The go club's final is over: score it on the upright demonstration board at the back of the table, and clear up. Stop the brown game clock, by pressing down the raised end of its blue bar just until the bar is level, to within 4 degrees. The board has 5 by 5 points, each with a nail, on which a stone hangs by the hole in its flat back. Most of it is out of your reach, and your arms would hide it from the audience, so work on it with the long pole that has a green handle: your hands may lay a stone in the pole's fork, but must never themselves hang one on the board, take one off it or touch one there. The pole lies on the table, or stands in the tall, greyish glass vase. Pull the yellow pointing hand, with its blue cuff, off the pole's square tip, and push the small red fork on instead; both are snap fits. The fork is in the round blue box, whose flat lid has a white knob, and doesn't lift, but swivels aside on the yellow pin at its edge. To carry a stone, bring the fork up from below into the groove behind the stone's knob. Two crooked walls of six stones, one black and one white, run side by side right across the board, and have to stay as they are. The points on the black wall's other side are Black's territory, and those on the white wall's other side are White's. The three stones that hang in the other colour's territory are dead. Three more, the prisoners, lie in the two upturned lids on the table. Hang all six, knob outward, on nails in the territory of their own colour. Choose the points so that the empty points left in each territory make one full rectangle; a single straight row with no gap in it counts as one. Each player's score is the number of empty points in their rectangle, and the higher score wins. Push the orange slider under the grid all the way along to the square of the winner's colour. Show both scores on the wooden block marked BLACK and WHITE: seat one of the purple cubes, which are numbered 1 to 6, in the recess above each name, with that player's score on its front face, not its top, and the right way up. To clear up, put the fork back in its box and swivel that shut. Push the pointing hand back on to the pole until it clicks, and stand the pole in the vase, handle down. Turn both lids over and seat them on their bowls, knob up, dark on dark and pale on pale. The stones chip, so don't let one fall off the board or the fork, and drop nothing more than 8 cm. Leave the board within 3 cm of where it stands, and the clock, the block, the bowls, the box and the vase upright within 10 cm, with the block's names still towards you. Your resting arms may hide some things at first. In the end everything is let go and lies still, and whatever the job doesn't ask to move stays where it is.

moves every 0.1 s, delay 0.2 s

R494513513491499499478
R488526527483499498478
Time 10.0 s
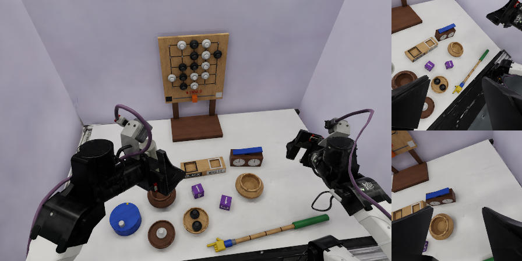C546 R587647373504530595597523489085 L485620337564530571576466445084

R481539542474498497464
R476548550468498497478
R475548549467497498460
R475542547469498499463
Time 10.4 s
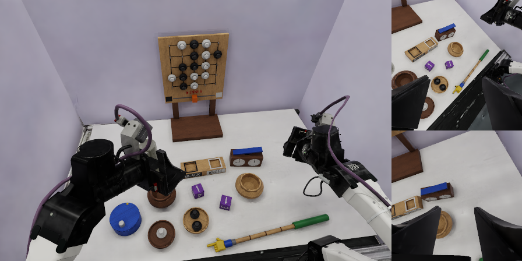C546 R583659384505553585598514485043 L485620337564530571576466445084

R475539547469498500465
R476542546468498499486
R478544539468499499500
R481543532468499498500
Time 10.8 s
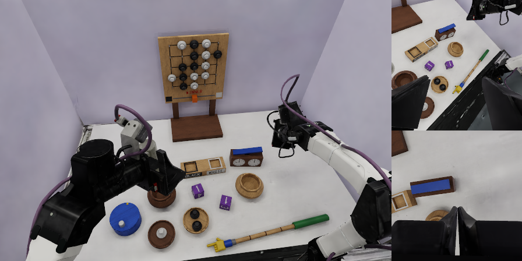C546 R575674402505578563599506485000 L485620337564530571576466445084

R489527513477500499500
R496512498485500500500
R502500485492501500500
R503492489497501500500
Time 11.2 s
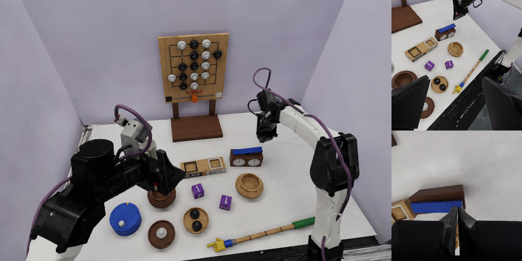C546 R570686413505591542599501485000 L485620337564530571576466445084

R502490495
R501490497
R501489498
R500489500
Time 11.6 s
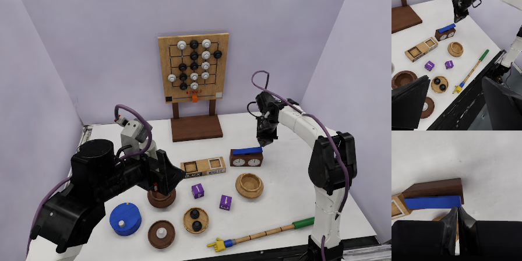C546 R570687410506593537599499485000 L485620337564530571576466445084

R500490501
R500492501
R500495501
hold
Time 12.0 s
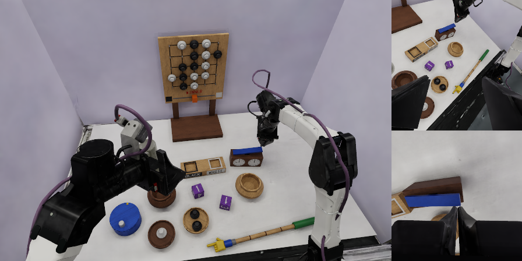C546 R570685410506592538599500484000 L485620337564530571576466445084

hold
R500502501
R500502501
R500502501
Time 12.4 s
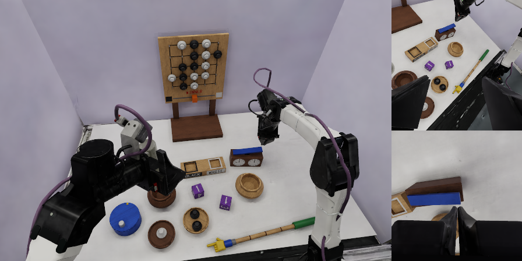C546 R570684410506592539599501484000 L485620337564530571576466445084

R500502501
R500502501
R500502501
R500502501
R500502501
R500502501
R500502501
R499502500
R499502500
R500509500498500500500
R500516500496500499500
R500516500496500499500
R500521500495500499500
R500522500494500499500
R500521500494500499500
R500520500495500499500
R500518499495500499500
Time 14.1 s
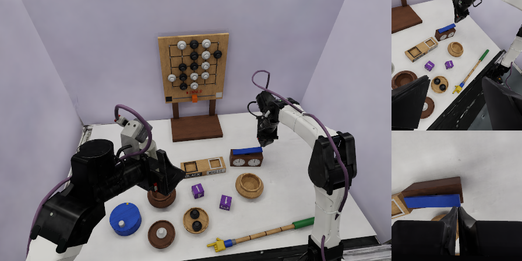C546 R571688410507593536599499484000 L485620337564530571576466445084

R500516498496500499500
R500516498496500499500
R500516498496500499500
R500517498495500499500
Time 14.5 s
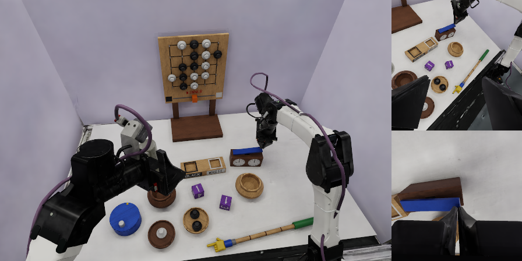C546 R571690410507594534599498484000 L485620337564530571576466445084

R500516498496500499500
R500514498496500499500
R500511498497500499500
R500510498497500499500
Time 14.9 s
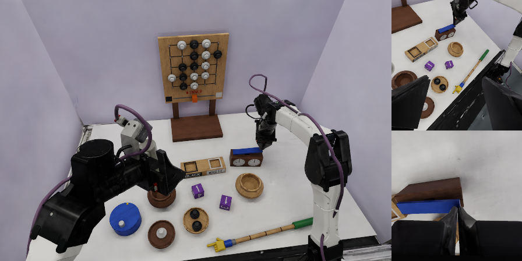C546 R571692410507594533599498484000 L485620337564530571576466445084

R500510498497500499500
R500510498497500499500
R500510498
R500507498
R500503498
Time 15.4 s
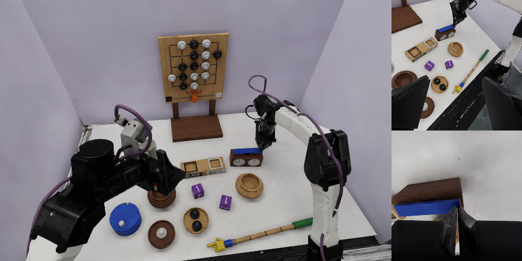C546 R571694410508595531599497484000 L485620337564530571576466445084

hold
hold
hold
R500493499501500500500 L511510499500503503500
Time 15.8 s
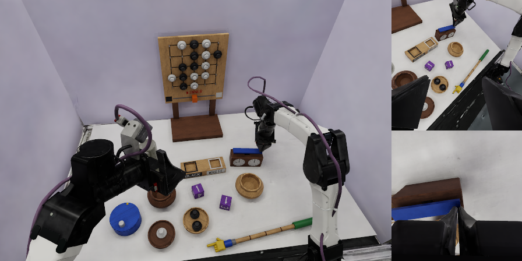C546 R571695410508595530599497484000 L485620337564530571576466445084

R500486499502500501500 L522521499499506506500
R500484500 L524524499499506507500
R504475495503502501500 L526526503500505508493
R508467491503503501500 L526525508502504509493
R511460486503504501500 L531528508503505509494
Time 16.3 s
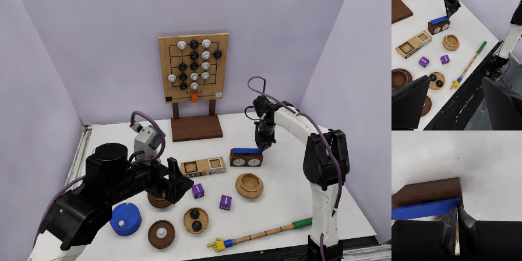C546 R571694410508595530599497484000 L492627334568536563573467440083

R510461488503504501500 L523519508503504507500
R517463481507507501500 L522519509504503507500
R523469474509510501500 L524517508504504506500
R531474464510512501500 L530523506504506508500
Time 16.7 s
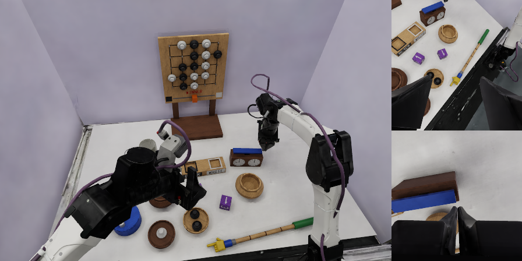C546 R573688407509595530598497481000 L501636334569544558572472436077

R526476476510511501500 L525518504504506506500
R526478481512511500500 L525520506504505507491
R526482482513512500500 L526522506504505507491
R531487472511513500500 L532523503504507507493
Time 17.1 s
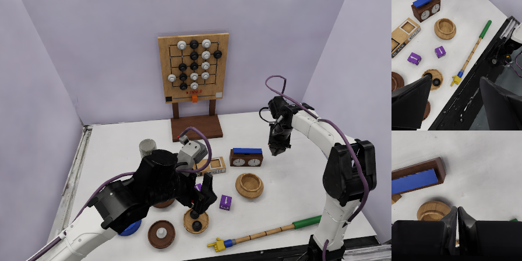C546 R581683397510594533596500471000 L509644335568551553569477432075

R526484480511511500500 L526517504504506505500
R527480482513512499500 L526519505503506506495
R527483480512512499500 L527519505503506506500
R532487471511514499500 L534523503503508507500
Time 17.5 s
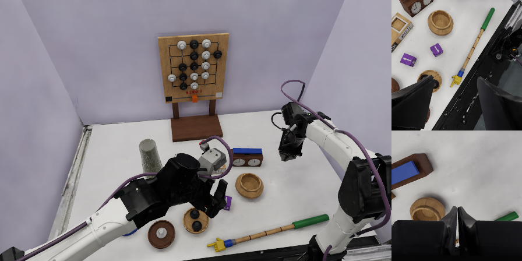C546 R588681388513592538592503461000 L516651334568556548566482427067

R527487478510511499500 L527517503503507505500
R527485479511511499500 L527514503504507504500
R527487478511511499500 L529511504505507503500
R532490471510513499500 L536516503504509505500
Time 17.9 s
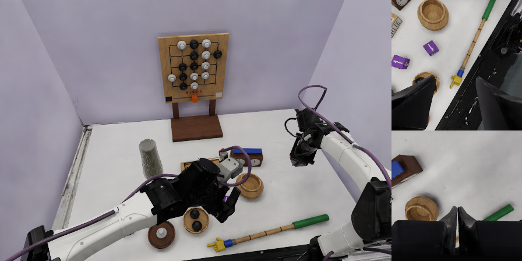C546 R595678380517589543587507451000 L524661334565564541562486423064

R526490477508511499500 L531511503504507504500
R525488478509511499500 L531509504504507503493
R525491475508511499500 L532507504505508502493
R530494466508512499500 L539510505505509503495
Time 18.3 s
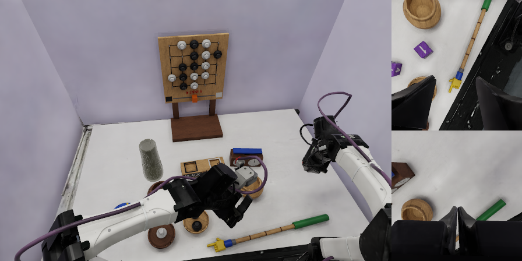C546 R603675372521585548581512442000 L532671332562570535557490419062

R524493473507510499500 L532508504504508503500
R522492473507509500500 L532511503503508504500
R521495472505508501500 L532511503503508503500
R526498465505509502500 L538514502503510504500
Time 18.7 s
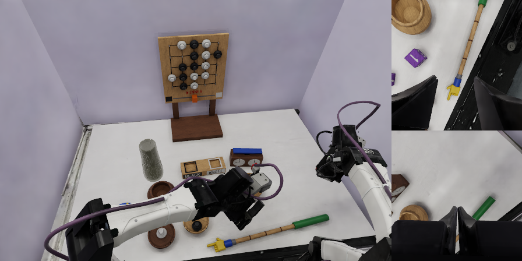C546 R612672364529581552572517433000 L540677333560574531552493415058

R519498472504506501500 L530513501503508504500
R514498475504503500500 L530515500502509505500
R512500477503501501500 L531515500502509505500
R517500473503503501500 L537518500502510506500
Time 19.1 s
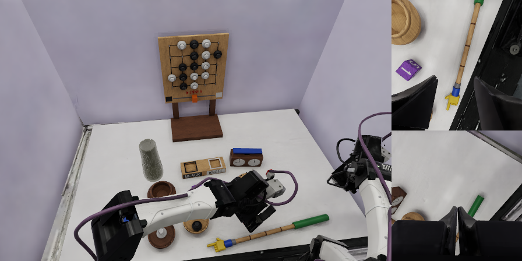C546 R620670355535578553562523425000 L549685333557578526546496411058

R512500479503502500500 L527516498501509506500
R501501490502496500500 L524520496500509507500
R493504499500493500500 L523519496500509507500
R494505500499494500500 L528518498500509507500
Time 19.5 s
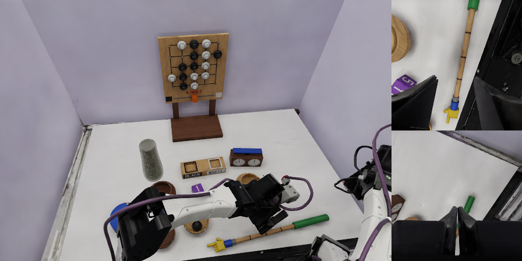C546 R626668348539576552555526421000 L558691333554581523540499408058

R496504500499495500500 L525518495500509507500
R497504500499496500500 L519517494499509507500
R498503500500497500500 L514513494499508506500
R499502500 L513508495499507504500
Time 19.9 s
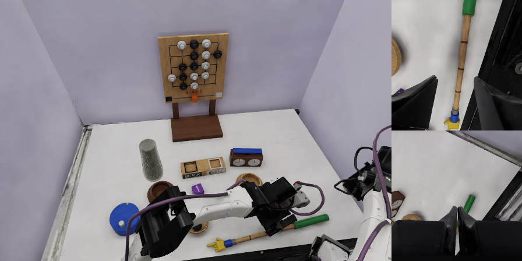C546 R625669348537576553558526423000 L566698333550584519534501406058

L511507495499506504500
R500498501 L509506494499506503500
R501497501 L509506494499506503500
R501498501 L508506494499506503500
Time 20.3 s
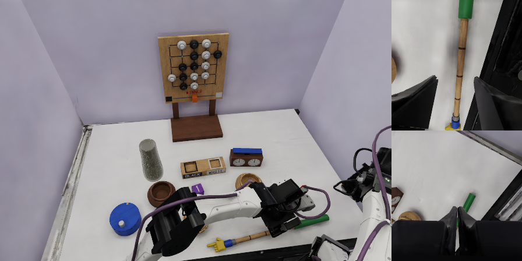C546 R624670348535577553560526424000 L570701334548586518531503405058

R502498501 L509505494499505503500
R501498501 L508505493499505503500
R501498501 L506503493499504502500
R501498501 L503501494499504501500
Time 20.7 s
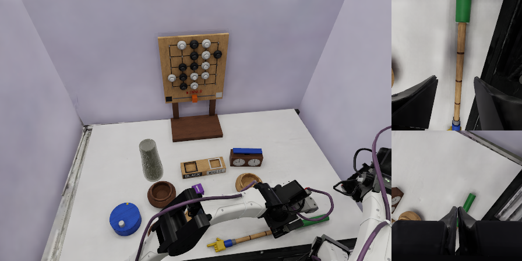C546 R624670348535577554560526424000 L572703333546587517529503404058

R501498501 L502500495499504501500
R501498502 L502499496499503500500
R501499501 L502499496499503500500
L503499496499503500500
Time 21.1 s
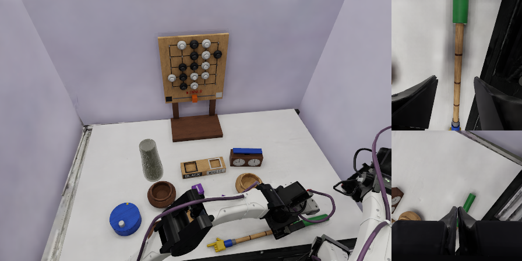C546 R624670348535577554560526424000 L572704333545588516528503404058

L503499496
L502499497
L501500497
L500501498
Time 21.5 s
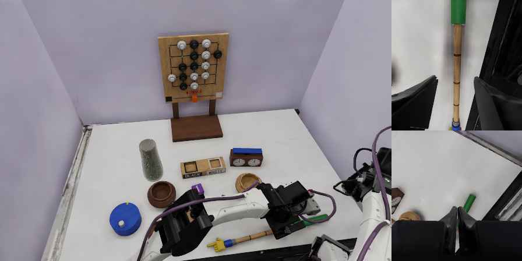C546 R624670348535576554560526424000 L573703332546588515526503403058

hold
hold
hold
hold
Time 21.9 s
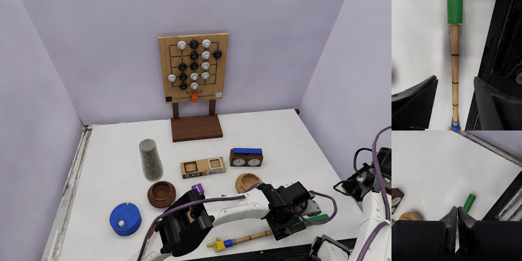C546 R624670348536576554560526424000 L573703332546588514525502403058

hold
L505509502500500500490
L509516504500501500490
L510518504500501500492
L510519503
L511514503
L513508504501500497500
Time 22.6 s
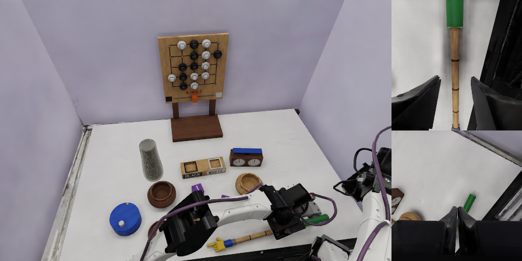C546 R624670348536576554560526424000 L574709332543589513524502403048

L513505504501500497500
L511504503501500497500
L510505502
L509505502
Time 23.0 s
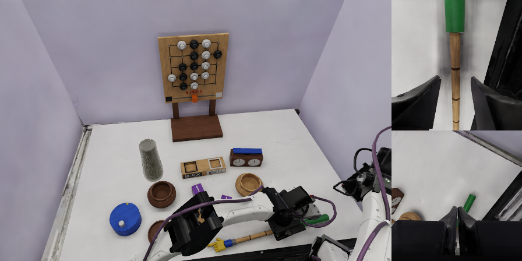C546 R624670348536576554560526424000 L576712333544589513524502403048

L510506502
L510506502
L508503502
L506501502
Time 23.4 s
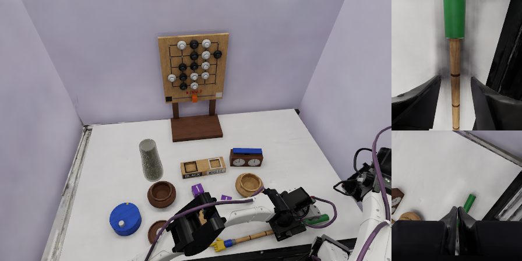C546 R624670348536576554560526424000 L578715333544589513524502403048

L505501501
L504501501
L504501501
L504501501
L503501501
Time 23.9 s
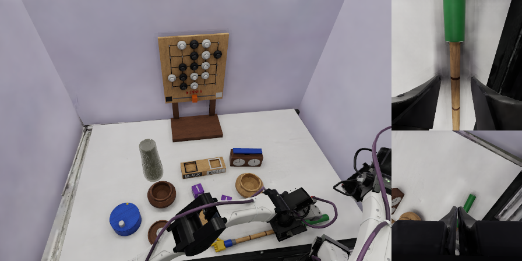C546 R624670348536576554560526424000 L578715333544589513524502403048

L502501500
hold
hold
hold
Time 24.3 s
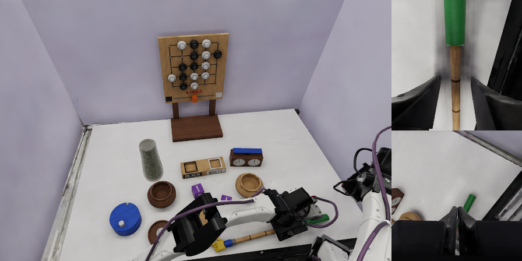C546 R624670348536576554560526424000 L580715334546588514524502403048

hold
L498501500
L498501500
L498501500
L498501500
L498501500
L498501500
L498501500
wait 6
L499501500500500501460
L499501500500500501460
L499501500500500501465
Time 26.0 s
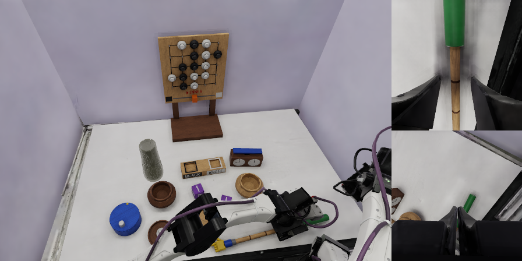C546 R624670348536576554560526424000 L580715334546588513524502403035

L498501501500500501487
L499501501501500501487
L499501501501500501487
hold
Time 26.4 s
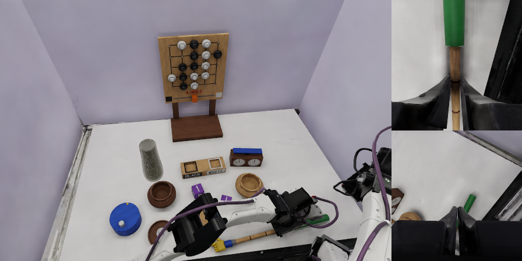C546 R624670348536576554560526424000 L580715333546588513524502403014

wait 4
L499487500
L499472500
L499458500
L502446501
L495440512502508494490
L485438522502516491490
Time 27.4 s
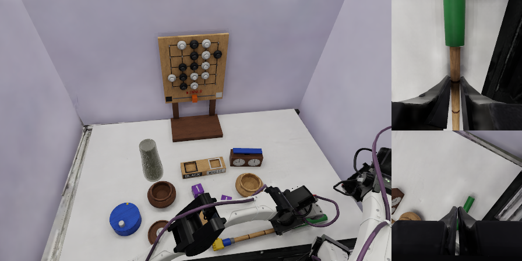C546 R624670348536576554560526424000 L578709333542590513524503403014

L472442533504524488490
L465434544506528483490
L467427550511530477490
L476424548515532471490
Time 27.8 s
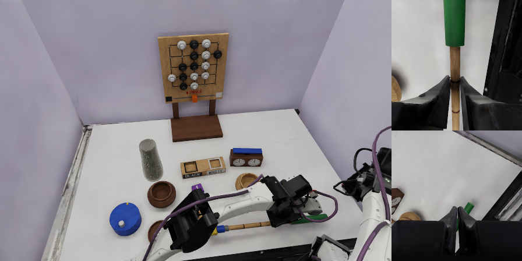C546 R624670348536576554560526424000 L569703339542591505509502400014

R490486504501499511519 L487425544520532468490
R481472507503499522519 L492428541523532468490
R470456512506498535536 L497429543527529468490
R461451514508497543520 L498428546530526468490
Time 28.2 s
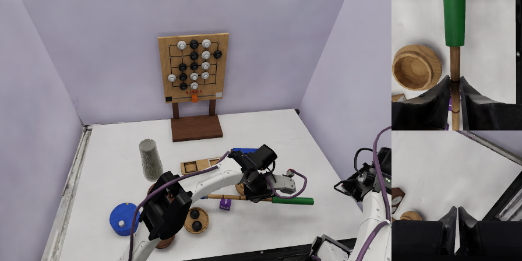C546 R623666348532577555558530424017 L556690355557582502487512402014

R450457512508496550533 L499424550533522468490
R442460509508495554520 L499419552535519469490
R439464509508494556533 L501414555538516470490
R440466510508494556520 L501410555540514471490
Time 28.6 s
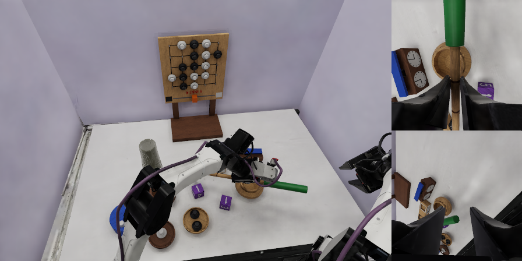C546 R617653354502578562541556428056 L550681369572569507474536410014

R441471511509495557514 L501411552539511474490
R444471512510496556500 L501412548538509476490
R445477514509497553500 L504423531530507480490
R445482517508497549500 L507432517523507483490
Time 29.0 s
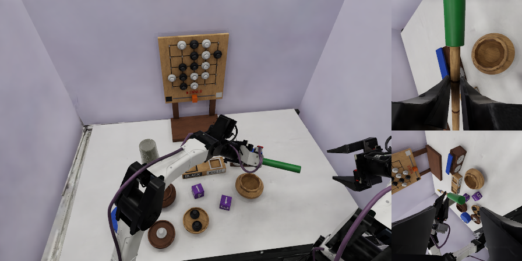C546 R604646358465564568512575435076 L547670386582554519476562426014

R448486522507497535500 L509440505517506485490
R453487525507498522500 L508444501514506487490
R472484521506500512500 L507447500512505488490
R488486516504501509500 L506448499511505488490
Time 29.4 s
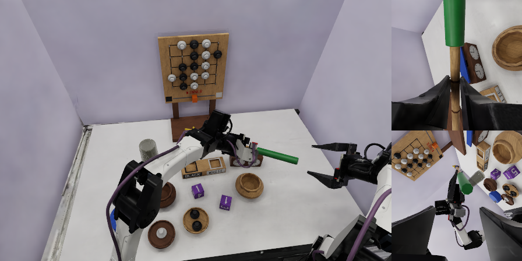C546 R589647362443545569485577438076 L548666390585548522478571433014

R500490511501503506500 L505451500511504489490
R500496505500501505500 L504458501509503491490
R498499502499500504500 L502472503507501494490
R497500500498499504500 L501490504503500497490
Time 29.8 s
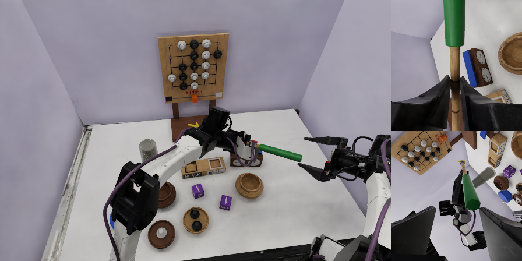C546 R586643366443539572481579442076 L549656389589540522481577439014

R497500499499498503500 L500504505
R497500499499498502500 L499510504
R497500499 L499510503498499502490
R497500499 L500510502498499502490
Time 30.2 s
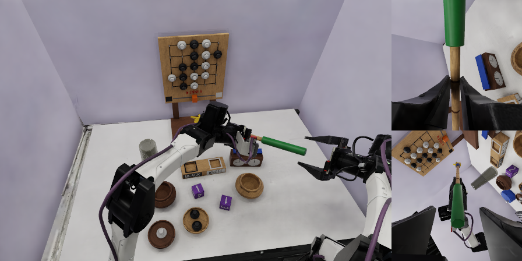C546 R586643367443539572479578441076 L549651390591535523484580443014

R497500498 L500510501498499502490
R498500498 L500510501498499502490
L500510501498499502490
L500510501498499502490
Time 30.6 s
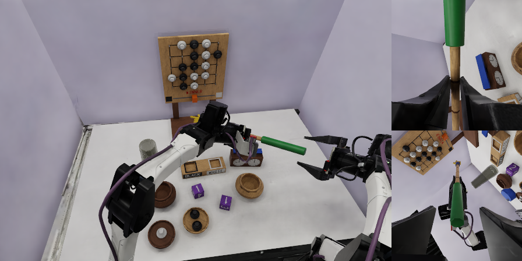C546 R586643367442538572479578441076 L549651390591535523484580443014

L500509501
L500508501
L500505500
hold
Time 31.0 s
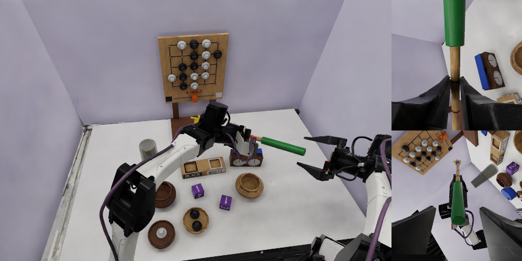C546 R586643367441539571478577440076 L549653390591536522483579442014

hold
hold
hold
hold
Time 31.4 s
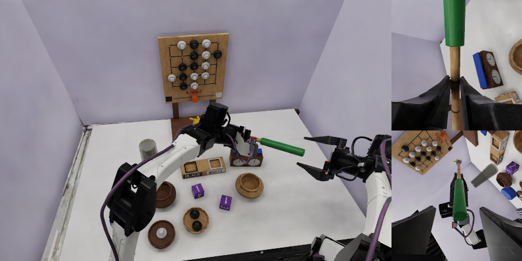C546 R586644366441539571478577440076 L549653390590537523483579441014

hold
R490501504
R482503507501500500500
R482504508
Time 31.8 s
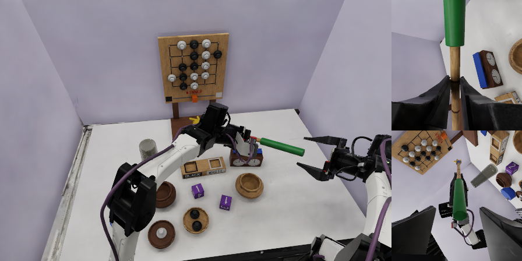C546 R585644366441539571479577440076 L549653390590537523483579441014

R487504511501504500500
R494502515501506499500
R494504516501506499500
R497503514501506499500
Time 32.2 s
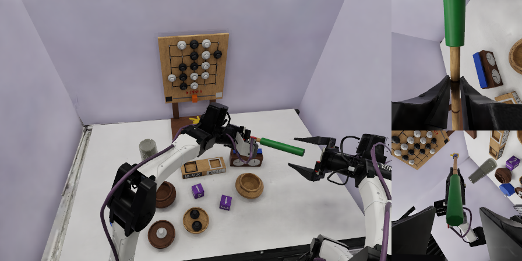C546 R577645367437537568481577439076 L549653390590537523483579441014

R499502513501507498486
R500501512502506498486
R499501512502506498490
R498503512502506499500
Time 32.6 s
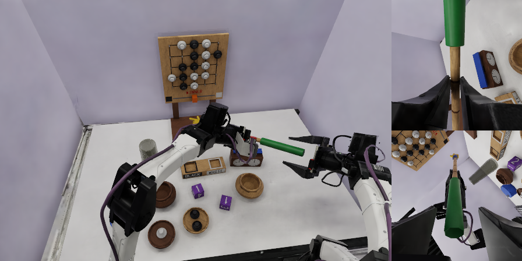C546 R575646369437538568481577439062 L549653390590537523483579441014

R498503512501506499500
R500502511501506499500
R503499509502506498500
R505500508502506498500
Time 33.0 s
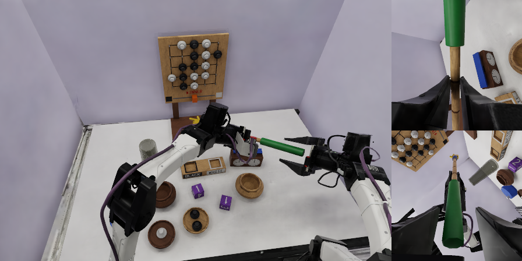C546 R572647371437538568481577439062 L549653390590537523483579441014

R505500507502505498500
R505500506501504499500
R504500505501504499500
R504500505501504499500
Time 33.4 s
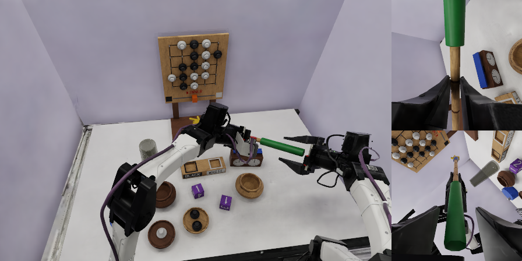C546 R573646372438538569480577440062 L549653390590537523483579441014

R503501503501503499500
R501500502
hold
hold
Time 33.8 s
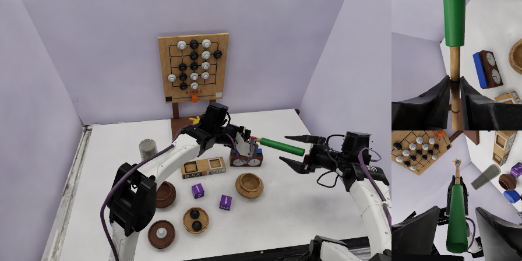C546 R574647373441538571479578441062 L549653390590537523483579441014

hold
hold
R500500499500499500460
R500500499500499500460
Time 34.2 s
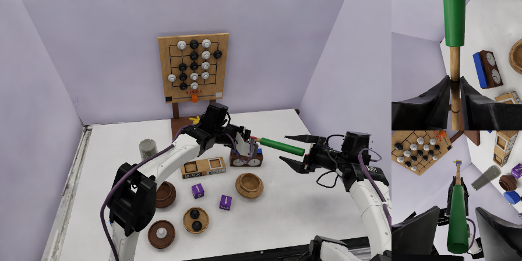C546 R574647373441538571479578441062 L549653390590537523483579441014

R500500499500500500460
R500499499500500500476
R500500499500500500477
R500500499500500500477
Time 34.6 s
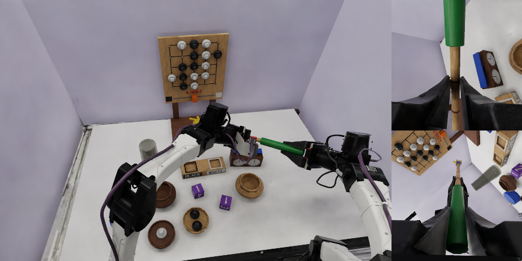C546 R574647373441538571479578441024 L549653390590537523483579441014

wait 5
L500500500500500500536
L500500500500500500536
L500501500500500500532
L499503500
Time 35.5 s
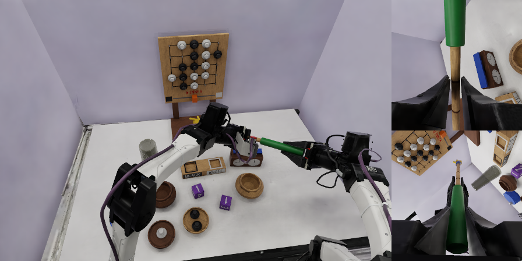C546 R574647373441538571479578441024 L549653390590536523483579442047

R500497501 L499504499
R500497501 L499504499
R500497501 L500504499
R500497501 L499504499
R500497501 L499504499
R500497501 L499504499
R500498501 L500504499
R500498501 L500504499
R500498501 L499504499
R500498501 L499504499
R500498501 L499504499
R500498501 L500503499
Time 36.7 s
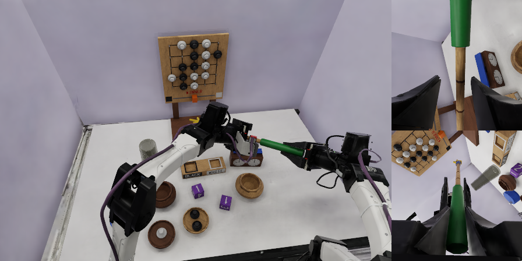C546 R574647373441538571479578441024 L549652391590536523483580442048

L500502499
hold
hold
hold
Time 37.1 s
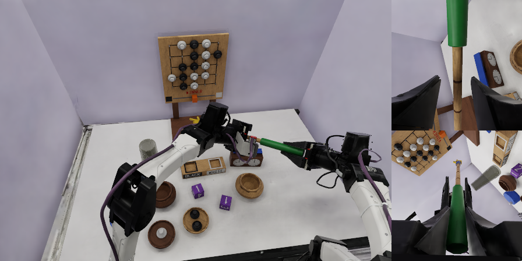C546 R574647373441538571479578441024 L549653390590536523483579442048

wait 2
L486492496
L473485493500499501500
L461468490501496504500
L453451491503492507500
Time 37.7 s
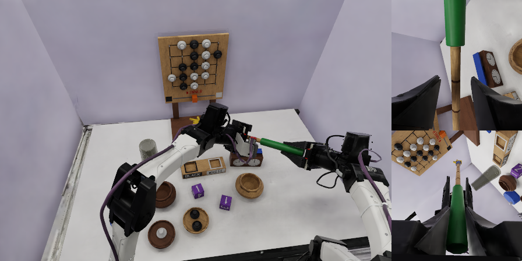C546 R574647373441538571479578441024 L547654389590537523482578440048

L454439491504488511500
L456434493505484516500
R497498488500498504490 L452438494505480521500
R495497476500496508490 L446450492504476525500
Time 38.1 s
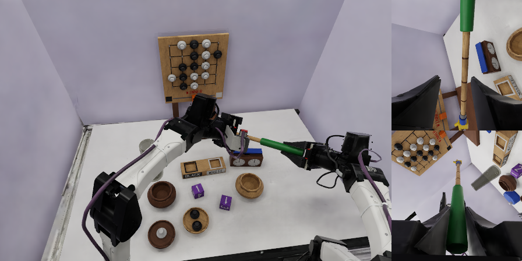C546 R574647373441538571479578441024 L535634386586540532484581443048

R491496459500493513490 L434478489502470532500
R487499444498491518490 L428505488500466538500
R485503443495490519490 L425546491497463541500
R484505447492489519490 L422563493499463541500
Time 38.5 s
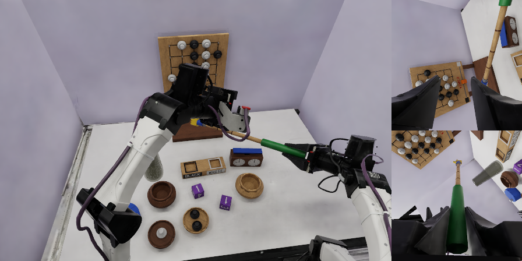C546 R573643365437530572477581446024 L520611382569547555483584449048

R488506465491491516490 L427568496502466536500
R492510479490494513490 L435555500508470529500
R495512490490496510490 L461534518512478517500
R497512494490498508490 L481524532512485509500
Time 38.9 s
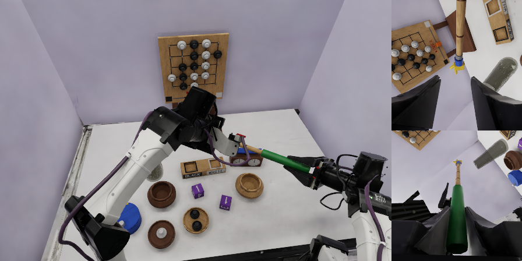C546 R569641353430521568473580447024 L500635376528571564468570436048

R499511496490499507490 L495508533511490502500
R499511496491499506490 L500502526508493501500
R499510497492499505490 L498502518505495502500
R499508498494499504490 L497503514503495503500
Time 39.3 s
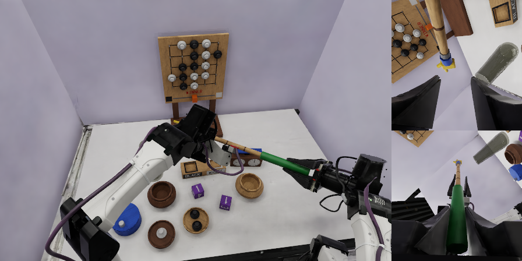C546 R569642352428521566471577443024 L497640380518567572469573439048

R500504499497500502490 L497504512502496503500
L497505512502496503500
L497505510501497503500
L497502507501498502500
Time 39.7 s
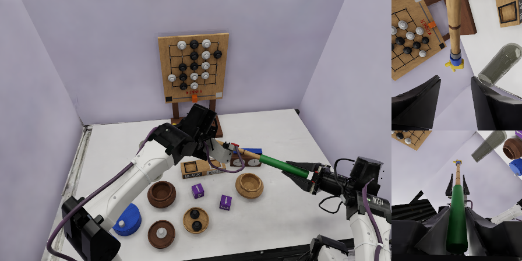C546 R569644352427522564469573439024 L497641382516566573470574440048

L498499503
L500496501
L501497500
L501497499
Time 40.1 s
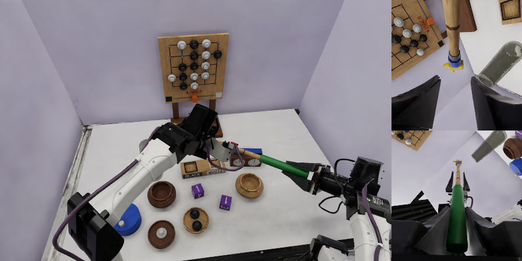C546 R569644352427522564469573439024 L496642384513566574470574440048

L501497499
L501497499
L501497499
L501497499
L501498499
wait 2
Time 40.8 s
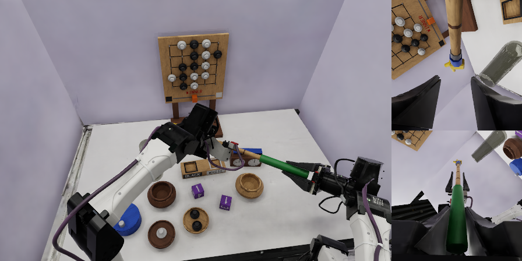C546 R569644352427522564469573439024 L496641384513565574470574440048

hold
L500506506498500497500
L500511511497501494500
L500512513497501494500
L502514515497501494500
L506517513497501496500
L508518512496502496500
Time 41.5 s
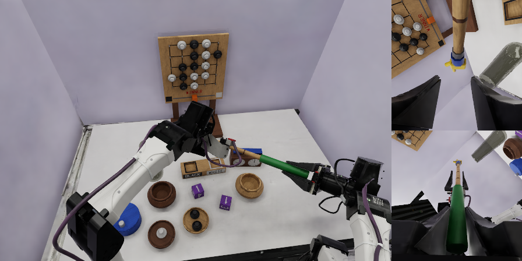C546 R569644352427522564469573439024 L495642387515565574474575439048

L506516510497501497500
L505513509498501498500
L504511508
L505512509
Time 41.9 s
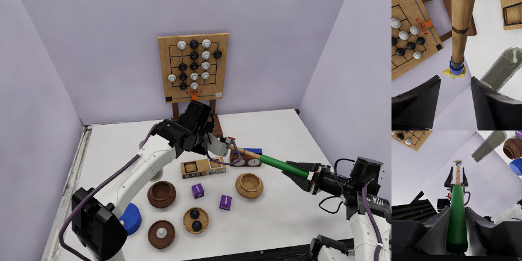C546 R569644352427522565469573439024 L496645389517567572474574438048

L504514509
L503514508
L503512506
L502511504
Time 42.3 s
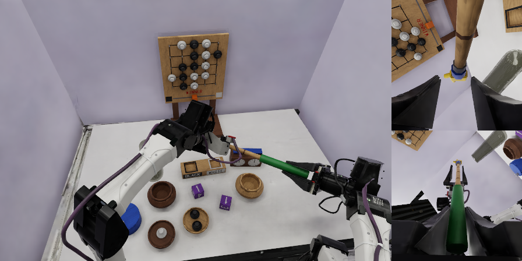C546 R569644352427522565469573439024 L497646391517566573475575438048

L502510503
L501510502
L501510502
L501510502
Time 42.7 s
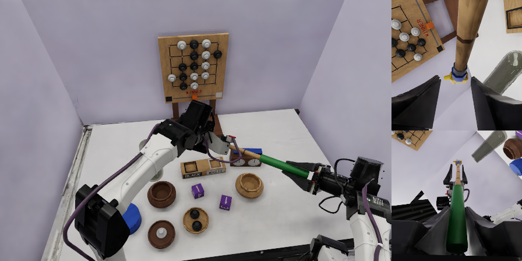C546 R569644352427522565469573439024 L497646392518566573475575438048

L501510501
L501508500
L500505499
hold
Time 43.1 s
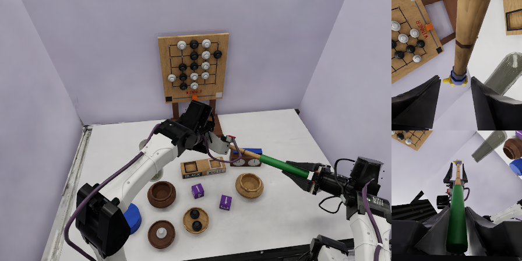C546 R569644352427522565469573439024 L497648392518567572475574438048

hold
hold
L499498499
L499498499
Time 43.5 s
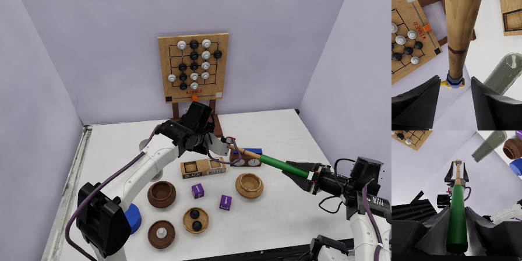C546 R569644352427522565469573439024 L497649392518568571475573437048

L499498499
L499498499
L500498499
L500498499
L499498500
L500498500
L500498500
L500498500
L500498499
L499498500
L499498500
L500498500500500499460
L500498500500500499460
L500498500500500499462
L498498500500499500479
L498498500500499500479
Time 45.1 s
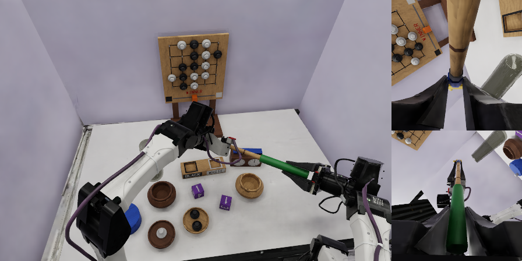C546 R569644352427522565469573440024 L498649392519568571475573437021

L498498500500499500479
L498498500
L498498499
L498498500
L498498500
L499498499
L499498499
L499498500
L499498500
hold
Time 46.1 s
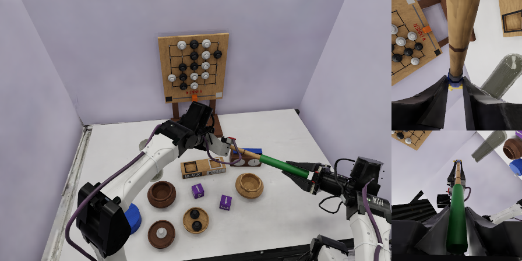C546 R569644352427522564469573440024 L498649392519568571474573437021

hold
L490499504501497501490
R501500501 L480499508502494503490
R502500502 L471499509502491505490
R503500502500502499490 L465498511503489507490
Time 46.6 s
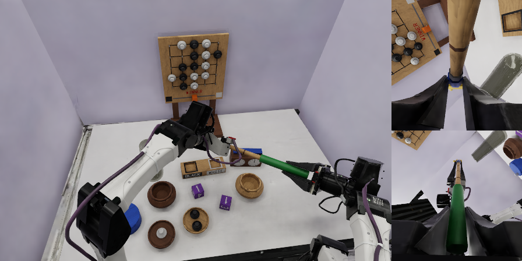C546 R569644352427522564469573440024 L497649392519568571475573436021

R503500502 L466498508503489508490
R503500502 L473498506503491507490
R502500502 L483499503502495505490
R502500502500502499490 L484499502502495505490
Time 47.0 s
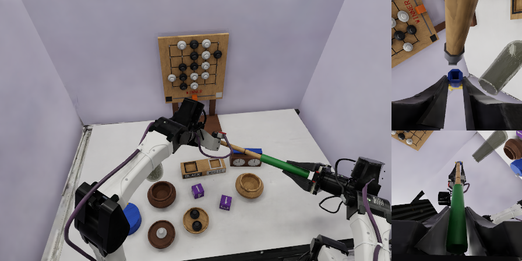C546 R569644352427522565468573440024 L486648396506567574479573435021

R502500501 L485500501501495505490
L488500500501496504490
R502500502 L488501500501497504490
L489501501501497504490
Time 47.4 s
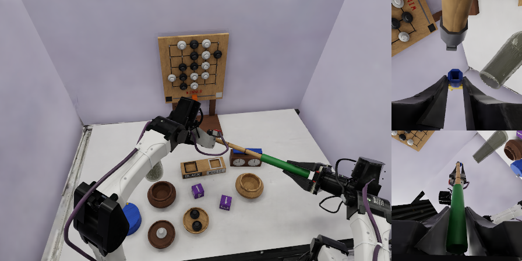C546 R570644352428522566468573440024 L481648397499566575480573435022

L490501501501497504490
L493501500501498504490
R501500501500501499490 L493502500500498504490
L492502499500498504490
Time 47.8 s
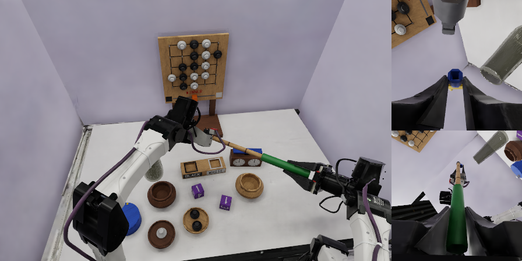C546 R570644352428522566467573440024 L478647397495565576481574435022

L491502500500498504490
L492502500500498503490
L495502500500499503490
L498502499
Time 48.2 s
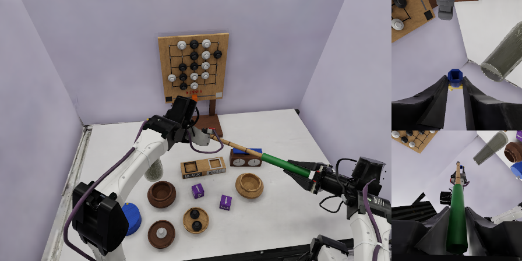C546 R570644353429523567467573440024 L476647398492565576481573435022

L500503499
L500503499
L501503499
L501503499
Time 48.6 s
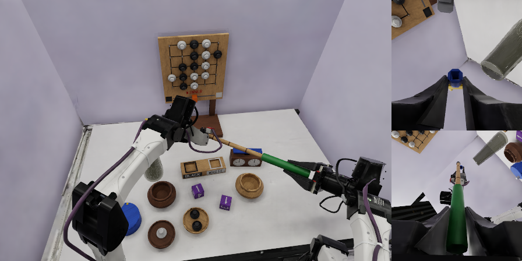C546 R570644353429523567468574440024 L475647398491565576482573435022

L501503499
L501503499
L502503499
L502501500
L502500500
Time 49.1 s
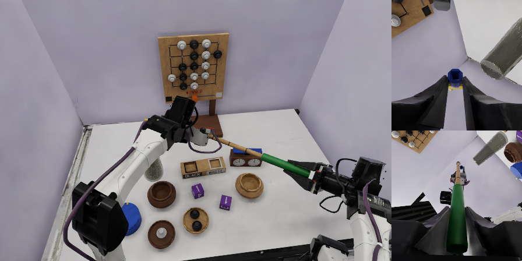C546 R570644353429523567468574440024 L474648397490565575481573434022

hold
hold
L501499501
hold
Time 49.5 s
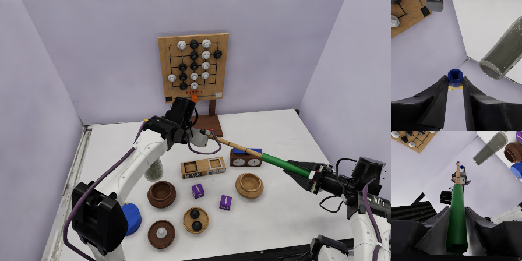C546 R570644353429523567468574440024 L474648397490565575480573434022

hold
hold
L483493498498497499490
L466486495495494498490
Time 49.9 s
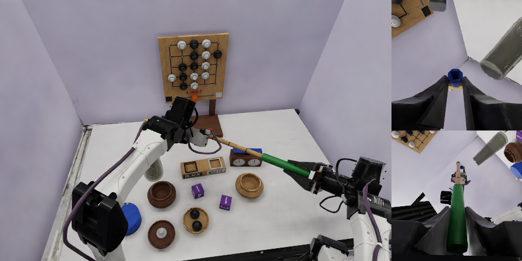C546 R570644353429523567468574440024 L474648398490565575480573435022

L447480490492490497490
L434474487490487495490
L431486482486485493490
L433502477482484492490
L439527475477481491490
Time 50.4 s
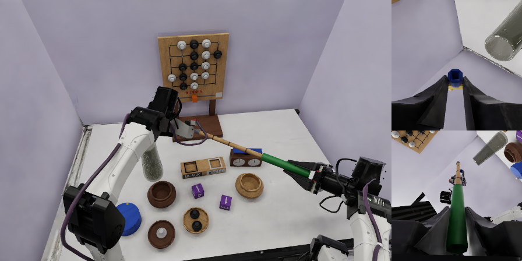C546 R570644353429523567468574440024 L455639397481568571492571430022

L444546475474479490490
L448559477472478488490
L449563477472477487490
L448557477475476487490
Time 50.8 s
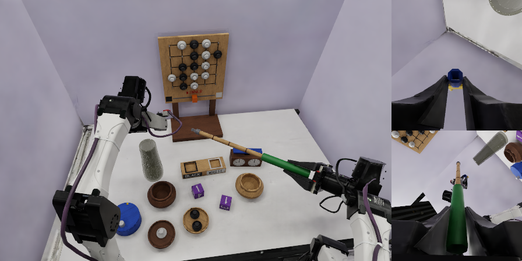C546 R570644353429523567468574440024 L433644392472580553512558419022

L449552476477476487490
L450550476477476487490
L450550476477475487490
L458557476477476487490
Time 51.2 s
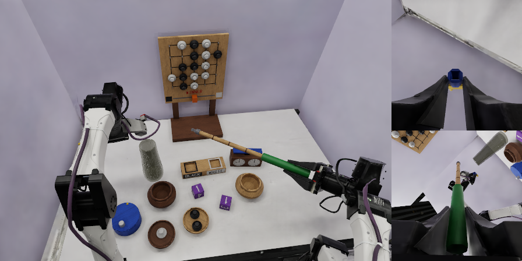C546 R570644353429523567468574440024 L414659387469591528537539415022

L467564475477476487490
L486572476479479488490
L499575480482481489490
L512578483485484490490
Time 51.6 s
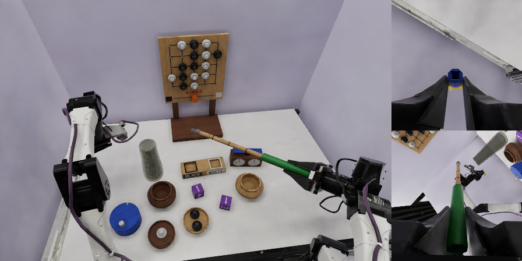C546 R570644353429523567468574440024 L398676383472596504558520421022

L518582486487485491490
L519578491489487492490
L518571493492488493490
L514555495494491495490
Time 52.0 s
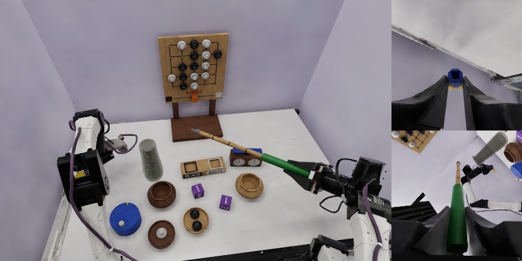C546 R570644353429523567468574440024 L399697379477597490569508428022

L513543495496494495490
L512535495496496496490
L511533494496497495490
L511528492494498495490
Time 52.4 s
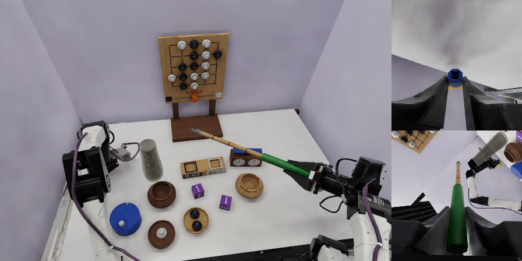C546 R570644353429523567468574440024 L400709380478597488573508432022

L511523491494498495490
L512518489493498495490
L512515488493498495490
L512514487493498495490
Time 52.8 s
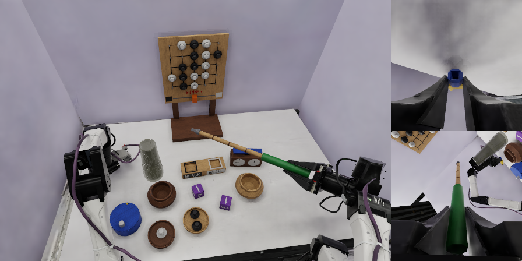C546 R570644353429523567468574440024 L400712381478597490573509432022

L512514487493498495490
L511512487493498495490
L509509489494499496490
L505503492495499497490
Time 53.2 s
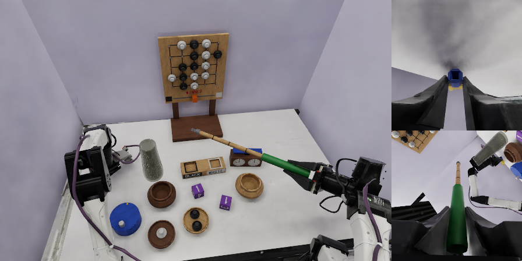C546 R570644353429523567468574440024 L402715380480597487574506433022

L503500495497500498490
L501500497
hold
hold
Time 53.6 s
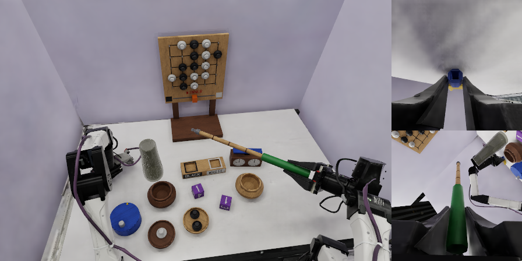C546 R570644353429523567468574440024 L403716378483597483574502433022

L499500502501500500519
L499500502501500500519
L499500502501500500517
L498498503
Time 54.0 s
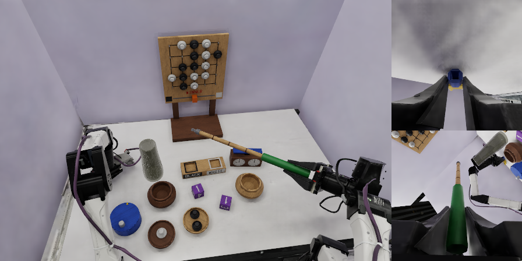C546 R570644353429523567468574440024 L403716377483597482574500433038

L498496503
L498496503
L498496503
L498496503
L498496503
L498496503
L498496503
L498496503
L498497503
L498496503
L499496502
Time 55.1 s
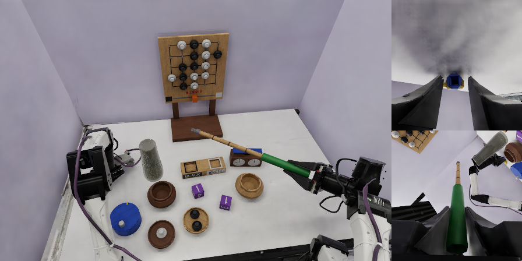C546 R570644353429523567468574440024 L403717377484597482574500433039

L499496502
L499497501
L499497501
L500482501
L500468501
L497464486502498499500
L496467469502496498500
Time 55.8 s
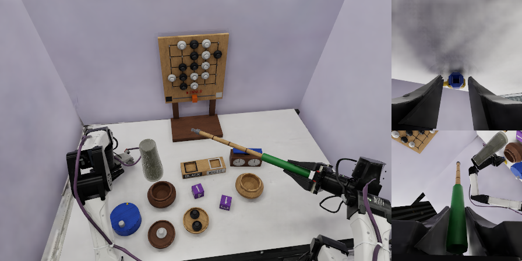C546 R570644353429523567468574440024 L403714379483597484574502433039

L497479460500496497500
L499493454500494496500
L502505455501494495500
L507512451502494494500
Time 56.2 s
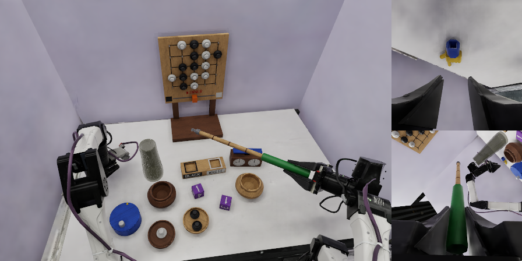C546 R570644353429523567468574440024 L401701372482598490577507436039

L507510467502496495500
L512505473504496496500
L520504475505495496500
L529505465503494494500
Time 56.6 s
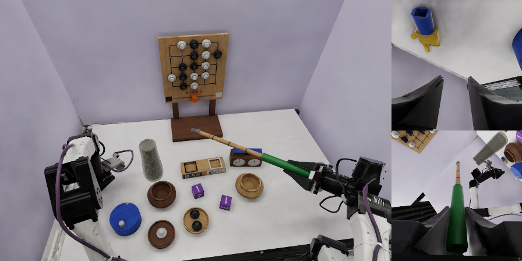C546 R570644353429523567468574440024 L403700359485598492580507440039

L524505473502495494500
L527503478502495495500
L533504478501494494500
L542504472500494493500
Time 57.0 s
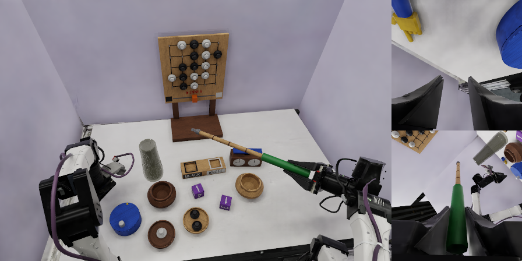C546 R570644353429523567468574440024 L408698351487599497582509444039

L535504478499495494500
L536502479499494494500
L537504477497494494500
L541505473496494493500
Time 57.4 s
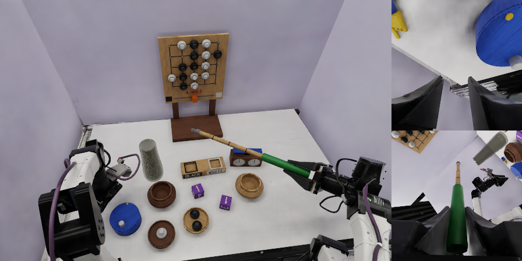C546 R570644353429523567468574440024 L417695346489599502584511447039

L537504475496494493500
L531504478496494494500
L527507480495494494500
L525509481494495495500
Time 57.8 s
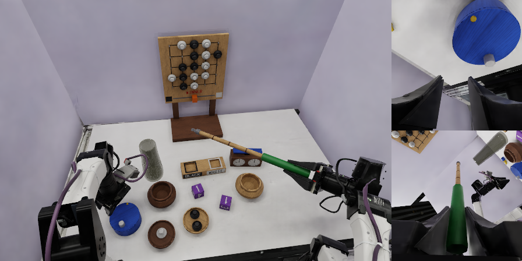C546 R570644353429523567468574440024 L426692342491600505586510449039

L522509482494496495500
L518509484494496495500
L516509484494497495500
L515510485494497496500
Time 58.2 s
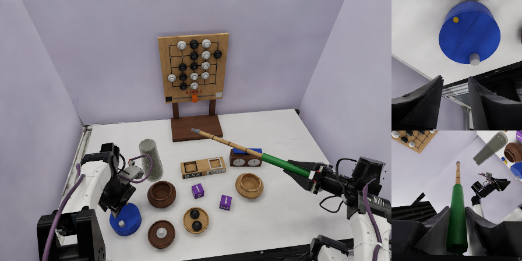C546 R570644353429523567468574440024 L431691340493600506587509452039

L516510485494498496500
L516510485494498496500
L513510487493498496500
L510511488493498497500
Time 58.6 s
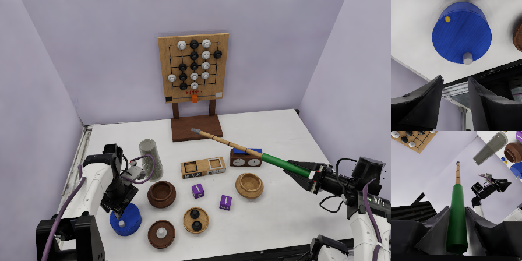C546 R570644353429523567468574440024 L434691338494600506588508452039

L507511489493498497500
L506511490493498497500
L506511490493499497500
L506511490493499497500
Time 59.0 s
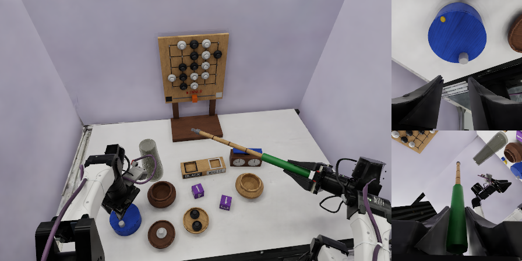C546 R570644353429523567468574440024 L435691338494600506588508453039

L505511491494499497500
L504509493495500498500
L502505496497500499500
L501502499
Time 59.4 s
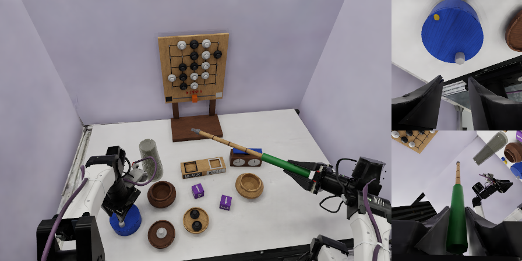C546 R570644353429523567468574440024 L436693336497600501589504454039

hold
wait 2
L501508501
L501514501
L502518502
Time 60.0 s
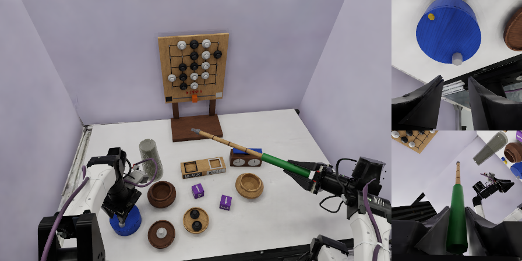C546 R570644353429523567468574440024 L436694335497600500589503454039

L501516505
L500513508504500500491
L499511509504500500491
L499510508504500500494
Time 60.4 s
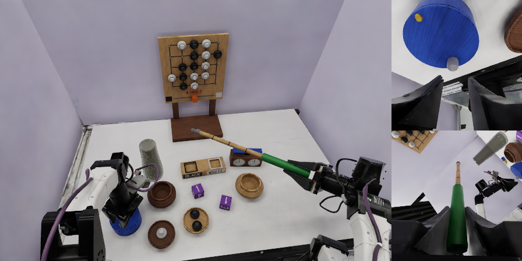C546 R570644353429523567468574440024 L437699333497600497589501453037

L499510508503500501500
L499510507503500501500
L499508507
L499505507503500501500
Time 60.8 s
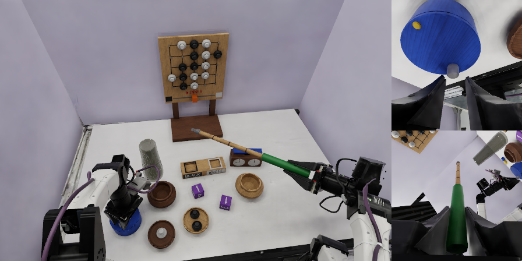C546 R570644353429523567468574440024 L437702334497600497588501453031

L498502507503500501500
L498500506
L498500505
L498500505
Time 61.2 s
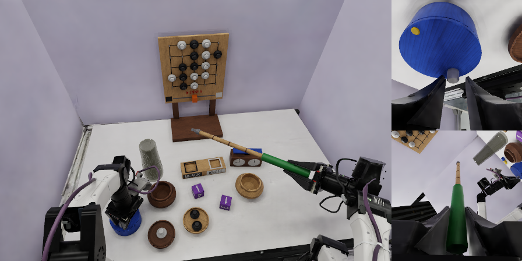C546 R570644353429523567468574440024 L438703334497600498588501453031

L498500504
L498500503
L499500502
hold
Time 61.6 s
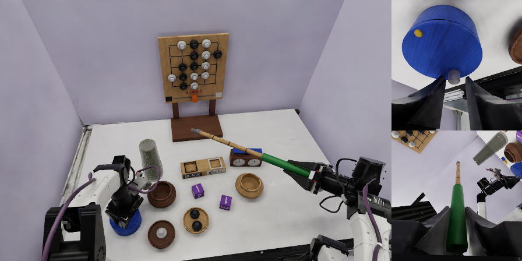C546 R570644353429523567468574440024 L438703335497600499588502453031

hold
L490500500500506500492
L481500500500513500492
L474499503500519500494
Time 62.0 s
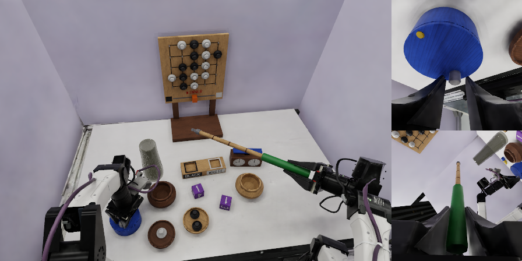C546 R570644353429523567468574440024 L437703335497600500588502453029

L471500505500522500500
L472500510500525500500
L473498515501526500500
L474496522502527500500
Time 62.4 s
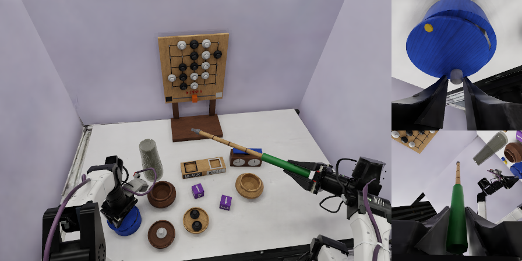C546 R570644353429523567468574440024 L431704335498600499580501440024

L475495527503527500500
L478495530503527500500
L480495531503526501500
L483495532503526500500
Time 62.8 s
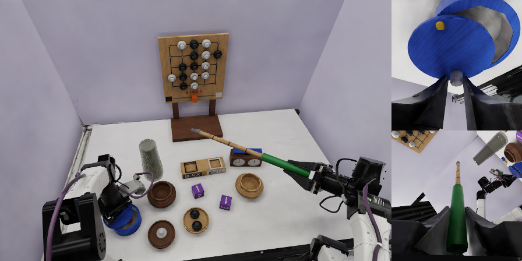C546 R570644353429523567468574440024 L424704340498600499565500424024

L485495533503525500500
L488495533502525500500
L491495534502525500500
L495495534502525500500
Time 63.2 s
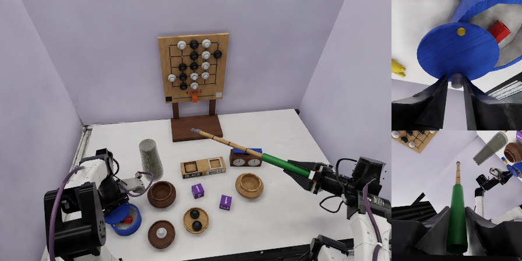C546 R570644353429523567468574440024 L421705348498600500546501411024

L498495533502525500500
L503495531501525500500
L507495530501525500500
L506495521500519500500
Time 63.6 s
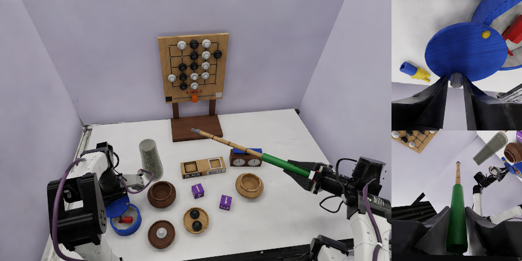C546 R570644353429523567468574440024 L419705357498600502527503404024

L508495517500518500500
L509495514499516500500
L510495515499516500500
L508495512500513499500
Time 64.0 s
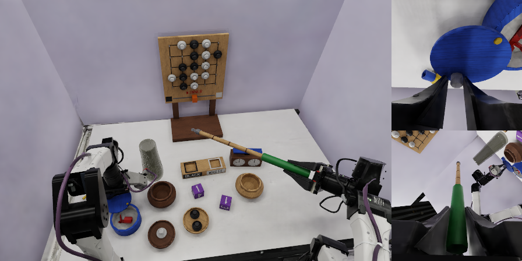C546 R570644353429523567468574440024 L422705363498600503511503401024

L506495509500511499500
L506495507499510499500
L508495508499510499500
L510495510500511499500
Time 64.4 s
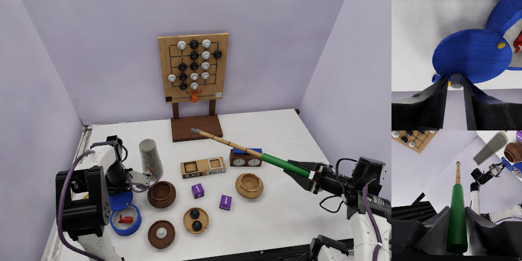C546 R570644353429523567468574440024 L424705366498600503501503400024

L510495509500511500500
L509495508500510499500
L506495506500507499500
L503495505500505499500
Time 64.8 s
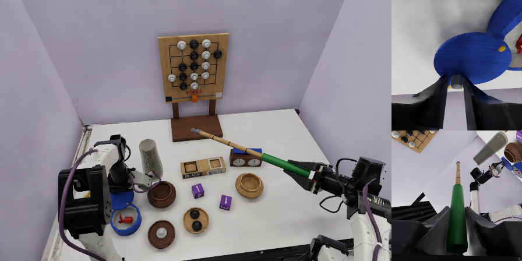C546 R570644353429523567468574440024 L426705367498600503493503400024

L501495504500503499500
L501495504500503499500
L501495504
L502495504
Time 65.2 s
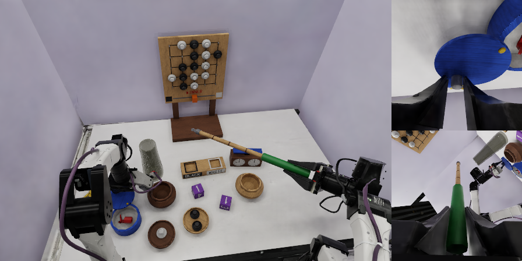C546 R570644353429523567468574440024 L427705368498600503491503400024

L501496503
L502497501
hold
hold
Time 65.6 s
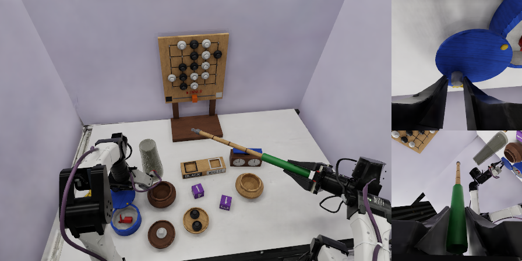C546 R570644353429523567468574440024 L427703369498600504489503401024

hold
hold
hold
hold
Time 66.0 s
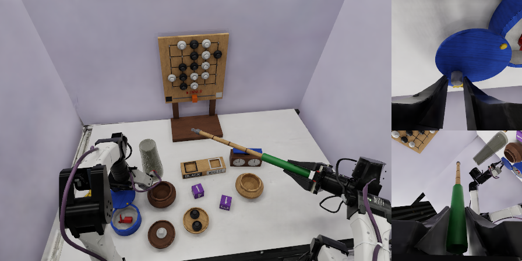C546 R570644353429523567468574440024 L427703369499600503489503401024

hold
L500494500500500500516
L500487500500500501516
L502474496500499501512
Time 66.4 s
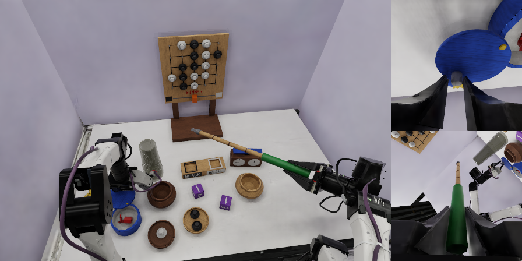C546 R570644353429523567468574440024 L427703369499600503489503401027

L505465491
L511471477500498501495
L517478465501496501495
L519489458500495501500
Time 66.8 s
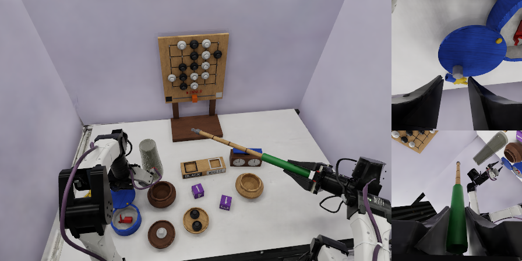C546 R570644353429523567468574440024 L429697368500600503487503401038

L519501451498494500500
L515507455498493500500
L512509460499492500500
L510506470501493501500
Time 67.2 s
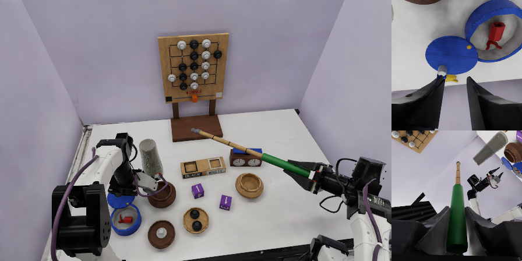C546 R570644353429523567468574440024 L435694356499600502488502401035

L507505478502494501500
L505506482502494501500
L503507484502494501500
L502506486502495501500
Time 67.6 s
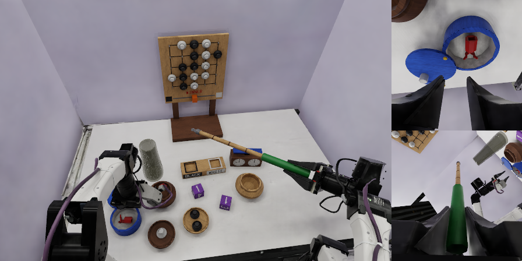C546 R570644353429523567468574440024 L439695347499600502491502400035

L502505488502496501500
L501505490502496500500
L501505490502496500500
L501506489501496501500
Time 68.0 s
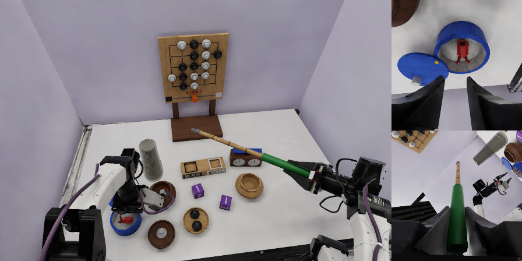C546 R570644353429523567468574440024 L440696344499600502493502400035

L501505491501496501500
L501504494501497501500
L499504496501497500500
L498504496501497500500
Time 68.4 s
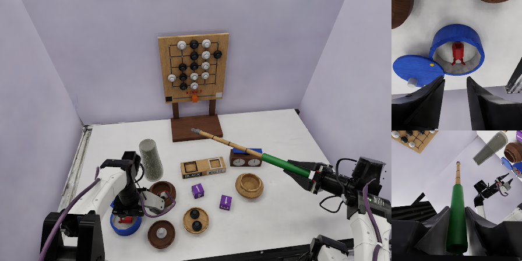C546 R570644353429523567468574440024 L441697342499600502494502400035

L498504497501497501500
L498504497501497501500
L498503497
L498501499
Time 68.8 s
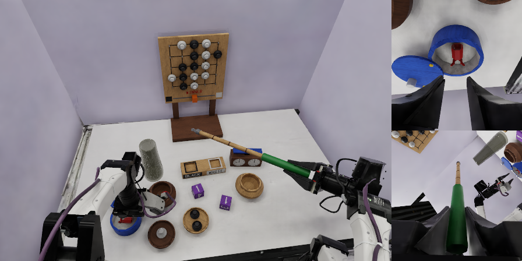C546 R570644353429523567468574440024 L441698341499600502495502400035

hold
hold
hold
hold
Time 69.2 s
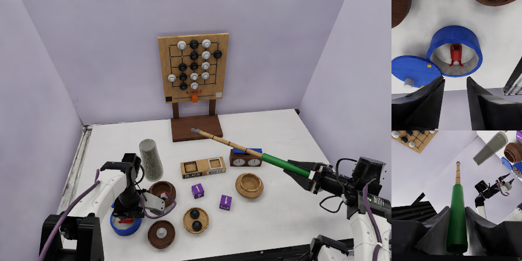C546 R570644353429523567468574440024 L441698341499600503497503400035

hold
L499507500500501500500
L499515500
L499521500499501498500
L499523502
L499523505
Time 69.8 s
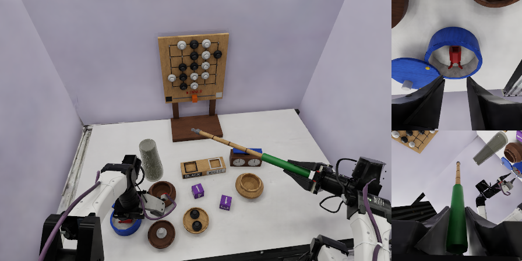C546 R570644353429523567468574440024 L440701340499600502497502400035

L500523505500502497500
L501516505501502497500
L502514505501502497500
L503513505501502497500
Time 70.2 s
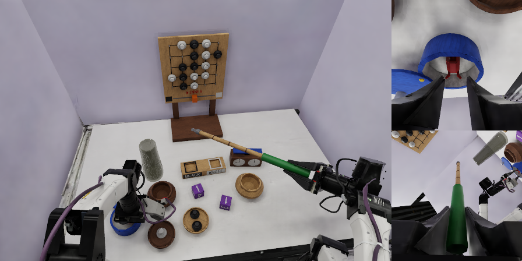C546 R570644353429523567468574440024 L440707340499600502497502400035

L503514504500502497500
L503511502499502498500
L503511502499502498500
L503511502499502498500
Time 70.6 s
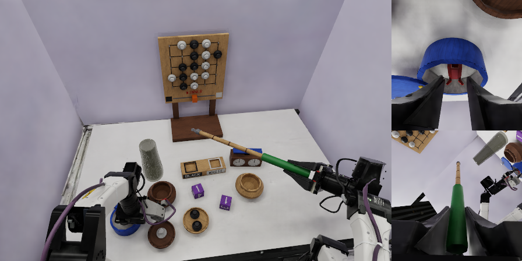C546 R570644353429523567468574440024 L440710341499600503498503400035

L503513501499502498500
L503512501499502498500
L503509501499502498500
L503506502499502498500
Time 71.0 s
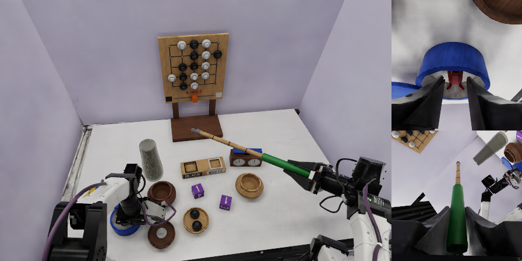C546 R570644353429523567468574440024 L440712341499600503498503400035

L503504501499502498500
L503504500499502498500
L503504500499502498500
L503504500499502498500
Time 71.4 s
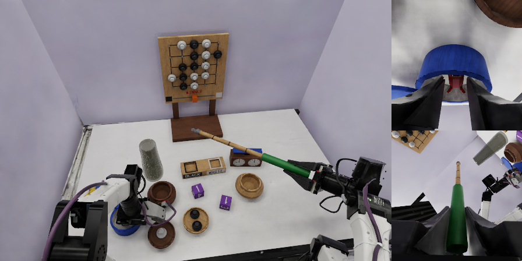C546 R570644353429523567468574440024 L440713341499600504498504400035

L503503500498502498500
L502502499499502498500
hold
hold
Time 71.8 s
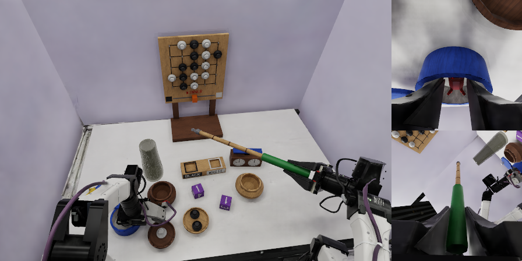C546 R570644353429523567468574440024 L440714341500600502496502400035

hold
L499499500500500500465
L499499500500499500465
L499499500500499500479
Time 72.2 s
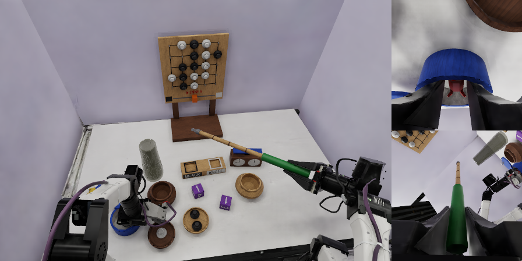C546 R570644353429523567468574440024 L440714341501600502495502400021

L499499500500499500479
L500499500500500500479
hold
hold
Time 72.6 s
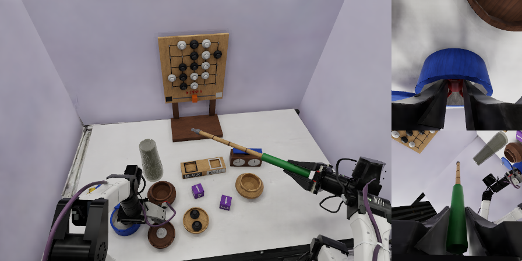C546 R570644353429523567468574440024 L440714341501600502495502400021

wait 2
R496505499491498503490 L500488500
R492511499482495507490 L500476500
R488516498474492510490 L500463502
R484518496469490512490 L501455505503500500490
R483518493468490512490 L502449507508500501490
R482516491467490511490 L503446505511500502490
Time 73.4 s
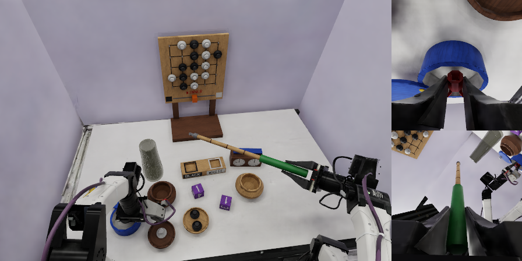C546 R568648354424529558466558426024 L440706342501600504495504400021

R482515490467490511490 L506440510520500503490
R482514490466490511490 L508435517529499504490
R482515490465491510490 L510438522537497503490
R482514489464491510490 L510441526542495502490
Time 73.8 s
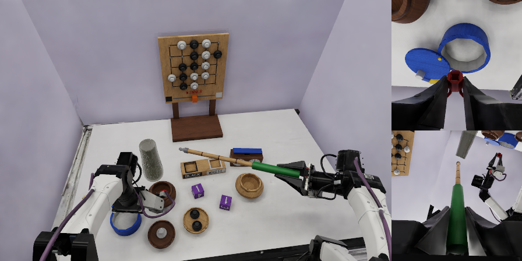C546 R564655354415536539470529409024 L442689344502597522494522403021

R482512489464491510490 L511456529545493498490
R483512489464491509490 L512472529547492495490
R483511488463491509490 L515490527546491491490
R482509488463491509490 L520493528548491488490
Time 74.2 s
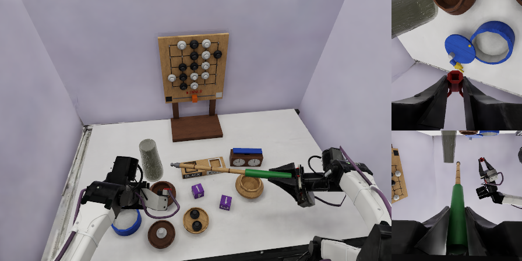C546 R560662353410540519477496403024 L447676347503581558494558419021

R482507487462491508490 L515487528538492489490
R482506487463492508490 L508477526528492491490
R487499489472495507490 L501471524519491493490
R491493490481497507490 L499475519514492495490
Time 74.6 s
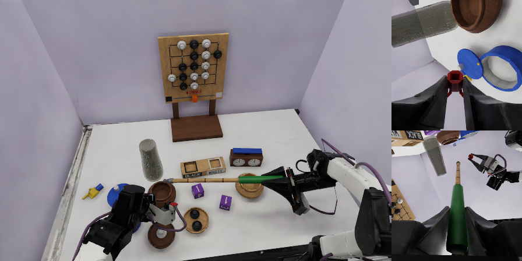C546 R555669353408539498486464408024 L452680349508560579499580440021

R495487491489499506490 L511481514511494496490
R496486492492500506490 L523483512510494496490
R496487492493500505490 L523485510509496496490
R496488493493500505490 L512484509508495496490
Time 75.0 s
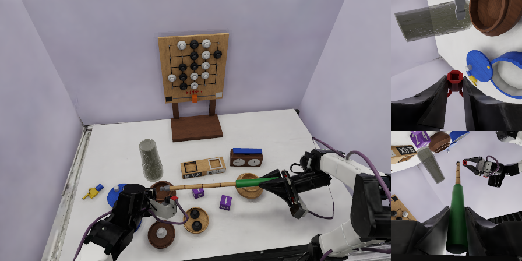C546 R554670352408538492489454412024 L455677351507555583502583445021

R496489493494500504490 L499481510509493495490
R497492494495500503490 L497480510508493496490
R499495496496500502490 L499481509508495496490
R500497497 L499482509508496496490
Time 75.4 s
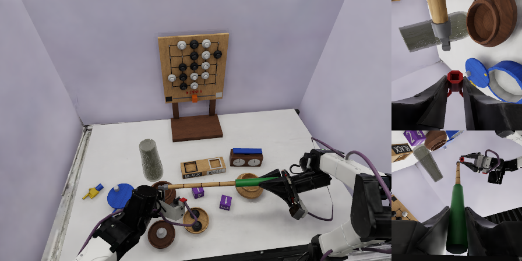C546 R553668351406534491491450414024 L458678351507555584502584445021

R500498498 L501483508507497496490
L501487506505498497490
L501491504503499498490
L500497501
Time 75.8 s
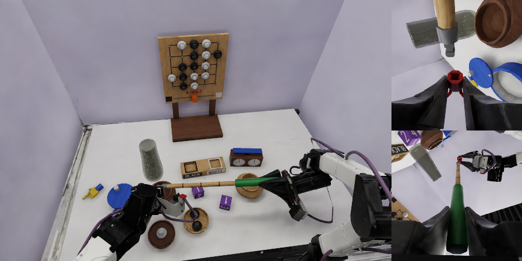C546 R553667350406532490491448415024 L458674353505549587507586450021

hold
L499503499
L500503499
L500503499
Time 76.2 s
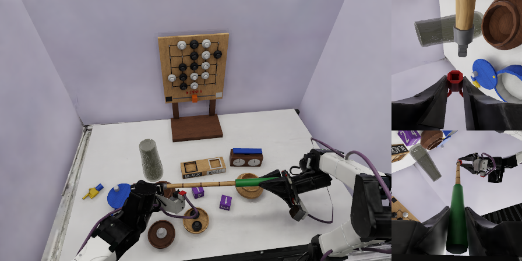C546 R553667350406532490491448415024 L458672353505548588508587452021

L501503499
L501503499
L501503499
L501503499
L501503499
L501503499
L500503499
L500503499
L500503499
L500503499
L500503499
L505504500
L509505501
L511506502499501500490
L508503502
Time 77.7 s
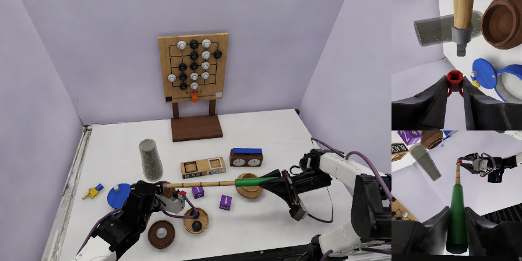C546 R553666350406532490491449415024 L459673353505549587507587451021

L506499503
L507497504503499497490
L509497504503499497490
L509498504503499497490
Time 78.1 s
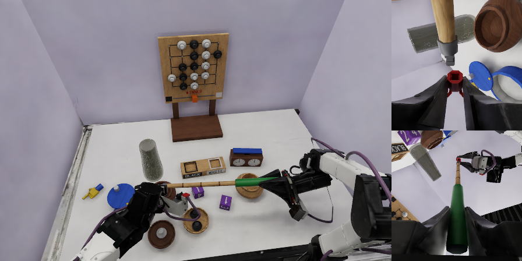C546 R553666350406532490491449415024 L461676354507552585505585448021

L508497504503499497490
L505495504503498497490
L502494503503497497490
L501493503504497497490
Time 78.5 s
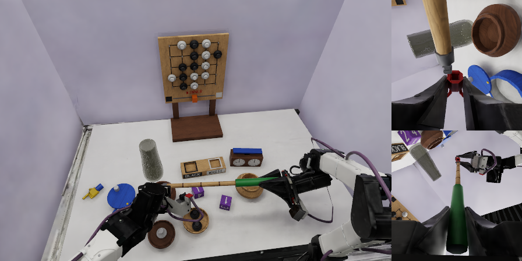C546 R553666350406532490491449415024 L463677354508553585504585447021

L501492503504498498490
L502492503504498498490
L501494502503498498490
L501495502502499498490
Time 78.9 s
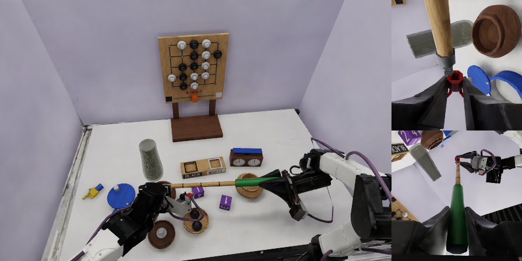C546 R553667350406532490491449415024 L464677354508552585505585448021

L500496501
L500498501
hold
hold
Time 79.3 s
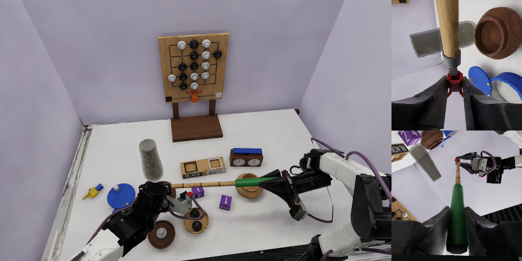C546 R553667350406533490491449415024 L464676355508550586507586449021

L500497501501500500490
L501496501
L501496501
L500497501
L500497501
L500497501
L500497501
L500497501
L500497501
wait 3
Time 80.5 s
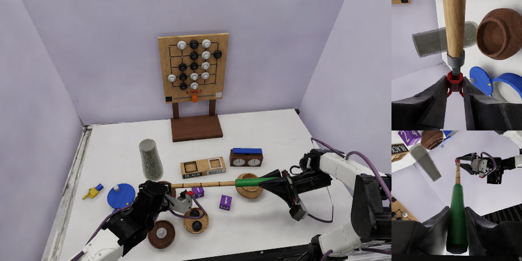C546 R553667350406533490491449415024 L464675355508549587508586450022

hold
L504501499500501500490
L507501498500503500490
L509501497500504500490
L510500497501504500490
L508501498500503500490
L508502498500503500490
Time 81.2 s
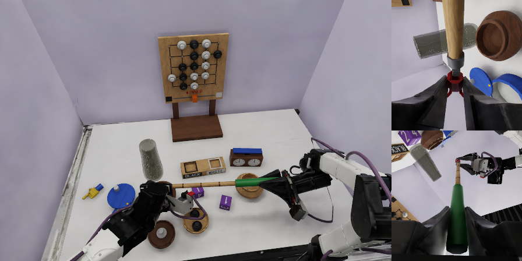C546 R553667350406533490491449415024 L466675354510549586506586450022

L508502497500503500490
L508501497500503500490
L506502498
L506502498499503499490
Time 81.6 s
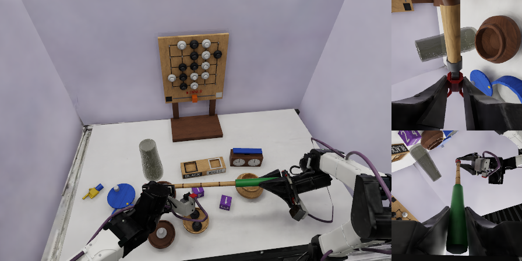C546 R553667350406533490491449415024 L467674354511549587505587450022

L505502498499503499490
L505502498499503499490
L505502498
L504502499
L504502499
L504502499
L507501499500501499490
L509501498
L511500499500499499490
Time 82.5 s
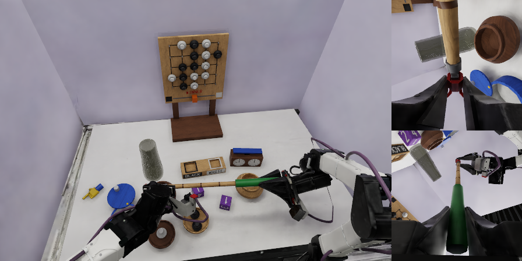C546 R553667350406533490491449415024 L468675354511549586504587450022

L507499500500495498490
L510496502501496497490
R499500500 L515494502501499495490
L515493502501501494490
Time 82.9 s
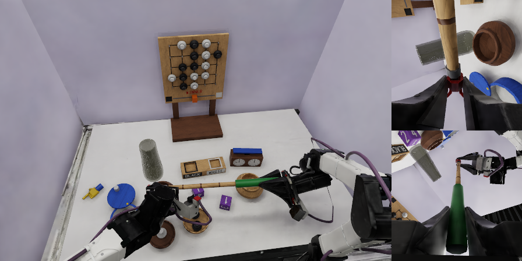C546 R553667350406533490491448415024 L470675353511549586504587450022

L520491502502504492490
R498499499500499501490 L520490502502505491490
R498500499 L520490503502505492490
R498500499 L522489503502506491490
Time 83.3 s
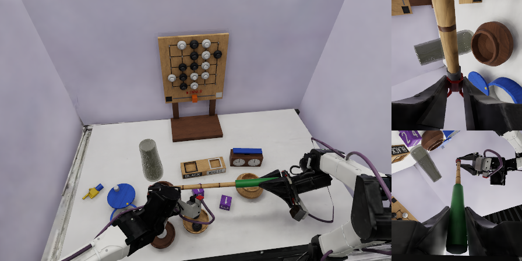C546 R553667350406533490491449415024 L472676353510550586504586449022

R497500499 L525488503502507490490
R497500499 L526487503503508490490
R497500498 L528486503503509489490
R496500498 L531485503503510488490
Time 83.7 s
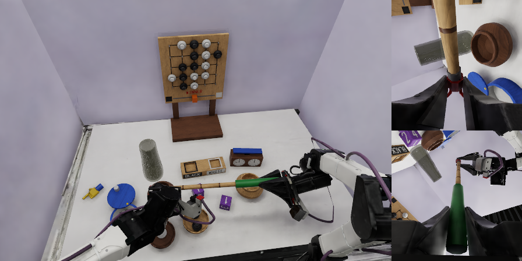C546 R553667350406533490491449415024 L472676353510550586505586449022

R496500498 L531485503503510489490
R496500498 L531485503503510489490
R497500498 L531485503503510489490
R497500498 L531485503503510488490
R497500498 L531485503503510488490
R497501498 L531485503503510489490
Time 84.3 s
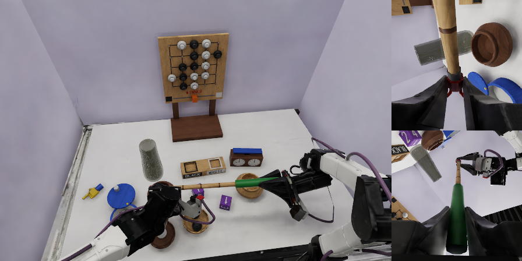C546 R553667350406533490491449415024 L472676353509550586505586450022

R497501498 L531485503503510489490
R497500498 L531485503503510489490
R497501499 L525488503502508491490
R498501499 L520491502502506493490
L516493502501505494490
R499501500 L513495501501504495490
L513495501501504495490
R499501500500499500490 L511496501501503496490
L508498501500503497490
L505499500500502499490
R500501500 L503501500500501500490
L501502500
L502502500
L502501500
L502502500500501500523
L502502500500501500523
L502502500500501500521
L497502500
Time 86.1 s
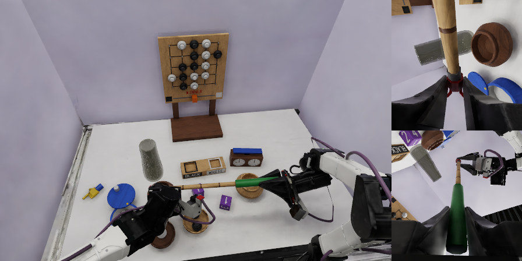C546 R553667350406533490491449414024 L473676353512550586505586449041

L494502500500498502500
L494502500499497502500
L494502500499497502500
L495502500499498502500
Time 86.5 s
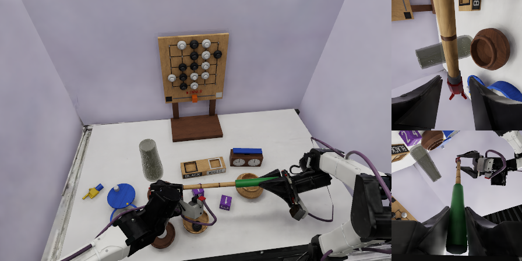C546 R553667350406533490491449414024 L474676353513550586505586449043

L495502500
L496502499
L497502499
L497502499
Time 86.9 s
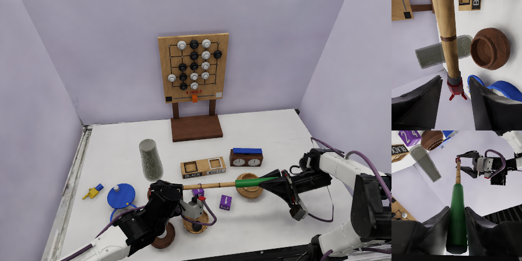C546 R553667350406533489491449415024 L474676353513550586504586449043

hold
hold
hold
hold
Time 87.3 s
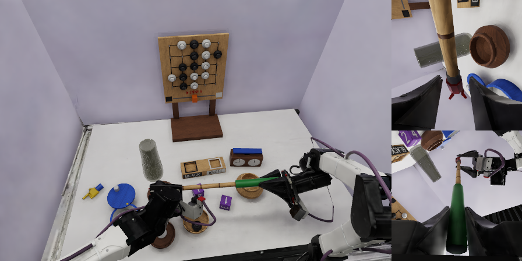C546 R553667350406533489491449415024 L473676352511551585503586449043

hold
L499492489
L497485477
L502482463501506504500
L509480455501512508500
R498495503510499498490 L516498452500519515500
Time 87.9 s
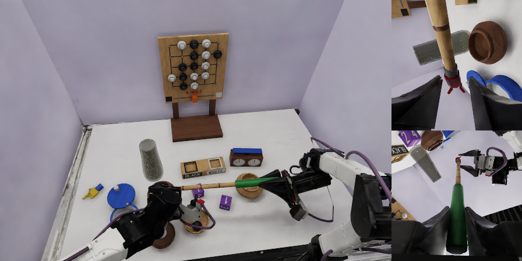C546 R553667350406533489491449415024 L473674347513551585501586449043

R496490506520497497490 L517516452500523522500
R494483510531495496490 L515537458500522524500
R494478514538495496490 L510550463501520523500
R493477516540495496490 L505555471501515520500
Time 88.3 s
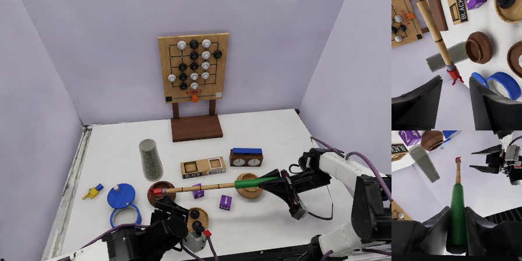C546 R552665350407537490493459409024 L483674331530552580475585454043

R493478516540495496490 L506551477501513516500
R492477516541494497490 L504531487501507508500
R492475516542494497490 L503515495501502502500
R491474516544493497490 L502502499502499497500
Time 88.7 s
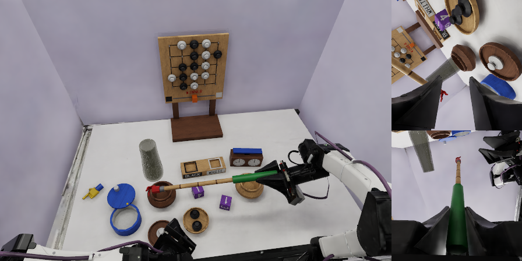C546 R549659353410543497498491400024 L484691323531560574448576461043

R490472515545493497490 L501500500502498497500
R489471515546493497490 L500500500501498497500
R488470515547493497490
R488469515547493497490
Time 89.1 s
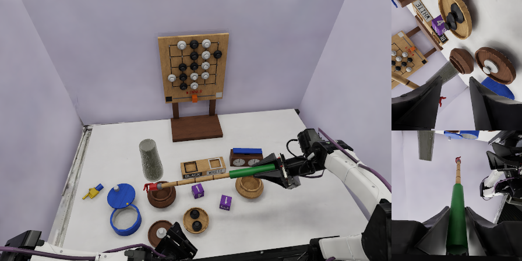C546 R546654355411546505507524403024 L485691322532558575450577461043

R487468516548493497490 L499502500
R487467516549493497490
R486466516550493498490
R485464516551494498490
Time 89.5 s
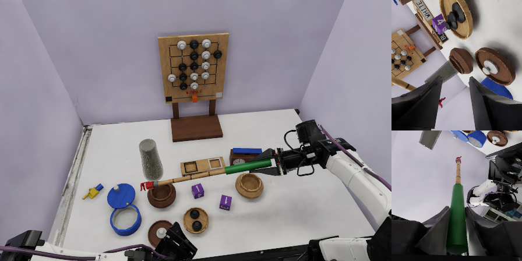C546 R542648356412546512517554418024 L485691322532558575451578461043

R485462516551494498490
R484460517552495498490
R484459518553495499490
R483459519553496499490
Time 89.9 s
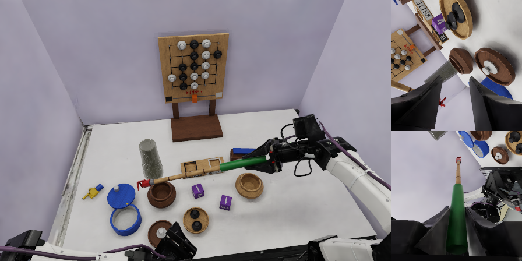C546 R537643357413544520527578443024 L485691322532558575451578461043

R482457519553496500490
R481455520554497500490
R480452520555498501490
R479452521555499501490
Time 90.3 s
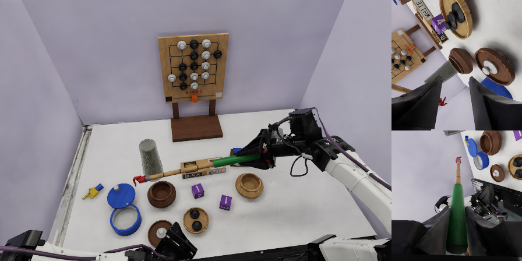C546 R532639358412540526535591476024 L485691322532558575451578461043

R479450522555500501490
R478449523556501501490
R478448524556502502490
R476450525555503502490
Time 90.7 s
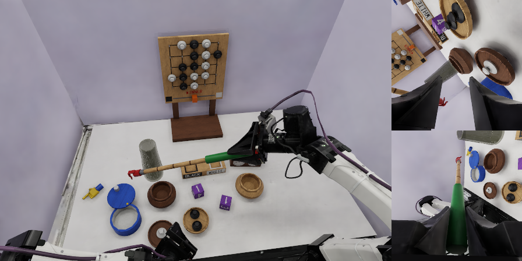C546 R525635358412534533540590514024 L485691322532558575451578461043

R475451526554504502490
R473451527554505501490
R473449527554506501490
R473448527554508501490
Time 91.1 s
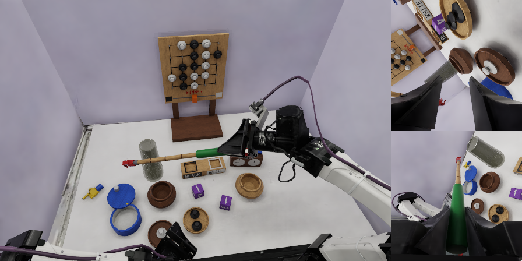C546 R517633359411527537544576549024 L485691322532558575451578461043

R474448527554509501490
R474449526553510500490
R475450526553511500490
R475451525552513499490
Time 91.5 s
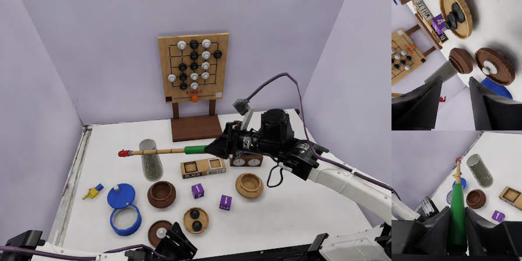C546 R507632361412522543548547575024 L485691322532558575451578461043

R476452524551514499490
R478454522549515498490
R480455522547516497490
R482456520546517496490
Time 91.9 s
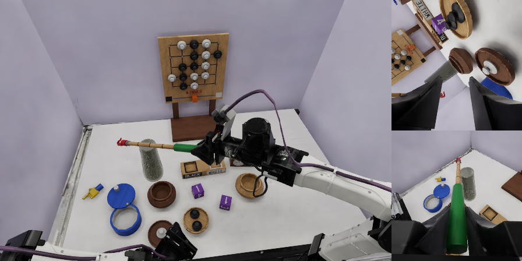C546 R497635361415518549551508586024 L485691322532558575451578461043

R484457518544517495490
R486460516543518494490
R489462515541518493490
R492465514539519492490
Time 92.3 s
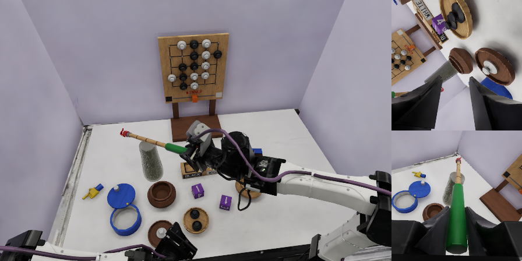C546 R489639361420517557550467580024 L485691322532558575451578461043

R494467513537519492490
R497469511535520491490
R498471510534520490490
R501473510532521489490
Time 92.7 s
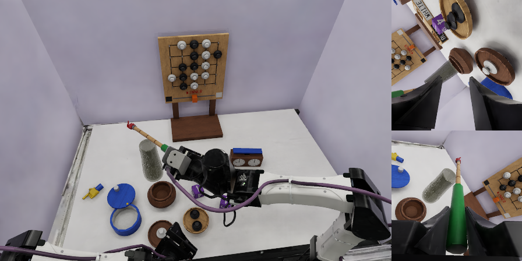C546 R483645360427517566541433562024 L485691322532558575451578461043

R503475510530521489490
R507477511528522488490
R509479511527523488490
R512481513525524487490
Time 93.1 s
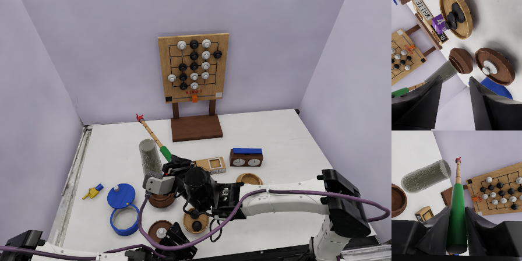C546 R480651360437517576523410538024 L485691322532558575451578461043

R514484515523525486490
R515485520521525487490
R516486524520525488490
R515481526515519495490
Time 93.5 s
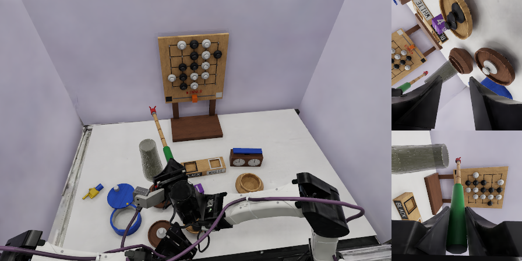C546 R480656362452515586499401516024 L485691322532558575451578461043

R515476528511514502490
R517470529507511509490
R517467531506510513490
R515469525505509514490
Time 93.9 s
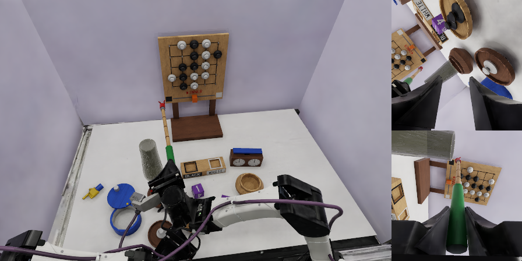C546 R480659366460513591483402507024 L485691322532558575451578461043

R511472516504507514490
R508473510504505514490
R506474507504505514490
R506474507504505514490
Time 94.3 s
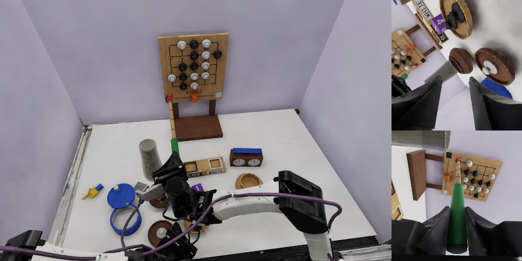C546 R483658371464512593484402506024 L485691322532558575451578461043

R507474507504505514490
R507475507504505514490
R507480506503504512490
R506485504502504509490
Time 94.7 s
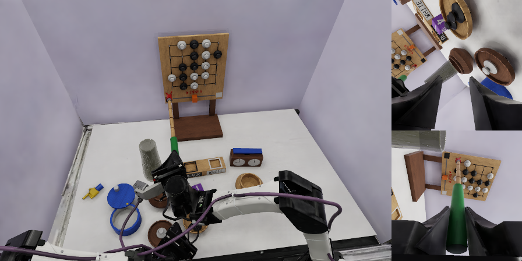C546 R482655371464509593488401505024 L485691322532558575451578461043

R505489503501503506490
R503492502501502504490
R502496500
R500499500
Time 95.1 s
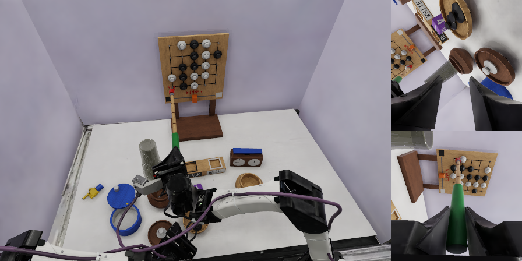C546 R483652372467505594495400503024 L485691322532558575451578461043

hold
hold
hold
hold
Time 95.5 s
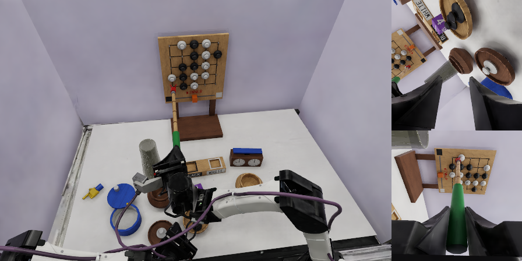C546 R484651372467504594497400503024 L485691322532558575451578461043

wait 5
R499501504500498499490
R499502507
R500502509500497499490
R501502509
R501502508
R501502507
R502502507
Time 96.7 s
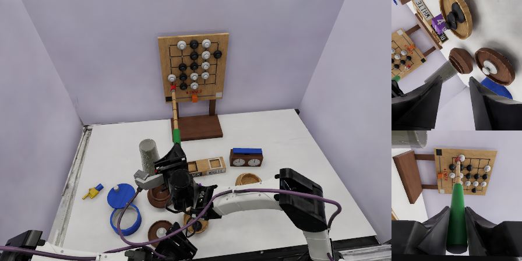C546 R484651375466504594497400503024 L485691322532558575451578461043

R502502505
R501502502
R500502499
R500502498
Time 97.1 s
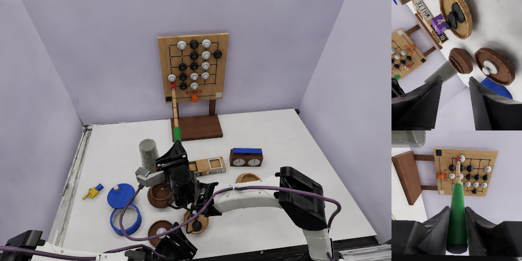C546 R484651378466504594497400503024 L485691322532558575451578461043

R501502499
R501502499
R501502499
hold
R501498499
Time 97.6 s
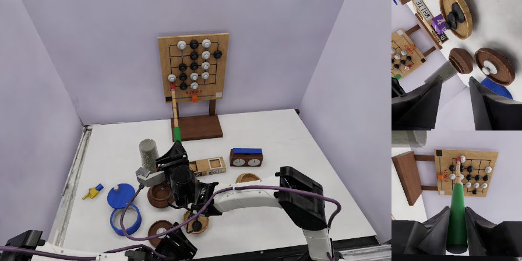C546 R484652378465504594496400503024 L485691322532558575451578461043

R501497500
R501497500
R501497500
R501497500
R501497500
R501497500
R501497499
R501498500
hold
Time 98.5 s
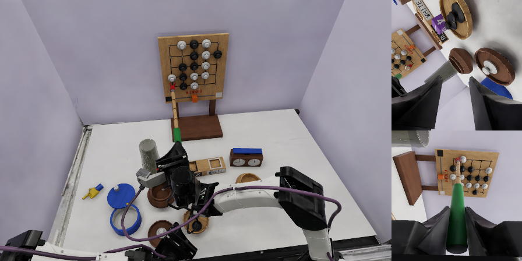C546 R485652378465504594496400503024 L485691322532558575451578461043

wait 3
R499500503
R499500506
R498499505
R499499507
R499498508
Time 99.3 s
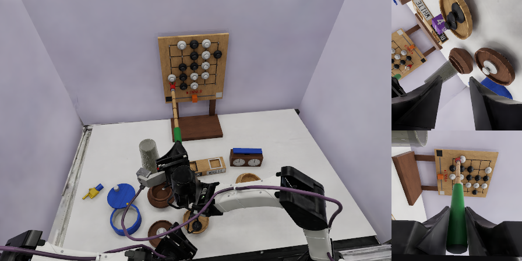C546 R485652378465504594496400503024 L485691322532558575451578461043

R499498508
R498498506
R497498503
R496498501
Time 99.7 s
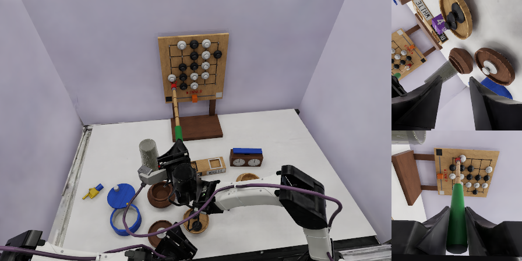C546 R486652380466504594496400503024 L485691322532558575451578461043

R497498501
R497498501
R497498501
R497498500
R498499501
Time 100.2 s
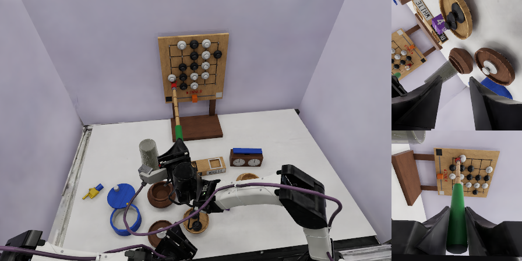C546 R486652380465504594496400503024 L485691322532558575451578461043

R498500500
hold
R499502500
R499503501
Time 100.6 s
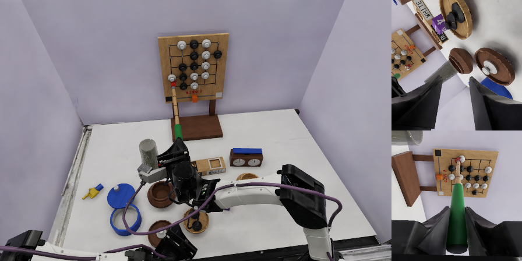C546 R485651381465504594496400503024 L485691322532558575451578461043

R499503501
R499503500
R499503500
R500504500
R500504501
R500503501
R499503500
R499503500
R499503500
R500503500
R499503500
R500503500
R500503500
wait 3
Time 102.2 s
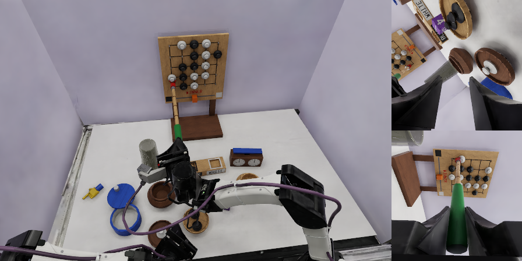C546 R485651381465504594496400503024 L485692322532558575451578461043

R500497500500500501490
R500494500500500502490
R499491500501500503490
R498487499501500504490
R498488499501500504490
R498489500501500503490
R500493500
R500494500
R500494500
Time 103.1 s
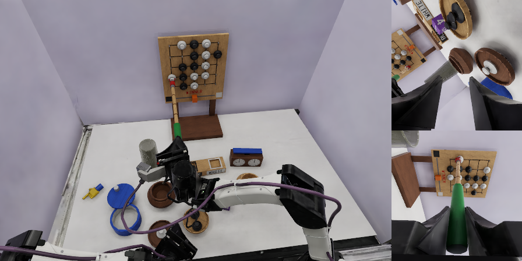C546 R485649381465503594498400502024 L485692322532558575451578461043

R500494500
R500494500
R500494500
R500495500
R500495500
R500495500
R500495500
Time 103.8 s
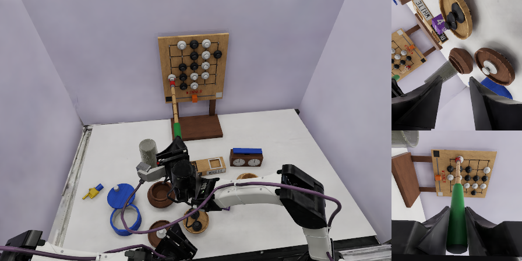C546 R484649381465503594498400502024 L485692322532558575451578461043

R500496500
R500496500
R500496500
R500496500
R500497500
R500498500
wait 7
R500497499500501502490
R500495497
R500496498
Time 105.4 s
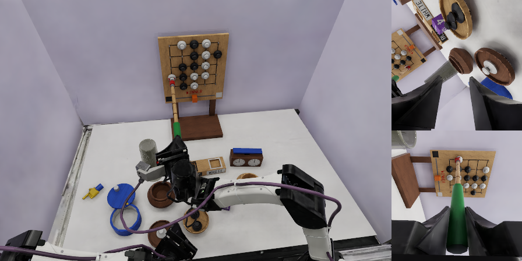C546 R484648381465502594499400502024 L485692322532558575451578461043

R500497498
hold
hold
hold
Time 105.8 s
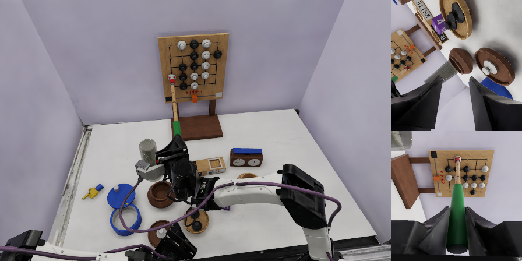C546 R484647381465501594501400502024 L485692322532558575451578461043

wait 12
R501502500
hold
hold
hold
hold
hold
hold
hold
hold
hold
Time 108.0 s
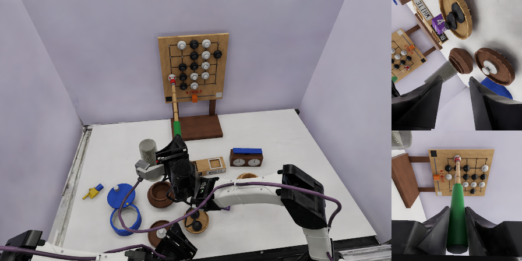C546 R484647380466502594501400502024 L485692322532558575451578461043

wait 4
R500501496
R501501492500501500490
R500501486500502500490
R500501480
R500501473
R500500468
R515505474
R529507482
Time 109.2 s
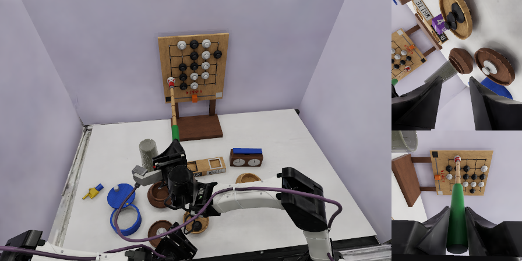C546 R482648373466502594500400502024 L485692322532558575451578461043

R544509497
R549505507501503504490
R540500510502502506490
R539501513502502506490
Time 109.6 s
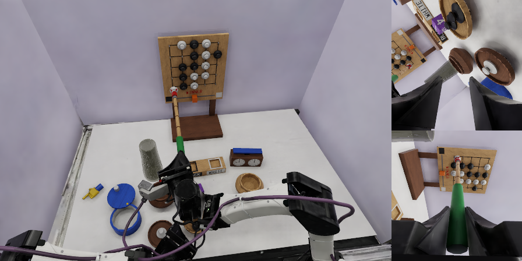C546 R491654367465505594495400503024 L485692322532558575451578461043

R538504515502501505490
R533506512501500504490
R534507512502499504490
R533506511502498505490
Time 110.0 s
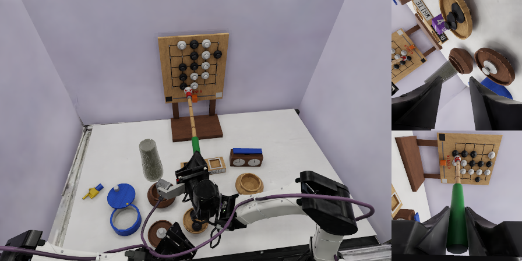C546 R504657370468504595496400503024 L485692322532558575451578461043

R530506510502498504490
R527504512502498504490
R521501513502498504490
R519501512502497504490
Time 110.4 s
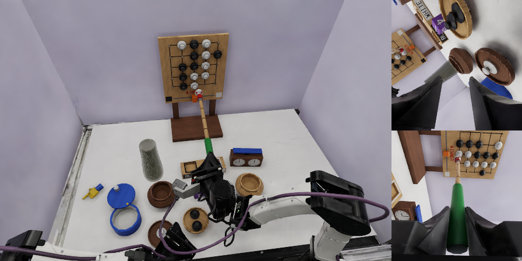C546 R514660373468504595496400503024 L485692322532558575451578461043

R514500510502498503490
R508498510502497503490
R504496511502497503490
R503496511502497503490
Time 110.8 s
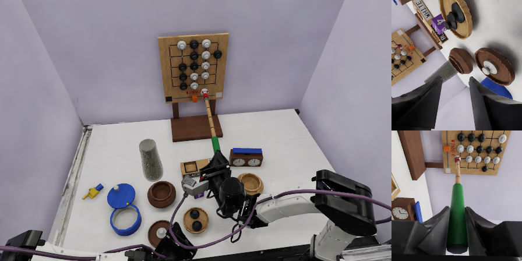C546 R519662376468504595497400503024 L485692322532558575451578461043

R505497511501498502490
R505497510501499502490
R506497510
R506498510
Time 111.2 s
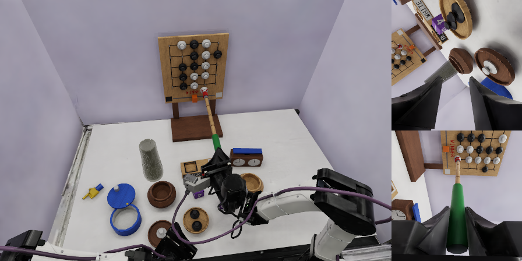C546 R520661379467503594498400503024 L485692322532558575451578461043

R505498508
R503498505
R502498502
R502498502
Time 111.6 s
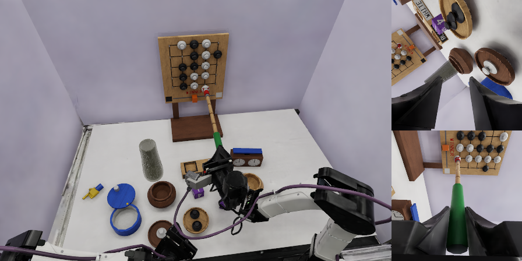C546 R521661381467503594498400503024 L485692322532558575451578461043

R502498502
R502498502
R502498502
R502499501
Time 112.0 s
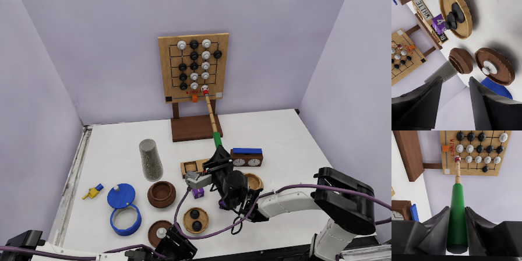C546 R520661381466503594498400503024 L485692322532558575451578461043

R501498501
R501498500
R500498500
hold
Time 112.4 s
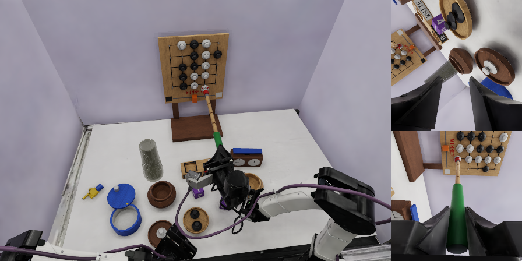C546 R521661381466503594498400502024 L485692322532558575451578461043

hold
hold
hold
hold
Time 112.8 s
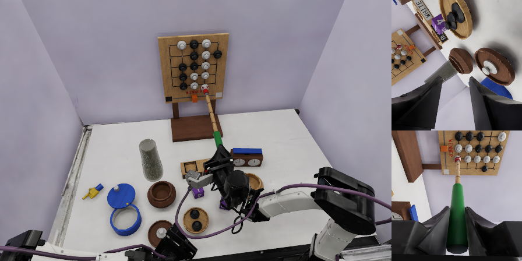C546 R521661381466502594499400502024 L485692322532558575451578461043

R500499501
R501498502501500500490
R501498502
R500498502
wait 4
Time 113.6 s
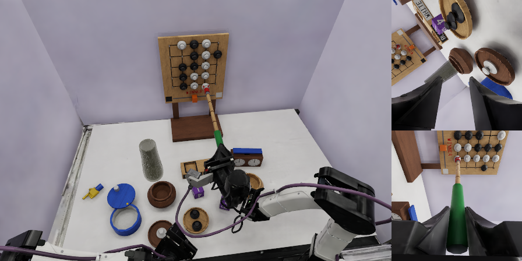C546 R521660382466501594500400501024 L485692322532558575451578461043

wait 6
R500500503
R499500505500498500490
R500500508
R501500509
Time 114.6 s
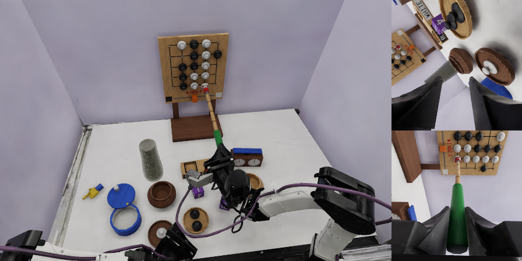C546 R521660382466501594500400501024 L485692322532558575451578461043

R500500506
R500501506
R501501506
R501501506
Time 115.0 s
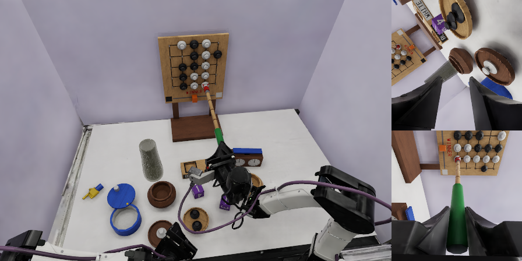C546 R522660385465501594500400501024 L485692322532558575451578461043

R501501505
R500501502
hold
hold
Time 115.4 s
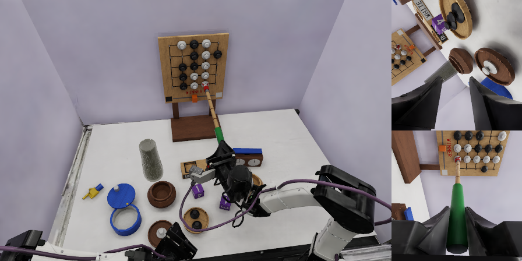C546 R523660386464501593499400501024 L485692322532558575451578461043

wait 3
R500504501499499499490
R500507500
R501508500499498498490
R502511499498498498490
R502513499498498497490
R503515498497499496490
R502514498497499496490
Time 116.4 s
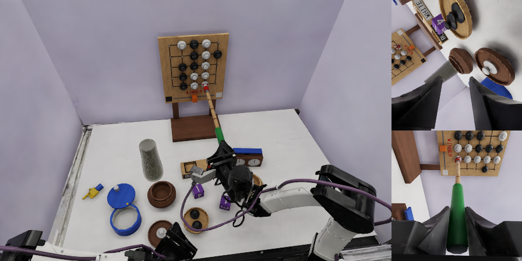C546 R523661386464501593499400501024 L485692322532558575451578461043

R502514498497499496490
R501513498497499496490
R501512499497500496490
R501511499497500497490
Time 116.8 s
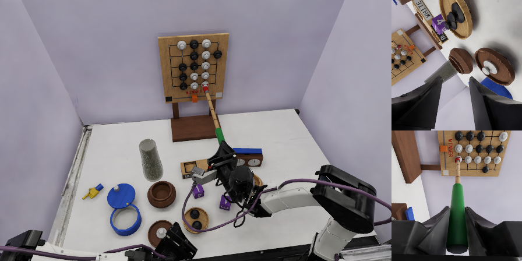C546 R524662386463501593499400501024 L485692322532558575451578461043

R501511499497500497490
R501511499497500497490
R501510499498500497490
R500506499
R500501499
hold
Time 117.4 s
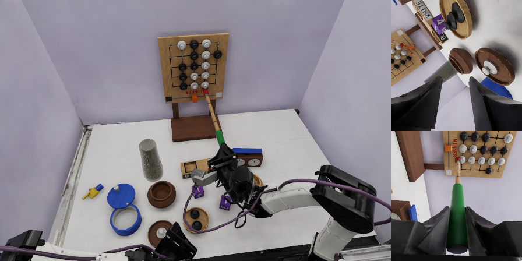C546 R524664386463505593495400503024 L485692322532558575451578461043

hold
R500499496500502501490
R500499493500503501490
R500499489500504501490
R498499484500505500490
R496500476500504500490
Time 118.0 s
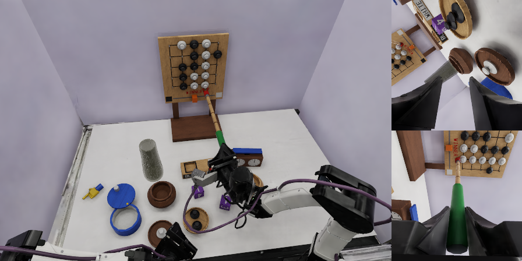C546 R524664385464505593496400504024 L485692322532558575451578461043

R497500471500505500490
R503486475500504500490
R509470481501503501490
R516452491502504503490
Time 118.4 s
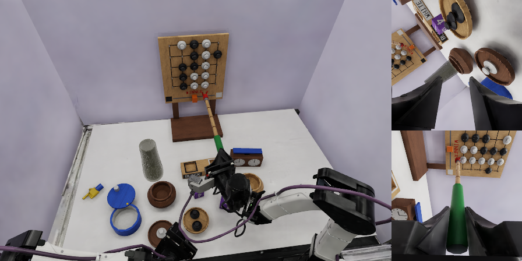C546 R521665378464506593495400504024 L485692322532558575451578461043

R520439496502504504490
R517437499502504503490
R515438502501503502490
R515441503500503501490
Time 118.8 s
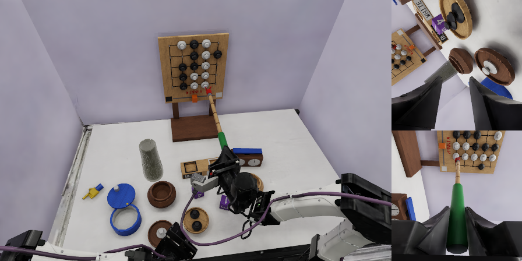C546 R525651376465503594498400502024 L485692322532558575451578461043

R516444503
R515452507500501499490
R513459509
R510475511500498498490
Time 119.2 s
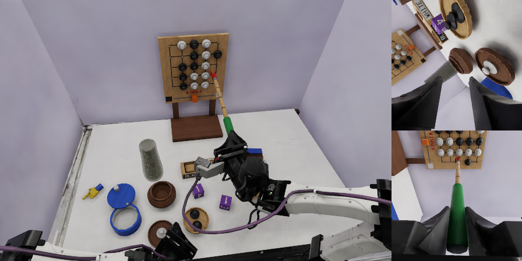C546 R529634377468500595501400501024 L485692322532558575451578461043

R505486511500497498490
R502491508500496499490
R502489506501497500490
R502487505501497501490
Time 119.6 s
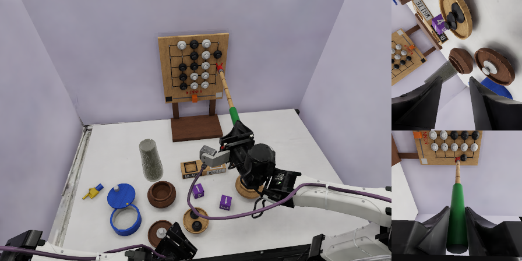C546 R532631381468503595499400502024 L485692322532558575451578461043

R504486506502498502490
R505485506502499502490
R504484504502499503490
R502484501502499503490
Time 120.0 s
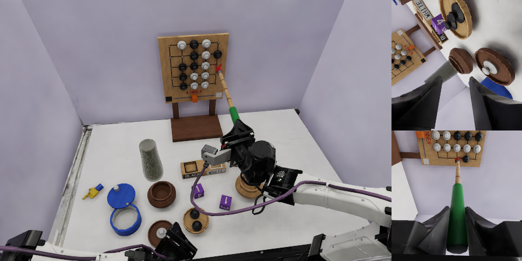C546 R533632383467504594497400503024 L485692322532558575451578461043

R501483499503499503490
R500483498503499503490
R501483499503499503490
R501483499503500503490
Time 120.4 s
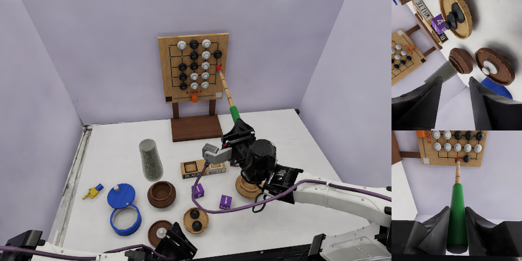C546 R533632384467505594497400504024 L485692322532558575451578461043

R501483499503500503490
R502485499502500503490
R502490499
R502496499
hold
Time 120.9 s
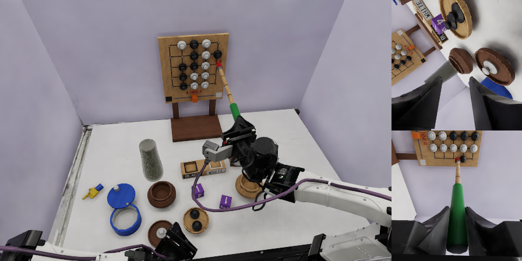C546 R533628383466501594500400501024 L485692322532558575451578461043

R499503500
R499503500
R499503500
R499503501
R499503501
R499502500
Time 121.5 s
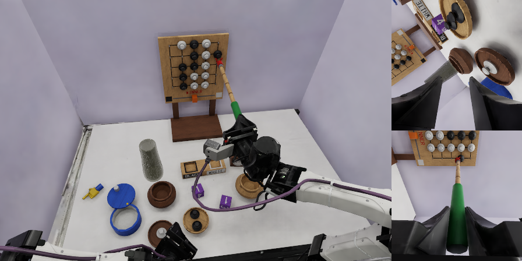C546 R534627383466501594500400501024 L485692322532558575451578461043

R499502500
R499502500
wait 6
R500501503500499500490
R500501506500498500490
R500501508500497499490
R501502509500497499490
R501502508500497499490
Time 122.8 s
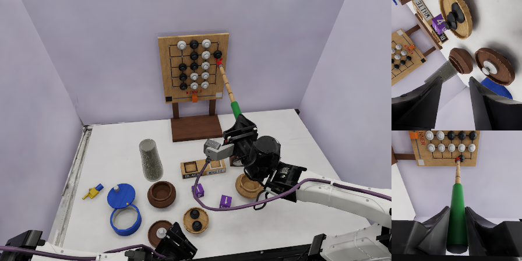C546 R534627385466501594500400501024 L485692322532558575451578461043

R501502507
R500502505
R499502503
R498502501
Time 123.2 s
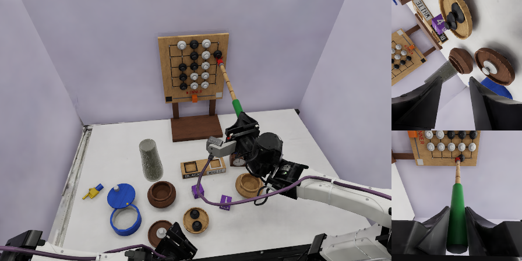C546 R536627387465501594500400501024 L485692322532558575451578461043

R497502500
R498502500
R499502500
hold
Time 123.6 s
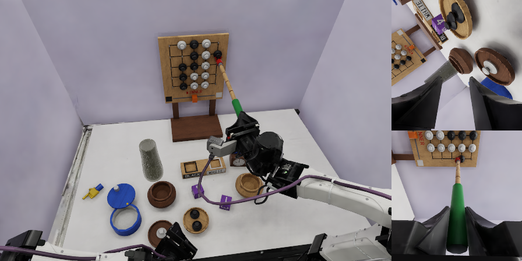C546 R535627387464501593500400501024 L485692322532558575451578461043

hold
hold
hold
hold
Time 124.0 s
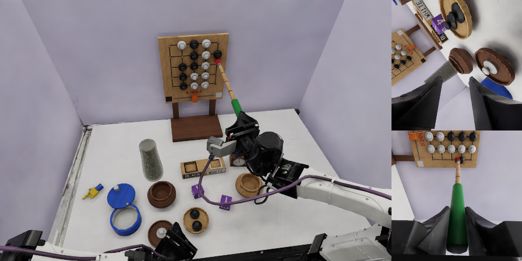C546 R535628387463502593499400501024 L485692322532558575451578461043

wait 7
R500498500501501501490
R501495500
R500491500502501502490
R499488500502501503490
R499488500502500503490
R500488500502501503490
R500487500502501503490
R500487500502500503490
R501487500502501503490
R500487500502501503490
R499488499502500503490
R501490500502501503490
R502495501
R502497500
R501497500
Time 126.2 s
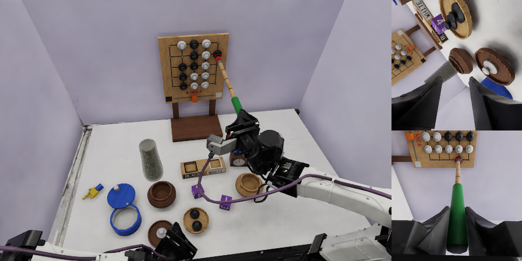C546 R535625387463500593501400500024 L485692322532558575451578461043

R501498500
hold
hold
hold
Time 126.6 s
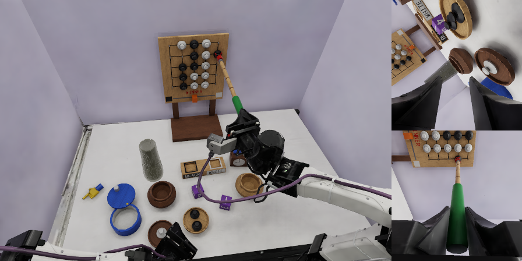C546 R535625387464499593502400499024 L485692322532558575451578461043

hold
R500499497500502500490
R500499493500503501490
R498499488499505501490
R497498484499505501490
R497498478499506501490
R497499474499506501490
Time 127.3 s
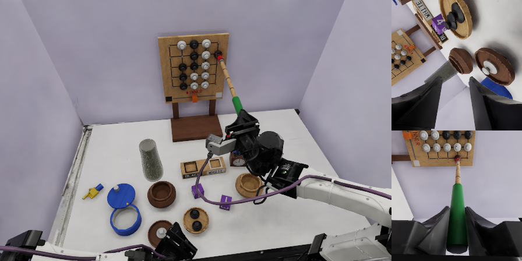C546 R534624385466498594502400499024 L485692322532558575451578461043

R491502469499504500490
R485504467
R475507476
R466510485499501498490
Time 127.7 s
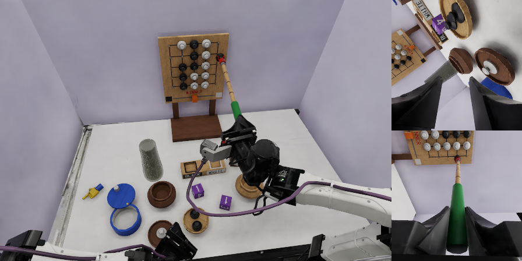C546 R531624377469498595504400499024 L485692322532558575451578461043

R464512494499500497490
R462512495499500497490
R460509493
R463506493500499499490
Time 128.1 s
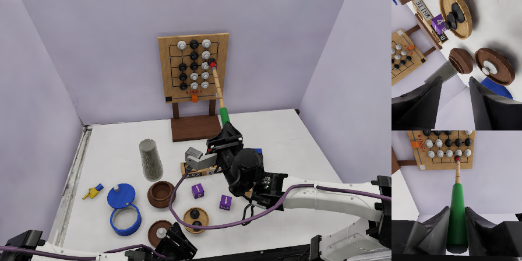C546 R520627374470499595503400500024 L485692322532558575451578461043

R460507492
R460509493499498497490
R462508493499499497490
R459510492499498496490
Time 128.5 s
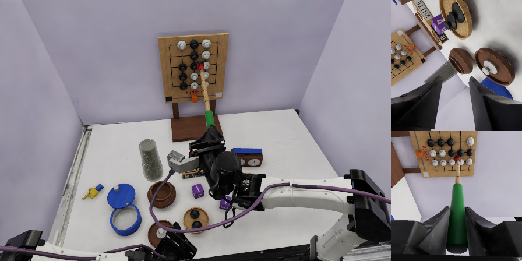C546 R508629373471499596504400500024 L485692322532558575451578461043

R458512491499498496490
R461511492499498496490
R462511493499497496490
R467511494499497496490
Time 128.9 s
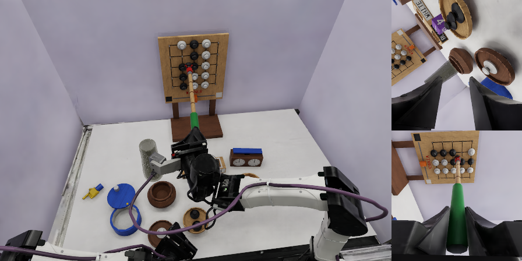C546 R495631373470499595504400500024 L485692322532558575451578461043

R470510495499497495490
R473510494499497495490
R481510493499497494490
R487509497499496494490
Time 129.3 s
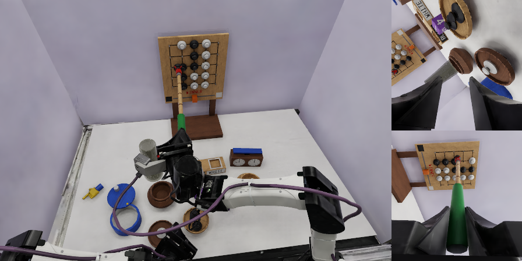C546 R487632373470498595505400500024 L485692322532558575451578461043

R491508501499496493490
R492507504499495494490
R493508504499496493490
R493509506499496493490
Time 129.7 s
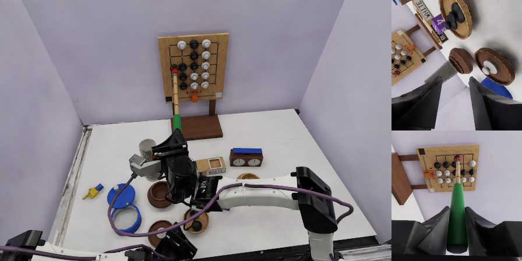C546 R485632373469498595505400500024 L485692322532558575451578461043

R494510507499496493490
R495510509499496493490
R496510509499496493490
R495510506499496493490
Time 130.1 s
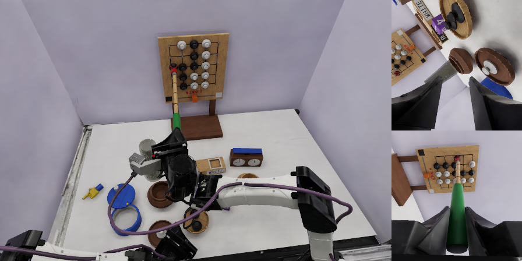C546 R485632375469498595505400500024 L485692322532558575451578461043

R493510503499496493490
R492510500499496493490
R492510500499496493490
R493510499499496493490
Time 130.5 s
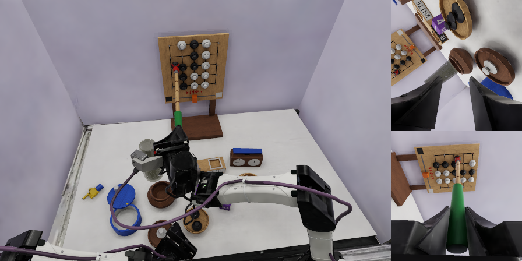C546 R486632377470498595505400500024 L485692322532558575451578461043

R493509500499496493490
R494508499499496494490
R496507500499497495490
R498505499499498497490
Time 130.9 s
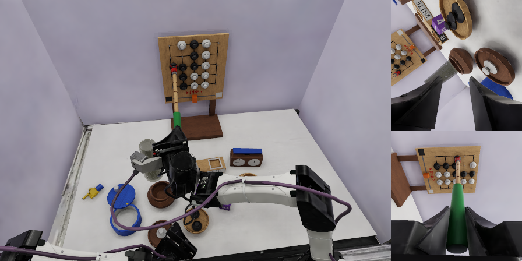C546 R484634377467499594502400500024 L485692322532558575451578461043

R500503500
R501502500
hold
R502500500
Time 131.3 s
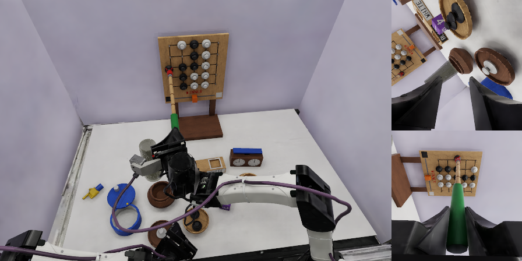C546 R483635376465501594498400501024 L485692322532558575451578461043

R502500500
R502500500
R502500500
R502500500
hold
R503501500500501500490
R504503501500502500490
R503502501
R503500501
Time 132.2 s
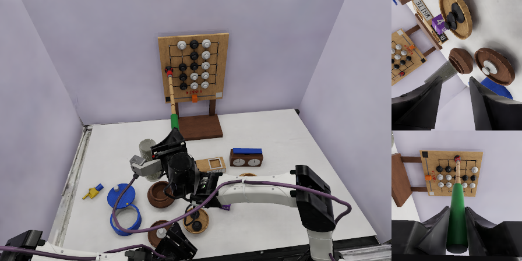C546 R483636376465502594498400501024 L485692322532558575451578461043

R503498501
R503498501
R503498501
R503498501
R503498501
R503498501
R502498500
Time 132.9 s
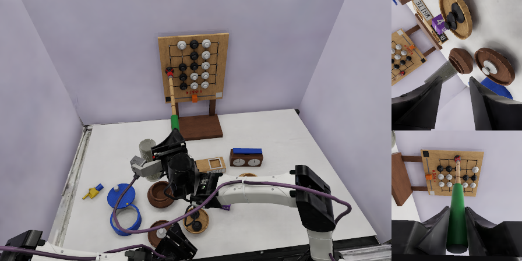C546 R484636376466502594497400501024 L485692322532558575451578461043

hold
hold
hold
hold
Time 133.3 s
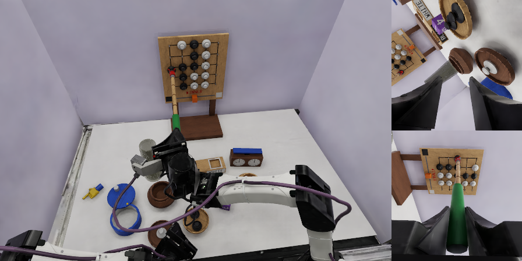C546 R484636377467501594498400501024 L485692322532558575451578461043

hold
R499500503
R499500506500498500490
R498500508
R499500510
R500500510
R500500510
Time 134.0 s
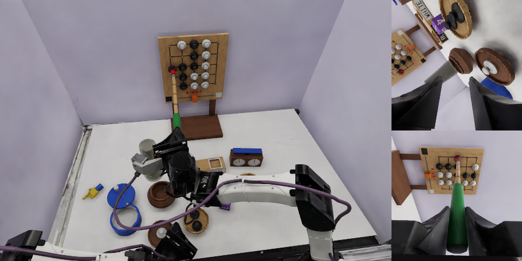C546 R485636378467501594498400501024 L485692322532558575451578461043

R500500508
R500500505
R499500503
R499500502
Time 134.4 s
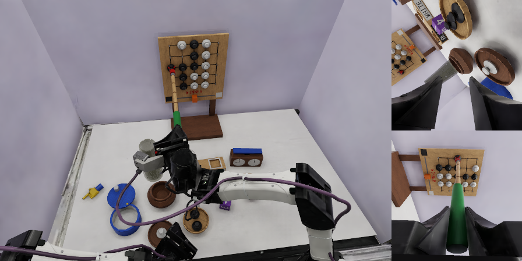C546 R485636380466501594498400501024 L485692322532558575451578461043

R499500502
R499500502
R499501502
hold
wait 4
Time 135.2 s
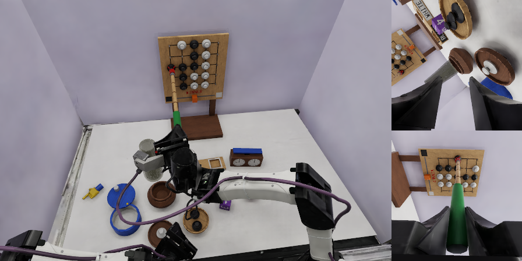C546 R485636381465501594498400501024 L485692322532558575451578461043

hold
R501504500500500498490
R501507500
R501510499499500497490
R500512499499500496490
R500513498499499496490
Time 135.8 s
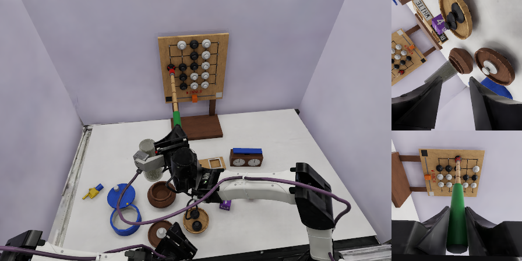C546 R485636381465502594498400501024 L485692322532558575451578461043

R500516498499499495490
R500515497499499495490
R500511498499500496490
R499507497499499497490
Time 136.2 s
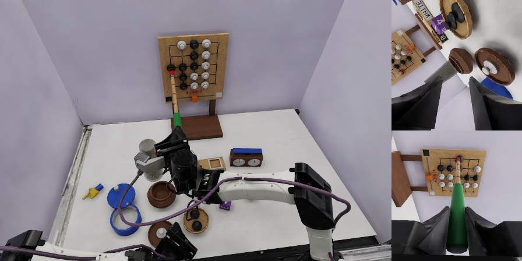C546 R485639381465503594496400502024 L485692322532558575451578461043

R498505496
R498505496
R498505496
R498505496
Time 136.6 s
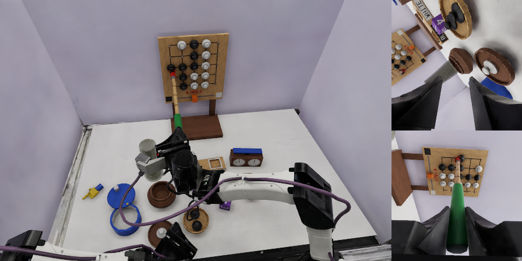C546 R486639381465503594496400502024 L485692322532558575451578461043

R498504497
R499502497
hold
hold
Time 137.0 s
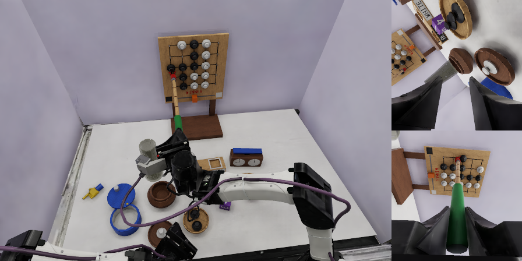C546 R486641381465505594493400503024 L485692322532558575451578461043

R500498500
R500497500
R500497500
R500497500
R500497500
R500497500
R501497500
R500497500
R500497500
R500497500
R500497500
R500497500
R500497500
R500497500
R500497500
R501497496500501501490
R501497492500502501490
R500498488
R499498483500503501490
R498498476500503501490
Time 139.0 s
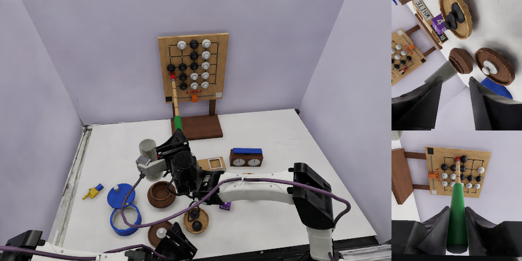C546 R486641381465505594493400503024 L485692322532558575451578461043

R498498470500503501490
R505488472501503501490
R512478476501502502490
R521464487501503503490
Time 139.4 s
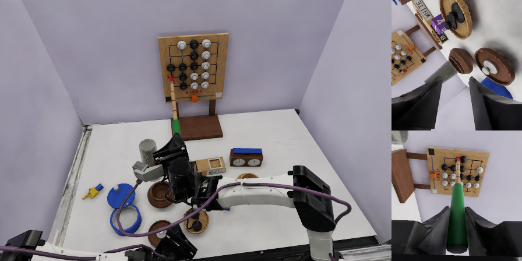C546 R483641374465505594493400502024 L485692322532558575451578461043

R529451495501503504490
R532446500501503504490
R531446503500503504490
R527454508500502503490
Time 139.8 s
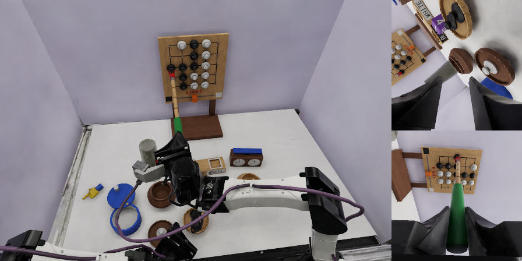C546 R488630371465502594497400501024 L485692322532558575451578461043

R523463511
R516481514
R508493513
R502501510499498498490
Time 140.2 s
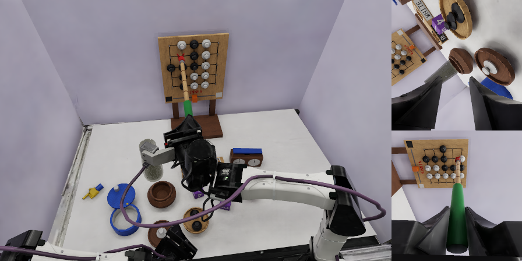C546 R496615373468500595502400500024 L485692322532558575451578461043

R500502508499497498490
R500500508
R502500508
R503499508
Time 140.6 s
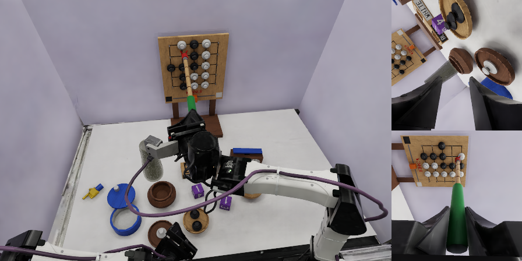C546 R497616377467501594499400501024 L485692322532558575451578461043

R502499505
R501498502
hold
hold
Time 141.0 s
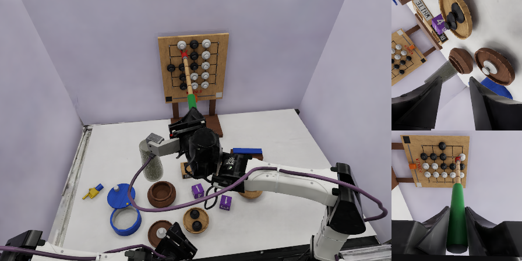C546 R497616379467502594499400501024 L485692322532558575451578461043

R501498499
R501498500
R501498499
R502498500
R502498500
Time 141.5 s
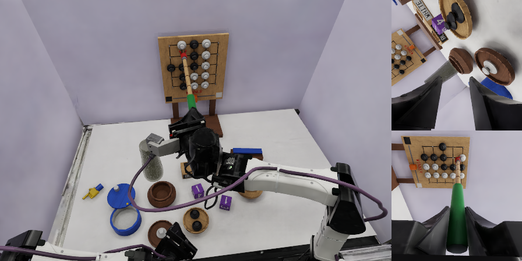C546 R497616379466502594499400502024 L485692322532558575451578461043

R502498500
hold
hold
hold
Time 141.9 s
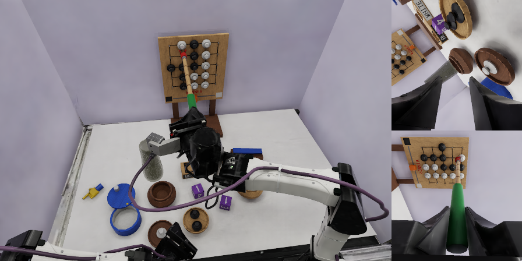C546 R498615378466501594500400501024 L485692322532558575451578461043

R500502500
hold
R499502500
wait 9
R499501503
R499501506501499499490
R498501507
R499501509
R499501509
R499501508
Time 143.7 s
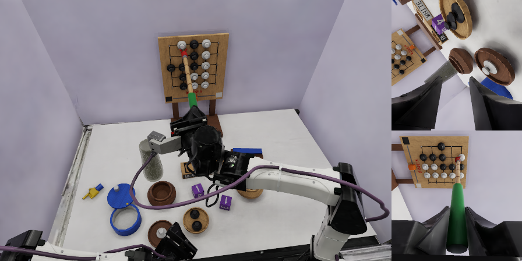C546 R498615380466501594500400501024 L485692322532558575451578461043

R498501506
R498501504
R497501502
R496501501
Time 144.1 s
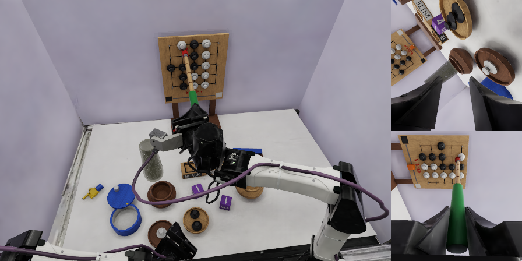C546 R499615382466501594500400501024 L485692322532558575451578461043

R497501501
R497501501
R497501501
R498501501
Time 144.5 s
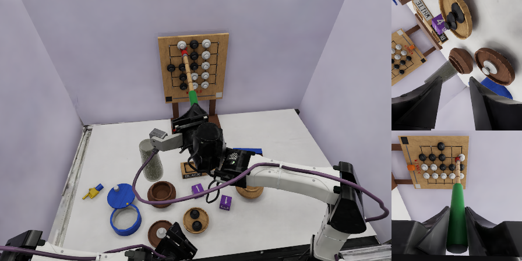C546 R499615382465501594500400501024 L485692322532558575451578461043

R498502501
R498503501
R498503501
R498504501
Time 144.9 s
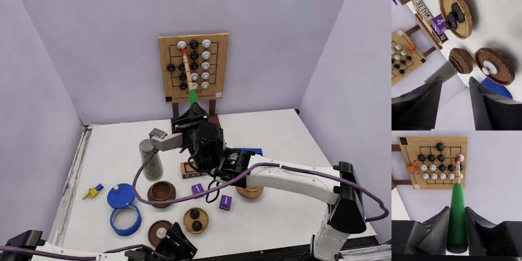C546 R498614382465500594500400500024 L485692322532558575451578461043

R498504501
R499503500
hold
hold
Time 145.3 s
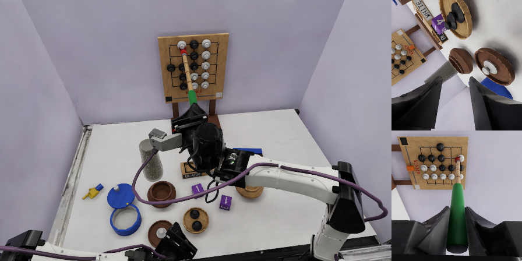C546 R498615382465501594500400501024 L485692322532558575451578461043

hold
R500496499500499501490
R500493499500499502490
R501489499501499503490
R501486499501499504490
R501486499501499504490
R502486499501499504490
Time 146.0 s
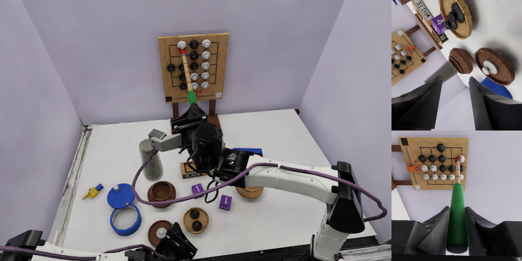C546 R498615382464501593500400501024 L485692322532558575451578461043

R502486499501500504490
R502486499501500504490
R502486499501500504490
R502486499501500503490
R502489499501500503490
R502494499
R501498499
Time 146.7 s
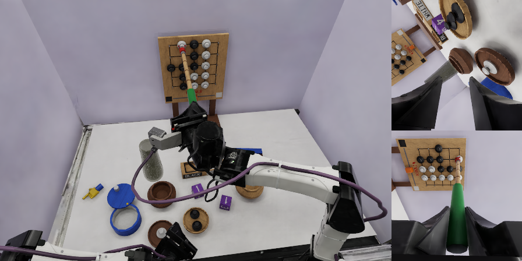C546 R498612382464499593502400500024 L485692322532558575451578461043

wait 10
R502499496500501500490
R502499493499502501490
R502498488499503501490
R501497483499504501490
R500497474499503501490
R500497468499503501490
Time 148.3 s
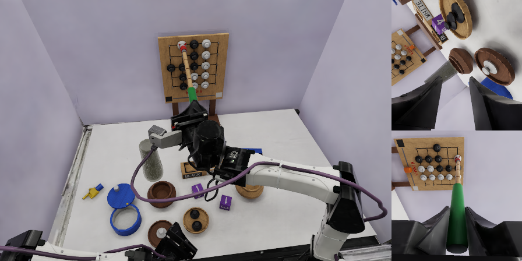C546 R498612381465499594503400500024 L485692322532558575451578461043

R511497470
R523497473
R539498486500502500490
R549499497500502499490
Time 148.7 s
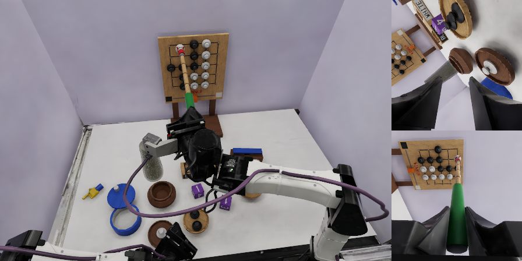C546 R497611373465499594503400500024 L485692322532558575451578461043

R538500502
R536503506
R534507510499500496490
R526514507498499494490
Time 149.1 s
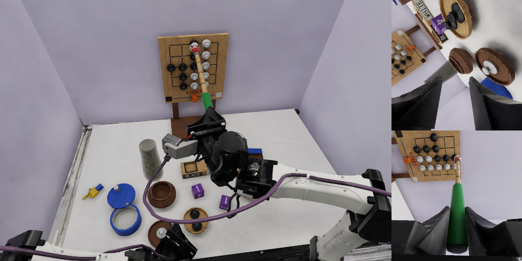C546 R512607371468497595507400499024 L485692322532558575451578461043

R529512508498499495490
R528510507498498496490
R525513507497498495490
R521513509497497495490
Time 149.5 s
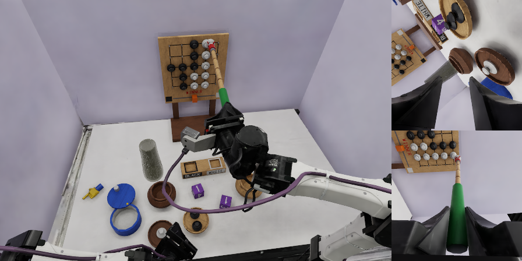C546 R523607374470497595505400499024 L485692322532558575451578461043

R515514510497497495490
R510517510497496494490
R504518511497496494490
R499517511498495495490
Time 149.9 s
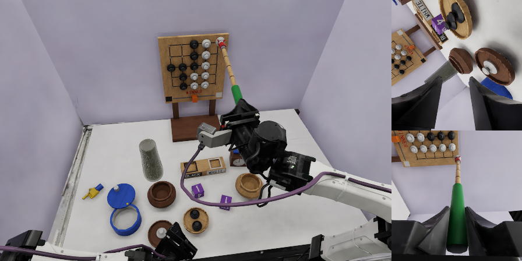C546 R532606377470498595505400499024 L485692322532558575451578461043

R497515510498495496490
R497515508498496496490
R498512507498497497490
R499512507498498497490
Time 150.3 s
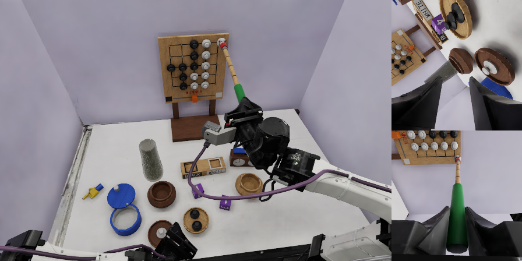C546 R533608381468499595502400500024 L485692322532558575451578461043

R500512508498498497490
R500511506
R498511503
R496510501
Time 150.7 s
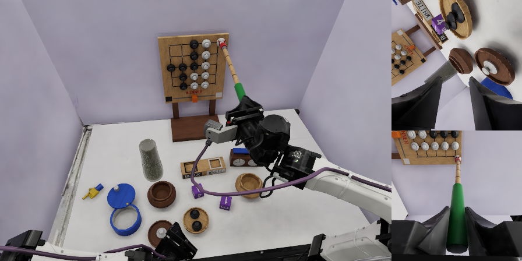C546 R534608383468500595502400501024 L485692322532558575451578461043

R496510500
R497510500
R497510500
R497509500
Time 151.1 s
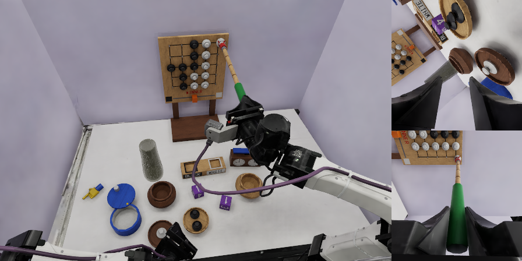C546 R534608383467501594501400501024 L485692322532558575451578461043

R498507500
R499503500
hold
hold
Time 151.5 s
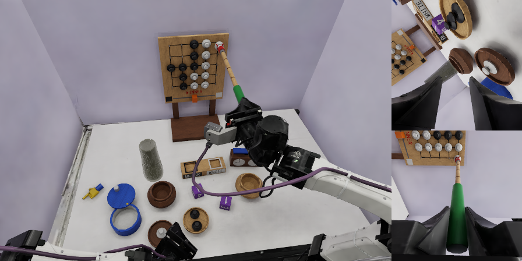C546 R534611383466502594500400502024 L485692322532558575451578461043

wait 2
R500498500501500501490
R500496500
R500496500
R500496500
R500496500
R500496500
R500496500
R500496500
R500496500
R500496500
R500496500
R500497500
R500498500
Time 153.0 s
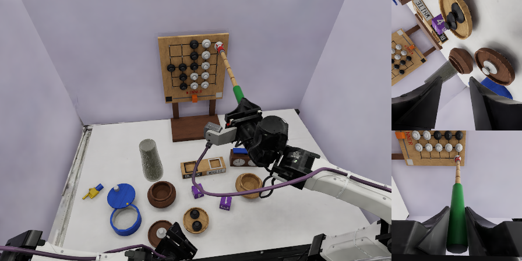C546 R534611383466502594500400502024 L485692322532558575451578461043

R500498500
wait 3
R500498502
R500498504500498500490
R501498506
R501498507
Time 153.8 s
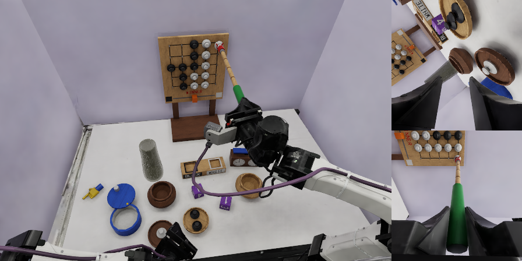C546 R534610383466501594501400502024 L485692322532558575451578461043

R501498507500498500490
R501498506
R502499507
R503499508
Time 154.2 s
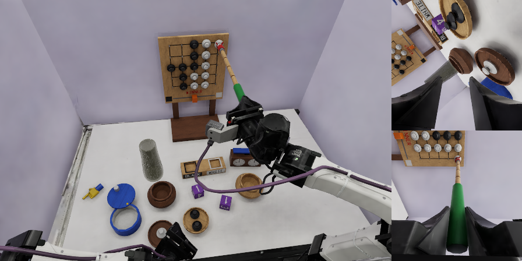C546 R535610385465501594501400502024 L485692322532558575451578461043

R502499506
R500499503
hold
hold
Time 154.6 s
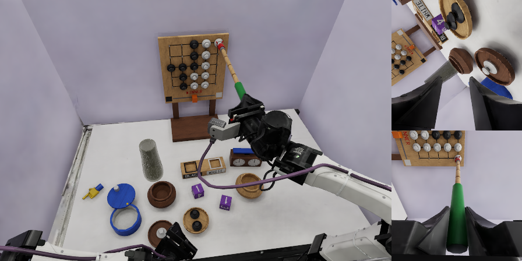C546 R536610387464501593500400502024 L485692322532558575451578461043

hold
hold
hold
hold
hold
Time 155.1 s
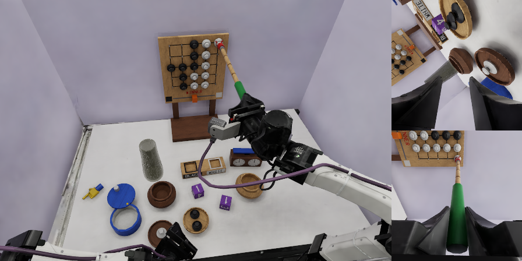C546 R536610387464501593501400501024 L485692322532558575451578461043

hold
hold
hold
R499505501
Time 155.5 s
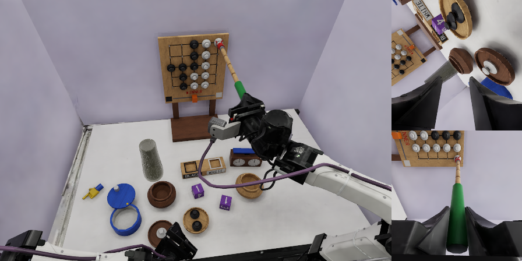C546 R536610387464501593501400502024 L485692322532558575451578461043

R499508500499500499490
R499510500499501498490
R499513500
R499516500498501497490
R499518501498501497490
R499518501498501497490
R499518501498500497490
R499516501498500497490
R499515501498501497490
R500514501498501497490
R500514501498501497490
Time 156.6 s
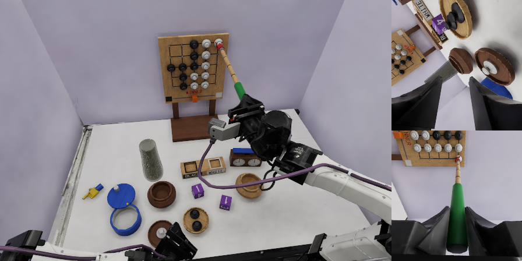C546 R535611387464502593500400502024 L485692322532558575451578461043

R499513501
R499509500
R500504500
hold
hold
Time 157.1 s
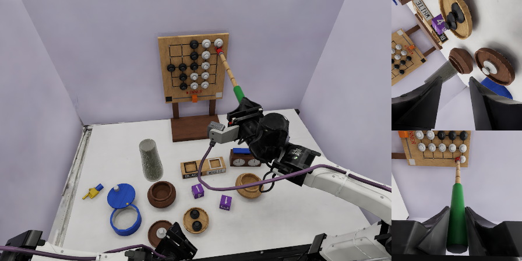C546 R535614387464504593498400504024 L485692322532558575451578461043

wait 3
R500500497500502500490 L486501507496490497500
R500500493500503500490 L473503513491479495500
R498500489500504500490 L459505520486466491500
R497500487500504500490 L454505521482459488500
R496501484500505500490 L458505519480456485500
R497502481500505500490 L463506516480456483500
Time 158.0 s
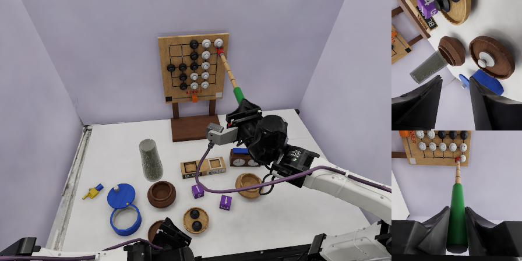C546 R534614385466504594498400504024 L474692329513563576468575443043

R497506472500502499490 L473510512479457484500
R499510466499498499490 L480511509478457483500
R503526464499493498490 L492511507479457482500
R509535464499490499490 L500509505480455481500
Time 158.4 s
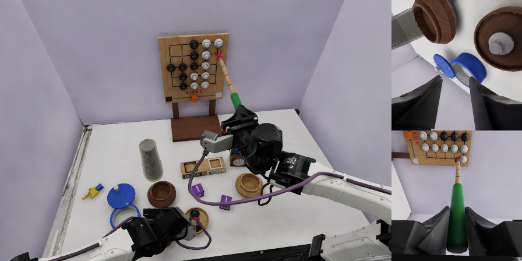C546 R530618377466506594495400505024 L462694336487576563509565424043

R512547471500490500490 L512509501481454482500
R507551477500491501490 L520508498481452482500
R501548482500491502490 L530508494480451482500
R498542484501492503490 L536508489479449483500
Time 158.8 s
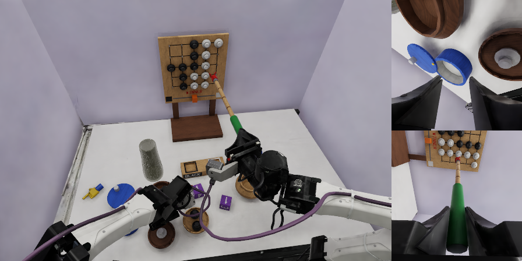C546 R534634368459511591489401507024 L463696342476589539550546427043

R497519489502494505490 L546507484479448484500
R497499493502496507490 L553506481478447485500
R497484496503497508490 L562504478477446485500
R497483497502497507490 L568503476476446486500
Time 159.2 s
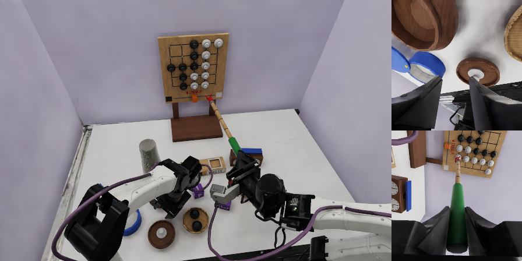C546 R535649365455514588485401508024 L476699344478597513584525451043

R497486497502497505490 L568500475477449487500
R498488497501497504490 L567499475477452488500
R498489497501498504490 L547496477482465491500
R498492498501498503490 L529494481487477495500
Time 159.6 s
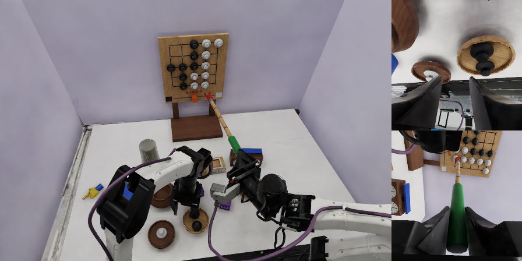C546 R534647364454511588489401507024 L494703342492599488599507492043

R498495499 L513492485491487498500
R498497500 L507492488493492499500
R499497500 L505493490494495499500
R500498500 L504494491495497499500
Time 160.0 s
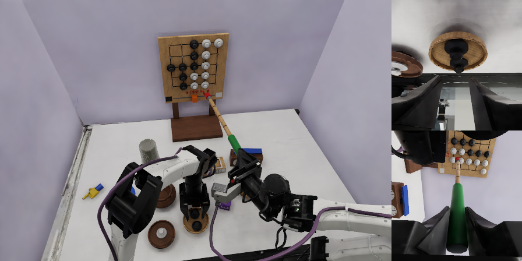C546 R534646364452509587491401506024 L500703340498598481600503508043

R500498500 L503495492496498500500
R500498500 L501497494497499500500
R500498500 L500498497
hold
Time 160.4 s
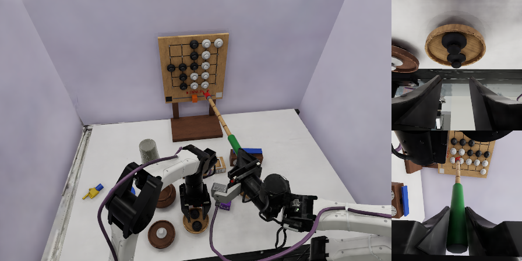C546 R534646364452509587491401506024 L501701338500597477599503511043

hold
hold
L499502501
L499502501
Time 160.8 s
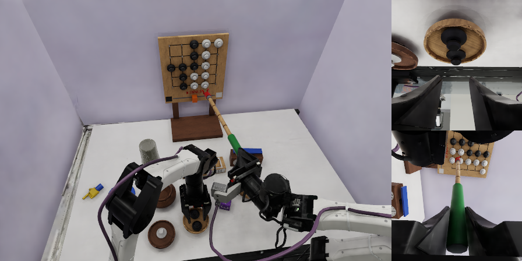C546 R534645364452509587491401506024 L501701337500597476599503511043

L500510502
L500517502
L500519502
L499520501
L498519500
L498518499
L498515499
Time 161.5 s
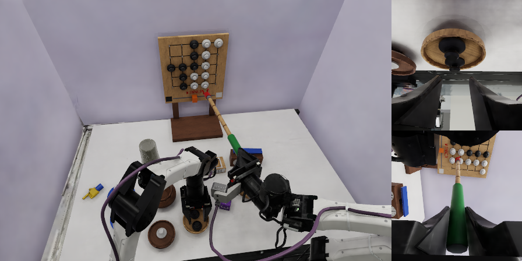C546 R534645364452509587491401506024 L502705338500597476599503511043

L498514499
L498514499
L498515498
L497516498
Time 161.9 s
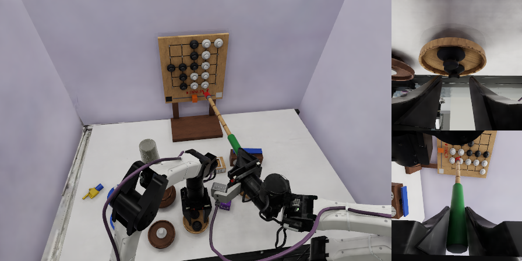C546 R534645364452509587491401506024 L502708338500597476599503511043

L498513498
L498510498
L498507498
L497506498
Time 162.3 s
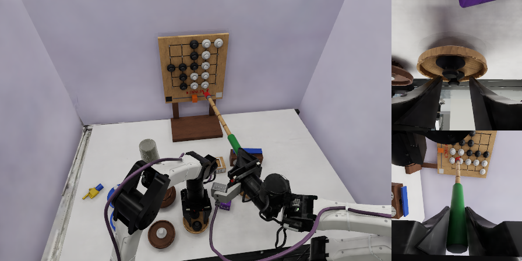C546 R534645364452509587492401506024 L502710338500597476599503511043

L496506497
L496506497
L497504498
L499502500
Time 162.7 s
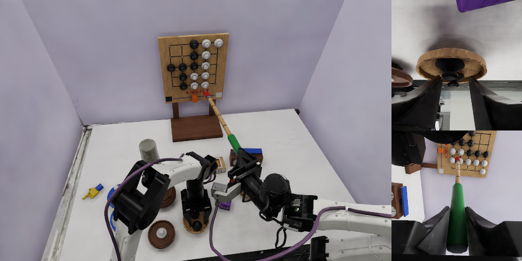C546 R534645364452509587492401506024 L502711338500597476599503511043

hold
L499500500501500500460
L499500500500500500460
L499500500500500500466
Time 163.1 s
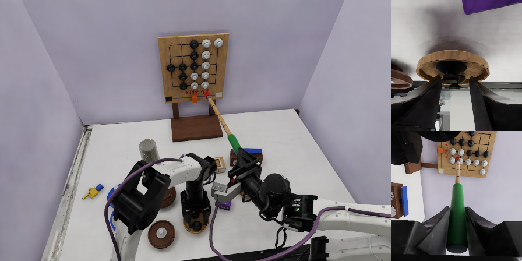C546 R534645364452509587492401506024 L502712338500597476599503511035

L499500500500500500466
L499500499500501500466
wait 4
L499487499
L498473499
L493461494503500501490
L489449491505499501490
L490448493508499499490
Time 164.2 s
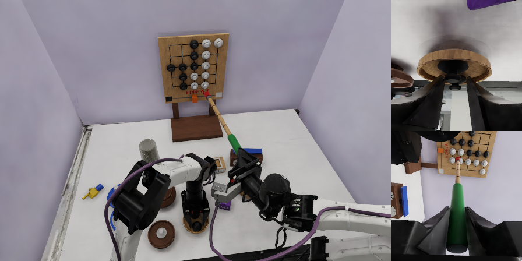C546 R534645364452509587492401506024 L500710336498596474599505511035

L483452488509498500490
L476461482509498503490
L470466476509497505490
L477473481507497504490
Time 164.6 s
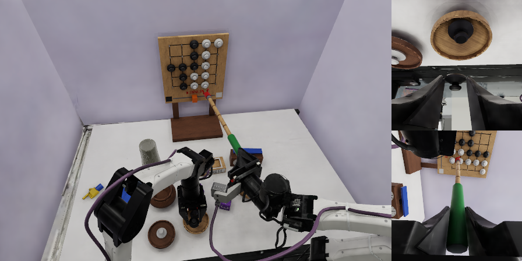C546 R534645364452509587492401506024 L497696334501599483599500511035

L477470489511497504490
L476468496513496504490
L472466498515496505490
R494507499500501499490 L476466513516496505490
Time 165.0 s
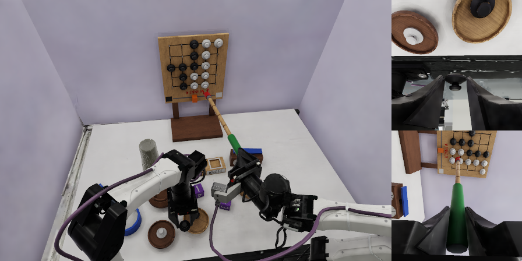C546 R534645364452509587492401506024 L490688329499600492599502512035

R488514498 L480470527516496505490
R482520497500503500490 L485473540516496506490
R486519500500504499490 L490477538514496504490
R486521499500505500490 L490477540515497504490
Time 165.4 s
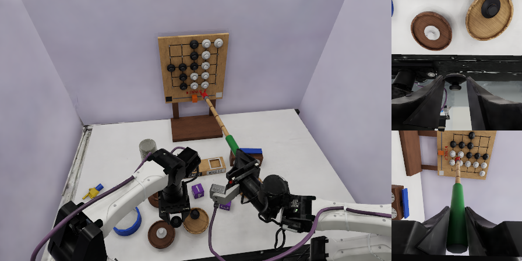C546 R530647363450509586491401505024 L484680332496600506599503514035

R485521498500505501490 L489476540516498504490
R479525495500505502490 L489472548518498504490
R484522497500505501490 L491476541516498503490
R483517495500505502490 L492475543517498503490
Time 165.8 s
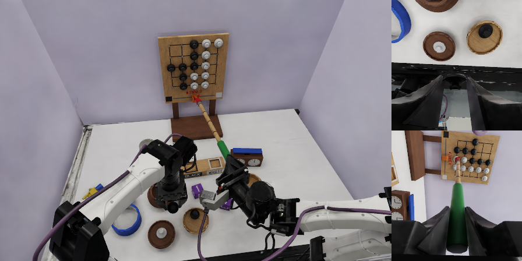C546 R523653361451510586489401506024 L481674341493598518598504517035

R482510494501506504490 L491475545517498503490
R476510491501505505490 L491470553520498503490
R481510493500505504490 L493473547518498502490
R482507491500505503490 L493473547519498503490
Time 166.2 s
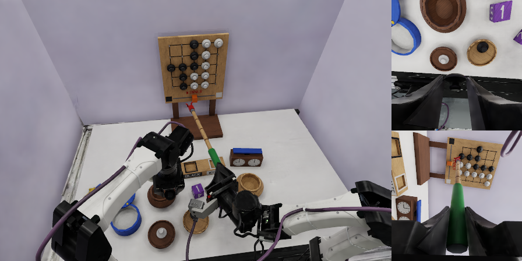C546 R515659358451511586488401505024 L479669351490595528598505519035

R481502489500506503490 L492471548519498503490
R475501484500505503490 L491467555521497503490
R481505488500505502490 L492471548519497502490
R485506489500504501490 L492470548520498502490
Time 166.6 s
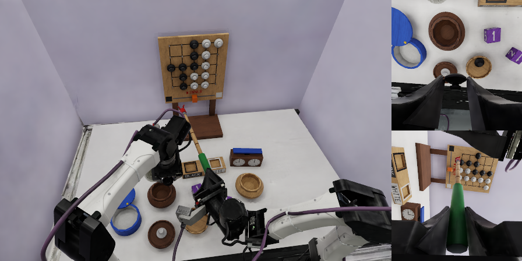C546 R506659353450509586490401505024 L477664361488591540598505520035

R487506490500504500490 L491469549520498503490
R483503486499503500490 L491464556523497503490
R486503488 L492467549520497502490
R494507494499503499490 L492466549521497502490
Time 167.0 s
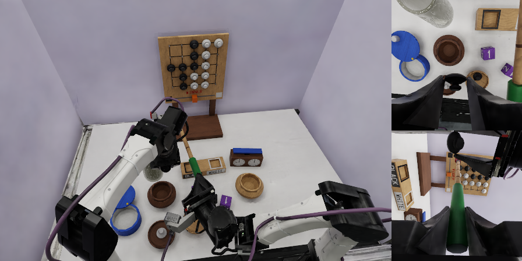C546 R500658349450508586492400504024 L474660371485585550598505521035

R502511501500505497490 L491464550521497502490
R505514504500505495490 L490459557524496502490
R504514504500505496490 L491463549521496501490
R503512503500504496490 L491462549522497502490
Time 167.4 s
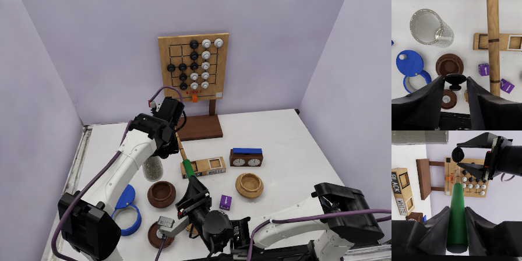C546 R497657346449507586494400504024 L472655381483578560597504522035

R503511503500504496490 L491461550522497502490
R503510503500503497490 L490457556524496502490
R503506502 L491460549522496501490
R502503502 L494463550521496501490
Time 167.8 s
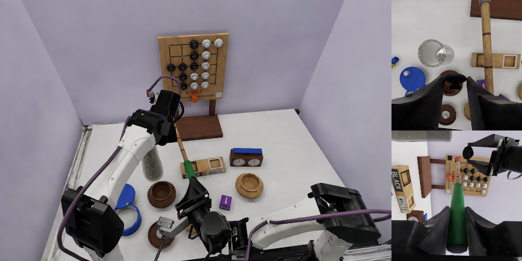C546 R498659347451508587492400504024 L470650391480569569597504524035

R502502502 L498465553520497501490
R501502501 L500465560520497500490
R501502501 L499469550518497500490
R501502501 L498470549517496500490
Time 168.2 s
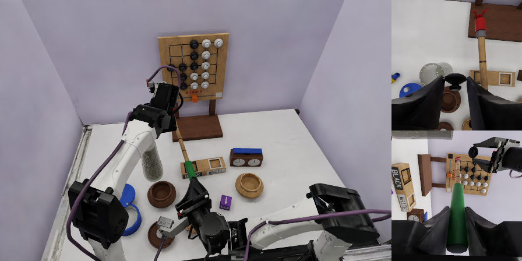C546 R498660347452508587492400504024 L470647403479561576597503525035

R500502501 L499468549517496500490
R500502501 L501464558519496499490
R501502501 L499469547517496499490
L498472545516496500490
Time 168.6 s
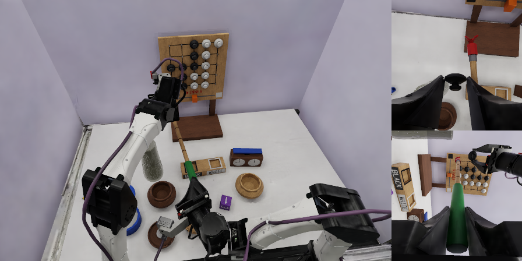C546 R498660347452508587492400504024 L472645416478555581597502525035

L498471546516496500490
L500465554518496500490
L498469544516496499490
L496485534513497500490
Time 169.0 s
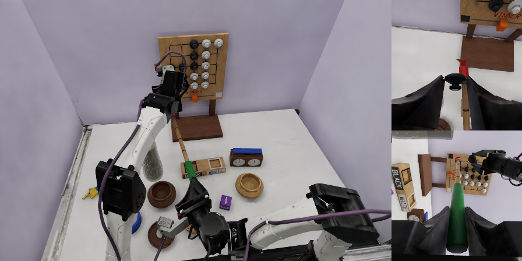C546 R498660347452508587492400504024 L474643428477548584597501526035

L495496523511497500490
L496496522512497500490
L496491519511497499490
L496484515512497498490
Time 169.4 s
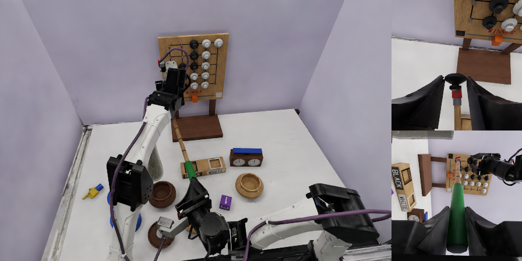C546 R498660347452508587491400504024 L475648435476546586597502526035

L496483512512496498490
L496490510511496498490
L495487507510497498490
L496477506512497497490
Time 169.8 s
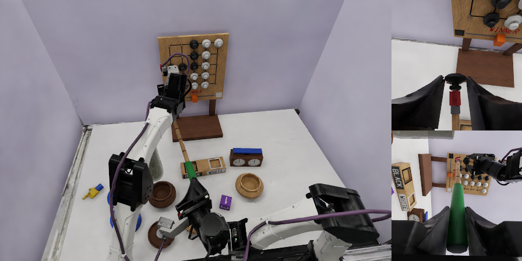C546 R498660347452508587491401504024 L475654437475545586596503527035

R499498500 L497469505513498496490
R498495500 L497467504513498497490
R498495500 L497469503512498497490
R498495500 L497469503511498497490
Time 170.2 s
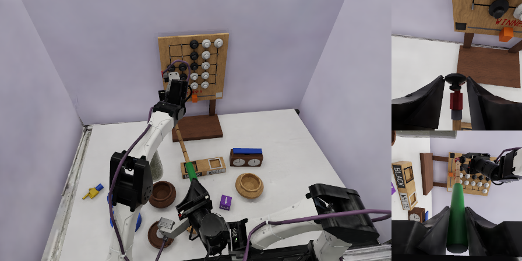C546 R499661347452509587490401505024 L475658438475545586596503527035

R498495500 L497469503510498497490
R498495500 L497467502510498497490
R498495500 L497467502510498497490
R498496500 L497467502509498497490
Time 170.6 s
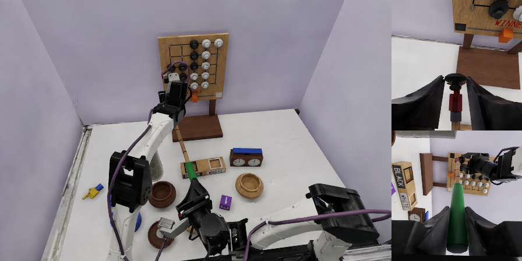C546 R498661347452509587490401505024 L475658438475543586596502527035

R498497500 L496466501509498497490
R498497500 L497467501509498498490
R499498500 L497471502508498498490
L498478503506498498490
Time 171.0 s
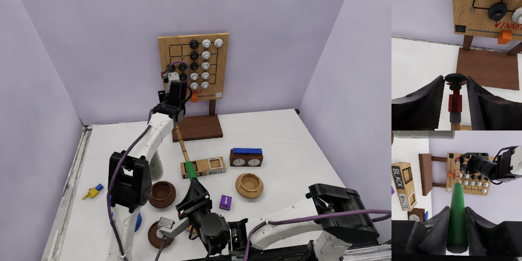C546 R498660347452508587491400504024 L475656438475542587596501528035

L499489503504499499490
L500497503
L500503502
L500504501
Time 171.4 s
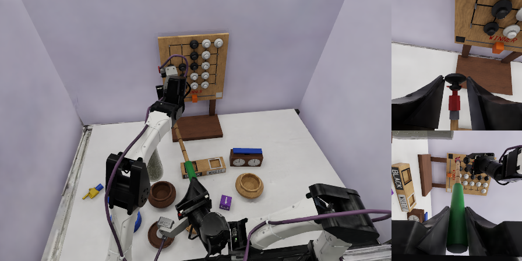C546 R498660347452508587492400504024 L474649438474536589596498529035

L500505501
L500505501
L500505500
L500505501
L500505500
L500505500
L500505500
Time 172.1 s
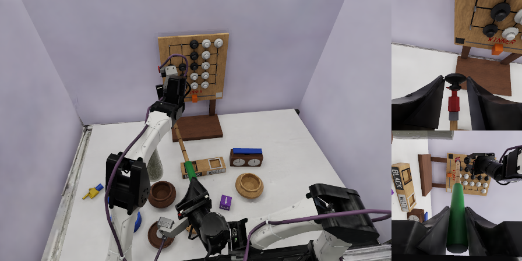C546 R498660347452508587491400504024 L474649438474536590596497529035

L500505500
L500504500
L500504500
L500504500
L500505500
L499510500
L499514500499500499490
L498515500
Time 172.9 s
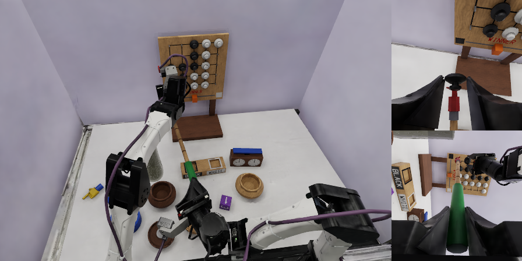C546 R498660347452508587490401504024 L474650439474536590596497529035

L499505500
L500499501502500498490
L501496500503500497490
L501499500503500497490
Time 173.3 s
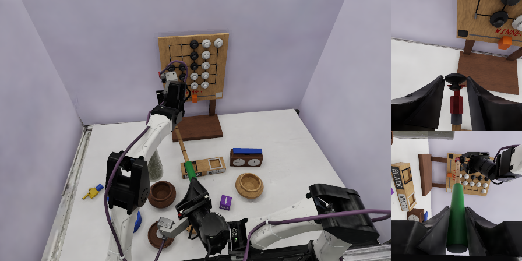C546 R498660347452508587491401504024 L473656438473539588596499530035

L500502499502500497490
L500498499503500497490
L501491499504500497490
L501487499504500497490
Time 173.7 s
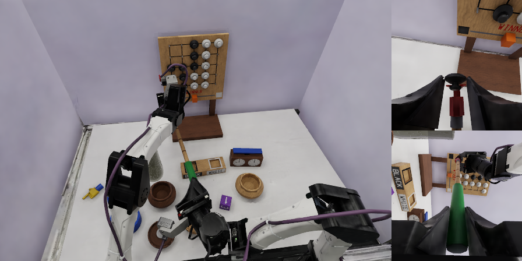C546 R498660347452508587491401504024 L473660438473540588595500530035

L501484499504500497490
L501483499504500497490
L501483499504500497490
L501483499503500497490
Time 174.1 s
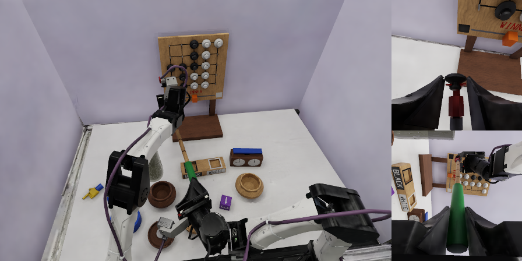C546 R498660347452509587491401505024 L473661439473539588595499530035

L501484499503500498490
L501486499503500498490
L501489499
L501493500
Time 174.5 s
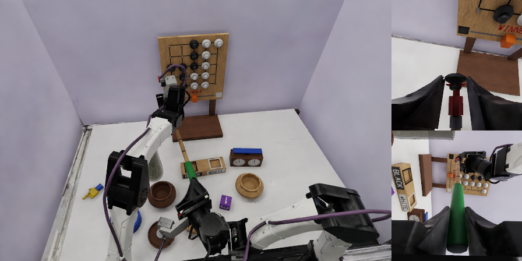C546 R498660347452509587491401505024 L473659438473538588595497531035

L501498501
L501501501
L501502501
L501502501
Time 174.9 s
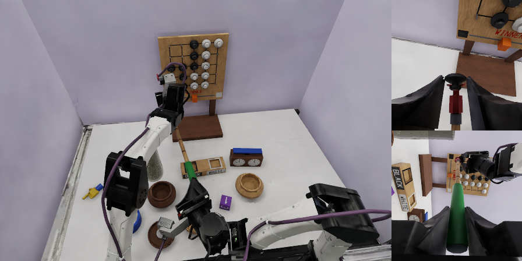C546 R498660347452509587491401505024 L473657438473537589595495531035

L501502501
L501502501
L501502501
L501501501
hold
L501502501
L500503501
L500505500
L501504500
L500504500
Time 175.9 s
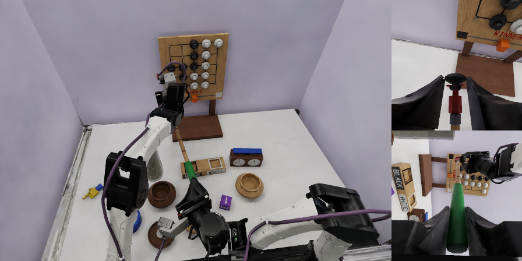C546 R498660347452508587491401505024 L473656438473536589595495530035

L500504500
L500508500
L501511500
L501514500
L500519499499500502490
L500523498498499502490
L500522498498499502490
L500516498
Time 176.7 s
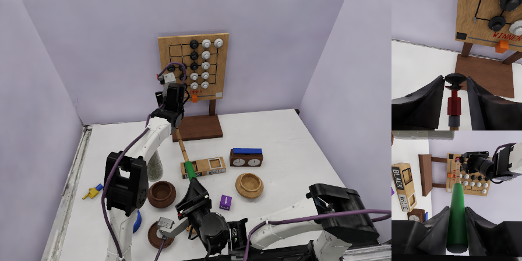C546 R498660347452508587491401505024 L473658439473536590595494530035

L500516498
L500519497498499502490
L499519497498499503490
L499517496497499503490
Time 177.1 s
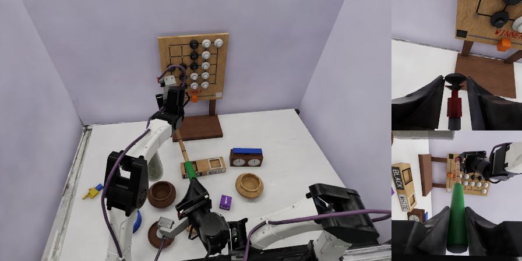C546 R498660347452508587491401505024 L473660439474535590595494530035

L498517495496499503490
L498517495496499503490
L498517495496498503490
L498517495496499503490
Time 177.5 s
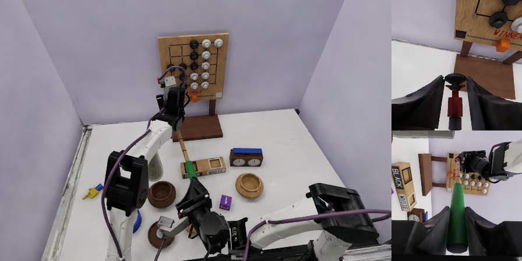C546 R498660347452509587491401505024 L474660439474534590595493530035

L498515495496499503490
L497513496496499503490
L498507497497499502490
L499501499
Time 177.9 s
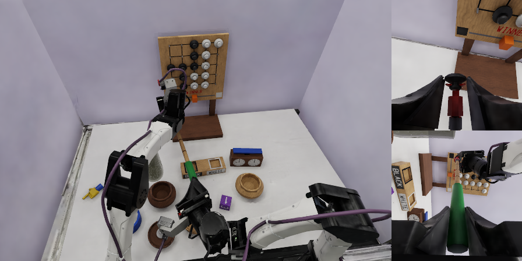C546 R498660347452508587491401505024 L473663438473536589595495531035

L499501499
hold
hold
hold
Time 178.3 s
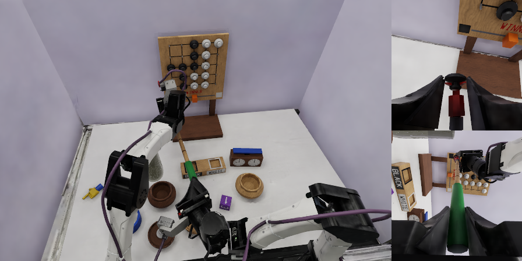C546 R498660347452508587491401505024 L473664438472536589595496532035

hold
hold
hold
hold
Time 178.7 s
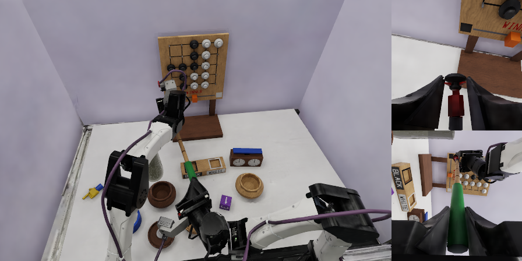C546 R498660347452508587491401505024 L472664438471536588595497532035

hold
L501500502
L501500502501501500528
L501500501501501500528
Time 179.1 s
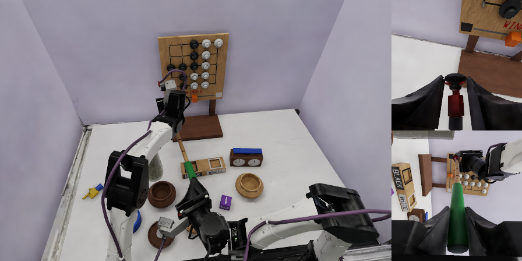C546 R498660347452508587491401505024 L472664438471537588595497532035

L502499501501501500526
L502498501
R499502500 L502498501
R499502500 L501498501
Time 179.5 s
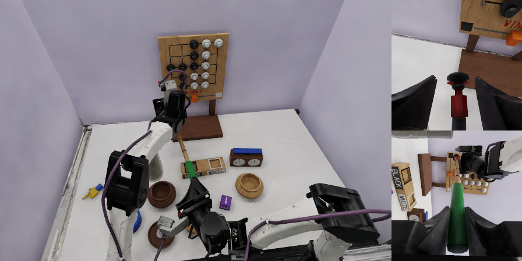C546 R498660347452508588492400505024 L472664438471537588595498532061

R499502500 L501498501
R499502500 L501498501
R499502500 L501499501
R499502500
R499502500
R499502500
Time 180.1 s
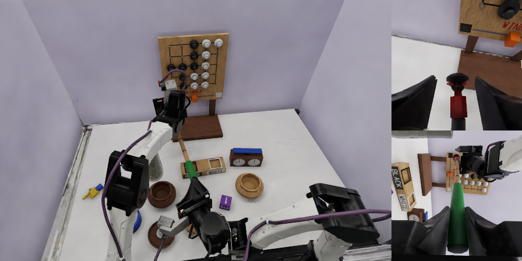C546 R498660347452508588492400505024 L472663438471536589595497532061

R499502500 L500502499
R499502500 L500502499
R499502500
R499502500
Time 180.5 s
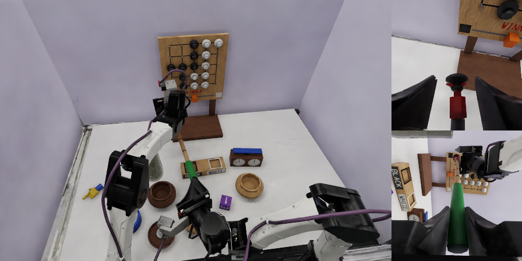C546 R498660347453508588492400505024 L473664438472536589595497532061

R499502500
hold
hold
hold
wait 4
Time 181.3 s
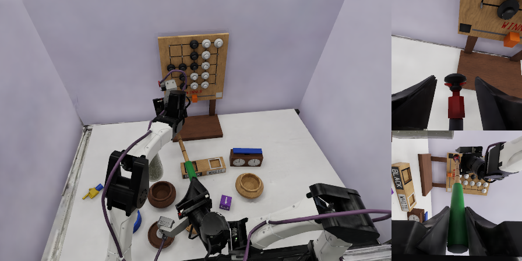C546 R498660347452508587491400505024 L473664438472536589595497532061

hold
L499489500
L498478501
L494464500500499500500
L491450501
L482453495500497500494
L471463489497495500494
L464473485495494501500
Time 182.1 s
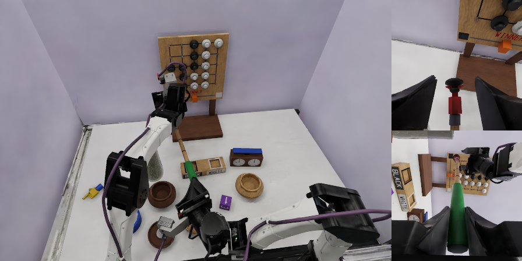C546 R498660347452508587491400505024 L472652438472534590595496532060

R494496508500502501490 L459472481496493501494
R488491515501503501490 L458464478498493500494
R483487520501504502490 L460456477500493499495
R479484526502506503490 L457451475502493499493
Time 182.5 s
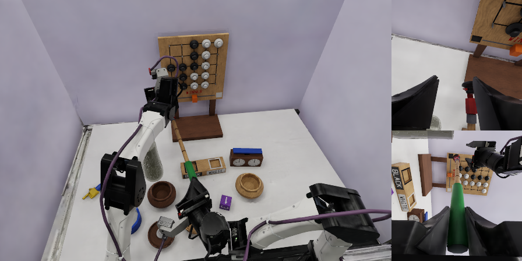C546 R497659348453508588492400505024 L462652436465541584593501537051

R478484527502506503490 L455452475503492499494
R478484526502506502490 L456459474503492499500
R478484526502506502490 L456469474502492499500
R478483527503506502490 L456479473500492499500
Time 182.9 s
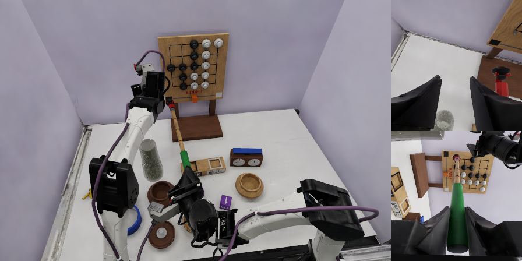C546 R492655357459505591496400503024 L449643430459542581590502544045

R478484526503506502490 L457488473499493499500
R481488525502505501490 L460493476499493499500
R485490521502503501490 L467494479499494499500
R489492517 L474492482500496499500
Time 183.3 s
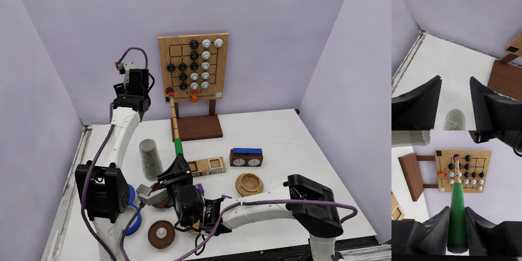C546 R485650365465501594500400501024 L436642424453543577586503551045

R490494513 L480490485501497499500
R491496509 L485489487
R491498509 L491485490503498500500
R493499509 L495484493503499500500
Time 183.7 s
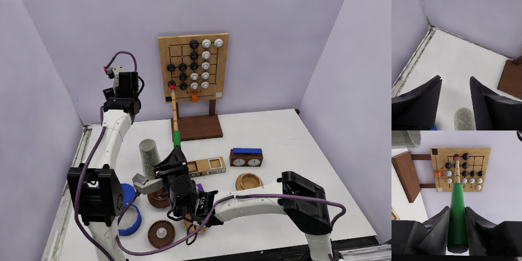C546 R484648370468500595501400500024 L429644421450546573584504555045

R494500510 L497484494503499500500
R495500511 L497484494504500500500
R495500510 L497484494504500500500
R495499510 L497485495503500500500
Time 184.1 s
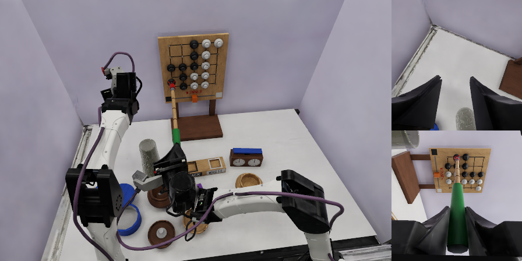C546 R484648373468500595500400500024 L429644420450546573583504555045

R495499508 L497488498503499500500
R495498505 L498494500
R494498503 L499498502
R494498501 L500498502
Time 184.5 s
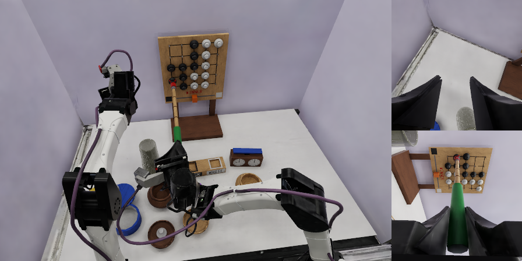C546 R485648375468500595499400500024 L428640419449544574583503555045

R494498501 L500498502
R494498500 L500498502
R495498500 L500499502
R496500500 L500502501
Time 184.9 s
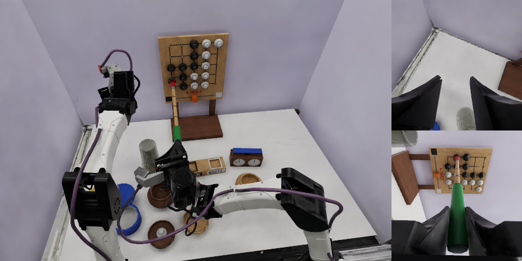C546 R484648375467500594499400500024 L428639419449544574583502555045

L500503501
L500504501
L500504501
L500504501
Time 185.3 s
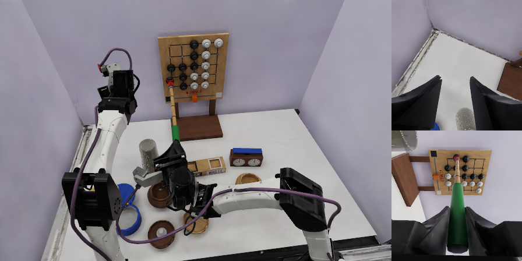C546 R483648375466500594499400500024 L428639419449543575583502555045

L500504501
L499504501
L500503501
L500503501
L500503501
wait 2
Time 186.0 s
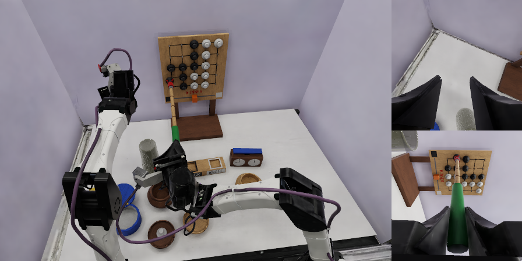C546 R483648375466500594499400500024 L428640419449544574583502556045

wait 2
R502499503
R504500505500502500490
R504500505
R503500504
R502500502
hold
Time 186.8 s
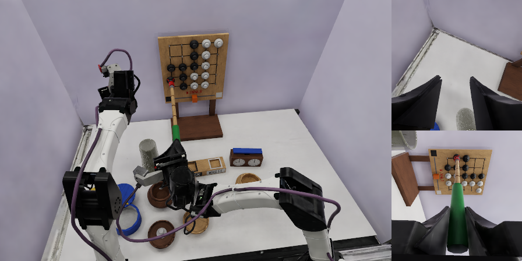C546 R484648376467500594499400500024 L428640419449544574583503556045

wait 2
R501501504500500500490
R501501507501499499490
R501501509
R501501510
R499501506
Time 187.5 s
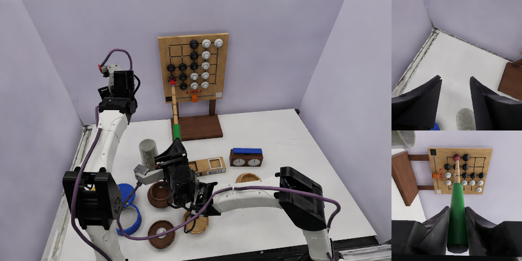C546 R485648378468500595499400500024 L428640419449544574583503556045

R500501506
R501501507
R501501506
R501501505
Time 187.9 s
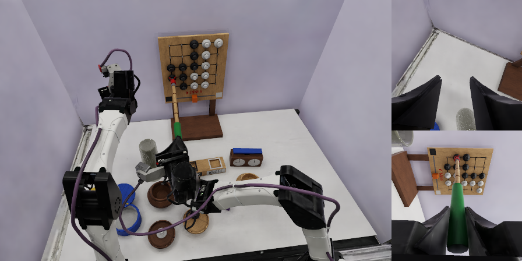C546 R485648380467500594499400500024 L428640419449544574583503556045

R501501503
R501501503
R501501502
R501501502
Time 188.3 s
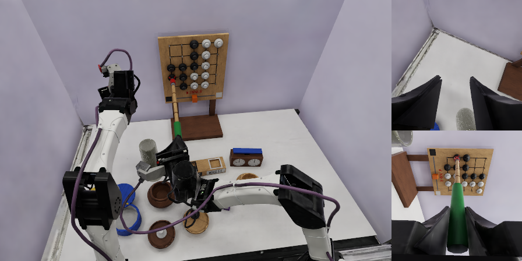C546 R485648381466500594498400500024 L428640419449544574583502556045

R501501502
R501501502
R501501502
R501500502
R500500500
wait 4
R501503500500500499490
R501506499499499498490
R501508499
R501511499499499497490
R501513499498499496490
R502515499498499495490
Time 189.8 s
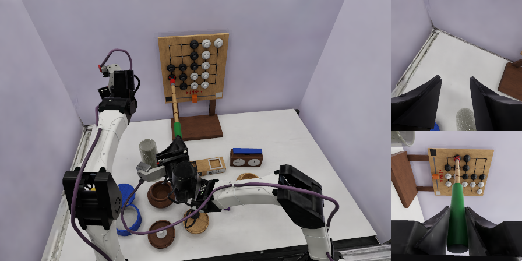C546 R485649381466500594498400499024 L428640419449544574583502556045

R502514499498500495490
R501514499498500496490
R501512499497500496490
R501512498497500496490
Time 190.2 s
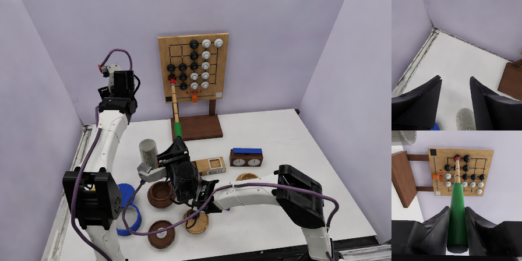C546 R485650381466499594497400499024 L428640419449544574583502556045

R501512498497500496490
R501512498497500496490
R500512499497500496490
R500509498498500497490
R500506498
R500505499
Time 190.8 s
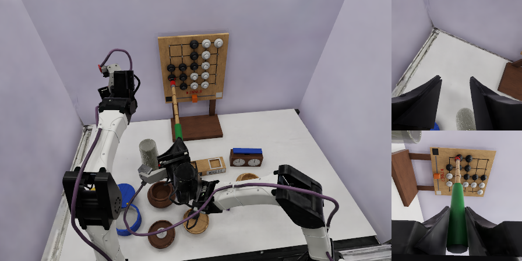C546 R485651381466501594495400499024 L428640419449544574583502556045

R500503499
R499498498
R499496498
R499495499
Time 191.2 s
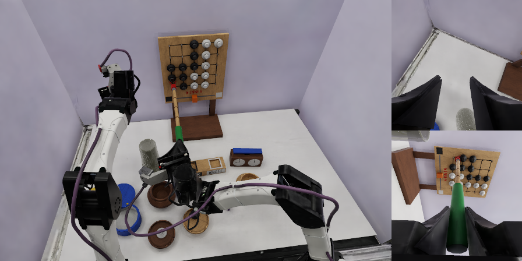C546 R486654381466504594492400502024 L428640419449544574583502556045

R499495499
R499495500
R499495500
R500495500
R500496500
R500497500
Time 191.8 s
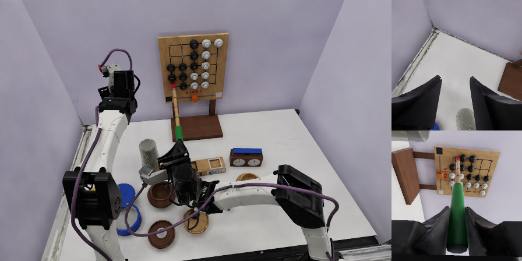C546 R486654381466504594493400501024 L428640419449544574583502556045

R500498500
hold
hold
hold
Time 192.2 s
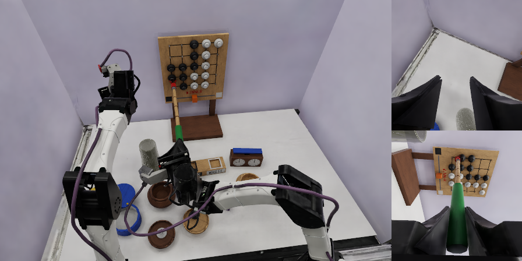C546 R486653381466503594495400501024 L428640419449544574583502556045

hold
R500500496
R500501492500502499490
R500502488 L510502490493509505500
R500502483 L520504480485517511500
R498503474 L531506468477527518500
R496504468 L539507459472534523500
R511508462498498494490 L544509455470539525500
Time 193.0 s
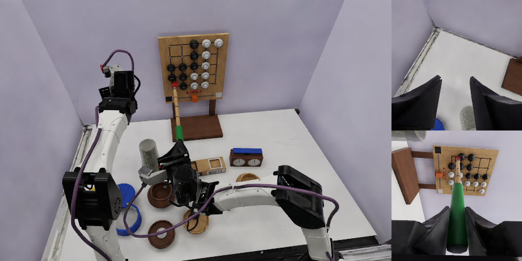C546 R485653379467502594494400500024 L430641416452547574587513548045

R527511459498496490490 L543513455470541527500
R550510464497494487490 L541519455470542528500
R564496470498494489490 L540524455470543529500
R570486480498494493490 L540526455471544529500
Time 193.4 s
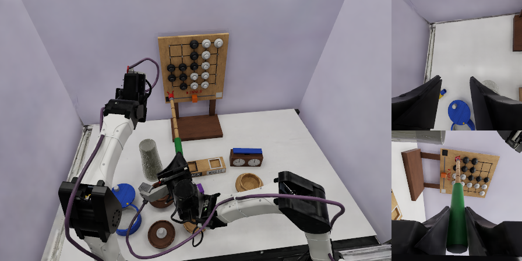C546 R490661368462509592483401503024 L443641405466556575591541510045

R569487486498493495490 L539526455473544528500
R567495491497492496490 L538527455474545528500
R567503496497493496490 L537528455476546527500
R568506500497495498490 L536531456477546527500
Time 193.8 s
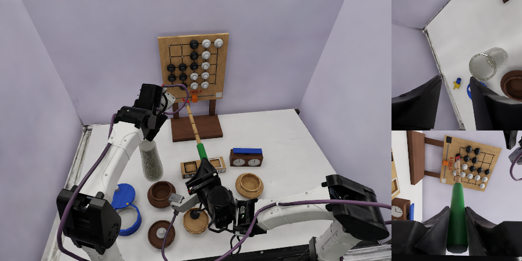C546 R512655362457511590480402503024 L456648393479568570571560463045

R567505501497495500490 L536535456477547526500
R565505500498495504490 L536538456478547526500
R565505499499495507490 L536540456479548525500
R561507498500497508490 L536543456480548525500
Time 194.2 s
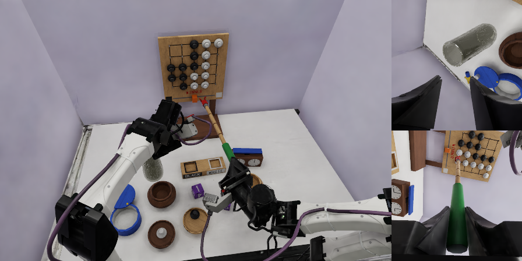C546 R536654363455511589483401503024 L468656381489578562531562428045

R555507497500499508490 L536544456481549524500
R531509497499498505490 L535547457482549523500
R510513497497497501490 L535549456482549523500
R495516498496496498490 L534551457482549522500
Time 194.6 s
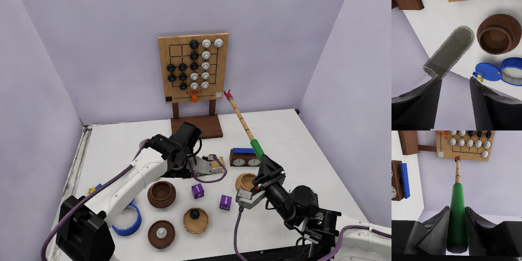C546 R557651363458500591496400498024 L480669368496586551481549415045

R491518499495495497490 L535552458482549521500
R494515499496496498490 L536556458482550520500
R496511498496497499490 L536561458482550520500
R498508498497498500490 L534562459482548519500
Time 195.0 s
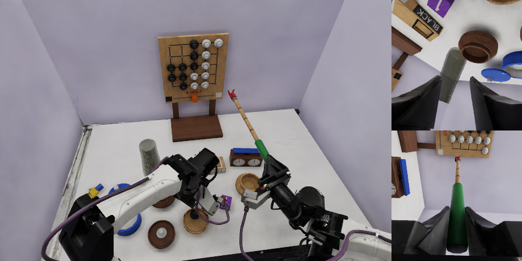C546 R557653363455503589494400500024 L491681356498592540436529429045

R500505499 L531560461482545518500
R501502500 L520542472487532513500
L509527482490520508500
L499515488493510505500
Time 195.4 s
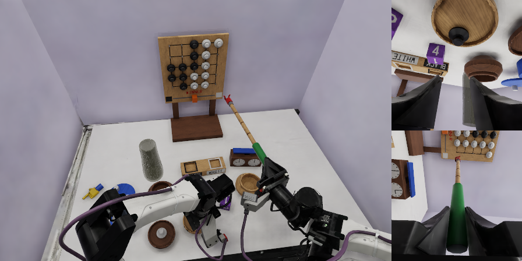C546 R556655362454505588494400503024 L502697345496596528408508460045

L496512490494506504500
L495512490494504504500
L494512490494503503500
L493511491494502503500
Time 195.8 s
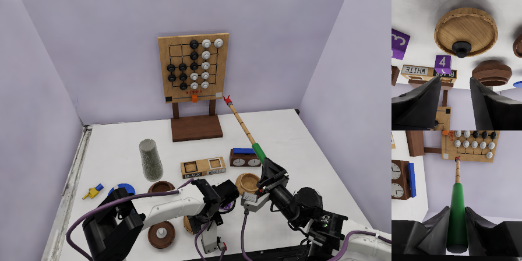C546 R556655362453505588494400503024 L503698345497596528406506467045

L494509492496502503500
L497505495497501502500
L498503497
L497501499
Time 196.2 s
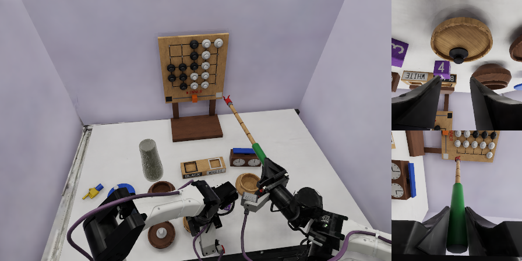C546 R556655362453505588494400503024 L503700343496597524405504469045

L498500499
L498499500
hold
hold
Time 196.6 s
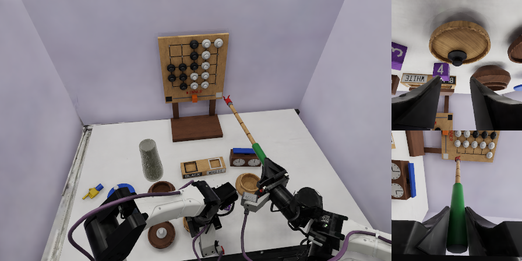C546 R556655362453505588494400503024 L502701343495597523405503469045

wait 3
L500507501
L498514500
L498516500
L500518501
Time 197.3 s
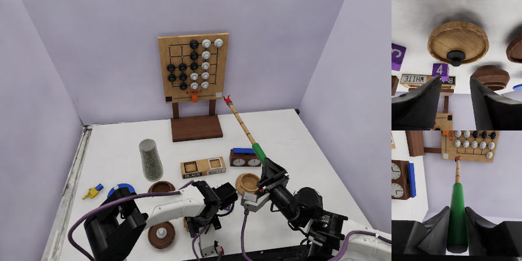C546 R556655362453505588494400503024 L502702342495597522405502469045

L504515504
L505514504502500498500
L504510504
L504509504
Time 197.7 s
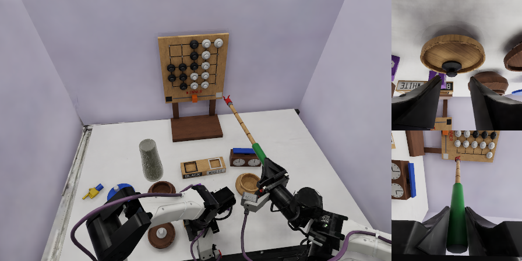C546 R556655362453505588494400503024 L501707341493597522405500469045

L504508504
L503510503
L502511503
L502509503
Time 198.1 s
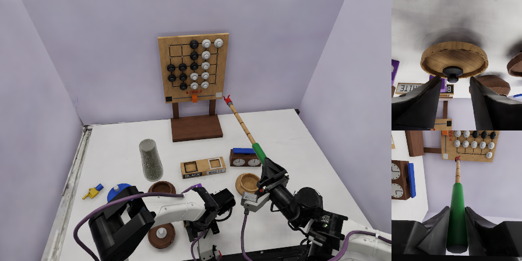C546 R556655362453505588494400503024 L501709342494597522405501469045

L503505504
L503503503
L502502503
L502502502
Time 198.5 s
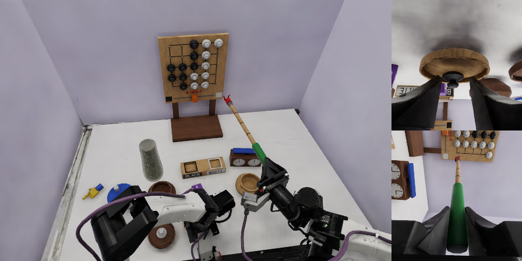C546 R556655362453505588494400503024 L501711342494597522405502469045

L501502502
L501502502
L500501502
hold
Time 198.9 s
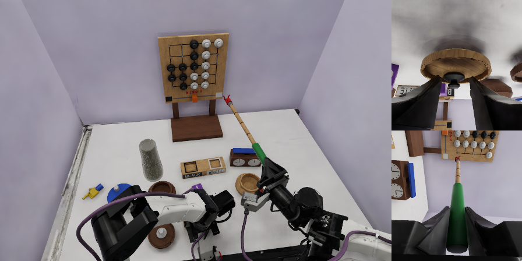C546 R556655362453505588494400503024 L501711342495597523405502469045

hold
hold
L499500500501499500460
L500500500500499500460
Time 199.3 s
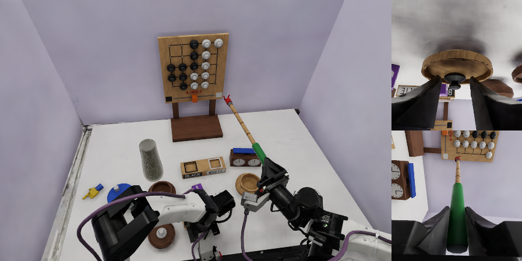C546 R556655362453505588494400503024 L502711342495597523405503469045

L499500500500499500466
L499500500500499500466
L499500500500499500466
hold
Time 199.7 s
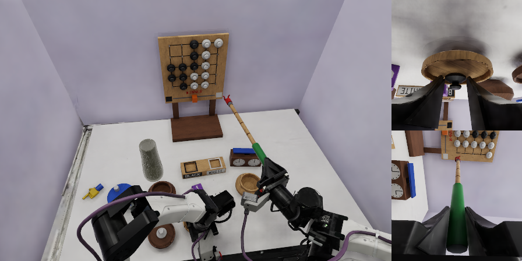C546 R556655362453505588494400503024 L502711342495597523405503469035

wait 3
L500486500
L499473500
L496455506502495498490
L495438512505491495490
L489426524509482489490
L480423530511475487490
L473426534511470486490
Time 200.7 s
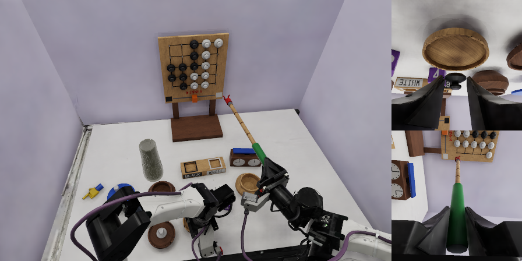C546 R556655362453505588494400503024 L501699345497597525407507463035

L470428535511468486490
L471430535512468484490
L470429535512467483490
R485503500499503491490 L470429537513466481490
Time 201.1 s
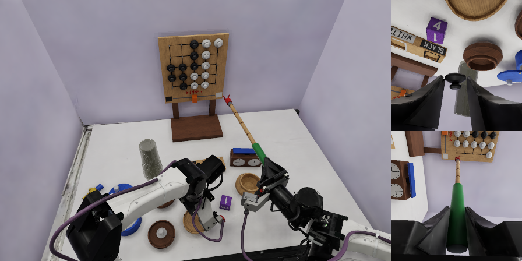C546 R556655362453505588494400503024 L492679357501594534425523438035

R471507500498506483490 L471429539514466480490
R450506498499506479490 L472432541514465478490
R439503496501506479490 L473438542514464477490
R439498494504507487490 L476446547513462474490
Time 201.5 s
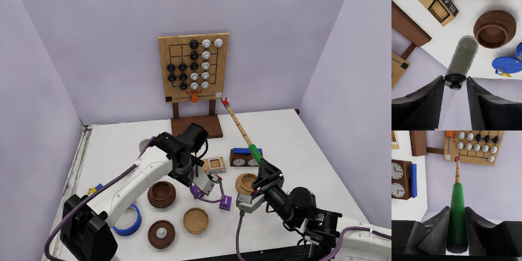C546 R547659362454515588480402506024 L482659370504588548457544422035

R440491493506507496490 L477450550514461472490
R439493492506507504490 L481455554515460469490
R438498491505506508490 L485458556517460467490
R438505490504505515490 L491466558518460465490
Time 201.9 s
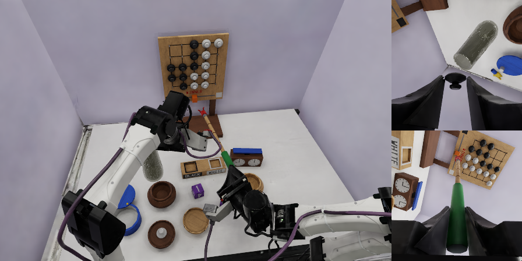C546 R524663360456520588465406504024 L472643387501580560501560420035

R438508489502503520490 L495471560520461464490
R442511490501502524490 L499478562522461462490
R446511491500501528490 L501481566524461461490
R466503493499502524490 L503484568527461460490
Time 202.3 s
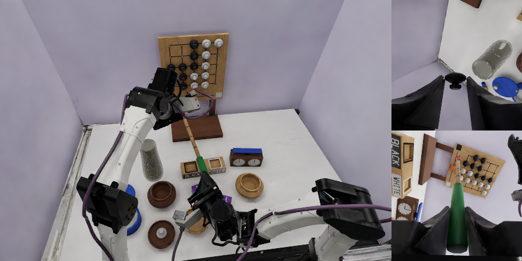C546 R503669357454514588473404501024 L468639404497571570548562438035

R485496495499502518490 L504485570530460460490
R498489496499503512490 L505489570532461460490
R501489498499503509490 L507489571534461459490
R500493497499503506490 L507489572537463458490
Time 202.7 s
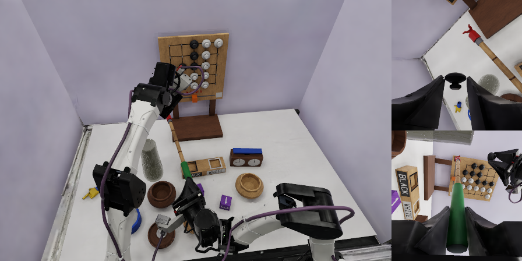C546 R494672356452506588488401500024 L468644422490562578583549472035

R500495497499502504490 L505488571540463458490
R499496497499501503490 L503494558537469464490
R499498497 L502504545532475471490
L502512529524484480490
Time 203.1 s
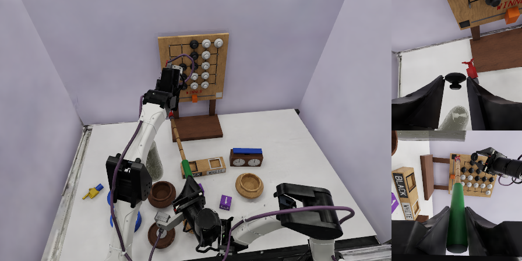C546 R494671356454504589493400501024 L470651440480547586597520512035

L502508519521490486490
L503484515520494490490
L503465512520496493490
R498495500 L502450512519497494490
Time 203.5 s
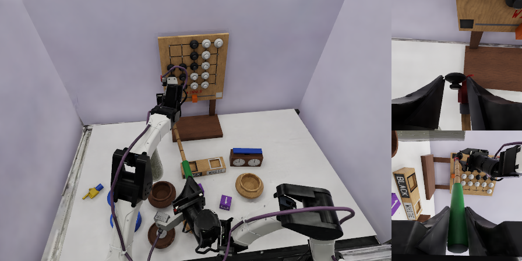C546 R495672355455506589493400503025 L470671443474546585597508525035

R498495500 L502449511518497495490
R498496500 L502452508516498496490
R498497500 L502454507515498496490
R499498500 L502456505514499496490
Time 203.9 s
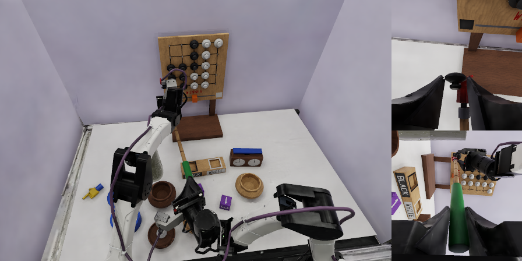C546 R495671355455505589493400502024 L470669445474543587596505526035

L502463503511499497490
L501475501507500498490
L501492501
L501507501
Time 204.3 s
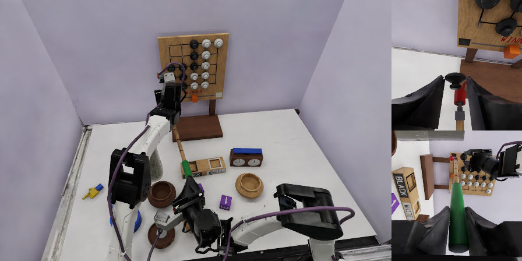C546 R494670355454504589494400501024 L470657446474532591596498529035

L501514501496501501490
L501514500496501501490
L501514500496501501490
L502513500496501501490
L502513500497501501490
L501512501497501501490
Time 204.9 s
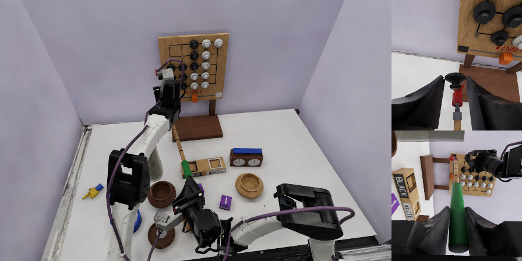C546 R494670355454504589494400501024 L470655446474531591596497529035

L501510502
R501502500 L501509502
R501502500 L502506501
R501502500
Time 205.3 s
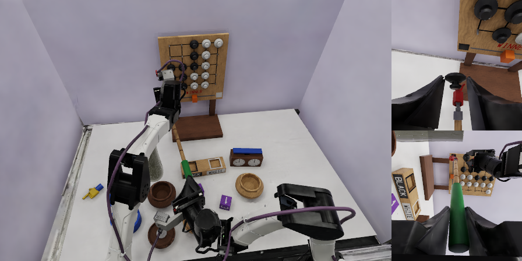C546 R494670355454504589494400501024 L470658446473533591596499529035

R501502500 L501495500
L500494500
L500494500
L500494500
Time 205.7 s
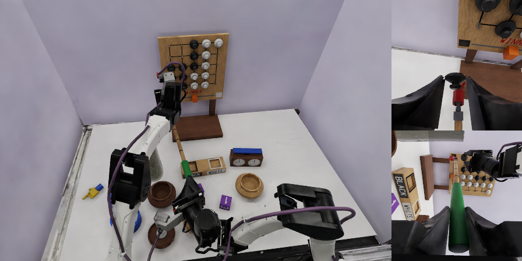C546 R494670355454504589493400501024 L470660446474534590596499528035

R514496506500503501490 L500494500
R527491511500505502490 L500494500
R527491511500505502490 L500494500
R532488514501506503490 L500495500
R536489518501507503490 L499495500
R534494516500506501490 L499494500
R536489517501507502490 L500495500
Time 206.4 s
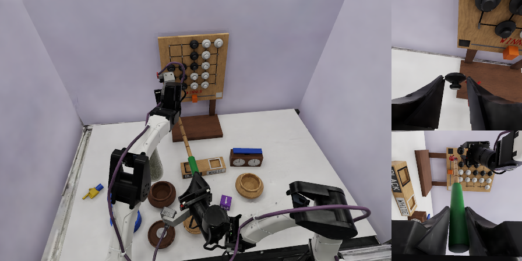C546 R503666357457503590496400501024 L470660446474534590596499528035

R536486517501506503490 L500495500
R531492515501505502490 L500495500
R533493515501505501490 L500496500
R534492517500506501490 L500496500
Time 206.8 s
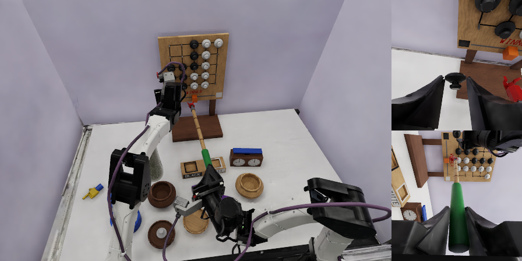C546 R514661362463500593500400500024 L470660447474533590596499528035

R529495514500505500490 L500496500
R532492515500505500490 L500496500
R530494515500504500490 L500497500
R527499514500503498490 L500497500
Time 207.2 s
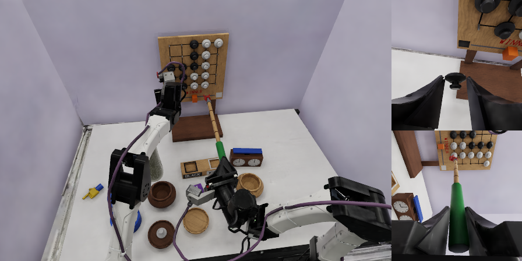C546 R524655367470498595504400499024 L470659447474533591596499528035

R523501515 L500497500
R517503515499501498490 L500497500
R513506514499499497490 L500498499
R507507511499499497490
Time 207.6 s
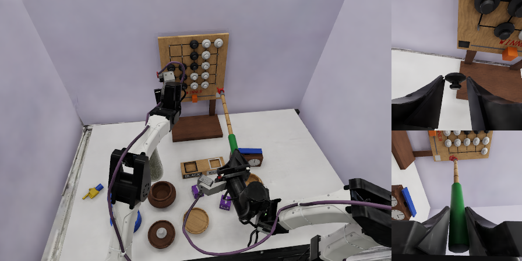C546 R533652370474496596506400498024 L470659447474533591596499528035

R503509510499497497490
R500511510499497497490
R500511510499497497490
R501510511499498498490
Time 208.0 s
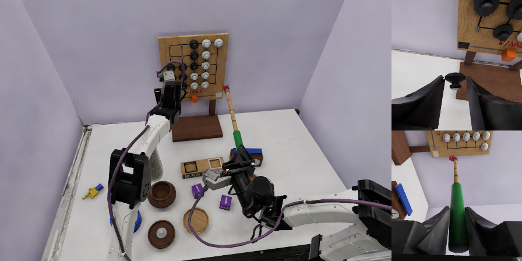C546 R536652373473496596505400498024 L470658447474533591596499528035

R501509510499498498490
R502509510 L499502499
R502510510 L500503500
R501510507 L500505500
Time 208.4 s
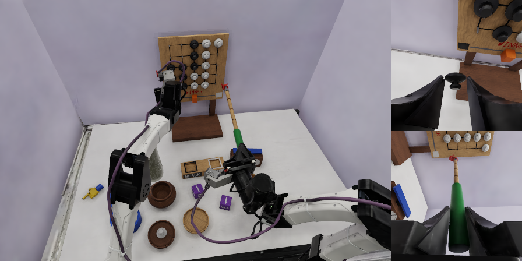C546 R537652376473496596504400497024 L470657447474532591596498528035

R500509504 L500505500
R499509502 L500505500
R499508502 L500505500
R499508502 L500505500
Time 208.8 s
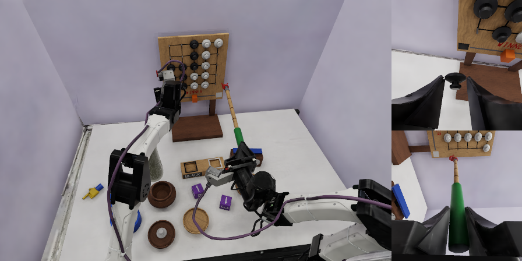C546 R538652377472497596503400498024 L470657447474532591596498528035

R500507502 L500505500
R500507502 L500505500
R500506502 L500504500
R499504502 L500503500
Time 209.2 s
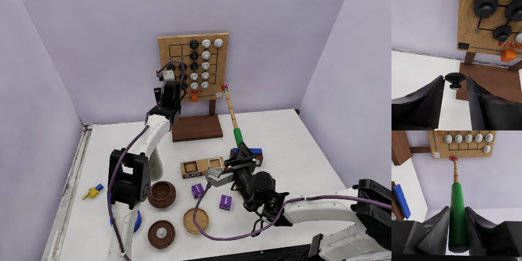C546 R538653378472497596503400498024 L470658446474532591596499528035

R498503501 L500502500
R498503501 L500502500
R499502501 L500502500
L500502500
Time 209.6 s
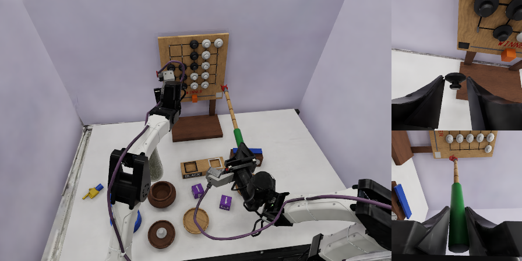C546 R538654378472498596503400499024 L470658446474532591596499528035

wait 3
R500498502
R500498505501499500490
R501498507501498500490
R501498508
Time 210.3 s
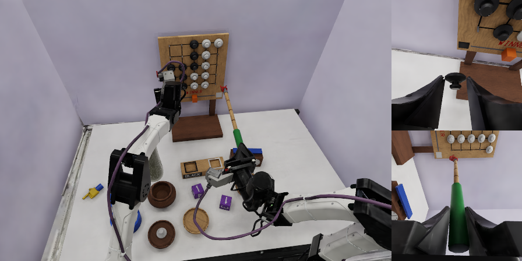C546 R538655378472498596502400499024 L470658446474533591596499528035

R501498507501497500490
R500498506501497500490
R500498506501497499490
R501498506501497499490
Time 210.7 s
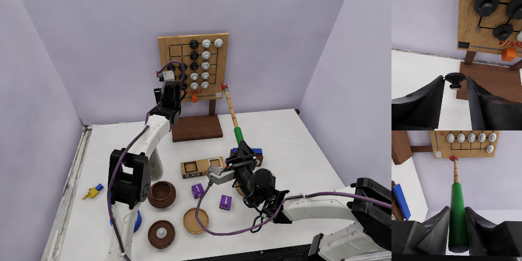C546 R539655381471498596502400499024 L470658446474533591596499528035

R501498506501497499490
R501498506501497499490
R501498506501497499490
R501498506501497499490
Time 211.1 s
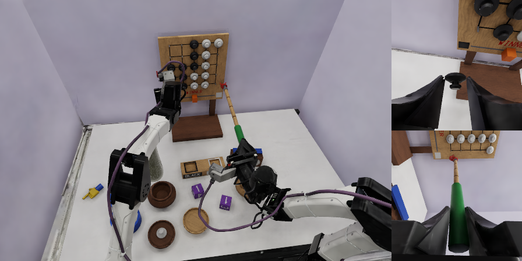C546 R540655384469498595502400498024 L470658446474533591596499528035

R502498506
R503499506
R502499504
R501499502
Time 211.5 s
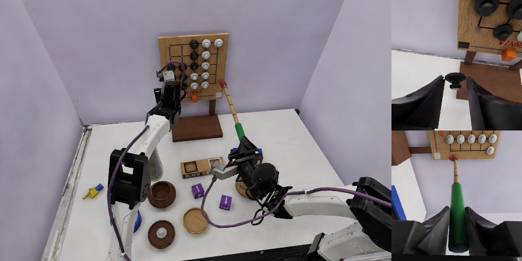C546 R541654386468498595502400498024 L470658446474533591596499528035

hold
hold
hold
hold
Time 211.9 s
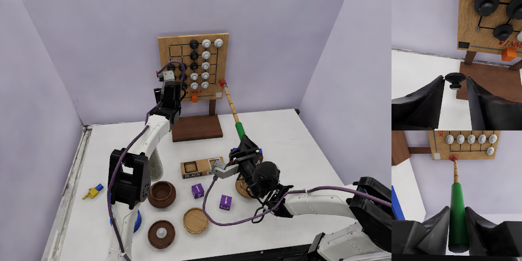C546 R541654387467498594502400498024 L470658446474533591596499528035

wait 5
R501498501
R501498503500498500490
R502498505
R503498505
R502499504500497499490
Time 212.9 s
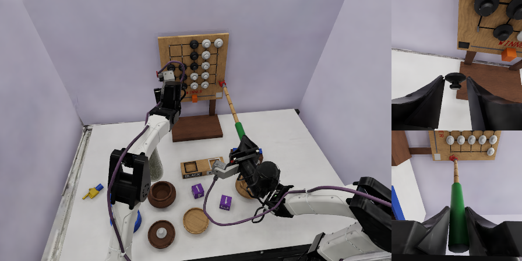C546 R542655388466498594501400498024 L470658446474533591596499528035

R502498505500497499490
R502498506501497499490
R501498507501496499490
R500500500500500500490
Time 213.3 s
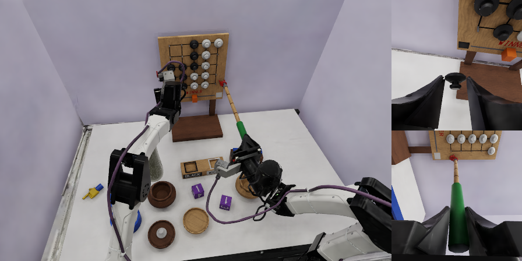C546 R543655388465498594501400498024 L470658446474533591596499528035

R500500500
hold
hold
R501499502500499500490
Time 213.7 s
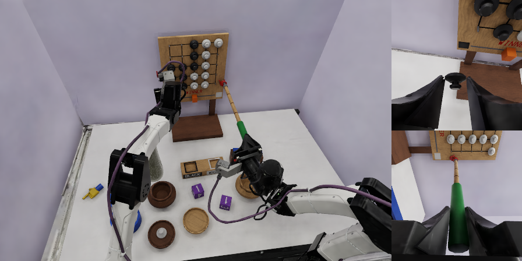C546 R544655389464498593500400498024 L470658446474533591596499528035

R501499503
R502499505500498500490
R502499506500497500490
R503499507501496499490
R503498509501496500490
R500500500500500500490
R500500500
hold
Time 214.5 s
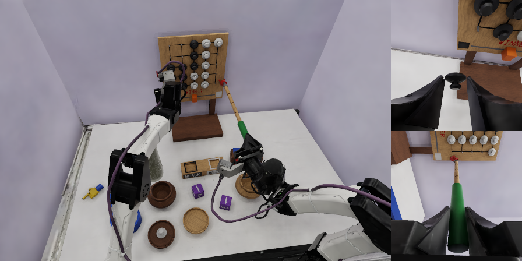C546 R545656390463498593500400498024 L470658446474533591596499528035

hold
R501501501500500500490
R500503501500499499490
R501504501
R500506500499498499490
R501506501
R502505502499498499490
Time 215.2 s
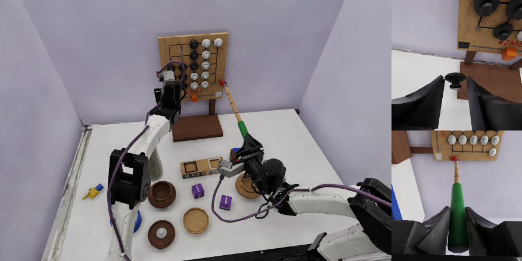C546 R545657390462499593499400499024 L470658446474533591596499528035

R501504501
R500502500
hold
hold
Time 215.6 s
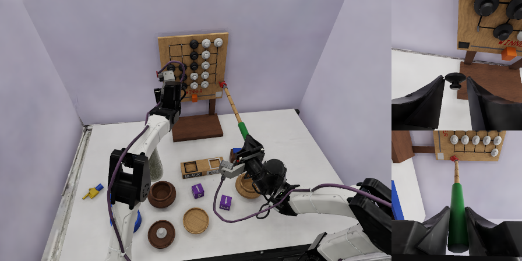C546 R546658390462500592499400499024 L470658446474533591596499528035

hold
R499502501
R499502501500497499490
R500503502499497499490
R501503503499497499490
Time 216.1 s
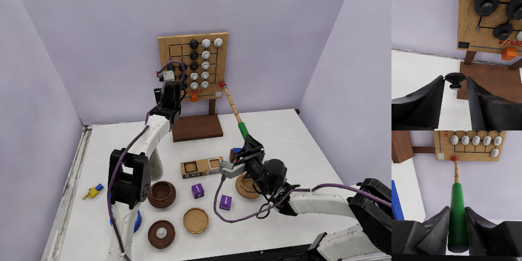C546 R546658390461500592498400499024 L470658446474533591596499528035

R501502502500497499490
R501502503500497500490
R501501503500497500490
R501500503500497500490
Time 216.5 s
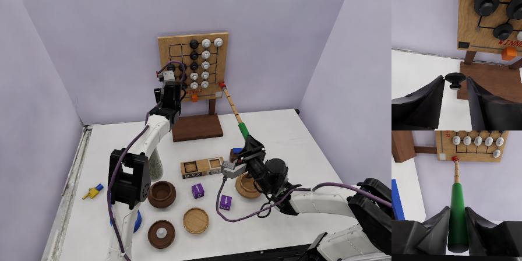C546 R547659391460501592497400500024 L470658446474533591596499528035

R501500503500497500490
R501500502500497500490
R501499502500497500490
R501499503500497500490
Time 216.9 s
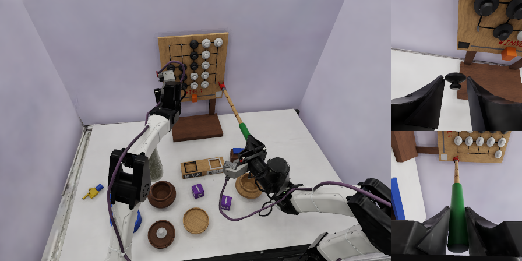C546 R548660392458502591497400501024 L470658446474533591596499528035

R501499503500497500490
R501500502500497500490
R501501502500497500490
R501501502500497500490
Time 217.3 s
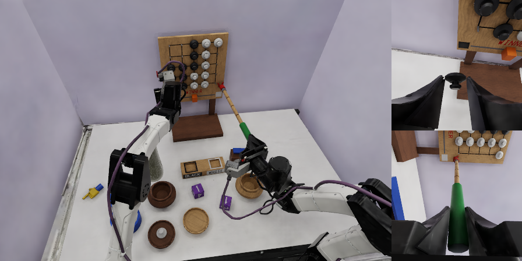C546 R549661393456503590496400501024 L470658446474533591596499528035

R502501502
R502501502500497500490
R503500503
R504501504
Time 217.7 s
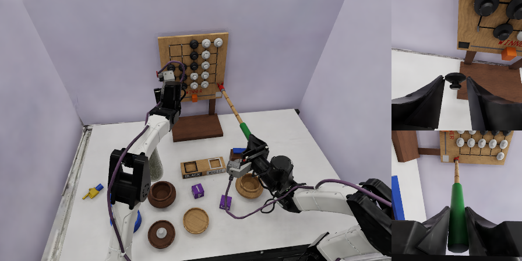C546 R550661394455503589496400502024 L470658446474533591596499528035

R503499504
R501497503
R500500500500500500490
hold
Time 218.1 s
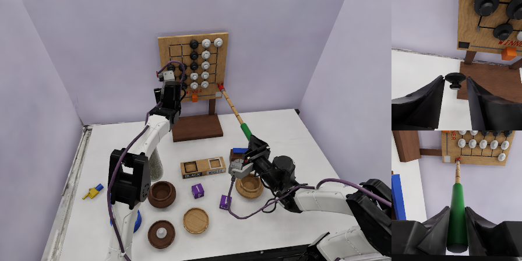C546 R551663394453504588496400502024 L470658446474533591596499528035

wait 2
R500500501 L500488500
R500500502 L500476500
R500500502 L500464500
R500500502 L500456500
R499500501500501500490 L486471500500492498490
R499500499500503500490 L472491501498485497490
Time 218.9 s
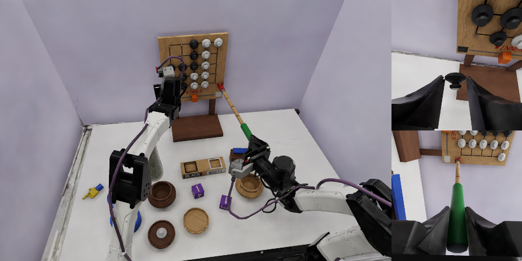C546 R551663394453504588496400502024 L470649447474530592596497528035

R498500497500503500490 L473509500495486498490
R498500497500504500490 L478517499494489499490
R496500495500504500490 L483513496495492500490
R495500494500504500490 L488502496498494499490
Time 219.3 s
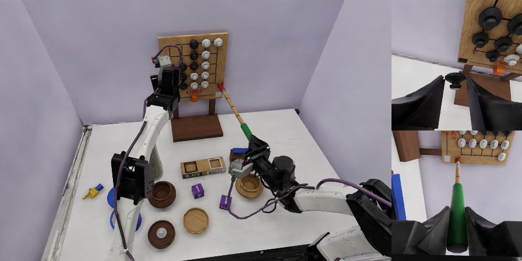C546 R551663394454504589496400502024 L467646449468531589594495535035

R495500493500505500490 L491495497500496499490
R497500493500505500490 L491494498501496499490
R496500490500506500490 L492495499501497500490
R495500488500507500490 L494498499
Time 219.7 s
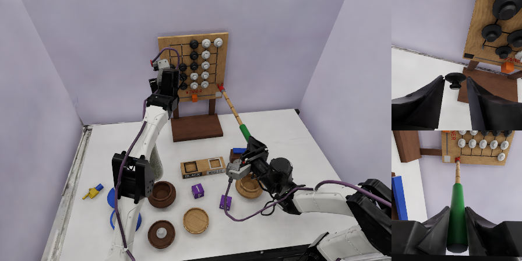C546 R549663392456504589496400502024 L465647448466534588593496537035

R492500483500506500490 L496498500
R491500480500505500490 L498498500
R503501477500501500490 L500498500
R514501474500498500490
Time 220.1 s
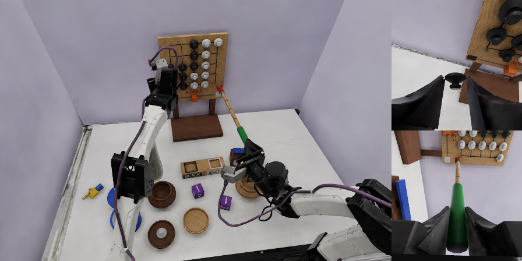C546 R545663388457504590496400502024 L464647448464533587592496540035

R526498470500496500490
R526495467501494500490
R506498466500494499490
R487505465498495497490
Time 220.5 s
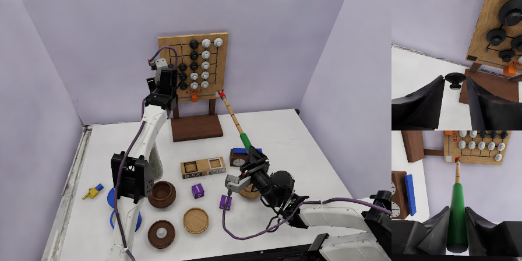C546 R550661379455502589497400501024 L464647448464533587592496540035

R472512468496497495490
R465517472496498494490
R468515482497502495490
R467511488499504497490
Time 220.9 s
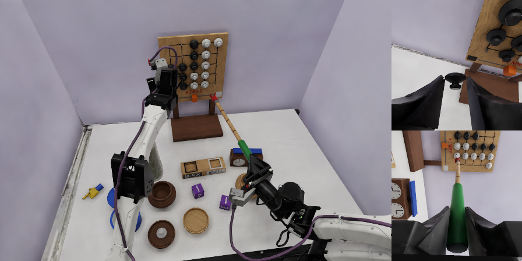C546 R543662367446503584496400501024 L464647448464533587592496540035

R476496493502504501490
R473487495504504505490
R469485496504503507490
R460489495503502505490
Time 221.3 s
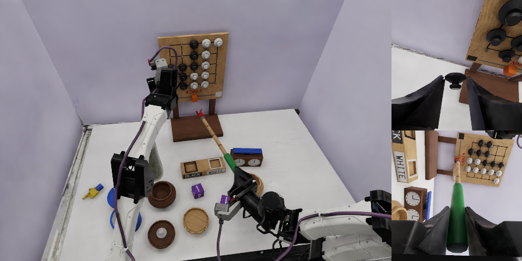C546 R533669363445511583487401505024 L464647448464533587592496540035

R465492495502501504490
R467493495502501504490
R466494496502501505490
R458498495502500504490
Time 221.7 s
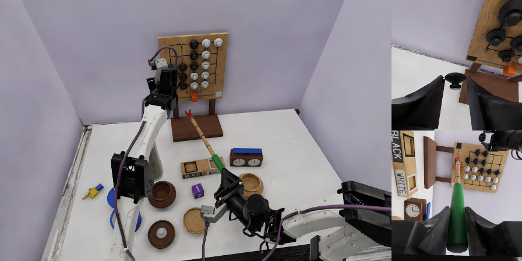C546 R522670362444510582488401504024 L464647448464533587592496540035

R465498494502500503490
R465498494502500503490
R464498494502500503490
R462499494502500503490
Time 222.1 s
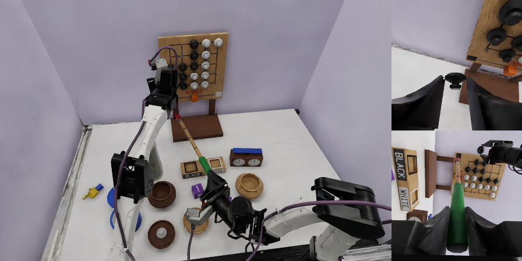C546 R510672361442510581488401503024 L464647448464533587592496540035

R472499494 L501510500500499499490
R487496495 L500518499
R497492497501502503490 L500522498
R498491498501502503490 L500504498503498498490
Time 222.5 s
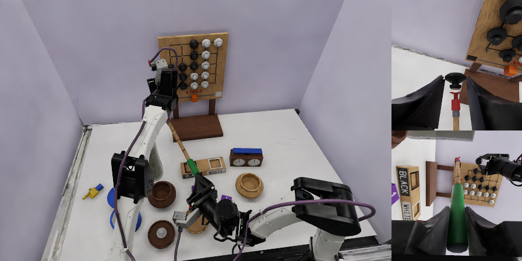C546 R501674360440509580488401502024 L464653448464535586592498540035

R498492498501502503490 L500484499508498497490
R498492498501502503490 L501474500510498497490
R498493498501502503490 L500479498509499497490
R498495498 L501483498507499498490
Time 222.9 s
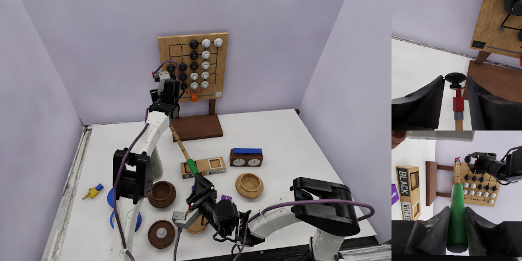C546 R501673360441508580489401502024 L464662448463538585592500540035

R499498499 L501486498506499498490
L501485498506499498490
R500503500 L501486498506499498490
R499503500 L501485497505499498490
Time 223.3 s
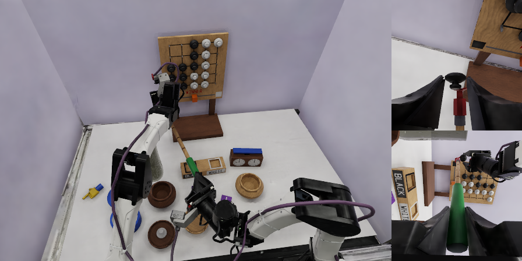C546 R501671360442506581492400501024 L464664448463537585592499540035

R499503500 L502480498506499498490
R499502500 L502477498506499498490
L501477498506498498490
L501477497505499498490
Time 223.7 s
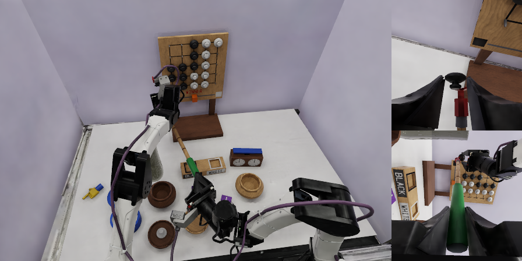C546 R501672360442506581491400501024 L464666448463537586592499540035

L501477496505499498490
L501479496504499499490
L501485498503499499490
L500494499
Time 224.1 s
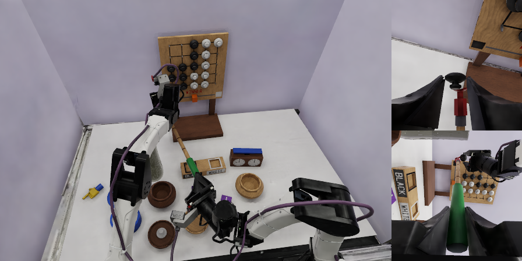C546 R501672360442506581491400501024 L464662447464534587592496540035

L499503501
L500505501
L500505501
L501505501
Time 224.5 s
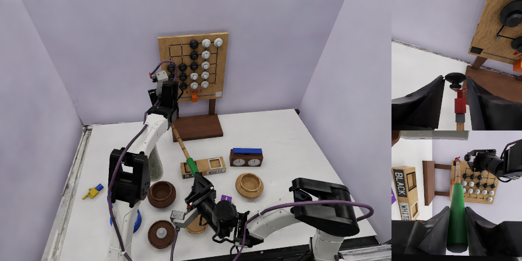C546 R501672360442506581491400501024 L463659447463533587591495541035

L500505501
L500505501
L500505501
L501505501
L501505501
L500506501
L500508501
L500508501
L501507501
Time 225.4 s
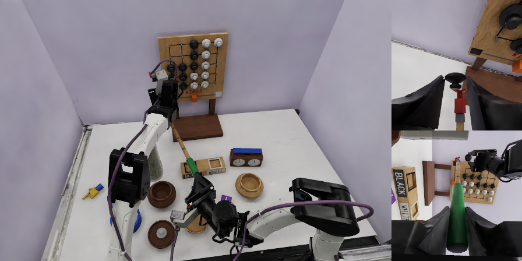C546 R501672360442506581491400501024 L463658447463532587591495541035

L500504500
hold
hold
hold
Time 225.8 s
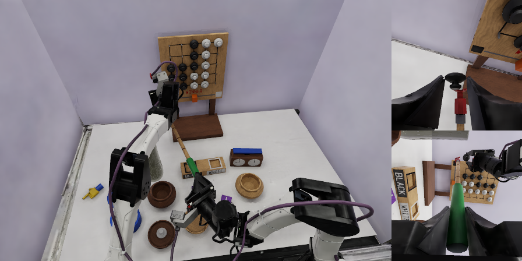C546 R501672360442506581491400501024 L463660447463534586591496541035

L504501500501500501490
L507503500
L509505500501499502490
L509505501
L508509501
L505511501
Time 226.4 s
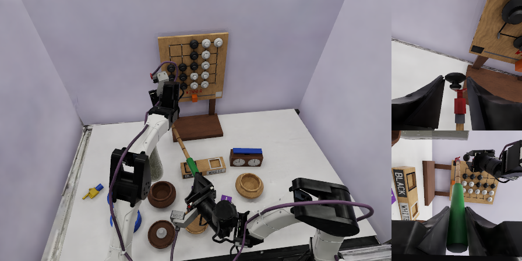C546 R501672360442506581491400501024 L464660447462533586591496542035

L502512501
L502515500
L502513500
L502509500
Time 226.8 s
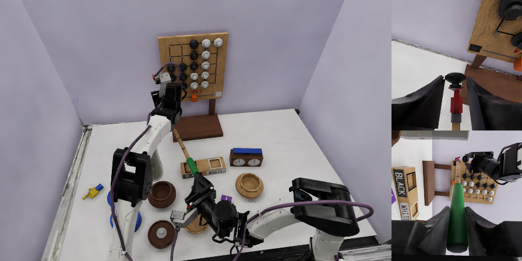C546 R501672360442506581491400501024 L465662447462532586591496542035

L503505501
L503505500
L503505500
L502506500
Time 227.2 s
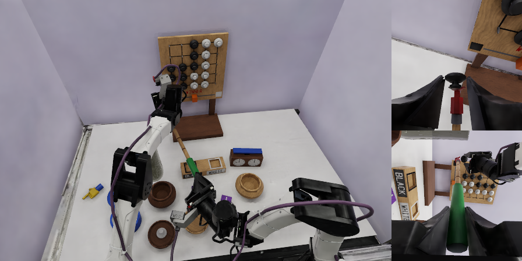C546 R501672360442506581491400501024 L465663447461532586591496542035

L502506500
L502505499
L501503500
hold
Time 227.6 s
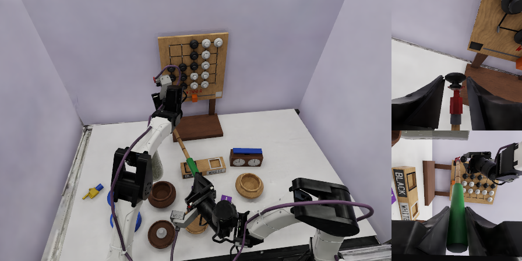C546 R501672360442506581491400501024 L466664447461532586591496542035

hold
hold
hold
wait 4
L500502500
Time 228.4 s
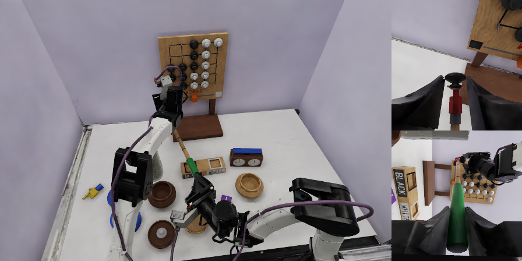C546 R501672360442506581491400501024 L466665447461532586591497542035

L500505500
L500508500
L500511499
L501512499
L501511499
L501506500
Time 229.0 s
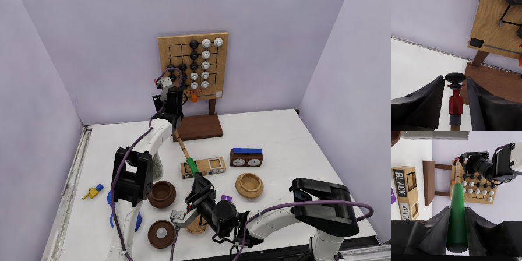C546 R501672360442506581491400501024 L466668447461533586591497542035

L501506500
L501506500
L501506500
L501508499500501499490
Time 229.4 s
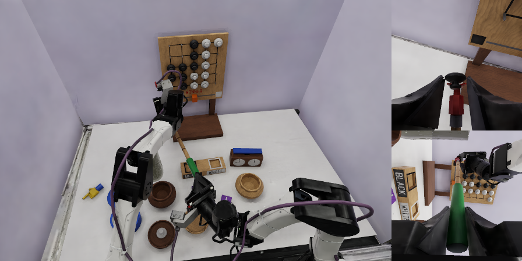C546 R501672360442506581491400501024 L466669447461532586591497542035

L502508499
L502507499
L502503500
hold
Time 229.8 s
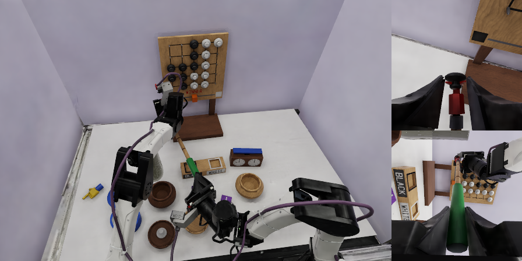C546 R501672360442507581491400501024 L466672447461533586591497542035

hold
hold
hold
hold
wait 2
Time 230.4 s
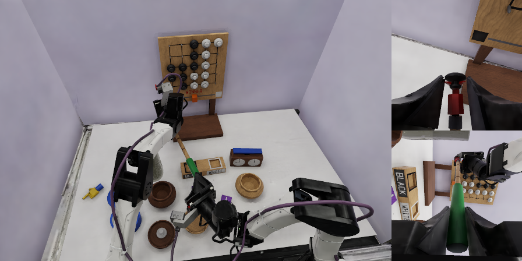C546 R501672360442507581490400501024 L466672447461532586591497542035

hold
hold
L501500499500500499527
L501500499500500499527
L500500499500500499526
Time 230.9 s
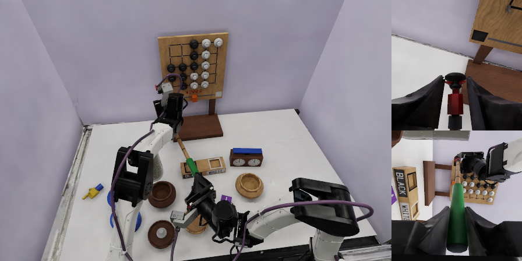C546 R501672360442507581490400501024 L466672447461532586591497542035

L500498500
L500497500
L500496500
L500496500
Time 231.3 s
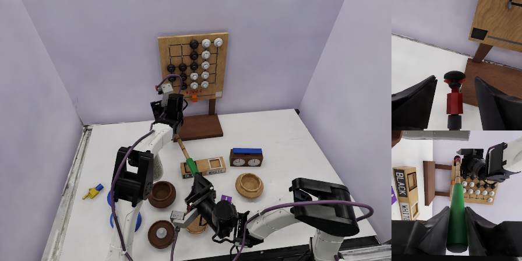C546 R501672360442507581490400501024 L466673447462533587591496541061

L500496500
L499497500
L500497500
L500497500
L499497500
L499497500
L499497500
L499497500
L500496500
L500497500
L500496500
L500496500
L500496500
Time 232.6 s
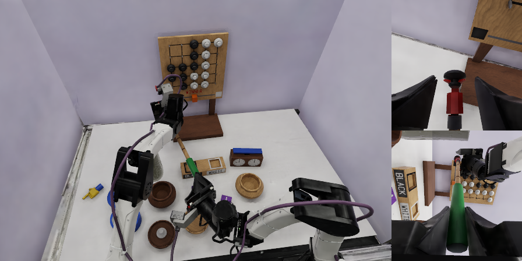C546 R501672360442506581491400501024 L466673447462533587591496541061

L500496500
L500496500
L500496500
L500496500
L500497500
L500496500
L500497500
L500497500
L500497500
L500497500
L500497500
L500498500
hold
L497485500
L494472500
L483465496500499500500
L471465492498498500500
L470476490496499501500
L460488489495498501500
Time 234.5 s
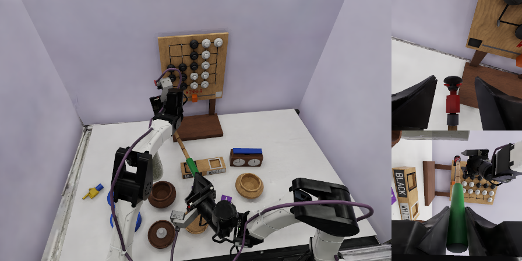C546 R501672360442506581491400501024 L466663446462531587591494541061

L454501487493498501500
L451511485491499501500
L463518487491500501500
L465524485490500501494
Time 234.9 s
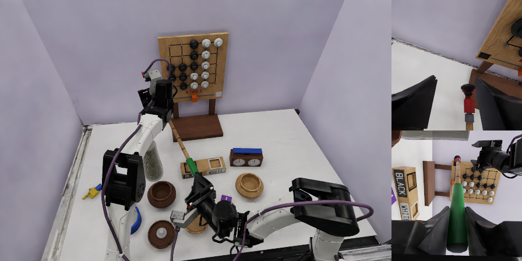C546 R501672360442506581491400501024 L453654443458531585589493546061

L467528483490500501494
L462531479488499501495
L467525483490499501500
R495494504500504501490 L466525482491498501500
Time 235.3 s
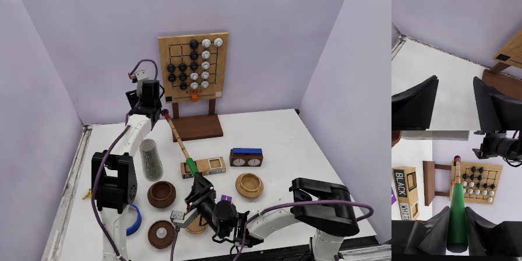C546 R501672360442506581491400501024 L443657439456536582587496548056

R491489509501508502490 L467530478490498500500
R487484514501512502490 L466537473488498500500
R492492512500512500490 L472532480490498500500
R492496513499513498490 L470532479490497500493
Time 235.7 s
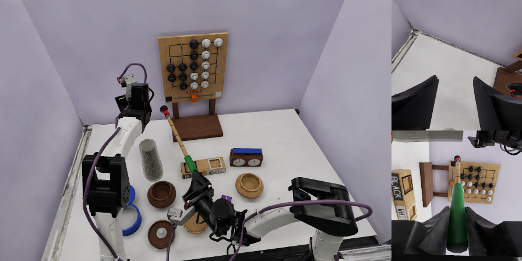C546 R497667361444502583497400500024 L433660433452540578585498553055

R490497514499514497490 L471534477490497500493
R484493516499516498490 L468539472488497499495
R488497512499513497490 L472534477490497499500
R491500512499511496490 L471532477490497499500
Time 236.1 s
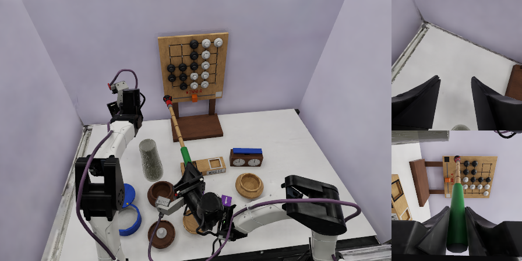C546 R492662365454499589501400500024 L425665427449545573582501557049

R493503513498509495490 L471534475489497499500
R489502516498508495490 L468539470488496499500
R492503514499506495490 L473535475489497499500
R497507512499504495490 L472536474489497499493
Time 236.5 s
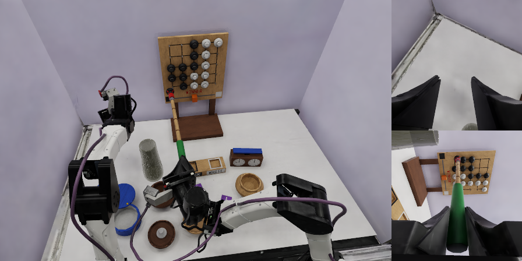C546 R487658368461498592504400499024 L416669421445549568579504561049

R502511512499503494490 L472536473489497499493
R502512513499501493490 L469539469488497499495
R501511511499501494490 L474534474489497499500
R501510511499500494490 L476536474489497499500
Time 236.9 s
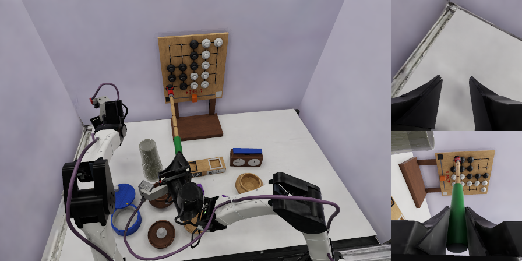C546 R486657371463497593504400499024 L408675414441553561575508565043

R500510510499500494490 L481539473489497498500
R499510510499499494490 L481544469488497498500
R499509509499499495490 L481541471489496498500
R498509507499499495490 L488537476491497499500
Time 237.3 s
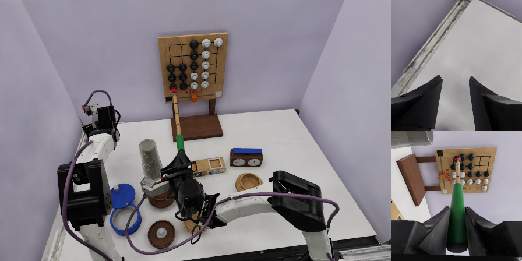C546 R487657374464498593504400499024 L402682408439558554572512568043

R497509504499499495490 L495532482493498499500
R497509503499499495490 L500532484493498499500
R497509502499499495490 L500529485494498499500
R497509502499499495490 L499526487495497500500
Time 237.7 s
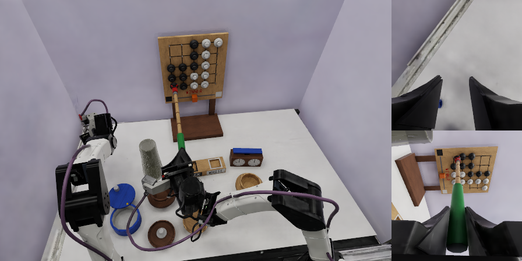C546 R488657375464498593504400499024 L399688403438562549570516569043

R497509502499499495490 L498527486495497500500
R498507502499500496490 L498526487495496500500
R499503502 L498526487495496499500
L499526487495496499500
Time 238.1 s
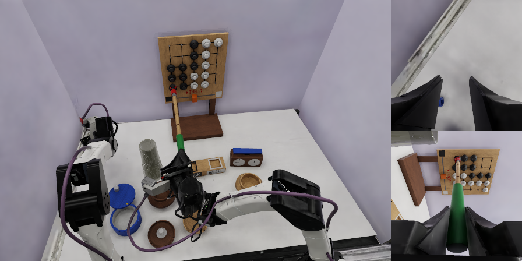C546 R487660375463500593499400500024 L399691401437562547569517570043

R501498500 L499526488495497499500
R501498500 L500526488495498499500
R501498500 L500523490495498499500
R501498500 L500522491495498499500
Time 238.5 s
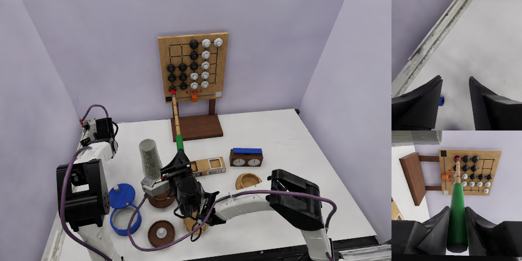C546 R487660375463501593498400500024 L399692400437563545568517571043

R501498500 L499521491496498500500
R501498500 L500521491495499500500
R501498500 L500520492496499499500
L500515495496499499500
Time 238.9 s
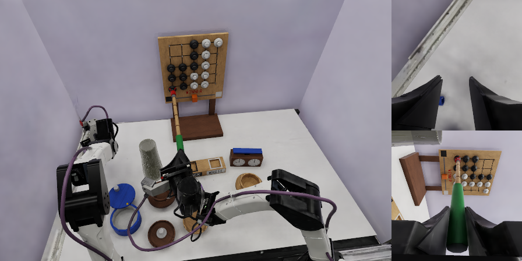C546 R487660375463501593498400500024 L399694399436563544568518571043

L500511498
L499509499
L500505499
hold
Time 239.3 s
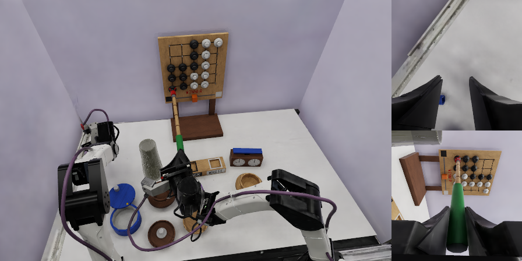C546 R487660375463501593498400500024 L399697398436565542567520571043

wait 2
R501500502
R502501505
R503502506
R503502506
R501502503
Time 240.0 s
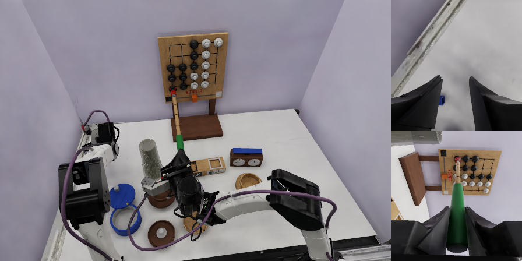C546 R487660376464501593498400500024 L399698398436565542567520571043

hold
R499502499
R499502499 L499498501
R499502499 L499498501
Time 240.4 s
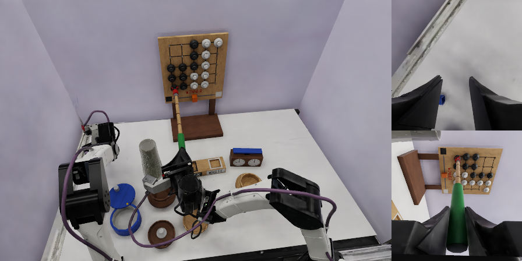C546 R488660377465501594498400500024 L399698397436565541567520571043

R500502500 L499498501
R500502500 L499498501
R500503500 L499498501
R500504499 L499498501
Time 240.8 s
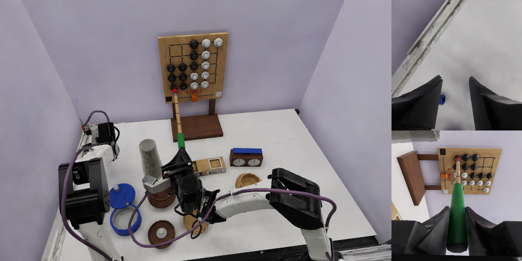C546 R487660377464500593499400500024 L399698397436565541567520571043

R501504499 L499498501
R501504500 L500498501
R501504500 L500498502
R501504500 L500498502
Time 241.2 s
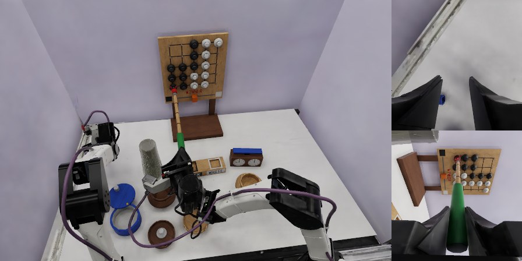C546 R487659377464500593500400500024 L399698397436565541567520571043

R500503500 L500498501
R501503500
hold
hold
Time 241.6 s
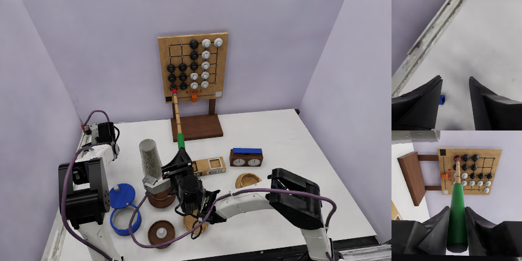C546 R488660377464500593499400500024 L399698397436565541567520571043

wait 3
R499501500500499499490
R499502500
R499502500
hold
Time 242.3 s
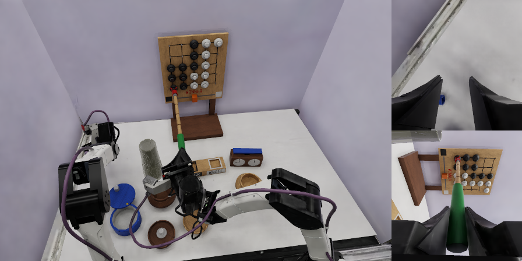C546 R487661377463501593499400500024 L399698397436565541567520571043

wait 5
R500501503500499499490
R500501506500498499490
R499501508
R500500509
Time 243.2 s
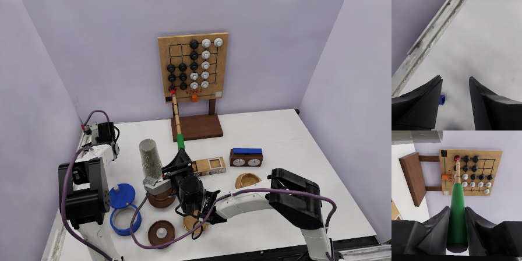C546 R487661378462501593498400500024 L399698397436565541567520571043

R501499508
R501499508
R501499506
R500500503
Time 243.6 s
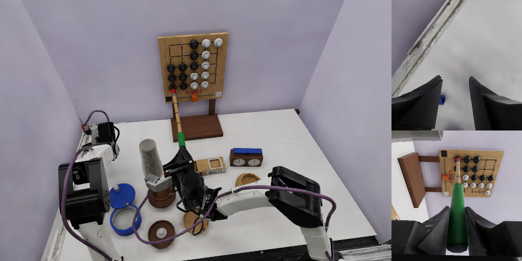C546 R488661381462501592498400500024 L399698397436565541567520571043

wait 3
R500503501499499499490
R501506500499499498490
R501508500499498497490
R502509500499498497490
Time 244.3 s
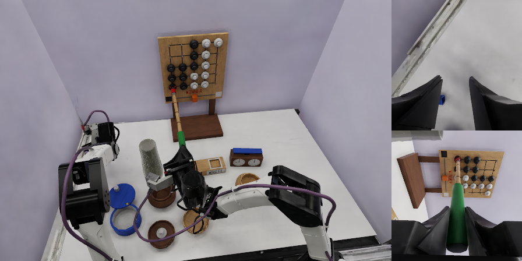C546 R488662381461501592497400500024 L399698397436565541567520571043

R502510500499499497490
R503509500
R502505499499500498490
R501503499
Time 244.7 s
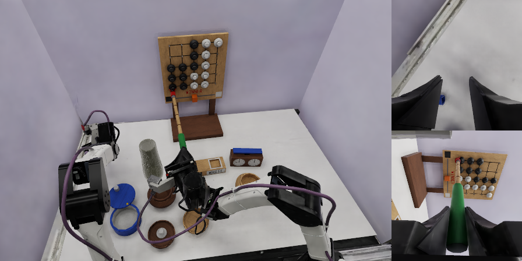C546 R489665381460504592494400501024 L399698397436565541567520571043

hold
hold
hold
hold
hold
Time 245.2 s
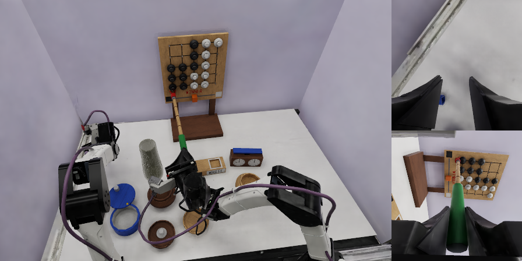C546 R489666381460504591493400502024 L399698397436565541567520571043

hold
hold
R501498500
R500497500
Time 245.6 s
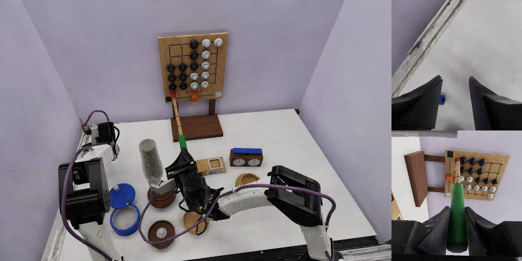C546 R489666381460505591492400502024 L399698397436565541567520571043

R500497500
R501497496500501501490 L509495486497505499500
R501497492500502502490 L519490472493510498500
R501497487500503501490 L531485456487516496500
R501497483500504501490 L541485447483521494500
R500498474500504501490 L548491443479525493500
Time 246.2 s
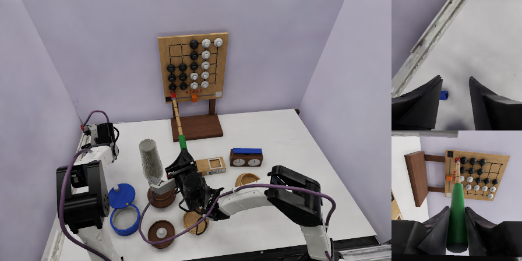C546 R490666381461505592492400502024 L401693392438565543570521569043

R500499467500503501490 L551500437475526492500
R518495465499502501490 L551506434472527492500
R538492466498501502490 L552509432470528492500
R558482469498501504490 L553511431468529493500
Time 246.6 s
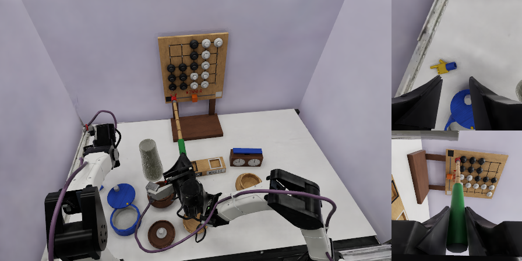C546 R488668373461506592489401502024 L414683378450572547583525550043

R567468473498502508490 L554512430467529493500
R568466473498502510490 L556516430466530493500
R567474473497501508490 L556518429465530493500
R560484474496500504490 L557523430463531494500
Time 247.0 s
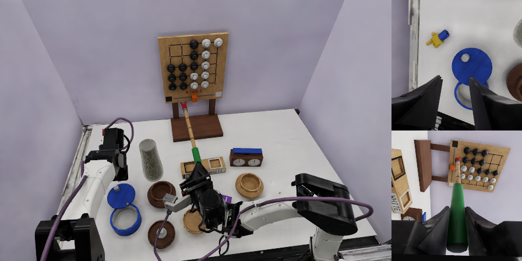C546 R508663365460508591491401505024 L429680362464583543593530521043

R555492476495499501490 L558526432461532495500
R534498483496500500490 L558532436460532496500
R518504490497501498490 L557536440459532497500
R504509495498501497490 L556543446458531498500
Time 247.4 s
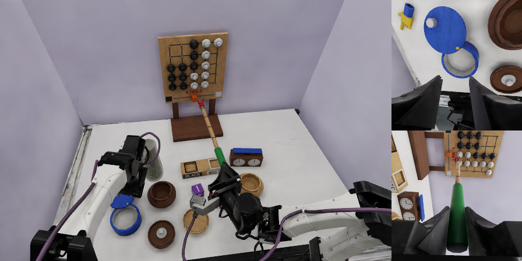C546 R525655358458507590498400507024 L447682348478593529595527483043

R500512496498501496490 L555545451458530499500
R500510496499501497490 L550543457462527500500
R500509496 L545538463465524500500
R500507497 L529523474475515499500
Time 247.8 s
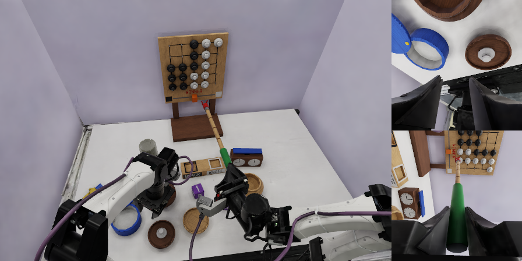C546 R526656357458509591497400508024 L465695337483598503583516447043

R501505499 L515510482483508499500
R502502500 L504502486489503499500
L500500488491501500500
L499500488491501500500
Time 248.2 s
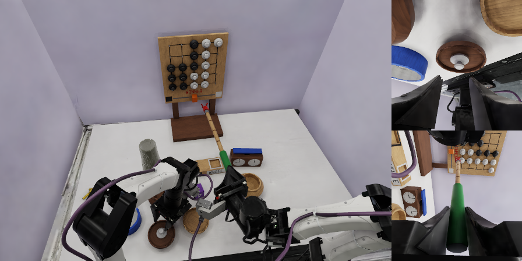C546 R526658356459510591495401509024 L473701334483598492575508435043

L499500488491501500500
L499501489491501501500
L498501491493500501500
L498502494495500501500
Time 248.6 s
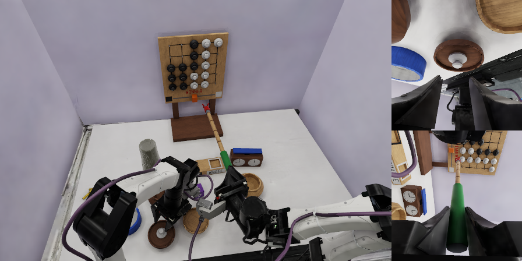C546 R527658356460510591495401509024 L473701332483598488575505434043

L498500497
L499500499
hold
hold
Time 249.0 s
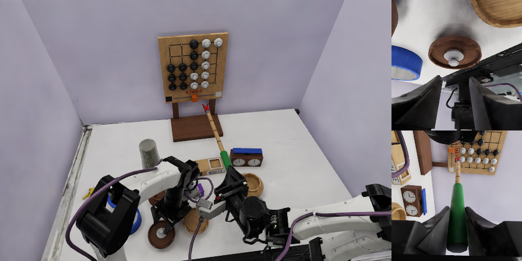C546 R527658356460510591495401509024 L473701330483597484574502433043

hold
L499509502
L499516504
L499518504
L499520502
L498519500
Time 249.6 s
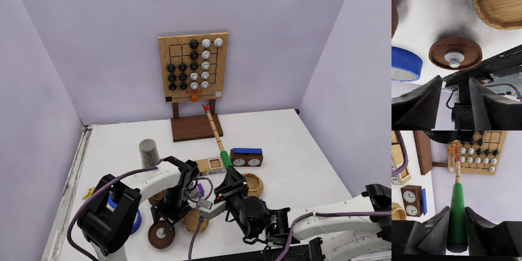C546 R527658356460510591495401509024 L473703331483597483575502434043

L499518500
L499514500
L499514501
L499513500
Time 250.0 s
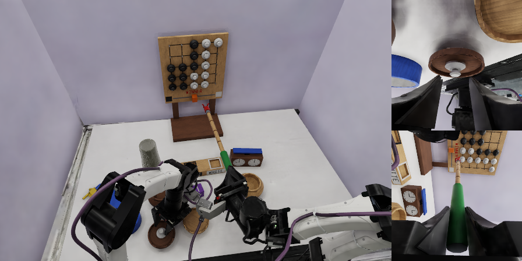C546 R527658356460510591495401509024 L473707331483597483575502434043

L498515499
L498515498
L498512499
L498509499
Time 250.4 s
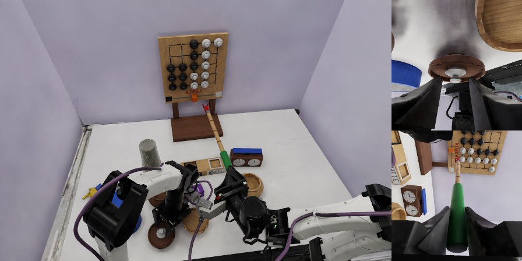C546 R527658356460510591495401509024 L473709332483597484575502434043

L498507499
L498506498
L497505498
L497505497
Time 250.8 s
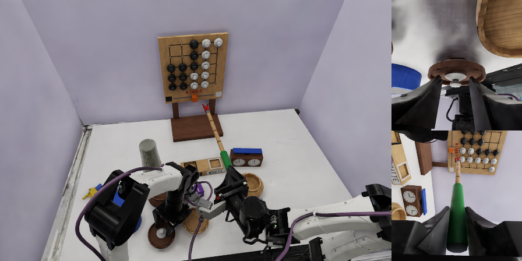C546 R527658356460510591495401509024 L473710332483597484575502434043

L497504498
L499503500
L500501501
L500500501501500501460
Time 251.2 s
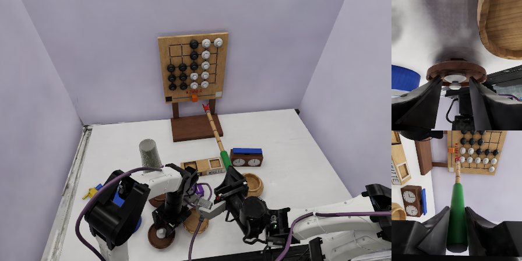C546 R527658356460510591495401509024 L473711331483597484575502434043

L499500500501500501460
L499500500500500501466
L499500499500500501466
L499500499500500501466
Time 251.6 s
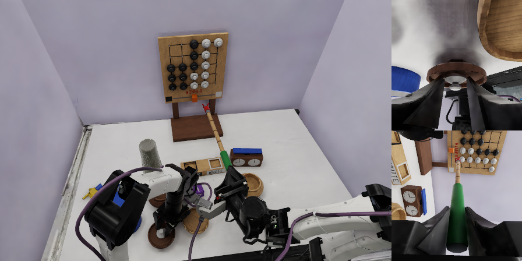C546 R527658356460510591495401509024 L473712331483597484575502434035

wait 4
L499487500
L499474500
R492516499500495500490 L501456504504498500490
R486532497500491500490 L506441511509497498490
R477550496500487500490 L510428523520493497490
R471557496500484500490 L510422529527489497490
R467529497500482503490 L508423535530485498490
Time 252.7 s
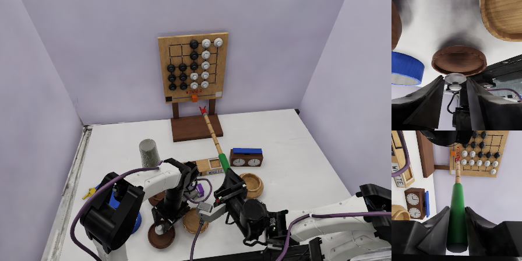C546 R525667355455512588492401509024 L473700334483598490576507435035

R465497498501481507490 L506425539531483498490
R474476500502487510490 L504430547531481498490
R483475503502492509490 L502433552532480498490
R490478504502497507490 L501439560533480497490
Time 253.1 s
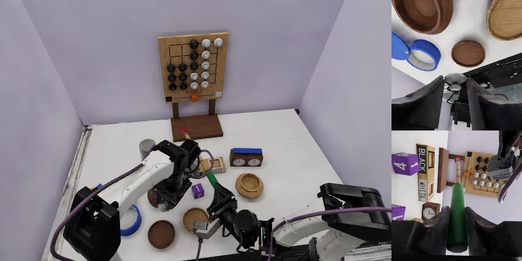C546 R516679353440516578487401510024 L476678346485597517584521450035

R494480505502499507490 L500445565533480497490
R496480506502501507490 L498455573531479496490
R497479507502501507490 L498461581531479495490
R498482506502502506490 L499465587532479494490
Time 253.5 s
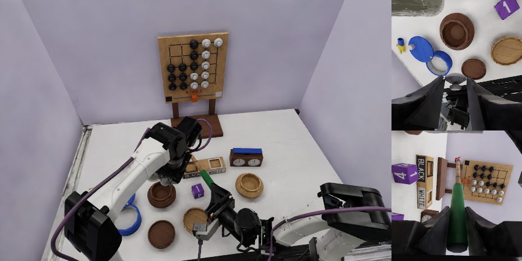C546 R514678352436515576487401509024 L477663362482590541591531472035

R499486504501501504490 L500466590533480493490
R499494501 L501468592534481492490
L500469593534482491490
R500504500 L499471594535482491490
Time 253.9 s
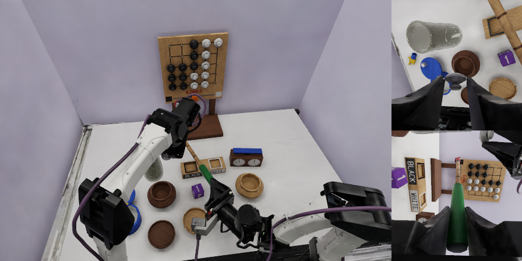C546 R513672354436510577494400508024 L476658384475579556594532496035

R500504500 L498472595535482490490
R500504500 L498473595535481490490
R500504500 L497473595535481489490
R500504500 L495473594536481489490
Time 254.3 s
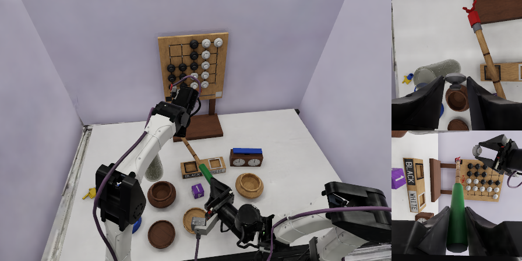C546 R513672354436510577494400508024 L476658409469566569595527517035

R500504500 L492474591536481489490
R500504500 L492485574532484490490
R500503500 L493495557528486491490
R500502500 L495507532521491493490
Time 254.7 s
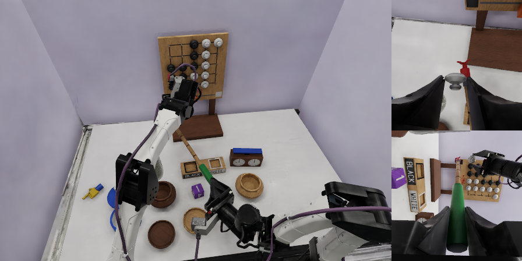C546 R513673354436510576493401508024 L475660434461550578592514537035

L499511519518494494490
L501502512515496495490
L501475511516497494490
R500493501501500504490 L502451512518498493490
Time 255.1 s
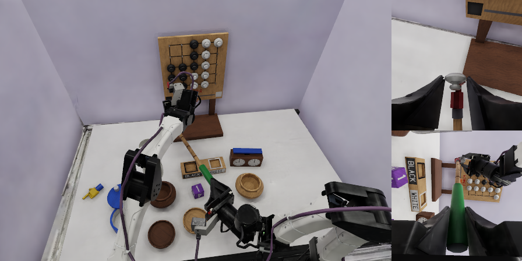C546 R514675354437514576489401509024 L474678439456548576589514543035

R500493501501501504490 L502450511516498493490
R500496500 L501452508515498494490
R500498500 L501453507514498494490
L501456507513499495490
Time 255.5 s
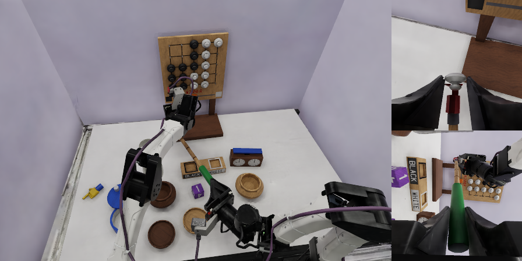C546 R513673354436511576492401508024 L474677440457545578589510544035

R501502501 L500464505510499496490
R501503501 L500477504507499498490
R501504501 L500493503
R501504500 L499507501
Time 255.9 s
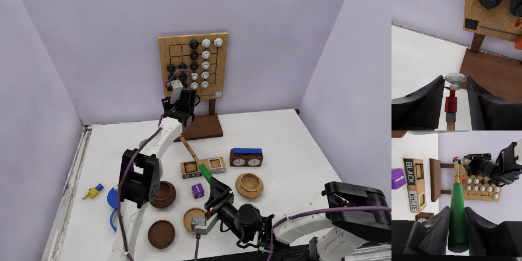C546 R513672354437510577495400508024 L474665441458537583589500545035

R500504500 L500512500497500501490
R500503500 L500512500497501501490
R500503500 L500512500497500501490
R500502500 L500511500497501501490
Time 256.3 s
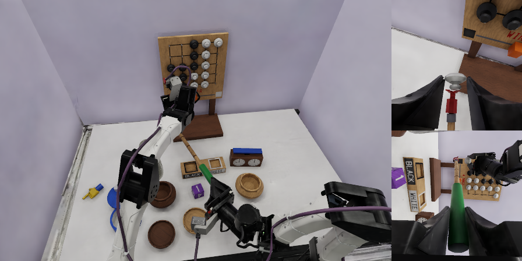C546 R514672354437510577494400508024 L474663442457536583589499546035

R500502500 L500511500497501501490
R500502500 L500511500497501501490
L500511500497501501490
L500510500497500501490
L500510500497500501490
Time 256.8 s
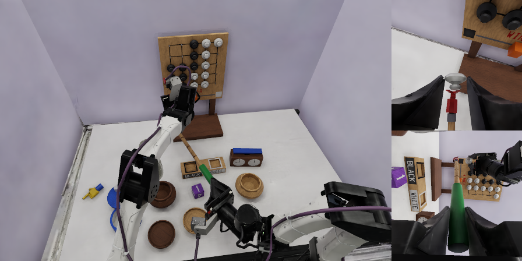C546 R514673354437511577493401508024 L474663442457536583589499546035

L500510500497500501490
L500505500
hold
L500494501
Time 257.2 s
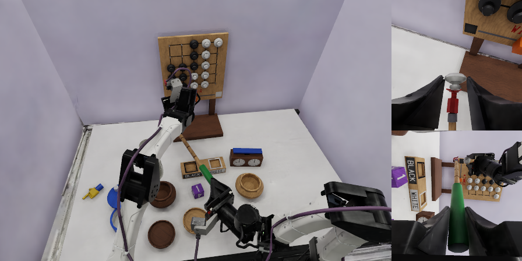C546 R514673354437511577493401508024 L474667441457539582589502546035

L501493501
L501495501
L500497500
hold
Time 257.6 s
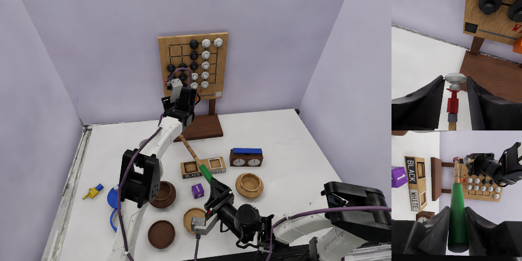C546 R514673354437511577493401508024 L474666442457538582589502546035

hold
L500504499500502499490
L500510498500503498490
L500510498
L499509497501503498490
L499497498503503497490
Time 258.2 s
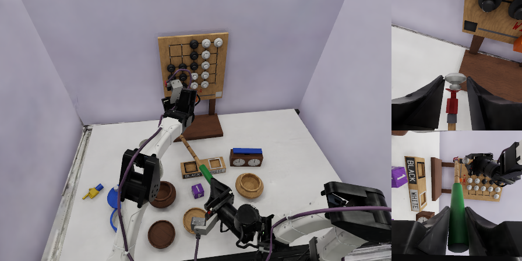C546 R514673354437511577493401508024 L474672441458541581589503545035

L500494498504503497490
L500488499505502497490
L500484499505502497490
L500484498505502497490
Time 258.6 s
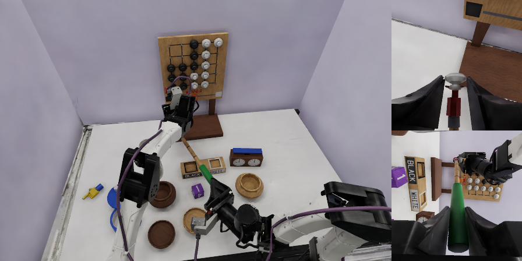C546 R514673354437511577493401508024 L474677441460543581590503543035

L499487497505503497490
L499489496504503497490
L499488497504502498490
L501486499504502498490
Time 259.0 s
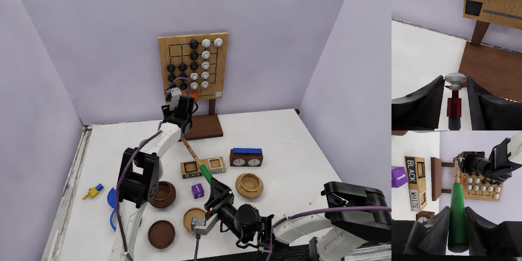C546 R514673354437511577493401508024 L474678441461542582591502542035

L501485498504502498490
L501485498503502499490
L500486498503501499490
L500485497503501499490
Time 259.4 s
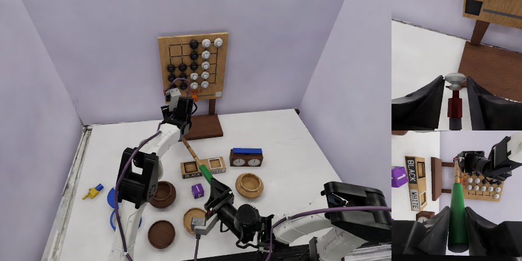C546 R514673354437511577493401508024 L474678441462542582591500542035

L500486498503501499490
L500488498
L500492500
hold
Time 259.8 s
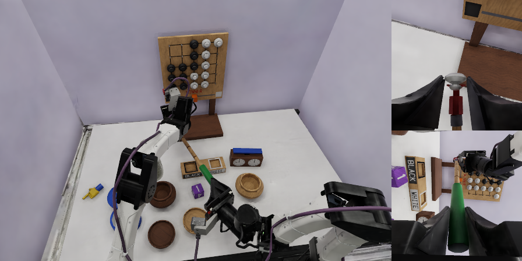C546 R514673354437511577493401508024 L474675440463541584591498541035

L499505500
L499507500
L499506500
L499506500
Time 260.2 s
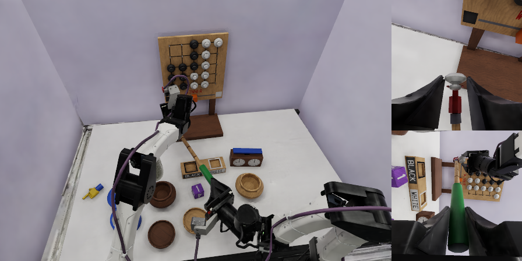C546 R514673354437511577493401508024 L474673440464539584591497541035

L500506500
L500506500
L500505500
L500505500
L500505500
L500505500
L500505500
L500505500
L500505500
L500505500
L500504500
L500507499
L500510499
L500511499
L500512499
L501510500
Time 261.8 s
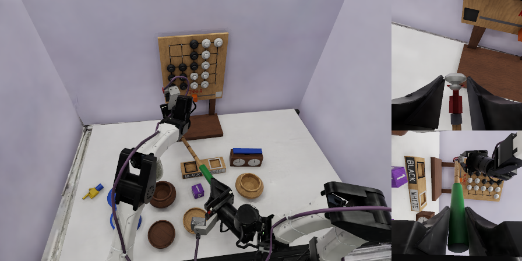C546 R514673354437511577493401508024 L474675440463541584591499541035

L501508501501499500490
L502509501
L502510500
L502511499
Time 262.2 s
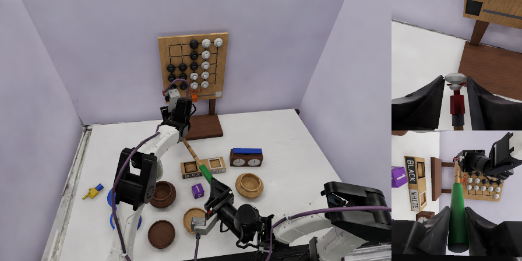C546 R514673354437511577493401508024 L473678440463541583591499541035

L502510499
L503509500
L503508500
L503507500
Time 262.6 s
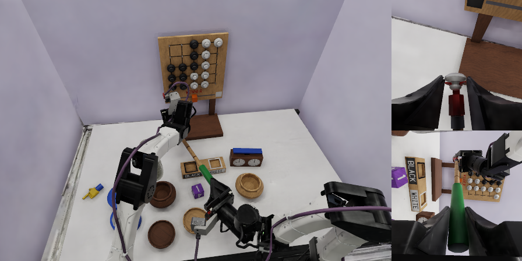C546 R514673354437511577492401508024 L473681439463542583591500541035

L503505500
R501498501 L503504500
R501498500 L503504500
R501498500 L503504500
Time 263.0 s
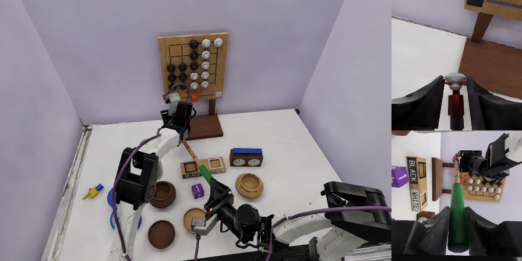C546 R514674354437512577492401508024 L473682439463541583591500541035

R501498500 L502504500
R501498501 L502504500
R501498501 L500504499
R501498500 L499503499
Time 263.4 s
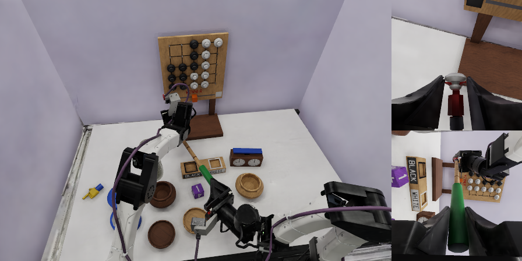C546 R514674354437512577492401508024 L474682440463540584591499541035

R501498500 L499504499
R501498500 L499503499
R501498501 L500503499
R501498501 L500502499
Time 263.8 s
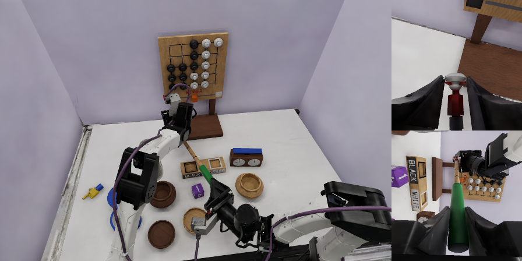C546 R514674354437512577492401509024 L474682440462540584591499541035

R501498501 L500502499
R501498500 L500502499
L500502499
L500502499
R501498501 L500502499
L500502499
L500502499
L501502499
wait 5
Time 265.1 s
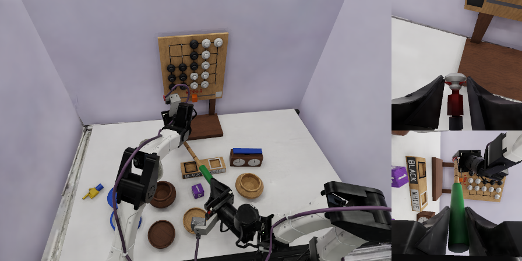C546 R514674354437511577492401509024 L474683439462540583591499542035

hold
L500499500499500500527
L500499500499500500527
L500499500499500500526
R498502499 L501495502
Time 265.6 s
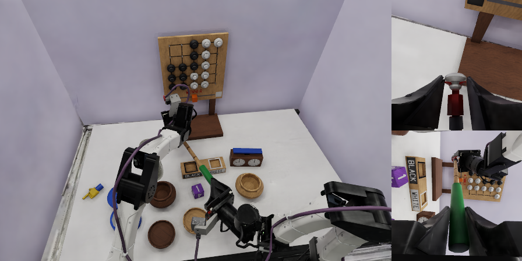C546 R514673355438510578494401508025 L473684439462541582591501542058

R498501498 L501494503
R498501499 L501494503
R498501499 L502494503
R498501499 L502494503
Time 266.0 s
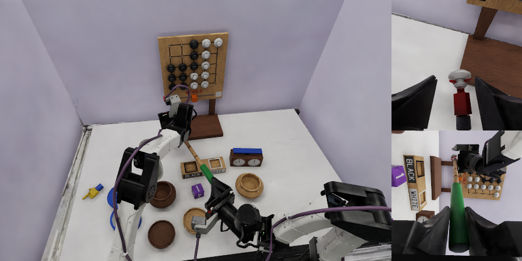C546 R514673355438510578494401508025 L473684439461542582591501542061

R498501499 L502494503
R498501499 L501495502
R498502499 L501495502
R498502499 L501495502
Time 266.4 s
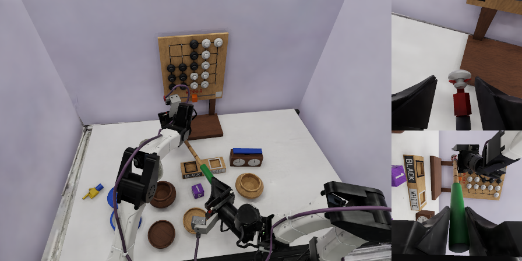C546 R514673355438510578494401508025 L473684439462542582591501542061

R498502499 L501496502
R499502500 L501495502
L501496502
L501496502
L500496501
L500497501
L500497500
R500502500 L500498500
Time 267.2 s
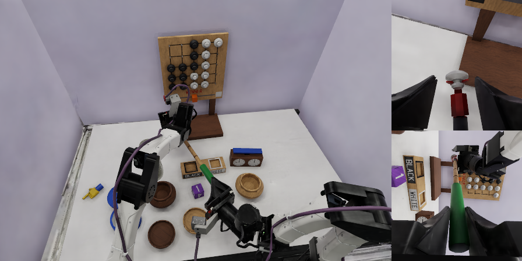C546 R514673355438510577494400508025 L474683439462542583591500542061

R500502500
R500502500
R501502500
R500502500
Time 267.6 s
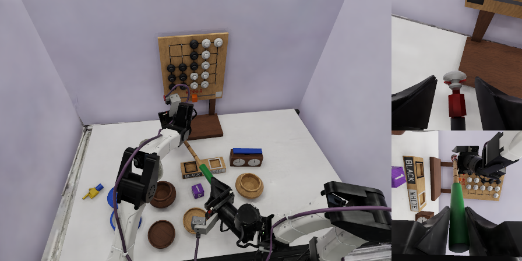C546 R514673355437510577494400508025 L474683439462541583591500542061

R500502500
R500502500
R501503500
R501502500
hold
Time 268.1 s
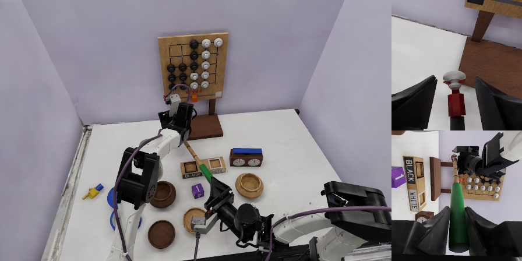C546 R514673355437510577493401508025 L474683439462541583591500542061

hold
hold
hold
hold
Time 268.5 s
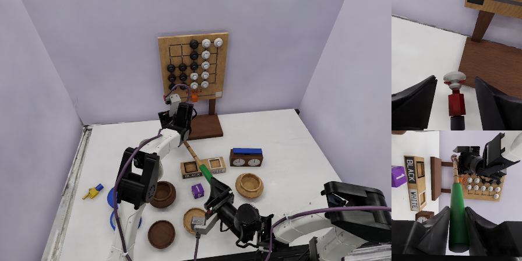C546 R514673355438511577493401508025 L474683439462541583591500542061

L498487501
L497474502
L492461504
L488451505
L486461502
L473470500497499500500
L463476498495498499500
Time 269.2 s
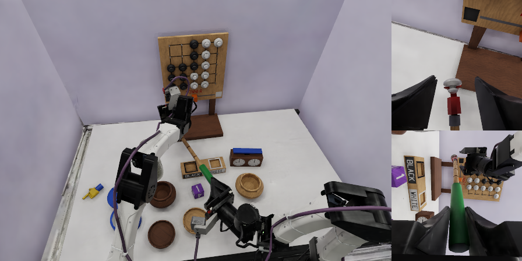C546 R514673355437511577493401508025 L473672442462539584591497542061

L456473498495497499500
L465474498497498499500
R507497507501504500490 L465482496497498498500
R514493515502508501490 L466491494496499498500
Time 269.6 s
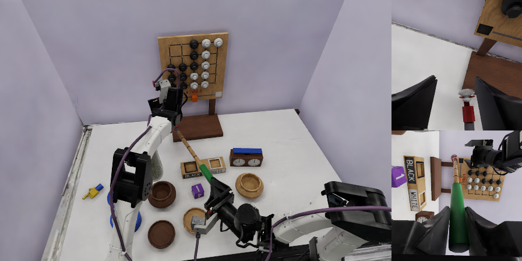C546 R514673355437511577493401508025 L461667443459543581589498546061

R520489522503511502490 L459493494496499497500
R519489520503511501490 L466489495498499497500
R522486523504513502490 L463494494499498497500
R525482526504515503490 L465501493499499497500
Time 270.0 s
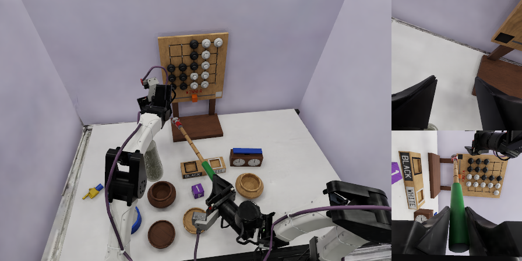C546 R517671359442509581495400508025 L451669443458547577587498549061

R525480527505515503490 L470505492499499497500
R527475531505517504490 L480501496
R526472531506517504490 L489493499
R522472529506515504490 L499487501504502499500
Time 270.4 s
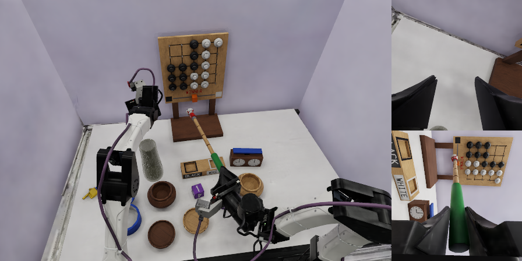C546 R524669366452507588497400507025 L440673441456551574585498552061

R519476527506512503490 L501487500504502499500
R515480523505508502490 L502488499503502499500
R511482520505506502490 L502487499503502500500
R504485513504503501490 L501486499503501500500
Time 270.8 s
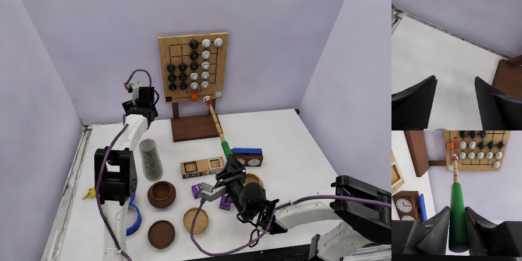C546 R531664375464503593501400503025 L440673441457551574586497552061

R500487511504500501490 L500489500
R498489510503498501490 L500495500
R497490510503497500490 L500502500
R498491510503498500490 L500506500
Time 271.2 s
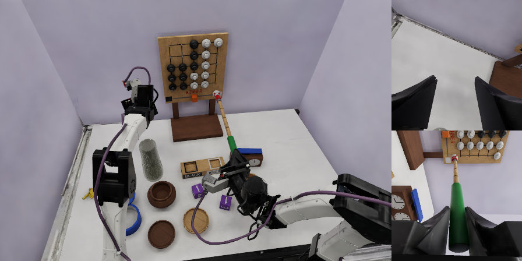C546 R534663378467502594501400502025 L440668441458548577586494551061

R498491509503498500490 L500506500
R499491509503498500490 L500506500
R500491509503499500490 L500506500
R499491507503499500490 L500506500
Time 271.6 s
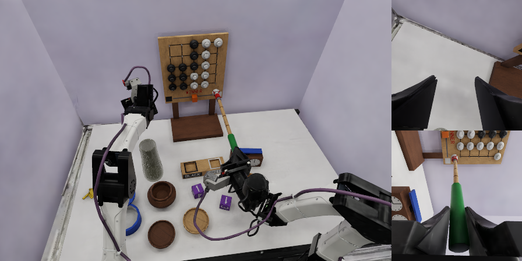C546 R535663381467502594501400502025 L440668441458548577586495551061

R497492504503499500490 L500506500
R495491503503499500490 L500505500
R495491502503499500490 L500505500
R496492502 L499505500
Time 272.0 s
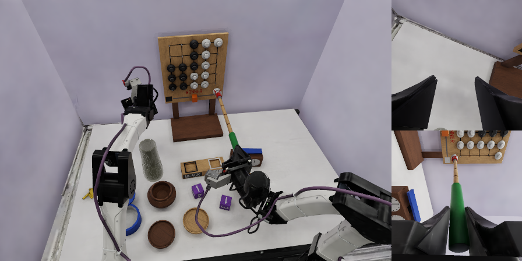C546 R536663382466502594501400502025 L440668441458548577586495551061

R496491502 L499505500
R496492502 L500505500
R497494502 L500505500
R498498501 L500504500
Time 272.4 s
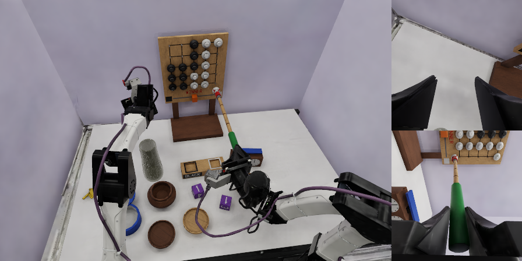C546 R535661383466500594501400501025 L440668441458548577586495551061

R499502501 L499504500
R500504501 L500503500
R499505501 L500503500
R499505501
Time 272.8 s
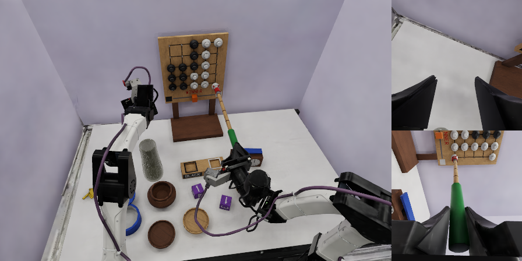C546 R535660383466498594502400499025 L440669441458549576586495551061

R499504500
hold
hold
hold
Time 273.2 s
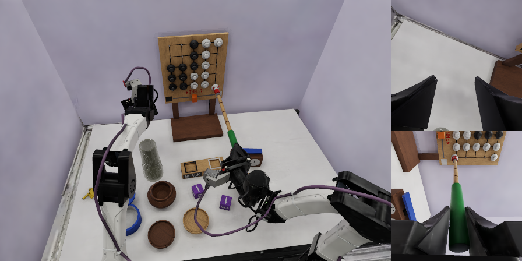C546 R535661383466499594501400500025 L440669441458549576586496551061

R500498501
R500496503500499501490
R501495504
R502494505501500501490
R501496503
R500497502
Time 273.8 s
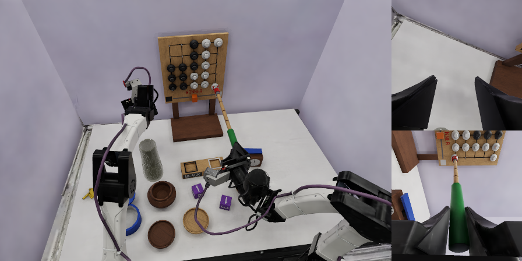C546 R535660384466498594502400499025 L440669441458549576586496551061

R500497501
R500498501 L500498501
L500498501
L500498501
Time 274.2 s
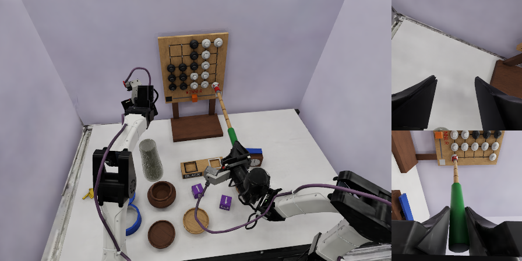C546 R535659385466498594502400499025 L440670441458549576586496551061

L500498501
L500498501
L500498501
hold
L500498501
hold
L500498501
hold
L500498501
L500498501
hold
L500498501
L500498501
L500498501
L500498500
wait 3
R501499501500499500490
R501499504500498500490
R502499505
R502499506501497500490
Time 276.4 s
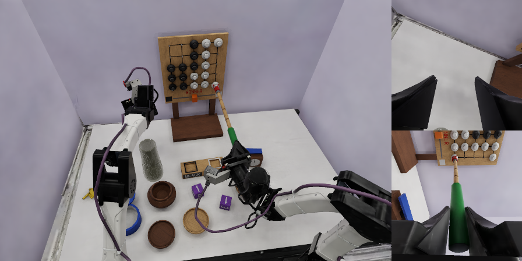C546 R535660385465498594502400499025 L440670441458549576586496551061

R502498506501497500490
R502498506501497500490
R503499505
R503499505
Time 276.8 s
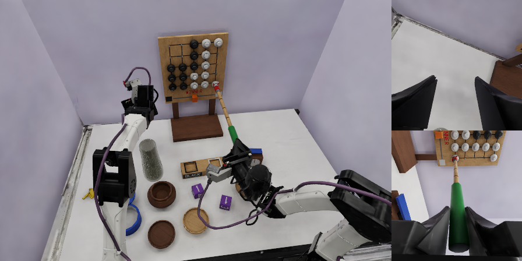C546 R536660388464498593501400499025 L440670441458549576586496551061

R502499503
hold
R500500500500500500490
hold
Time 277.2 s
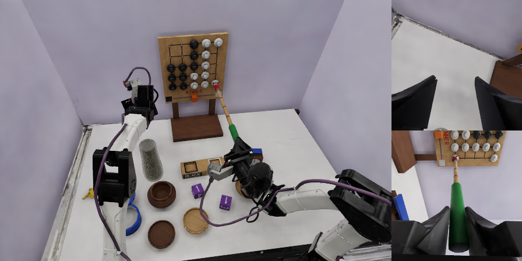C546 R537660389463498593501400499025 L440670441458549576586496551061

R500500499
R501500498
R501500497
R501500496
R501500496
R502503497500500499490
R504506498499499499490
R504507498
R504510497498499498490
R505513496498498497490
R506515497498499497490
R505514497498499497490
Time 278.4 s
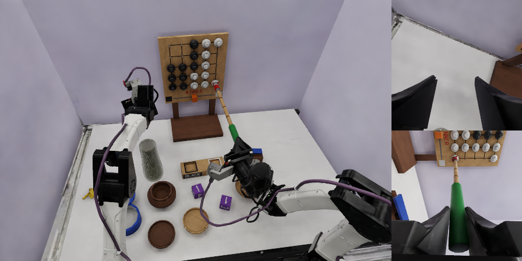C546 R537659389463499593501400499025 L440670441458549576586496551061

R504512496498499498490
R504510496
R504510496
R504510496
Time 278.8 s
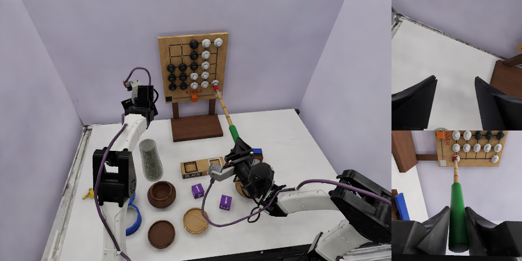C546 R537660389462499592500400499025 L440670441458549576586496551061

R503510496
R503508497
R502504498
hold
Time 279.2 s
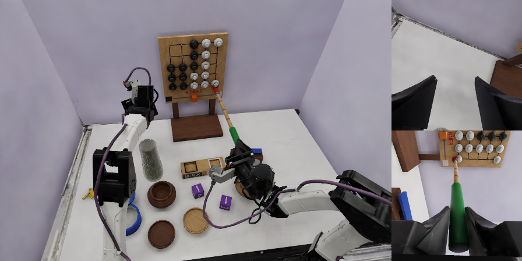C546 R538663388461502592498400501025 L440670441458549576586496551061

hold
R500498500
R500498500
hold
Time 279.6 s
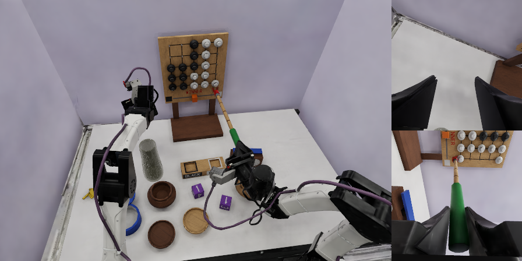C546 R538663388461502592498400501025 L440670441458549576586496551061

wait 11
R500499497500502500490
R500499494500504500490
R499499489500506500490
R497499485500507500490
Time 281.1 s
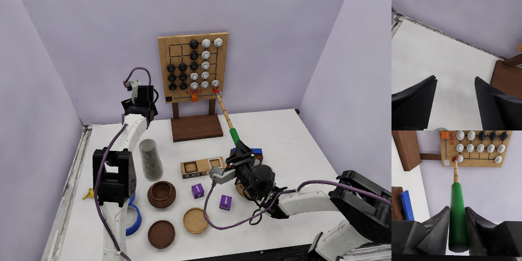C546 R539663388462501593499400501024 L440670441458549576586496551061

R495499477500506500490
R497499474500506500490
R487501476498508500490
R476504480497510499490
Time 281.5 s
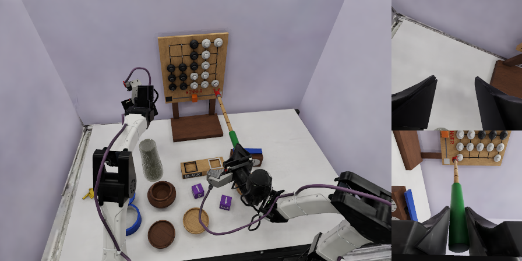C546 R536662382465501594499400501024 L440670441458549576586496551061

R479506489497509498490
R471510496495510496490
R470516498494510494490
R470516498494509493490
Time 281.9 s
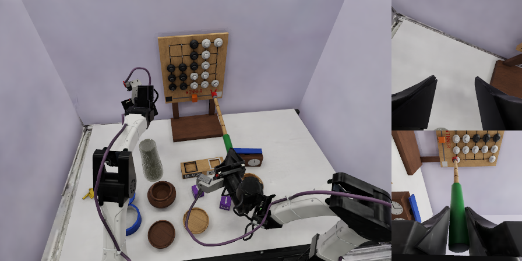C546 R528660377469500595503400501024 L440670441458549576586496551061

R464518495494507492490
R464520495493506491490
R464519496493506491490
R469518503494503492490
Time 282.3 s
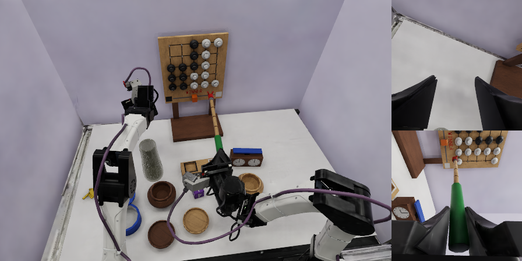C546 R518661377475502597504400503024 L440670441458549576586496551061

R478519509494502492490
R488518510495502492490
R494517514496501492490
R497516515496500493490
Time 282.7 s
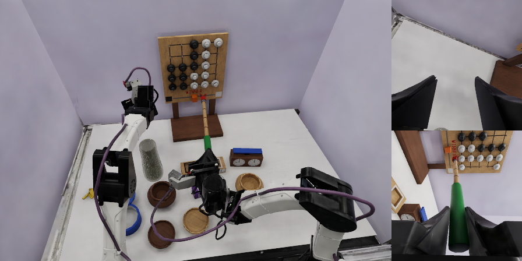C546 R509661378476506597504400507024 L440670441458549576586496551061

R498515517497499493490
R497514515497499493490
R495513512497498494490
R495513511497498494490
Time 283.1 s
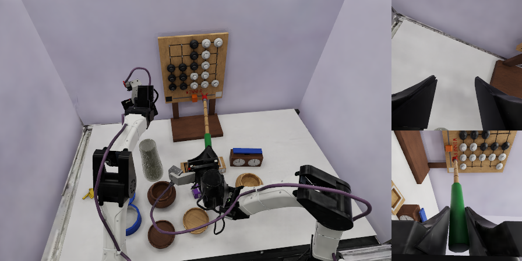C546 R511662382477506597504400507024 L440670441458549576586496551061

R495513511497499494490
R496513511497499494490
R496513509497500494490
R495513506497499494490
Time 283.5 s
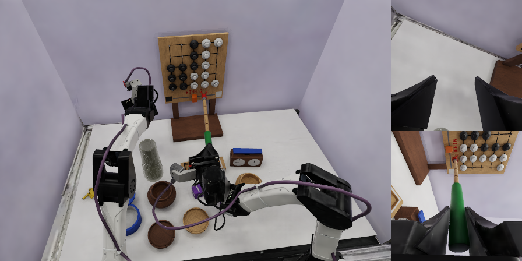C546 R511661384476507597504400508024 L440670441458549576586496551061

R494514504497499494490
R494514503497499494490
R494513503498500494490
R495513503498500494490
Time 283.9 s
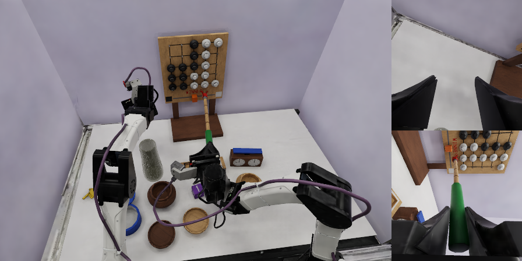C546 R512661385476507597504400508024 L440670441458549576586496551061

R496512503498500494490
R498509501498500495490
R499503501499500497490
hold
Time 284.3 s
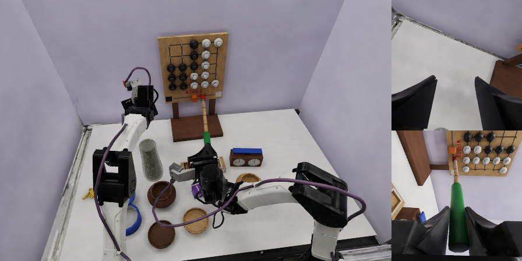C546 R510665386476510596499401510024 L440670441458549576586496551061

hold
hold
hold
hold
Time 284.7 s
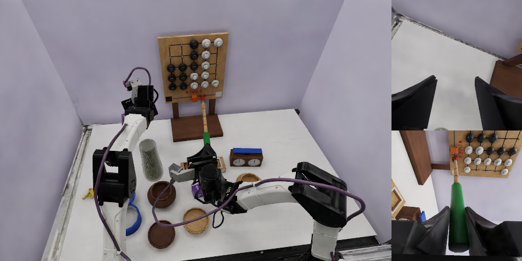C546 R510665386476511596499401511024 L440670441458549576586496551061

R492501497500495500490
R485502495500491500490
R485502495499491500490
R484501495500490500490
R483500495500490501490
R481500494500489501490
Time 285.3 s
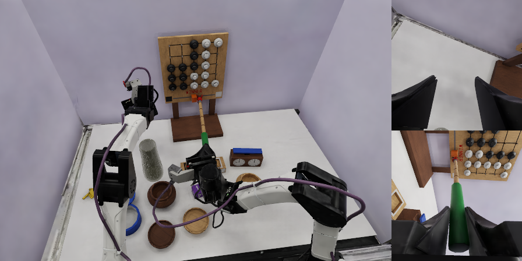C546 R508665386472511595498401511024 L440670441458549576586496551061

R482499494500490501490
R482498494500490502490
R482497494500489502490
R481497495500489502490
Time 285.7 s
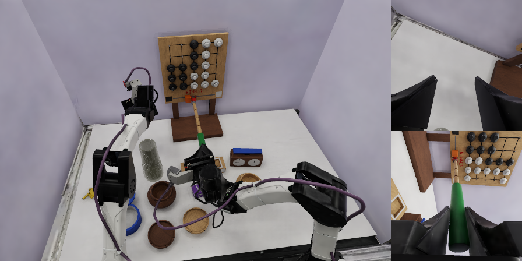C546 R506665385466512593498401512024 L440670441458549576586496551061

R482496495500490502490
R485496496500492502490
R488496496500494502490
R491497496500495502490
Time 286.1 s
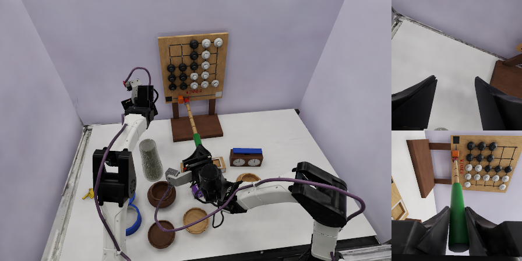C546 R503665385460512591498401512024 L440670441458549576586496551061

R492497497500496502490
R493497497500496501490
R493497497500496501490
R494498497500497501490
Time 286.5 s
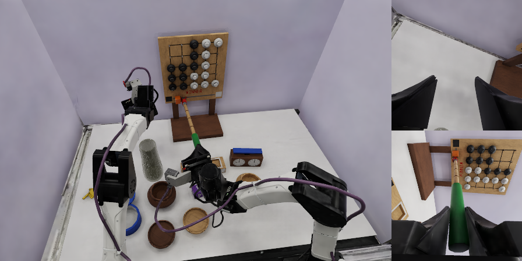C546 R502665385459512590498401512024 L440670441458549576586496551061

R496498498
R497498498
R497498498
R497498498
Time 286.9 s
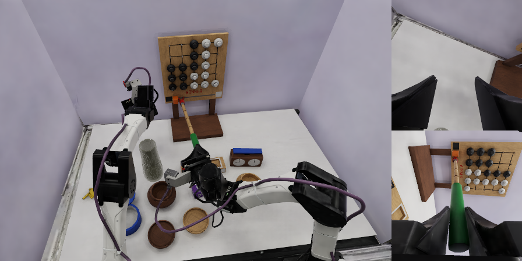C546 R501665385457512590497401512024 L440670441458549576586496551061

R498498498
R498498498
R498498498
R498498498
R498498498
R499499498
R499499499
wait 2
R503500490501504500490 L501491484497499494500
R507500482501508499490 L502482467493498488500
R509499471501509499490 L503473447489497480500
R514499466501509499490 L503466434487496475500
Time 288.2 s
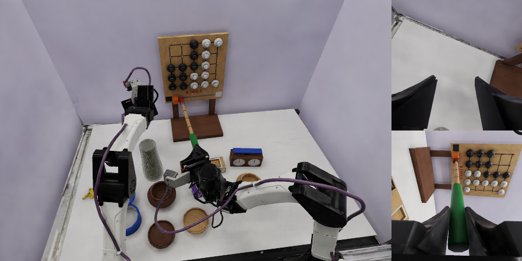C546 R499665382457512589497401512024 L440669438458552575586495551061

R519498465501508499490 L502470427485494471495
R526496466500508499490 L504478423482494469495
R529494481500509500490 L508489421480494468492
R528493494501510500490 L511497418478495466500
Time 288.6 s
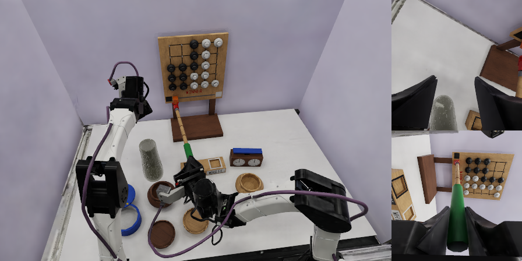C546 R495665368453512588495401511024 L439655419468566568580481556057

R537496489502511495490 L513506415477495465495
R547499475503511488490 L514512413477495465500
R557495457505509481490 L515523413476495464500
R561488447506507477490 L517529416477496464500
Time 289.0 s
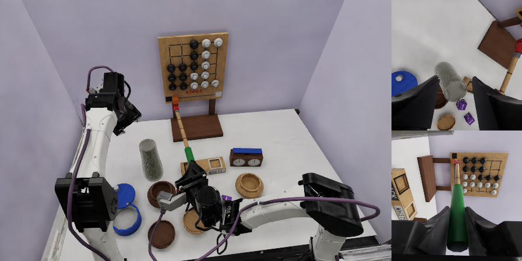C546 R499663362454511588496401511024 L439650396485582556569468565051

R568488454508505470490 L517533421478496464500
R574495464510504463490 L518534424479496465500
R574507477510500457490 L519535431482497466500
R569515485510496453490 L521536436483497467500
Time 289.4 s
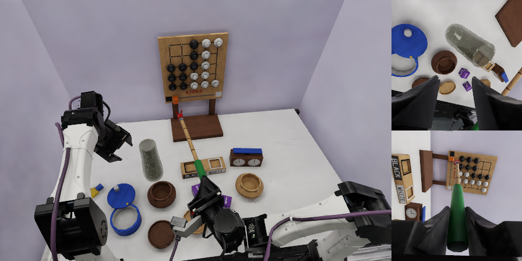C546 R510654342448514584483402505024 L439659371508592538554464576051

R553522486508489458490 L519525458488499475500
R539529484505482462490 L516512478493502483500
R520533477502475470490 L513502495497503489500
R506534471500471477490 L511501497498503491500
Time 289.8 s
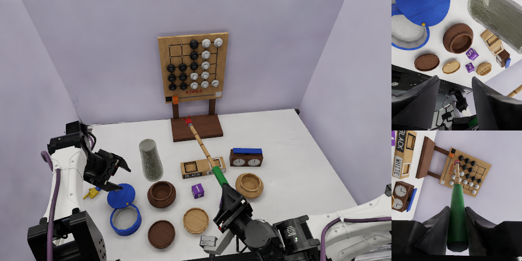C546 R524652335441524577459409497024 L441668356525593528541463583051

R496530465498469485490 L509502497497503493500
R489526460498468491490 L508502497497503493500
R487520460498470495490 L506503497497502494500
R485516461498471499490 L504504497496501496500
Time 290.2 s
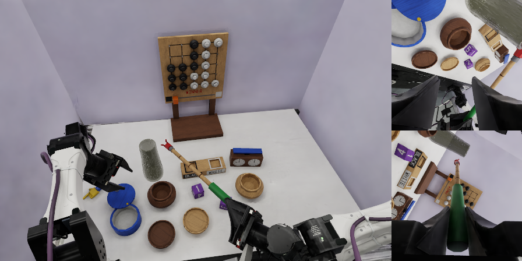C546 R523655324423534554453413487024 L443667356529591529541461582051

R489513473499480499490 L502504498496500497500
R495510489501491500490 L500503498497500499500
R500509500503498499490 L504514501
R503509505503502499490 L508525504499499499500
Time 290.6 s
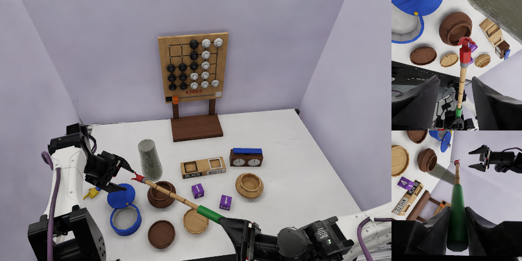C546 R518658313411536529458412479024 L444668355533591525541462583051

R504510508504503498490 L507523505
R505510509504504498490 L504513508
R505508509504504498490 L502500511505499501500
R504504509503504499490 L501499510504499501500
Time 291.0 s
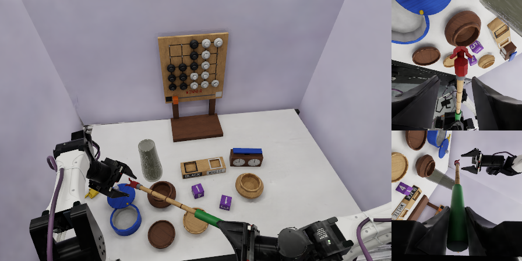C546 R518659312411536527458412478024 L445674354535591522540464584051

R503499508502504500490 L502499507503499501500
R502498508501504501490 L503499505
R502498505500503500490 L502500504
R501500503 L501500502
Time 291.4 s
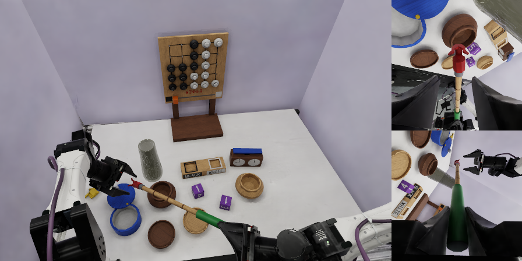C546 R518660313411536529457413476024 L445674356535591524540462583051

hold
hold
hold
hold
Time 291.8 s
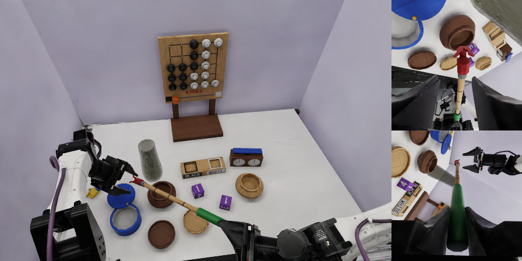C546 R518660313412536530457413476024 L446675357534590525539462584051

hold
hold
hold
hold
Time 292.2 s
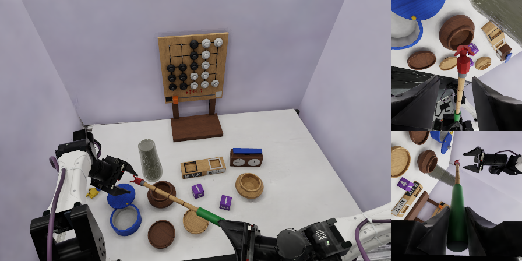C546 R519660313412536530457413476024 L446674356534590526539461583051

hold
hold
R499498499
R499498499
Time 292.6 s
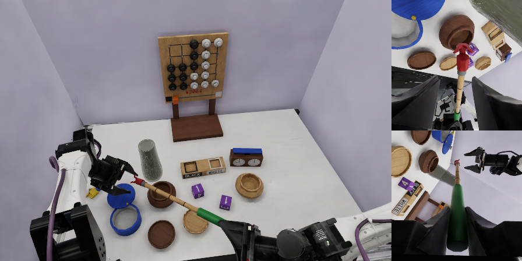C546 R519660314412537531456413477024 L446674356534590526539461583051

R499498499
R499497499
R499497499
R499498499
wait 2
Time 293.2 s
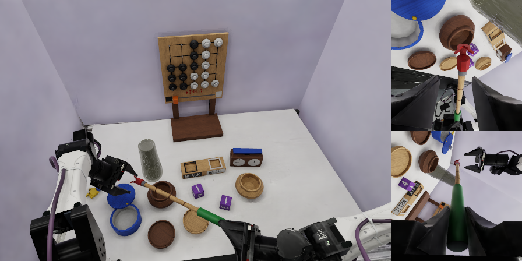C546 R519660314412536531456413477024 L446674356534590526540461583051

hold
L506504505
L510507510499499501500
L510508511
L507510513
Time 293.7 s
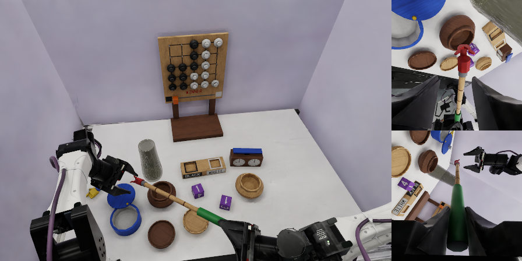C546 R519660314412536531456413477024 L447675356534591525541462583051

L503512513500497500500
L503514512500497500500
L502512511
L501511511
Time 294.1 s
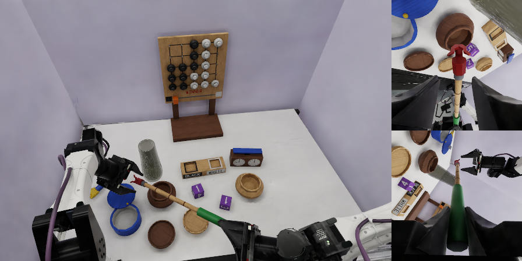C546 R519660314412536531456413477024 L450677358533591525541462583051

L500510511
L501512510
L501513509
L500510508
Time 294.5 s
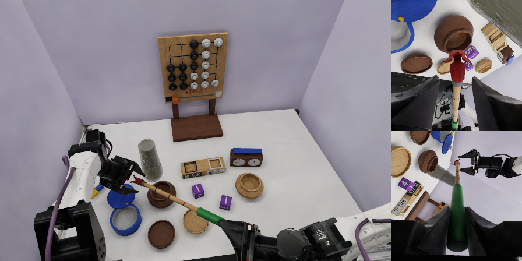C546 R519660314412536531456413477024 L451679359533591525540462583051

L499507508
L498504507
L499504506
L499504506
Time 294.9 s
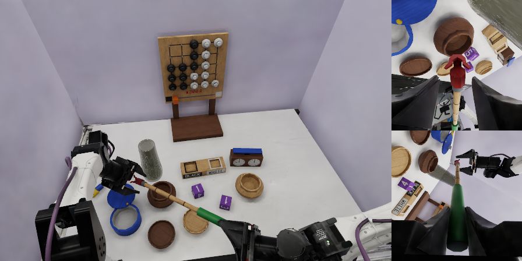C546 R519660314412536531456413477024 L451681360533591526540462583051

L499504505
L499503504
L499502503
hold
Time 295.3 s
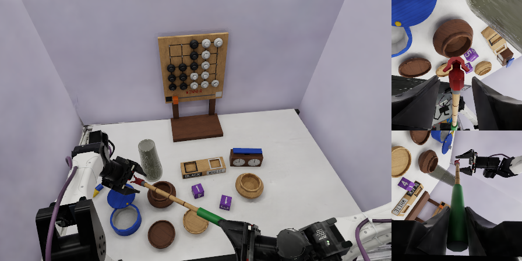C546 R519660314412536531456413477024 L451682361533591525540462584051

hold
hold
L500500500500500500460
L500500500500500500460
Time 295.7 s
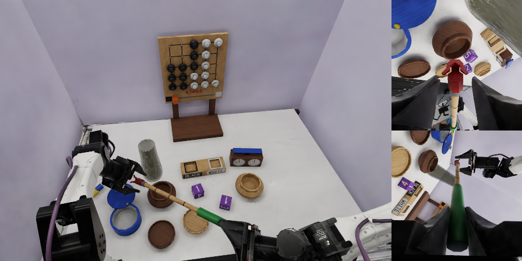C546 R519660314412536531456413477024 L451682361533591526539462584051

L500500500500500500460
L500500500500500500479
L500500500500500500479
L500500500500500500479
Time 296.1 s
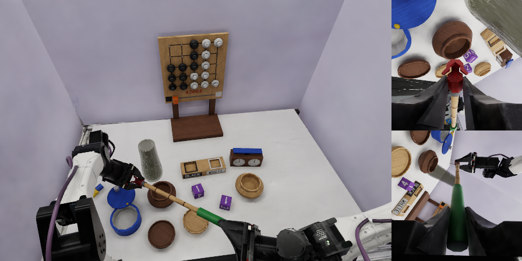C546 R519660314412536530456413477024 L451682361533591526539462584021

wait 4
R500499500 L496500503500499501490
R500499499 L493501505501499502490
R500498499500499501490 L490501508502498503490
R500497498 L489500509503498504490
R500496499 L488499511504498505490
R500495498 L486498513505498505490
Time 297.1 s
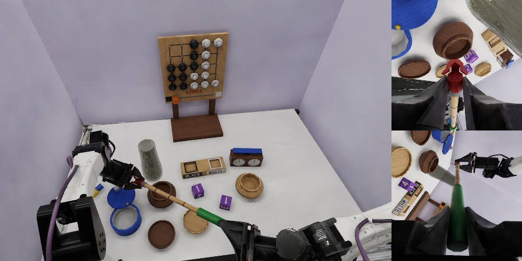C546 R518660314412537530456413477024 L451683362533591525539463584022

R500495498500499502490 L485498514506497506490
R500494498 L483498516506497507490
R500494497500498503490 L481498517507497507490
R500493497500498503490 L480498518507496508490
R500493496500498503490 L481497517507496507490
R500493496500498503490 L484496514506497506490
R500493496500498503490 L488495511505498504490
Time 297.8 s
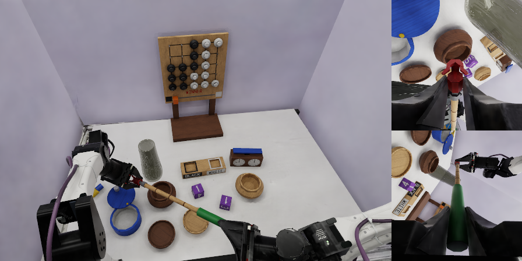C546 R518660314412537530456413478024 L448684364527592528539463584022

R500494497 L491495509504498503490
R501495497 L493495507503499502490
R501497497 L493495506503499501490
R501499498 L494495506
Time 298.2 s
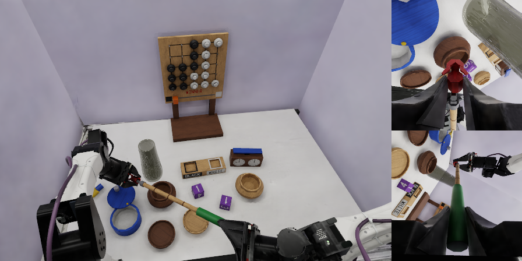C546 R518658313411535530459412478024 L446684365524592530540462584022

R500501498 L494494506
R500502499 L495494505
R500502499 L497495505
R500502500 L499496503
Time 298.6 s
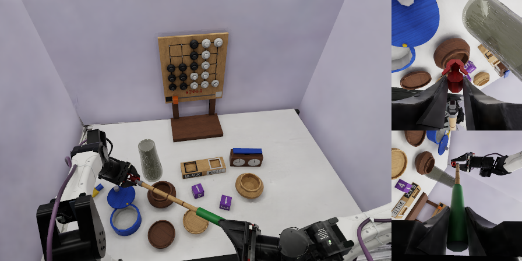C546 R518658313410534529459412477024 L445683366524592531539462584022

R500502501 L500498502
R500502501
R500502501
R500502501
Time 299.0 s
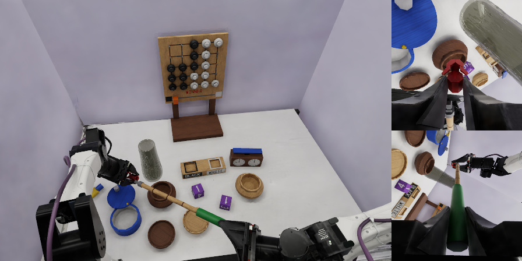C546 R518658312410534528459412477024 L445683367523592533539460583021

R500502501
R500502501
R500502501
R500502501
R500502501
R500502501
R500502501
R500502501
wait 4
R505489504500503503490 L488504499499501502490
R510478509500505506490 L475509498498503504490
R517462517499509511490 L459516486496506508490
R523448524499513516490 L449521472494510512490
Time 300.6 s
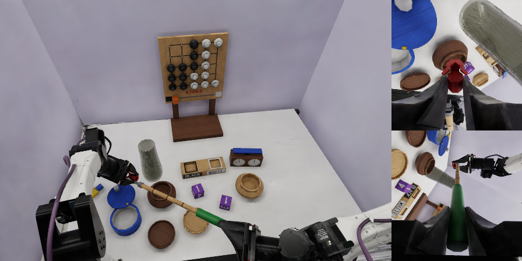C546 R518658313410534528459412477024 L442683367523592533540461583021

R523443525499514517490 L454527455490515518490
R522443525499514517490 L460532444487520522490
R516459519499511511490 L490537436483523524490
R511473514500508507490 L512535432483525526490
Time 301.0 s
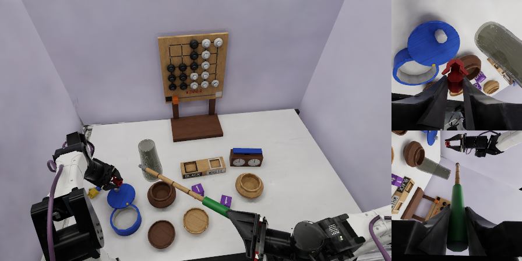C546 R523646317409522535470407480024 L427689361513595528551469580021

R507483509500505504490 L529525441486523525490
R506486507500504503490 L536518454489520522490
R505486506500504503490 L519511473493511516490
R505486505500504503490 L504510482494502511490
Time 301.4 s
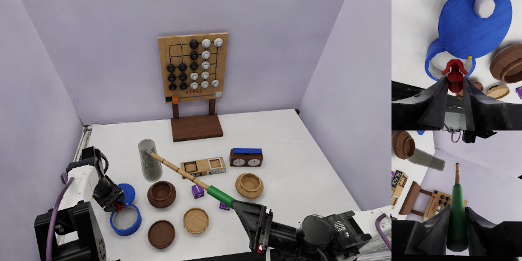C546 R525643319410519539473406482024 L436697345498599514575492565021

R505487504499503503490 L494507488496496507490
R504491503499502502490 L493506489497495505490
R502496502 L495506489497496504490
L496506489497496503490
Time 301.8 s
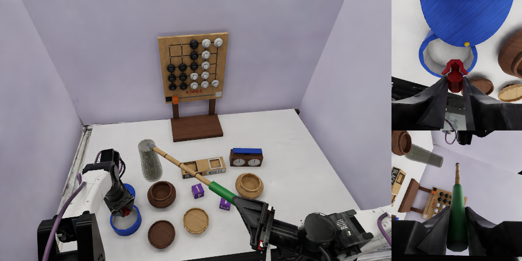C546 R526639320411516542475405482024 L438698343492599512579498561021

R499502499 L497504490497497503490
R499502499 L498501494499498502490
L499499497
L500499497
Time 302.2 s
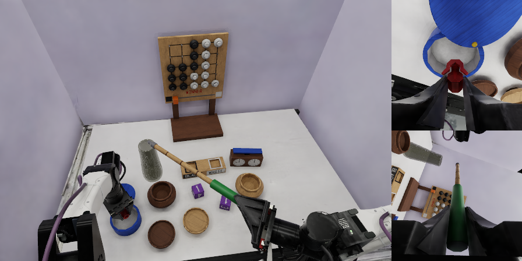C546 R526639320411516542474405482024 L437699341489599510577502564022

L501500498
L501501498
L501501498
L501501498
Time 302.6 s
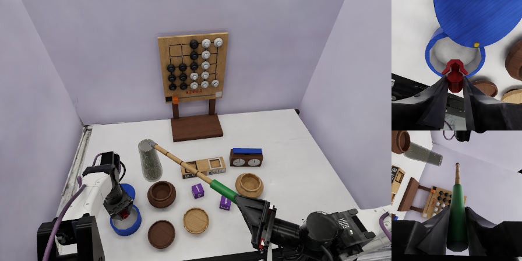C546 R526639320411516542474405483024 L437699341489599510577502564022

L501501498
hold
hold
hold
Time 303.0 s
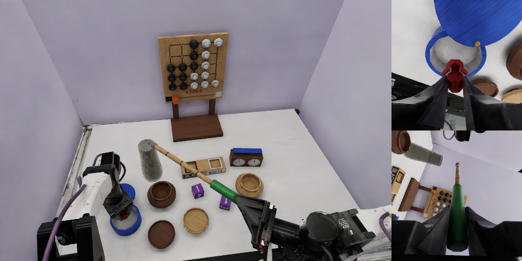C546 R526639320411517542474405483024 L437699340489599509577503564022

hold
L500508501500502499490
L500517502499503499490
L500523503500504499490
L499525506501505499490
L499518508502504499490
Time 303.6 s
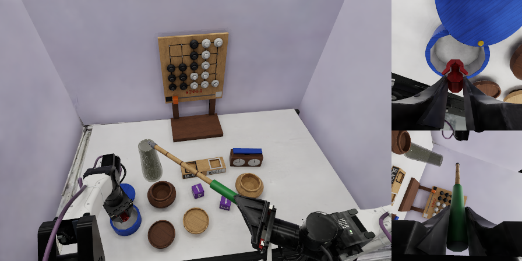C546 R526639320411517542474405483024 L437703339489599507577504563022

L499515510503503499490
L499513510504502500490
L499514508503502499490
L499510507
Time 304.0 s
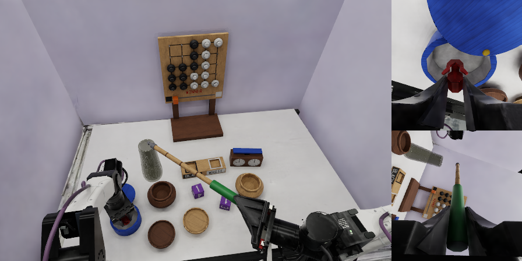C546 R526639320411517542474405483024 L437708339489599507579504562022

L499509508
L499509508
L499511506
L500512505
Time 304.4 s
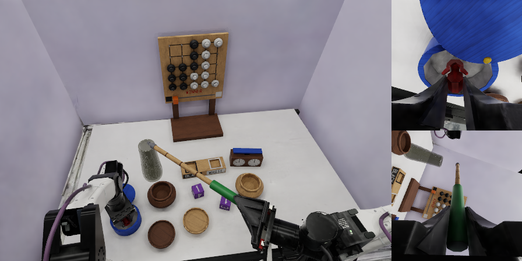C546 R526639320411517542474405483024 L437710339489599508579504561022

L499510505
L499506506
L499504507
L500502506
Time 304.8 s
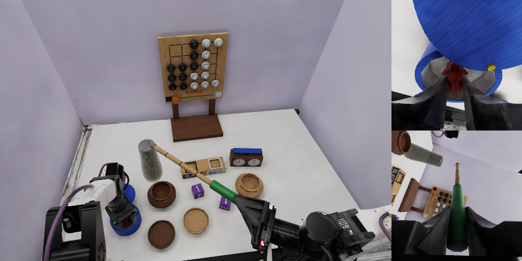C546 R526639320411517542474405483024 L437713339489599508579504561022

L500502505
L500502505
L500502504
L500501503
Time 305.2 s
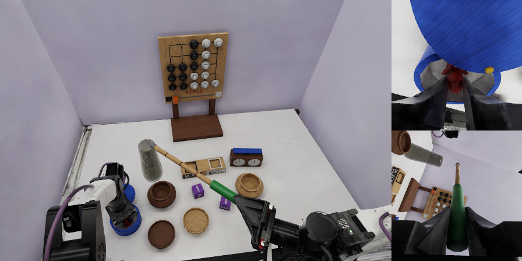C546 R526639320411517542474405483024 L437713340489599509579504561022

L500500502
hold
L500500501500500500514
L500500500500500501511
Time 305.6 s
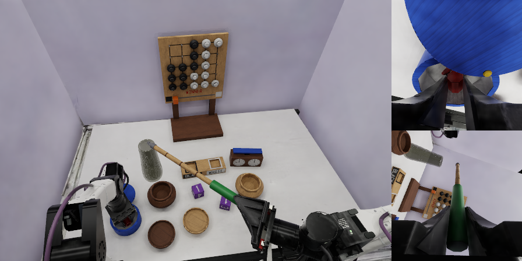C546 R526639320411517542474405483024 L437714340490599509580502560022

L500500500500500501510
hold
hold
hold
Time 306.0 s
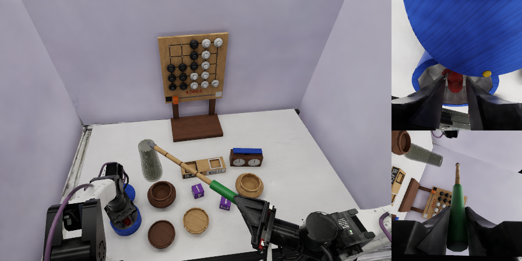C546 R526639320411517542474405483024 L437714340490599509580502560032

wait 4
L499486500
L499472500
L499457498500502500500
L499445499501506500500
L500455489499521501500
L501470477495535501500
L501485476492546502500
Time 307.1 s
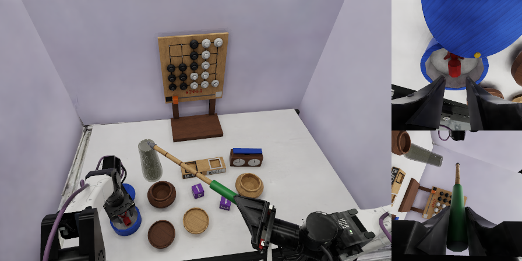C546 R526639320411517542474405483024 L436701342489599513582501557032

L499490484492551502500
L497492498494555501500
L496490508495556501500
L494490516496557501500
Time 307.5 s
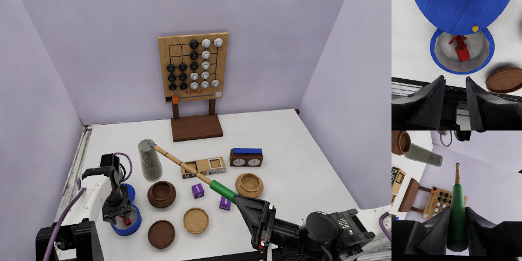C546 R526639320411517542474405483024 L435699336491599510598507519032

L494490519496558501500
L495491518495558500504
L495491518495558500500
L495491518495558500505
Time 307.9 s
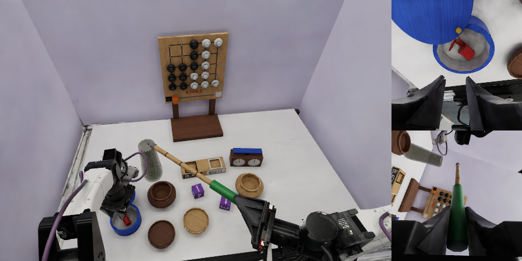C546 R526639320411517542474405483024 L433697341493599509594510468032

L496491517495558500500
L495491520495558499500
L496491523495558499500
L493491536495557499500
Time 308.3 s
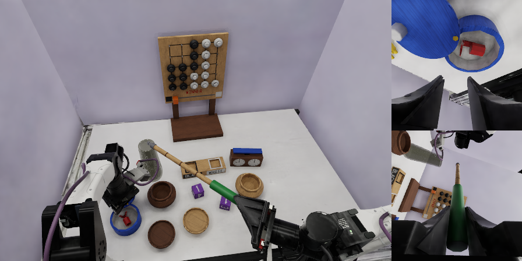C546 R526639320411517542474405483024 L430695347495600508566509425037

L491492546494557499500
L490493553495551499500
L491494553495546499500
L494495532496532499500
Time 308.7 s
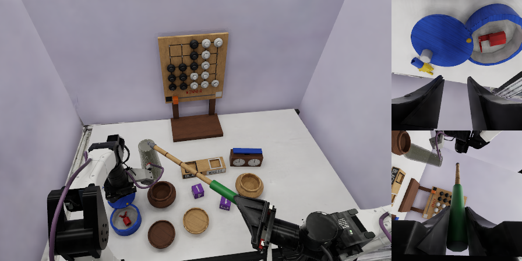C546 R526639320411517542474405483024 L428694361496600506520506402037

L497495514496520498500
L499496498496510498500
L500496495497505498500
L500496497498503498500
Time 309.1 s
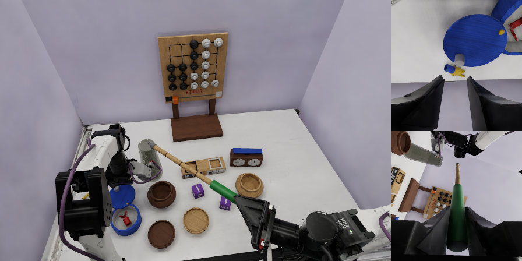C546 R526639320411517542474405483024 L426694369497600505495505400037

L500496497498502498500
L500496498
L501498499
L502500499
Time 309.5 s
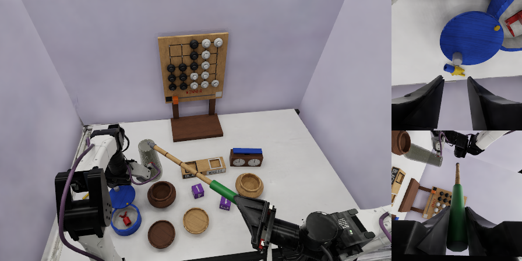C546 R526639320411517542474405483024 L426693369498600504493503400037

L503502499
L502502499
hold
hold
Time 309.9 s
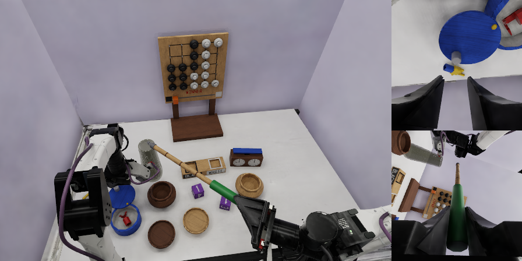C546 R526639320411517542474405483024 L426693368499600502493502400037

hold
L500509500
L500515499
L500518499
L500520497
L500519499
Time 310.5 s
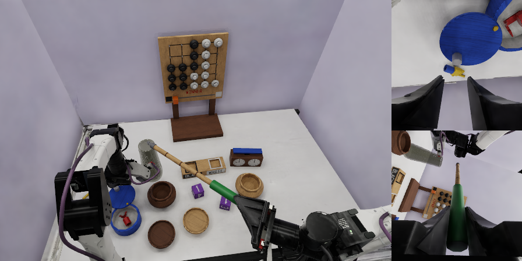C546 R526639320411517542474405483024 L426695368499600502493502400037

L500517500
L500515500
L500514500500499501493
L500514499500499501493
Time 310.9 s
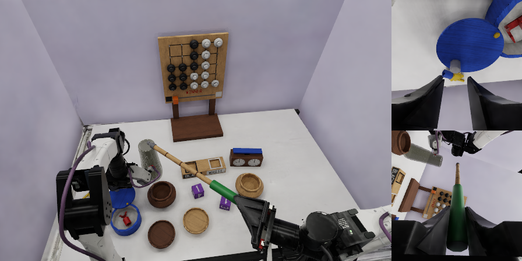C546 R526639320411517542474405483024 L426698368499600502493502400037

L500515498500499501495
L500515498
L500511498
L500508499
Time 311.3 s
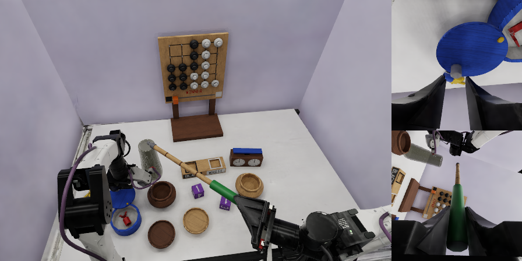C546 R526639320411517542474405483024 L426701368499600503493502400031

L500506498
L500506497
L500506497
L500506497
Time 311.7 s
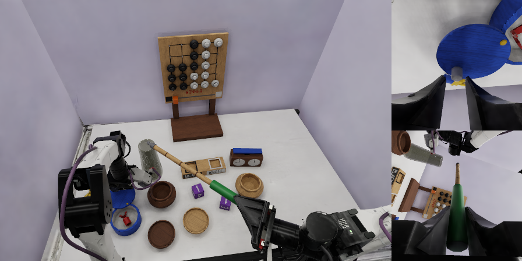C546 R526639320411517542474405483024 L426702369499600503493503400031

L500505497
L500503499
hold
hold
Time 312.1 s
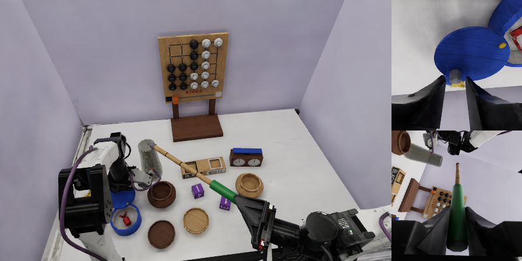C546 R526639320411517542474405483024 L426703368499600503493503400031

hold
L492500493500494500492
L486500488500488500492
L482499482500483500494
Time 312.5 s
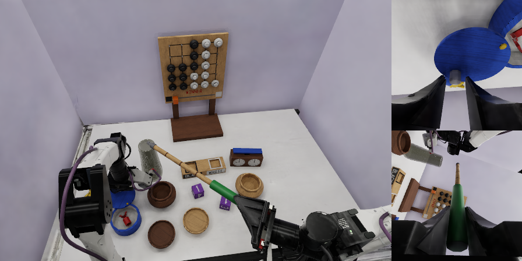C546 R526639320411517542474405483024 L426703368499600503494503400029

L480496479501479500500
L484494476501478501500
L488494474502478501500
L492494473501478501500
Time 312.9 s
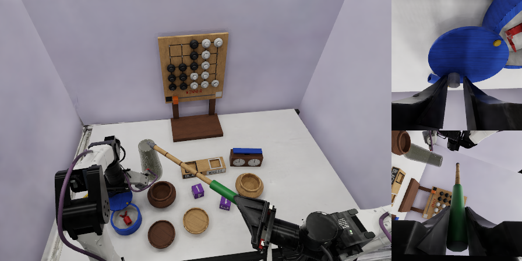C546 R526639320411517542474405483024 L421705362499600501512501401023

L495494472502477500500
L499494471501477500500
L502494471502477500500
L505494472502477500500
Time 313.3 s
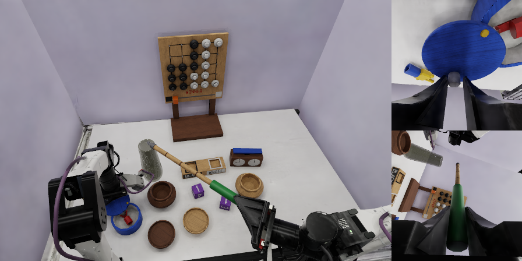C546 R526639320411517542474405483024 L419705354497600500533501405023

L508494473502477500500
L511494476502476499500
L513494478503476500500
L516494480503476500500
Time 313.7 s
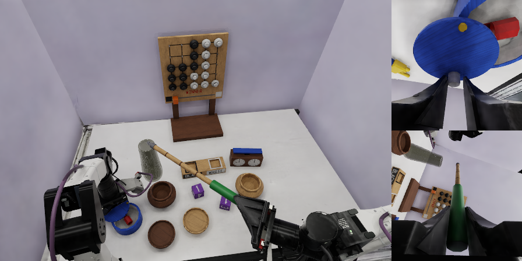C546 R526639320411517542474405483024 L420705345497600499552501414023

L520494481503476500500
L523494484503476500500
L525495486503476500500
L519495491503482499500
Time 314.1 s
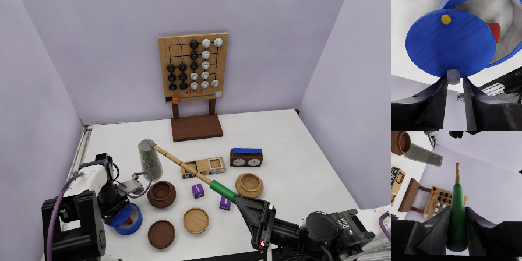C546 R526639320411517542474405483024 L425704338496600499570502428023

L518495495502483499500
L518495497502484499500
L520496497502485499500
L516496497502489499500
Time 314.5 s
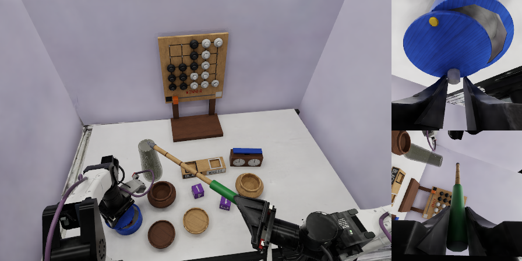C546 R526639320411517542474405483024 L429704336496600499581503441023

L513495498502490499500
L512495500502491499500
L513495500502492499500
L513495500502492499500
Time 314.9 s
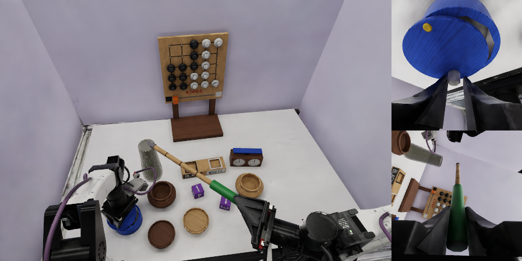C546 R526639320411517542474405483024 L433704335496600498587503450023

L513495500502492499500
L512495500502492499500
L509495500502495499500
L506495501502497499500
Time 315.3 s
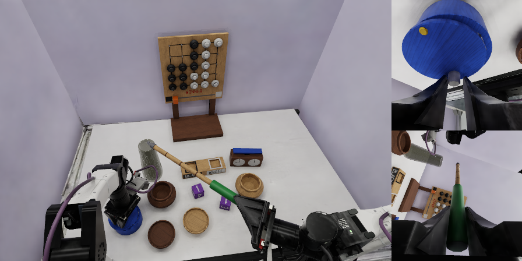C546 R526639320411517542474405483024 L436704335496600498590503456023

L504495501
L503495501
L503495501
L503495501
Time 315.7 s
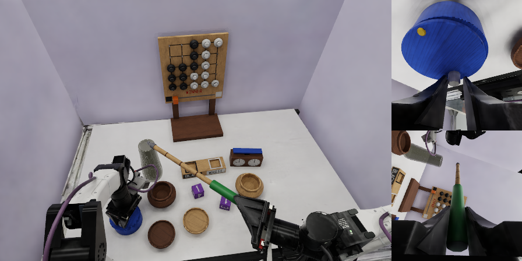C546 R526639320411517542474405483024 L437704335496600498591503459023

L503495501
L502496500
L502498500
hold
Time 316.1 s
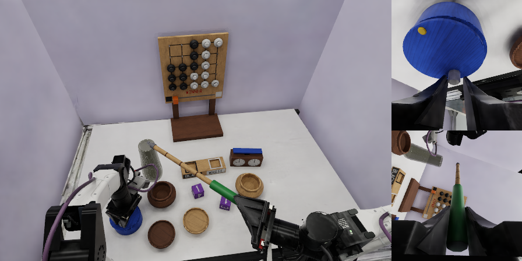C546 R526639320411517542474405483024 L437703335496600500591504459023

hold
hold
hold
L502500501500497500500
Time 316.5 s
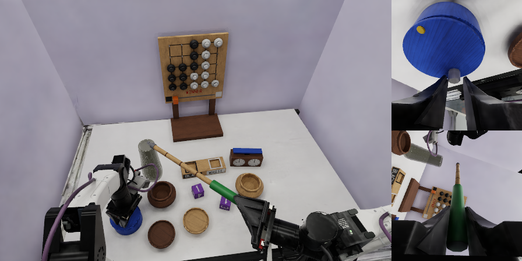C546 R526639320411517542474405483024 L438703335497600500591503459023

L503500501500495500500
L503500501500495500500
L502500501500496500500
hold
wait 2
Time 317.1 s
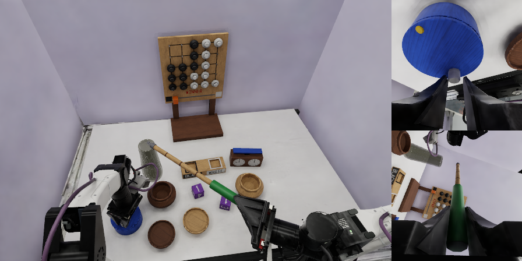C546 R526639320411517542474405483024 L438703335497600500593503463023

hold
L499492501500500500516
L499485501500500500516
L495471508500497500512
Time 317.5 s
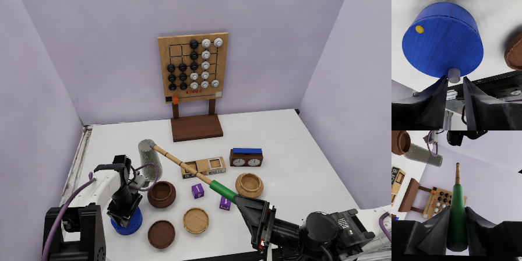C546 R526639320411517542474405483024 L439703335497600499593503463027

L490460514500494499500
L476465528498488498500
L464477537494483496500
L453496540492486496505
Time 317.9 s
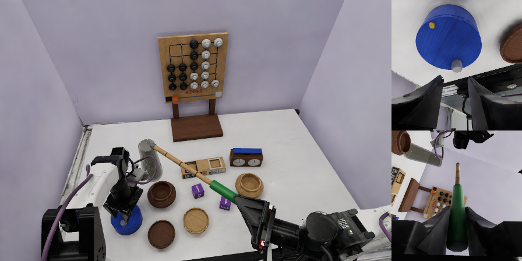C546 R526639320411517542474405483024 L437692341498600503594503466039

L451506541493492496505
L452511541497505497505
L452513543500515498500
L453520545501526500500
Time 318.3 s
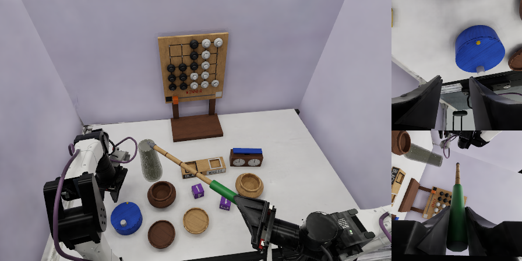C546 R526639320411517542474405483024 L422692356501600496598498481043

L453525547502535501500
L458527546503541503500
L461527546504544504500
L470518531504534505500
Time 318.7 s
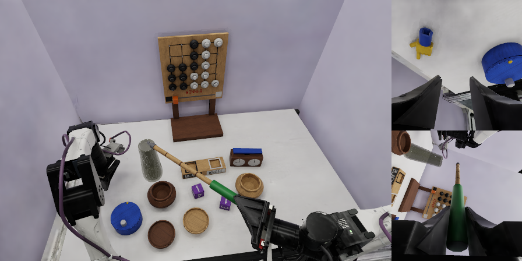C546 R526639320411517542474405483024 L410699371501600497590497458044

L477509520503522505500
L484503508502512504500
L487500505501507504500
L488501504501505503500
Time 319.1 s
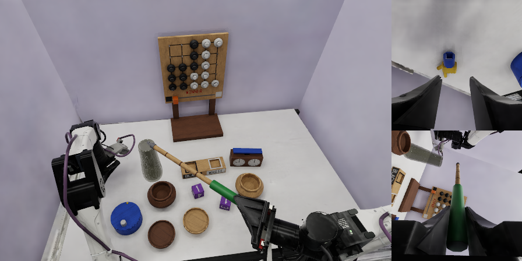C546 R526639320411517542474405483024 L406703377500600499577499436044

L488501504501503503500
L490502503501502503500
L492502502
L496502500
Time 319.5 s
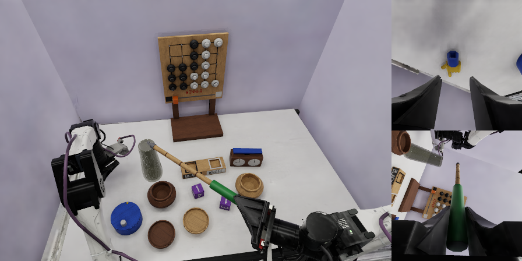C546 R526639320411517542474405483024 L404703378498600501574502433044

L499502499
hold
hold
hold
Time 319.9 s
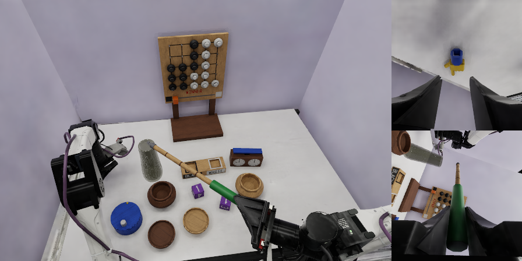C546 R526639320411517542474405483024 L403703378497600500574503433044

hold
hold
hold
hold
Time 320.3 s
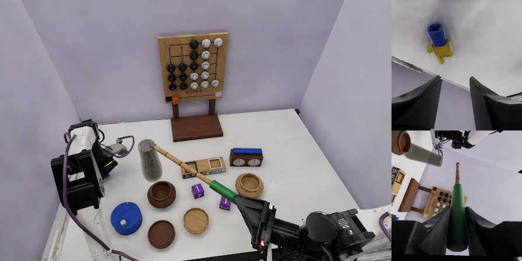C546 R526639320411517542474405483024 L403703378497600500574503433044

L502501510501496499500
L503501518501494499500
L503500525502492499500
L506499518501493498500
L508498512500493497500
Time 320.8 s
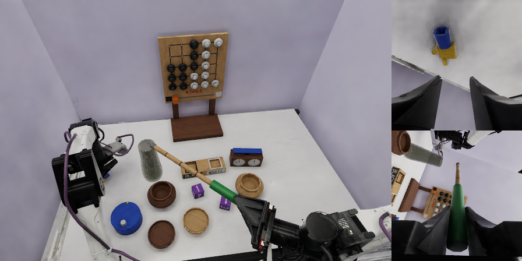C546 R526639320411517542474405483024 L401704383496600502576505436044

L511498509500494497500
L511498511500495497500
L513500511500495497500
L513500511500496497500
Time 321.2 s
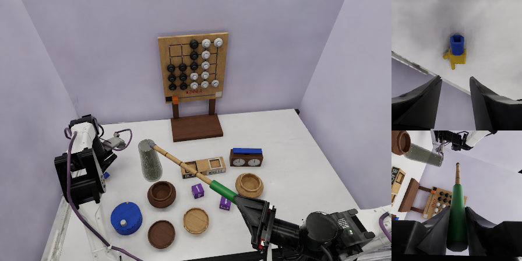C546 R526639320411517542474405483024 L401704387495600503580506440044

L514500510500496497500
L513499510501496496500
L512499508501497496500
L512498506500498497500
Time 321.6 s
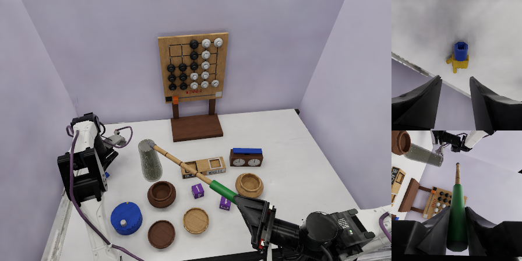C546 R526639320411517542474405483024 L401704390496600504582506443044

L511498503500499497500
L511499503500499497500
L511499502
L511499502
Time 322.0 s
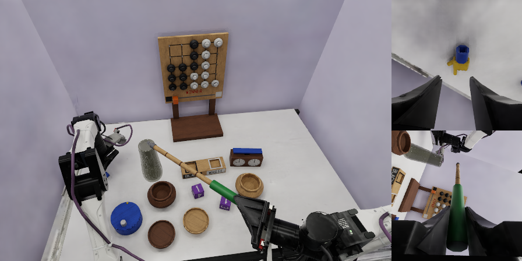C546 R526639320411517542474405483024 L402704391496600504583506445044

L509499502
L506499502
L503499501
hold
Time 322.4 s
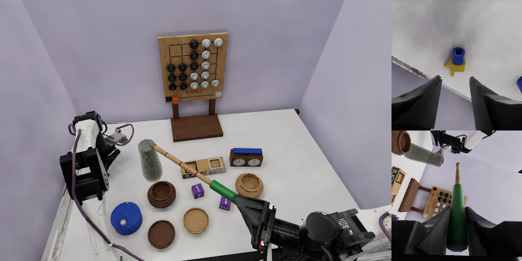C546 R526639320411517542474405483024 L404704391498600504583504445044

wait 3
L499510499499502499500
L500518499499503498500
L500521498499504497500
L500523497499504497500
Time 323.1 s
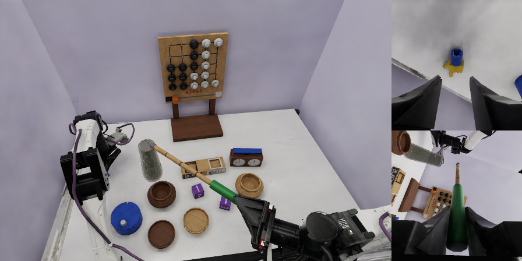C546 R526639320411517542474405483024 L405704391499600504584502445044

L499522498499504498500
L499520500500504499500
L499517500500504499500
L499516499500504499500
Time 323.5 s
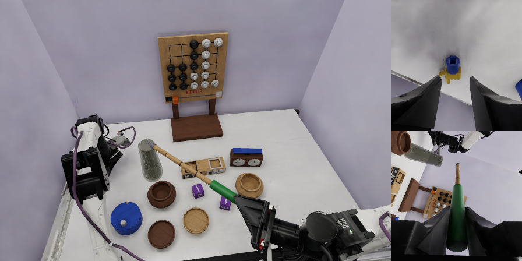C546 R526639320411517542474405483024 L406710391502600502583500444044

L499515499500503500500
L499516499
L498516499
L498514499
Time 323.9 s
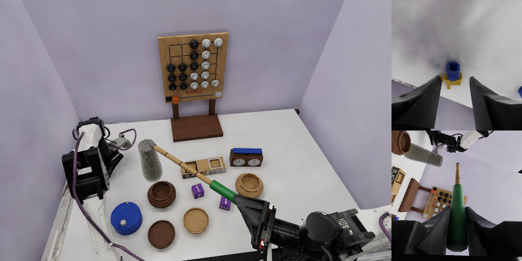C546 R526639320411517542474405483024 L406713391502600502582499443044

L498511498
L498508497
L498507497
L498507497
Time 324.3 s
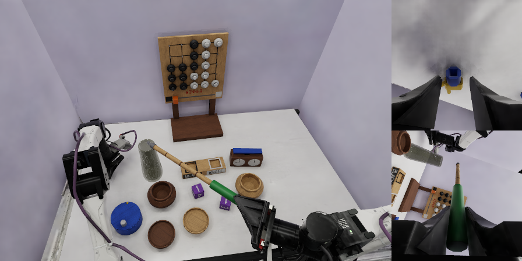C546 R526639320411517542474405483024 L406714391502600503582500443044

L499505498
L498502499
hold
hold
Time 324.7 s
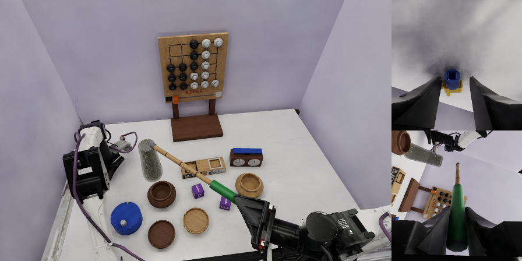C546 R526639320411517542474405483024 L406716391502600502581499441044

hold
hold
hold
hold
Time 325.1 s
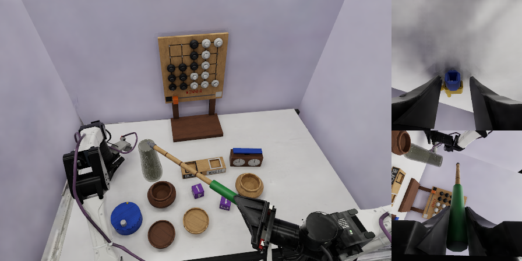C546 R526639320411517542474405483024 L406716391502600502581499441044

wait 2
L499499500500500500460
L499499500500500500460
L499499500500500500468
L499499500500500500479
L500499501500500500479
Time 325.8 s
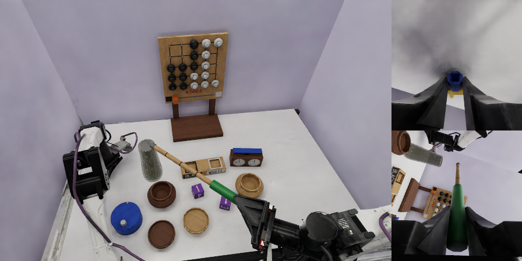C546 R526639320411517542474405483024 L406716391502600502581499441022

L500499501500500500479
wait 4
R495500497495499504490 L500484501
R491501495489497508490 L500470501
R486502492482496513490 L496454496509506501490
R483502490478494516490 L493446489516511503490
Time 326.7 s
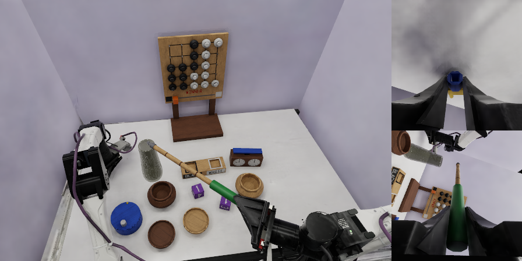C546 R526639320410516541476404485024 L405714391502600503581500441022

R482500489476493518490 L489441480526519504490
R482498488476493518490 L484431487539525506490
R487495490481494515490 L485430498548530508490
R491494492487496511490 L489435505551532509490
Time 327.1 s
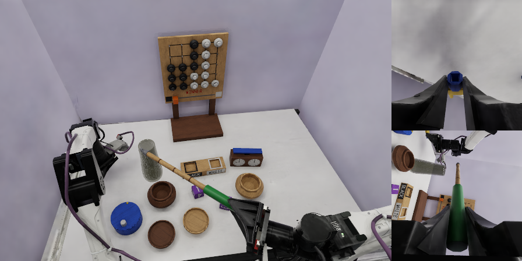C546 R521642318407512536487401502024 L403701381503599514573508432022

R495494495492497507490 L501440511551535510490
R497495497495498505490 L510442512551536510490
R497497497496498503490 L523440514551537510490
R497498497497498503490 L531435514552537510490
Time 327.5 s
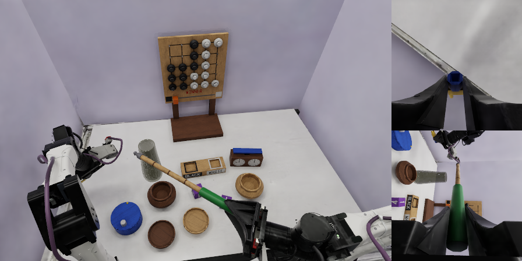C546 R520641317406509534494401510024 L401684375506584553553543427022

R498498498497498502490 L544432516553537510490
R499499499 L553431514553537510490
L562432513551537510490
L566430511551536510490
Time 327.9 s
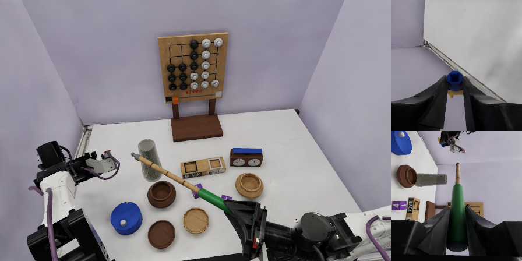C546 R519641317406508532496401513024 L411670374521556580528575440022

L567434508547533509490
L570438503544531508490
L564450495532523506490
L556461486523515504490
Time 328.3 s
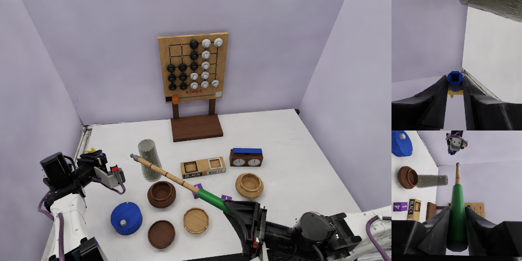C546 R519641316405508531496401513024 L427656375543523587509595471022

L536472487514508502490
L521483491508505500490
L507493498504502499490
L504500500
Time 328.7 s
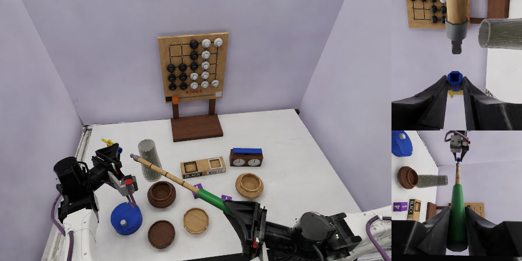C546 R519641316405508531496401513024 L440646372553509584501599488022

L504500500
L504499499
L504499499
L503499499
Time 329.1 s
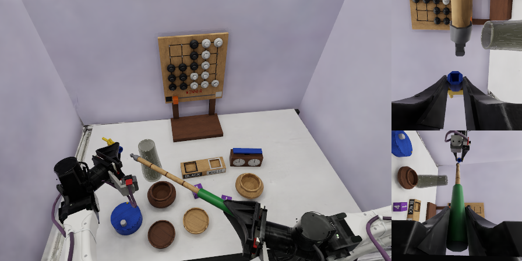C546 R519641317405507531497401513024 L440647372553509584502599488022

L503498499
L502499499
L502499499
L501500500
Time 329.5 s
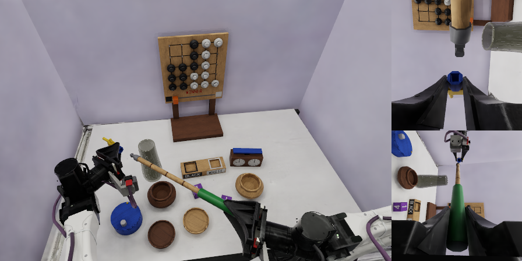C546 R519641317405507531497401513024 L441647372554508584503599489022

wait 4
L505501498500499501490
L509502496
L510503495500497502490
L504504497499496501490
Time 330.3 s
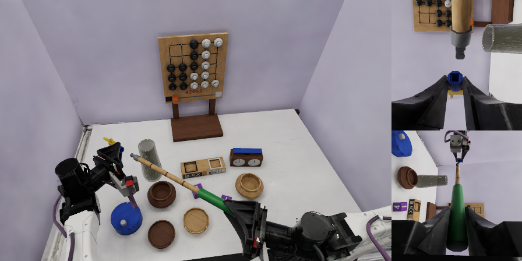C546 R519641317405507531497401513024 L443646371555507583502599490022

L500506499498494501490
L498508500498494501490
L500509500497494501490
L501508499498494501490
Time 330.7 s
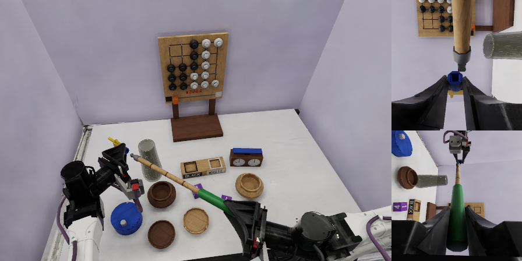C546 R519641317405508531496401513024 L446646370555506583500600492022

L500507500498494501490
L497507500498495501490
L494506502497495500490
L492506503497496500490
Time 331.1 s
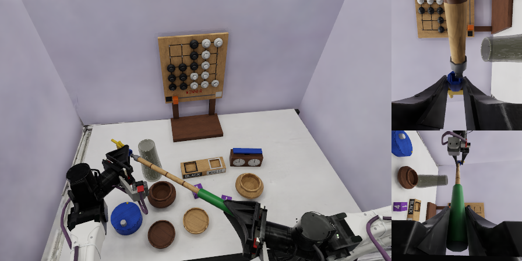C546 R519641317405508531496401513024 L449646369554507584499600492022

L493506503498496500490
L493504502498496500490
L493504502498496500490
L494504502498497500490
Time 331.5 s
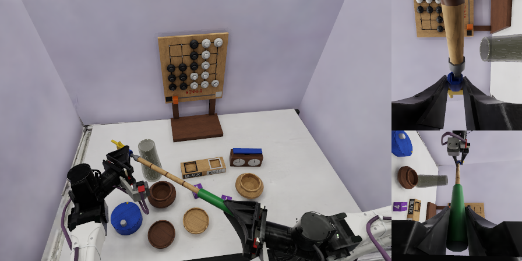C546 R519641317405508531496401513024 L449647369553507585500600491022

L496503502
L498502501
hold
hold
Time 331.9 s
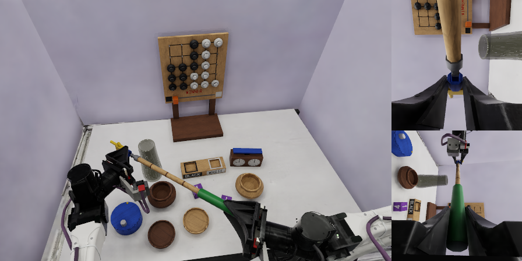C546 R519641317405508531496401513024 L448648369551509586500599490022

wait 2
L504498499501502500490
L507498498501504500490
L508498497501506500490
L510498496501507499490
L512497495501509499490
L514497494501509499490
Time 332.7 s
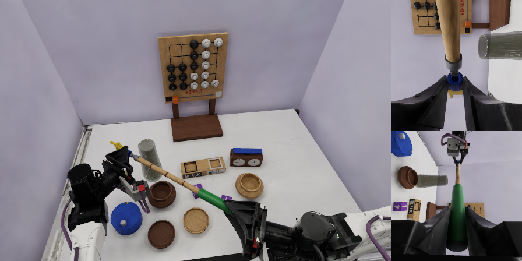C546 R519641317405508531496401513024 L448648369552509585500599490022

L511497495501508499490
L509497496501506500490
L507498497501504500490
L506498498501503500490
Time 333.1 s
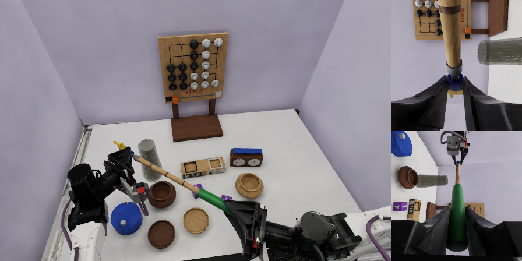C546 R519641317405508531496401513024 L450648368557508582500599490022

L505498498501503500490
L503499499
L503498499
L503498499
L503498499
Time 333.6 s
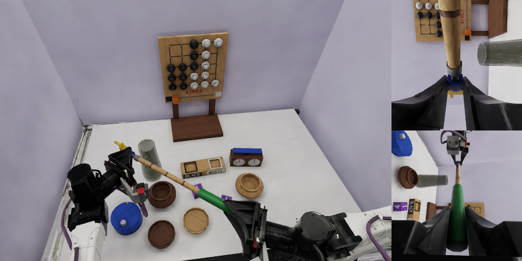C546 R519641317405508531496401513024 L451648368558508581501599490022

L501498499
hold
hold
hold
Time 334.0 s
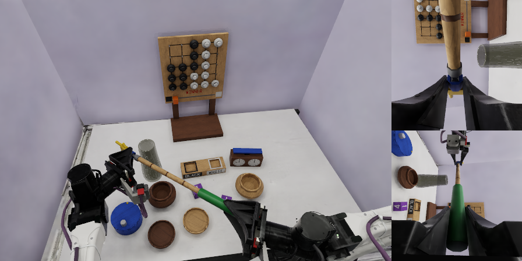C546 R519641317405508531496401513024 L452647367559508580501599490022

hold
L502499499501494500490
L503499497501488501490
R499501500 L509499494501491500490
R499502501501501499490 L512498491500496499490
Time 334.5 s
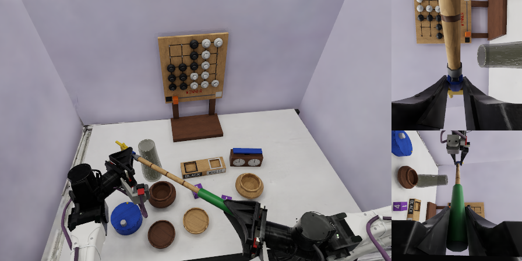C546 R519641317406508532496401513024 L452647367557508582500600491022

R498504502 L512500493499501498490
R498507502 L518501492498506497490
R498507502 L519501492498508497490
R498508503500502497490 L522501490499510497490
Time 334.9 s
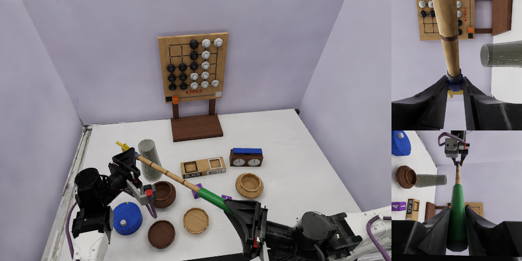C546 R519640317405507532497401512024 L454646366552506585499600493022

R497509503500502497490 L524500489499512497490
R497510504500502497490 L527500487499514497490
R497510503500502497490 L528500487499514497490
R497510504500502497490 L530499486500516497490
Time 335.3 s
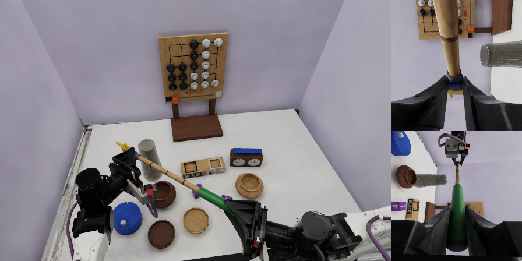C546 R519640317405507532497401512024 L454646366552507585500600493021

R497511504500502496490 L533498484500517497490
R497511505500502496490 L535498483500519497490
R497511505500502496490 L535498483500519497490
R497511505500502496490 L535498483500519497490
R497511505500503496490 L535498483500519497490
R497511505500503496490 L535498483500519497490
R497510505500503497490 L535498483500519497490
R498509505500502497490 L535498483500519497490
R498509505500502497490 L535498483500519498490
R498509505500502497490 L535497483500519498490
R497510505500503497490 L535498483500519498490
R497510505500503497490 L535497483500519498490
R497510505500502497490 L535497483501519498490
R499507504 L528498487500515498490
R499505503500502499490 L522498490500512498490
R499505502 L518498492500510499490
R498505502500501499490 L515499493500508499490
R498505502 L515499493500508499490
R499504501 L513499494500506499490
R499504501 L510499496500505499490
R499503500 L507499497500503500490
R499502500500500500490 L504499498500502500490
R500501500 L502500500500501500490
L502500499
L502499499
L503498498501501500523
L503498499500501500523
L503498499500501500521
L502499499
hold
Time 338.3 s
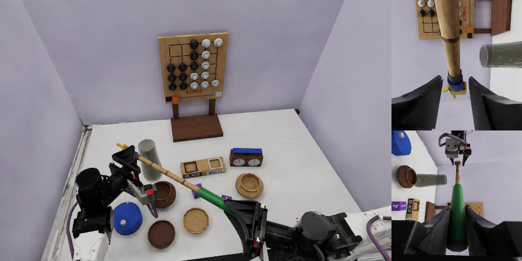C546 R519640317405507532496401512024 L454646366552507585500600492043

hold
hold
hold
hold
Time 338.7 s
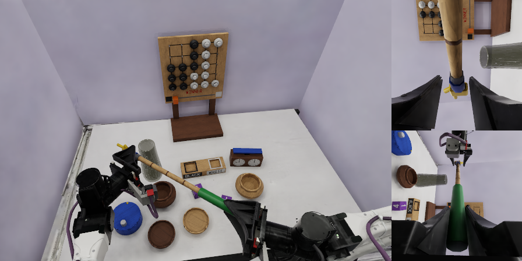C546 R519641317405508532496401512024 L455646366553507585500600492043

hold
hold
L499499501
L499498501
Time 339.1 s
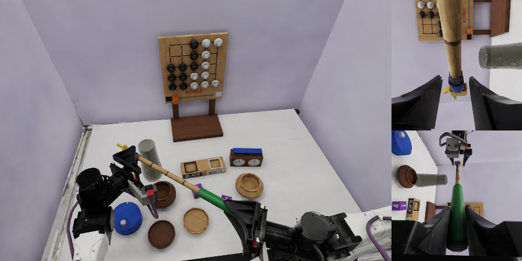C546 R519641317405508532496401512024 L455647366553507585500600492043

L499498501
L499497500
L490496487500499499500
L482494474499499498500
R490508507498503505490 L478490469491495487500
R481516513495505509490 L480490471481493476500
R468510522492508515490 L491493479473493464500
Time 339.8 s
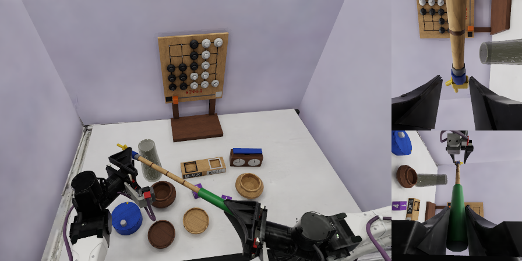C546 R519641317405507532497401512024 L449643360548505587501600494043

R460493527489510523490 L494502486466492456500
R460463525489508528490 L496508487463489452500
R464438522489507533490 L498509487462488450500
R473419516491505532490 L499509487462486449500
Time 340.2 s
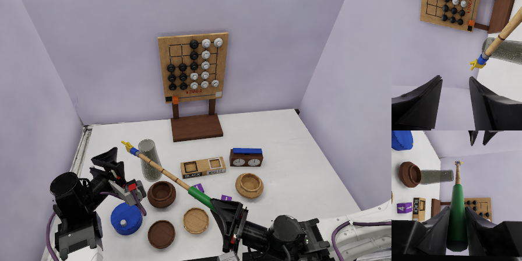C546 R508653325410507543501401517024 L447634355544508590531592476043

R479414512493503530490 L498509486462484449500
R490439507495502521490 L500508486462483449500
R496466505496501512490 L501506486463483449500
R498487502497500506490 L504504487463483449500
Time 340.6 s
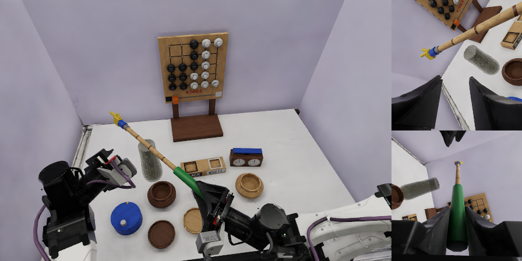C546 R500633330413486547527406522024 L447631351540517590568560458043

R498492501498500503490 L505502488463483449500
R498492501498500503490 L507500490463484449500
R499491500498499503490 L508498492463484450500
R499490500498499503490 L508497495463485450500
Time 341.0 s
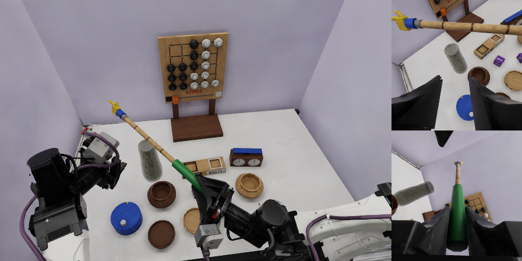C546 R499632330414485548529407523024 L448627349538527588590512458043

R499491500 L510494497464485450500
R499494500 L509492501464486450500
L510490503465487450500
L508487509465489450500
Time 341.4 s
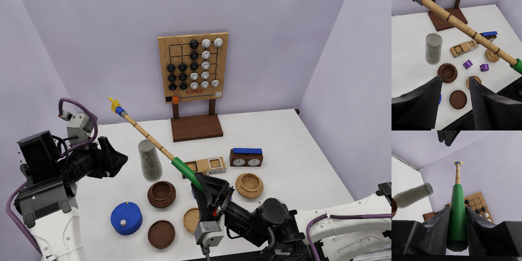C546 R499630331414483549532409525024 L449624349540538583589461475043

L506486513465490450500
L506487520466492451500
L505489525466493451500
L514498526474495462500
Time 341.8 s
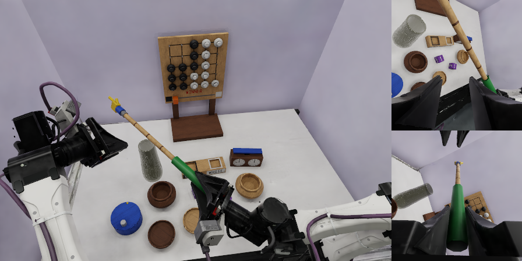C546 R499630331414483549532409525024 L449620356549545574565424503043

L523502525484497474500
L522501515493499485500
L513500509497499491500
L501498505499497495500
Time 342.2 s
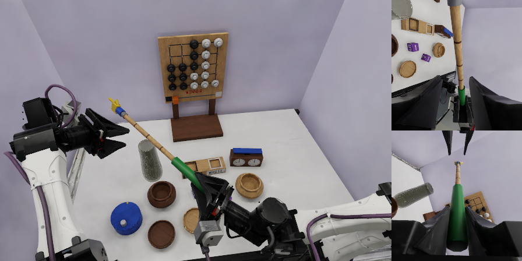C546 R499630331414484549531408525024 L454622364560545566540411524043

L498499503500498497500
L498501501
L498502500
L498502500
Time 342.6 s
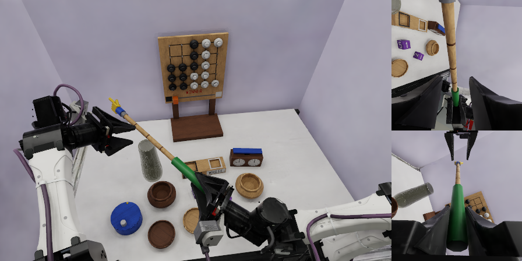C546 R499630331414484549531408525024 L455621365561543566537410525043

L499502500
L499500500
hold
hold
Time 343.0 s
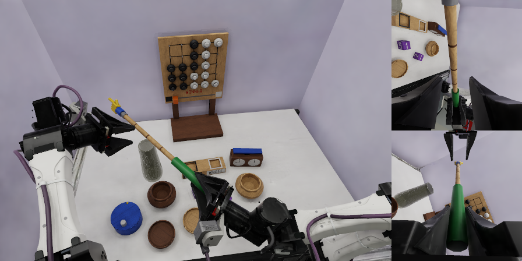C546 R499630331414484549531408525024 L454622365561543567536410526043

hold
hold
hold
L505505507
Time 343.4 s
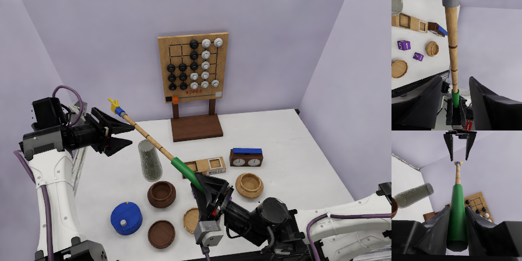C546 R499630330414484548531408525024 L454622365561543567536410526043

L507509513
L508510514
L509509515
L507508516500500501500
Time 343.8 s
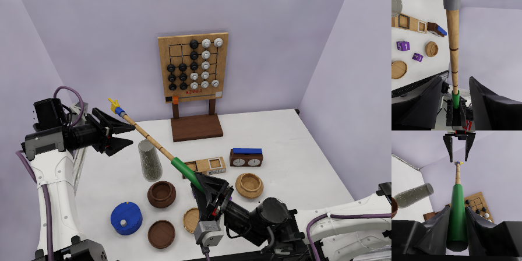C546 R499630330414484548531408525024 L455623367562542566534410525043

L506510517
L504510515
L503511515498498502500
L502512515497497502500
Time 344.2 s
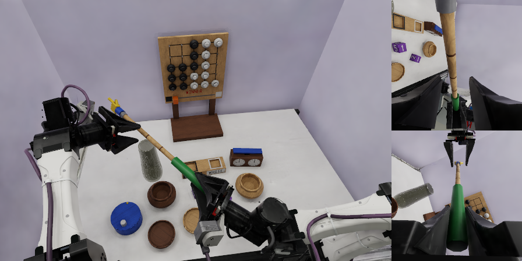C546 R499630330414484548531408525024 L458623369564540566534409522043

L503512515497497502500
L504513515497497502500
L503513515497497502500
L501512513497498502500
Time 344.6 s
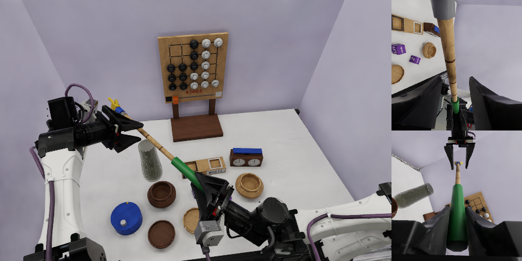C546 R499630330414484548531408525024 L459624371564540566534409523043

L499510511498497502500
L498510509498497502500
L498508508498498502500
L499507507498498502500
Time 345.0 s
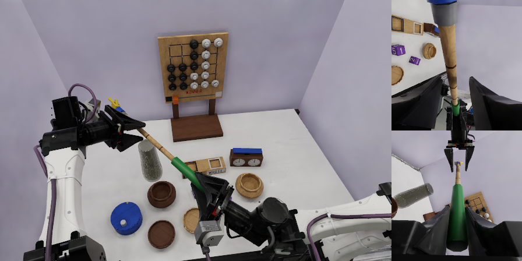C546 R499630330414484548531408525024 L460625372563541566534409523043

L499506506
L499504505
L499501503
hold
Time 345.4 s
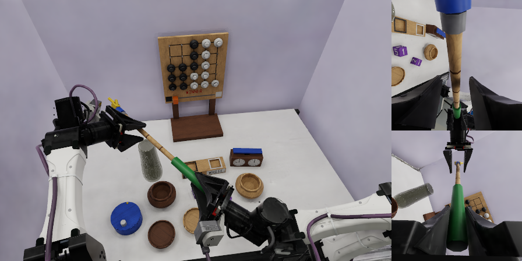C546 R499630330414484548531408525024 L460627374562543566535410525043

hold
L501498500
L501498500501500500460
L501498500501500500460
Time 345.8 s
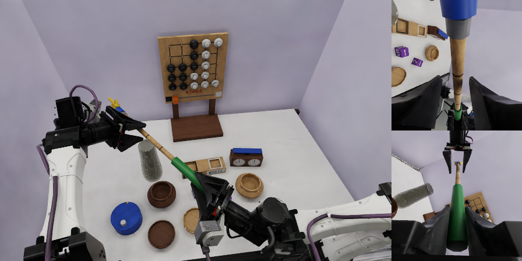C546 R499630330414484548531408525024 L460628374561543566536410526043

L500498499501500500470
L500499499500500500487
L500499499501500500487
L500499499501500500487
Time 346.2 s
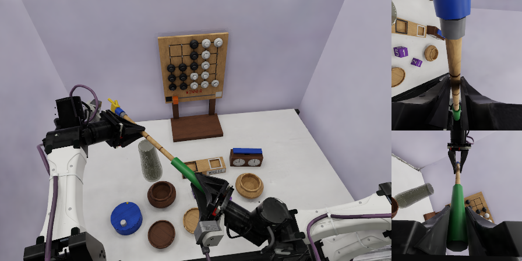C546 R499630330414484548531408525024 L460627374561543566535410526014

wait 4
R501499500501501501539
R501500500500501501539
R500500500500500500535
R499508501499500497500
R498512501499500495500 L501499498
R497512500499500495500 L501499498
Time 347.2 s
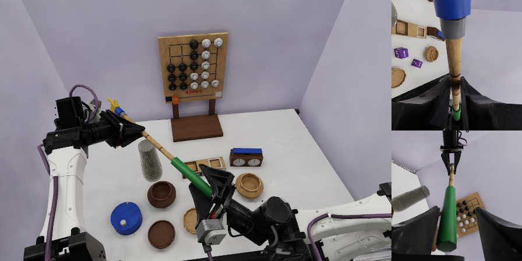C546 R500627331415479548536410524062 L460628375561543567535410525014

R497512500499500495500 L501499498
R508512490499500496500
R519512480499500497500
R528510473
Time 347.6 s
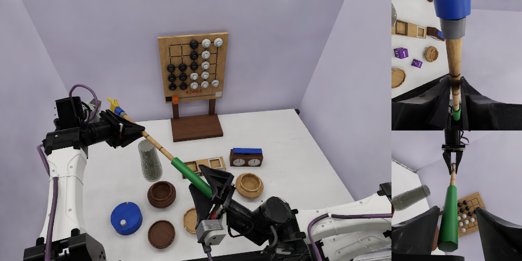C546 R500628331414481548533409524062 L460627374561543567535410525014

R530508470
R527507477
R520510485501504497500
R516512489501504496500
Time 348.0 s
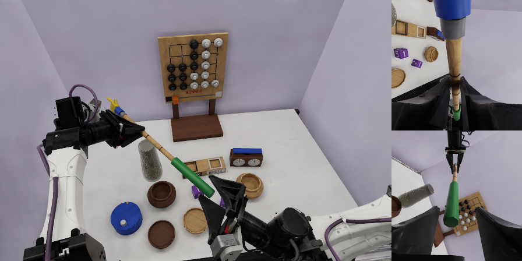C546 R508628321413480546534410526062 L460627374561543567535410525014

R513511491501503497500
R513509491501502497500
R512507492501502498500
R510506492
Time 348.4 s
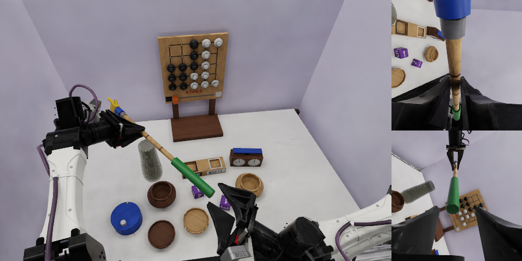C546 R512630318414482547533409525062 L460627374561543567535410525014

R508508492501502498500
R508508492
R508507492
R507505494
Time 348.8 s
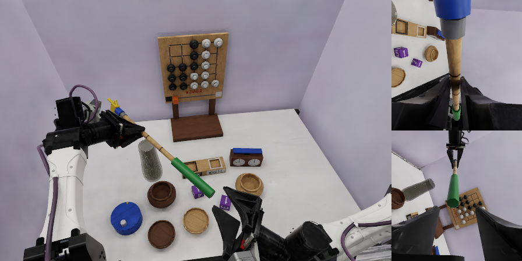C546 R514630316414482548532409524062 L460627374561543567535410526014

R505503496
R503503498
R502504498
R501504497
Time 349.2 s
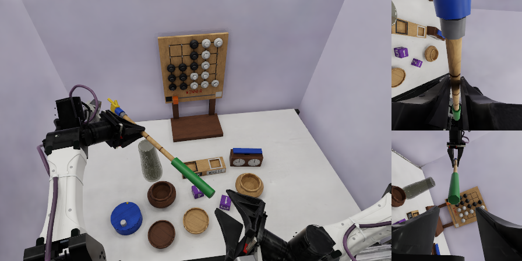C546 R516631315415482549533409524062 L460627374561543567535410526014

R501504497
R500503497
R500502498
hold
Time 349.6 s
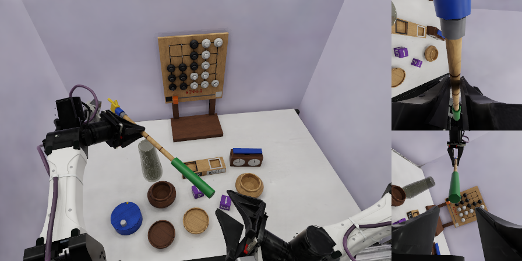C546 R516631314415482549533408524062 L460627374561543567535410526014

hold
R499502499
hold
hold
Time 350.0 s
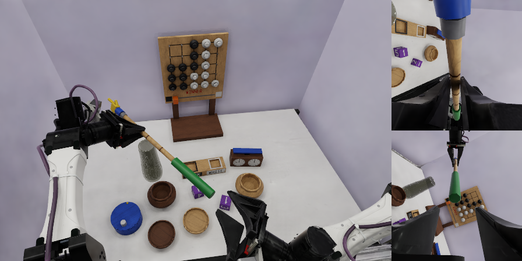C546 R516631314415482549533409524062 L460627374561543567535410525014

hold
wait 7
R503502491500497499500 L498483506505499509490
R506504482500494498500 L497465511511497517490
R510507469500489496500 L495452517517495525490
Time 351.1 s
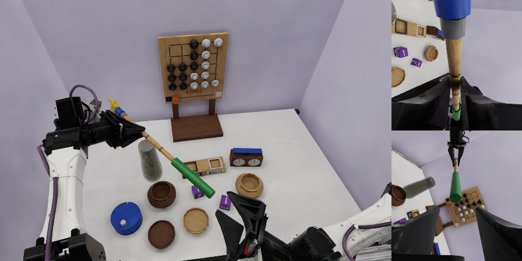C546 R516632314415482549532408524062 L460627374561543566536410525014

R515507463500487495500 L493454521519492529490
R516506466500489495500 L489467523517490531490
R514508471500491495500 L486477526516488531490
R508508486501496495500 L483481528516486532490
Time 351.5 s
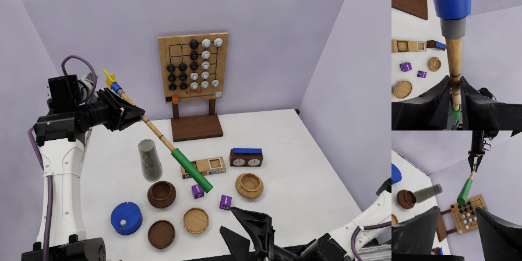C546 R519633301408484535526408529062 L462607377551538577556417504014

R505507496501499496500 L482479529517486533490
R503504504 L481473529520485534490
R502502504 L480468530521485534490
R502501503 L479468529522485534490
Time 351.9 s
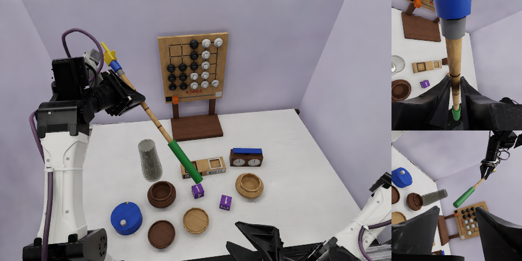C546 R521635297406487531522407529062 L462598382536536586576436495014

R502501503 L478464530523485534490
R502500503 L478468530524485534490
R501500502 L478467530526485534490
L479472530527485534490
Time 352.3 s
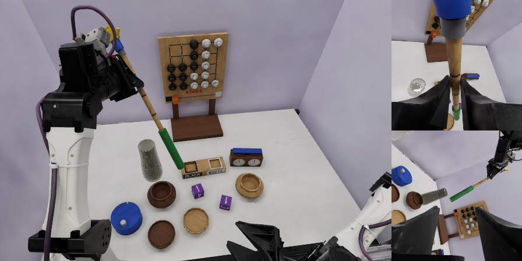C546 R521635297406488531521406528062 L461590387522527594592462490014

L479476529528485533490
L480476520524487524490
L481468511521489515490
L483474504519490508490
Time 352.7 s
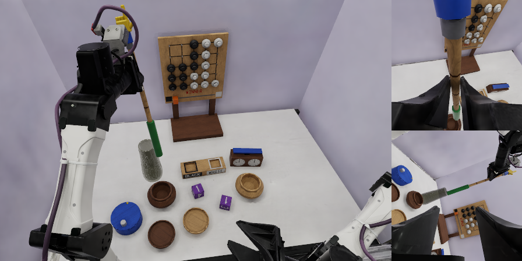C546 R522635297406488531521407529062 L460593395512518598599493490014

L486491500515491504490
L488497499512492502490
L490489501511493501490
L491478504511494501490
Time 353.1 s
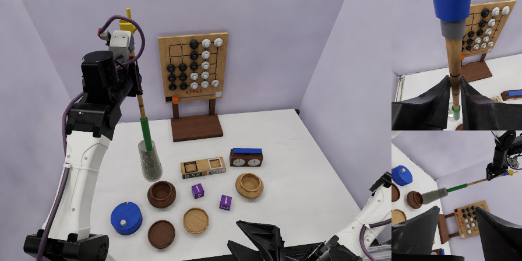C546 R522635297406488531521407529062 L458595395508512599600499492014

L491480504509494501490
L491483503508494501490
L491484503508494500490
L492485503507494500490
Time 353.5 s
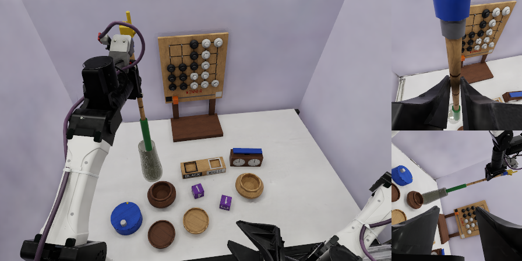C546 R522635297406488531521407529062 L458594395508509599600500492014

L494489502505495500490
L496493501503497500490
L498496500
hold
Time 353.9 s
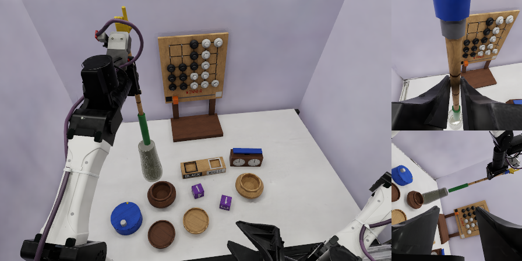C546 R521635297406488531521407529062 L456590396503503600600501497014

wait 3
L501504499
L500507499
L500509499
L500510499
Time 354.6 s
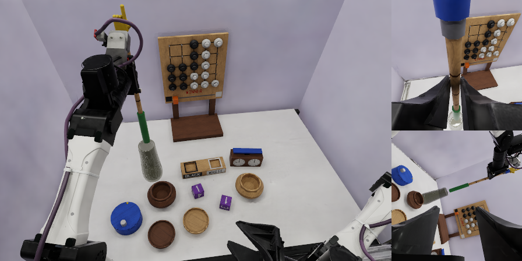C546 R521635297406488531521407529062 L455590396502503600600501498014

L500508499
L500507499
L500506499
L500506499
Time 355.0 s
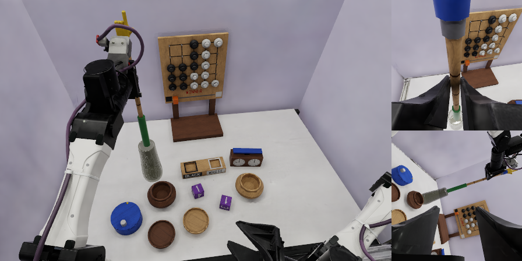C546 R521635297406488531521407529062 L455594396502504600600501498014

L500506500
L500507500
L500507500
L500507500
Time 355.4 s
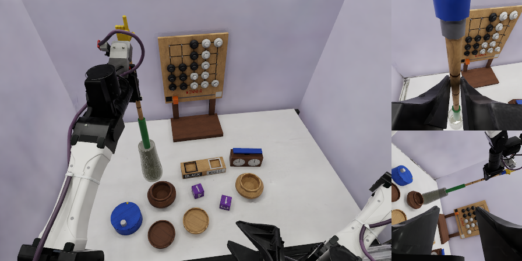C546 R521635297406488531521407529062 L455596396502504600600501498014

L500507500
L500506500
L500506500
L500504500
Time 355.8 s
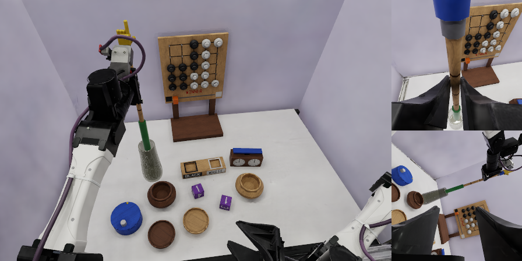C546 R521635297406488531521407529062 L455599396502504600600501498014

hold
hold
hold
hold
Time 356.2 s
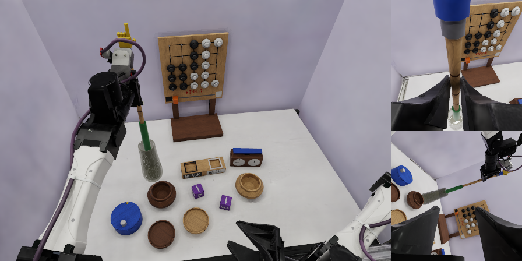C546 R521635297406488531521407529062 L455600396502503600600501498014

L500511500
L500520502
L501530503
L501532504
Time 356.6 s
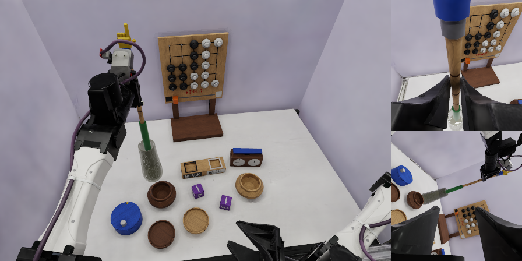C546 R521635297406488531521407529062 L455602396502503600600501498014

L501531503
L500528502
L500526501504500499490
L500526501505500499490
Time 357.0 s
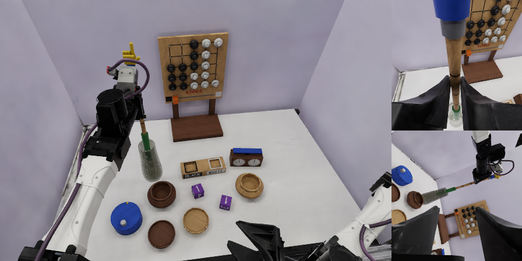C546 R521635297406488531521407529062 L455616396502507600600501498014

L501526501505501499490
L501526501504501499490
L501523501504501499490
L502520500504501499490
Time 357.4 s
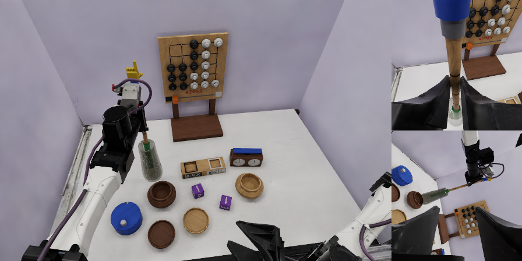C546 R521635297406488531521407529062 L455628396502506600600501498014

L502510500504501499490
L502508500504501499490
L501505500504501499490
L501508499503501499490
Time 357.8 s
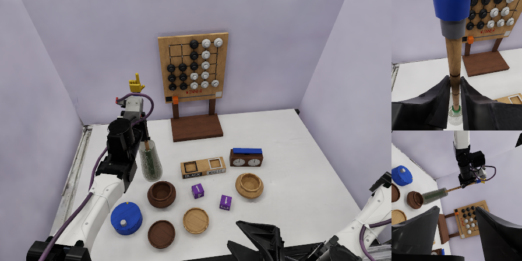C546 R521635297406488531521407529062 L455636396502506600600501498014

L501508500
L502506500
L502505500
L502506500
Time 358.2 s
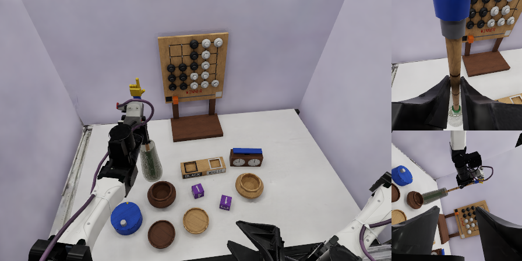C546 R521635297406488531521407529062 L455639395502504600600501498014

L502508499
L502509499
L502507500
L502504500
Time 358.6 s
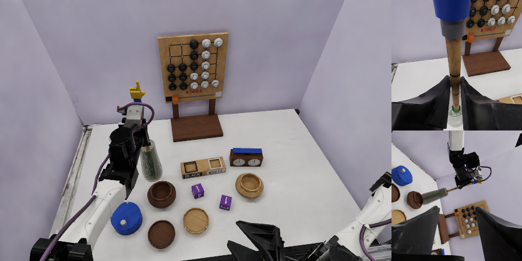C546 R521635297406488531521407529062 L455641395502503600600501498014

L502500501
L502500501
L502501500
L503502500
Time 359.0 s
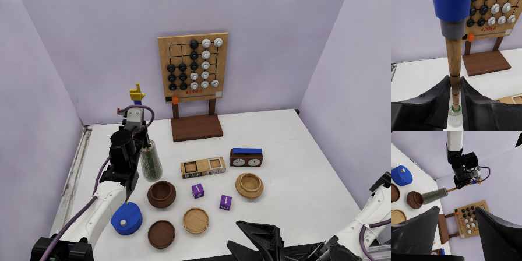C546 R521635297406488531521407529062 L455642395502503600600501498014

L502502500
L502502500
hold
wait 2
L500501501500500500536
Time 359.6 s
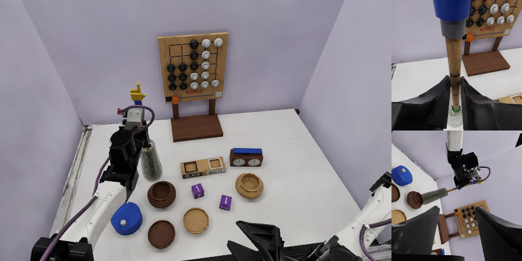C546 R521635297406488531521407529062 L456642395503503600600501497014

L500501501500500500536
L500501501500500500532
L500505500
L500507500497500500500
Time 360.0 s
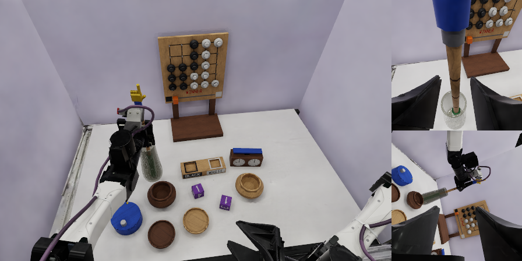C546 R521635297406488531521407529062 L456640395503500600600500497048

L500508500497500500500
L500507500497500500500
L500507500497500500500
L500507500
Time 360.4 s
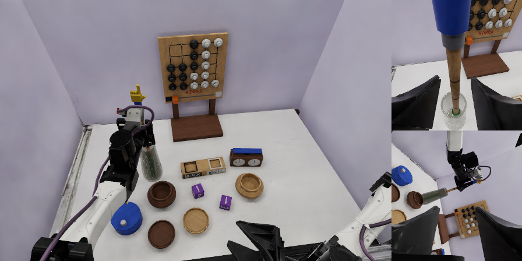C546 R521635297406488531521407529062 L456640395503500600600500497048

L500506500
L500504500
L500502500
hold
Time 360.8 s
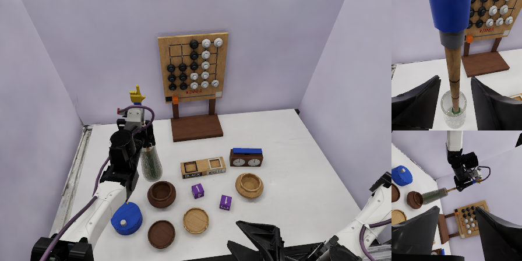C546 R521635297406488531521407529062 L456642395503502600600500497048

hold
hold
hold
L499500485
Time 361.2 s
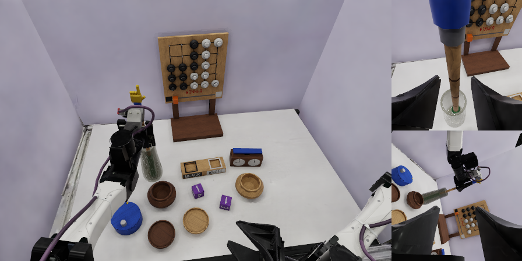C546 R521635297406488531521407529062 L456642395503503600600500497048

L498500470
L503507454495501502500
L507509448491503504500
L520527454479507509494
L529552460466510514494
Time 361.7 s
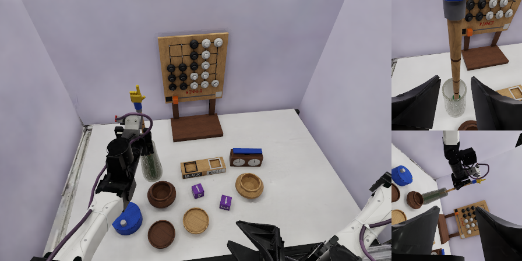C546 R521635297406488531521407529062 L456642384505504600600501495048

L534573465455512519492
L533573464452513521500
L530571461452513522494
L527569457453513523500
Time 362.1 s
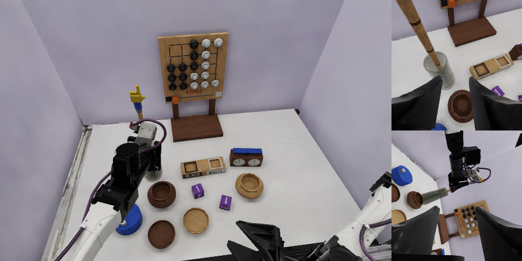C546 R521635297406488531521407529062 L469656374517538591597507479040

L527563455455513523492
L526561456456514522494
L526559456456514522500
L525557455456514521500
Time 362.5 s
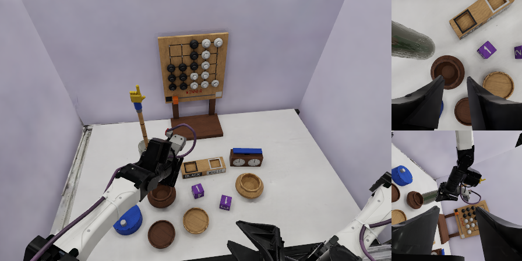C546 R521635297406488531521407529062 L482677364518578560590511458032

L525550457459513518500
L524543458461512516500
L514524468473507510500
L505508479484504506500
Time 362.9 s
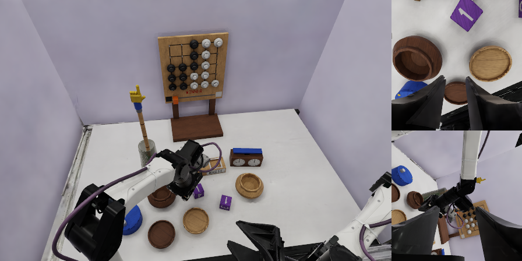C546 R521635297406488531521407529062 L492696354506598521581507442032

L497495486493501502500
L497491493497500501500
L498491496
L499491497
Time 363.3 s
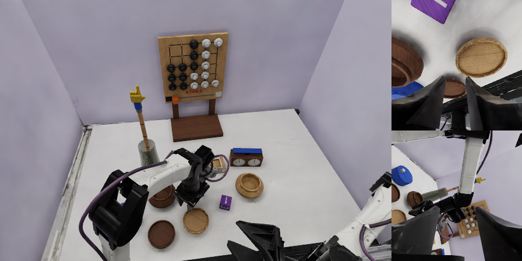C546 R521635297406488531521407529062 L493700349502600508579503438032

L499492498
L499494499
L499496499
L500497500
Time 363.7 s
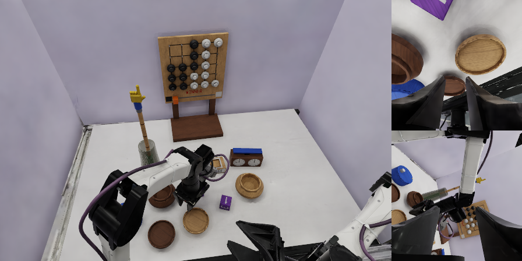C546 R521635297406488531521407529062 L493699349502600507579503439032

L501497501
L501498502
hold
hold
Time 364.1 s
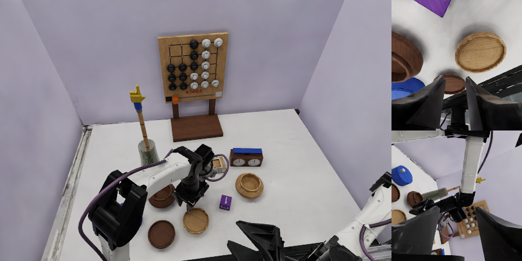C546 R521635297406488531521407529062 L493698348502600506579503439032

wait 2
L501510501
L502517502
L502521502
L500526500
L499528498
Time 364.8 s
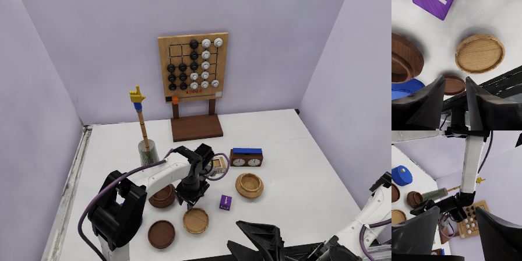C546 R521635297406488531521407529062 L494699350503600509579503439032

L498528497498500502500
L498527497497500502500
L497527496497500503500
L497527496497500503500
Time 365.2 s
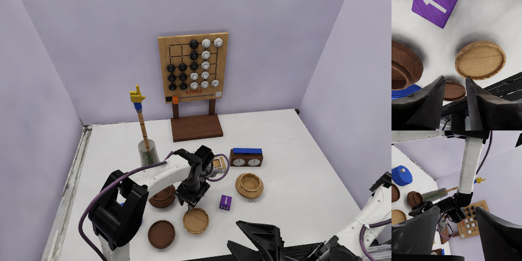C546 R521635297406488531521407529062 L494702350504599510579503439032

L497527495497500503500
L496526494497500503500
L496523495497500503500
L496520495497500503500
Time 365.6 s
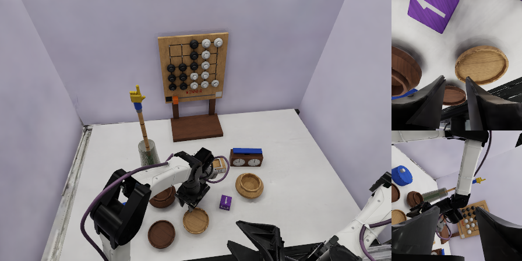C546 R521635297406488531521407529062 L494705351504599510579503439032

L496518495496500503500
L496517494496500503500
L496517494496500503500
L496515494497500503500
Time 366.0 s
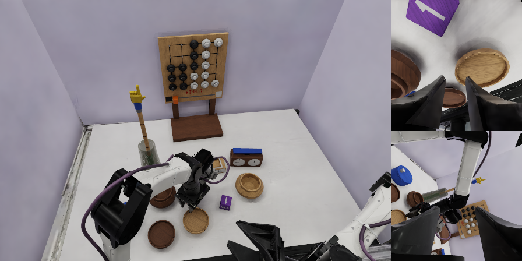C546 R521635297406488531521407529062 L495706351504599510579503439032

L497509496
L499503499
hold
hold
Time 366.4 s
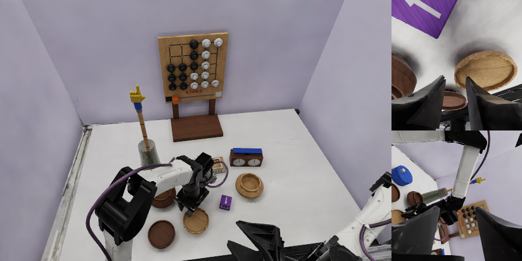C546 R521635297406488531521407529062 L493710349502600507579503439032

L500499500500501500468
L500499499500501500468
L499499499500501500480
hold
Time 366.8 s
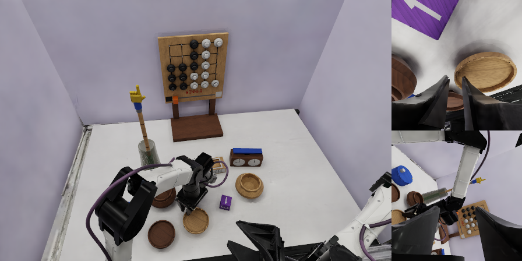C546 R521635297406488531521407529062 L494710349502600507579503439004

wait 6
L500485499
L500470499
L502452501502497496497
L506435505505494490497
L512423509509488478497
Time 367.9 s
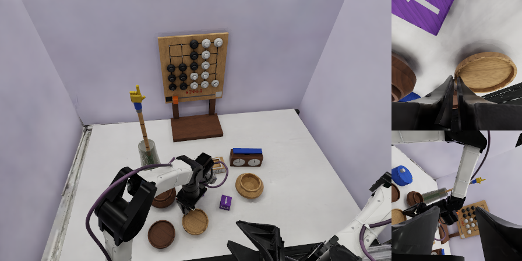C546 R521635297406488531521407529062 L493707348500600505579503438004

L515419509510482469497
L517422509509478461497
L520425511509476457497
L526432511508479453497
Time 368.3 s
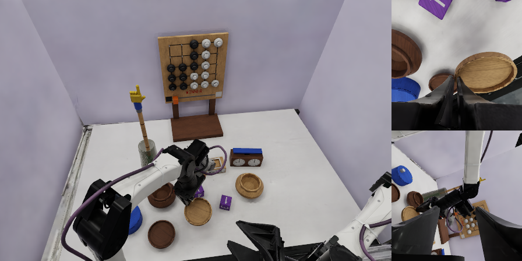C546 R521635297406488531521407529062 L495685349521596517584491447004

L529438511507482450497
R503488509500494501505 L532437514507487447497
R506475518501488503505 L533431517509491445497
R515462531501480500509 L535421520511497443497
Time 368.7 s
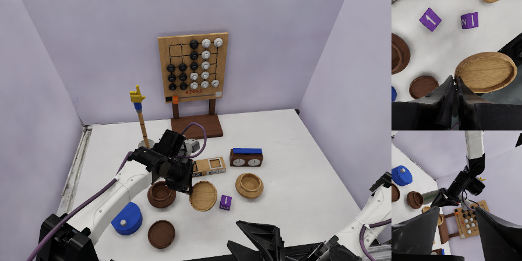C546 R521635297406488531521406529063 L498670349553579532583459463004

R520455533501473495506 L535412519513502442497
R522468530497470481514 L535404518515509444497
R518491522493467466511 L533399516517514446497
R507514519481468458507 L531394513520521450497
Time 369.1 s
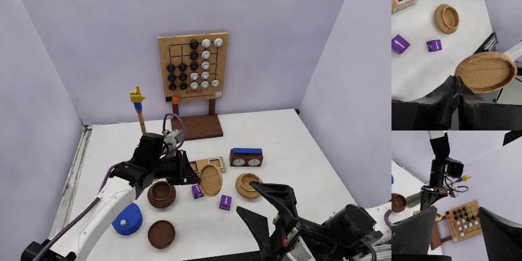C546 R532612318406477527530409529074 L505655354581544540557426464004

R504525525469471456500 L528396510523526455497
R509519536460476465500 L524408507524530464497
R515506541454480477500 L520414503526531471497
R515499539453483489500 L511427498525524479497
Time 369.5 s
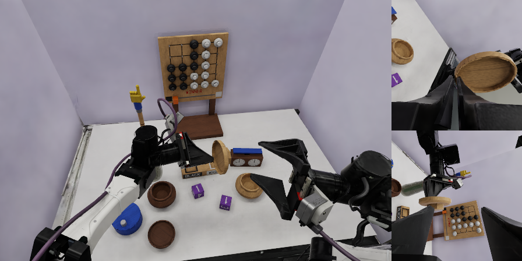C546 R535608333402507521501407536082 L515635359596503527517415450004

R511497533456485499500 L502444490521515486497
R488506508466485503500 L496463486515508492497
R466514484476484503500 L496473491511504495497
R470506472487487503500 L497479496508501496497
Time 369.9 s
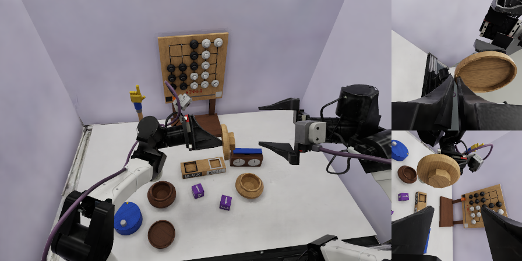C546 R540606356403521516495426567082 L519622360599485508493423437004

R481503482493493502500 L497481499506500497497
R495506497494499501500 L498484500505500497497
R498508499495500500500 L498490501503499498497
R498508498495499499500 L498496502
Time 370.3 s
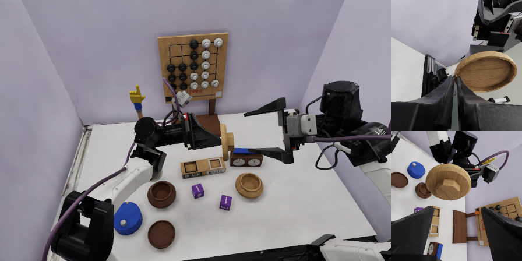C546 R533605349402518504490431571082 L518618358598482504490427433004

R498507497496499499500 L499501503
R498507497496499499500 L499502503
R499506497497499499500 L499502503
R499504497 L499502503
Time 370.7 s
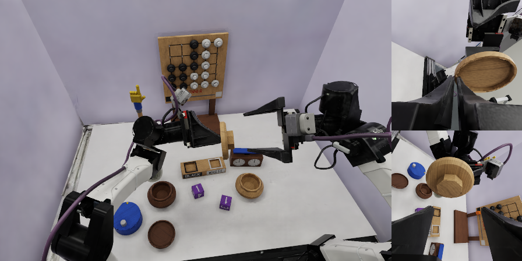C546 R533606349402519503490433573082 L518616358598481504489428431004

R500501497 L500502503
R500500497 L500502502
L501502502
L500501502
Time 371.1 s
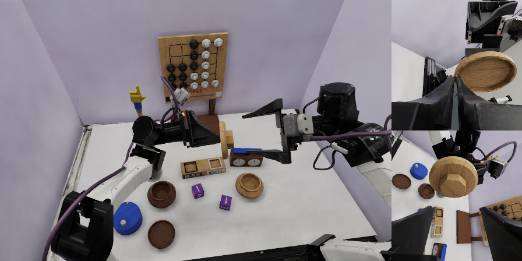C546 R532607349402519502489434574082 L518616358598481504489428431004

L500501502
hold
hold
hold
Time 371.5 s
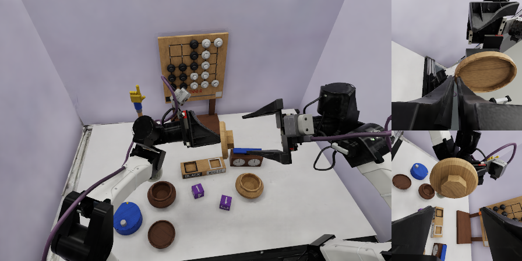C546 R532607349402519502489434574082 L518617358598481505489427432004

hold
hold
hold
R493500496
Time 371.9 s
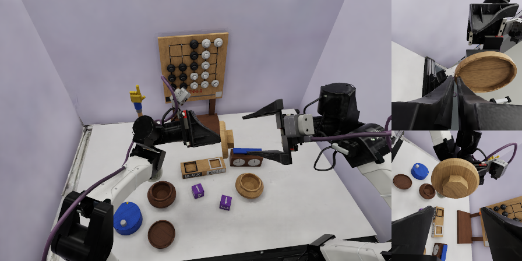C546 R532607348402519502489434574082 L518617359598481505490427432004

R487500491
R486500491
R487499498501503501500
R488497505502504502500
R488497507502504502500
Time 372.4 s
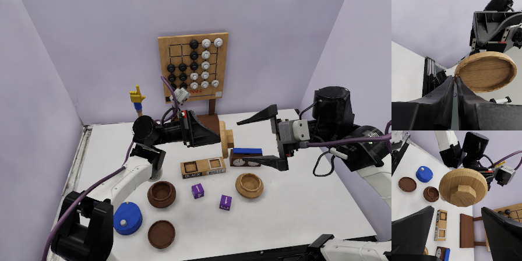C546 R528609344402521499486435575082 L518617359598481505490427432004

R491496507502503502500
R491497508502503502500
R490498509501503501500
R488499508
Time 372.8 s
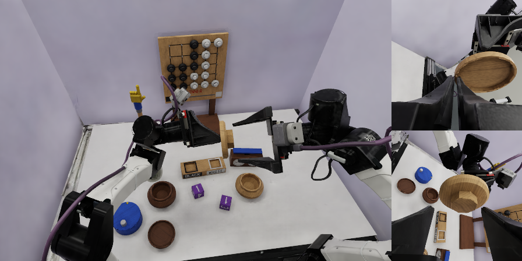C546 R526608344402520501487434574082 L518617359598481505490427432004

R487500509
R489499509501502502500
R493497509502503502500
R495497509502502502500
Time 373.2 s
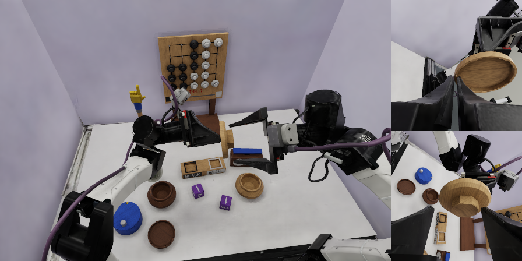C546 R523609343402521501486435574082 L518617359598481505490427432004

R496497507
R496497507
R496497507
R497498506
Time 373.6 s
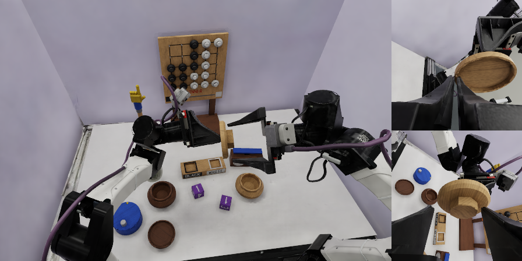C546 R523609344402520501487434574082 L518617359598481505490427432004

R497499505
R499500503
hold
hold
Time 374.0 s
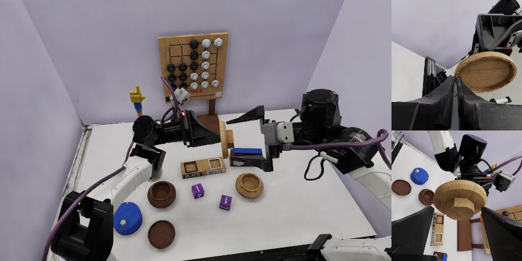C546 R522609345402519502488433573082 L518617359598481505490427432004

R501500500499501500460
R501501500499500500460
R501501500499500500460
R501501499499500499460
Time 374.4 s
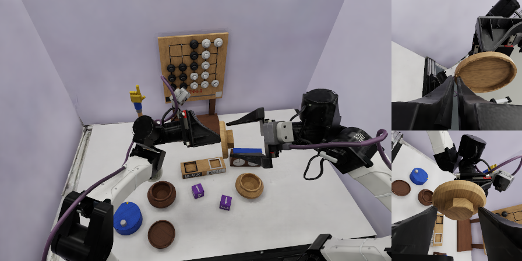C546 R522608346402519503489433573046 L518617359598481505490427432004

R501501499499500499460
R501502499499500499460
hold
hold
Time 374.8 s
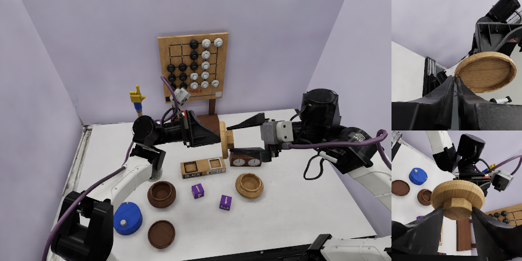C546 R522608346402519503489433573046 L518617359598481505490427432004

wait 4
L500500500500500500521
L500500500500500500521
L501500500500500500518
R500495501
R499492502503500503490
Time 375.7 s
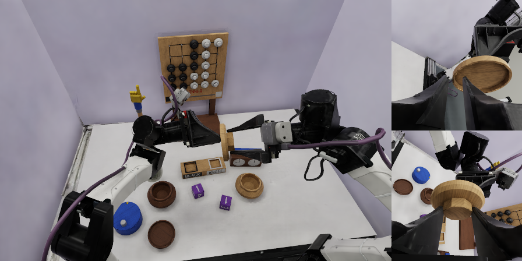C546 R522611345402522502487436576046 L518617359598481505490427432023

R499491502503500503490
R499492502503500503490
R498492501503500503490 L493502499
R499493501503500502490 L486504498
R499495500 L482505498
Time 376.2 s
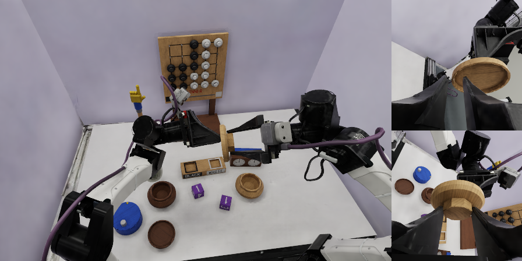C546 R522610345402521502488435575046 L518617359598481506490427432023

R500497501 L485504496
R500498500 L488501492500503501500
L490501490501504501500
L489502491500504501500
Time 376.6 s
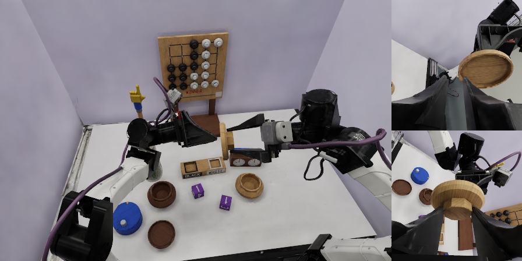C546 R522609345402520502489434574046 L513618361598480508491427432023

L488502491500504501500
L489502492500503501500
L489503492500503502500
L491504493499503502500
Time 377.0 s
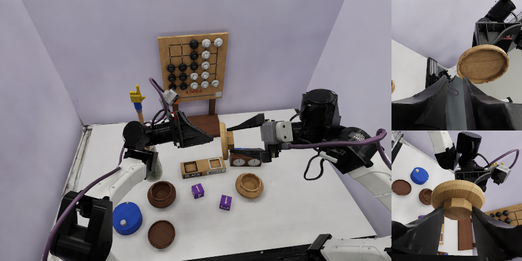C546 R522609345402519502489434574046 L510618360598480508490428431023

L494502493499503502500
L497502493500503502500
L498502493500503502500
L498502494499503502500
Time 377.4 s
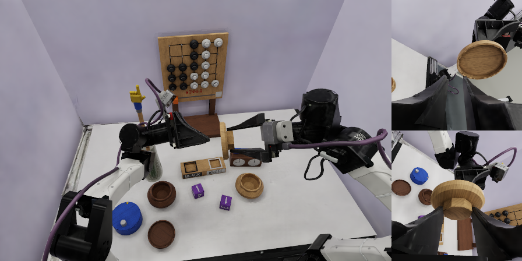C546 R522609345402519503489434574046 L509618360598480507490428431023

L498502494499503502500
L499502495
L499501497
L499500498
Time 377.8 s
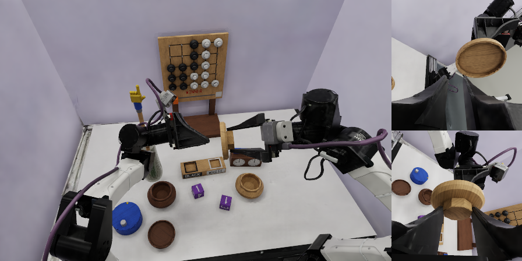C546 R522609345402519503489433574046 L508619359598481505490427432023

hold
hold
hold
hold
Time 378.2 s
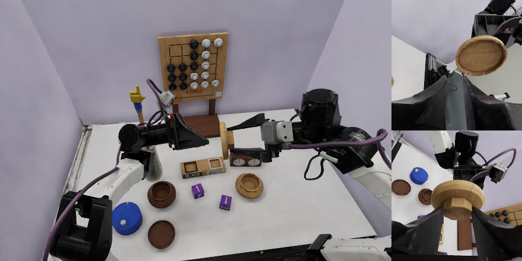C546 R522609345402519503489433574046 L508619358598482505490427433023

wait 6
R507518507495506493490 L502515501493493500500
R514535515489511486490 L503530501486486501500
R522555523484517477490 L502549500480478510500
R528568530481521471490 L502558503478473518500
R532578534480523466490 L499567501479473529506
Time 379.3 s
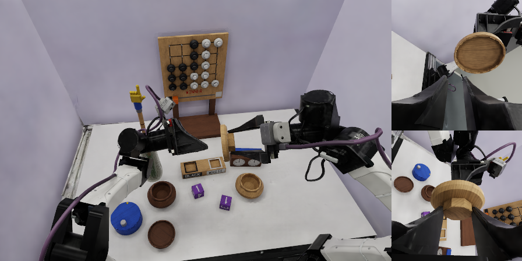C546 R524614347404528507488439578046 L507626356598485515496420440023

R536583534479524463490 L495580498479476538506
R538583532480522462490 L488593493479482547505
R541580531481521461490 L483599485480487553500
R542578530483519460490 L476592474484495556500
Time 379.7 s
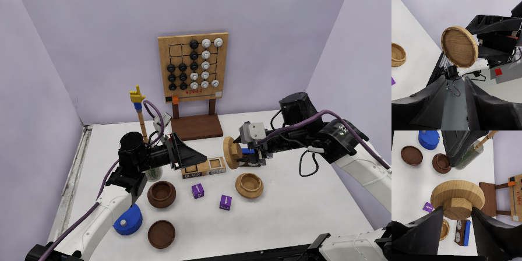C546 R531636356421560516488460591046 L506639354592511538528414457028

R543576529484517459490 L471584465488502557500
R544574527484514458490 L466577460491509555500
R545572526484513458490 L463573459492513553500
R545571525484510458490 L462570459492517552500
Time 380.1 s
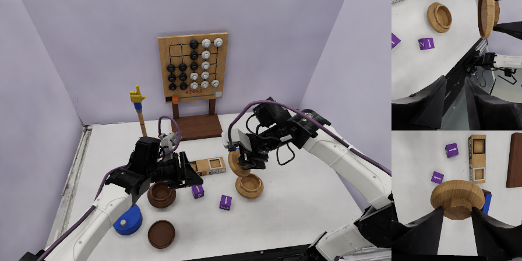C546 R540658365453587513491480598046 L501662346572559537569434471029

R546569523485508458490 L461567460493520550500
R539562516488506468490 L461560461493524548500
R532555509492504477490 L460557462493526546500
R525532502496503487490 L461553464493525543500
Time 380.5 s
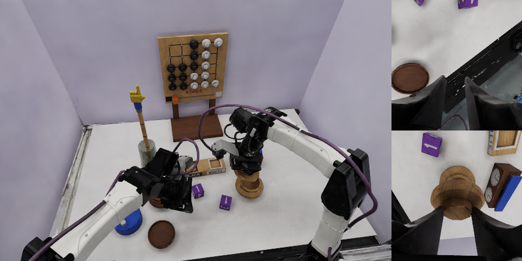C546 R548681373491600501494498600046 L493681334541589521587469461029

R518518499497502492490 L461551465492525540500
R513510499498502495490 L470534475494518528500
R512508498497502496490 L480519487496511517500
R512508496496502496490 L488507495498506509500
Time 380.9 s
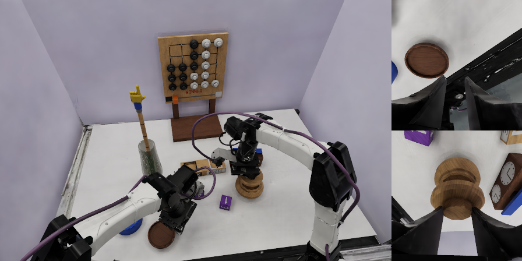C546 R551687374498600500495500600046 L485696324510599509582497443029

R512509495496502496490 L493504497498504506500
R512508495496501496490 L494504495497504505500
R509507495496501497490 L495503495497503504500
R505503496497500498490 L496503495497503504500
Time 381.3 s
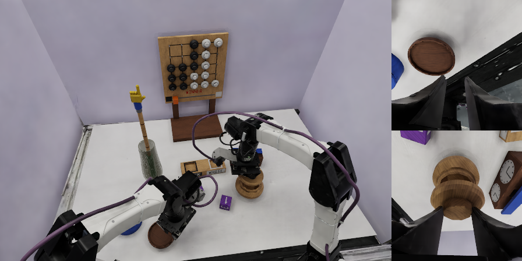C546 R553688374500600499497501600046 L483697324505599510581501441029

R502501497 L498502496498502502500
R501499497 L499501497
R501499498
hold
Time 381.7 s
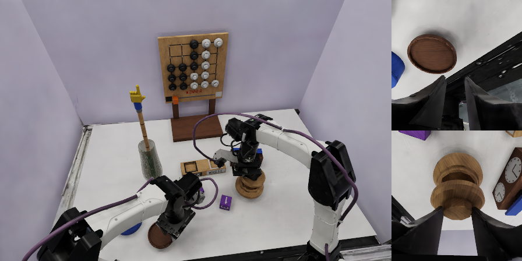C546 R554689374501600498497502600046 L481698323502600507579502439029

hold
hold
hold
hold
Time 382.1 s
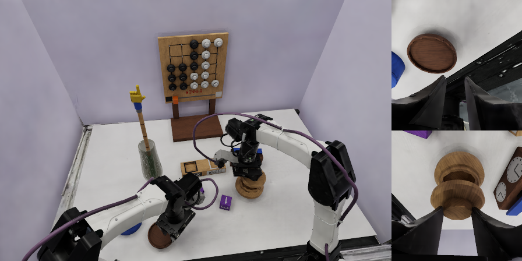C546 R554689374502600497497503600046 L481698323502600507579502439029

R499505501501500500490
R498509501502500500490
R498513502
R498509504503501501490
R497507507504501502490
R496507507505501502490
R496509506505501502490
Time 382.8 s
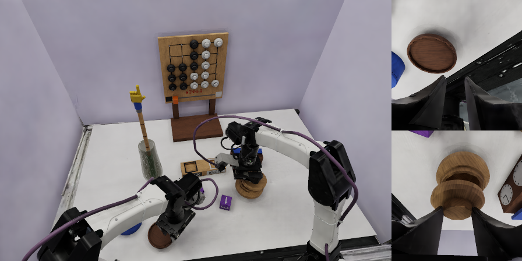C546 R555692373503600496497504600046 L481698323502600507579503439029

R496509506505501501490
R496506507505501502490
R496502507505501502490
R496500506504501502490
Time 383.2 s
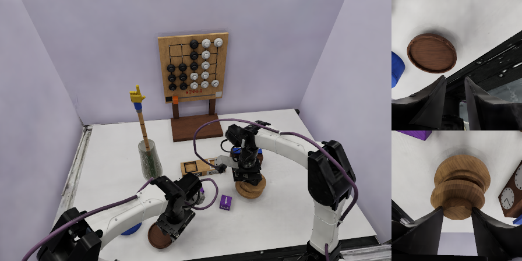C546 R555695373503600497497503600046 L481698323502600507579502439029

R497498505504501501490
R497498504503501501490
R497498504503501501490
R497498503503501501490
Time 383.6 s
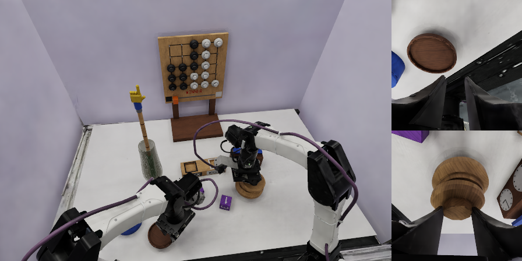C546 R555696373502600498497502600046 L481698323502600507579502439029

R498498502
R498498501
R499497500
R499497499
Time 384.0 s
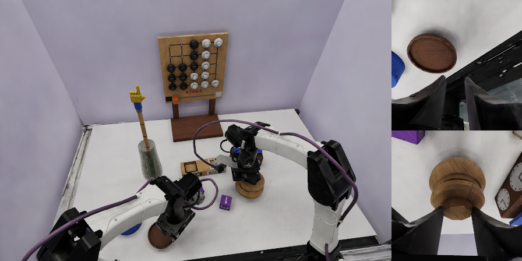C546 R555696374502600500497500600046 L481698323502600507579502439029

R499497499
R499497499
R499497499
R499497499
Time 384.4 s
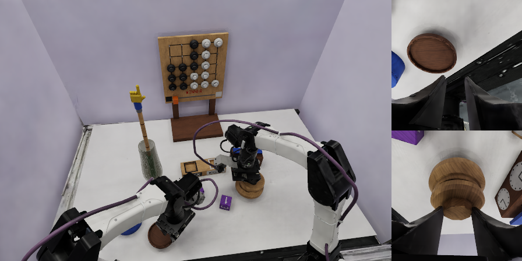C546 R555696374502600500498500600046 L481698323502600507579502439029

R499498499
hold
hold
hold
hold
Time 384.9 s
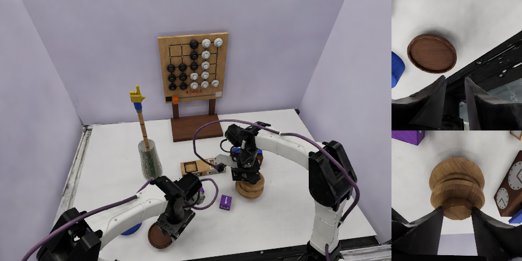C546 R555696374502600500497500600046 L481698323502600507579502439029

R500504500499500499490
R501507500498500499490
R501509499497500498490
R501512499496500498490
R501514499496500497490
R502517498495500497490
R502517498495500497490
R502516498495500497490
R501514499496500497490
R501513500496500497490
R501513500496500498490
R501512500496500498490
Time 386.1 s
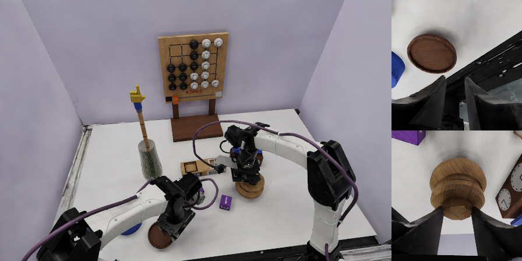C546 R555697374502600499498501600046 L481698323502600507579502439029

R501509500497500498490
R500508500497500498490
R500508500497500499490
R500508499
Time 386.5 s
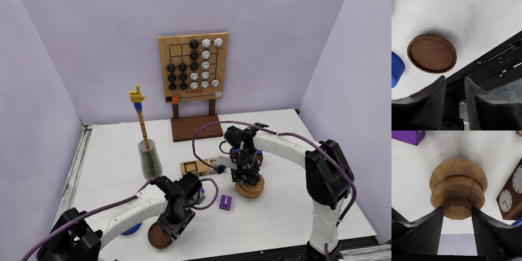C546 R555697374503600498498502600046 L481698323502600507579502439029

R501508499
R501508499
R501503500499500500490
R500498500501500501490
R499494501502500502490
R499490501503500503490
R499490501503500503490
R499490501503500503490
R499490501503500503490
R499490501503500503490
R499490501503500502490
R499492501502500502490
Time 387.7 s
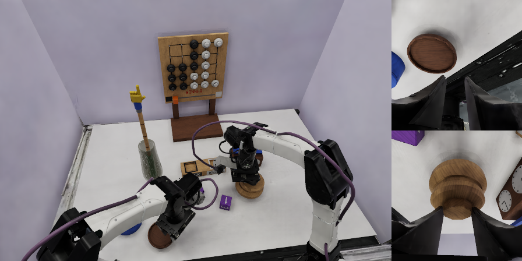C546 R555697374503600499498501600046 L481698323502600507579502439029

R500496501
hold
hold
hold
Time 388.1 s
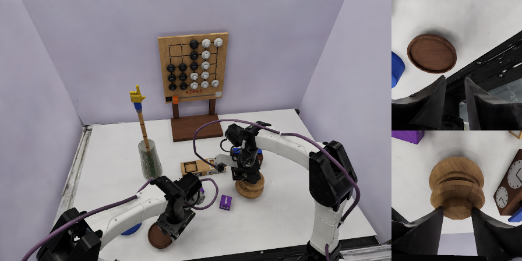C546 R555695375502600501498499600046 L481698323502600507579502439029

R498502500499499500490
R496504500
R496503500
R496504500
R496503500
R496503500
R496503500
R496503500
R496503500
R496503500
R497503501
R497503501
R499502501
R499501501
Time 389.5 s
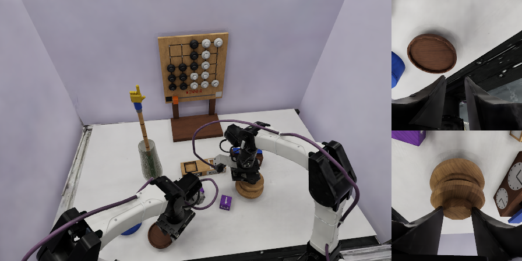C546 R554695374502600500497500600046 L481698323502600507579502439029

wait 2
R500502500500500499490
R500506500499500498490
R501507499
R502508499498500498490
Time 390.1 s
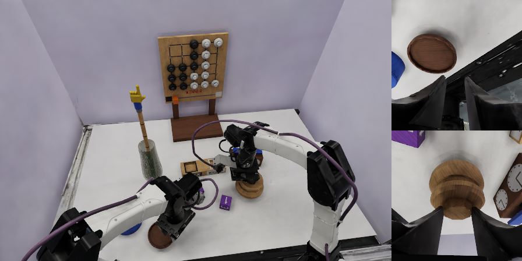C546 R554696375502600500497500600046 L481698323502600507579502439029

R502508499498500498490
R503507499498500498490
R503506499
R502503499
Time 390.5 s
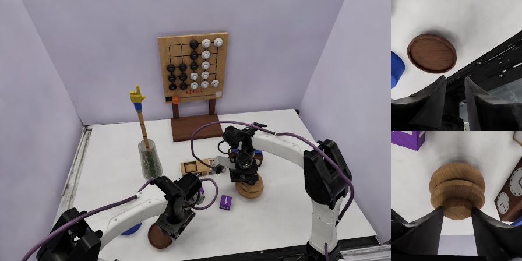C546 R553698374503600498496502600046 L481698323502600507579502439029

R502501499
R502501499
R502501499
R502501499
R502501499
R502501499
R502501499
R502501499
R502501499
R502501499
R502501499
R502501499
R502501499
R502501499
R502501499
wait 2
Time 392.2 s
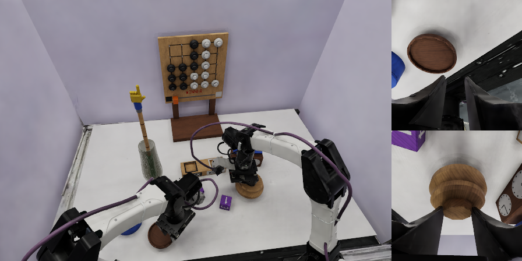C546 R554699374504600497497503600046 L481698323502600507579502439029

hold
R501500500500500499535
R501500500500500500535
R501500500500500500533
hold
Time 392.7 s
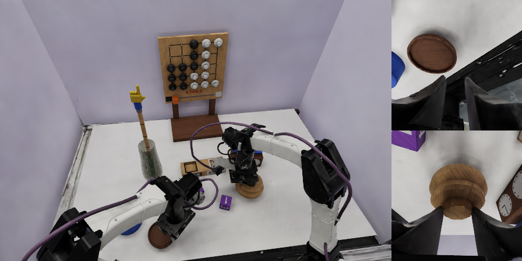C546 R554699374504600497497503600077 L481698323502600507579502439029

hold
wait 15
R499486501 L501510500
R499476501 L502518501
R499474502 L502520501
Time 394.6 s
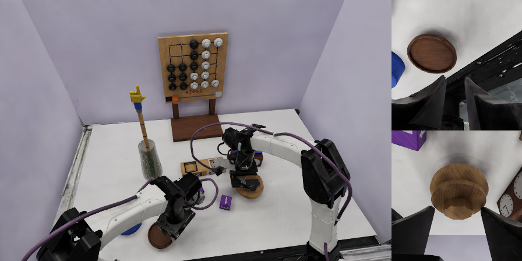C546 R554699374504600497496503600079 L481698323503600507579502439029

R501473499 L502520501
R503475496 L504517502
R503475496 L503515502
R502476497 L503513502
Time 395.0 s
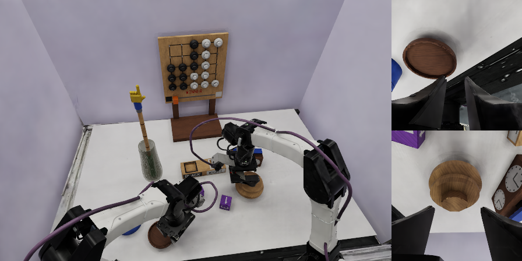C546 R553693375504600498496502600079 L481703323502600507579502439029

R503479496 L502512501
R503484496 L502509501
R502487497 L501510500
R502489498 L501511500
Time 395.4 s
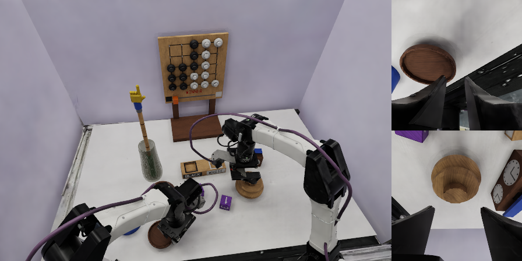C546 R553689375504600497496503600079 L482706323503600508579502438029

R501490498 L500514499
R501491499 L500514499
R500491499 L500510500
R500492500 L501507500
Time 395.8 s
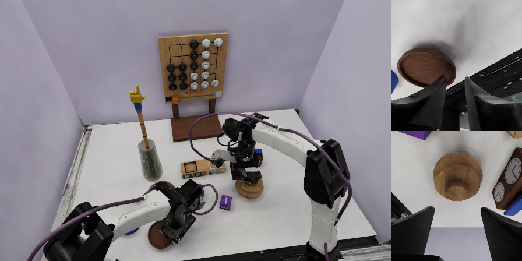C546 R553688375505600497496504600079 L482708323503600508579502438029

R500493499 L501504500
R500495500 L500504499
L500504499
L499504499
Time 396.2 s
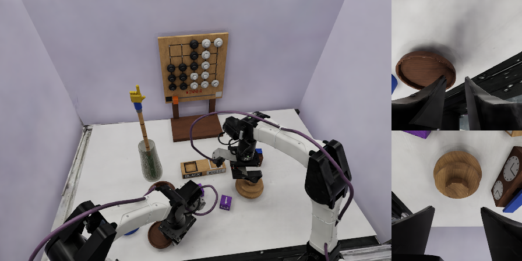C546 R553686375504600498496502600079 L482709324503600508579502438029

L499504499
L499503499
hold
hold
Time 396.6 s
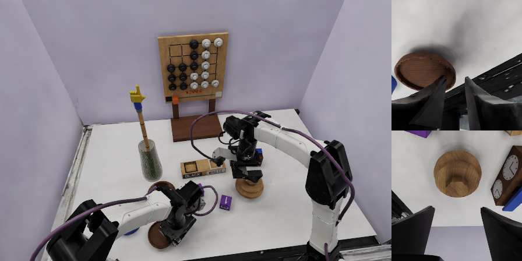C546 R553686375504600498496502600079 L482710323503600507579502438029

hold
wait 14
L500500500500500500470
L500500499500500500470
L500500499500500500482
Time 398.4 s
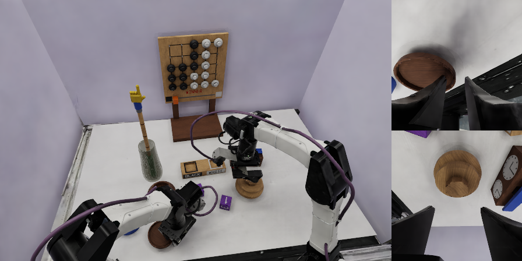C546 R553686375504600498496502600079 L482710323503600507579502439018

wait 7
L500485500
L500470500
L504453503501499492497
L509439508504499483497
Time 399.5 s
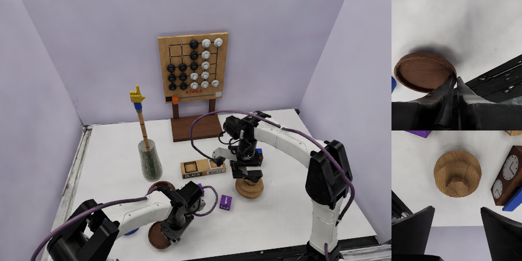C546 R553686375504600498496502600079 L481709323501600506579503439004

L515436513506498468497
L516438514507498459497
R493487494502495509500 L520438515507500452497
R486473488504489519500 L526436515508503448497
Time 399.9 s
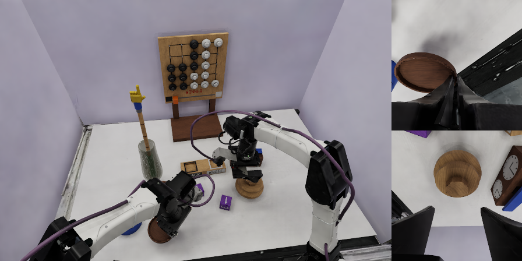C546 R553686375504600498496502600079 L483693326523597513582489443004

R478455480507483531500 L530430515510505445497
R471437475510478540500 L532423515512506444497
R465429473511475546500 L532415514513507444497
R462431473511474547500 L531408514515507445497
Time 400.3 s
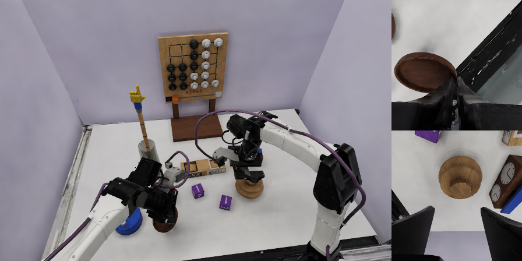C546 R550678370485599501486497599079 L486677330562575523573456448004

R460438471509472546500 L529404512514506447497
R458440470509471546500 L525401511514505449497
R457436470509471547500 L521397510514505452497
R457431469510471549500 L517393510515504454497
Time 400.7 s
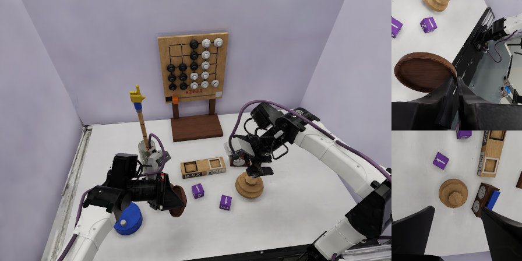C546 R542659364446584504471477593079 L493656335588536530547432444004

R458427468511470550500 L513394509515503457497
R459425466512470551500 L511394507516502459497
R457429466512471548500 L507413503514502467497
R455433466512473544500 L504432498513502476497
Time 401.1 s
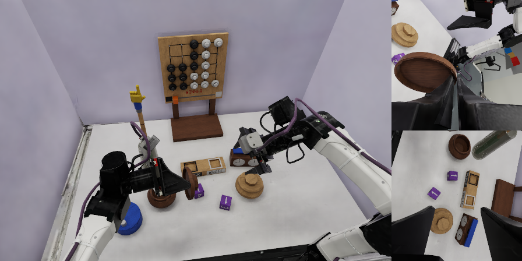C546 R533643357417555495466456583080 L497637339595502532522423440004

R453450471509480533500 L501452495511501484497
R450466473506485522500 L498470496509499491497
R464476480504490514500 L497477497509498494497
R480482488503495509500 L498483499508498496497
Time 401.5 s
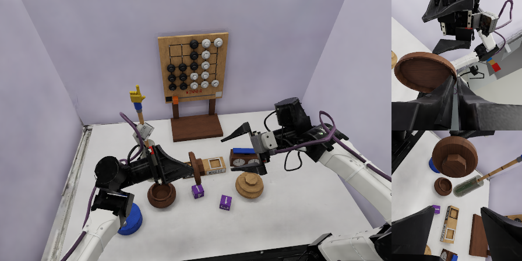C546 R520632351406528482468439573080 L498625340594484529507423437004

R492489498502499506500 L498486500507497497497
R496495498501499503500 L498489501506497498497
R497498497 L499492501504498499497
R497498496 L499494501503499499497
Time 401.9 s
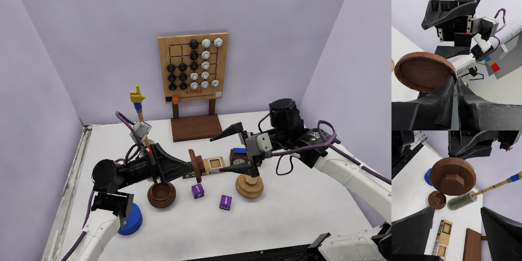C546 R515628349405522479470435570080 L498622339594481529505425434004

R498499496 L499496501
R498499496 L500497501
R499499497
R500498498
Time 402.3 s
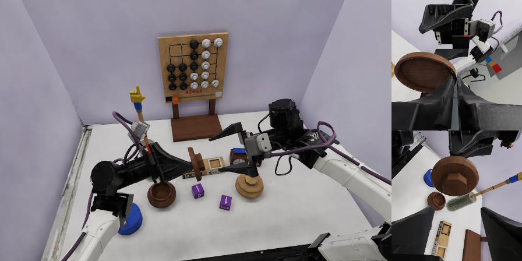C546 R514628349405521479470435570080 L498621339593479529505427432004

R501499499
hold
hold
hold
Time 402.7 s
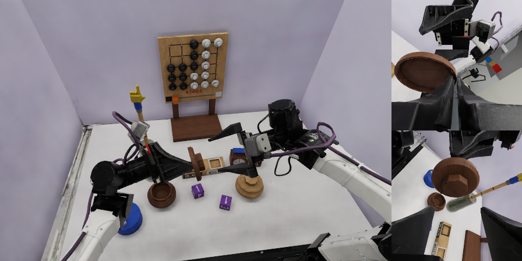C546 R514628349405521479470435570080 L498621339593479530505427432004

hold
hold
hold
hold
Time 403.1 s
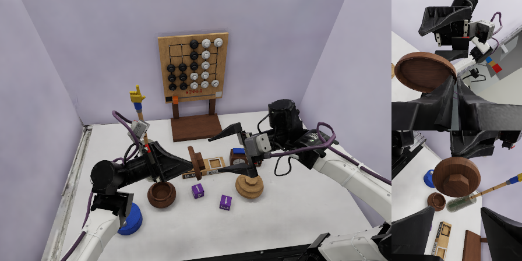C546 R514628349405521479470435570080 L498620339593479529505427431004

hold
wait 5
R493500494505498502500
R487500490509497503500
R485499490511497503500
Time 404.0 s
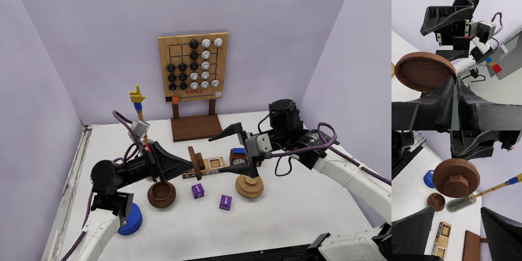C546 R514628348405521478470435570080 L498620339593479530505427432004

R483496494510499504500
R484495500509501503500
R485497502507502503500
R487497503505503502500
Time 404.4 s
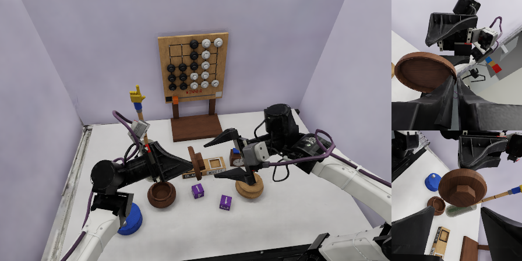C546 R510629344406521474467430564080 L498620339593479530505427432004

R487499505504503501500
R487501506503503501500
R485502505502503500500
R484503506502503500500
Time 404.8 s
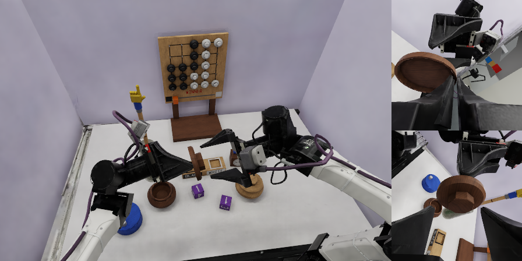C546 R508628343405520475468428561080 L498620339593479530505427432004

R485504506501503500500
R488503508501503500500
R491501508500503500500
R492502507500503500500
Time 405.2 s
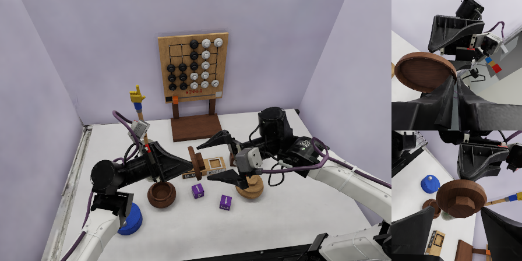C546 R506628342405520475468427560080 L498620339593479530505427432004

R492502507500503500500
R492502507500503500500
R494502506
R496501504
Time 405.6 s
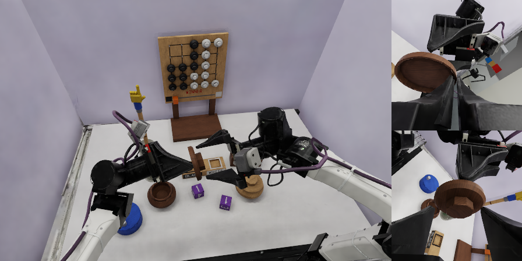C546 R505629343405520476469426560080 L498620339593479530505427432004

R498498502
R499497500
R500498499
R500498499
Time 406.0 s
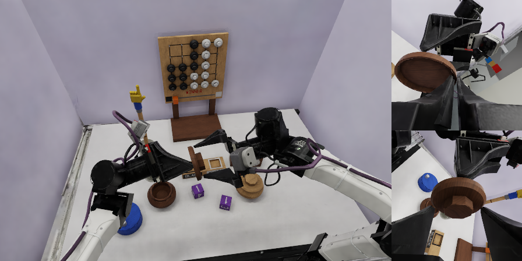C546 R504629344405521477470427561080 L498620339593479530505427432004

R500498499
R501498499
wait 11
R500499500500500500460
R500499500500500500460
R500500500500500500460
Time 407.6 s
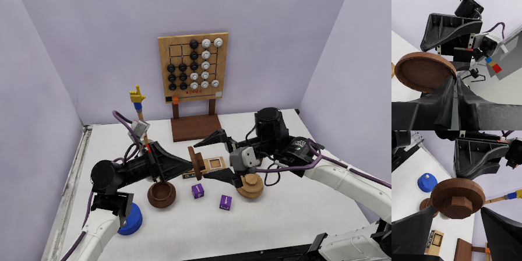C546 R504629344405520477470427561068 L498620339593479530505427432004

R500500500500500500460
R500500500500500500460
R500500500500500500460
hold
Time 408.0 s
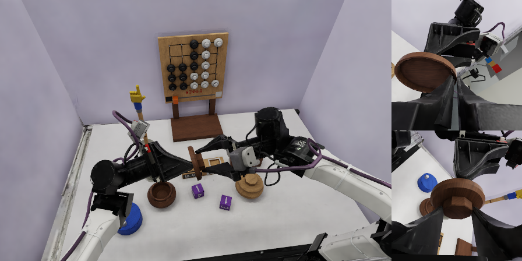C546 R504629344405520477470427561046 L498620339593479530505427432004

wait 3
L500500500500500500521
L500500500500500500521
L500500500500500500518
hold
hold
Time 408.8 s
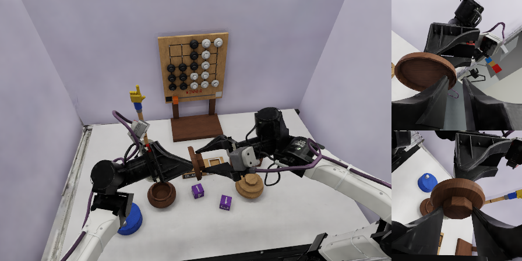C546 R504629344405520477470427561046 L498620339593479530505427432023

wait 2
L492502497
L486504495
L483505493
L487507493
L490510491498502501500
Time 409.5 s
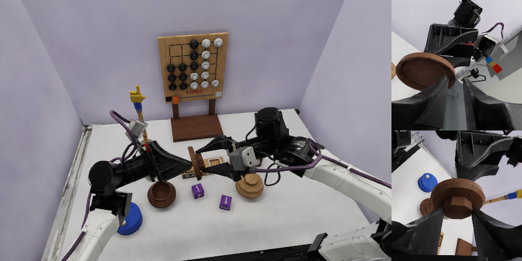C546 R504629344405520477470427561046 L495619339593478531506428430023

L492511491497502501500
L490512493497502501500
L491512494497502500500
L491512494496502500500
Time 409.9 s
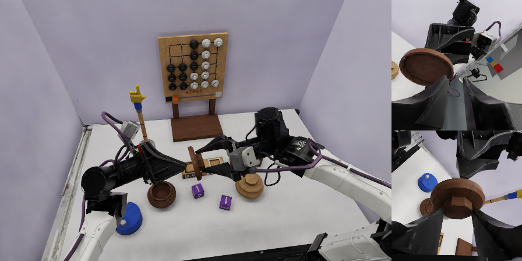C546 R504629344405520477470427561046 L492619338593478530506429430023

L491513495496502500500
L493512496496501501500
L495512497496501501500
L498511498495501500500
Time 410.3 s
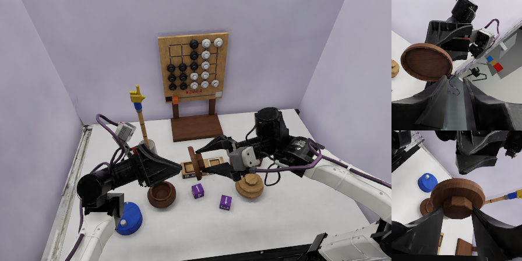C546 R504629344405520477470427561046 L489620337593478529505430429023

L498511498495501500500
L499511500495500500500
L499511500495500500500
L499509501496500500500
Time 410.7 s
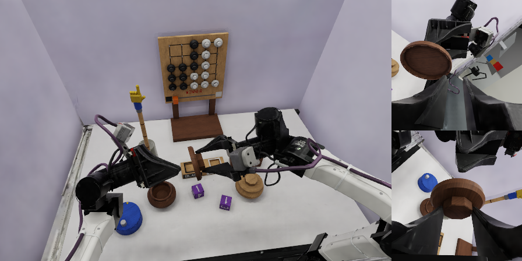C546 R504629344405520477470427561046 L489620336593478528505429429023

L499505501
L499502501
hold
hold
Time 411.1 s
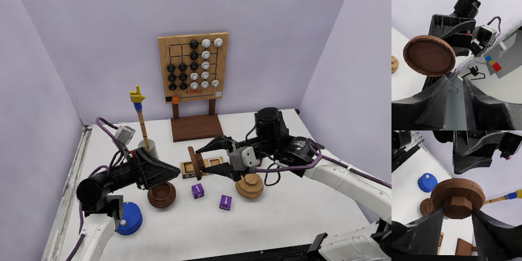C546 R504629344405520477470427561046 L489622336593479529505427432023

R500519498502501490490 L487506510497494499500
R499539496503502479490 L475512520493488499500
R499564494505504467490 L460519533490481498500
R500587493505506457490 L453522538488479497500
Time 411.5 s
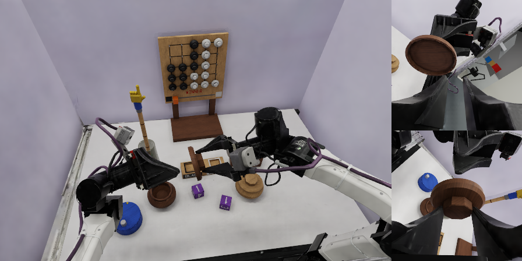C546 R504630343406524478467427560046 L486624338591479535508425434023

R505603495506508450490 L455522537488480497500
R510605497507509448490 L458521534488481497500
R514601499509509448490 L475513521492488498500
R516595500510508448490 L488506511497494499500
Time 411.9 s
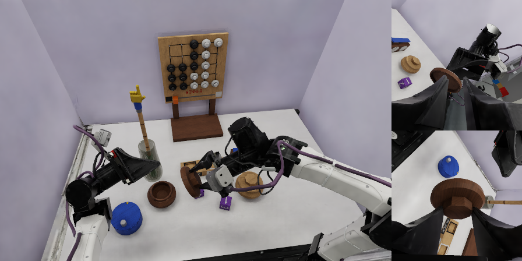C546 R500652339421559481443442559046 L471631350580483558520416449023

R517591500510508449490 L497502505
R518588500510508449490 L499500503
R521587499510509449490 L499500503
R523583498510509449490 L499499503
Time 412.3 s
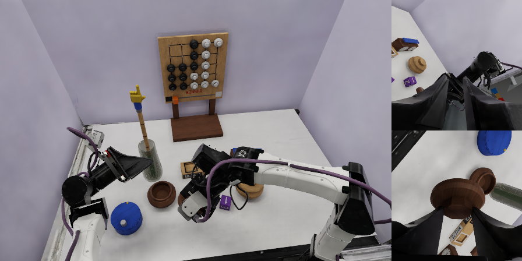C546 R499679337456589489424469558046 L468633352578485561521414453023

R524569499509508459490 L499499503
R526554500507506468490 L499499502
R527535502505505480490 L500498501
R521523503504503488490
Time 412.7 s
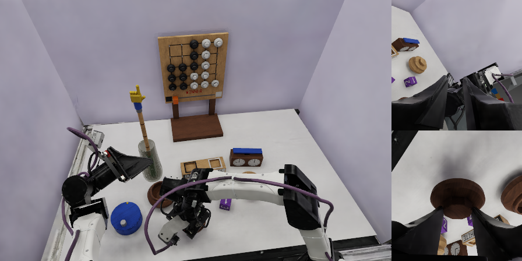C546 R499703335493600496420496560046 L468633352577485562521414453023

R517521501503502492490
R516526500502501492490
R518524498501501491490
R517519498501501491490
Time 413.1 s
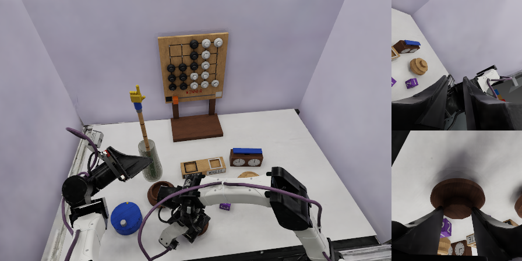C546 R501707336496600499422498562046 L467633353576484563522415452023

R517514498501500492490
R518512498501500492490
R519511497500500491490
R519510497500500491490
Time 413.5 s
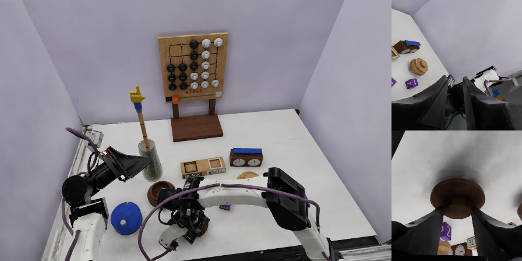C546 R500709336496600499422497562046 L467633353576484563522415452023

R517509497500500492490
R514507497500500493490
R511504498500500495490
R505501499
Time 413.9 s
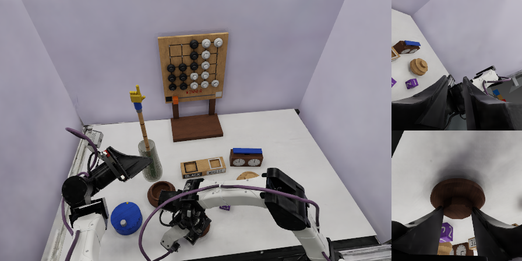C546 R503712336501600500422501562046 L467633353576484563522415452023

R502500500
hold
hold
R499499500500500500527
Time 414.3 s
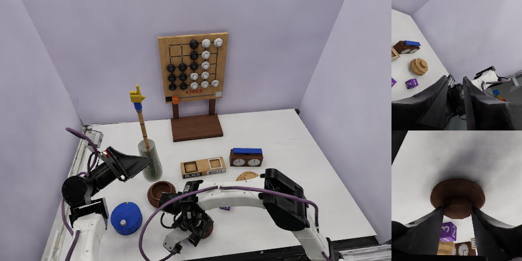C546 R505712335503600500422503562046 L467633353576484563522415452023

R499499500500500500527
R499499500500500500525
hold
R498499500
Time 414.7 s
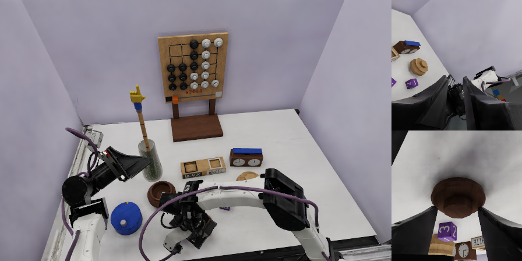C546 R505712335504600500422503562072 L467633353576484563522415452023

R498499500
R498499500
R498499500
R498499500
R498499500
R498499500
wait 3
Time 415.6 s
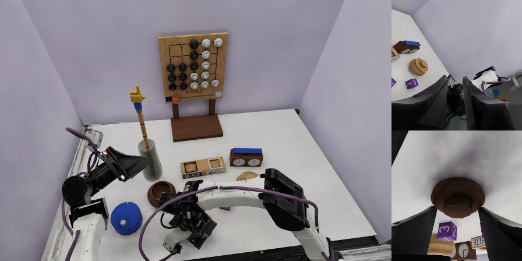C546 R505712335504600500422503562072 L467633353576484563522415452023

hold
R500486500 L509514507495498502505
R500472500 L517527514491497505505
R512462505501499500500 L527543522485494508506
R526458510503498499500 L530556528480491511500
R548462517505496497500 L529565529474487515509
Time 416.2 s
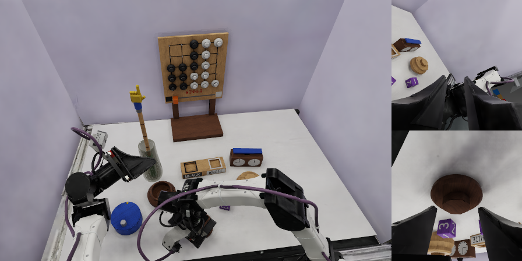C546 R503708336503600500422503562072 L473637354578489562523413456028

R562463525507494496500 L527567525470485519508
R570468531508493496500 L523566514466483523520
R570473534509492495500 L520565504463482526515
R567477533509491495500 L517566495460481528518
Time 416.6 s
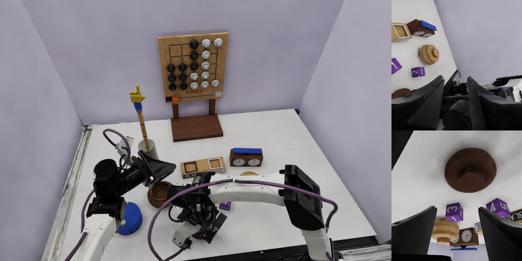C546 R518699339507600504420504560072 L485655359572517567537409483041

R566479531510490495500 L515566491458481529508
R566479531510489495500 L513567489457480529520
R567479531510489495500 L512565488457479528515
R561480530509490495500 L512561486458479527513
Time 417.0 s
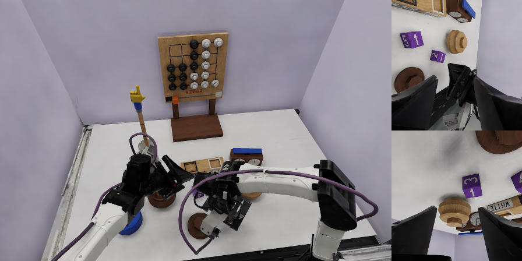C546 R538693347512599511417504556072 L495673356554559559560423522062

R556482528509490495500 L512557484459478526500
R538489519506491495500 L509549477460478525500
R523495510504492496500 L506542468460479525500
R511498505502494497500 L498528457462480523500
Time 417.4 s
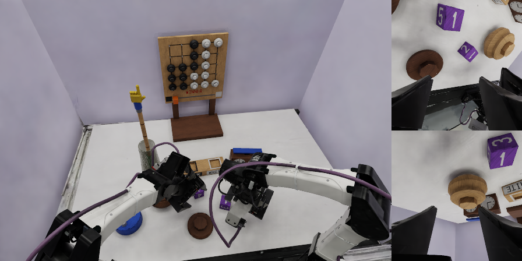C546 R554687355514597520415502552072 L502692351527591533570458557075

R507501501501496498500 L493517449464482522500
R507500502501497499500 L489507459474486516500
R507500501 L489500472484490511500
R506499502 L492497484491493506500
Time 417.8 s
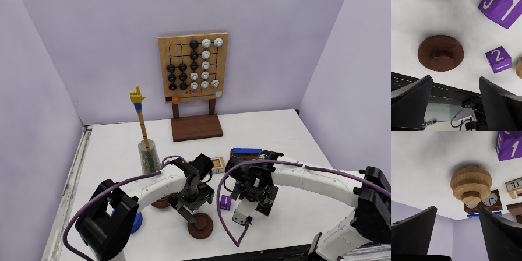C546 R556687356515597520413503549072 L504701341504600504566494575075

R503498502 L495495490494496503500
R501498502 L498495494496497502500
L500495495497498501500
L501496496497498501500
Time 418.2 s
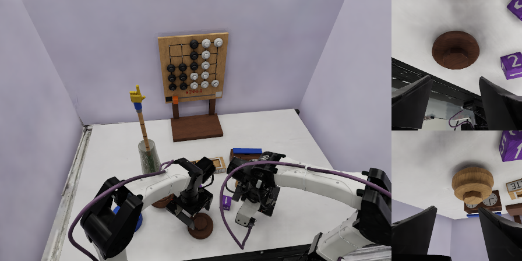C546 R557687356515596522412503547072 L502701338500600498563501578075

L501498496
L500500497
L500501498
hold
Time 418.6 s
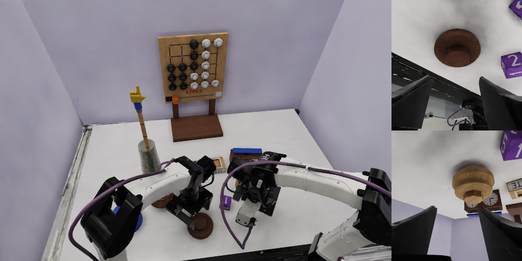C546 R557687356515596522412504547072 L502699338499600497561503579075

hold
hold
hold
L502510502
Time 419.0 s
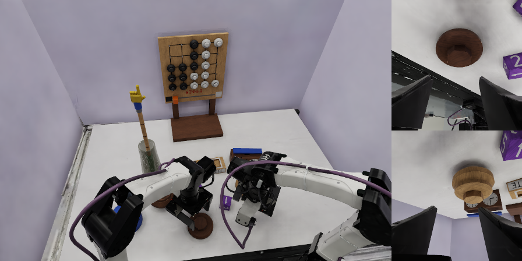C546 R557687356515596522412503547072 L502700337499600496561504579075

L503517503501500499500
L503520503
L502522502
L501521500
L501519500
L500516499
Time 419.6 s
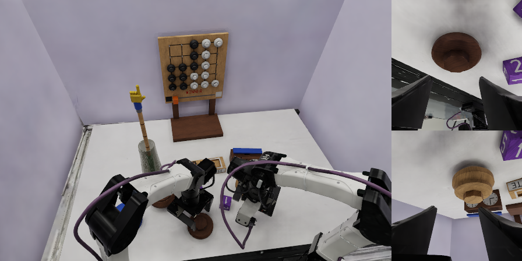C546 R557687356515596522412503547072 L503705338499600496561503579075

L499515499
L499514499
L498515498
L498516498
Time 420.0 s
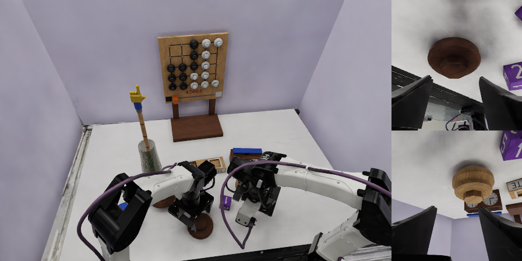C546 R557687356515596522412503547072 L504708339500600497561503579075

L498514497
L498511497
L498508497
L498506497
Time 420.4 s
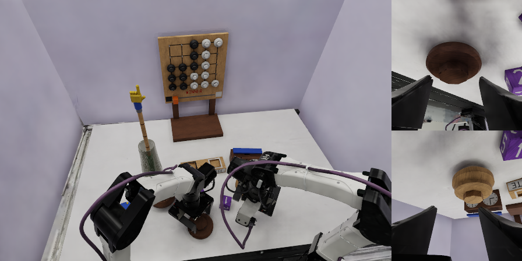C546 R557687356515596522412503547072 L504710339500600497561503579075

L497506497
L497506496
L497505497
L499503498
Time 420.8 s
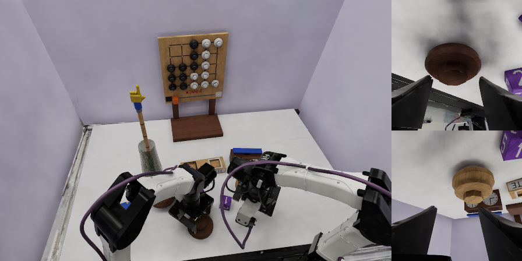C546 R557687356515596522412503547072 L503711339500600497561503579075

hold
hold
L500500500500500500460
L499500500500500500460
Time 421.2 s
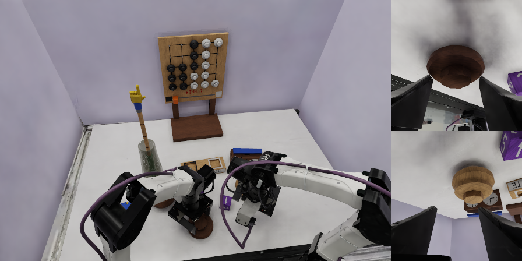C546 R557687356515596522412503547072 L503712338500600497561503579075

L499499500500500500460
L499499500500500500460
L499499500500500500460
L499499500500500500460
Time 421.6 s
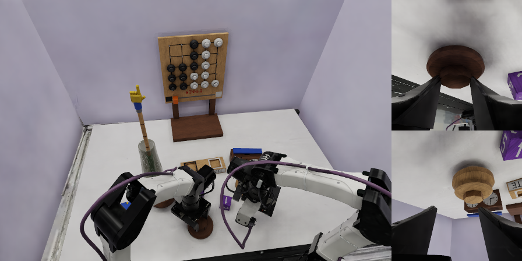C546 R557687356515596522412503547072 L503712338500600497561503579046

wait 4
L499485500
L499470500
L495458503500509500490
L494448509502519499490
L489455515502533498490
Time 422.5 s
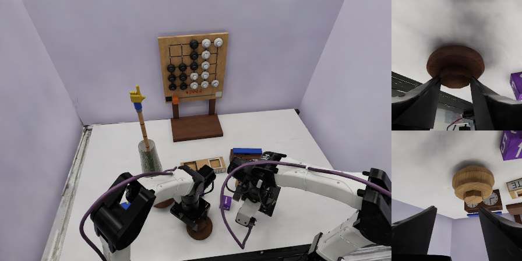C546 R557687356515596522412503547072 L502709337498600495562505579046

L480467515501543499490
L474477515500551500490
L473482514499555501490
L475484515499558501490
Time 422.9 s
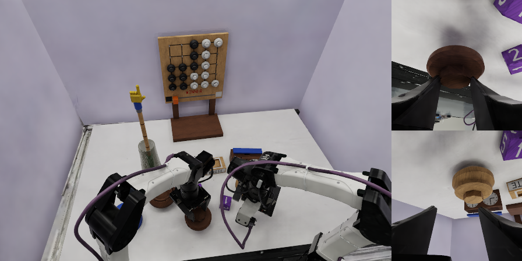C546 R557687356515596522412503547072 L499698342499600498583502556046

L476486517500559501490
L475487517500560501490
L474486519500560500490
L474485520500559500490
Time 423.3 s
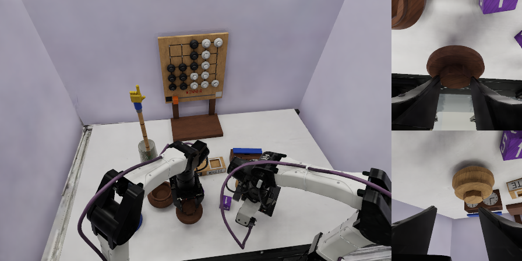C546 R557687356515596522412503547072 L493694347498600498600502508046

L475485521500559500490
L475485521500559500490
L476486522500559500490
L475486522500559500490
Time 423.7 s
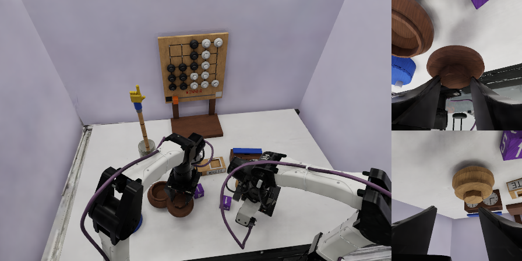C546 R557687356515596522412503547072 L486691352497600500590502456046

L475486523500559500490
L476486523500559500490
L476485524501559500490
L477484525501559499490
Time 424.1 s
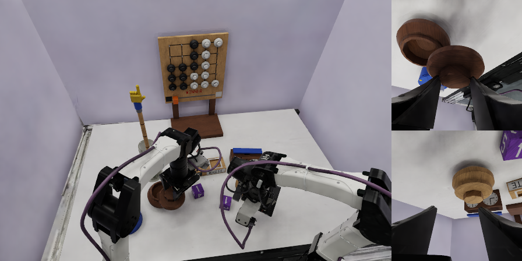C546 R557687356515596522412503547072 L479688356497600500556502417046

L477482525502559499490
L482494522502550498490
L487507519503540498490
L493507513503527498490
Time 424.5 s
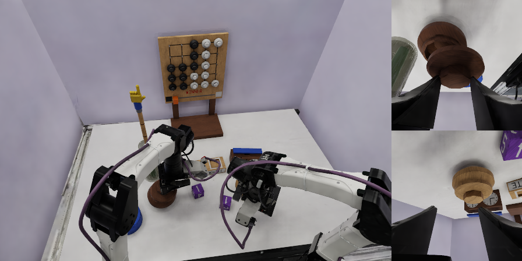C546 R557687356515596522412503547072 L473687362497600499508500400046

L497504509503517498490
L500496510505509498490
L500494509505505498490
L500493507504503498490
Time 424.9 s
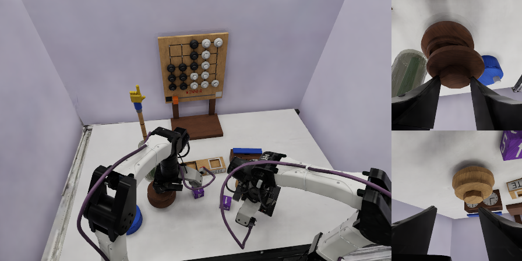C546 R557687356515596522412503547072 L471690363498600499487499401046

L499493506504502499490
L499493505503501499490
L499494504
L500497503
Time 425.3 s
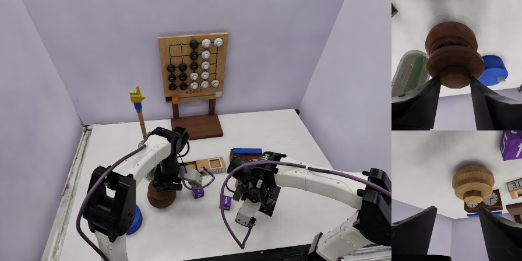C546 R557687356515596522412503547072 L471689364499600501485501401046

L500498502
L501498502
L501498502
L501498502
L501499502
hold
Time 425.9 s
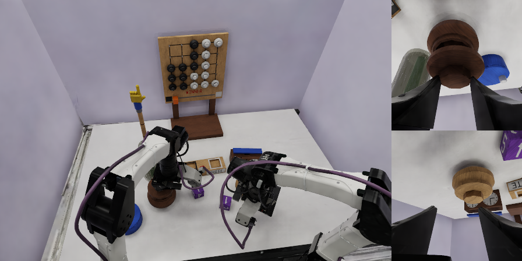C546 R557687356515596522412503547072 L471689364499600502485502401046

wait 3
L499507500501500500490
L498511501502499500490
L498515501
L497514499
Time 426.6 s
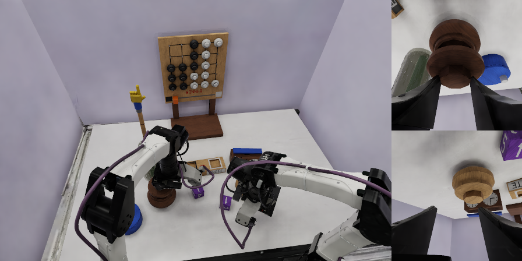C546 R557687356515596522412503547072 L471689365499600504485504401046

L497512499501499499490
L497512500502498499490
L496513499
L497513499502498499490
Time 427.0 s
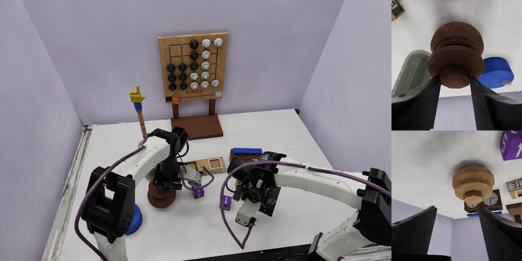C546 R557687356515596522412503547072 L471692366500600505485505401046

L497511499502498499490
L497509499
L498506498
L498504498
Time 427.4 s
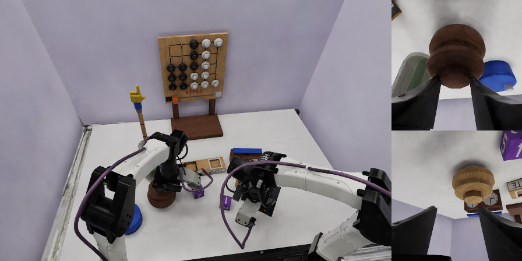C546 R557687356515596522412503547072 L470695366500600506486506401046

L498503496
L497503496
L497503495
L497503496
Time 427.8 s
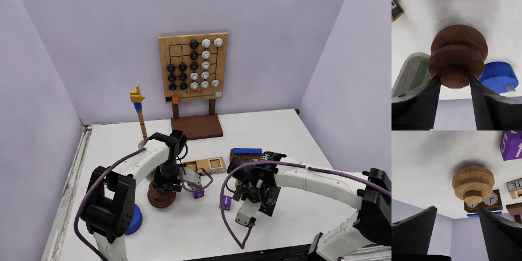C546 R557687356515596522412503547072 L471695367500600507486507401046

L499501498
L500501499
L500500500
hold
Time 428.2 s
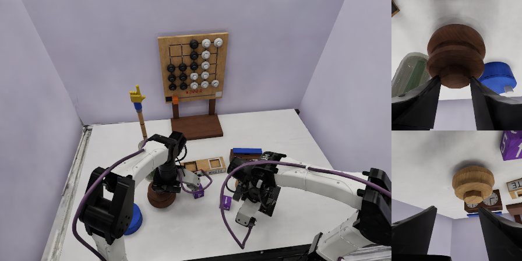C546 R557687356515596522412503547072 L470695365500600506487506401046

hold
L500503499
L499506499498500501490
L499507499
L499509499497500501490
L499511499496500501490
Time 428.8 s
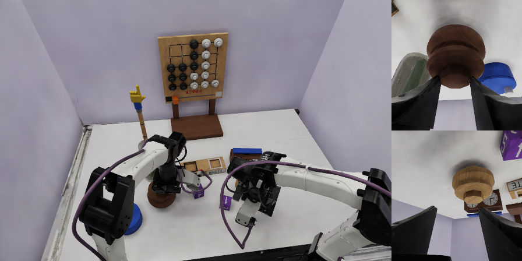C546 R557687356515596522412503547072 L470696365500600506487506401046

L499513499496500502490
L499513498496500502490
L500512498496501502490
L500511498496501501490
L500511498496501501490
L500511498496501501490
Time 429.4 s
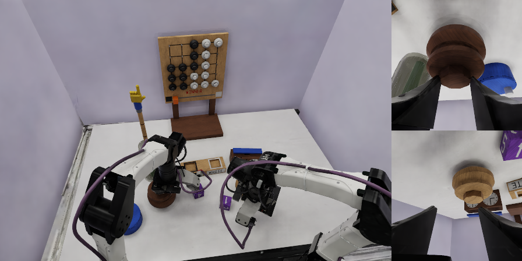C546 R557687356515596522412503547072 L470696365500600506488506401046

L500511498496501501490
L500509499496501501490
L500506499
hold
hold
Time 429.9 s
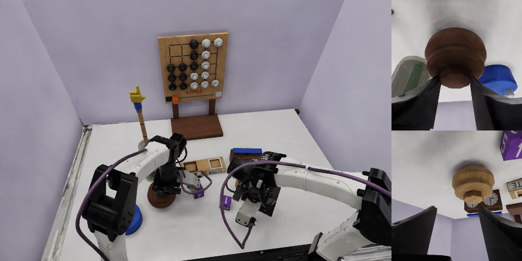C546 R557687356515596522412503547072 L470699365499600504487504401046

hold
L500500500499500500518
L500500500500500500518
L500500500500500500518
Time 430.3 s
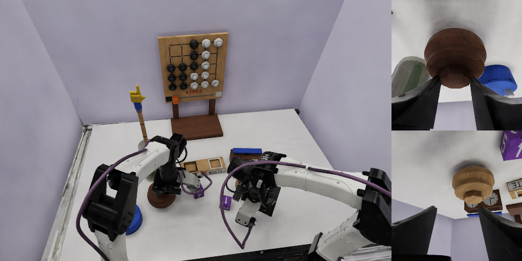C546 R557687356515596522412503547072 L470699365499600504487504401046

hold
hold
hold
hold
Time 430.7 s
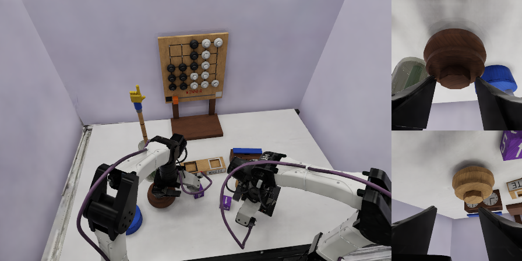C546 R557687356515596522412503547072 L470699365499600503488503401063

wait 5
R486506500500497500500 L500487500
R473512499501494500500 L500474500
R470512500501494500500 L500471500
R461511500502492502500 L500464502
R456508502503492503500 L499462499503500499500
R450509503503490504500 L497458498503500498500
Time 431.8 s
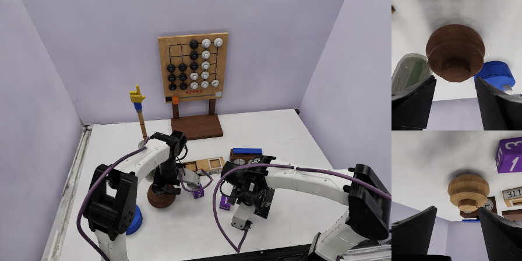C546 R551692355517596520410507542072 L470694366499600503487503401063

R461507502503492503500 L497465498504500498500
R465506502503493503500 L495461498507499496500
R467504502503493503500 L494457497510498494500
R461505502502492503500 L493449498513497492500
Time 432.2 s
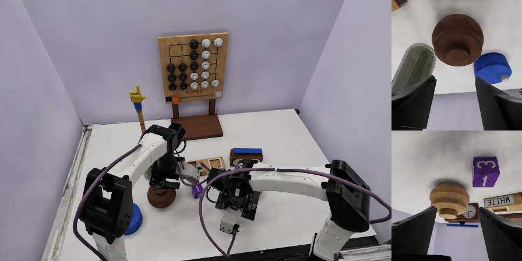C546 R541697356515596522407506536072 L469685366500600506488506401063

R468504501502493502500 L496457500512498493500
R478500501502494502500 L497456501513498492500
R487495500502496502500 L498459501512498492500
R491493500502496502500 L497459501512498492500
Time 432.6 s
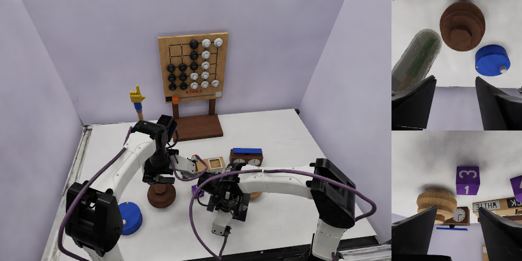C546 R533700356513597523405505532072 L466673365505598518492518402063

R491493500502497502500 L498460502512498492500
R492494500502497502500 L500464502511499492500
R493494500502497502500 L501470501509499493500
R496495501 L501475502508500494500
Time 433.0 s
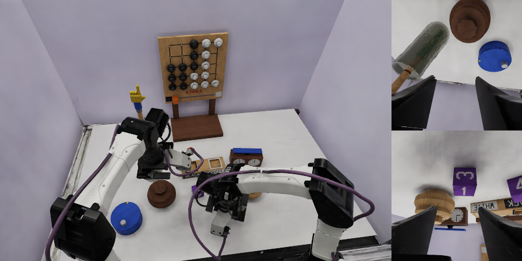C546 R532700356512597523405505531072 L464662365509596528497528404063

R498496501 L502477502507500495500
R499496502 L502479502507500495500
R499496502 L502480503507500495500
R499496502 L502481503507500495500
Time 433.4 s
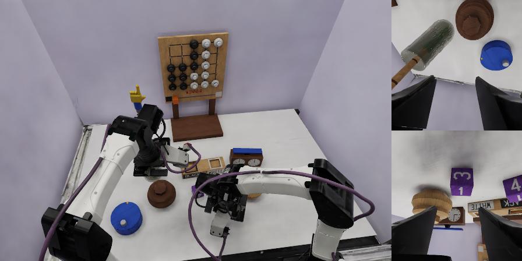C546 R531699356511597523404504529072 L463658364512594532499532405063

R500496501 L502480503507500496500
R500497501 L503480503507500496500
R501498501 L504483503506501496500
L504487503505501496500
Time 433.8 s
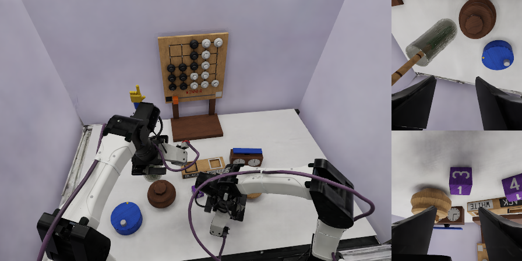C546 R531699356511596524404504528072 L462655364513593535500535406063

L503489503504501497500
L503490503504501497500
L504490503504501497500
L504490504504501497500
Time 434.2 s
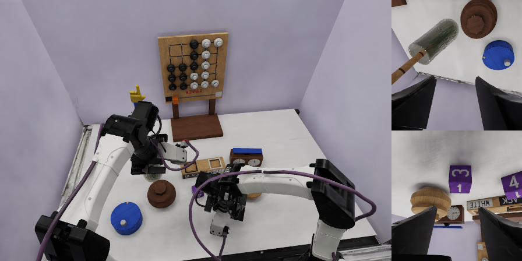C546 R531698356510596525404503529072 L462654364514593535500536407063

L504490503504501498500
L503493503503500498500
L502496502
L501499502
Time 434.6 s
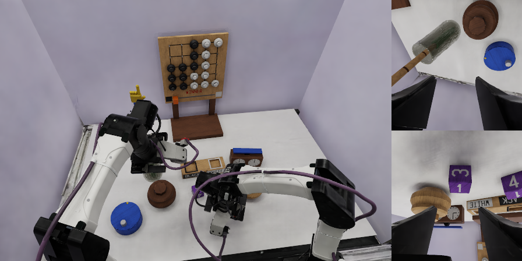C546 R531698356510596525404503529072 L463652364516591538501538408063

L501500502
L501501502
L500501502
L500501502
hold
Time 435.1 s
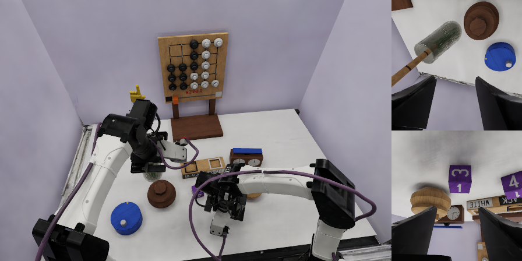C546 R531698356510596525404503529072 L463651365516591538501539408063

hold
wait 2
R499512500
R498521500
R497524500499500499500
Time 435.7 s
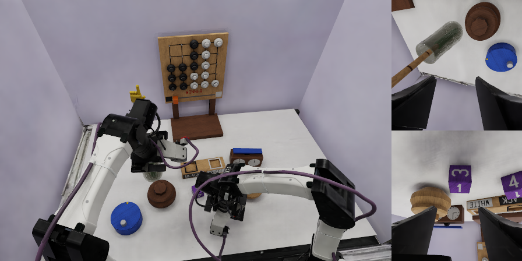C546 R531698356510596525404503529072 L463651365516591539501539408063

R497526500499500498494
R497526501499500498494
R499527500
R500522499
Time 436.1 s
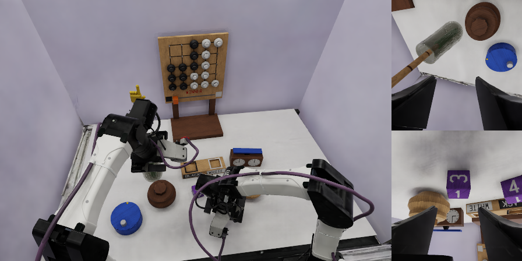C546 R530703356509596525404502529066 L463651365516591539501539408063

R499519499
R499519499
R500520499
R501522499499500497500
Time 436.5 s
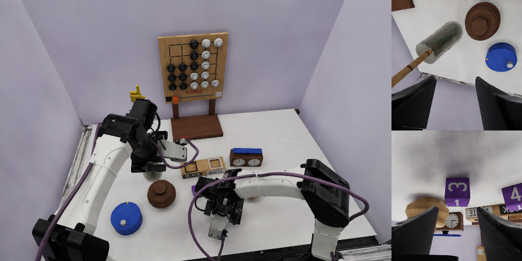C546 R530706357509596526404501529066 L463651365516591539501539408063

R502521498499500497500
R502518498499500497500
R501514499499500497500
R501512499499500497500
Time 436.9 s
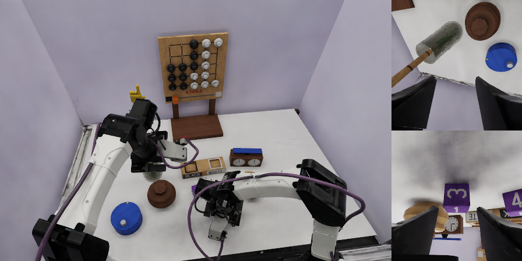C546 R530709356509596525404501529066 L463651365516591539501539408063

R501511499499500497500
R502511499499500497500
R502511498499500497500
R502509498499500497500
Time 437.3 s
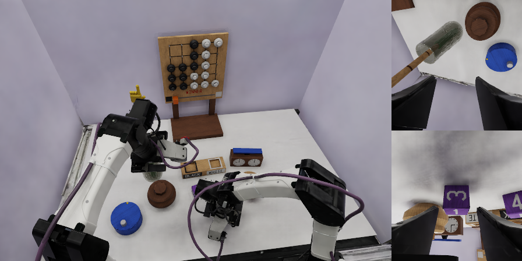C546 R530710357509596525404501529066 L463651365516591539501539408063

R501505498
R501502499
hold
hold
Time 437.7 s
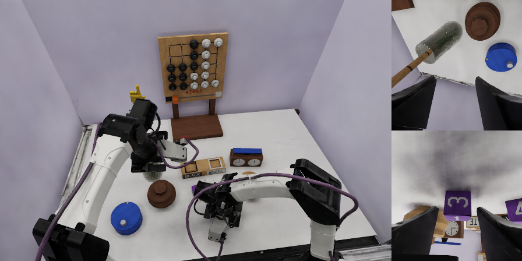C546 R530712356511596525404504528066 L463651365516591539501539408063

R500500500500500500460
R500500499500500500460
R500500499499500500460
R500500500499501500461
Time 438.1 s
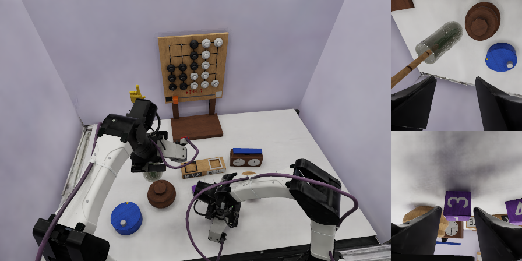C546 R530712356511596525404504528040 L463651365516591539501539408063

R500500499499501500461
R500500500499501500461
hold
hold
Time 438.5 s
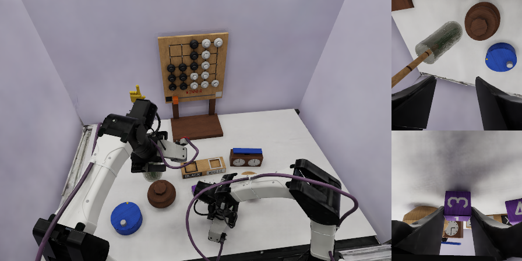C546 R530712356511596525404504528040 L463652365516591539501539408063

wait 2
R499484500 L509497490508509496500
R499469500 L517495480516518491500
R502451494496503506490 L527489469525528486500
R505439487493507512490 L536474467535535481500
R512429474486513521490 L544468471540540478506
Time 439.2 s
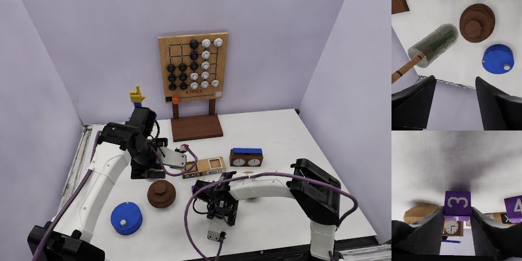C546 R529708356512596523404505529040 L464656358523588540495543410063

R514423465480519529490 L548471473540542478506
R513424460474521533490 L550473474539544479507
R510427455469522534490 L550472472540544479500
R500430453465519535490 L548469469541544478500
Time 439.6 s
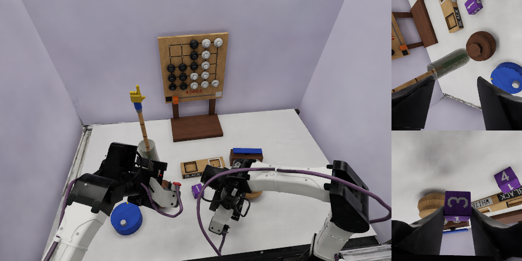C546 R532688349492599511410488543040 L473652344556564553481572434069

R492431452463517536490 L548468465542544478500
R483431453461514537490 L548465461542545478500
R476429454459512539490 L547464457543545478500
R468430457458507540490 L548464456542543479500
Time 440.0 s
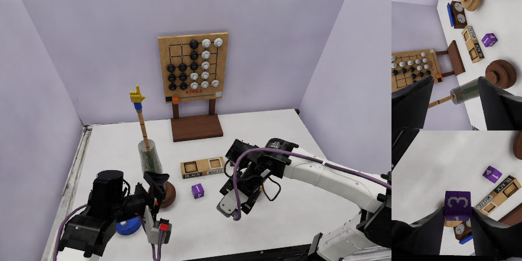C546 R533669340460591487428478565040 L483650335583533544480593468071

R463429460457504541490 L549465456541541479500
R462432464460499541490 L537467466532530485500
R463433469463495540490 L522469477522519489500
R474447476475494532490 L507471489515508493500
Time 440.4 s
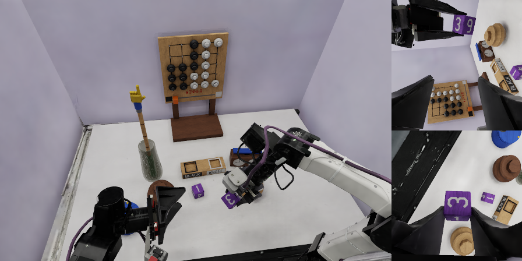C546 R524655331433564463443486581040 L496648324599507515492600504071

R485461482485494523490 L502481494509504496500
R494471488493495516490 L516489496505503498500
R498477491498496512490 L531493497504503498500
R500481493500497510490 L529495499
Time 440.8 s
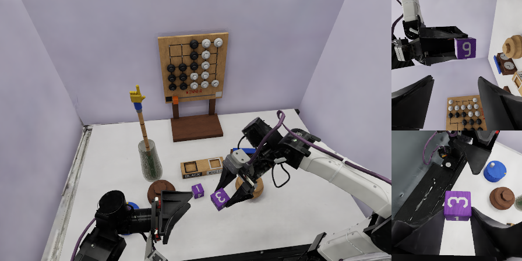C546 R518647327422541452444492583040 L498642322600501509498599515071

R501483494500497509490 L517497507501497499500
R501486495501497508490 L501497515501492499500
R501491497500498505490 L498496511502493499500
R500498499 L498497508501495499500
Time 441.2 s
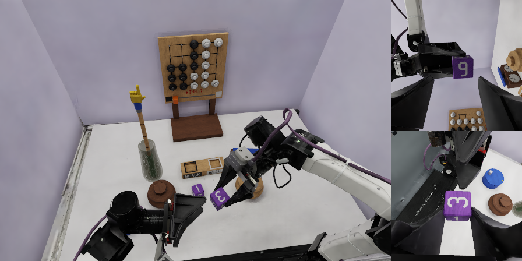C546 R518643325421535450444489582040 L506642319600500503500599516071

L499498506501496500500
R500503501 L499499504500497500500
R500503501 L499499503
R500503501 L500500501
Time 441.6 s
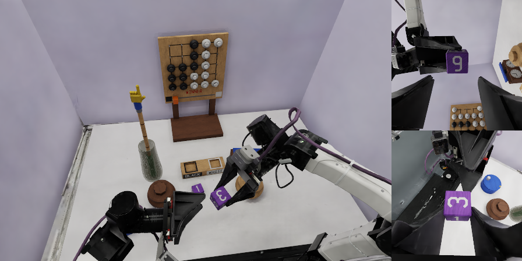C546 R518642325420533449443488581040 L505641321600499506500599517071

R500503501
R500502501
R500502501
R500502501
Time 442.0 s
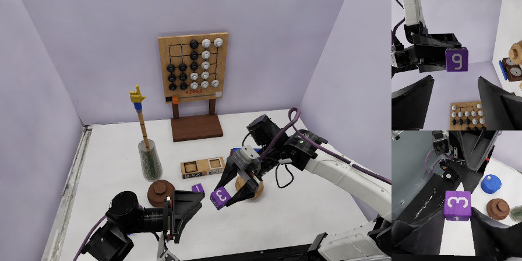C546 R518642325421533449443488581040 L505641321600499507499599517071

R500502501
R500502501
R500502501
R500502501
R499502501
R499502501
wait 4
L508501502500499498500
L515503504499498497500
L516503505499497497500
L515503506499497497500
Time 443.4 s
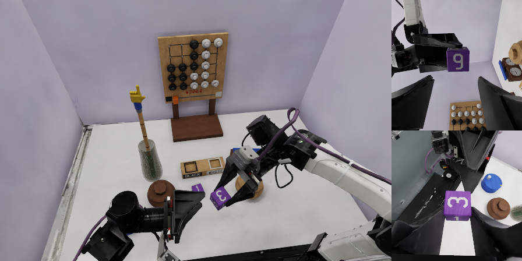C546 R518642325421534449443488581040 L507641321600499507500599516071

L511500508501496497500
L510497506502497497500
L508498504502497497500
L506498503502498497500
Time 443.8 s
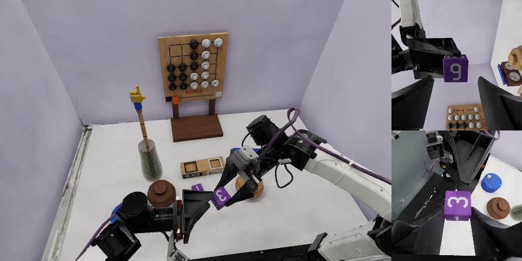C546 R518642325421534450443488582040 L512643322600499508500599514071

L506496502503498497500
L508498502502498498500
L509499501
L506497501
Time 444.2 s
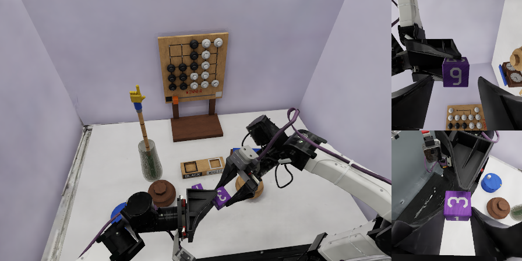C546 R518642325421534450443488582040 L514643323600498509501599514071

L502495502503499498500
L500492501503499497500
L500492500504499497500
L500492500503499497500
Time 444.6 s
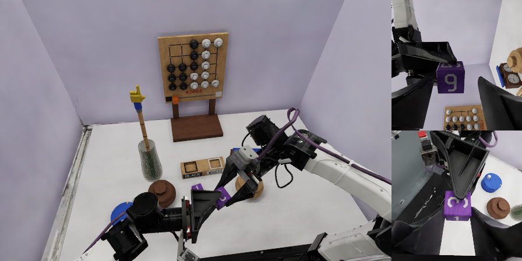C546 R518642325421534450443488582040 L516644323600499509500599513071

L499492500503499497500
L500493499503500498500
L500495499
L500497499
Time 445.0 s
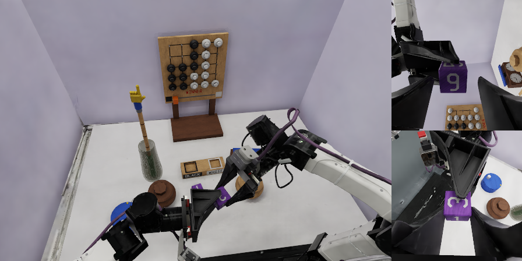C546 R518642325420534450443488581040 L516643323599497510501599514071

hold
hold
hold
L500500499501500500460
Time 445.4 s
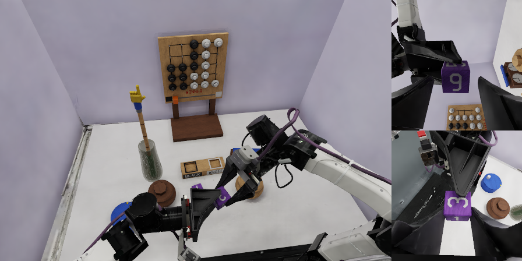C546 R518642325420534450443488581040 L516643323599497510502599515071

L500500499501500500460
L500500499500500500460
L500499500501500500461
L500500500500500500461
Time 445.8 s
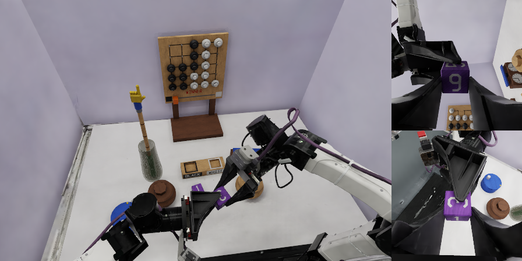C546 R518642325420533449443488581040 L516643323599497510502599515040

L500500500500500500461
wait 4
R500500500500500500523
R500500500500500500523
R500500500500500500522
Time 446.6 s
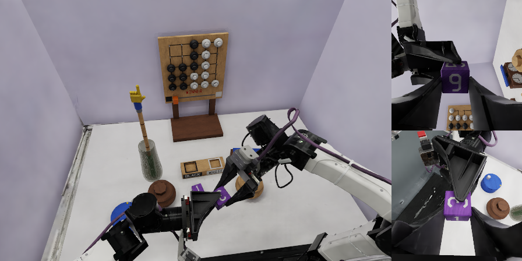C546 R518642325420533449443488581040 L516643323599497510502599515040

hold
hold
hold
hold
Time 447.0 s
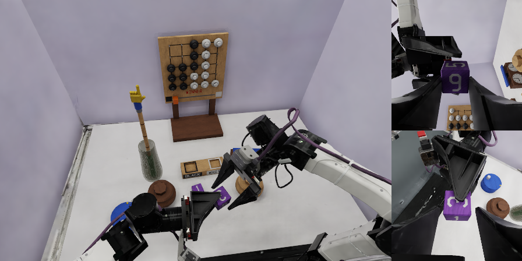C546 R518642325420533450443488581062 L516642323599497510502599515040

R507498504
R512495507
R516494509
R512491504
R511490498499497502500
R510489494499496502500
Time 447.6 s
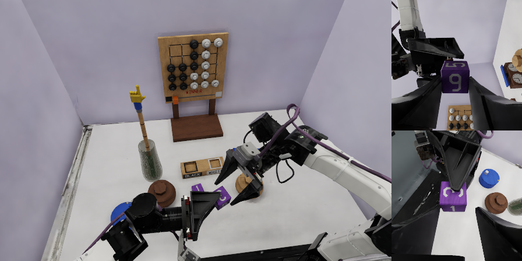C546 R521643330419536453446488583062 L516642323599497510502599515040

R510488495498496503500
R510487497498496503500
R510488497497497503500
R510488496497497503500
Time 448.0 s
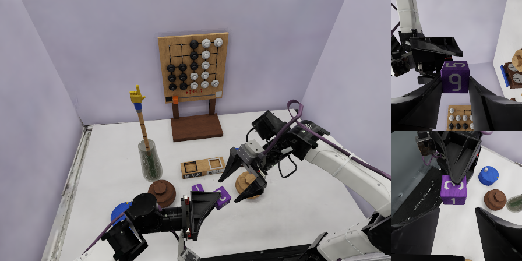C546 R523642331420537453445487583062 L516642323599497510502599515040

R508488494497497503500
R505488493497497504500
R503489492497497504500
R501489492497497504500
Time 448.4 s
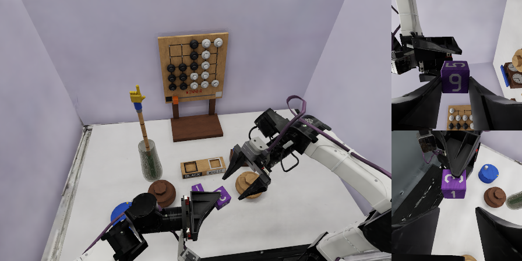C546 R526642332420538452445488582062 L516642323599497510502599515040

R501489493497497504500
R500489493497497504500
R500490494498498503500
R500494496
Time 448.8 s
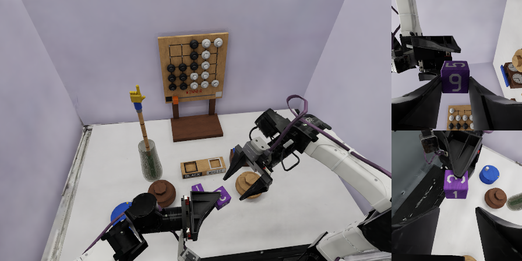C546 R526640331421536451444488582062 L516642323599497510502599515040

R500497497
R500498498
hold
hold
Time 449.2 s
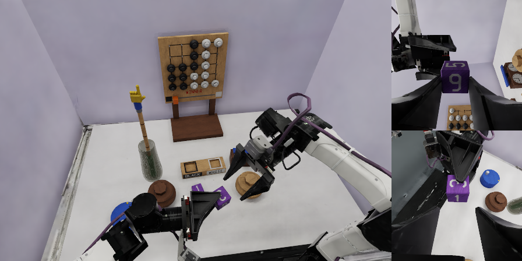C546 R526639330421534449443488581062 L516642323599497510502599515040

hold
L497515510494497503490
L494531521487494506490
L492549533478491510490
L489563542470488514490
L487564548462485516490
L485558550458484517490
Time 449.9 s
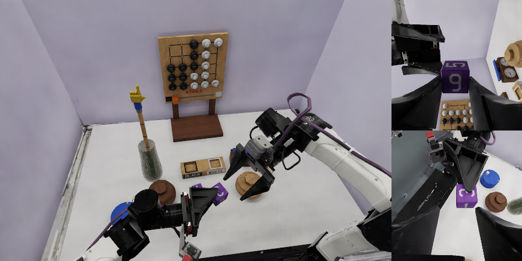C546 R526639330421534449443488581062 L514651332598505519494600503040

L484544554456481515490
L483536556456479514490
L480539554455476514490
L479543552453475515490
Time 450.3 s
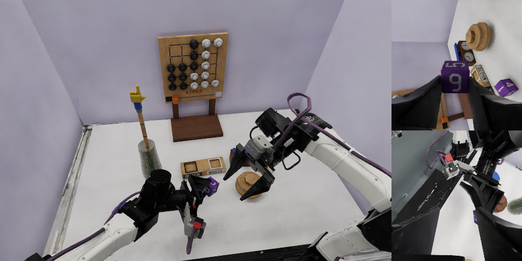C546 R526639330421533449443488581062 L511667351590532530480590462040

L477546550452473515490
L476547548452472515490
L474545545452470514490
L473543543452469514490
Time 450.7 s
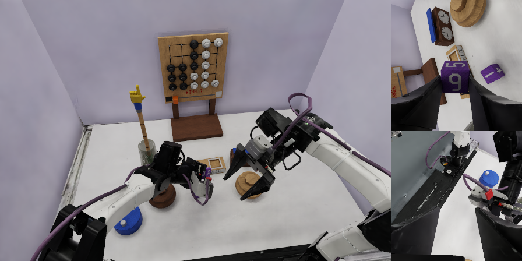C546 R526639330420533450443488581062 L507678373575557532483564425040

L473533541452468514490
L472524539451468515490
L475526521459474512490
L478533503465479510490
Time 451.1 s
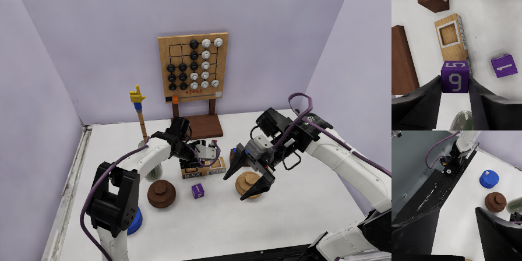C546 R526639330420533450443488581062 L503688396558577526502530405040

L480531478472487507490
L488518476480492504490
L493503482488495502490
L496495488493497500490
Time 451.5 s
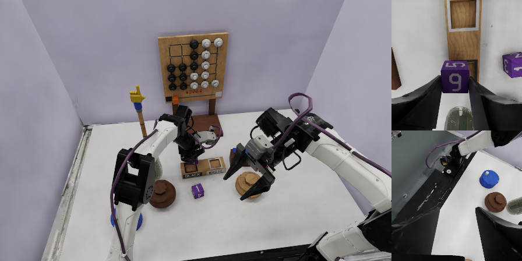C546 R526639330420533450443488581062 L499698400548587514515507401040

L497494491495497500490
L497495492496498499490
L498495493496498499490
L499495496
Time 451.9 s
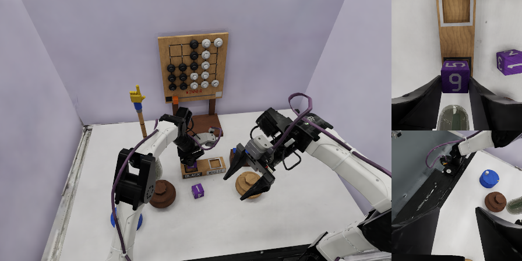C546 R526639330420534450443487581062 L498698398547588511517504401040

L500494498
L501496499
L501498499
L502498499
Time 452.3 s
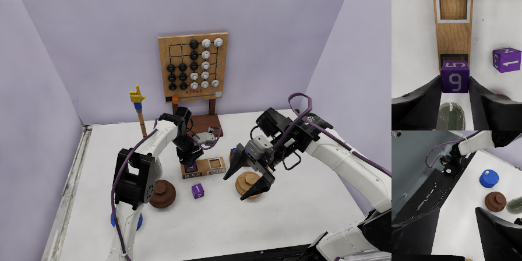C546 R526639330420534450443487581062 L497697397546588510519501402040

L502498499
L502498499
L501498500
hold
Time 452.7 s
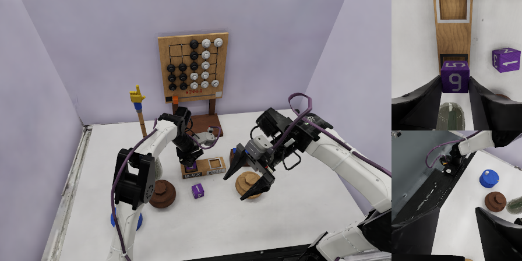C546 R526639330420534450443487581062 L497697397547588510518501402040

hold
hold
hold
L500502501502500501490
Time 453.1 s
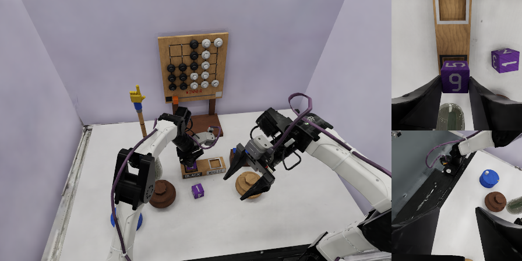C546 R526639330420534450443487581062 L498697397547588509518501402040

L500505502
L499508503503499502490
L499509505503499503490
L499507505503499503490
L499503505503499502490
L499503503503499503490
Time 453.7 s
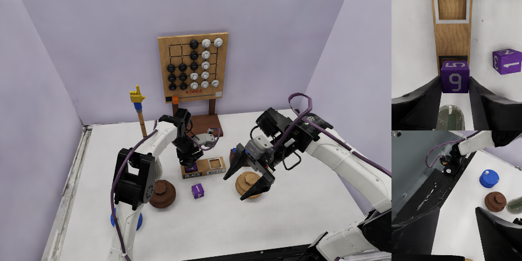C546 R526639330420534450443487581062 L498699397548587510518501402040

L498504502502499503490
L498503501502499503490
L498501502502499503490
L499501501502499503490
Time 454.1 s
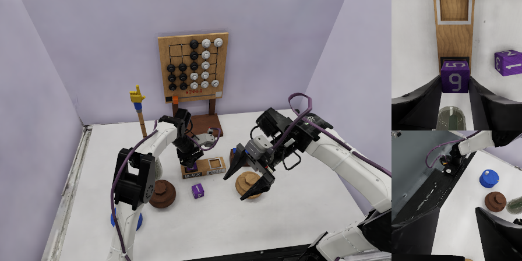C546 R526639330420534450443487581062 L498699397548587511518502402040

hold
hold
hold
hold
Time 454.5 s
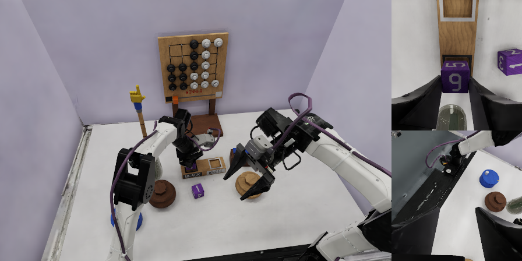C546 R526639330420534450443487581062 L496700398545588513520504402040

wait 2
L501504499498501500490
L500507499
L500509499
L500511498497501500490
L500514498496501501490
L500516497496501501490
L500516497496501501490
L500516497496501501490
L500516497496501501490
L500516497496501501490
L500516497496500501490
L500514498496500501490
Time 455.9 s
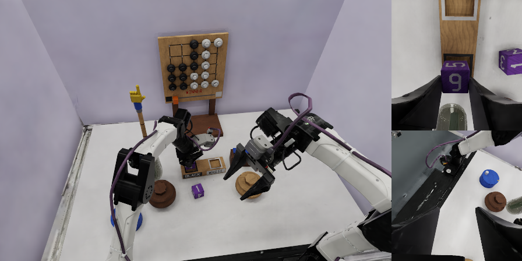C546 R526639330420534450443487581062 L496700398545588513520505402040

L500508498
L499507499
L499507499
L499502499499500500490
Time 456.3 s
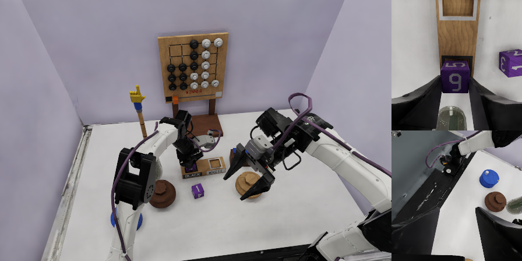C546 R526639330420534450443487581062 L497702398545589512520503402040

L499497499
L500493499501500499490
L501489500502501499490
L500489500
L500489500
L500489500
L500489500
L500489500
L500489500
L501489499
L501490500
L501490500
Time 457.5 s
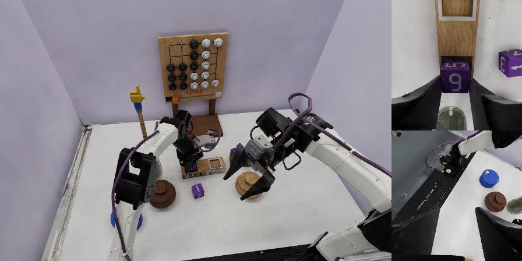C546 R526639330420534450443487581062 L497702398545589511520503402040

L501490500
L501491501
L501492502
L502495503
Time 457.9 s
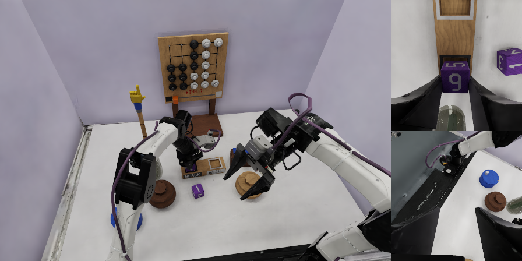C546 R526639330420534450443487581062 L496701397545589511519502402040

L502498504
L501500503
L501501503
L501501503
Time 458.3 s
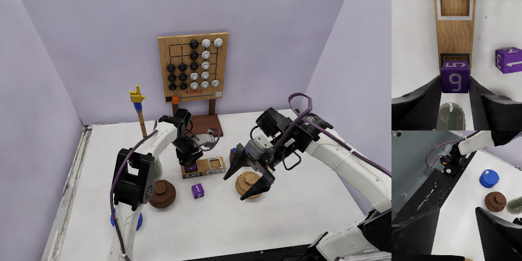C546 R526639330420534450443487581062 L497699397545589512519503402040

L501501503
L501501502
L501501501
hold
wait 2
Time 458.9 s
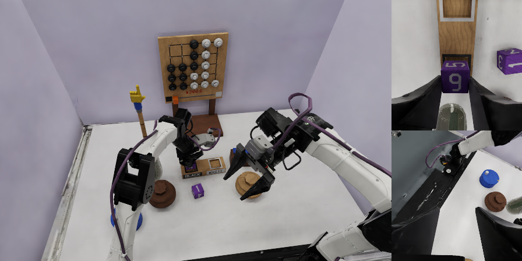C546 R526639330420534450443487581062 L497699398545588513519504402040

hold
L501503499
L502505499
L502505499
L502505499
L501505498
L501506497
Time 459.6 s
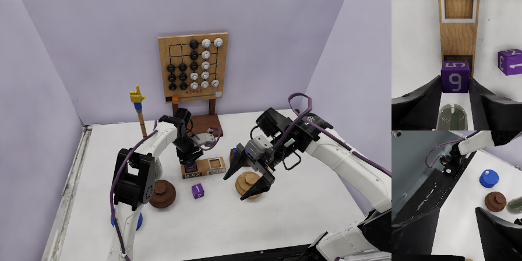C546 R526639330420534450443487581062 L497699398546588514519505402040

L501506497
L501506497
L501506497
L501506497
L500506497
L500505497
L500505497
L499504498
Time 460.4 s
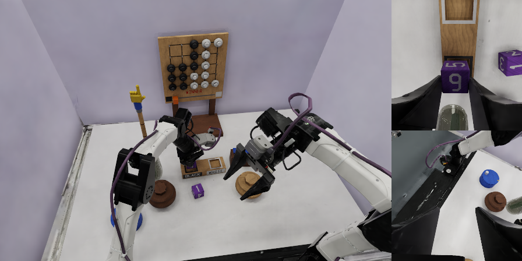C546 R526639330420534450443487581062 L497699398546588514519505402040

L499504499
L500503499
L500503499
L500503499
L500503499
L500503499
L500503499
L499502499
L499501500
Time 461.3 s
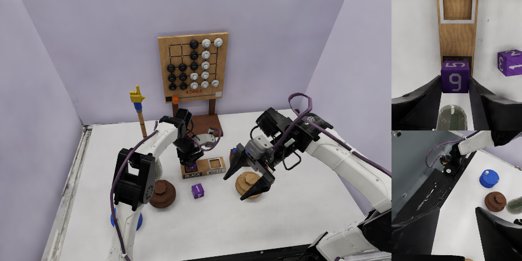C546 R526639330420534450443487581062 L497700398546588513519505402040

L499500500
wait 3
L499502500499500501490
L499505500
L499507500498500501490
L499507500
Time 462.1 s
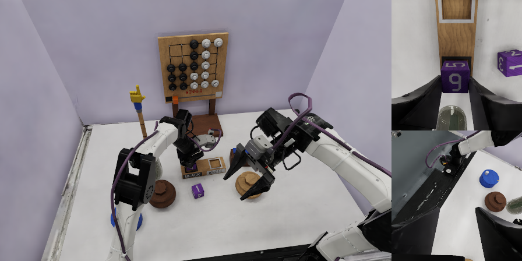C546 R526639330420534450443487581062 L497701398545588512519504402040

L499506500498500501490
L499504500
L499503500
hold
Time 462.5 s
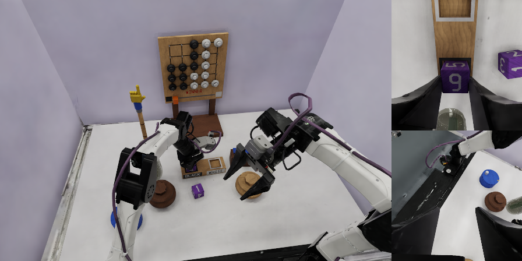C546 R526639330420534450443487581062 L497704397545589510519502402040

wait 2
L499501500499500500537
L499501500499500500537
L499501500499500500535
L500498501
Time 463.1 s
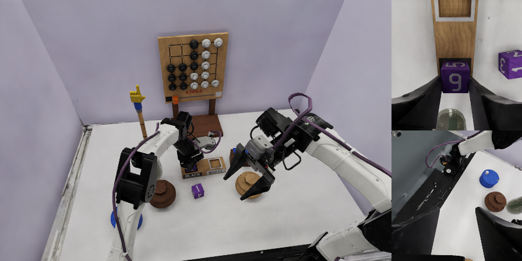C546 R526639330420534450443487581062 L497704397544589509519501402072

L501494503
L501493504
L501493504
L500496502
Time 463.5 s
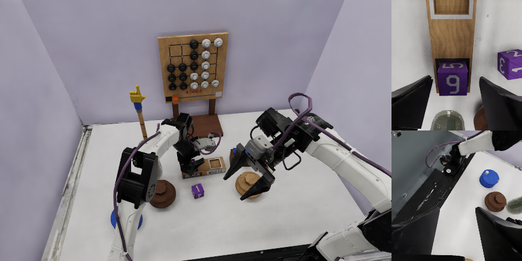C546 R526639330420534450443487581062 L497705397544589508519500402075

L500497500
L500498500
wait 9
L500484500
L500470500
L501456496500492501500
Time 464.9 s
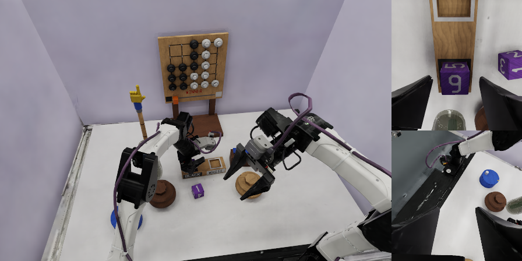C546 R526639330420534450443487581062 L497704397544589509519500402075

L502449493499484502500
L501460482495468503500
L503467477494457505500
L503479473493448506495
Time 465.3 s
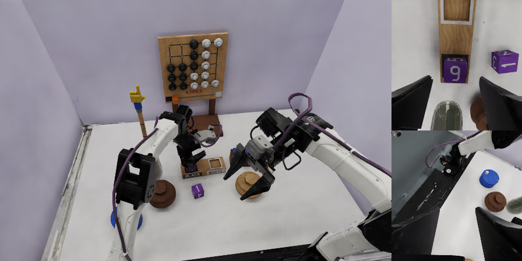C546 R526639330420534450443487581062 L498692396544589512529499404075

L502489476493443507495
L501499481494439507495
L499505484494437508500
L499511484495436508500
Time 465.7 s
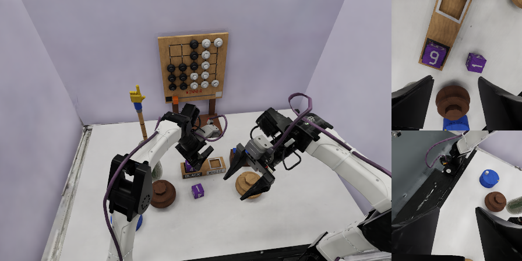C546 R526639330420534450443487581062 L501686385532592521567493426071

L499513484496436508500
L498517483497436508500
L498520483498437508500
L496522483498440508500
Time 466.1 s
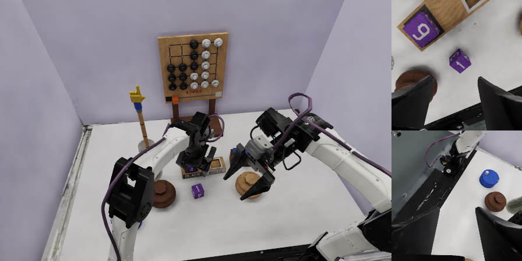C546 R526639330420534450443487581062 L503690378513596523596494473070

L495523483498443509500
L493517490500458508500
L490513496501472507500
L488512500501484507500
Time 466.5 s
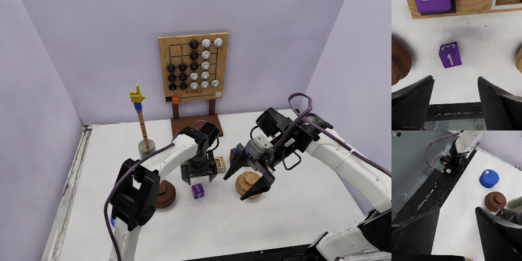C546 R526639330420534450443487581062 L505694372498598521597497522070

L487511501501490508500
L488509502501494508500
L488509502501496508500
L490509501501497507500
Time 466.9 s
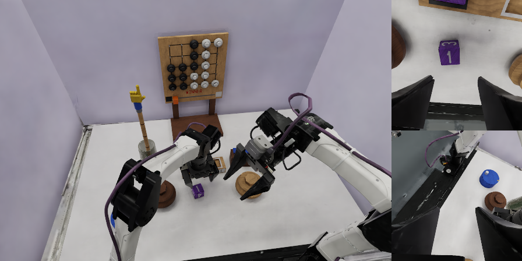C546 R526639330420534450443487581062 L504695371495598521594498533070

L492509501500499506500
L495508500499500504500
L498506500
L500503499
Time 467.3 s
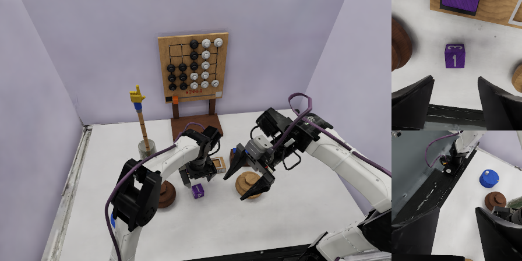C546 R526639330420534450443487581062 L502696372489597521593502536070

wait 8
L501498500
L501498500
hold
L501498500
L501498500
L501498500
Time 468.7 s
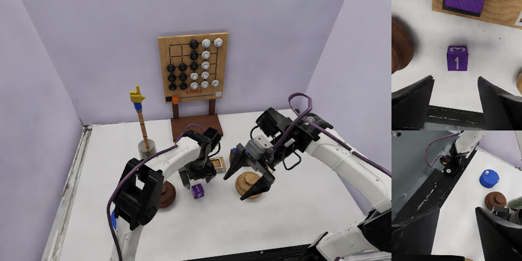C546 R526639330420534450443487581062 L502698371488597520593504535070

L502509501
L503518502
L503521503501501499500
L504522504501501499495
L504521506501501499495
L504520505
L504518504
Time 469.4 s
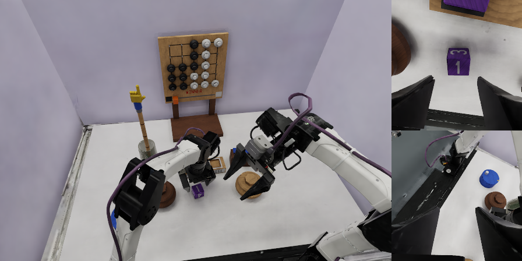C546 R526639330420534450443487581062 L501702371489597521594503535066

L503517503
L502516503
L502517502
L501518502
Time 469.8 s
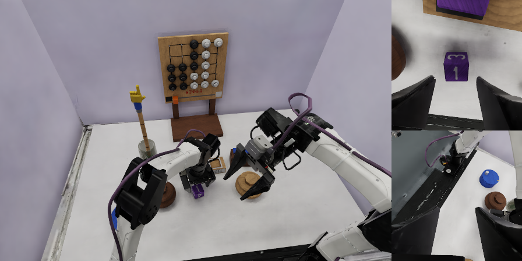C546 R526639330420534450443487581062 L502705372489597522594503534066

L501519502
L502515502
L501512502
L501509502
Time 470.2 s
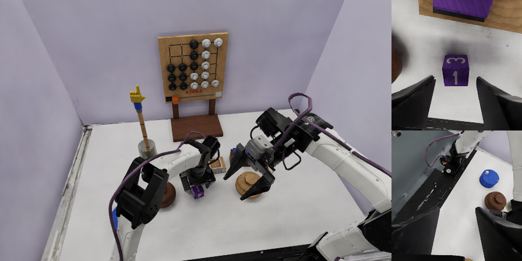C546 R526639330420534450443487581062 L502708372489597521594503534066

L501508502
L501508501
L500508501
L500508500
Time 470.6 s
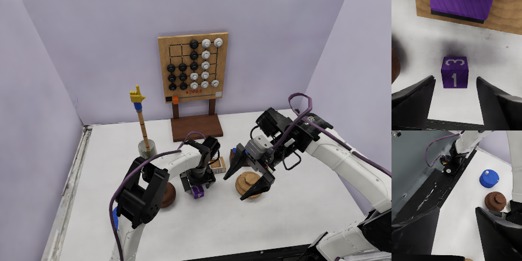C546 R526639330420534450443487581062 L502709372489597522594502534066

L500505500
L500502500
hold
L500500500501500500460
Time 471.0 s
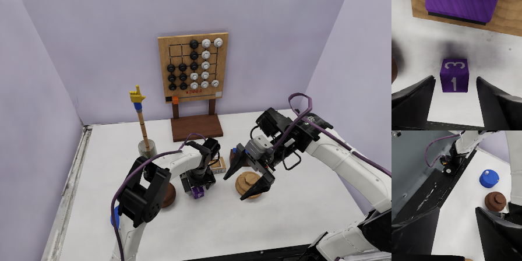C546 R526639330420534450443487581062 L502711372489597521594503534066

L500500500500500500460
L500500500500500500460
L500499500500500500461
L500499500500500500461
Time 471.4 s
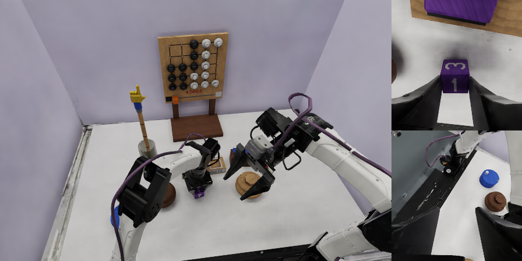C546 R526639330420534450443487581062 L502711372489597521594503534040

L500499500500500500461
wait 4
L500484500
L500468500
L503458499507508500490
L506452498515517500490
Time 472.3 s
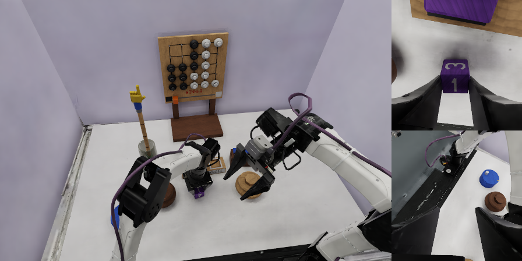C546 R526639330420534450443487581062 L502710371488597520594504534040

L509459494523528501490
L510467494530535502490
L512475500535539502490
L515480506538540501490
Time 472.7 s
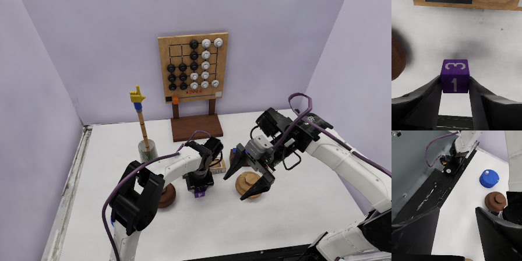C546 R526639330420534450443487581062 L504701366494594532599502513040

L518479512540541500490
L522475515542541499490
L525470517543541497490
L527467516544542496490
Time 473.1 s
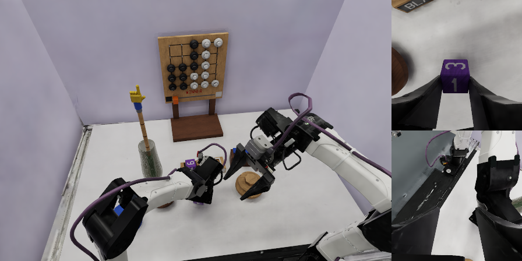C546 R526639330420534450443487581062 L505703359510583554596507472040

L529465514543542495490
L532463511543544494490
L534460509543545493490
L535458506543546493490
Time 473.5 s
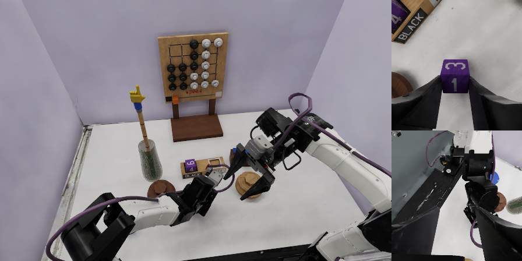C546 R526639330420534450443487581062 L507704358533565568577522441040

L535456503543546492490
L534454502543547492490
R504514510497503494500 L531456500543546492490
R508528520495506489500 L529460496543547493490
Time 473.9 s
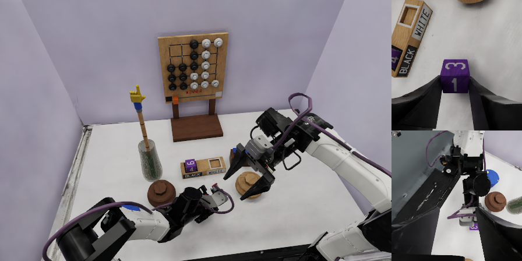C546 R526639330420534450443487581062 L512702355563546562547542422040

R513545531493509481507 L528464490542548494490
R517557538492511476507 L527464487542549494490
R520564538491511473509 L526464484542550494490
R521566537491511472505 L524467481542550495490
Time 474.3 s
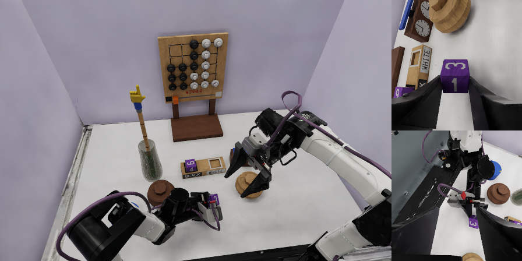C546 R528647337421540453449500586068 L517700354586530542514564425040

R522566537491511472505 L523469481540548495490
R523565536491512471500 L522469483538546494490
R518565531492512473500 L515476485528534495490
R513564527493511474500 L509485487517522496490
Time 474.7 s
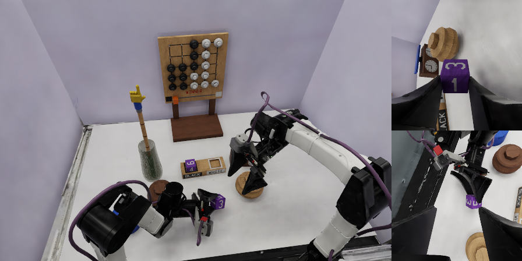C546 R533665349428554457461520590074 L522695350597520510487585449040

R499555512496508482500 L504492489508513497490
R487547502498505488500 L502493494505508497490
R487531496500503493500 L502493498503505497490
R488517497501501496500 L502492500503504497490
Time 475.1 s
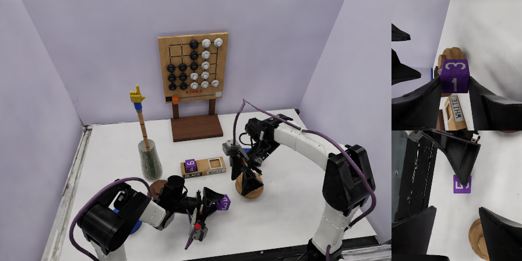C546 R536681354435564459474532591074 L524693347598519497481591463040

R495509502502502498500 L501493502502502498490
R499507502 L501493503
R500507500 L500495502
R501506499 L500497501
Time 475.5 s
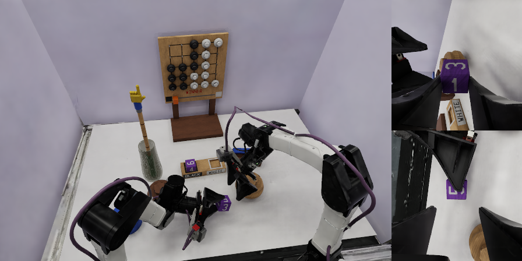C546 R533684354436565460475533591074 L524692347598517494482592466040

R500504499 L500498501
R500503498 L500498501
R499501498 L500498501
hold
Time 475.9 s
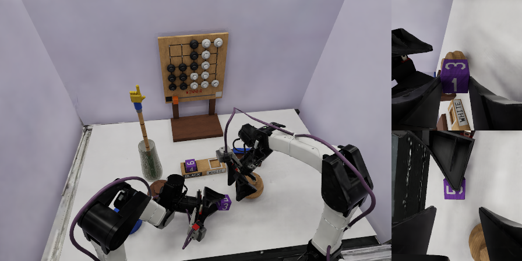C546 R533685354437566460477533592074 L524692347598517494482592466040

L500498501
hold
hold
hold
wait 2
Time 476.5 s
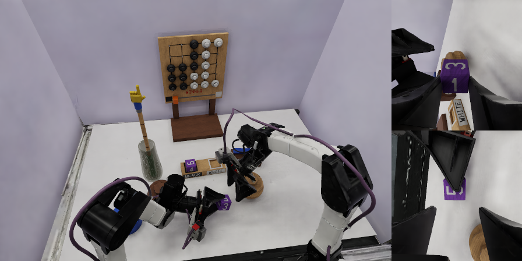C546 R533685353437567460477533592074 L524692347598517494482592466040

hold
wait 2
R495503494
R490507489500499501500
R489508489
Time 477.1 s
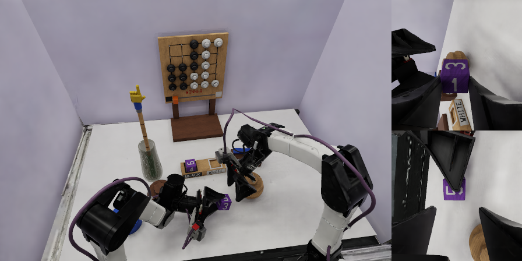C546 R533686353437567460477533592074 L524691347598517494482592466040

R488506493
R489503498502501503500
R490502499502502503500
R491500500502501502500
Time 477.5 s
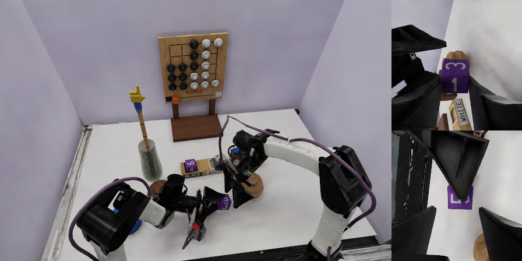C546 R530690349439567458475535590074 L524691347598517494482592466040

R492499500502501502500
R491500501502501502500
R492502500
R492503499
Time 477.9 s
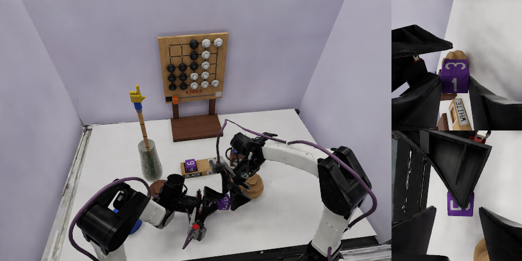C546 R528691348438566458475534591074 L524691347598517494482592466040

R493501500
R495499502
R497498503
R498498504
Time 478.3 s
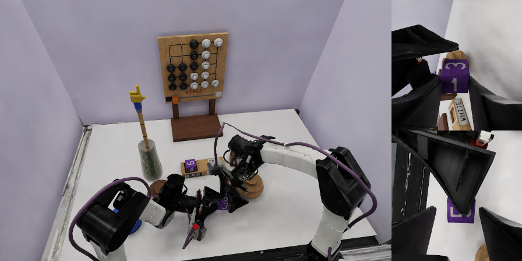C546 R526693347438566458475534591074 L524691347598517494482592466040

R499498503
R499498503
R500498502
R500498502
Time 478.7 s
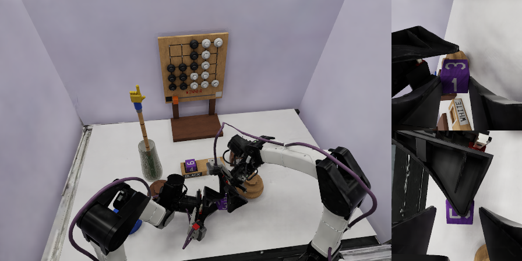C546 R526693347437566459475534591074 L524691347598517494482592466040

R500498501
hold
hold
R501500501500500500460
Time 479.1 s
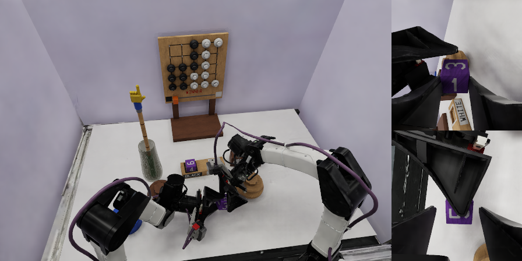C546 R525692347437566459476533591074 L524691347598517494482592466040

R500500500500500500460
R501500500500500500460
R501500499499500500461
R501500499499500500461
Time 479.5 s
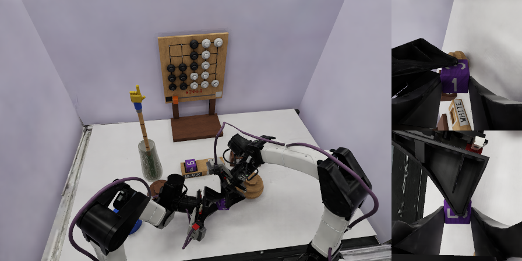C546 R525692348437567460476532592040 L524691347598517494482592466040

R501500499499500500461
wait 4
L500501501500500500523
L500501501500500500523
L500501501500500500522
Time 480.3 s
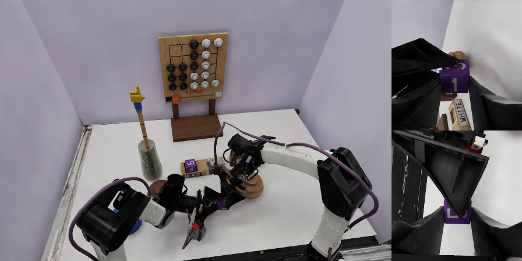C546 R525692348437567460476532592040 L524691347598517494482592466040

hold
L499502498
L499502498
L499501498
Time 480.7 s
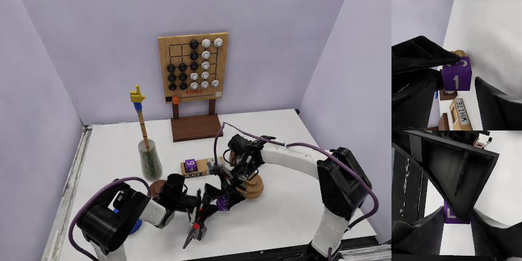C546 R526692347437567459476533591040 L525691347598517495483592466061

L492500499
L485499499
L481498499
L486497494
L487499493
L490502489498503500500
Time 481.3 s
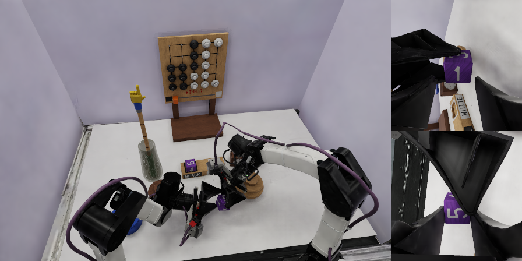C546 R526692347437567460476533591040 L520690350599516497484593467061

L489503489498503501500
L488503489498503501500
L488502489498504500500
L488503488498504500500
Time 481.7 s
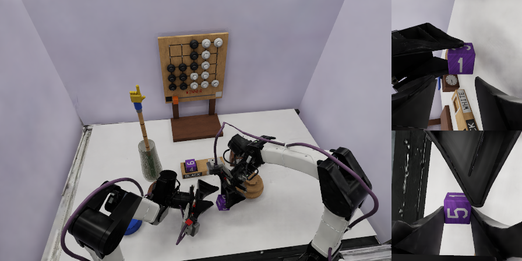C546 R526692347437567460476533591040 L518689351599517498484593467061

L491504488498504500500
L494504487498504500500
L497504487498504500500
L497504487498503500500
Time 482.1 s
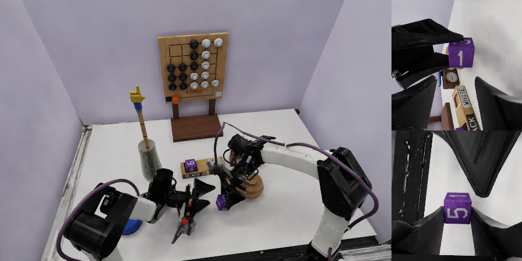C546 R526692347437566459476533591040 L515689351599517497484593467061

L497504488498503500500
L497503488498503500500
L498502491498503500500
L499501494
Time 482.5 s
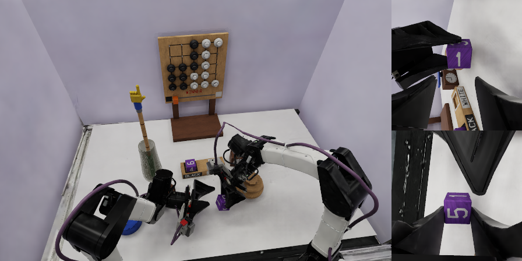C546 R526692347437566459476533591040 L515689349599517496483593467061

L500502497
L500502498
hold
hold
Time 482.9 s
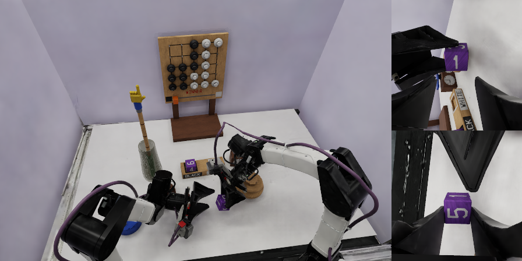C546 R526692347437566459476533591040 L515689348598516494482592466061

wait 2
R506502514500503497490
R512503528500506495490
R512503530501506494490
R509507540503503491490
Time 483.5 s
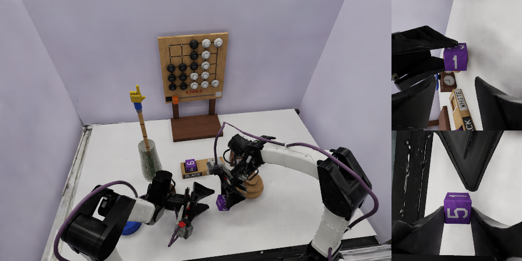C546 R527692348437566460477534591040 L515690348598517494482592466061

R507511541505498487490
R505514545506495485490
R505515547509494484490
R504514545510493484490
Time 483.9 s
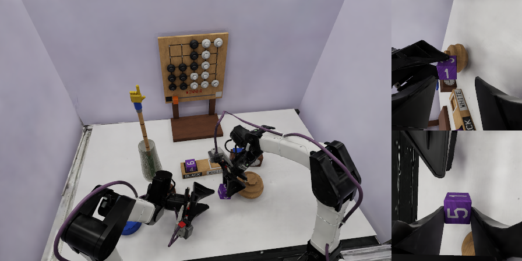C546 R526692362439570463481532593040 L515690348598517494482592466061

R503511544511492484490
R501508545513494486490
R502507545513496488490
R503506545513498489490
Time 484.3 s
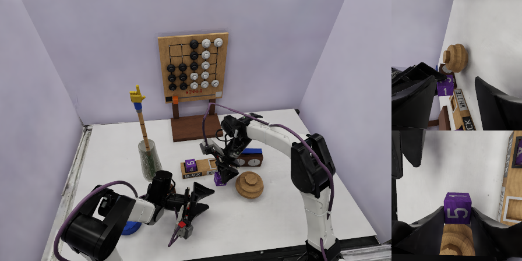C546 R524693376448579467478525594040 L515690348598517494482592466061

R503502546513500491490
R504501543513502493490
R507501538511503494490
R508501533510503494490
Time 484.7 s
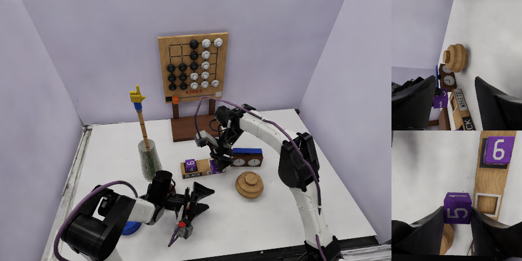C546 R521692389451584476477514596040 L515690348598517494482592466061

R506503528508503494490
R505510522507502494490
R506516517505502495490
R506518515504502495490
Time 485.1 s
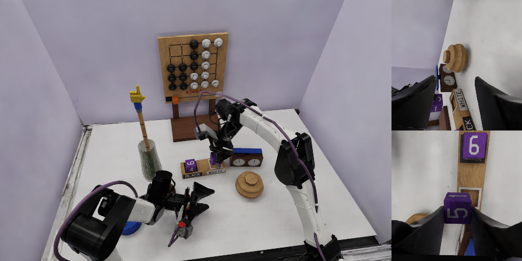C546 R521690395451585483480508598040 L515689348598516494482592466061

R505519516505502496490
R505521516505502495490
R505522515505502495490
R505520516505502496490
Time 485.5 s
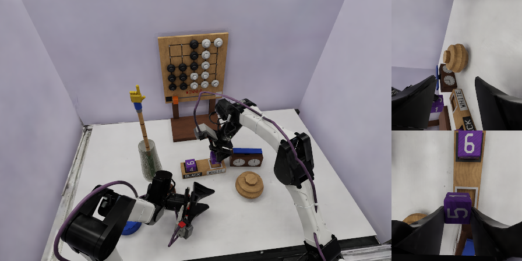C546 R522692397451586484480507598040 L515690348598516494482592466061

R505518515504502496490
R505515514504502496490
R505513512504502496490
R504512511504502496490
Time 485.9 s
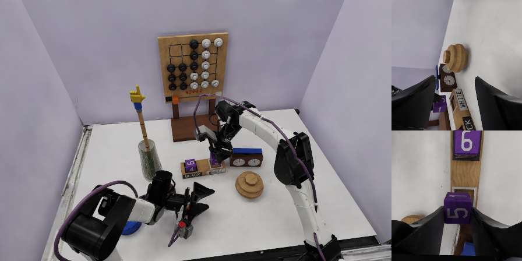C546 R522694398451586485481506598040 L515690348598516494482592466061

R505513510503502495490
R505511510503502495490
R504510509503502496490
R503507507502501497490
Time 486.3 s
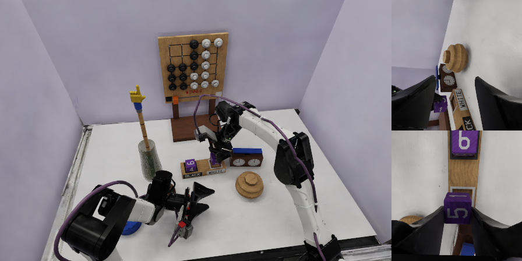C546 R522696399452587487481505598040 L515690348598516494482592466061

R501502504
hold
hold
R499498500
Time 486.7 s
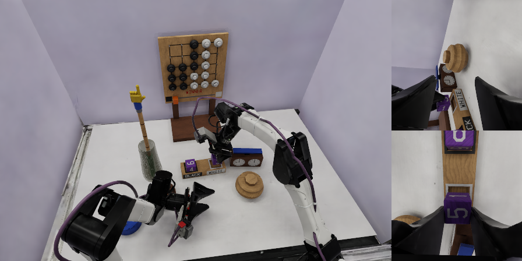C546 R523698401455589489482503598040 L515690348598516494482592466061

R499498500
R499498500
R499498500
R499498500
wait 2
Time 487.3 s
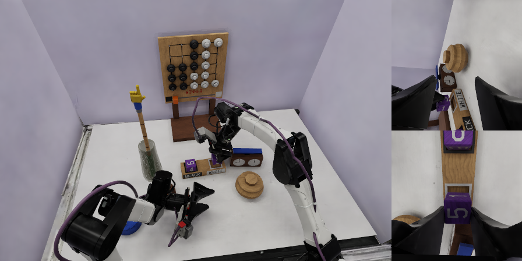C546 R523698401455589489482503598040 L515690348598516494482592466061

hold
hold
hold
hold
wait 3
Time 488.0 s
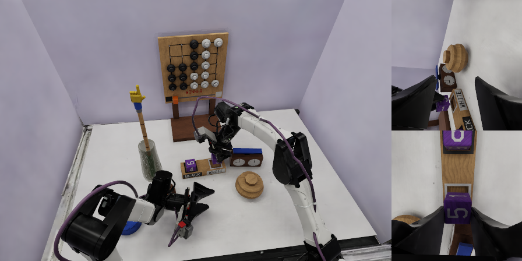C546 R523698401455589489482503598040 L515690348598517494482592466061

hold
R498502499
R498505500501500502490
R497508500502499502490
R496511500502499503490
R495507500503498503490
R494500502504498503490
R494495502504499503490
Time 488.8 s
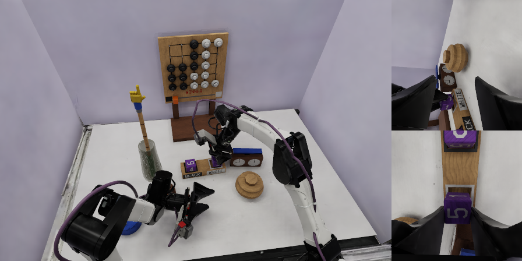C546 R523702400455589488482505598040 L515690348598517494482592466061

R496493502503499503490
R497493501503499503490
R498494500502499503490
R497494499502499502490
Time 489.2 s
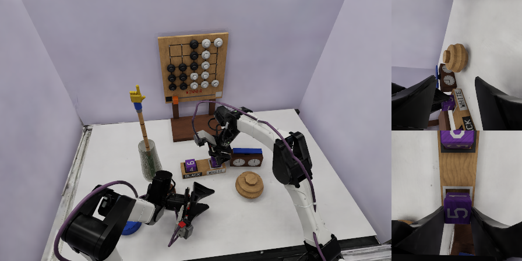C546 R523703401455588489482503598040 L515690348598517494482592466061

R498493499502499502490
R498493499
R499494500
R499494500
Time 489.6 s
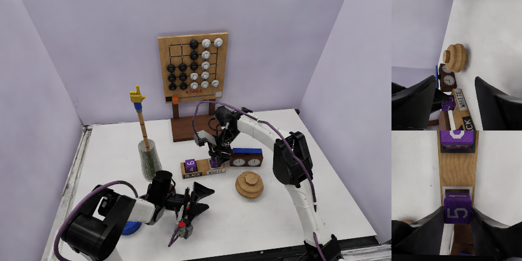C546 R523703401454588490482502598040 L515690348598517494482592466061

R499493501
R500493501
R500494501
R500496501
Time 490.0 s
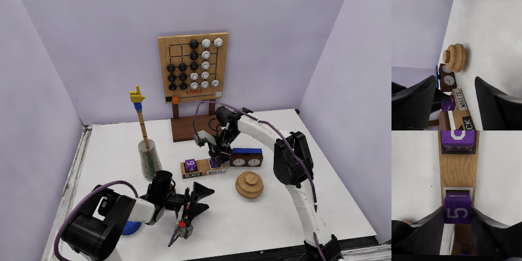C546 R522702401453588490482502598040 L515690348598517494482592466061

hold
hold
hold
R499501500
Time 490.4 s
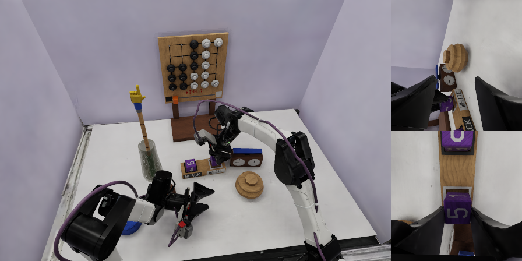C546 R522701401453588491482501598040 L515690348598517494482592466061

R498501500
R498502500
R499501501
R499501501
R499501500
R498501500
R499502500
R499502500
R499503500
R499503500
R499503499
R500504498
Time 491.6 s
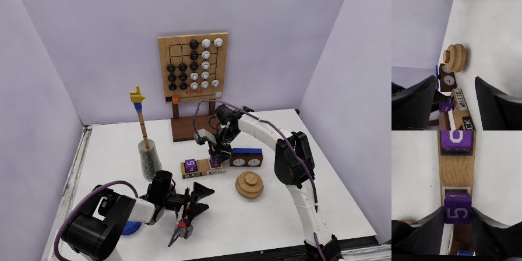C546 R522700402452587491482500598040 L515690348598517494482592466061

R500505498
R500505498
R500505498
R500505498
R500504498
R501504498
R501504499
R501504499
R501504499
R501504500
R501504500
R501503500
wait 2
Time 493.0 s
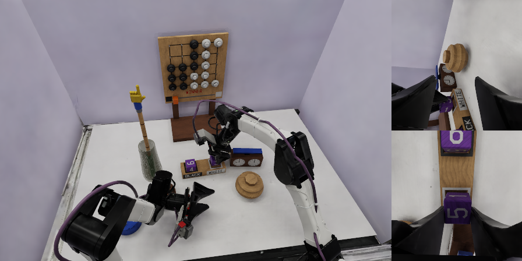C546 R522701401453588490481501598040 L515690348598517494482592466061

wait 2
R501503500500499500490
R501506499499499499490
R500507498
R501510498
R501511498498499499490
R501510499
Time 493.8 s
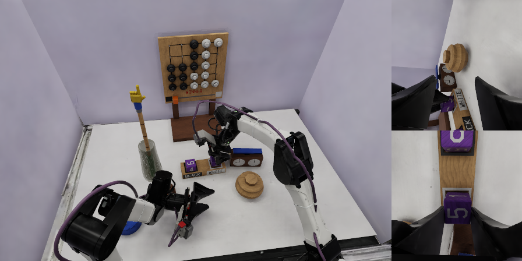C546 R522702401453588490481502598040 L515690348598517494482592466061

R500508500
R500506500
R500506500
R500506500
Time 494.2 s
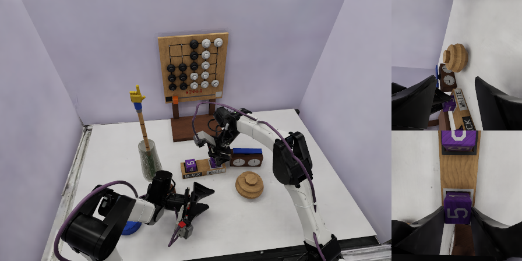C546 R522704401454588489481503598040 L515690348598517494482592466061

R500505500
R500506500
R500505500
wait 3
R500500500500500500537
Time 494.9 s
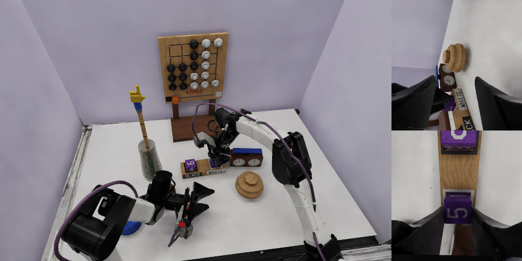C546 R522705401454588488481503598040 L515690348598517494482592466061

R500500500500500500537
R500500500500500500535
hold
hold
hold
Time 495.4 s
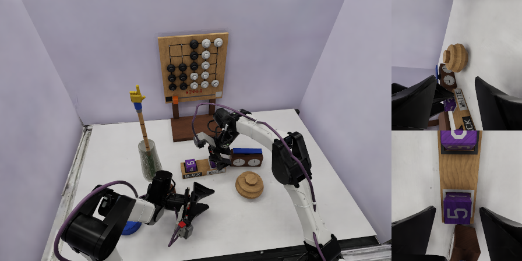C546 R522705401454588488481504598076 L515690348598517494482592466061

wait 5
R500485500 L487493498494489500500
R500471500 L473487497488478500500
R504455497501501500500 L457479494482466499500
R507445495503503500500 L449470498480458498500
R524444481505509499500 L445471502477454498500
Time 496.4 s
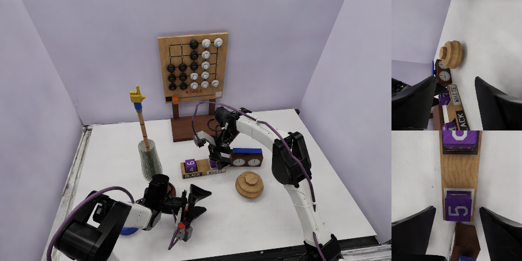C546 R522700401454588489481503598076 L509688345598518506486589456061

R538437472509515499500 L442481501471452499500
R549431466515521501500 L439495499464450500500
R551429473522525504500 L436507496459449500500
R552443478524529506500 L434508495458448500500
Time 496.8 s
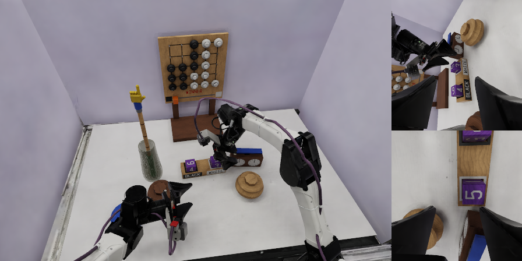C546 R531690390458590491488504599076 L494671343589514543513584447061

R554458480523531505500 L432504494459448500500
R556466482522533506500 L431501491462448500500
R556466482522534507500 L430499489464448501500
R557464481523535509500 L434498487468451501500
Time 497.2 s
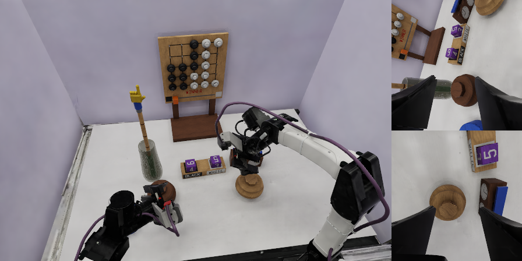C546 R547678376457589517510486598076 L478666343563531571543562435061

R557463479523535511500 L437496487471453501500
R559467477523536512500 L453502490479466501500
R560472475522535513500 L469505493486478501500
R557482476520533513500 L484506494493488501500
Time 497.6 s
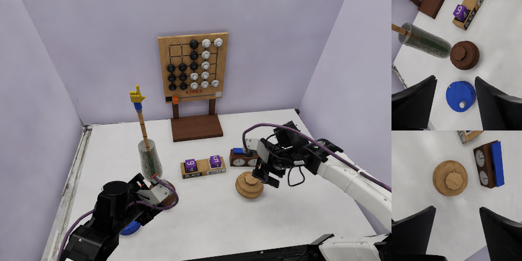C546 R565670364460579546539469587076 L462662341530553579569545444061

R553490478518531513500 L491501497498493500500
R535494489512523510500 L495496501501496500500
R519495499507515506500 L496493503502497500500
R507493507503509504500 L498493503503498500500
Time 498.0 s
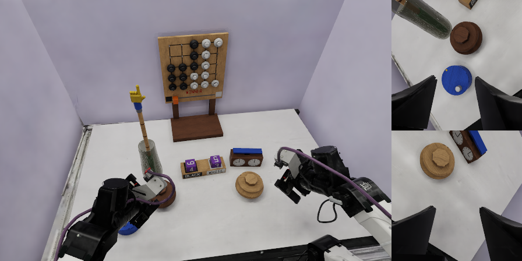C546 R580667353468564570564460566076 L458666338523559577574541446061

R504496508502506502500 L499493503
R503494507503506502500 L500495503
R504492507504505502500 L500496502
R503492506504505502500 L501497502
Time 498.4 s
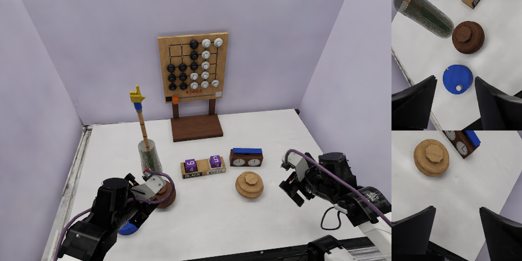C546 R581668354470564570567461564076 L458665339521559578575542448061

R501493506504503502500 L501497502
R500494504503501502500 L502498502
R501497503 L501498501
L501498501
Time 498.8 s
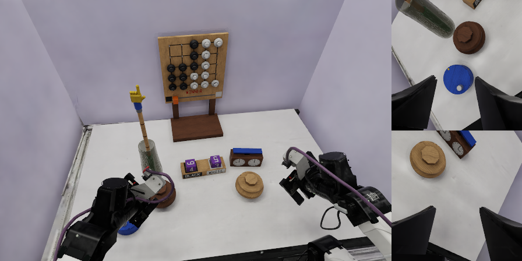C546 R582666355472562573570461560076 L458664339521558579575542449061

hold
R497501499
R498501499
R498501499
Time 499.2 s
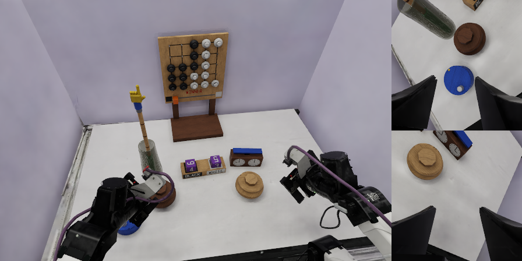C546 R583666356473561574571461559076 L458664339521557579575542449061

R499501499
R499501499
hold
hold
hold
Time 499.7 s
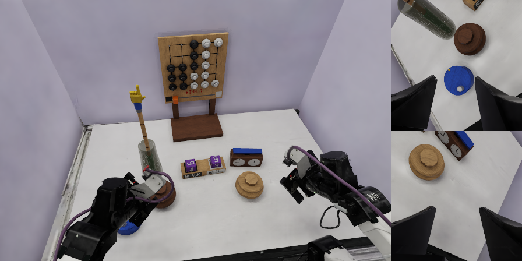C546 R582666356471561574570461560076 L458664339521557579575542449061

hold
hold
hold
hold
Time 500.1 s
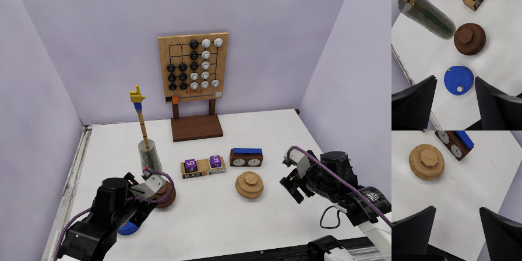C546 R582666356471561573570461560076 L458664339521557579575542449061

hold
hold
hold
hold
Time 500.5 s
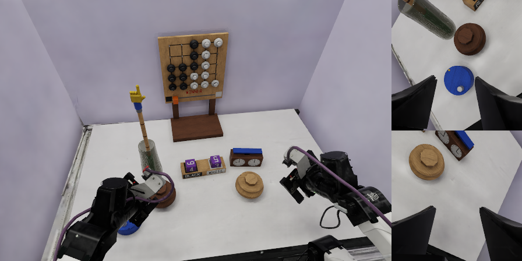C546 R582666356471561573570461560076 L458664339521557579575542449061

hold
hold
hold
hold
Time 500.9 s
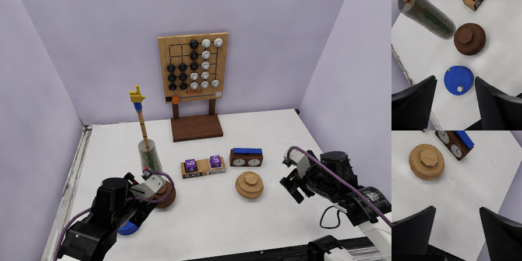C546 R582666356471561573570461560076 L458664339521557579575542449061

done
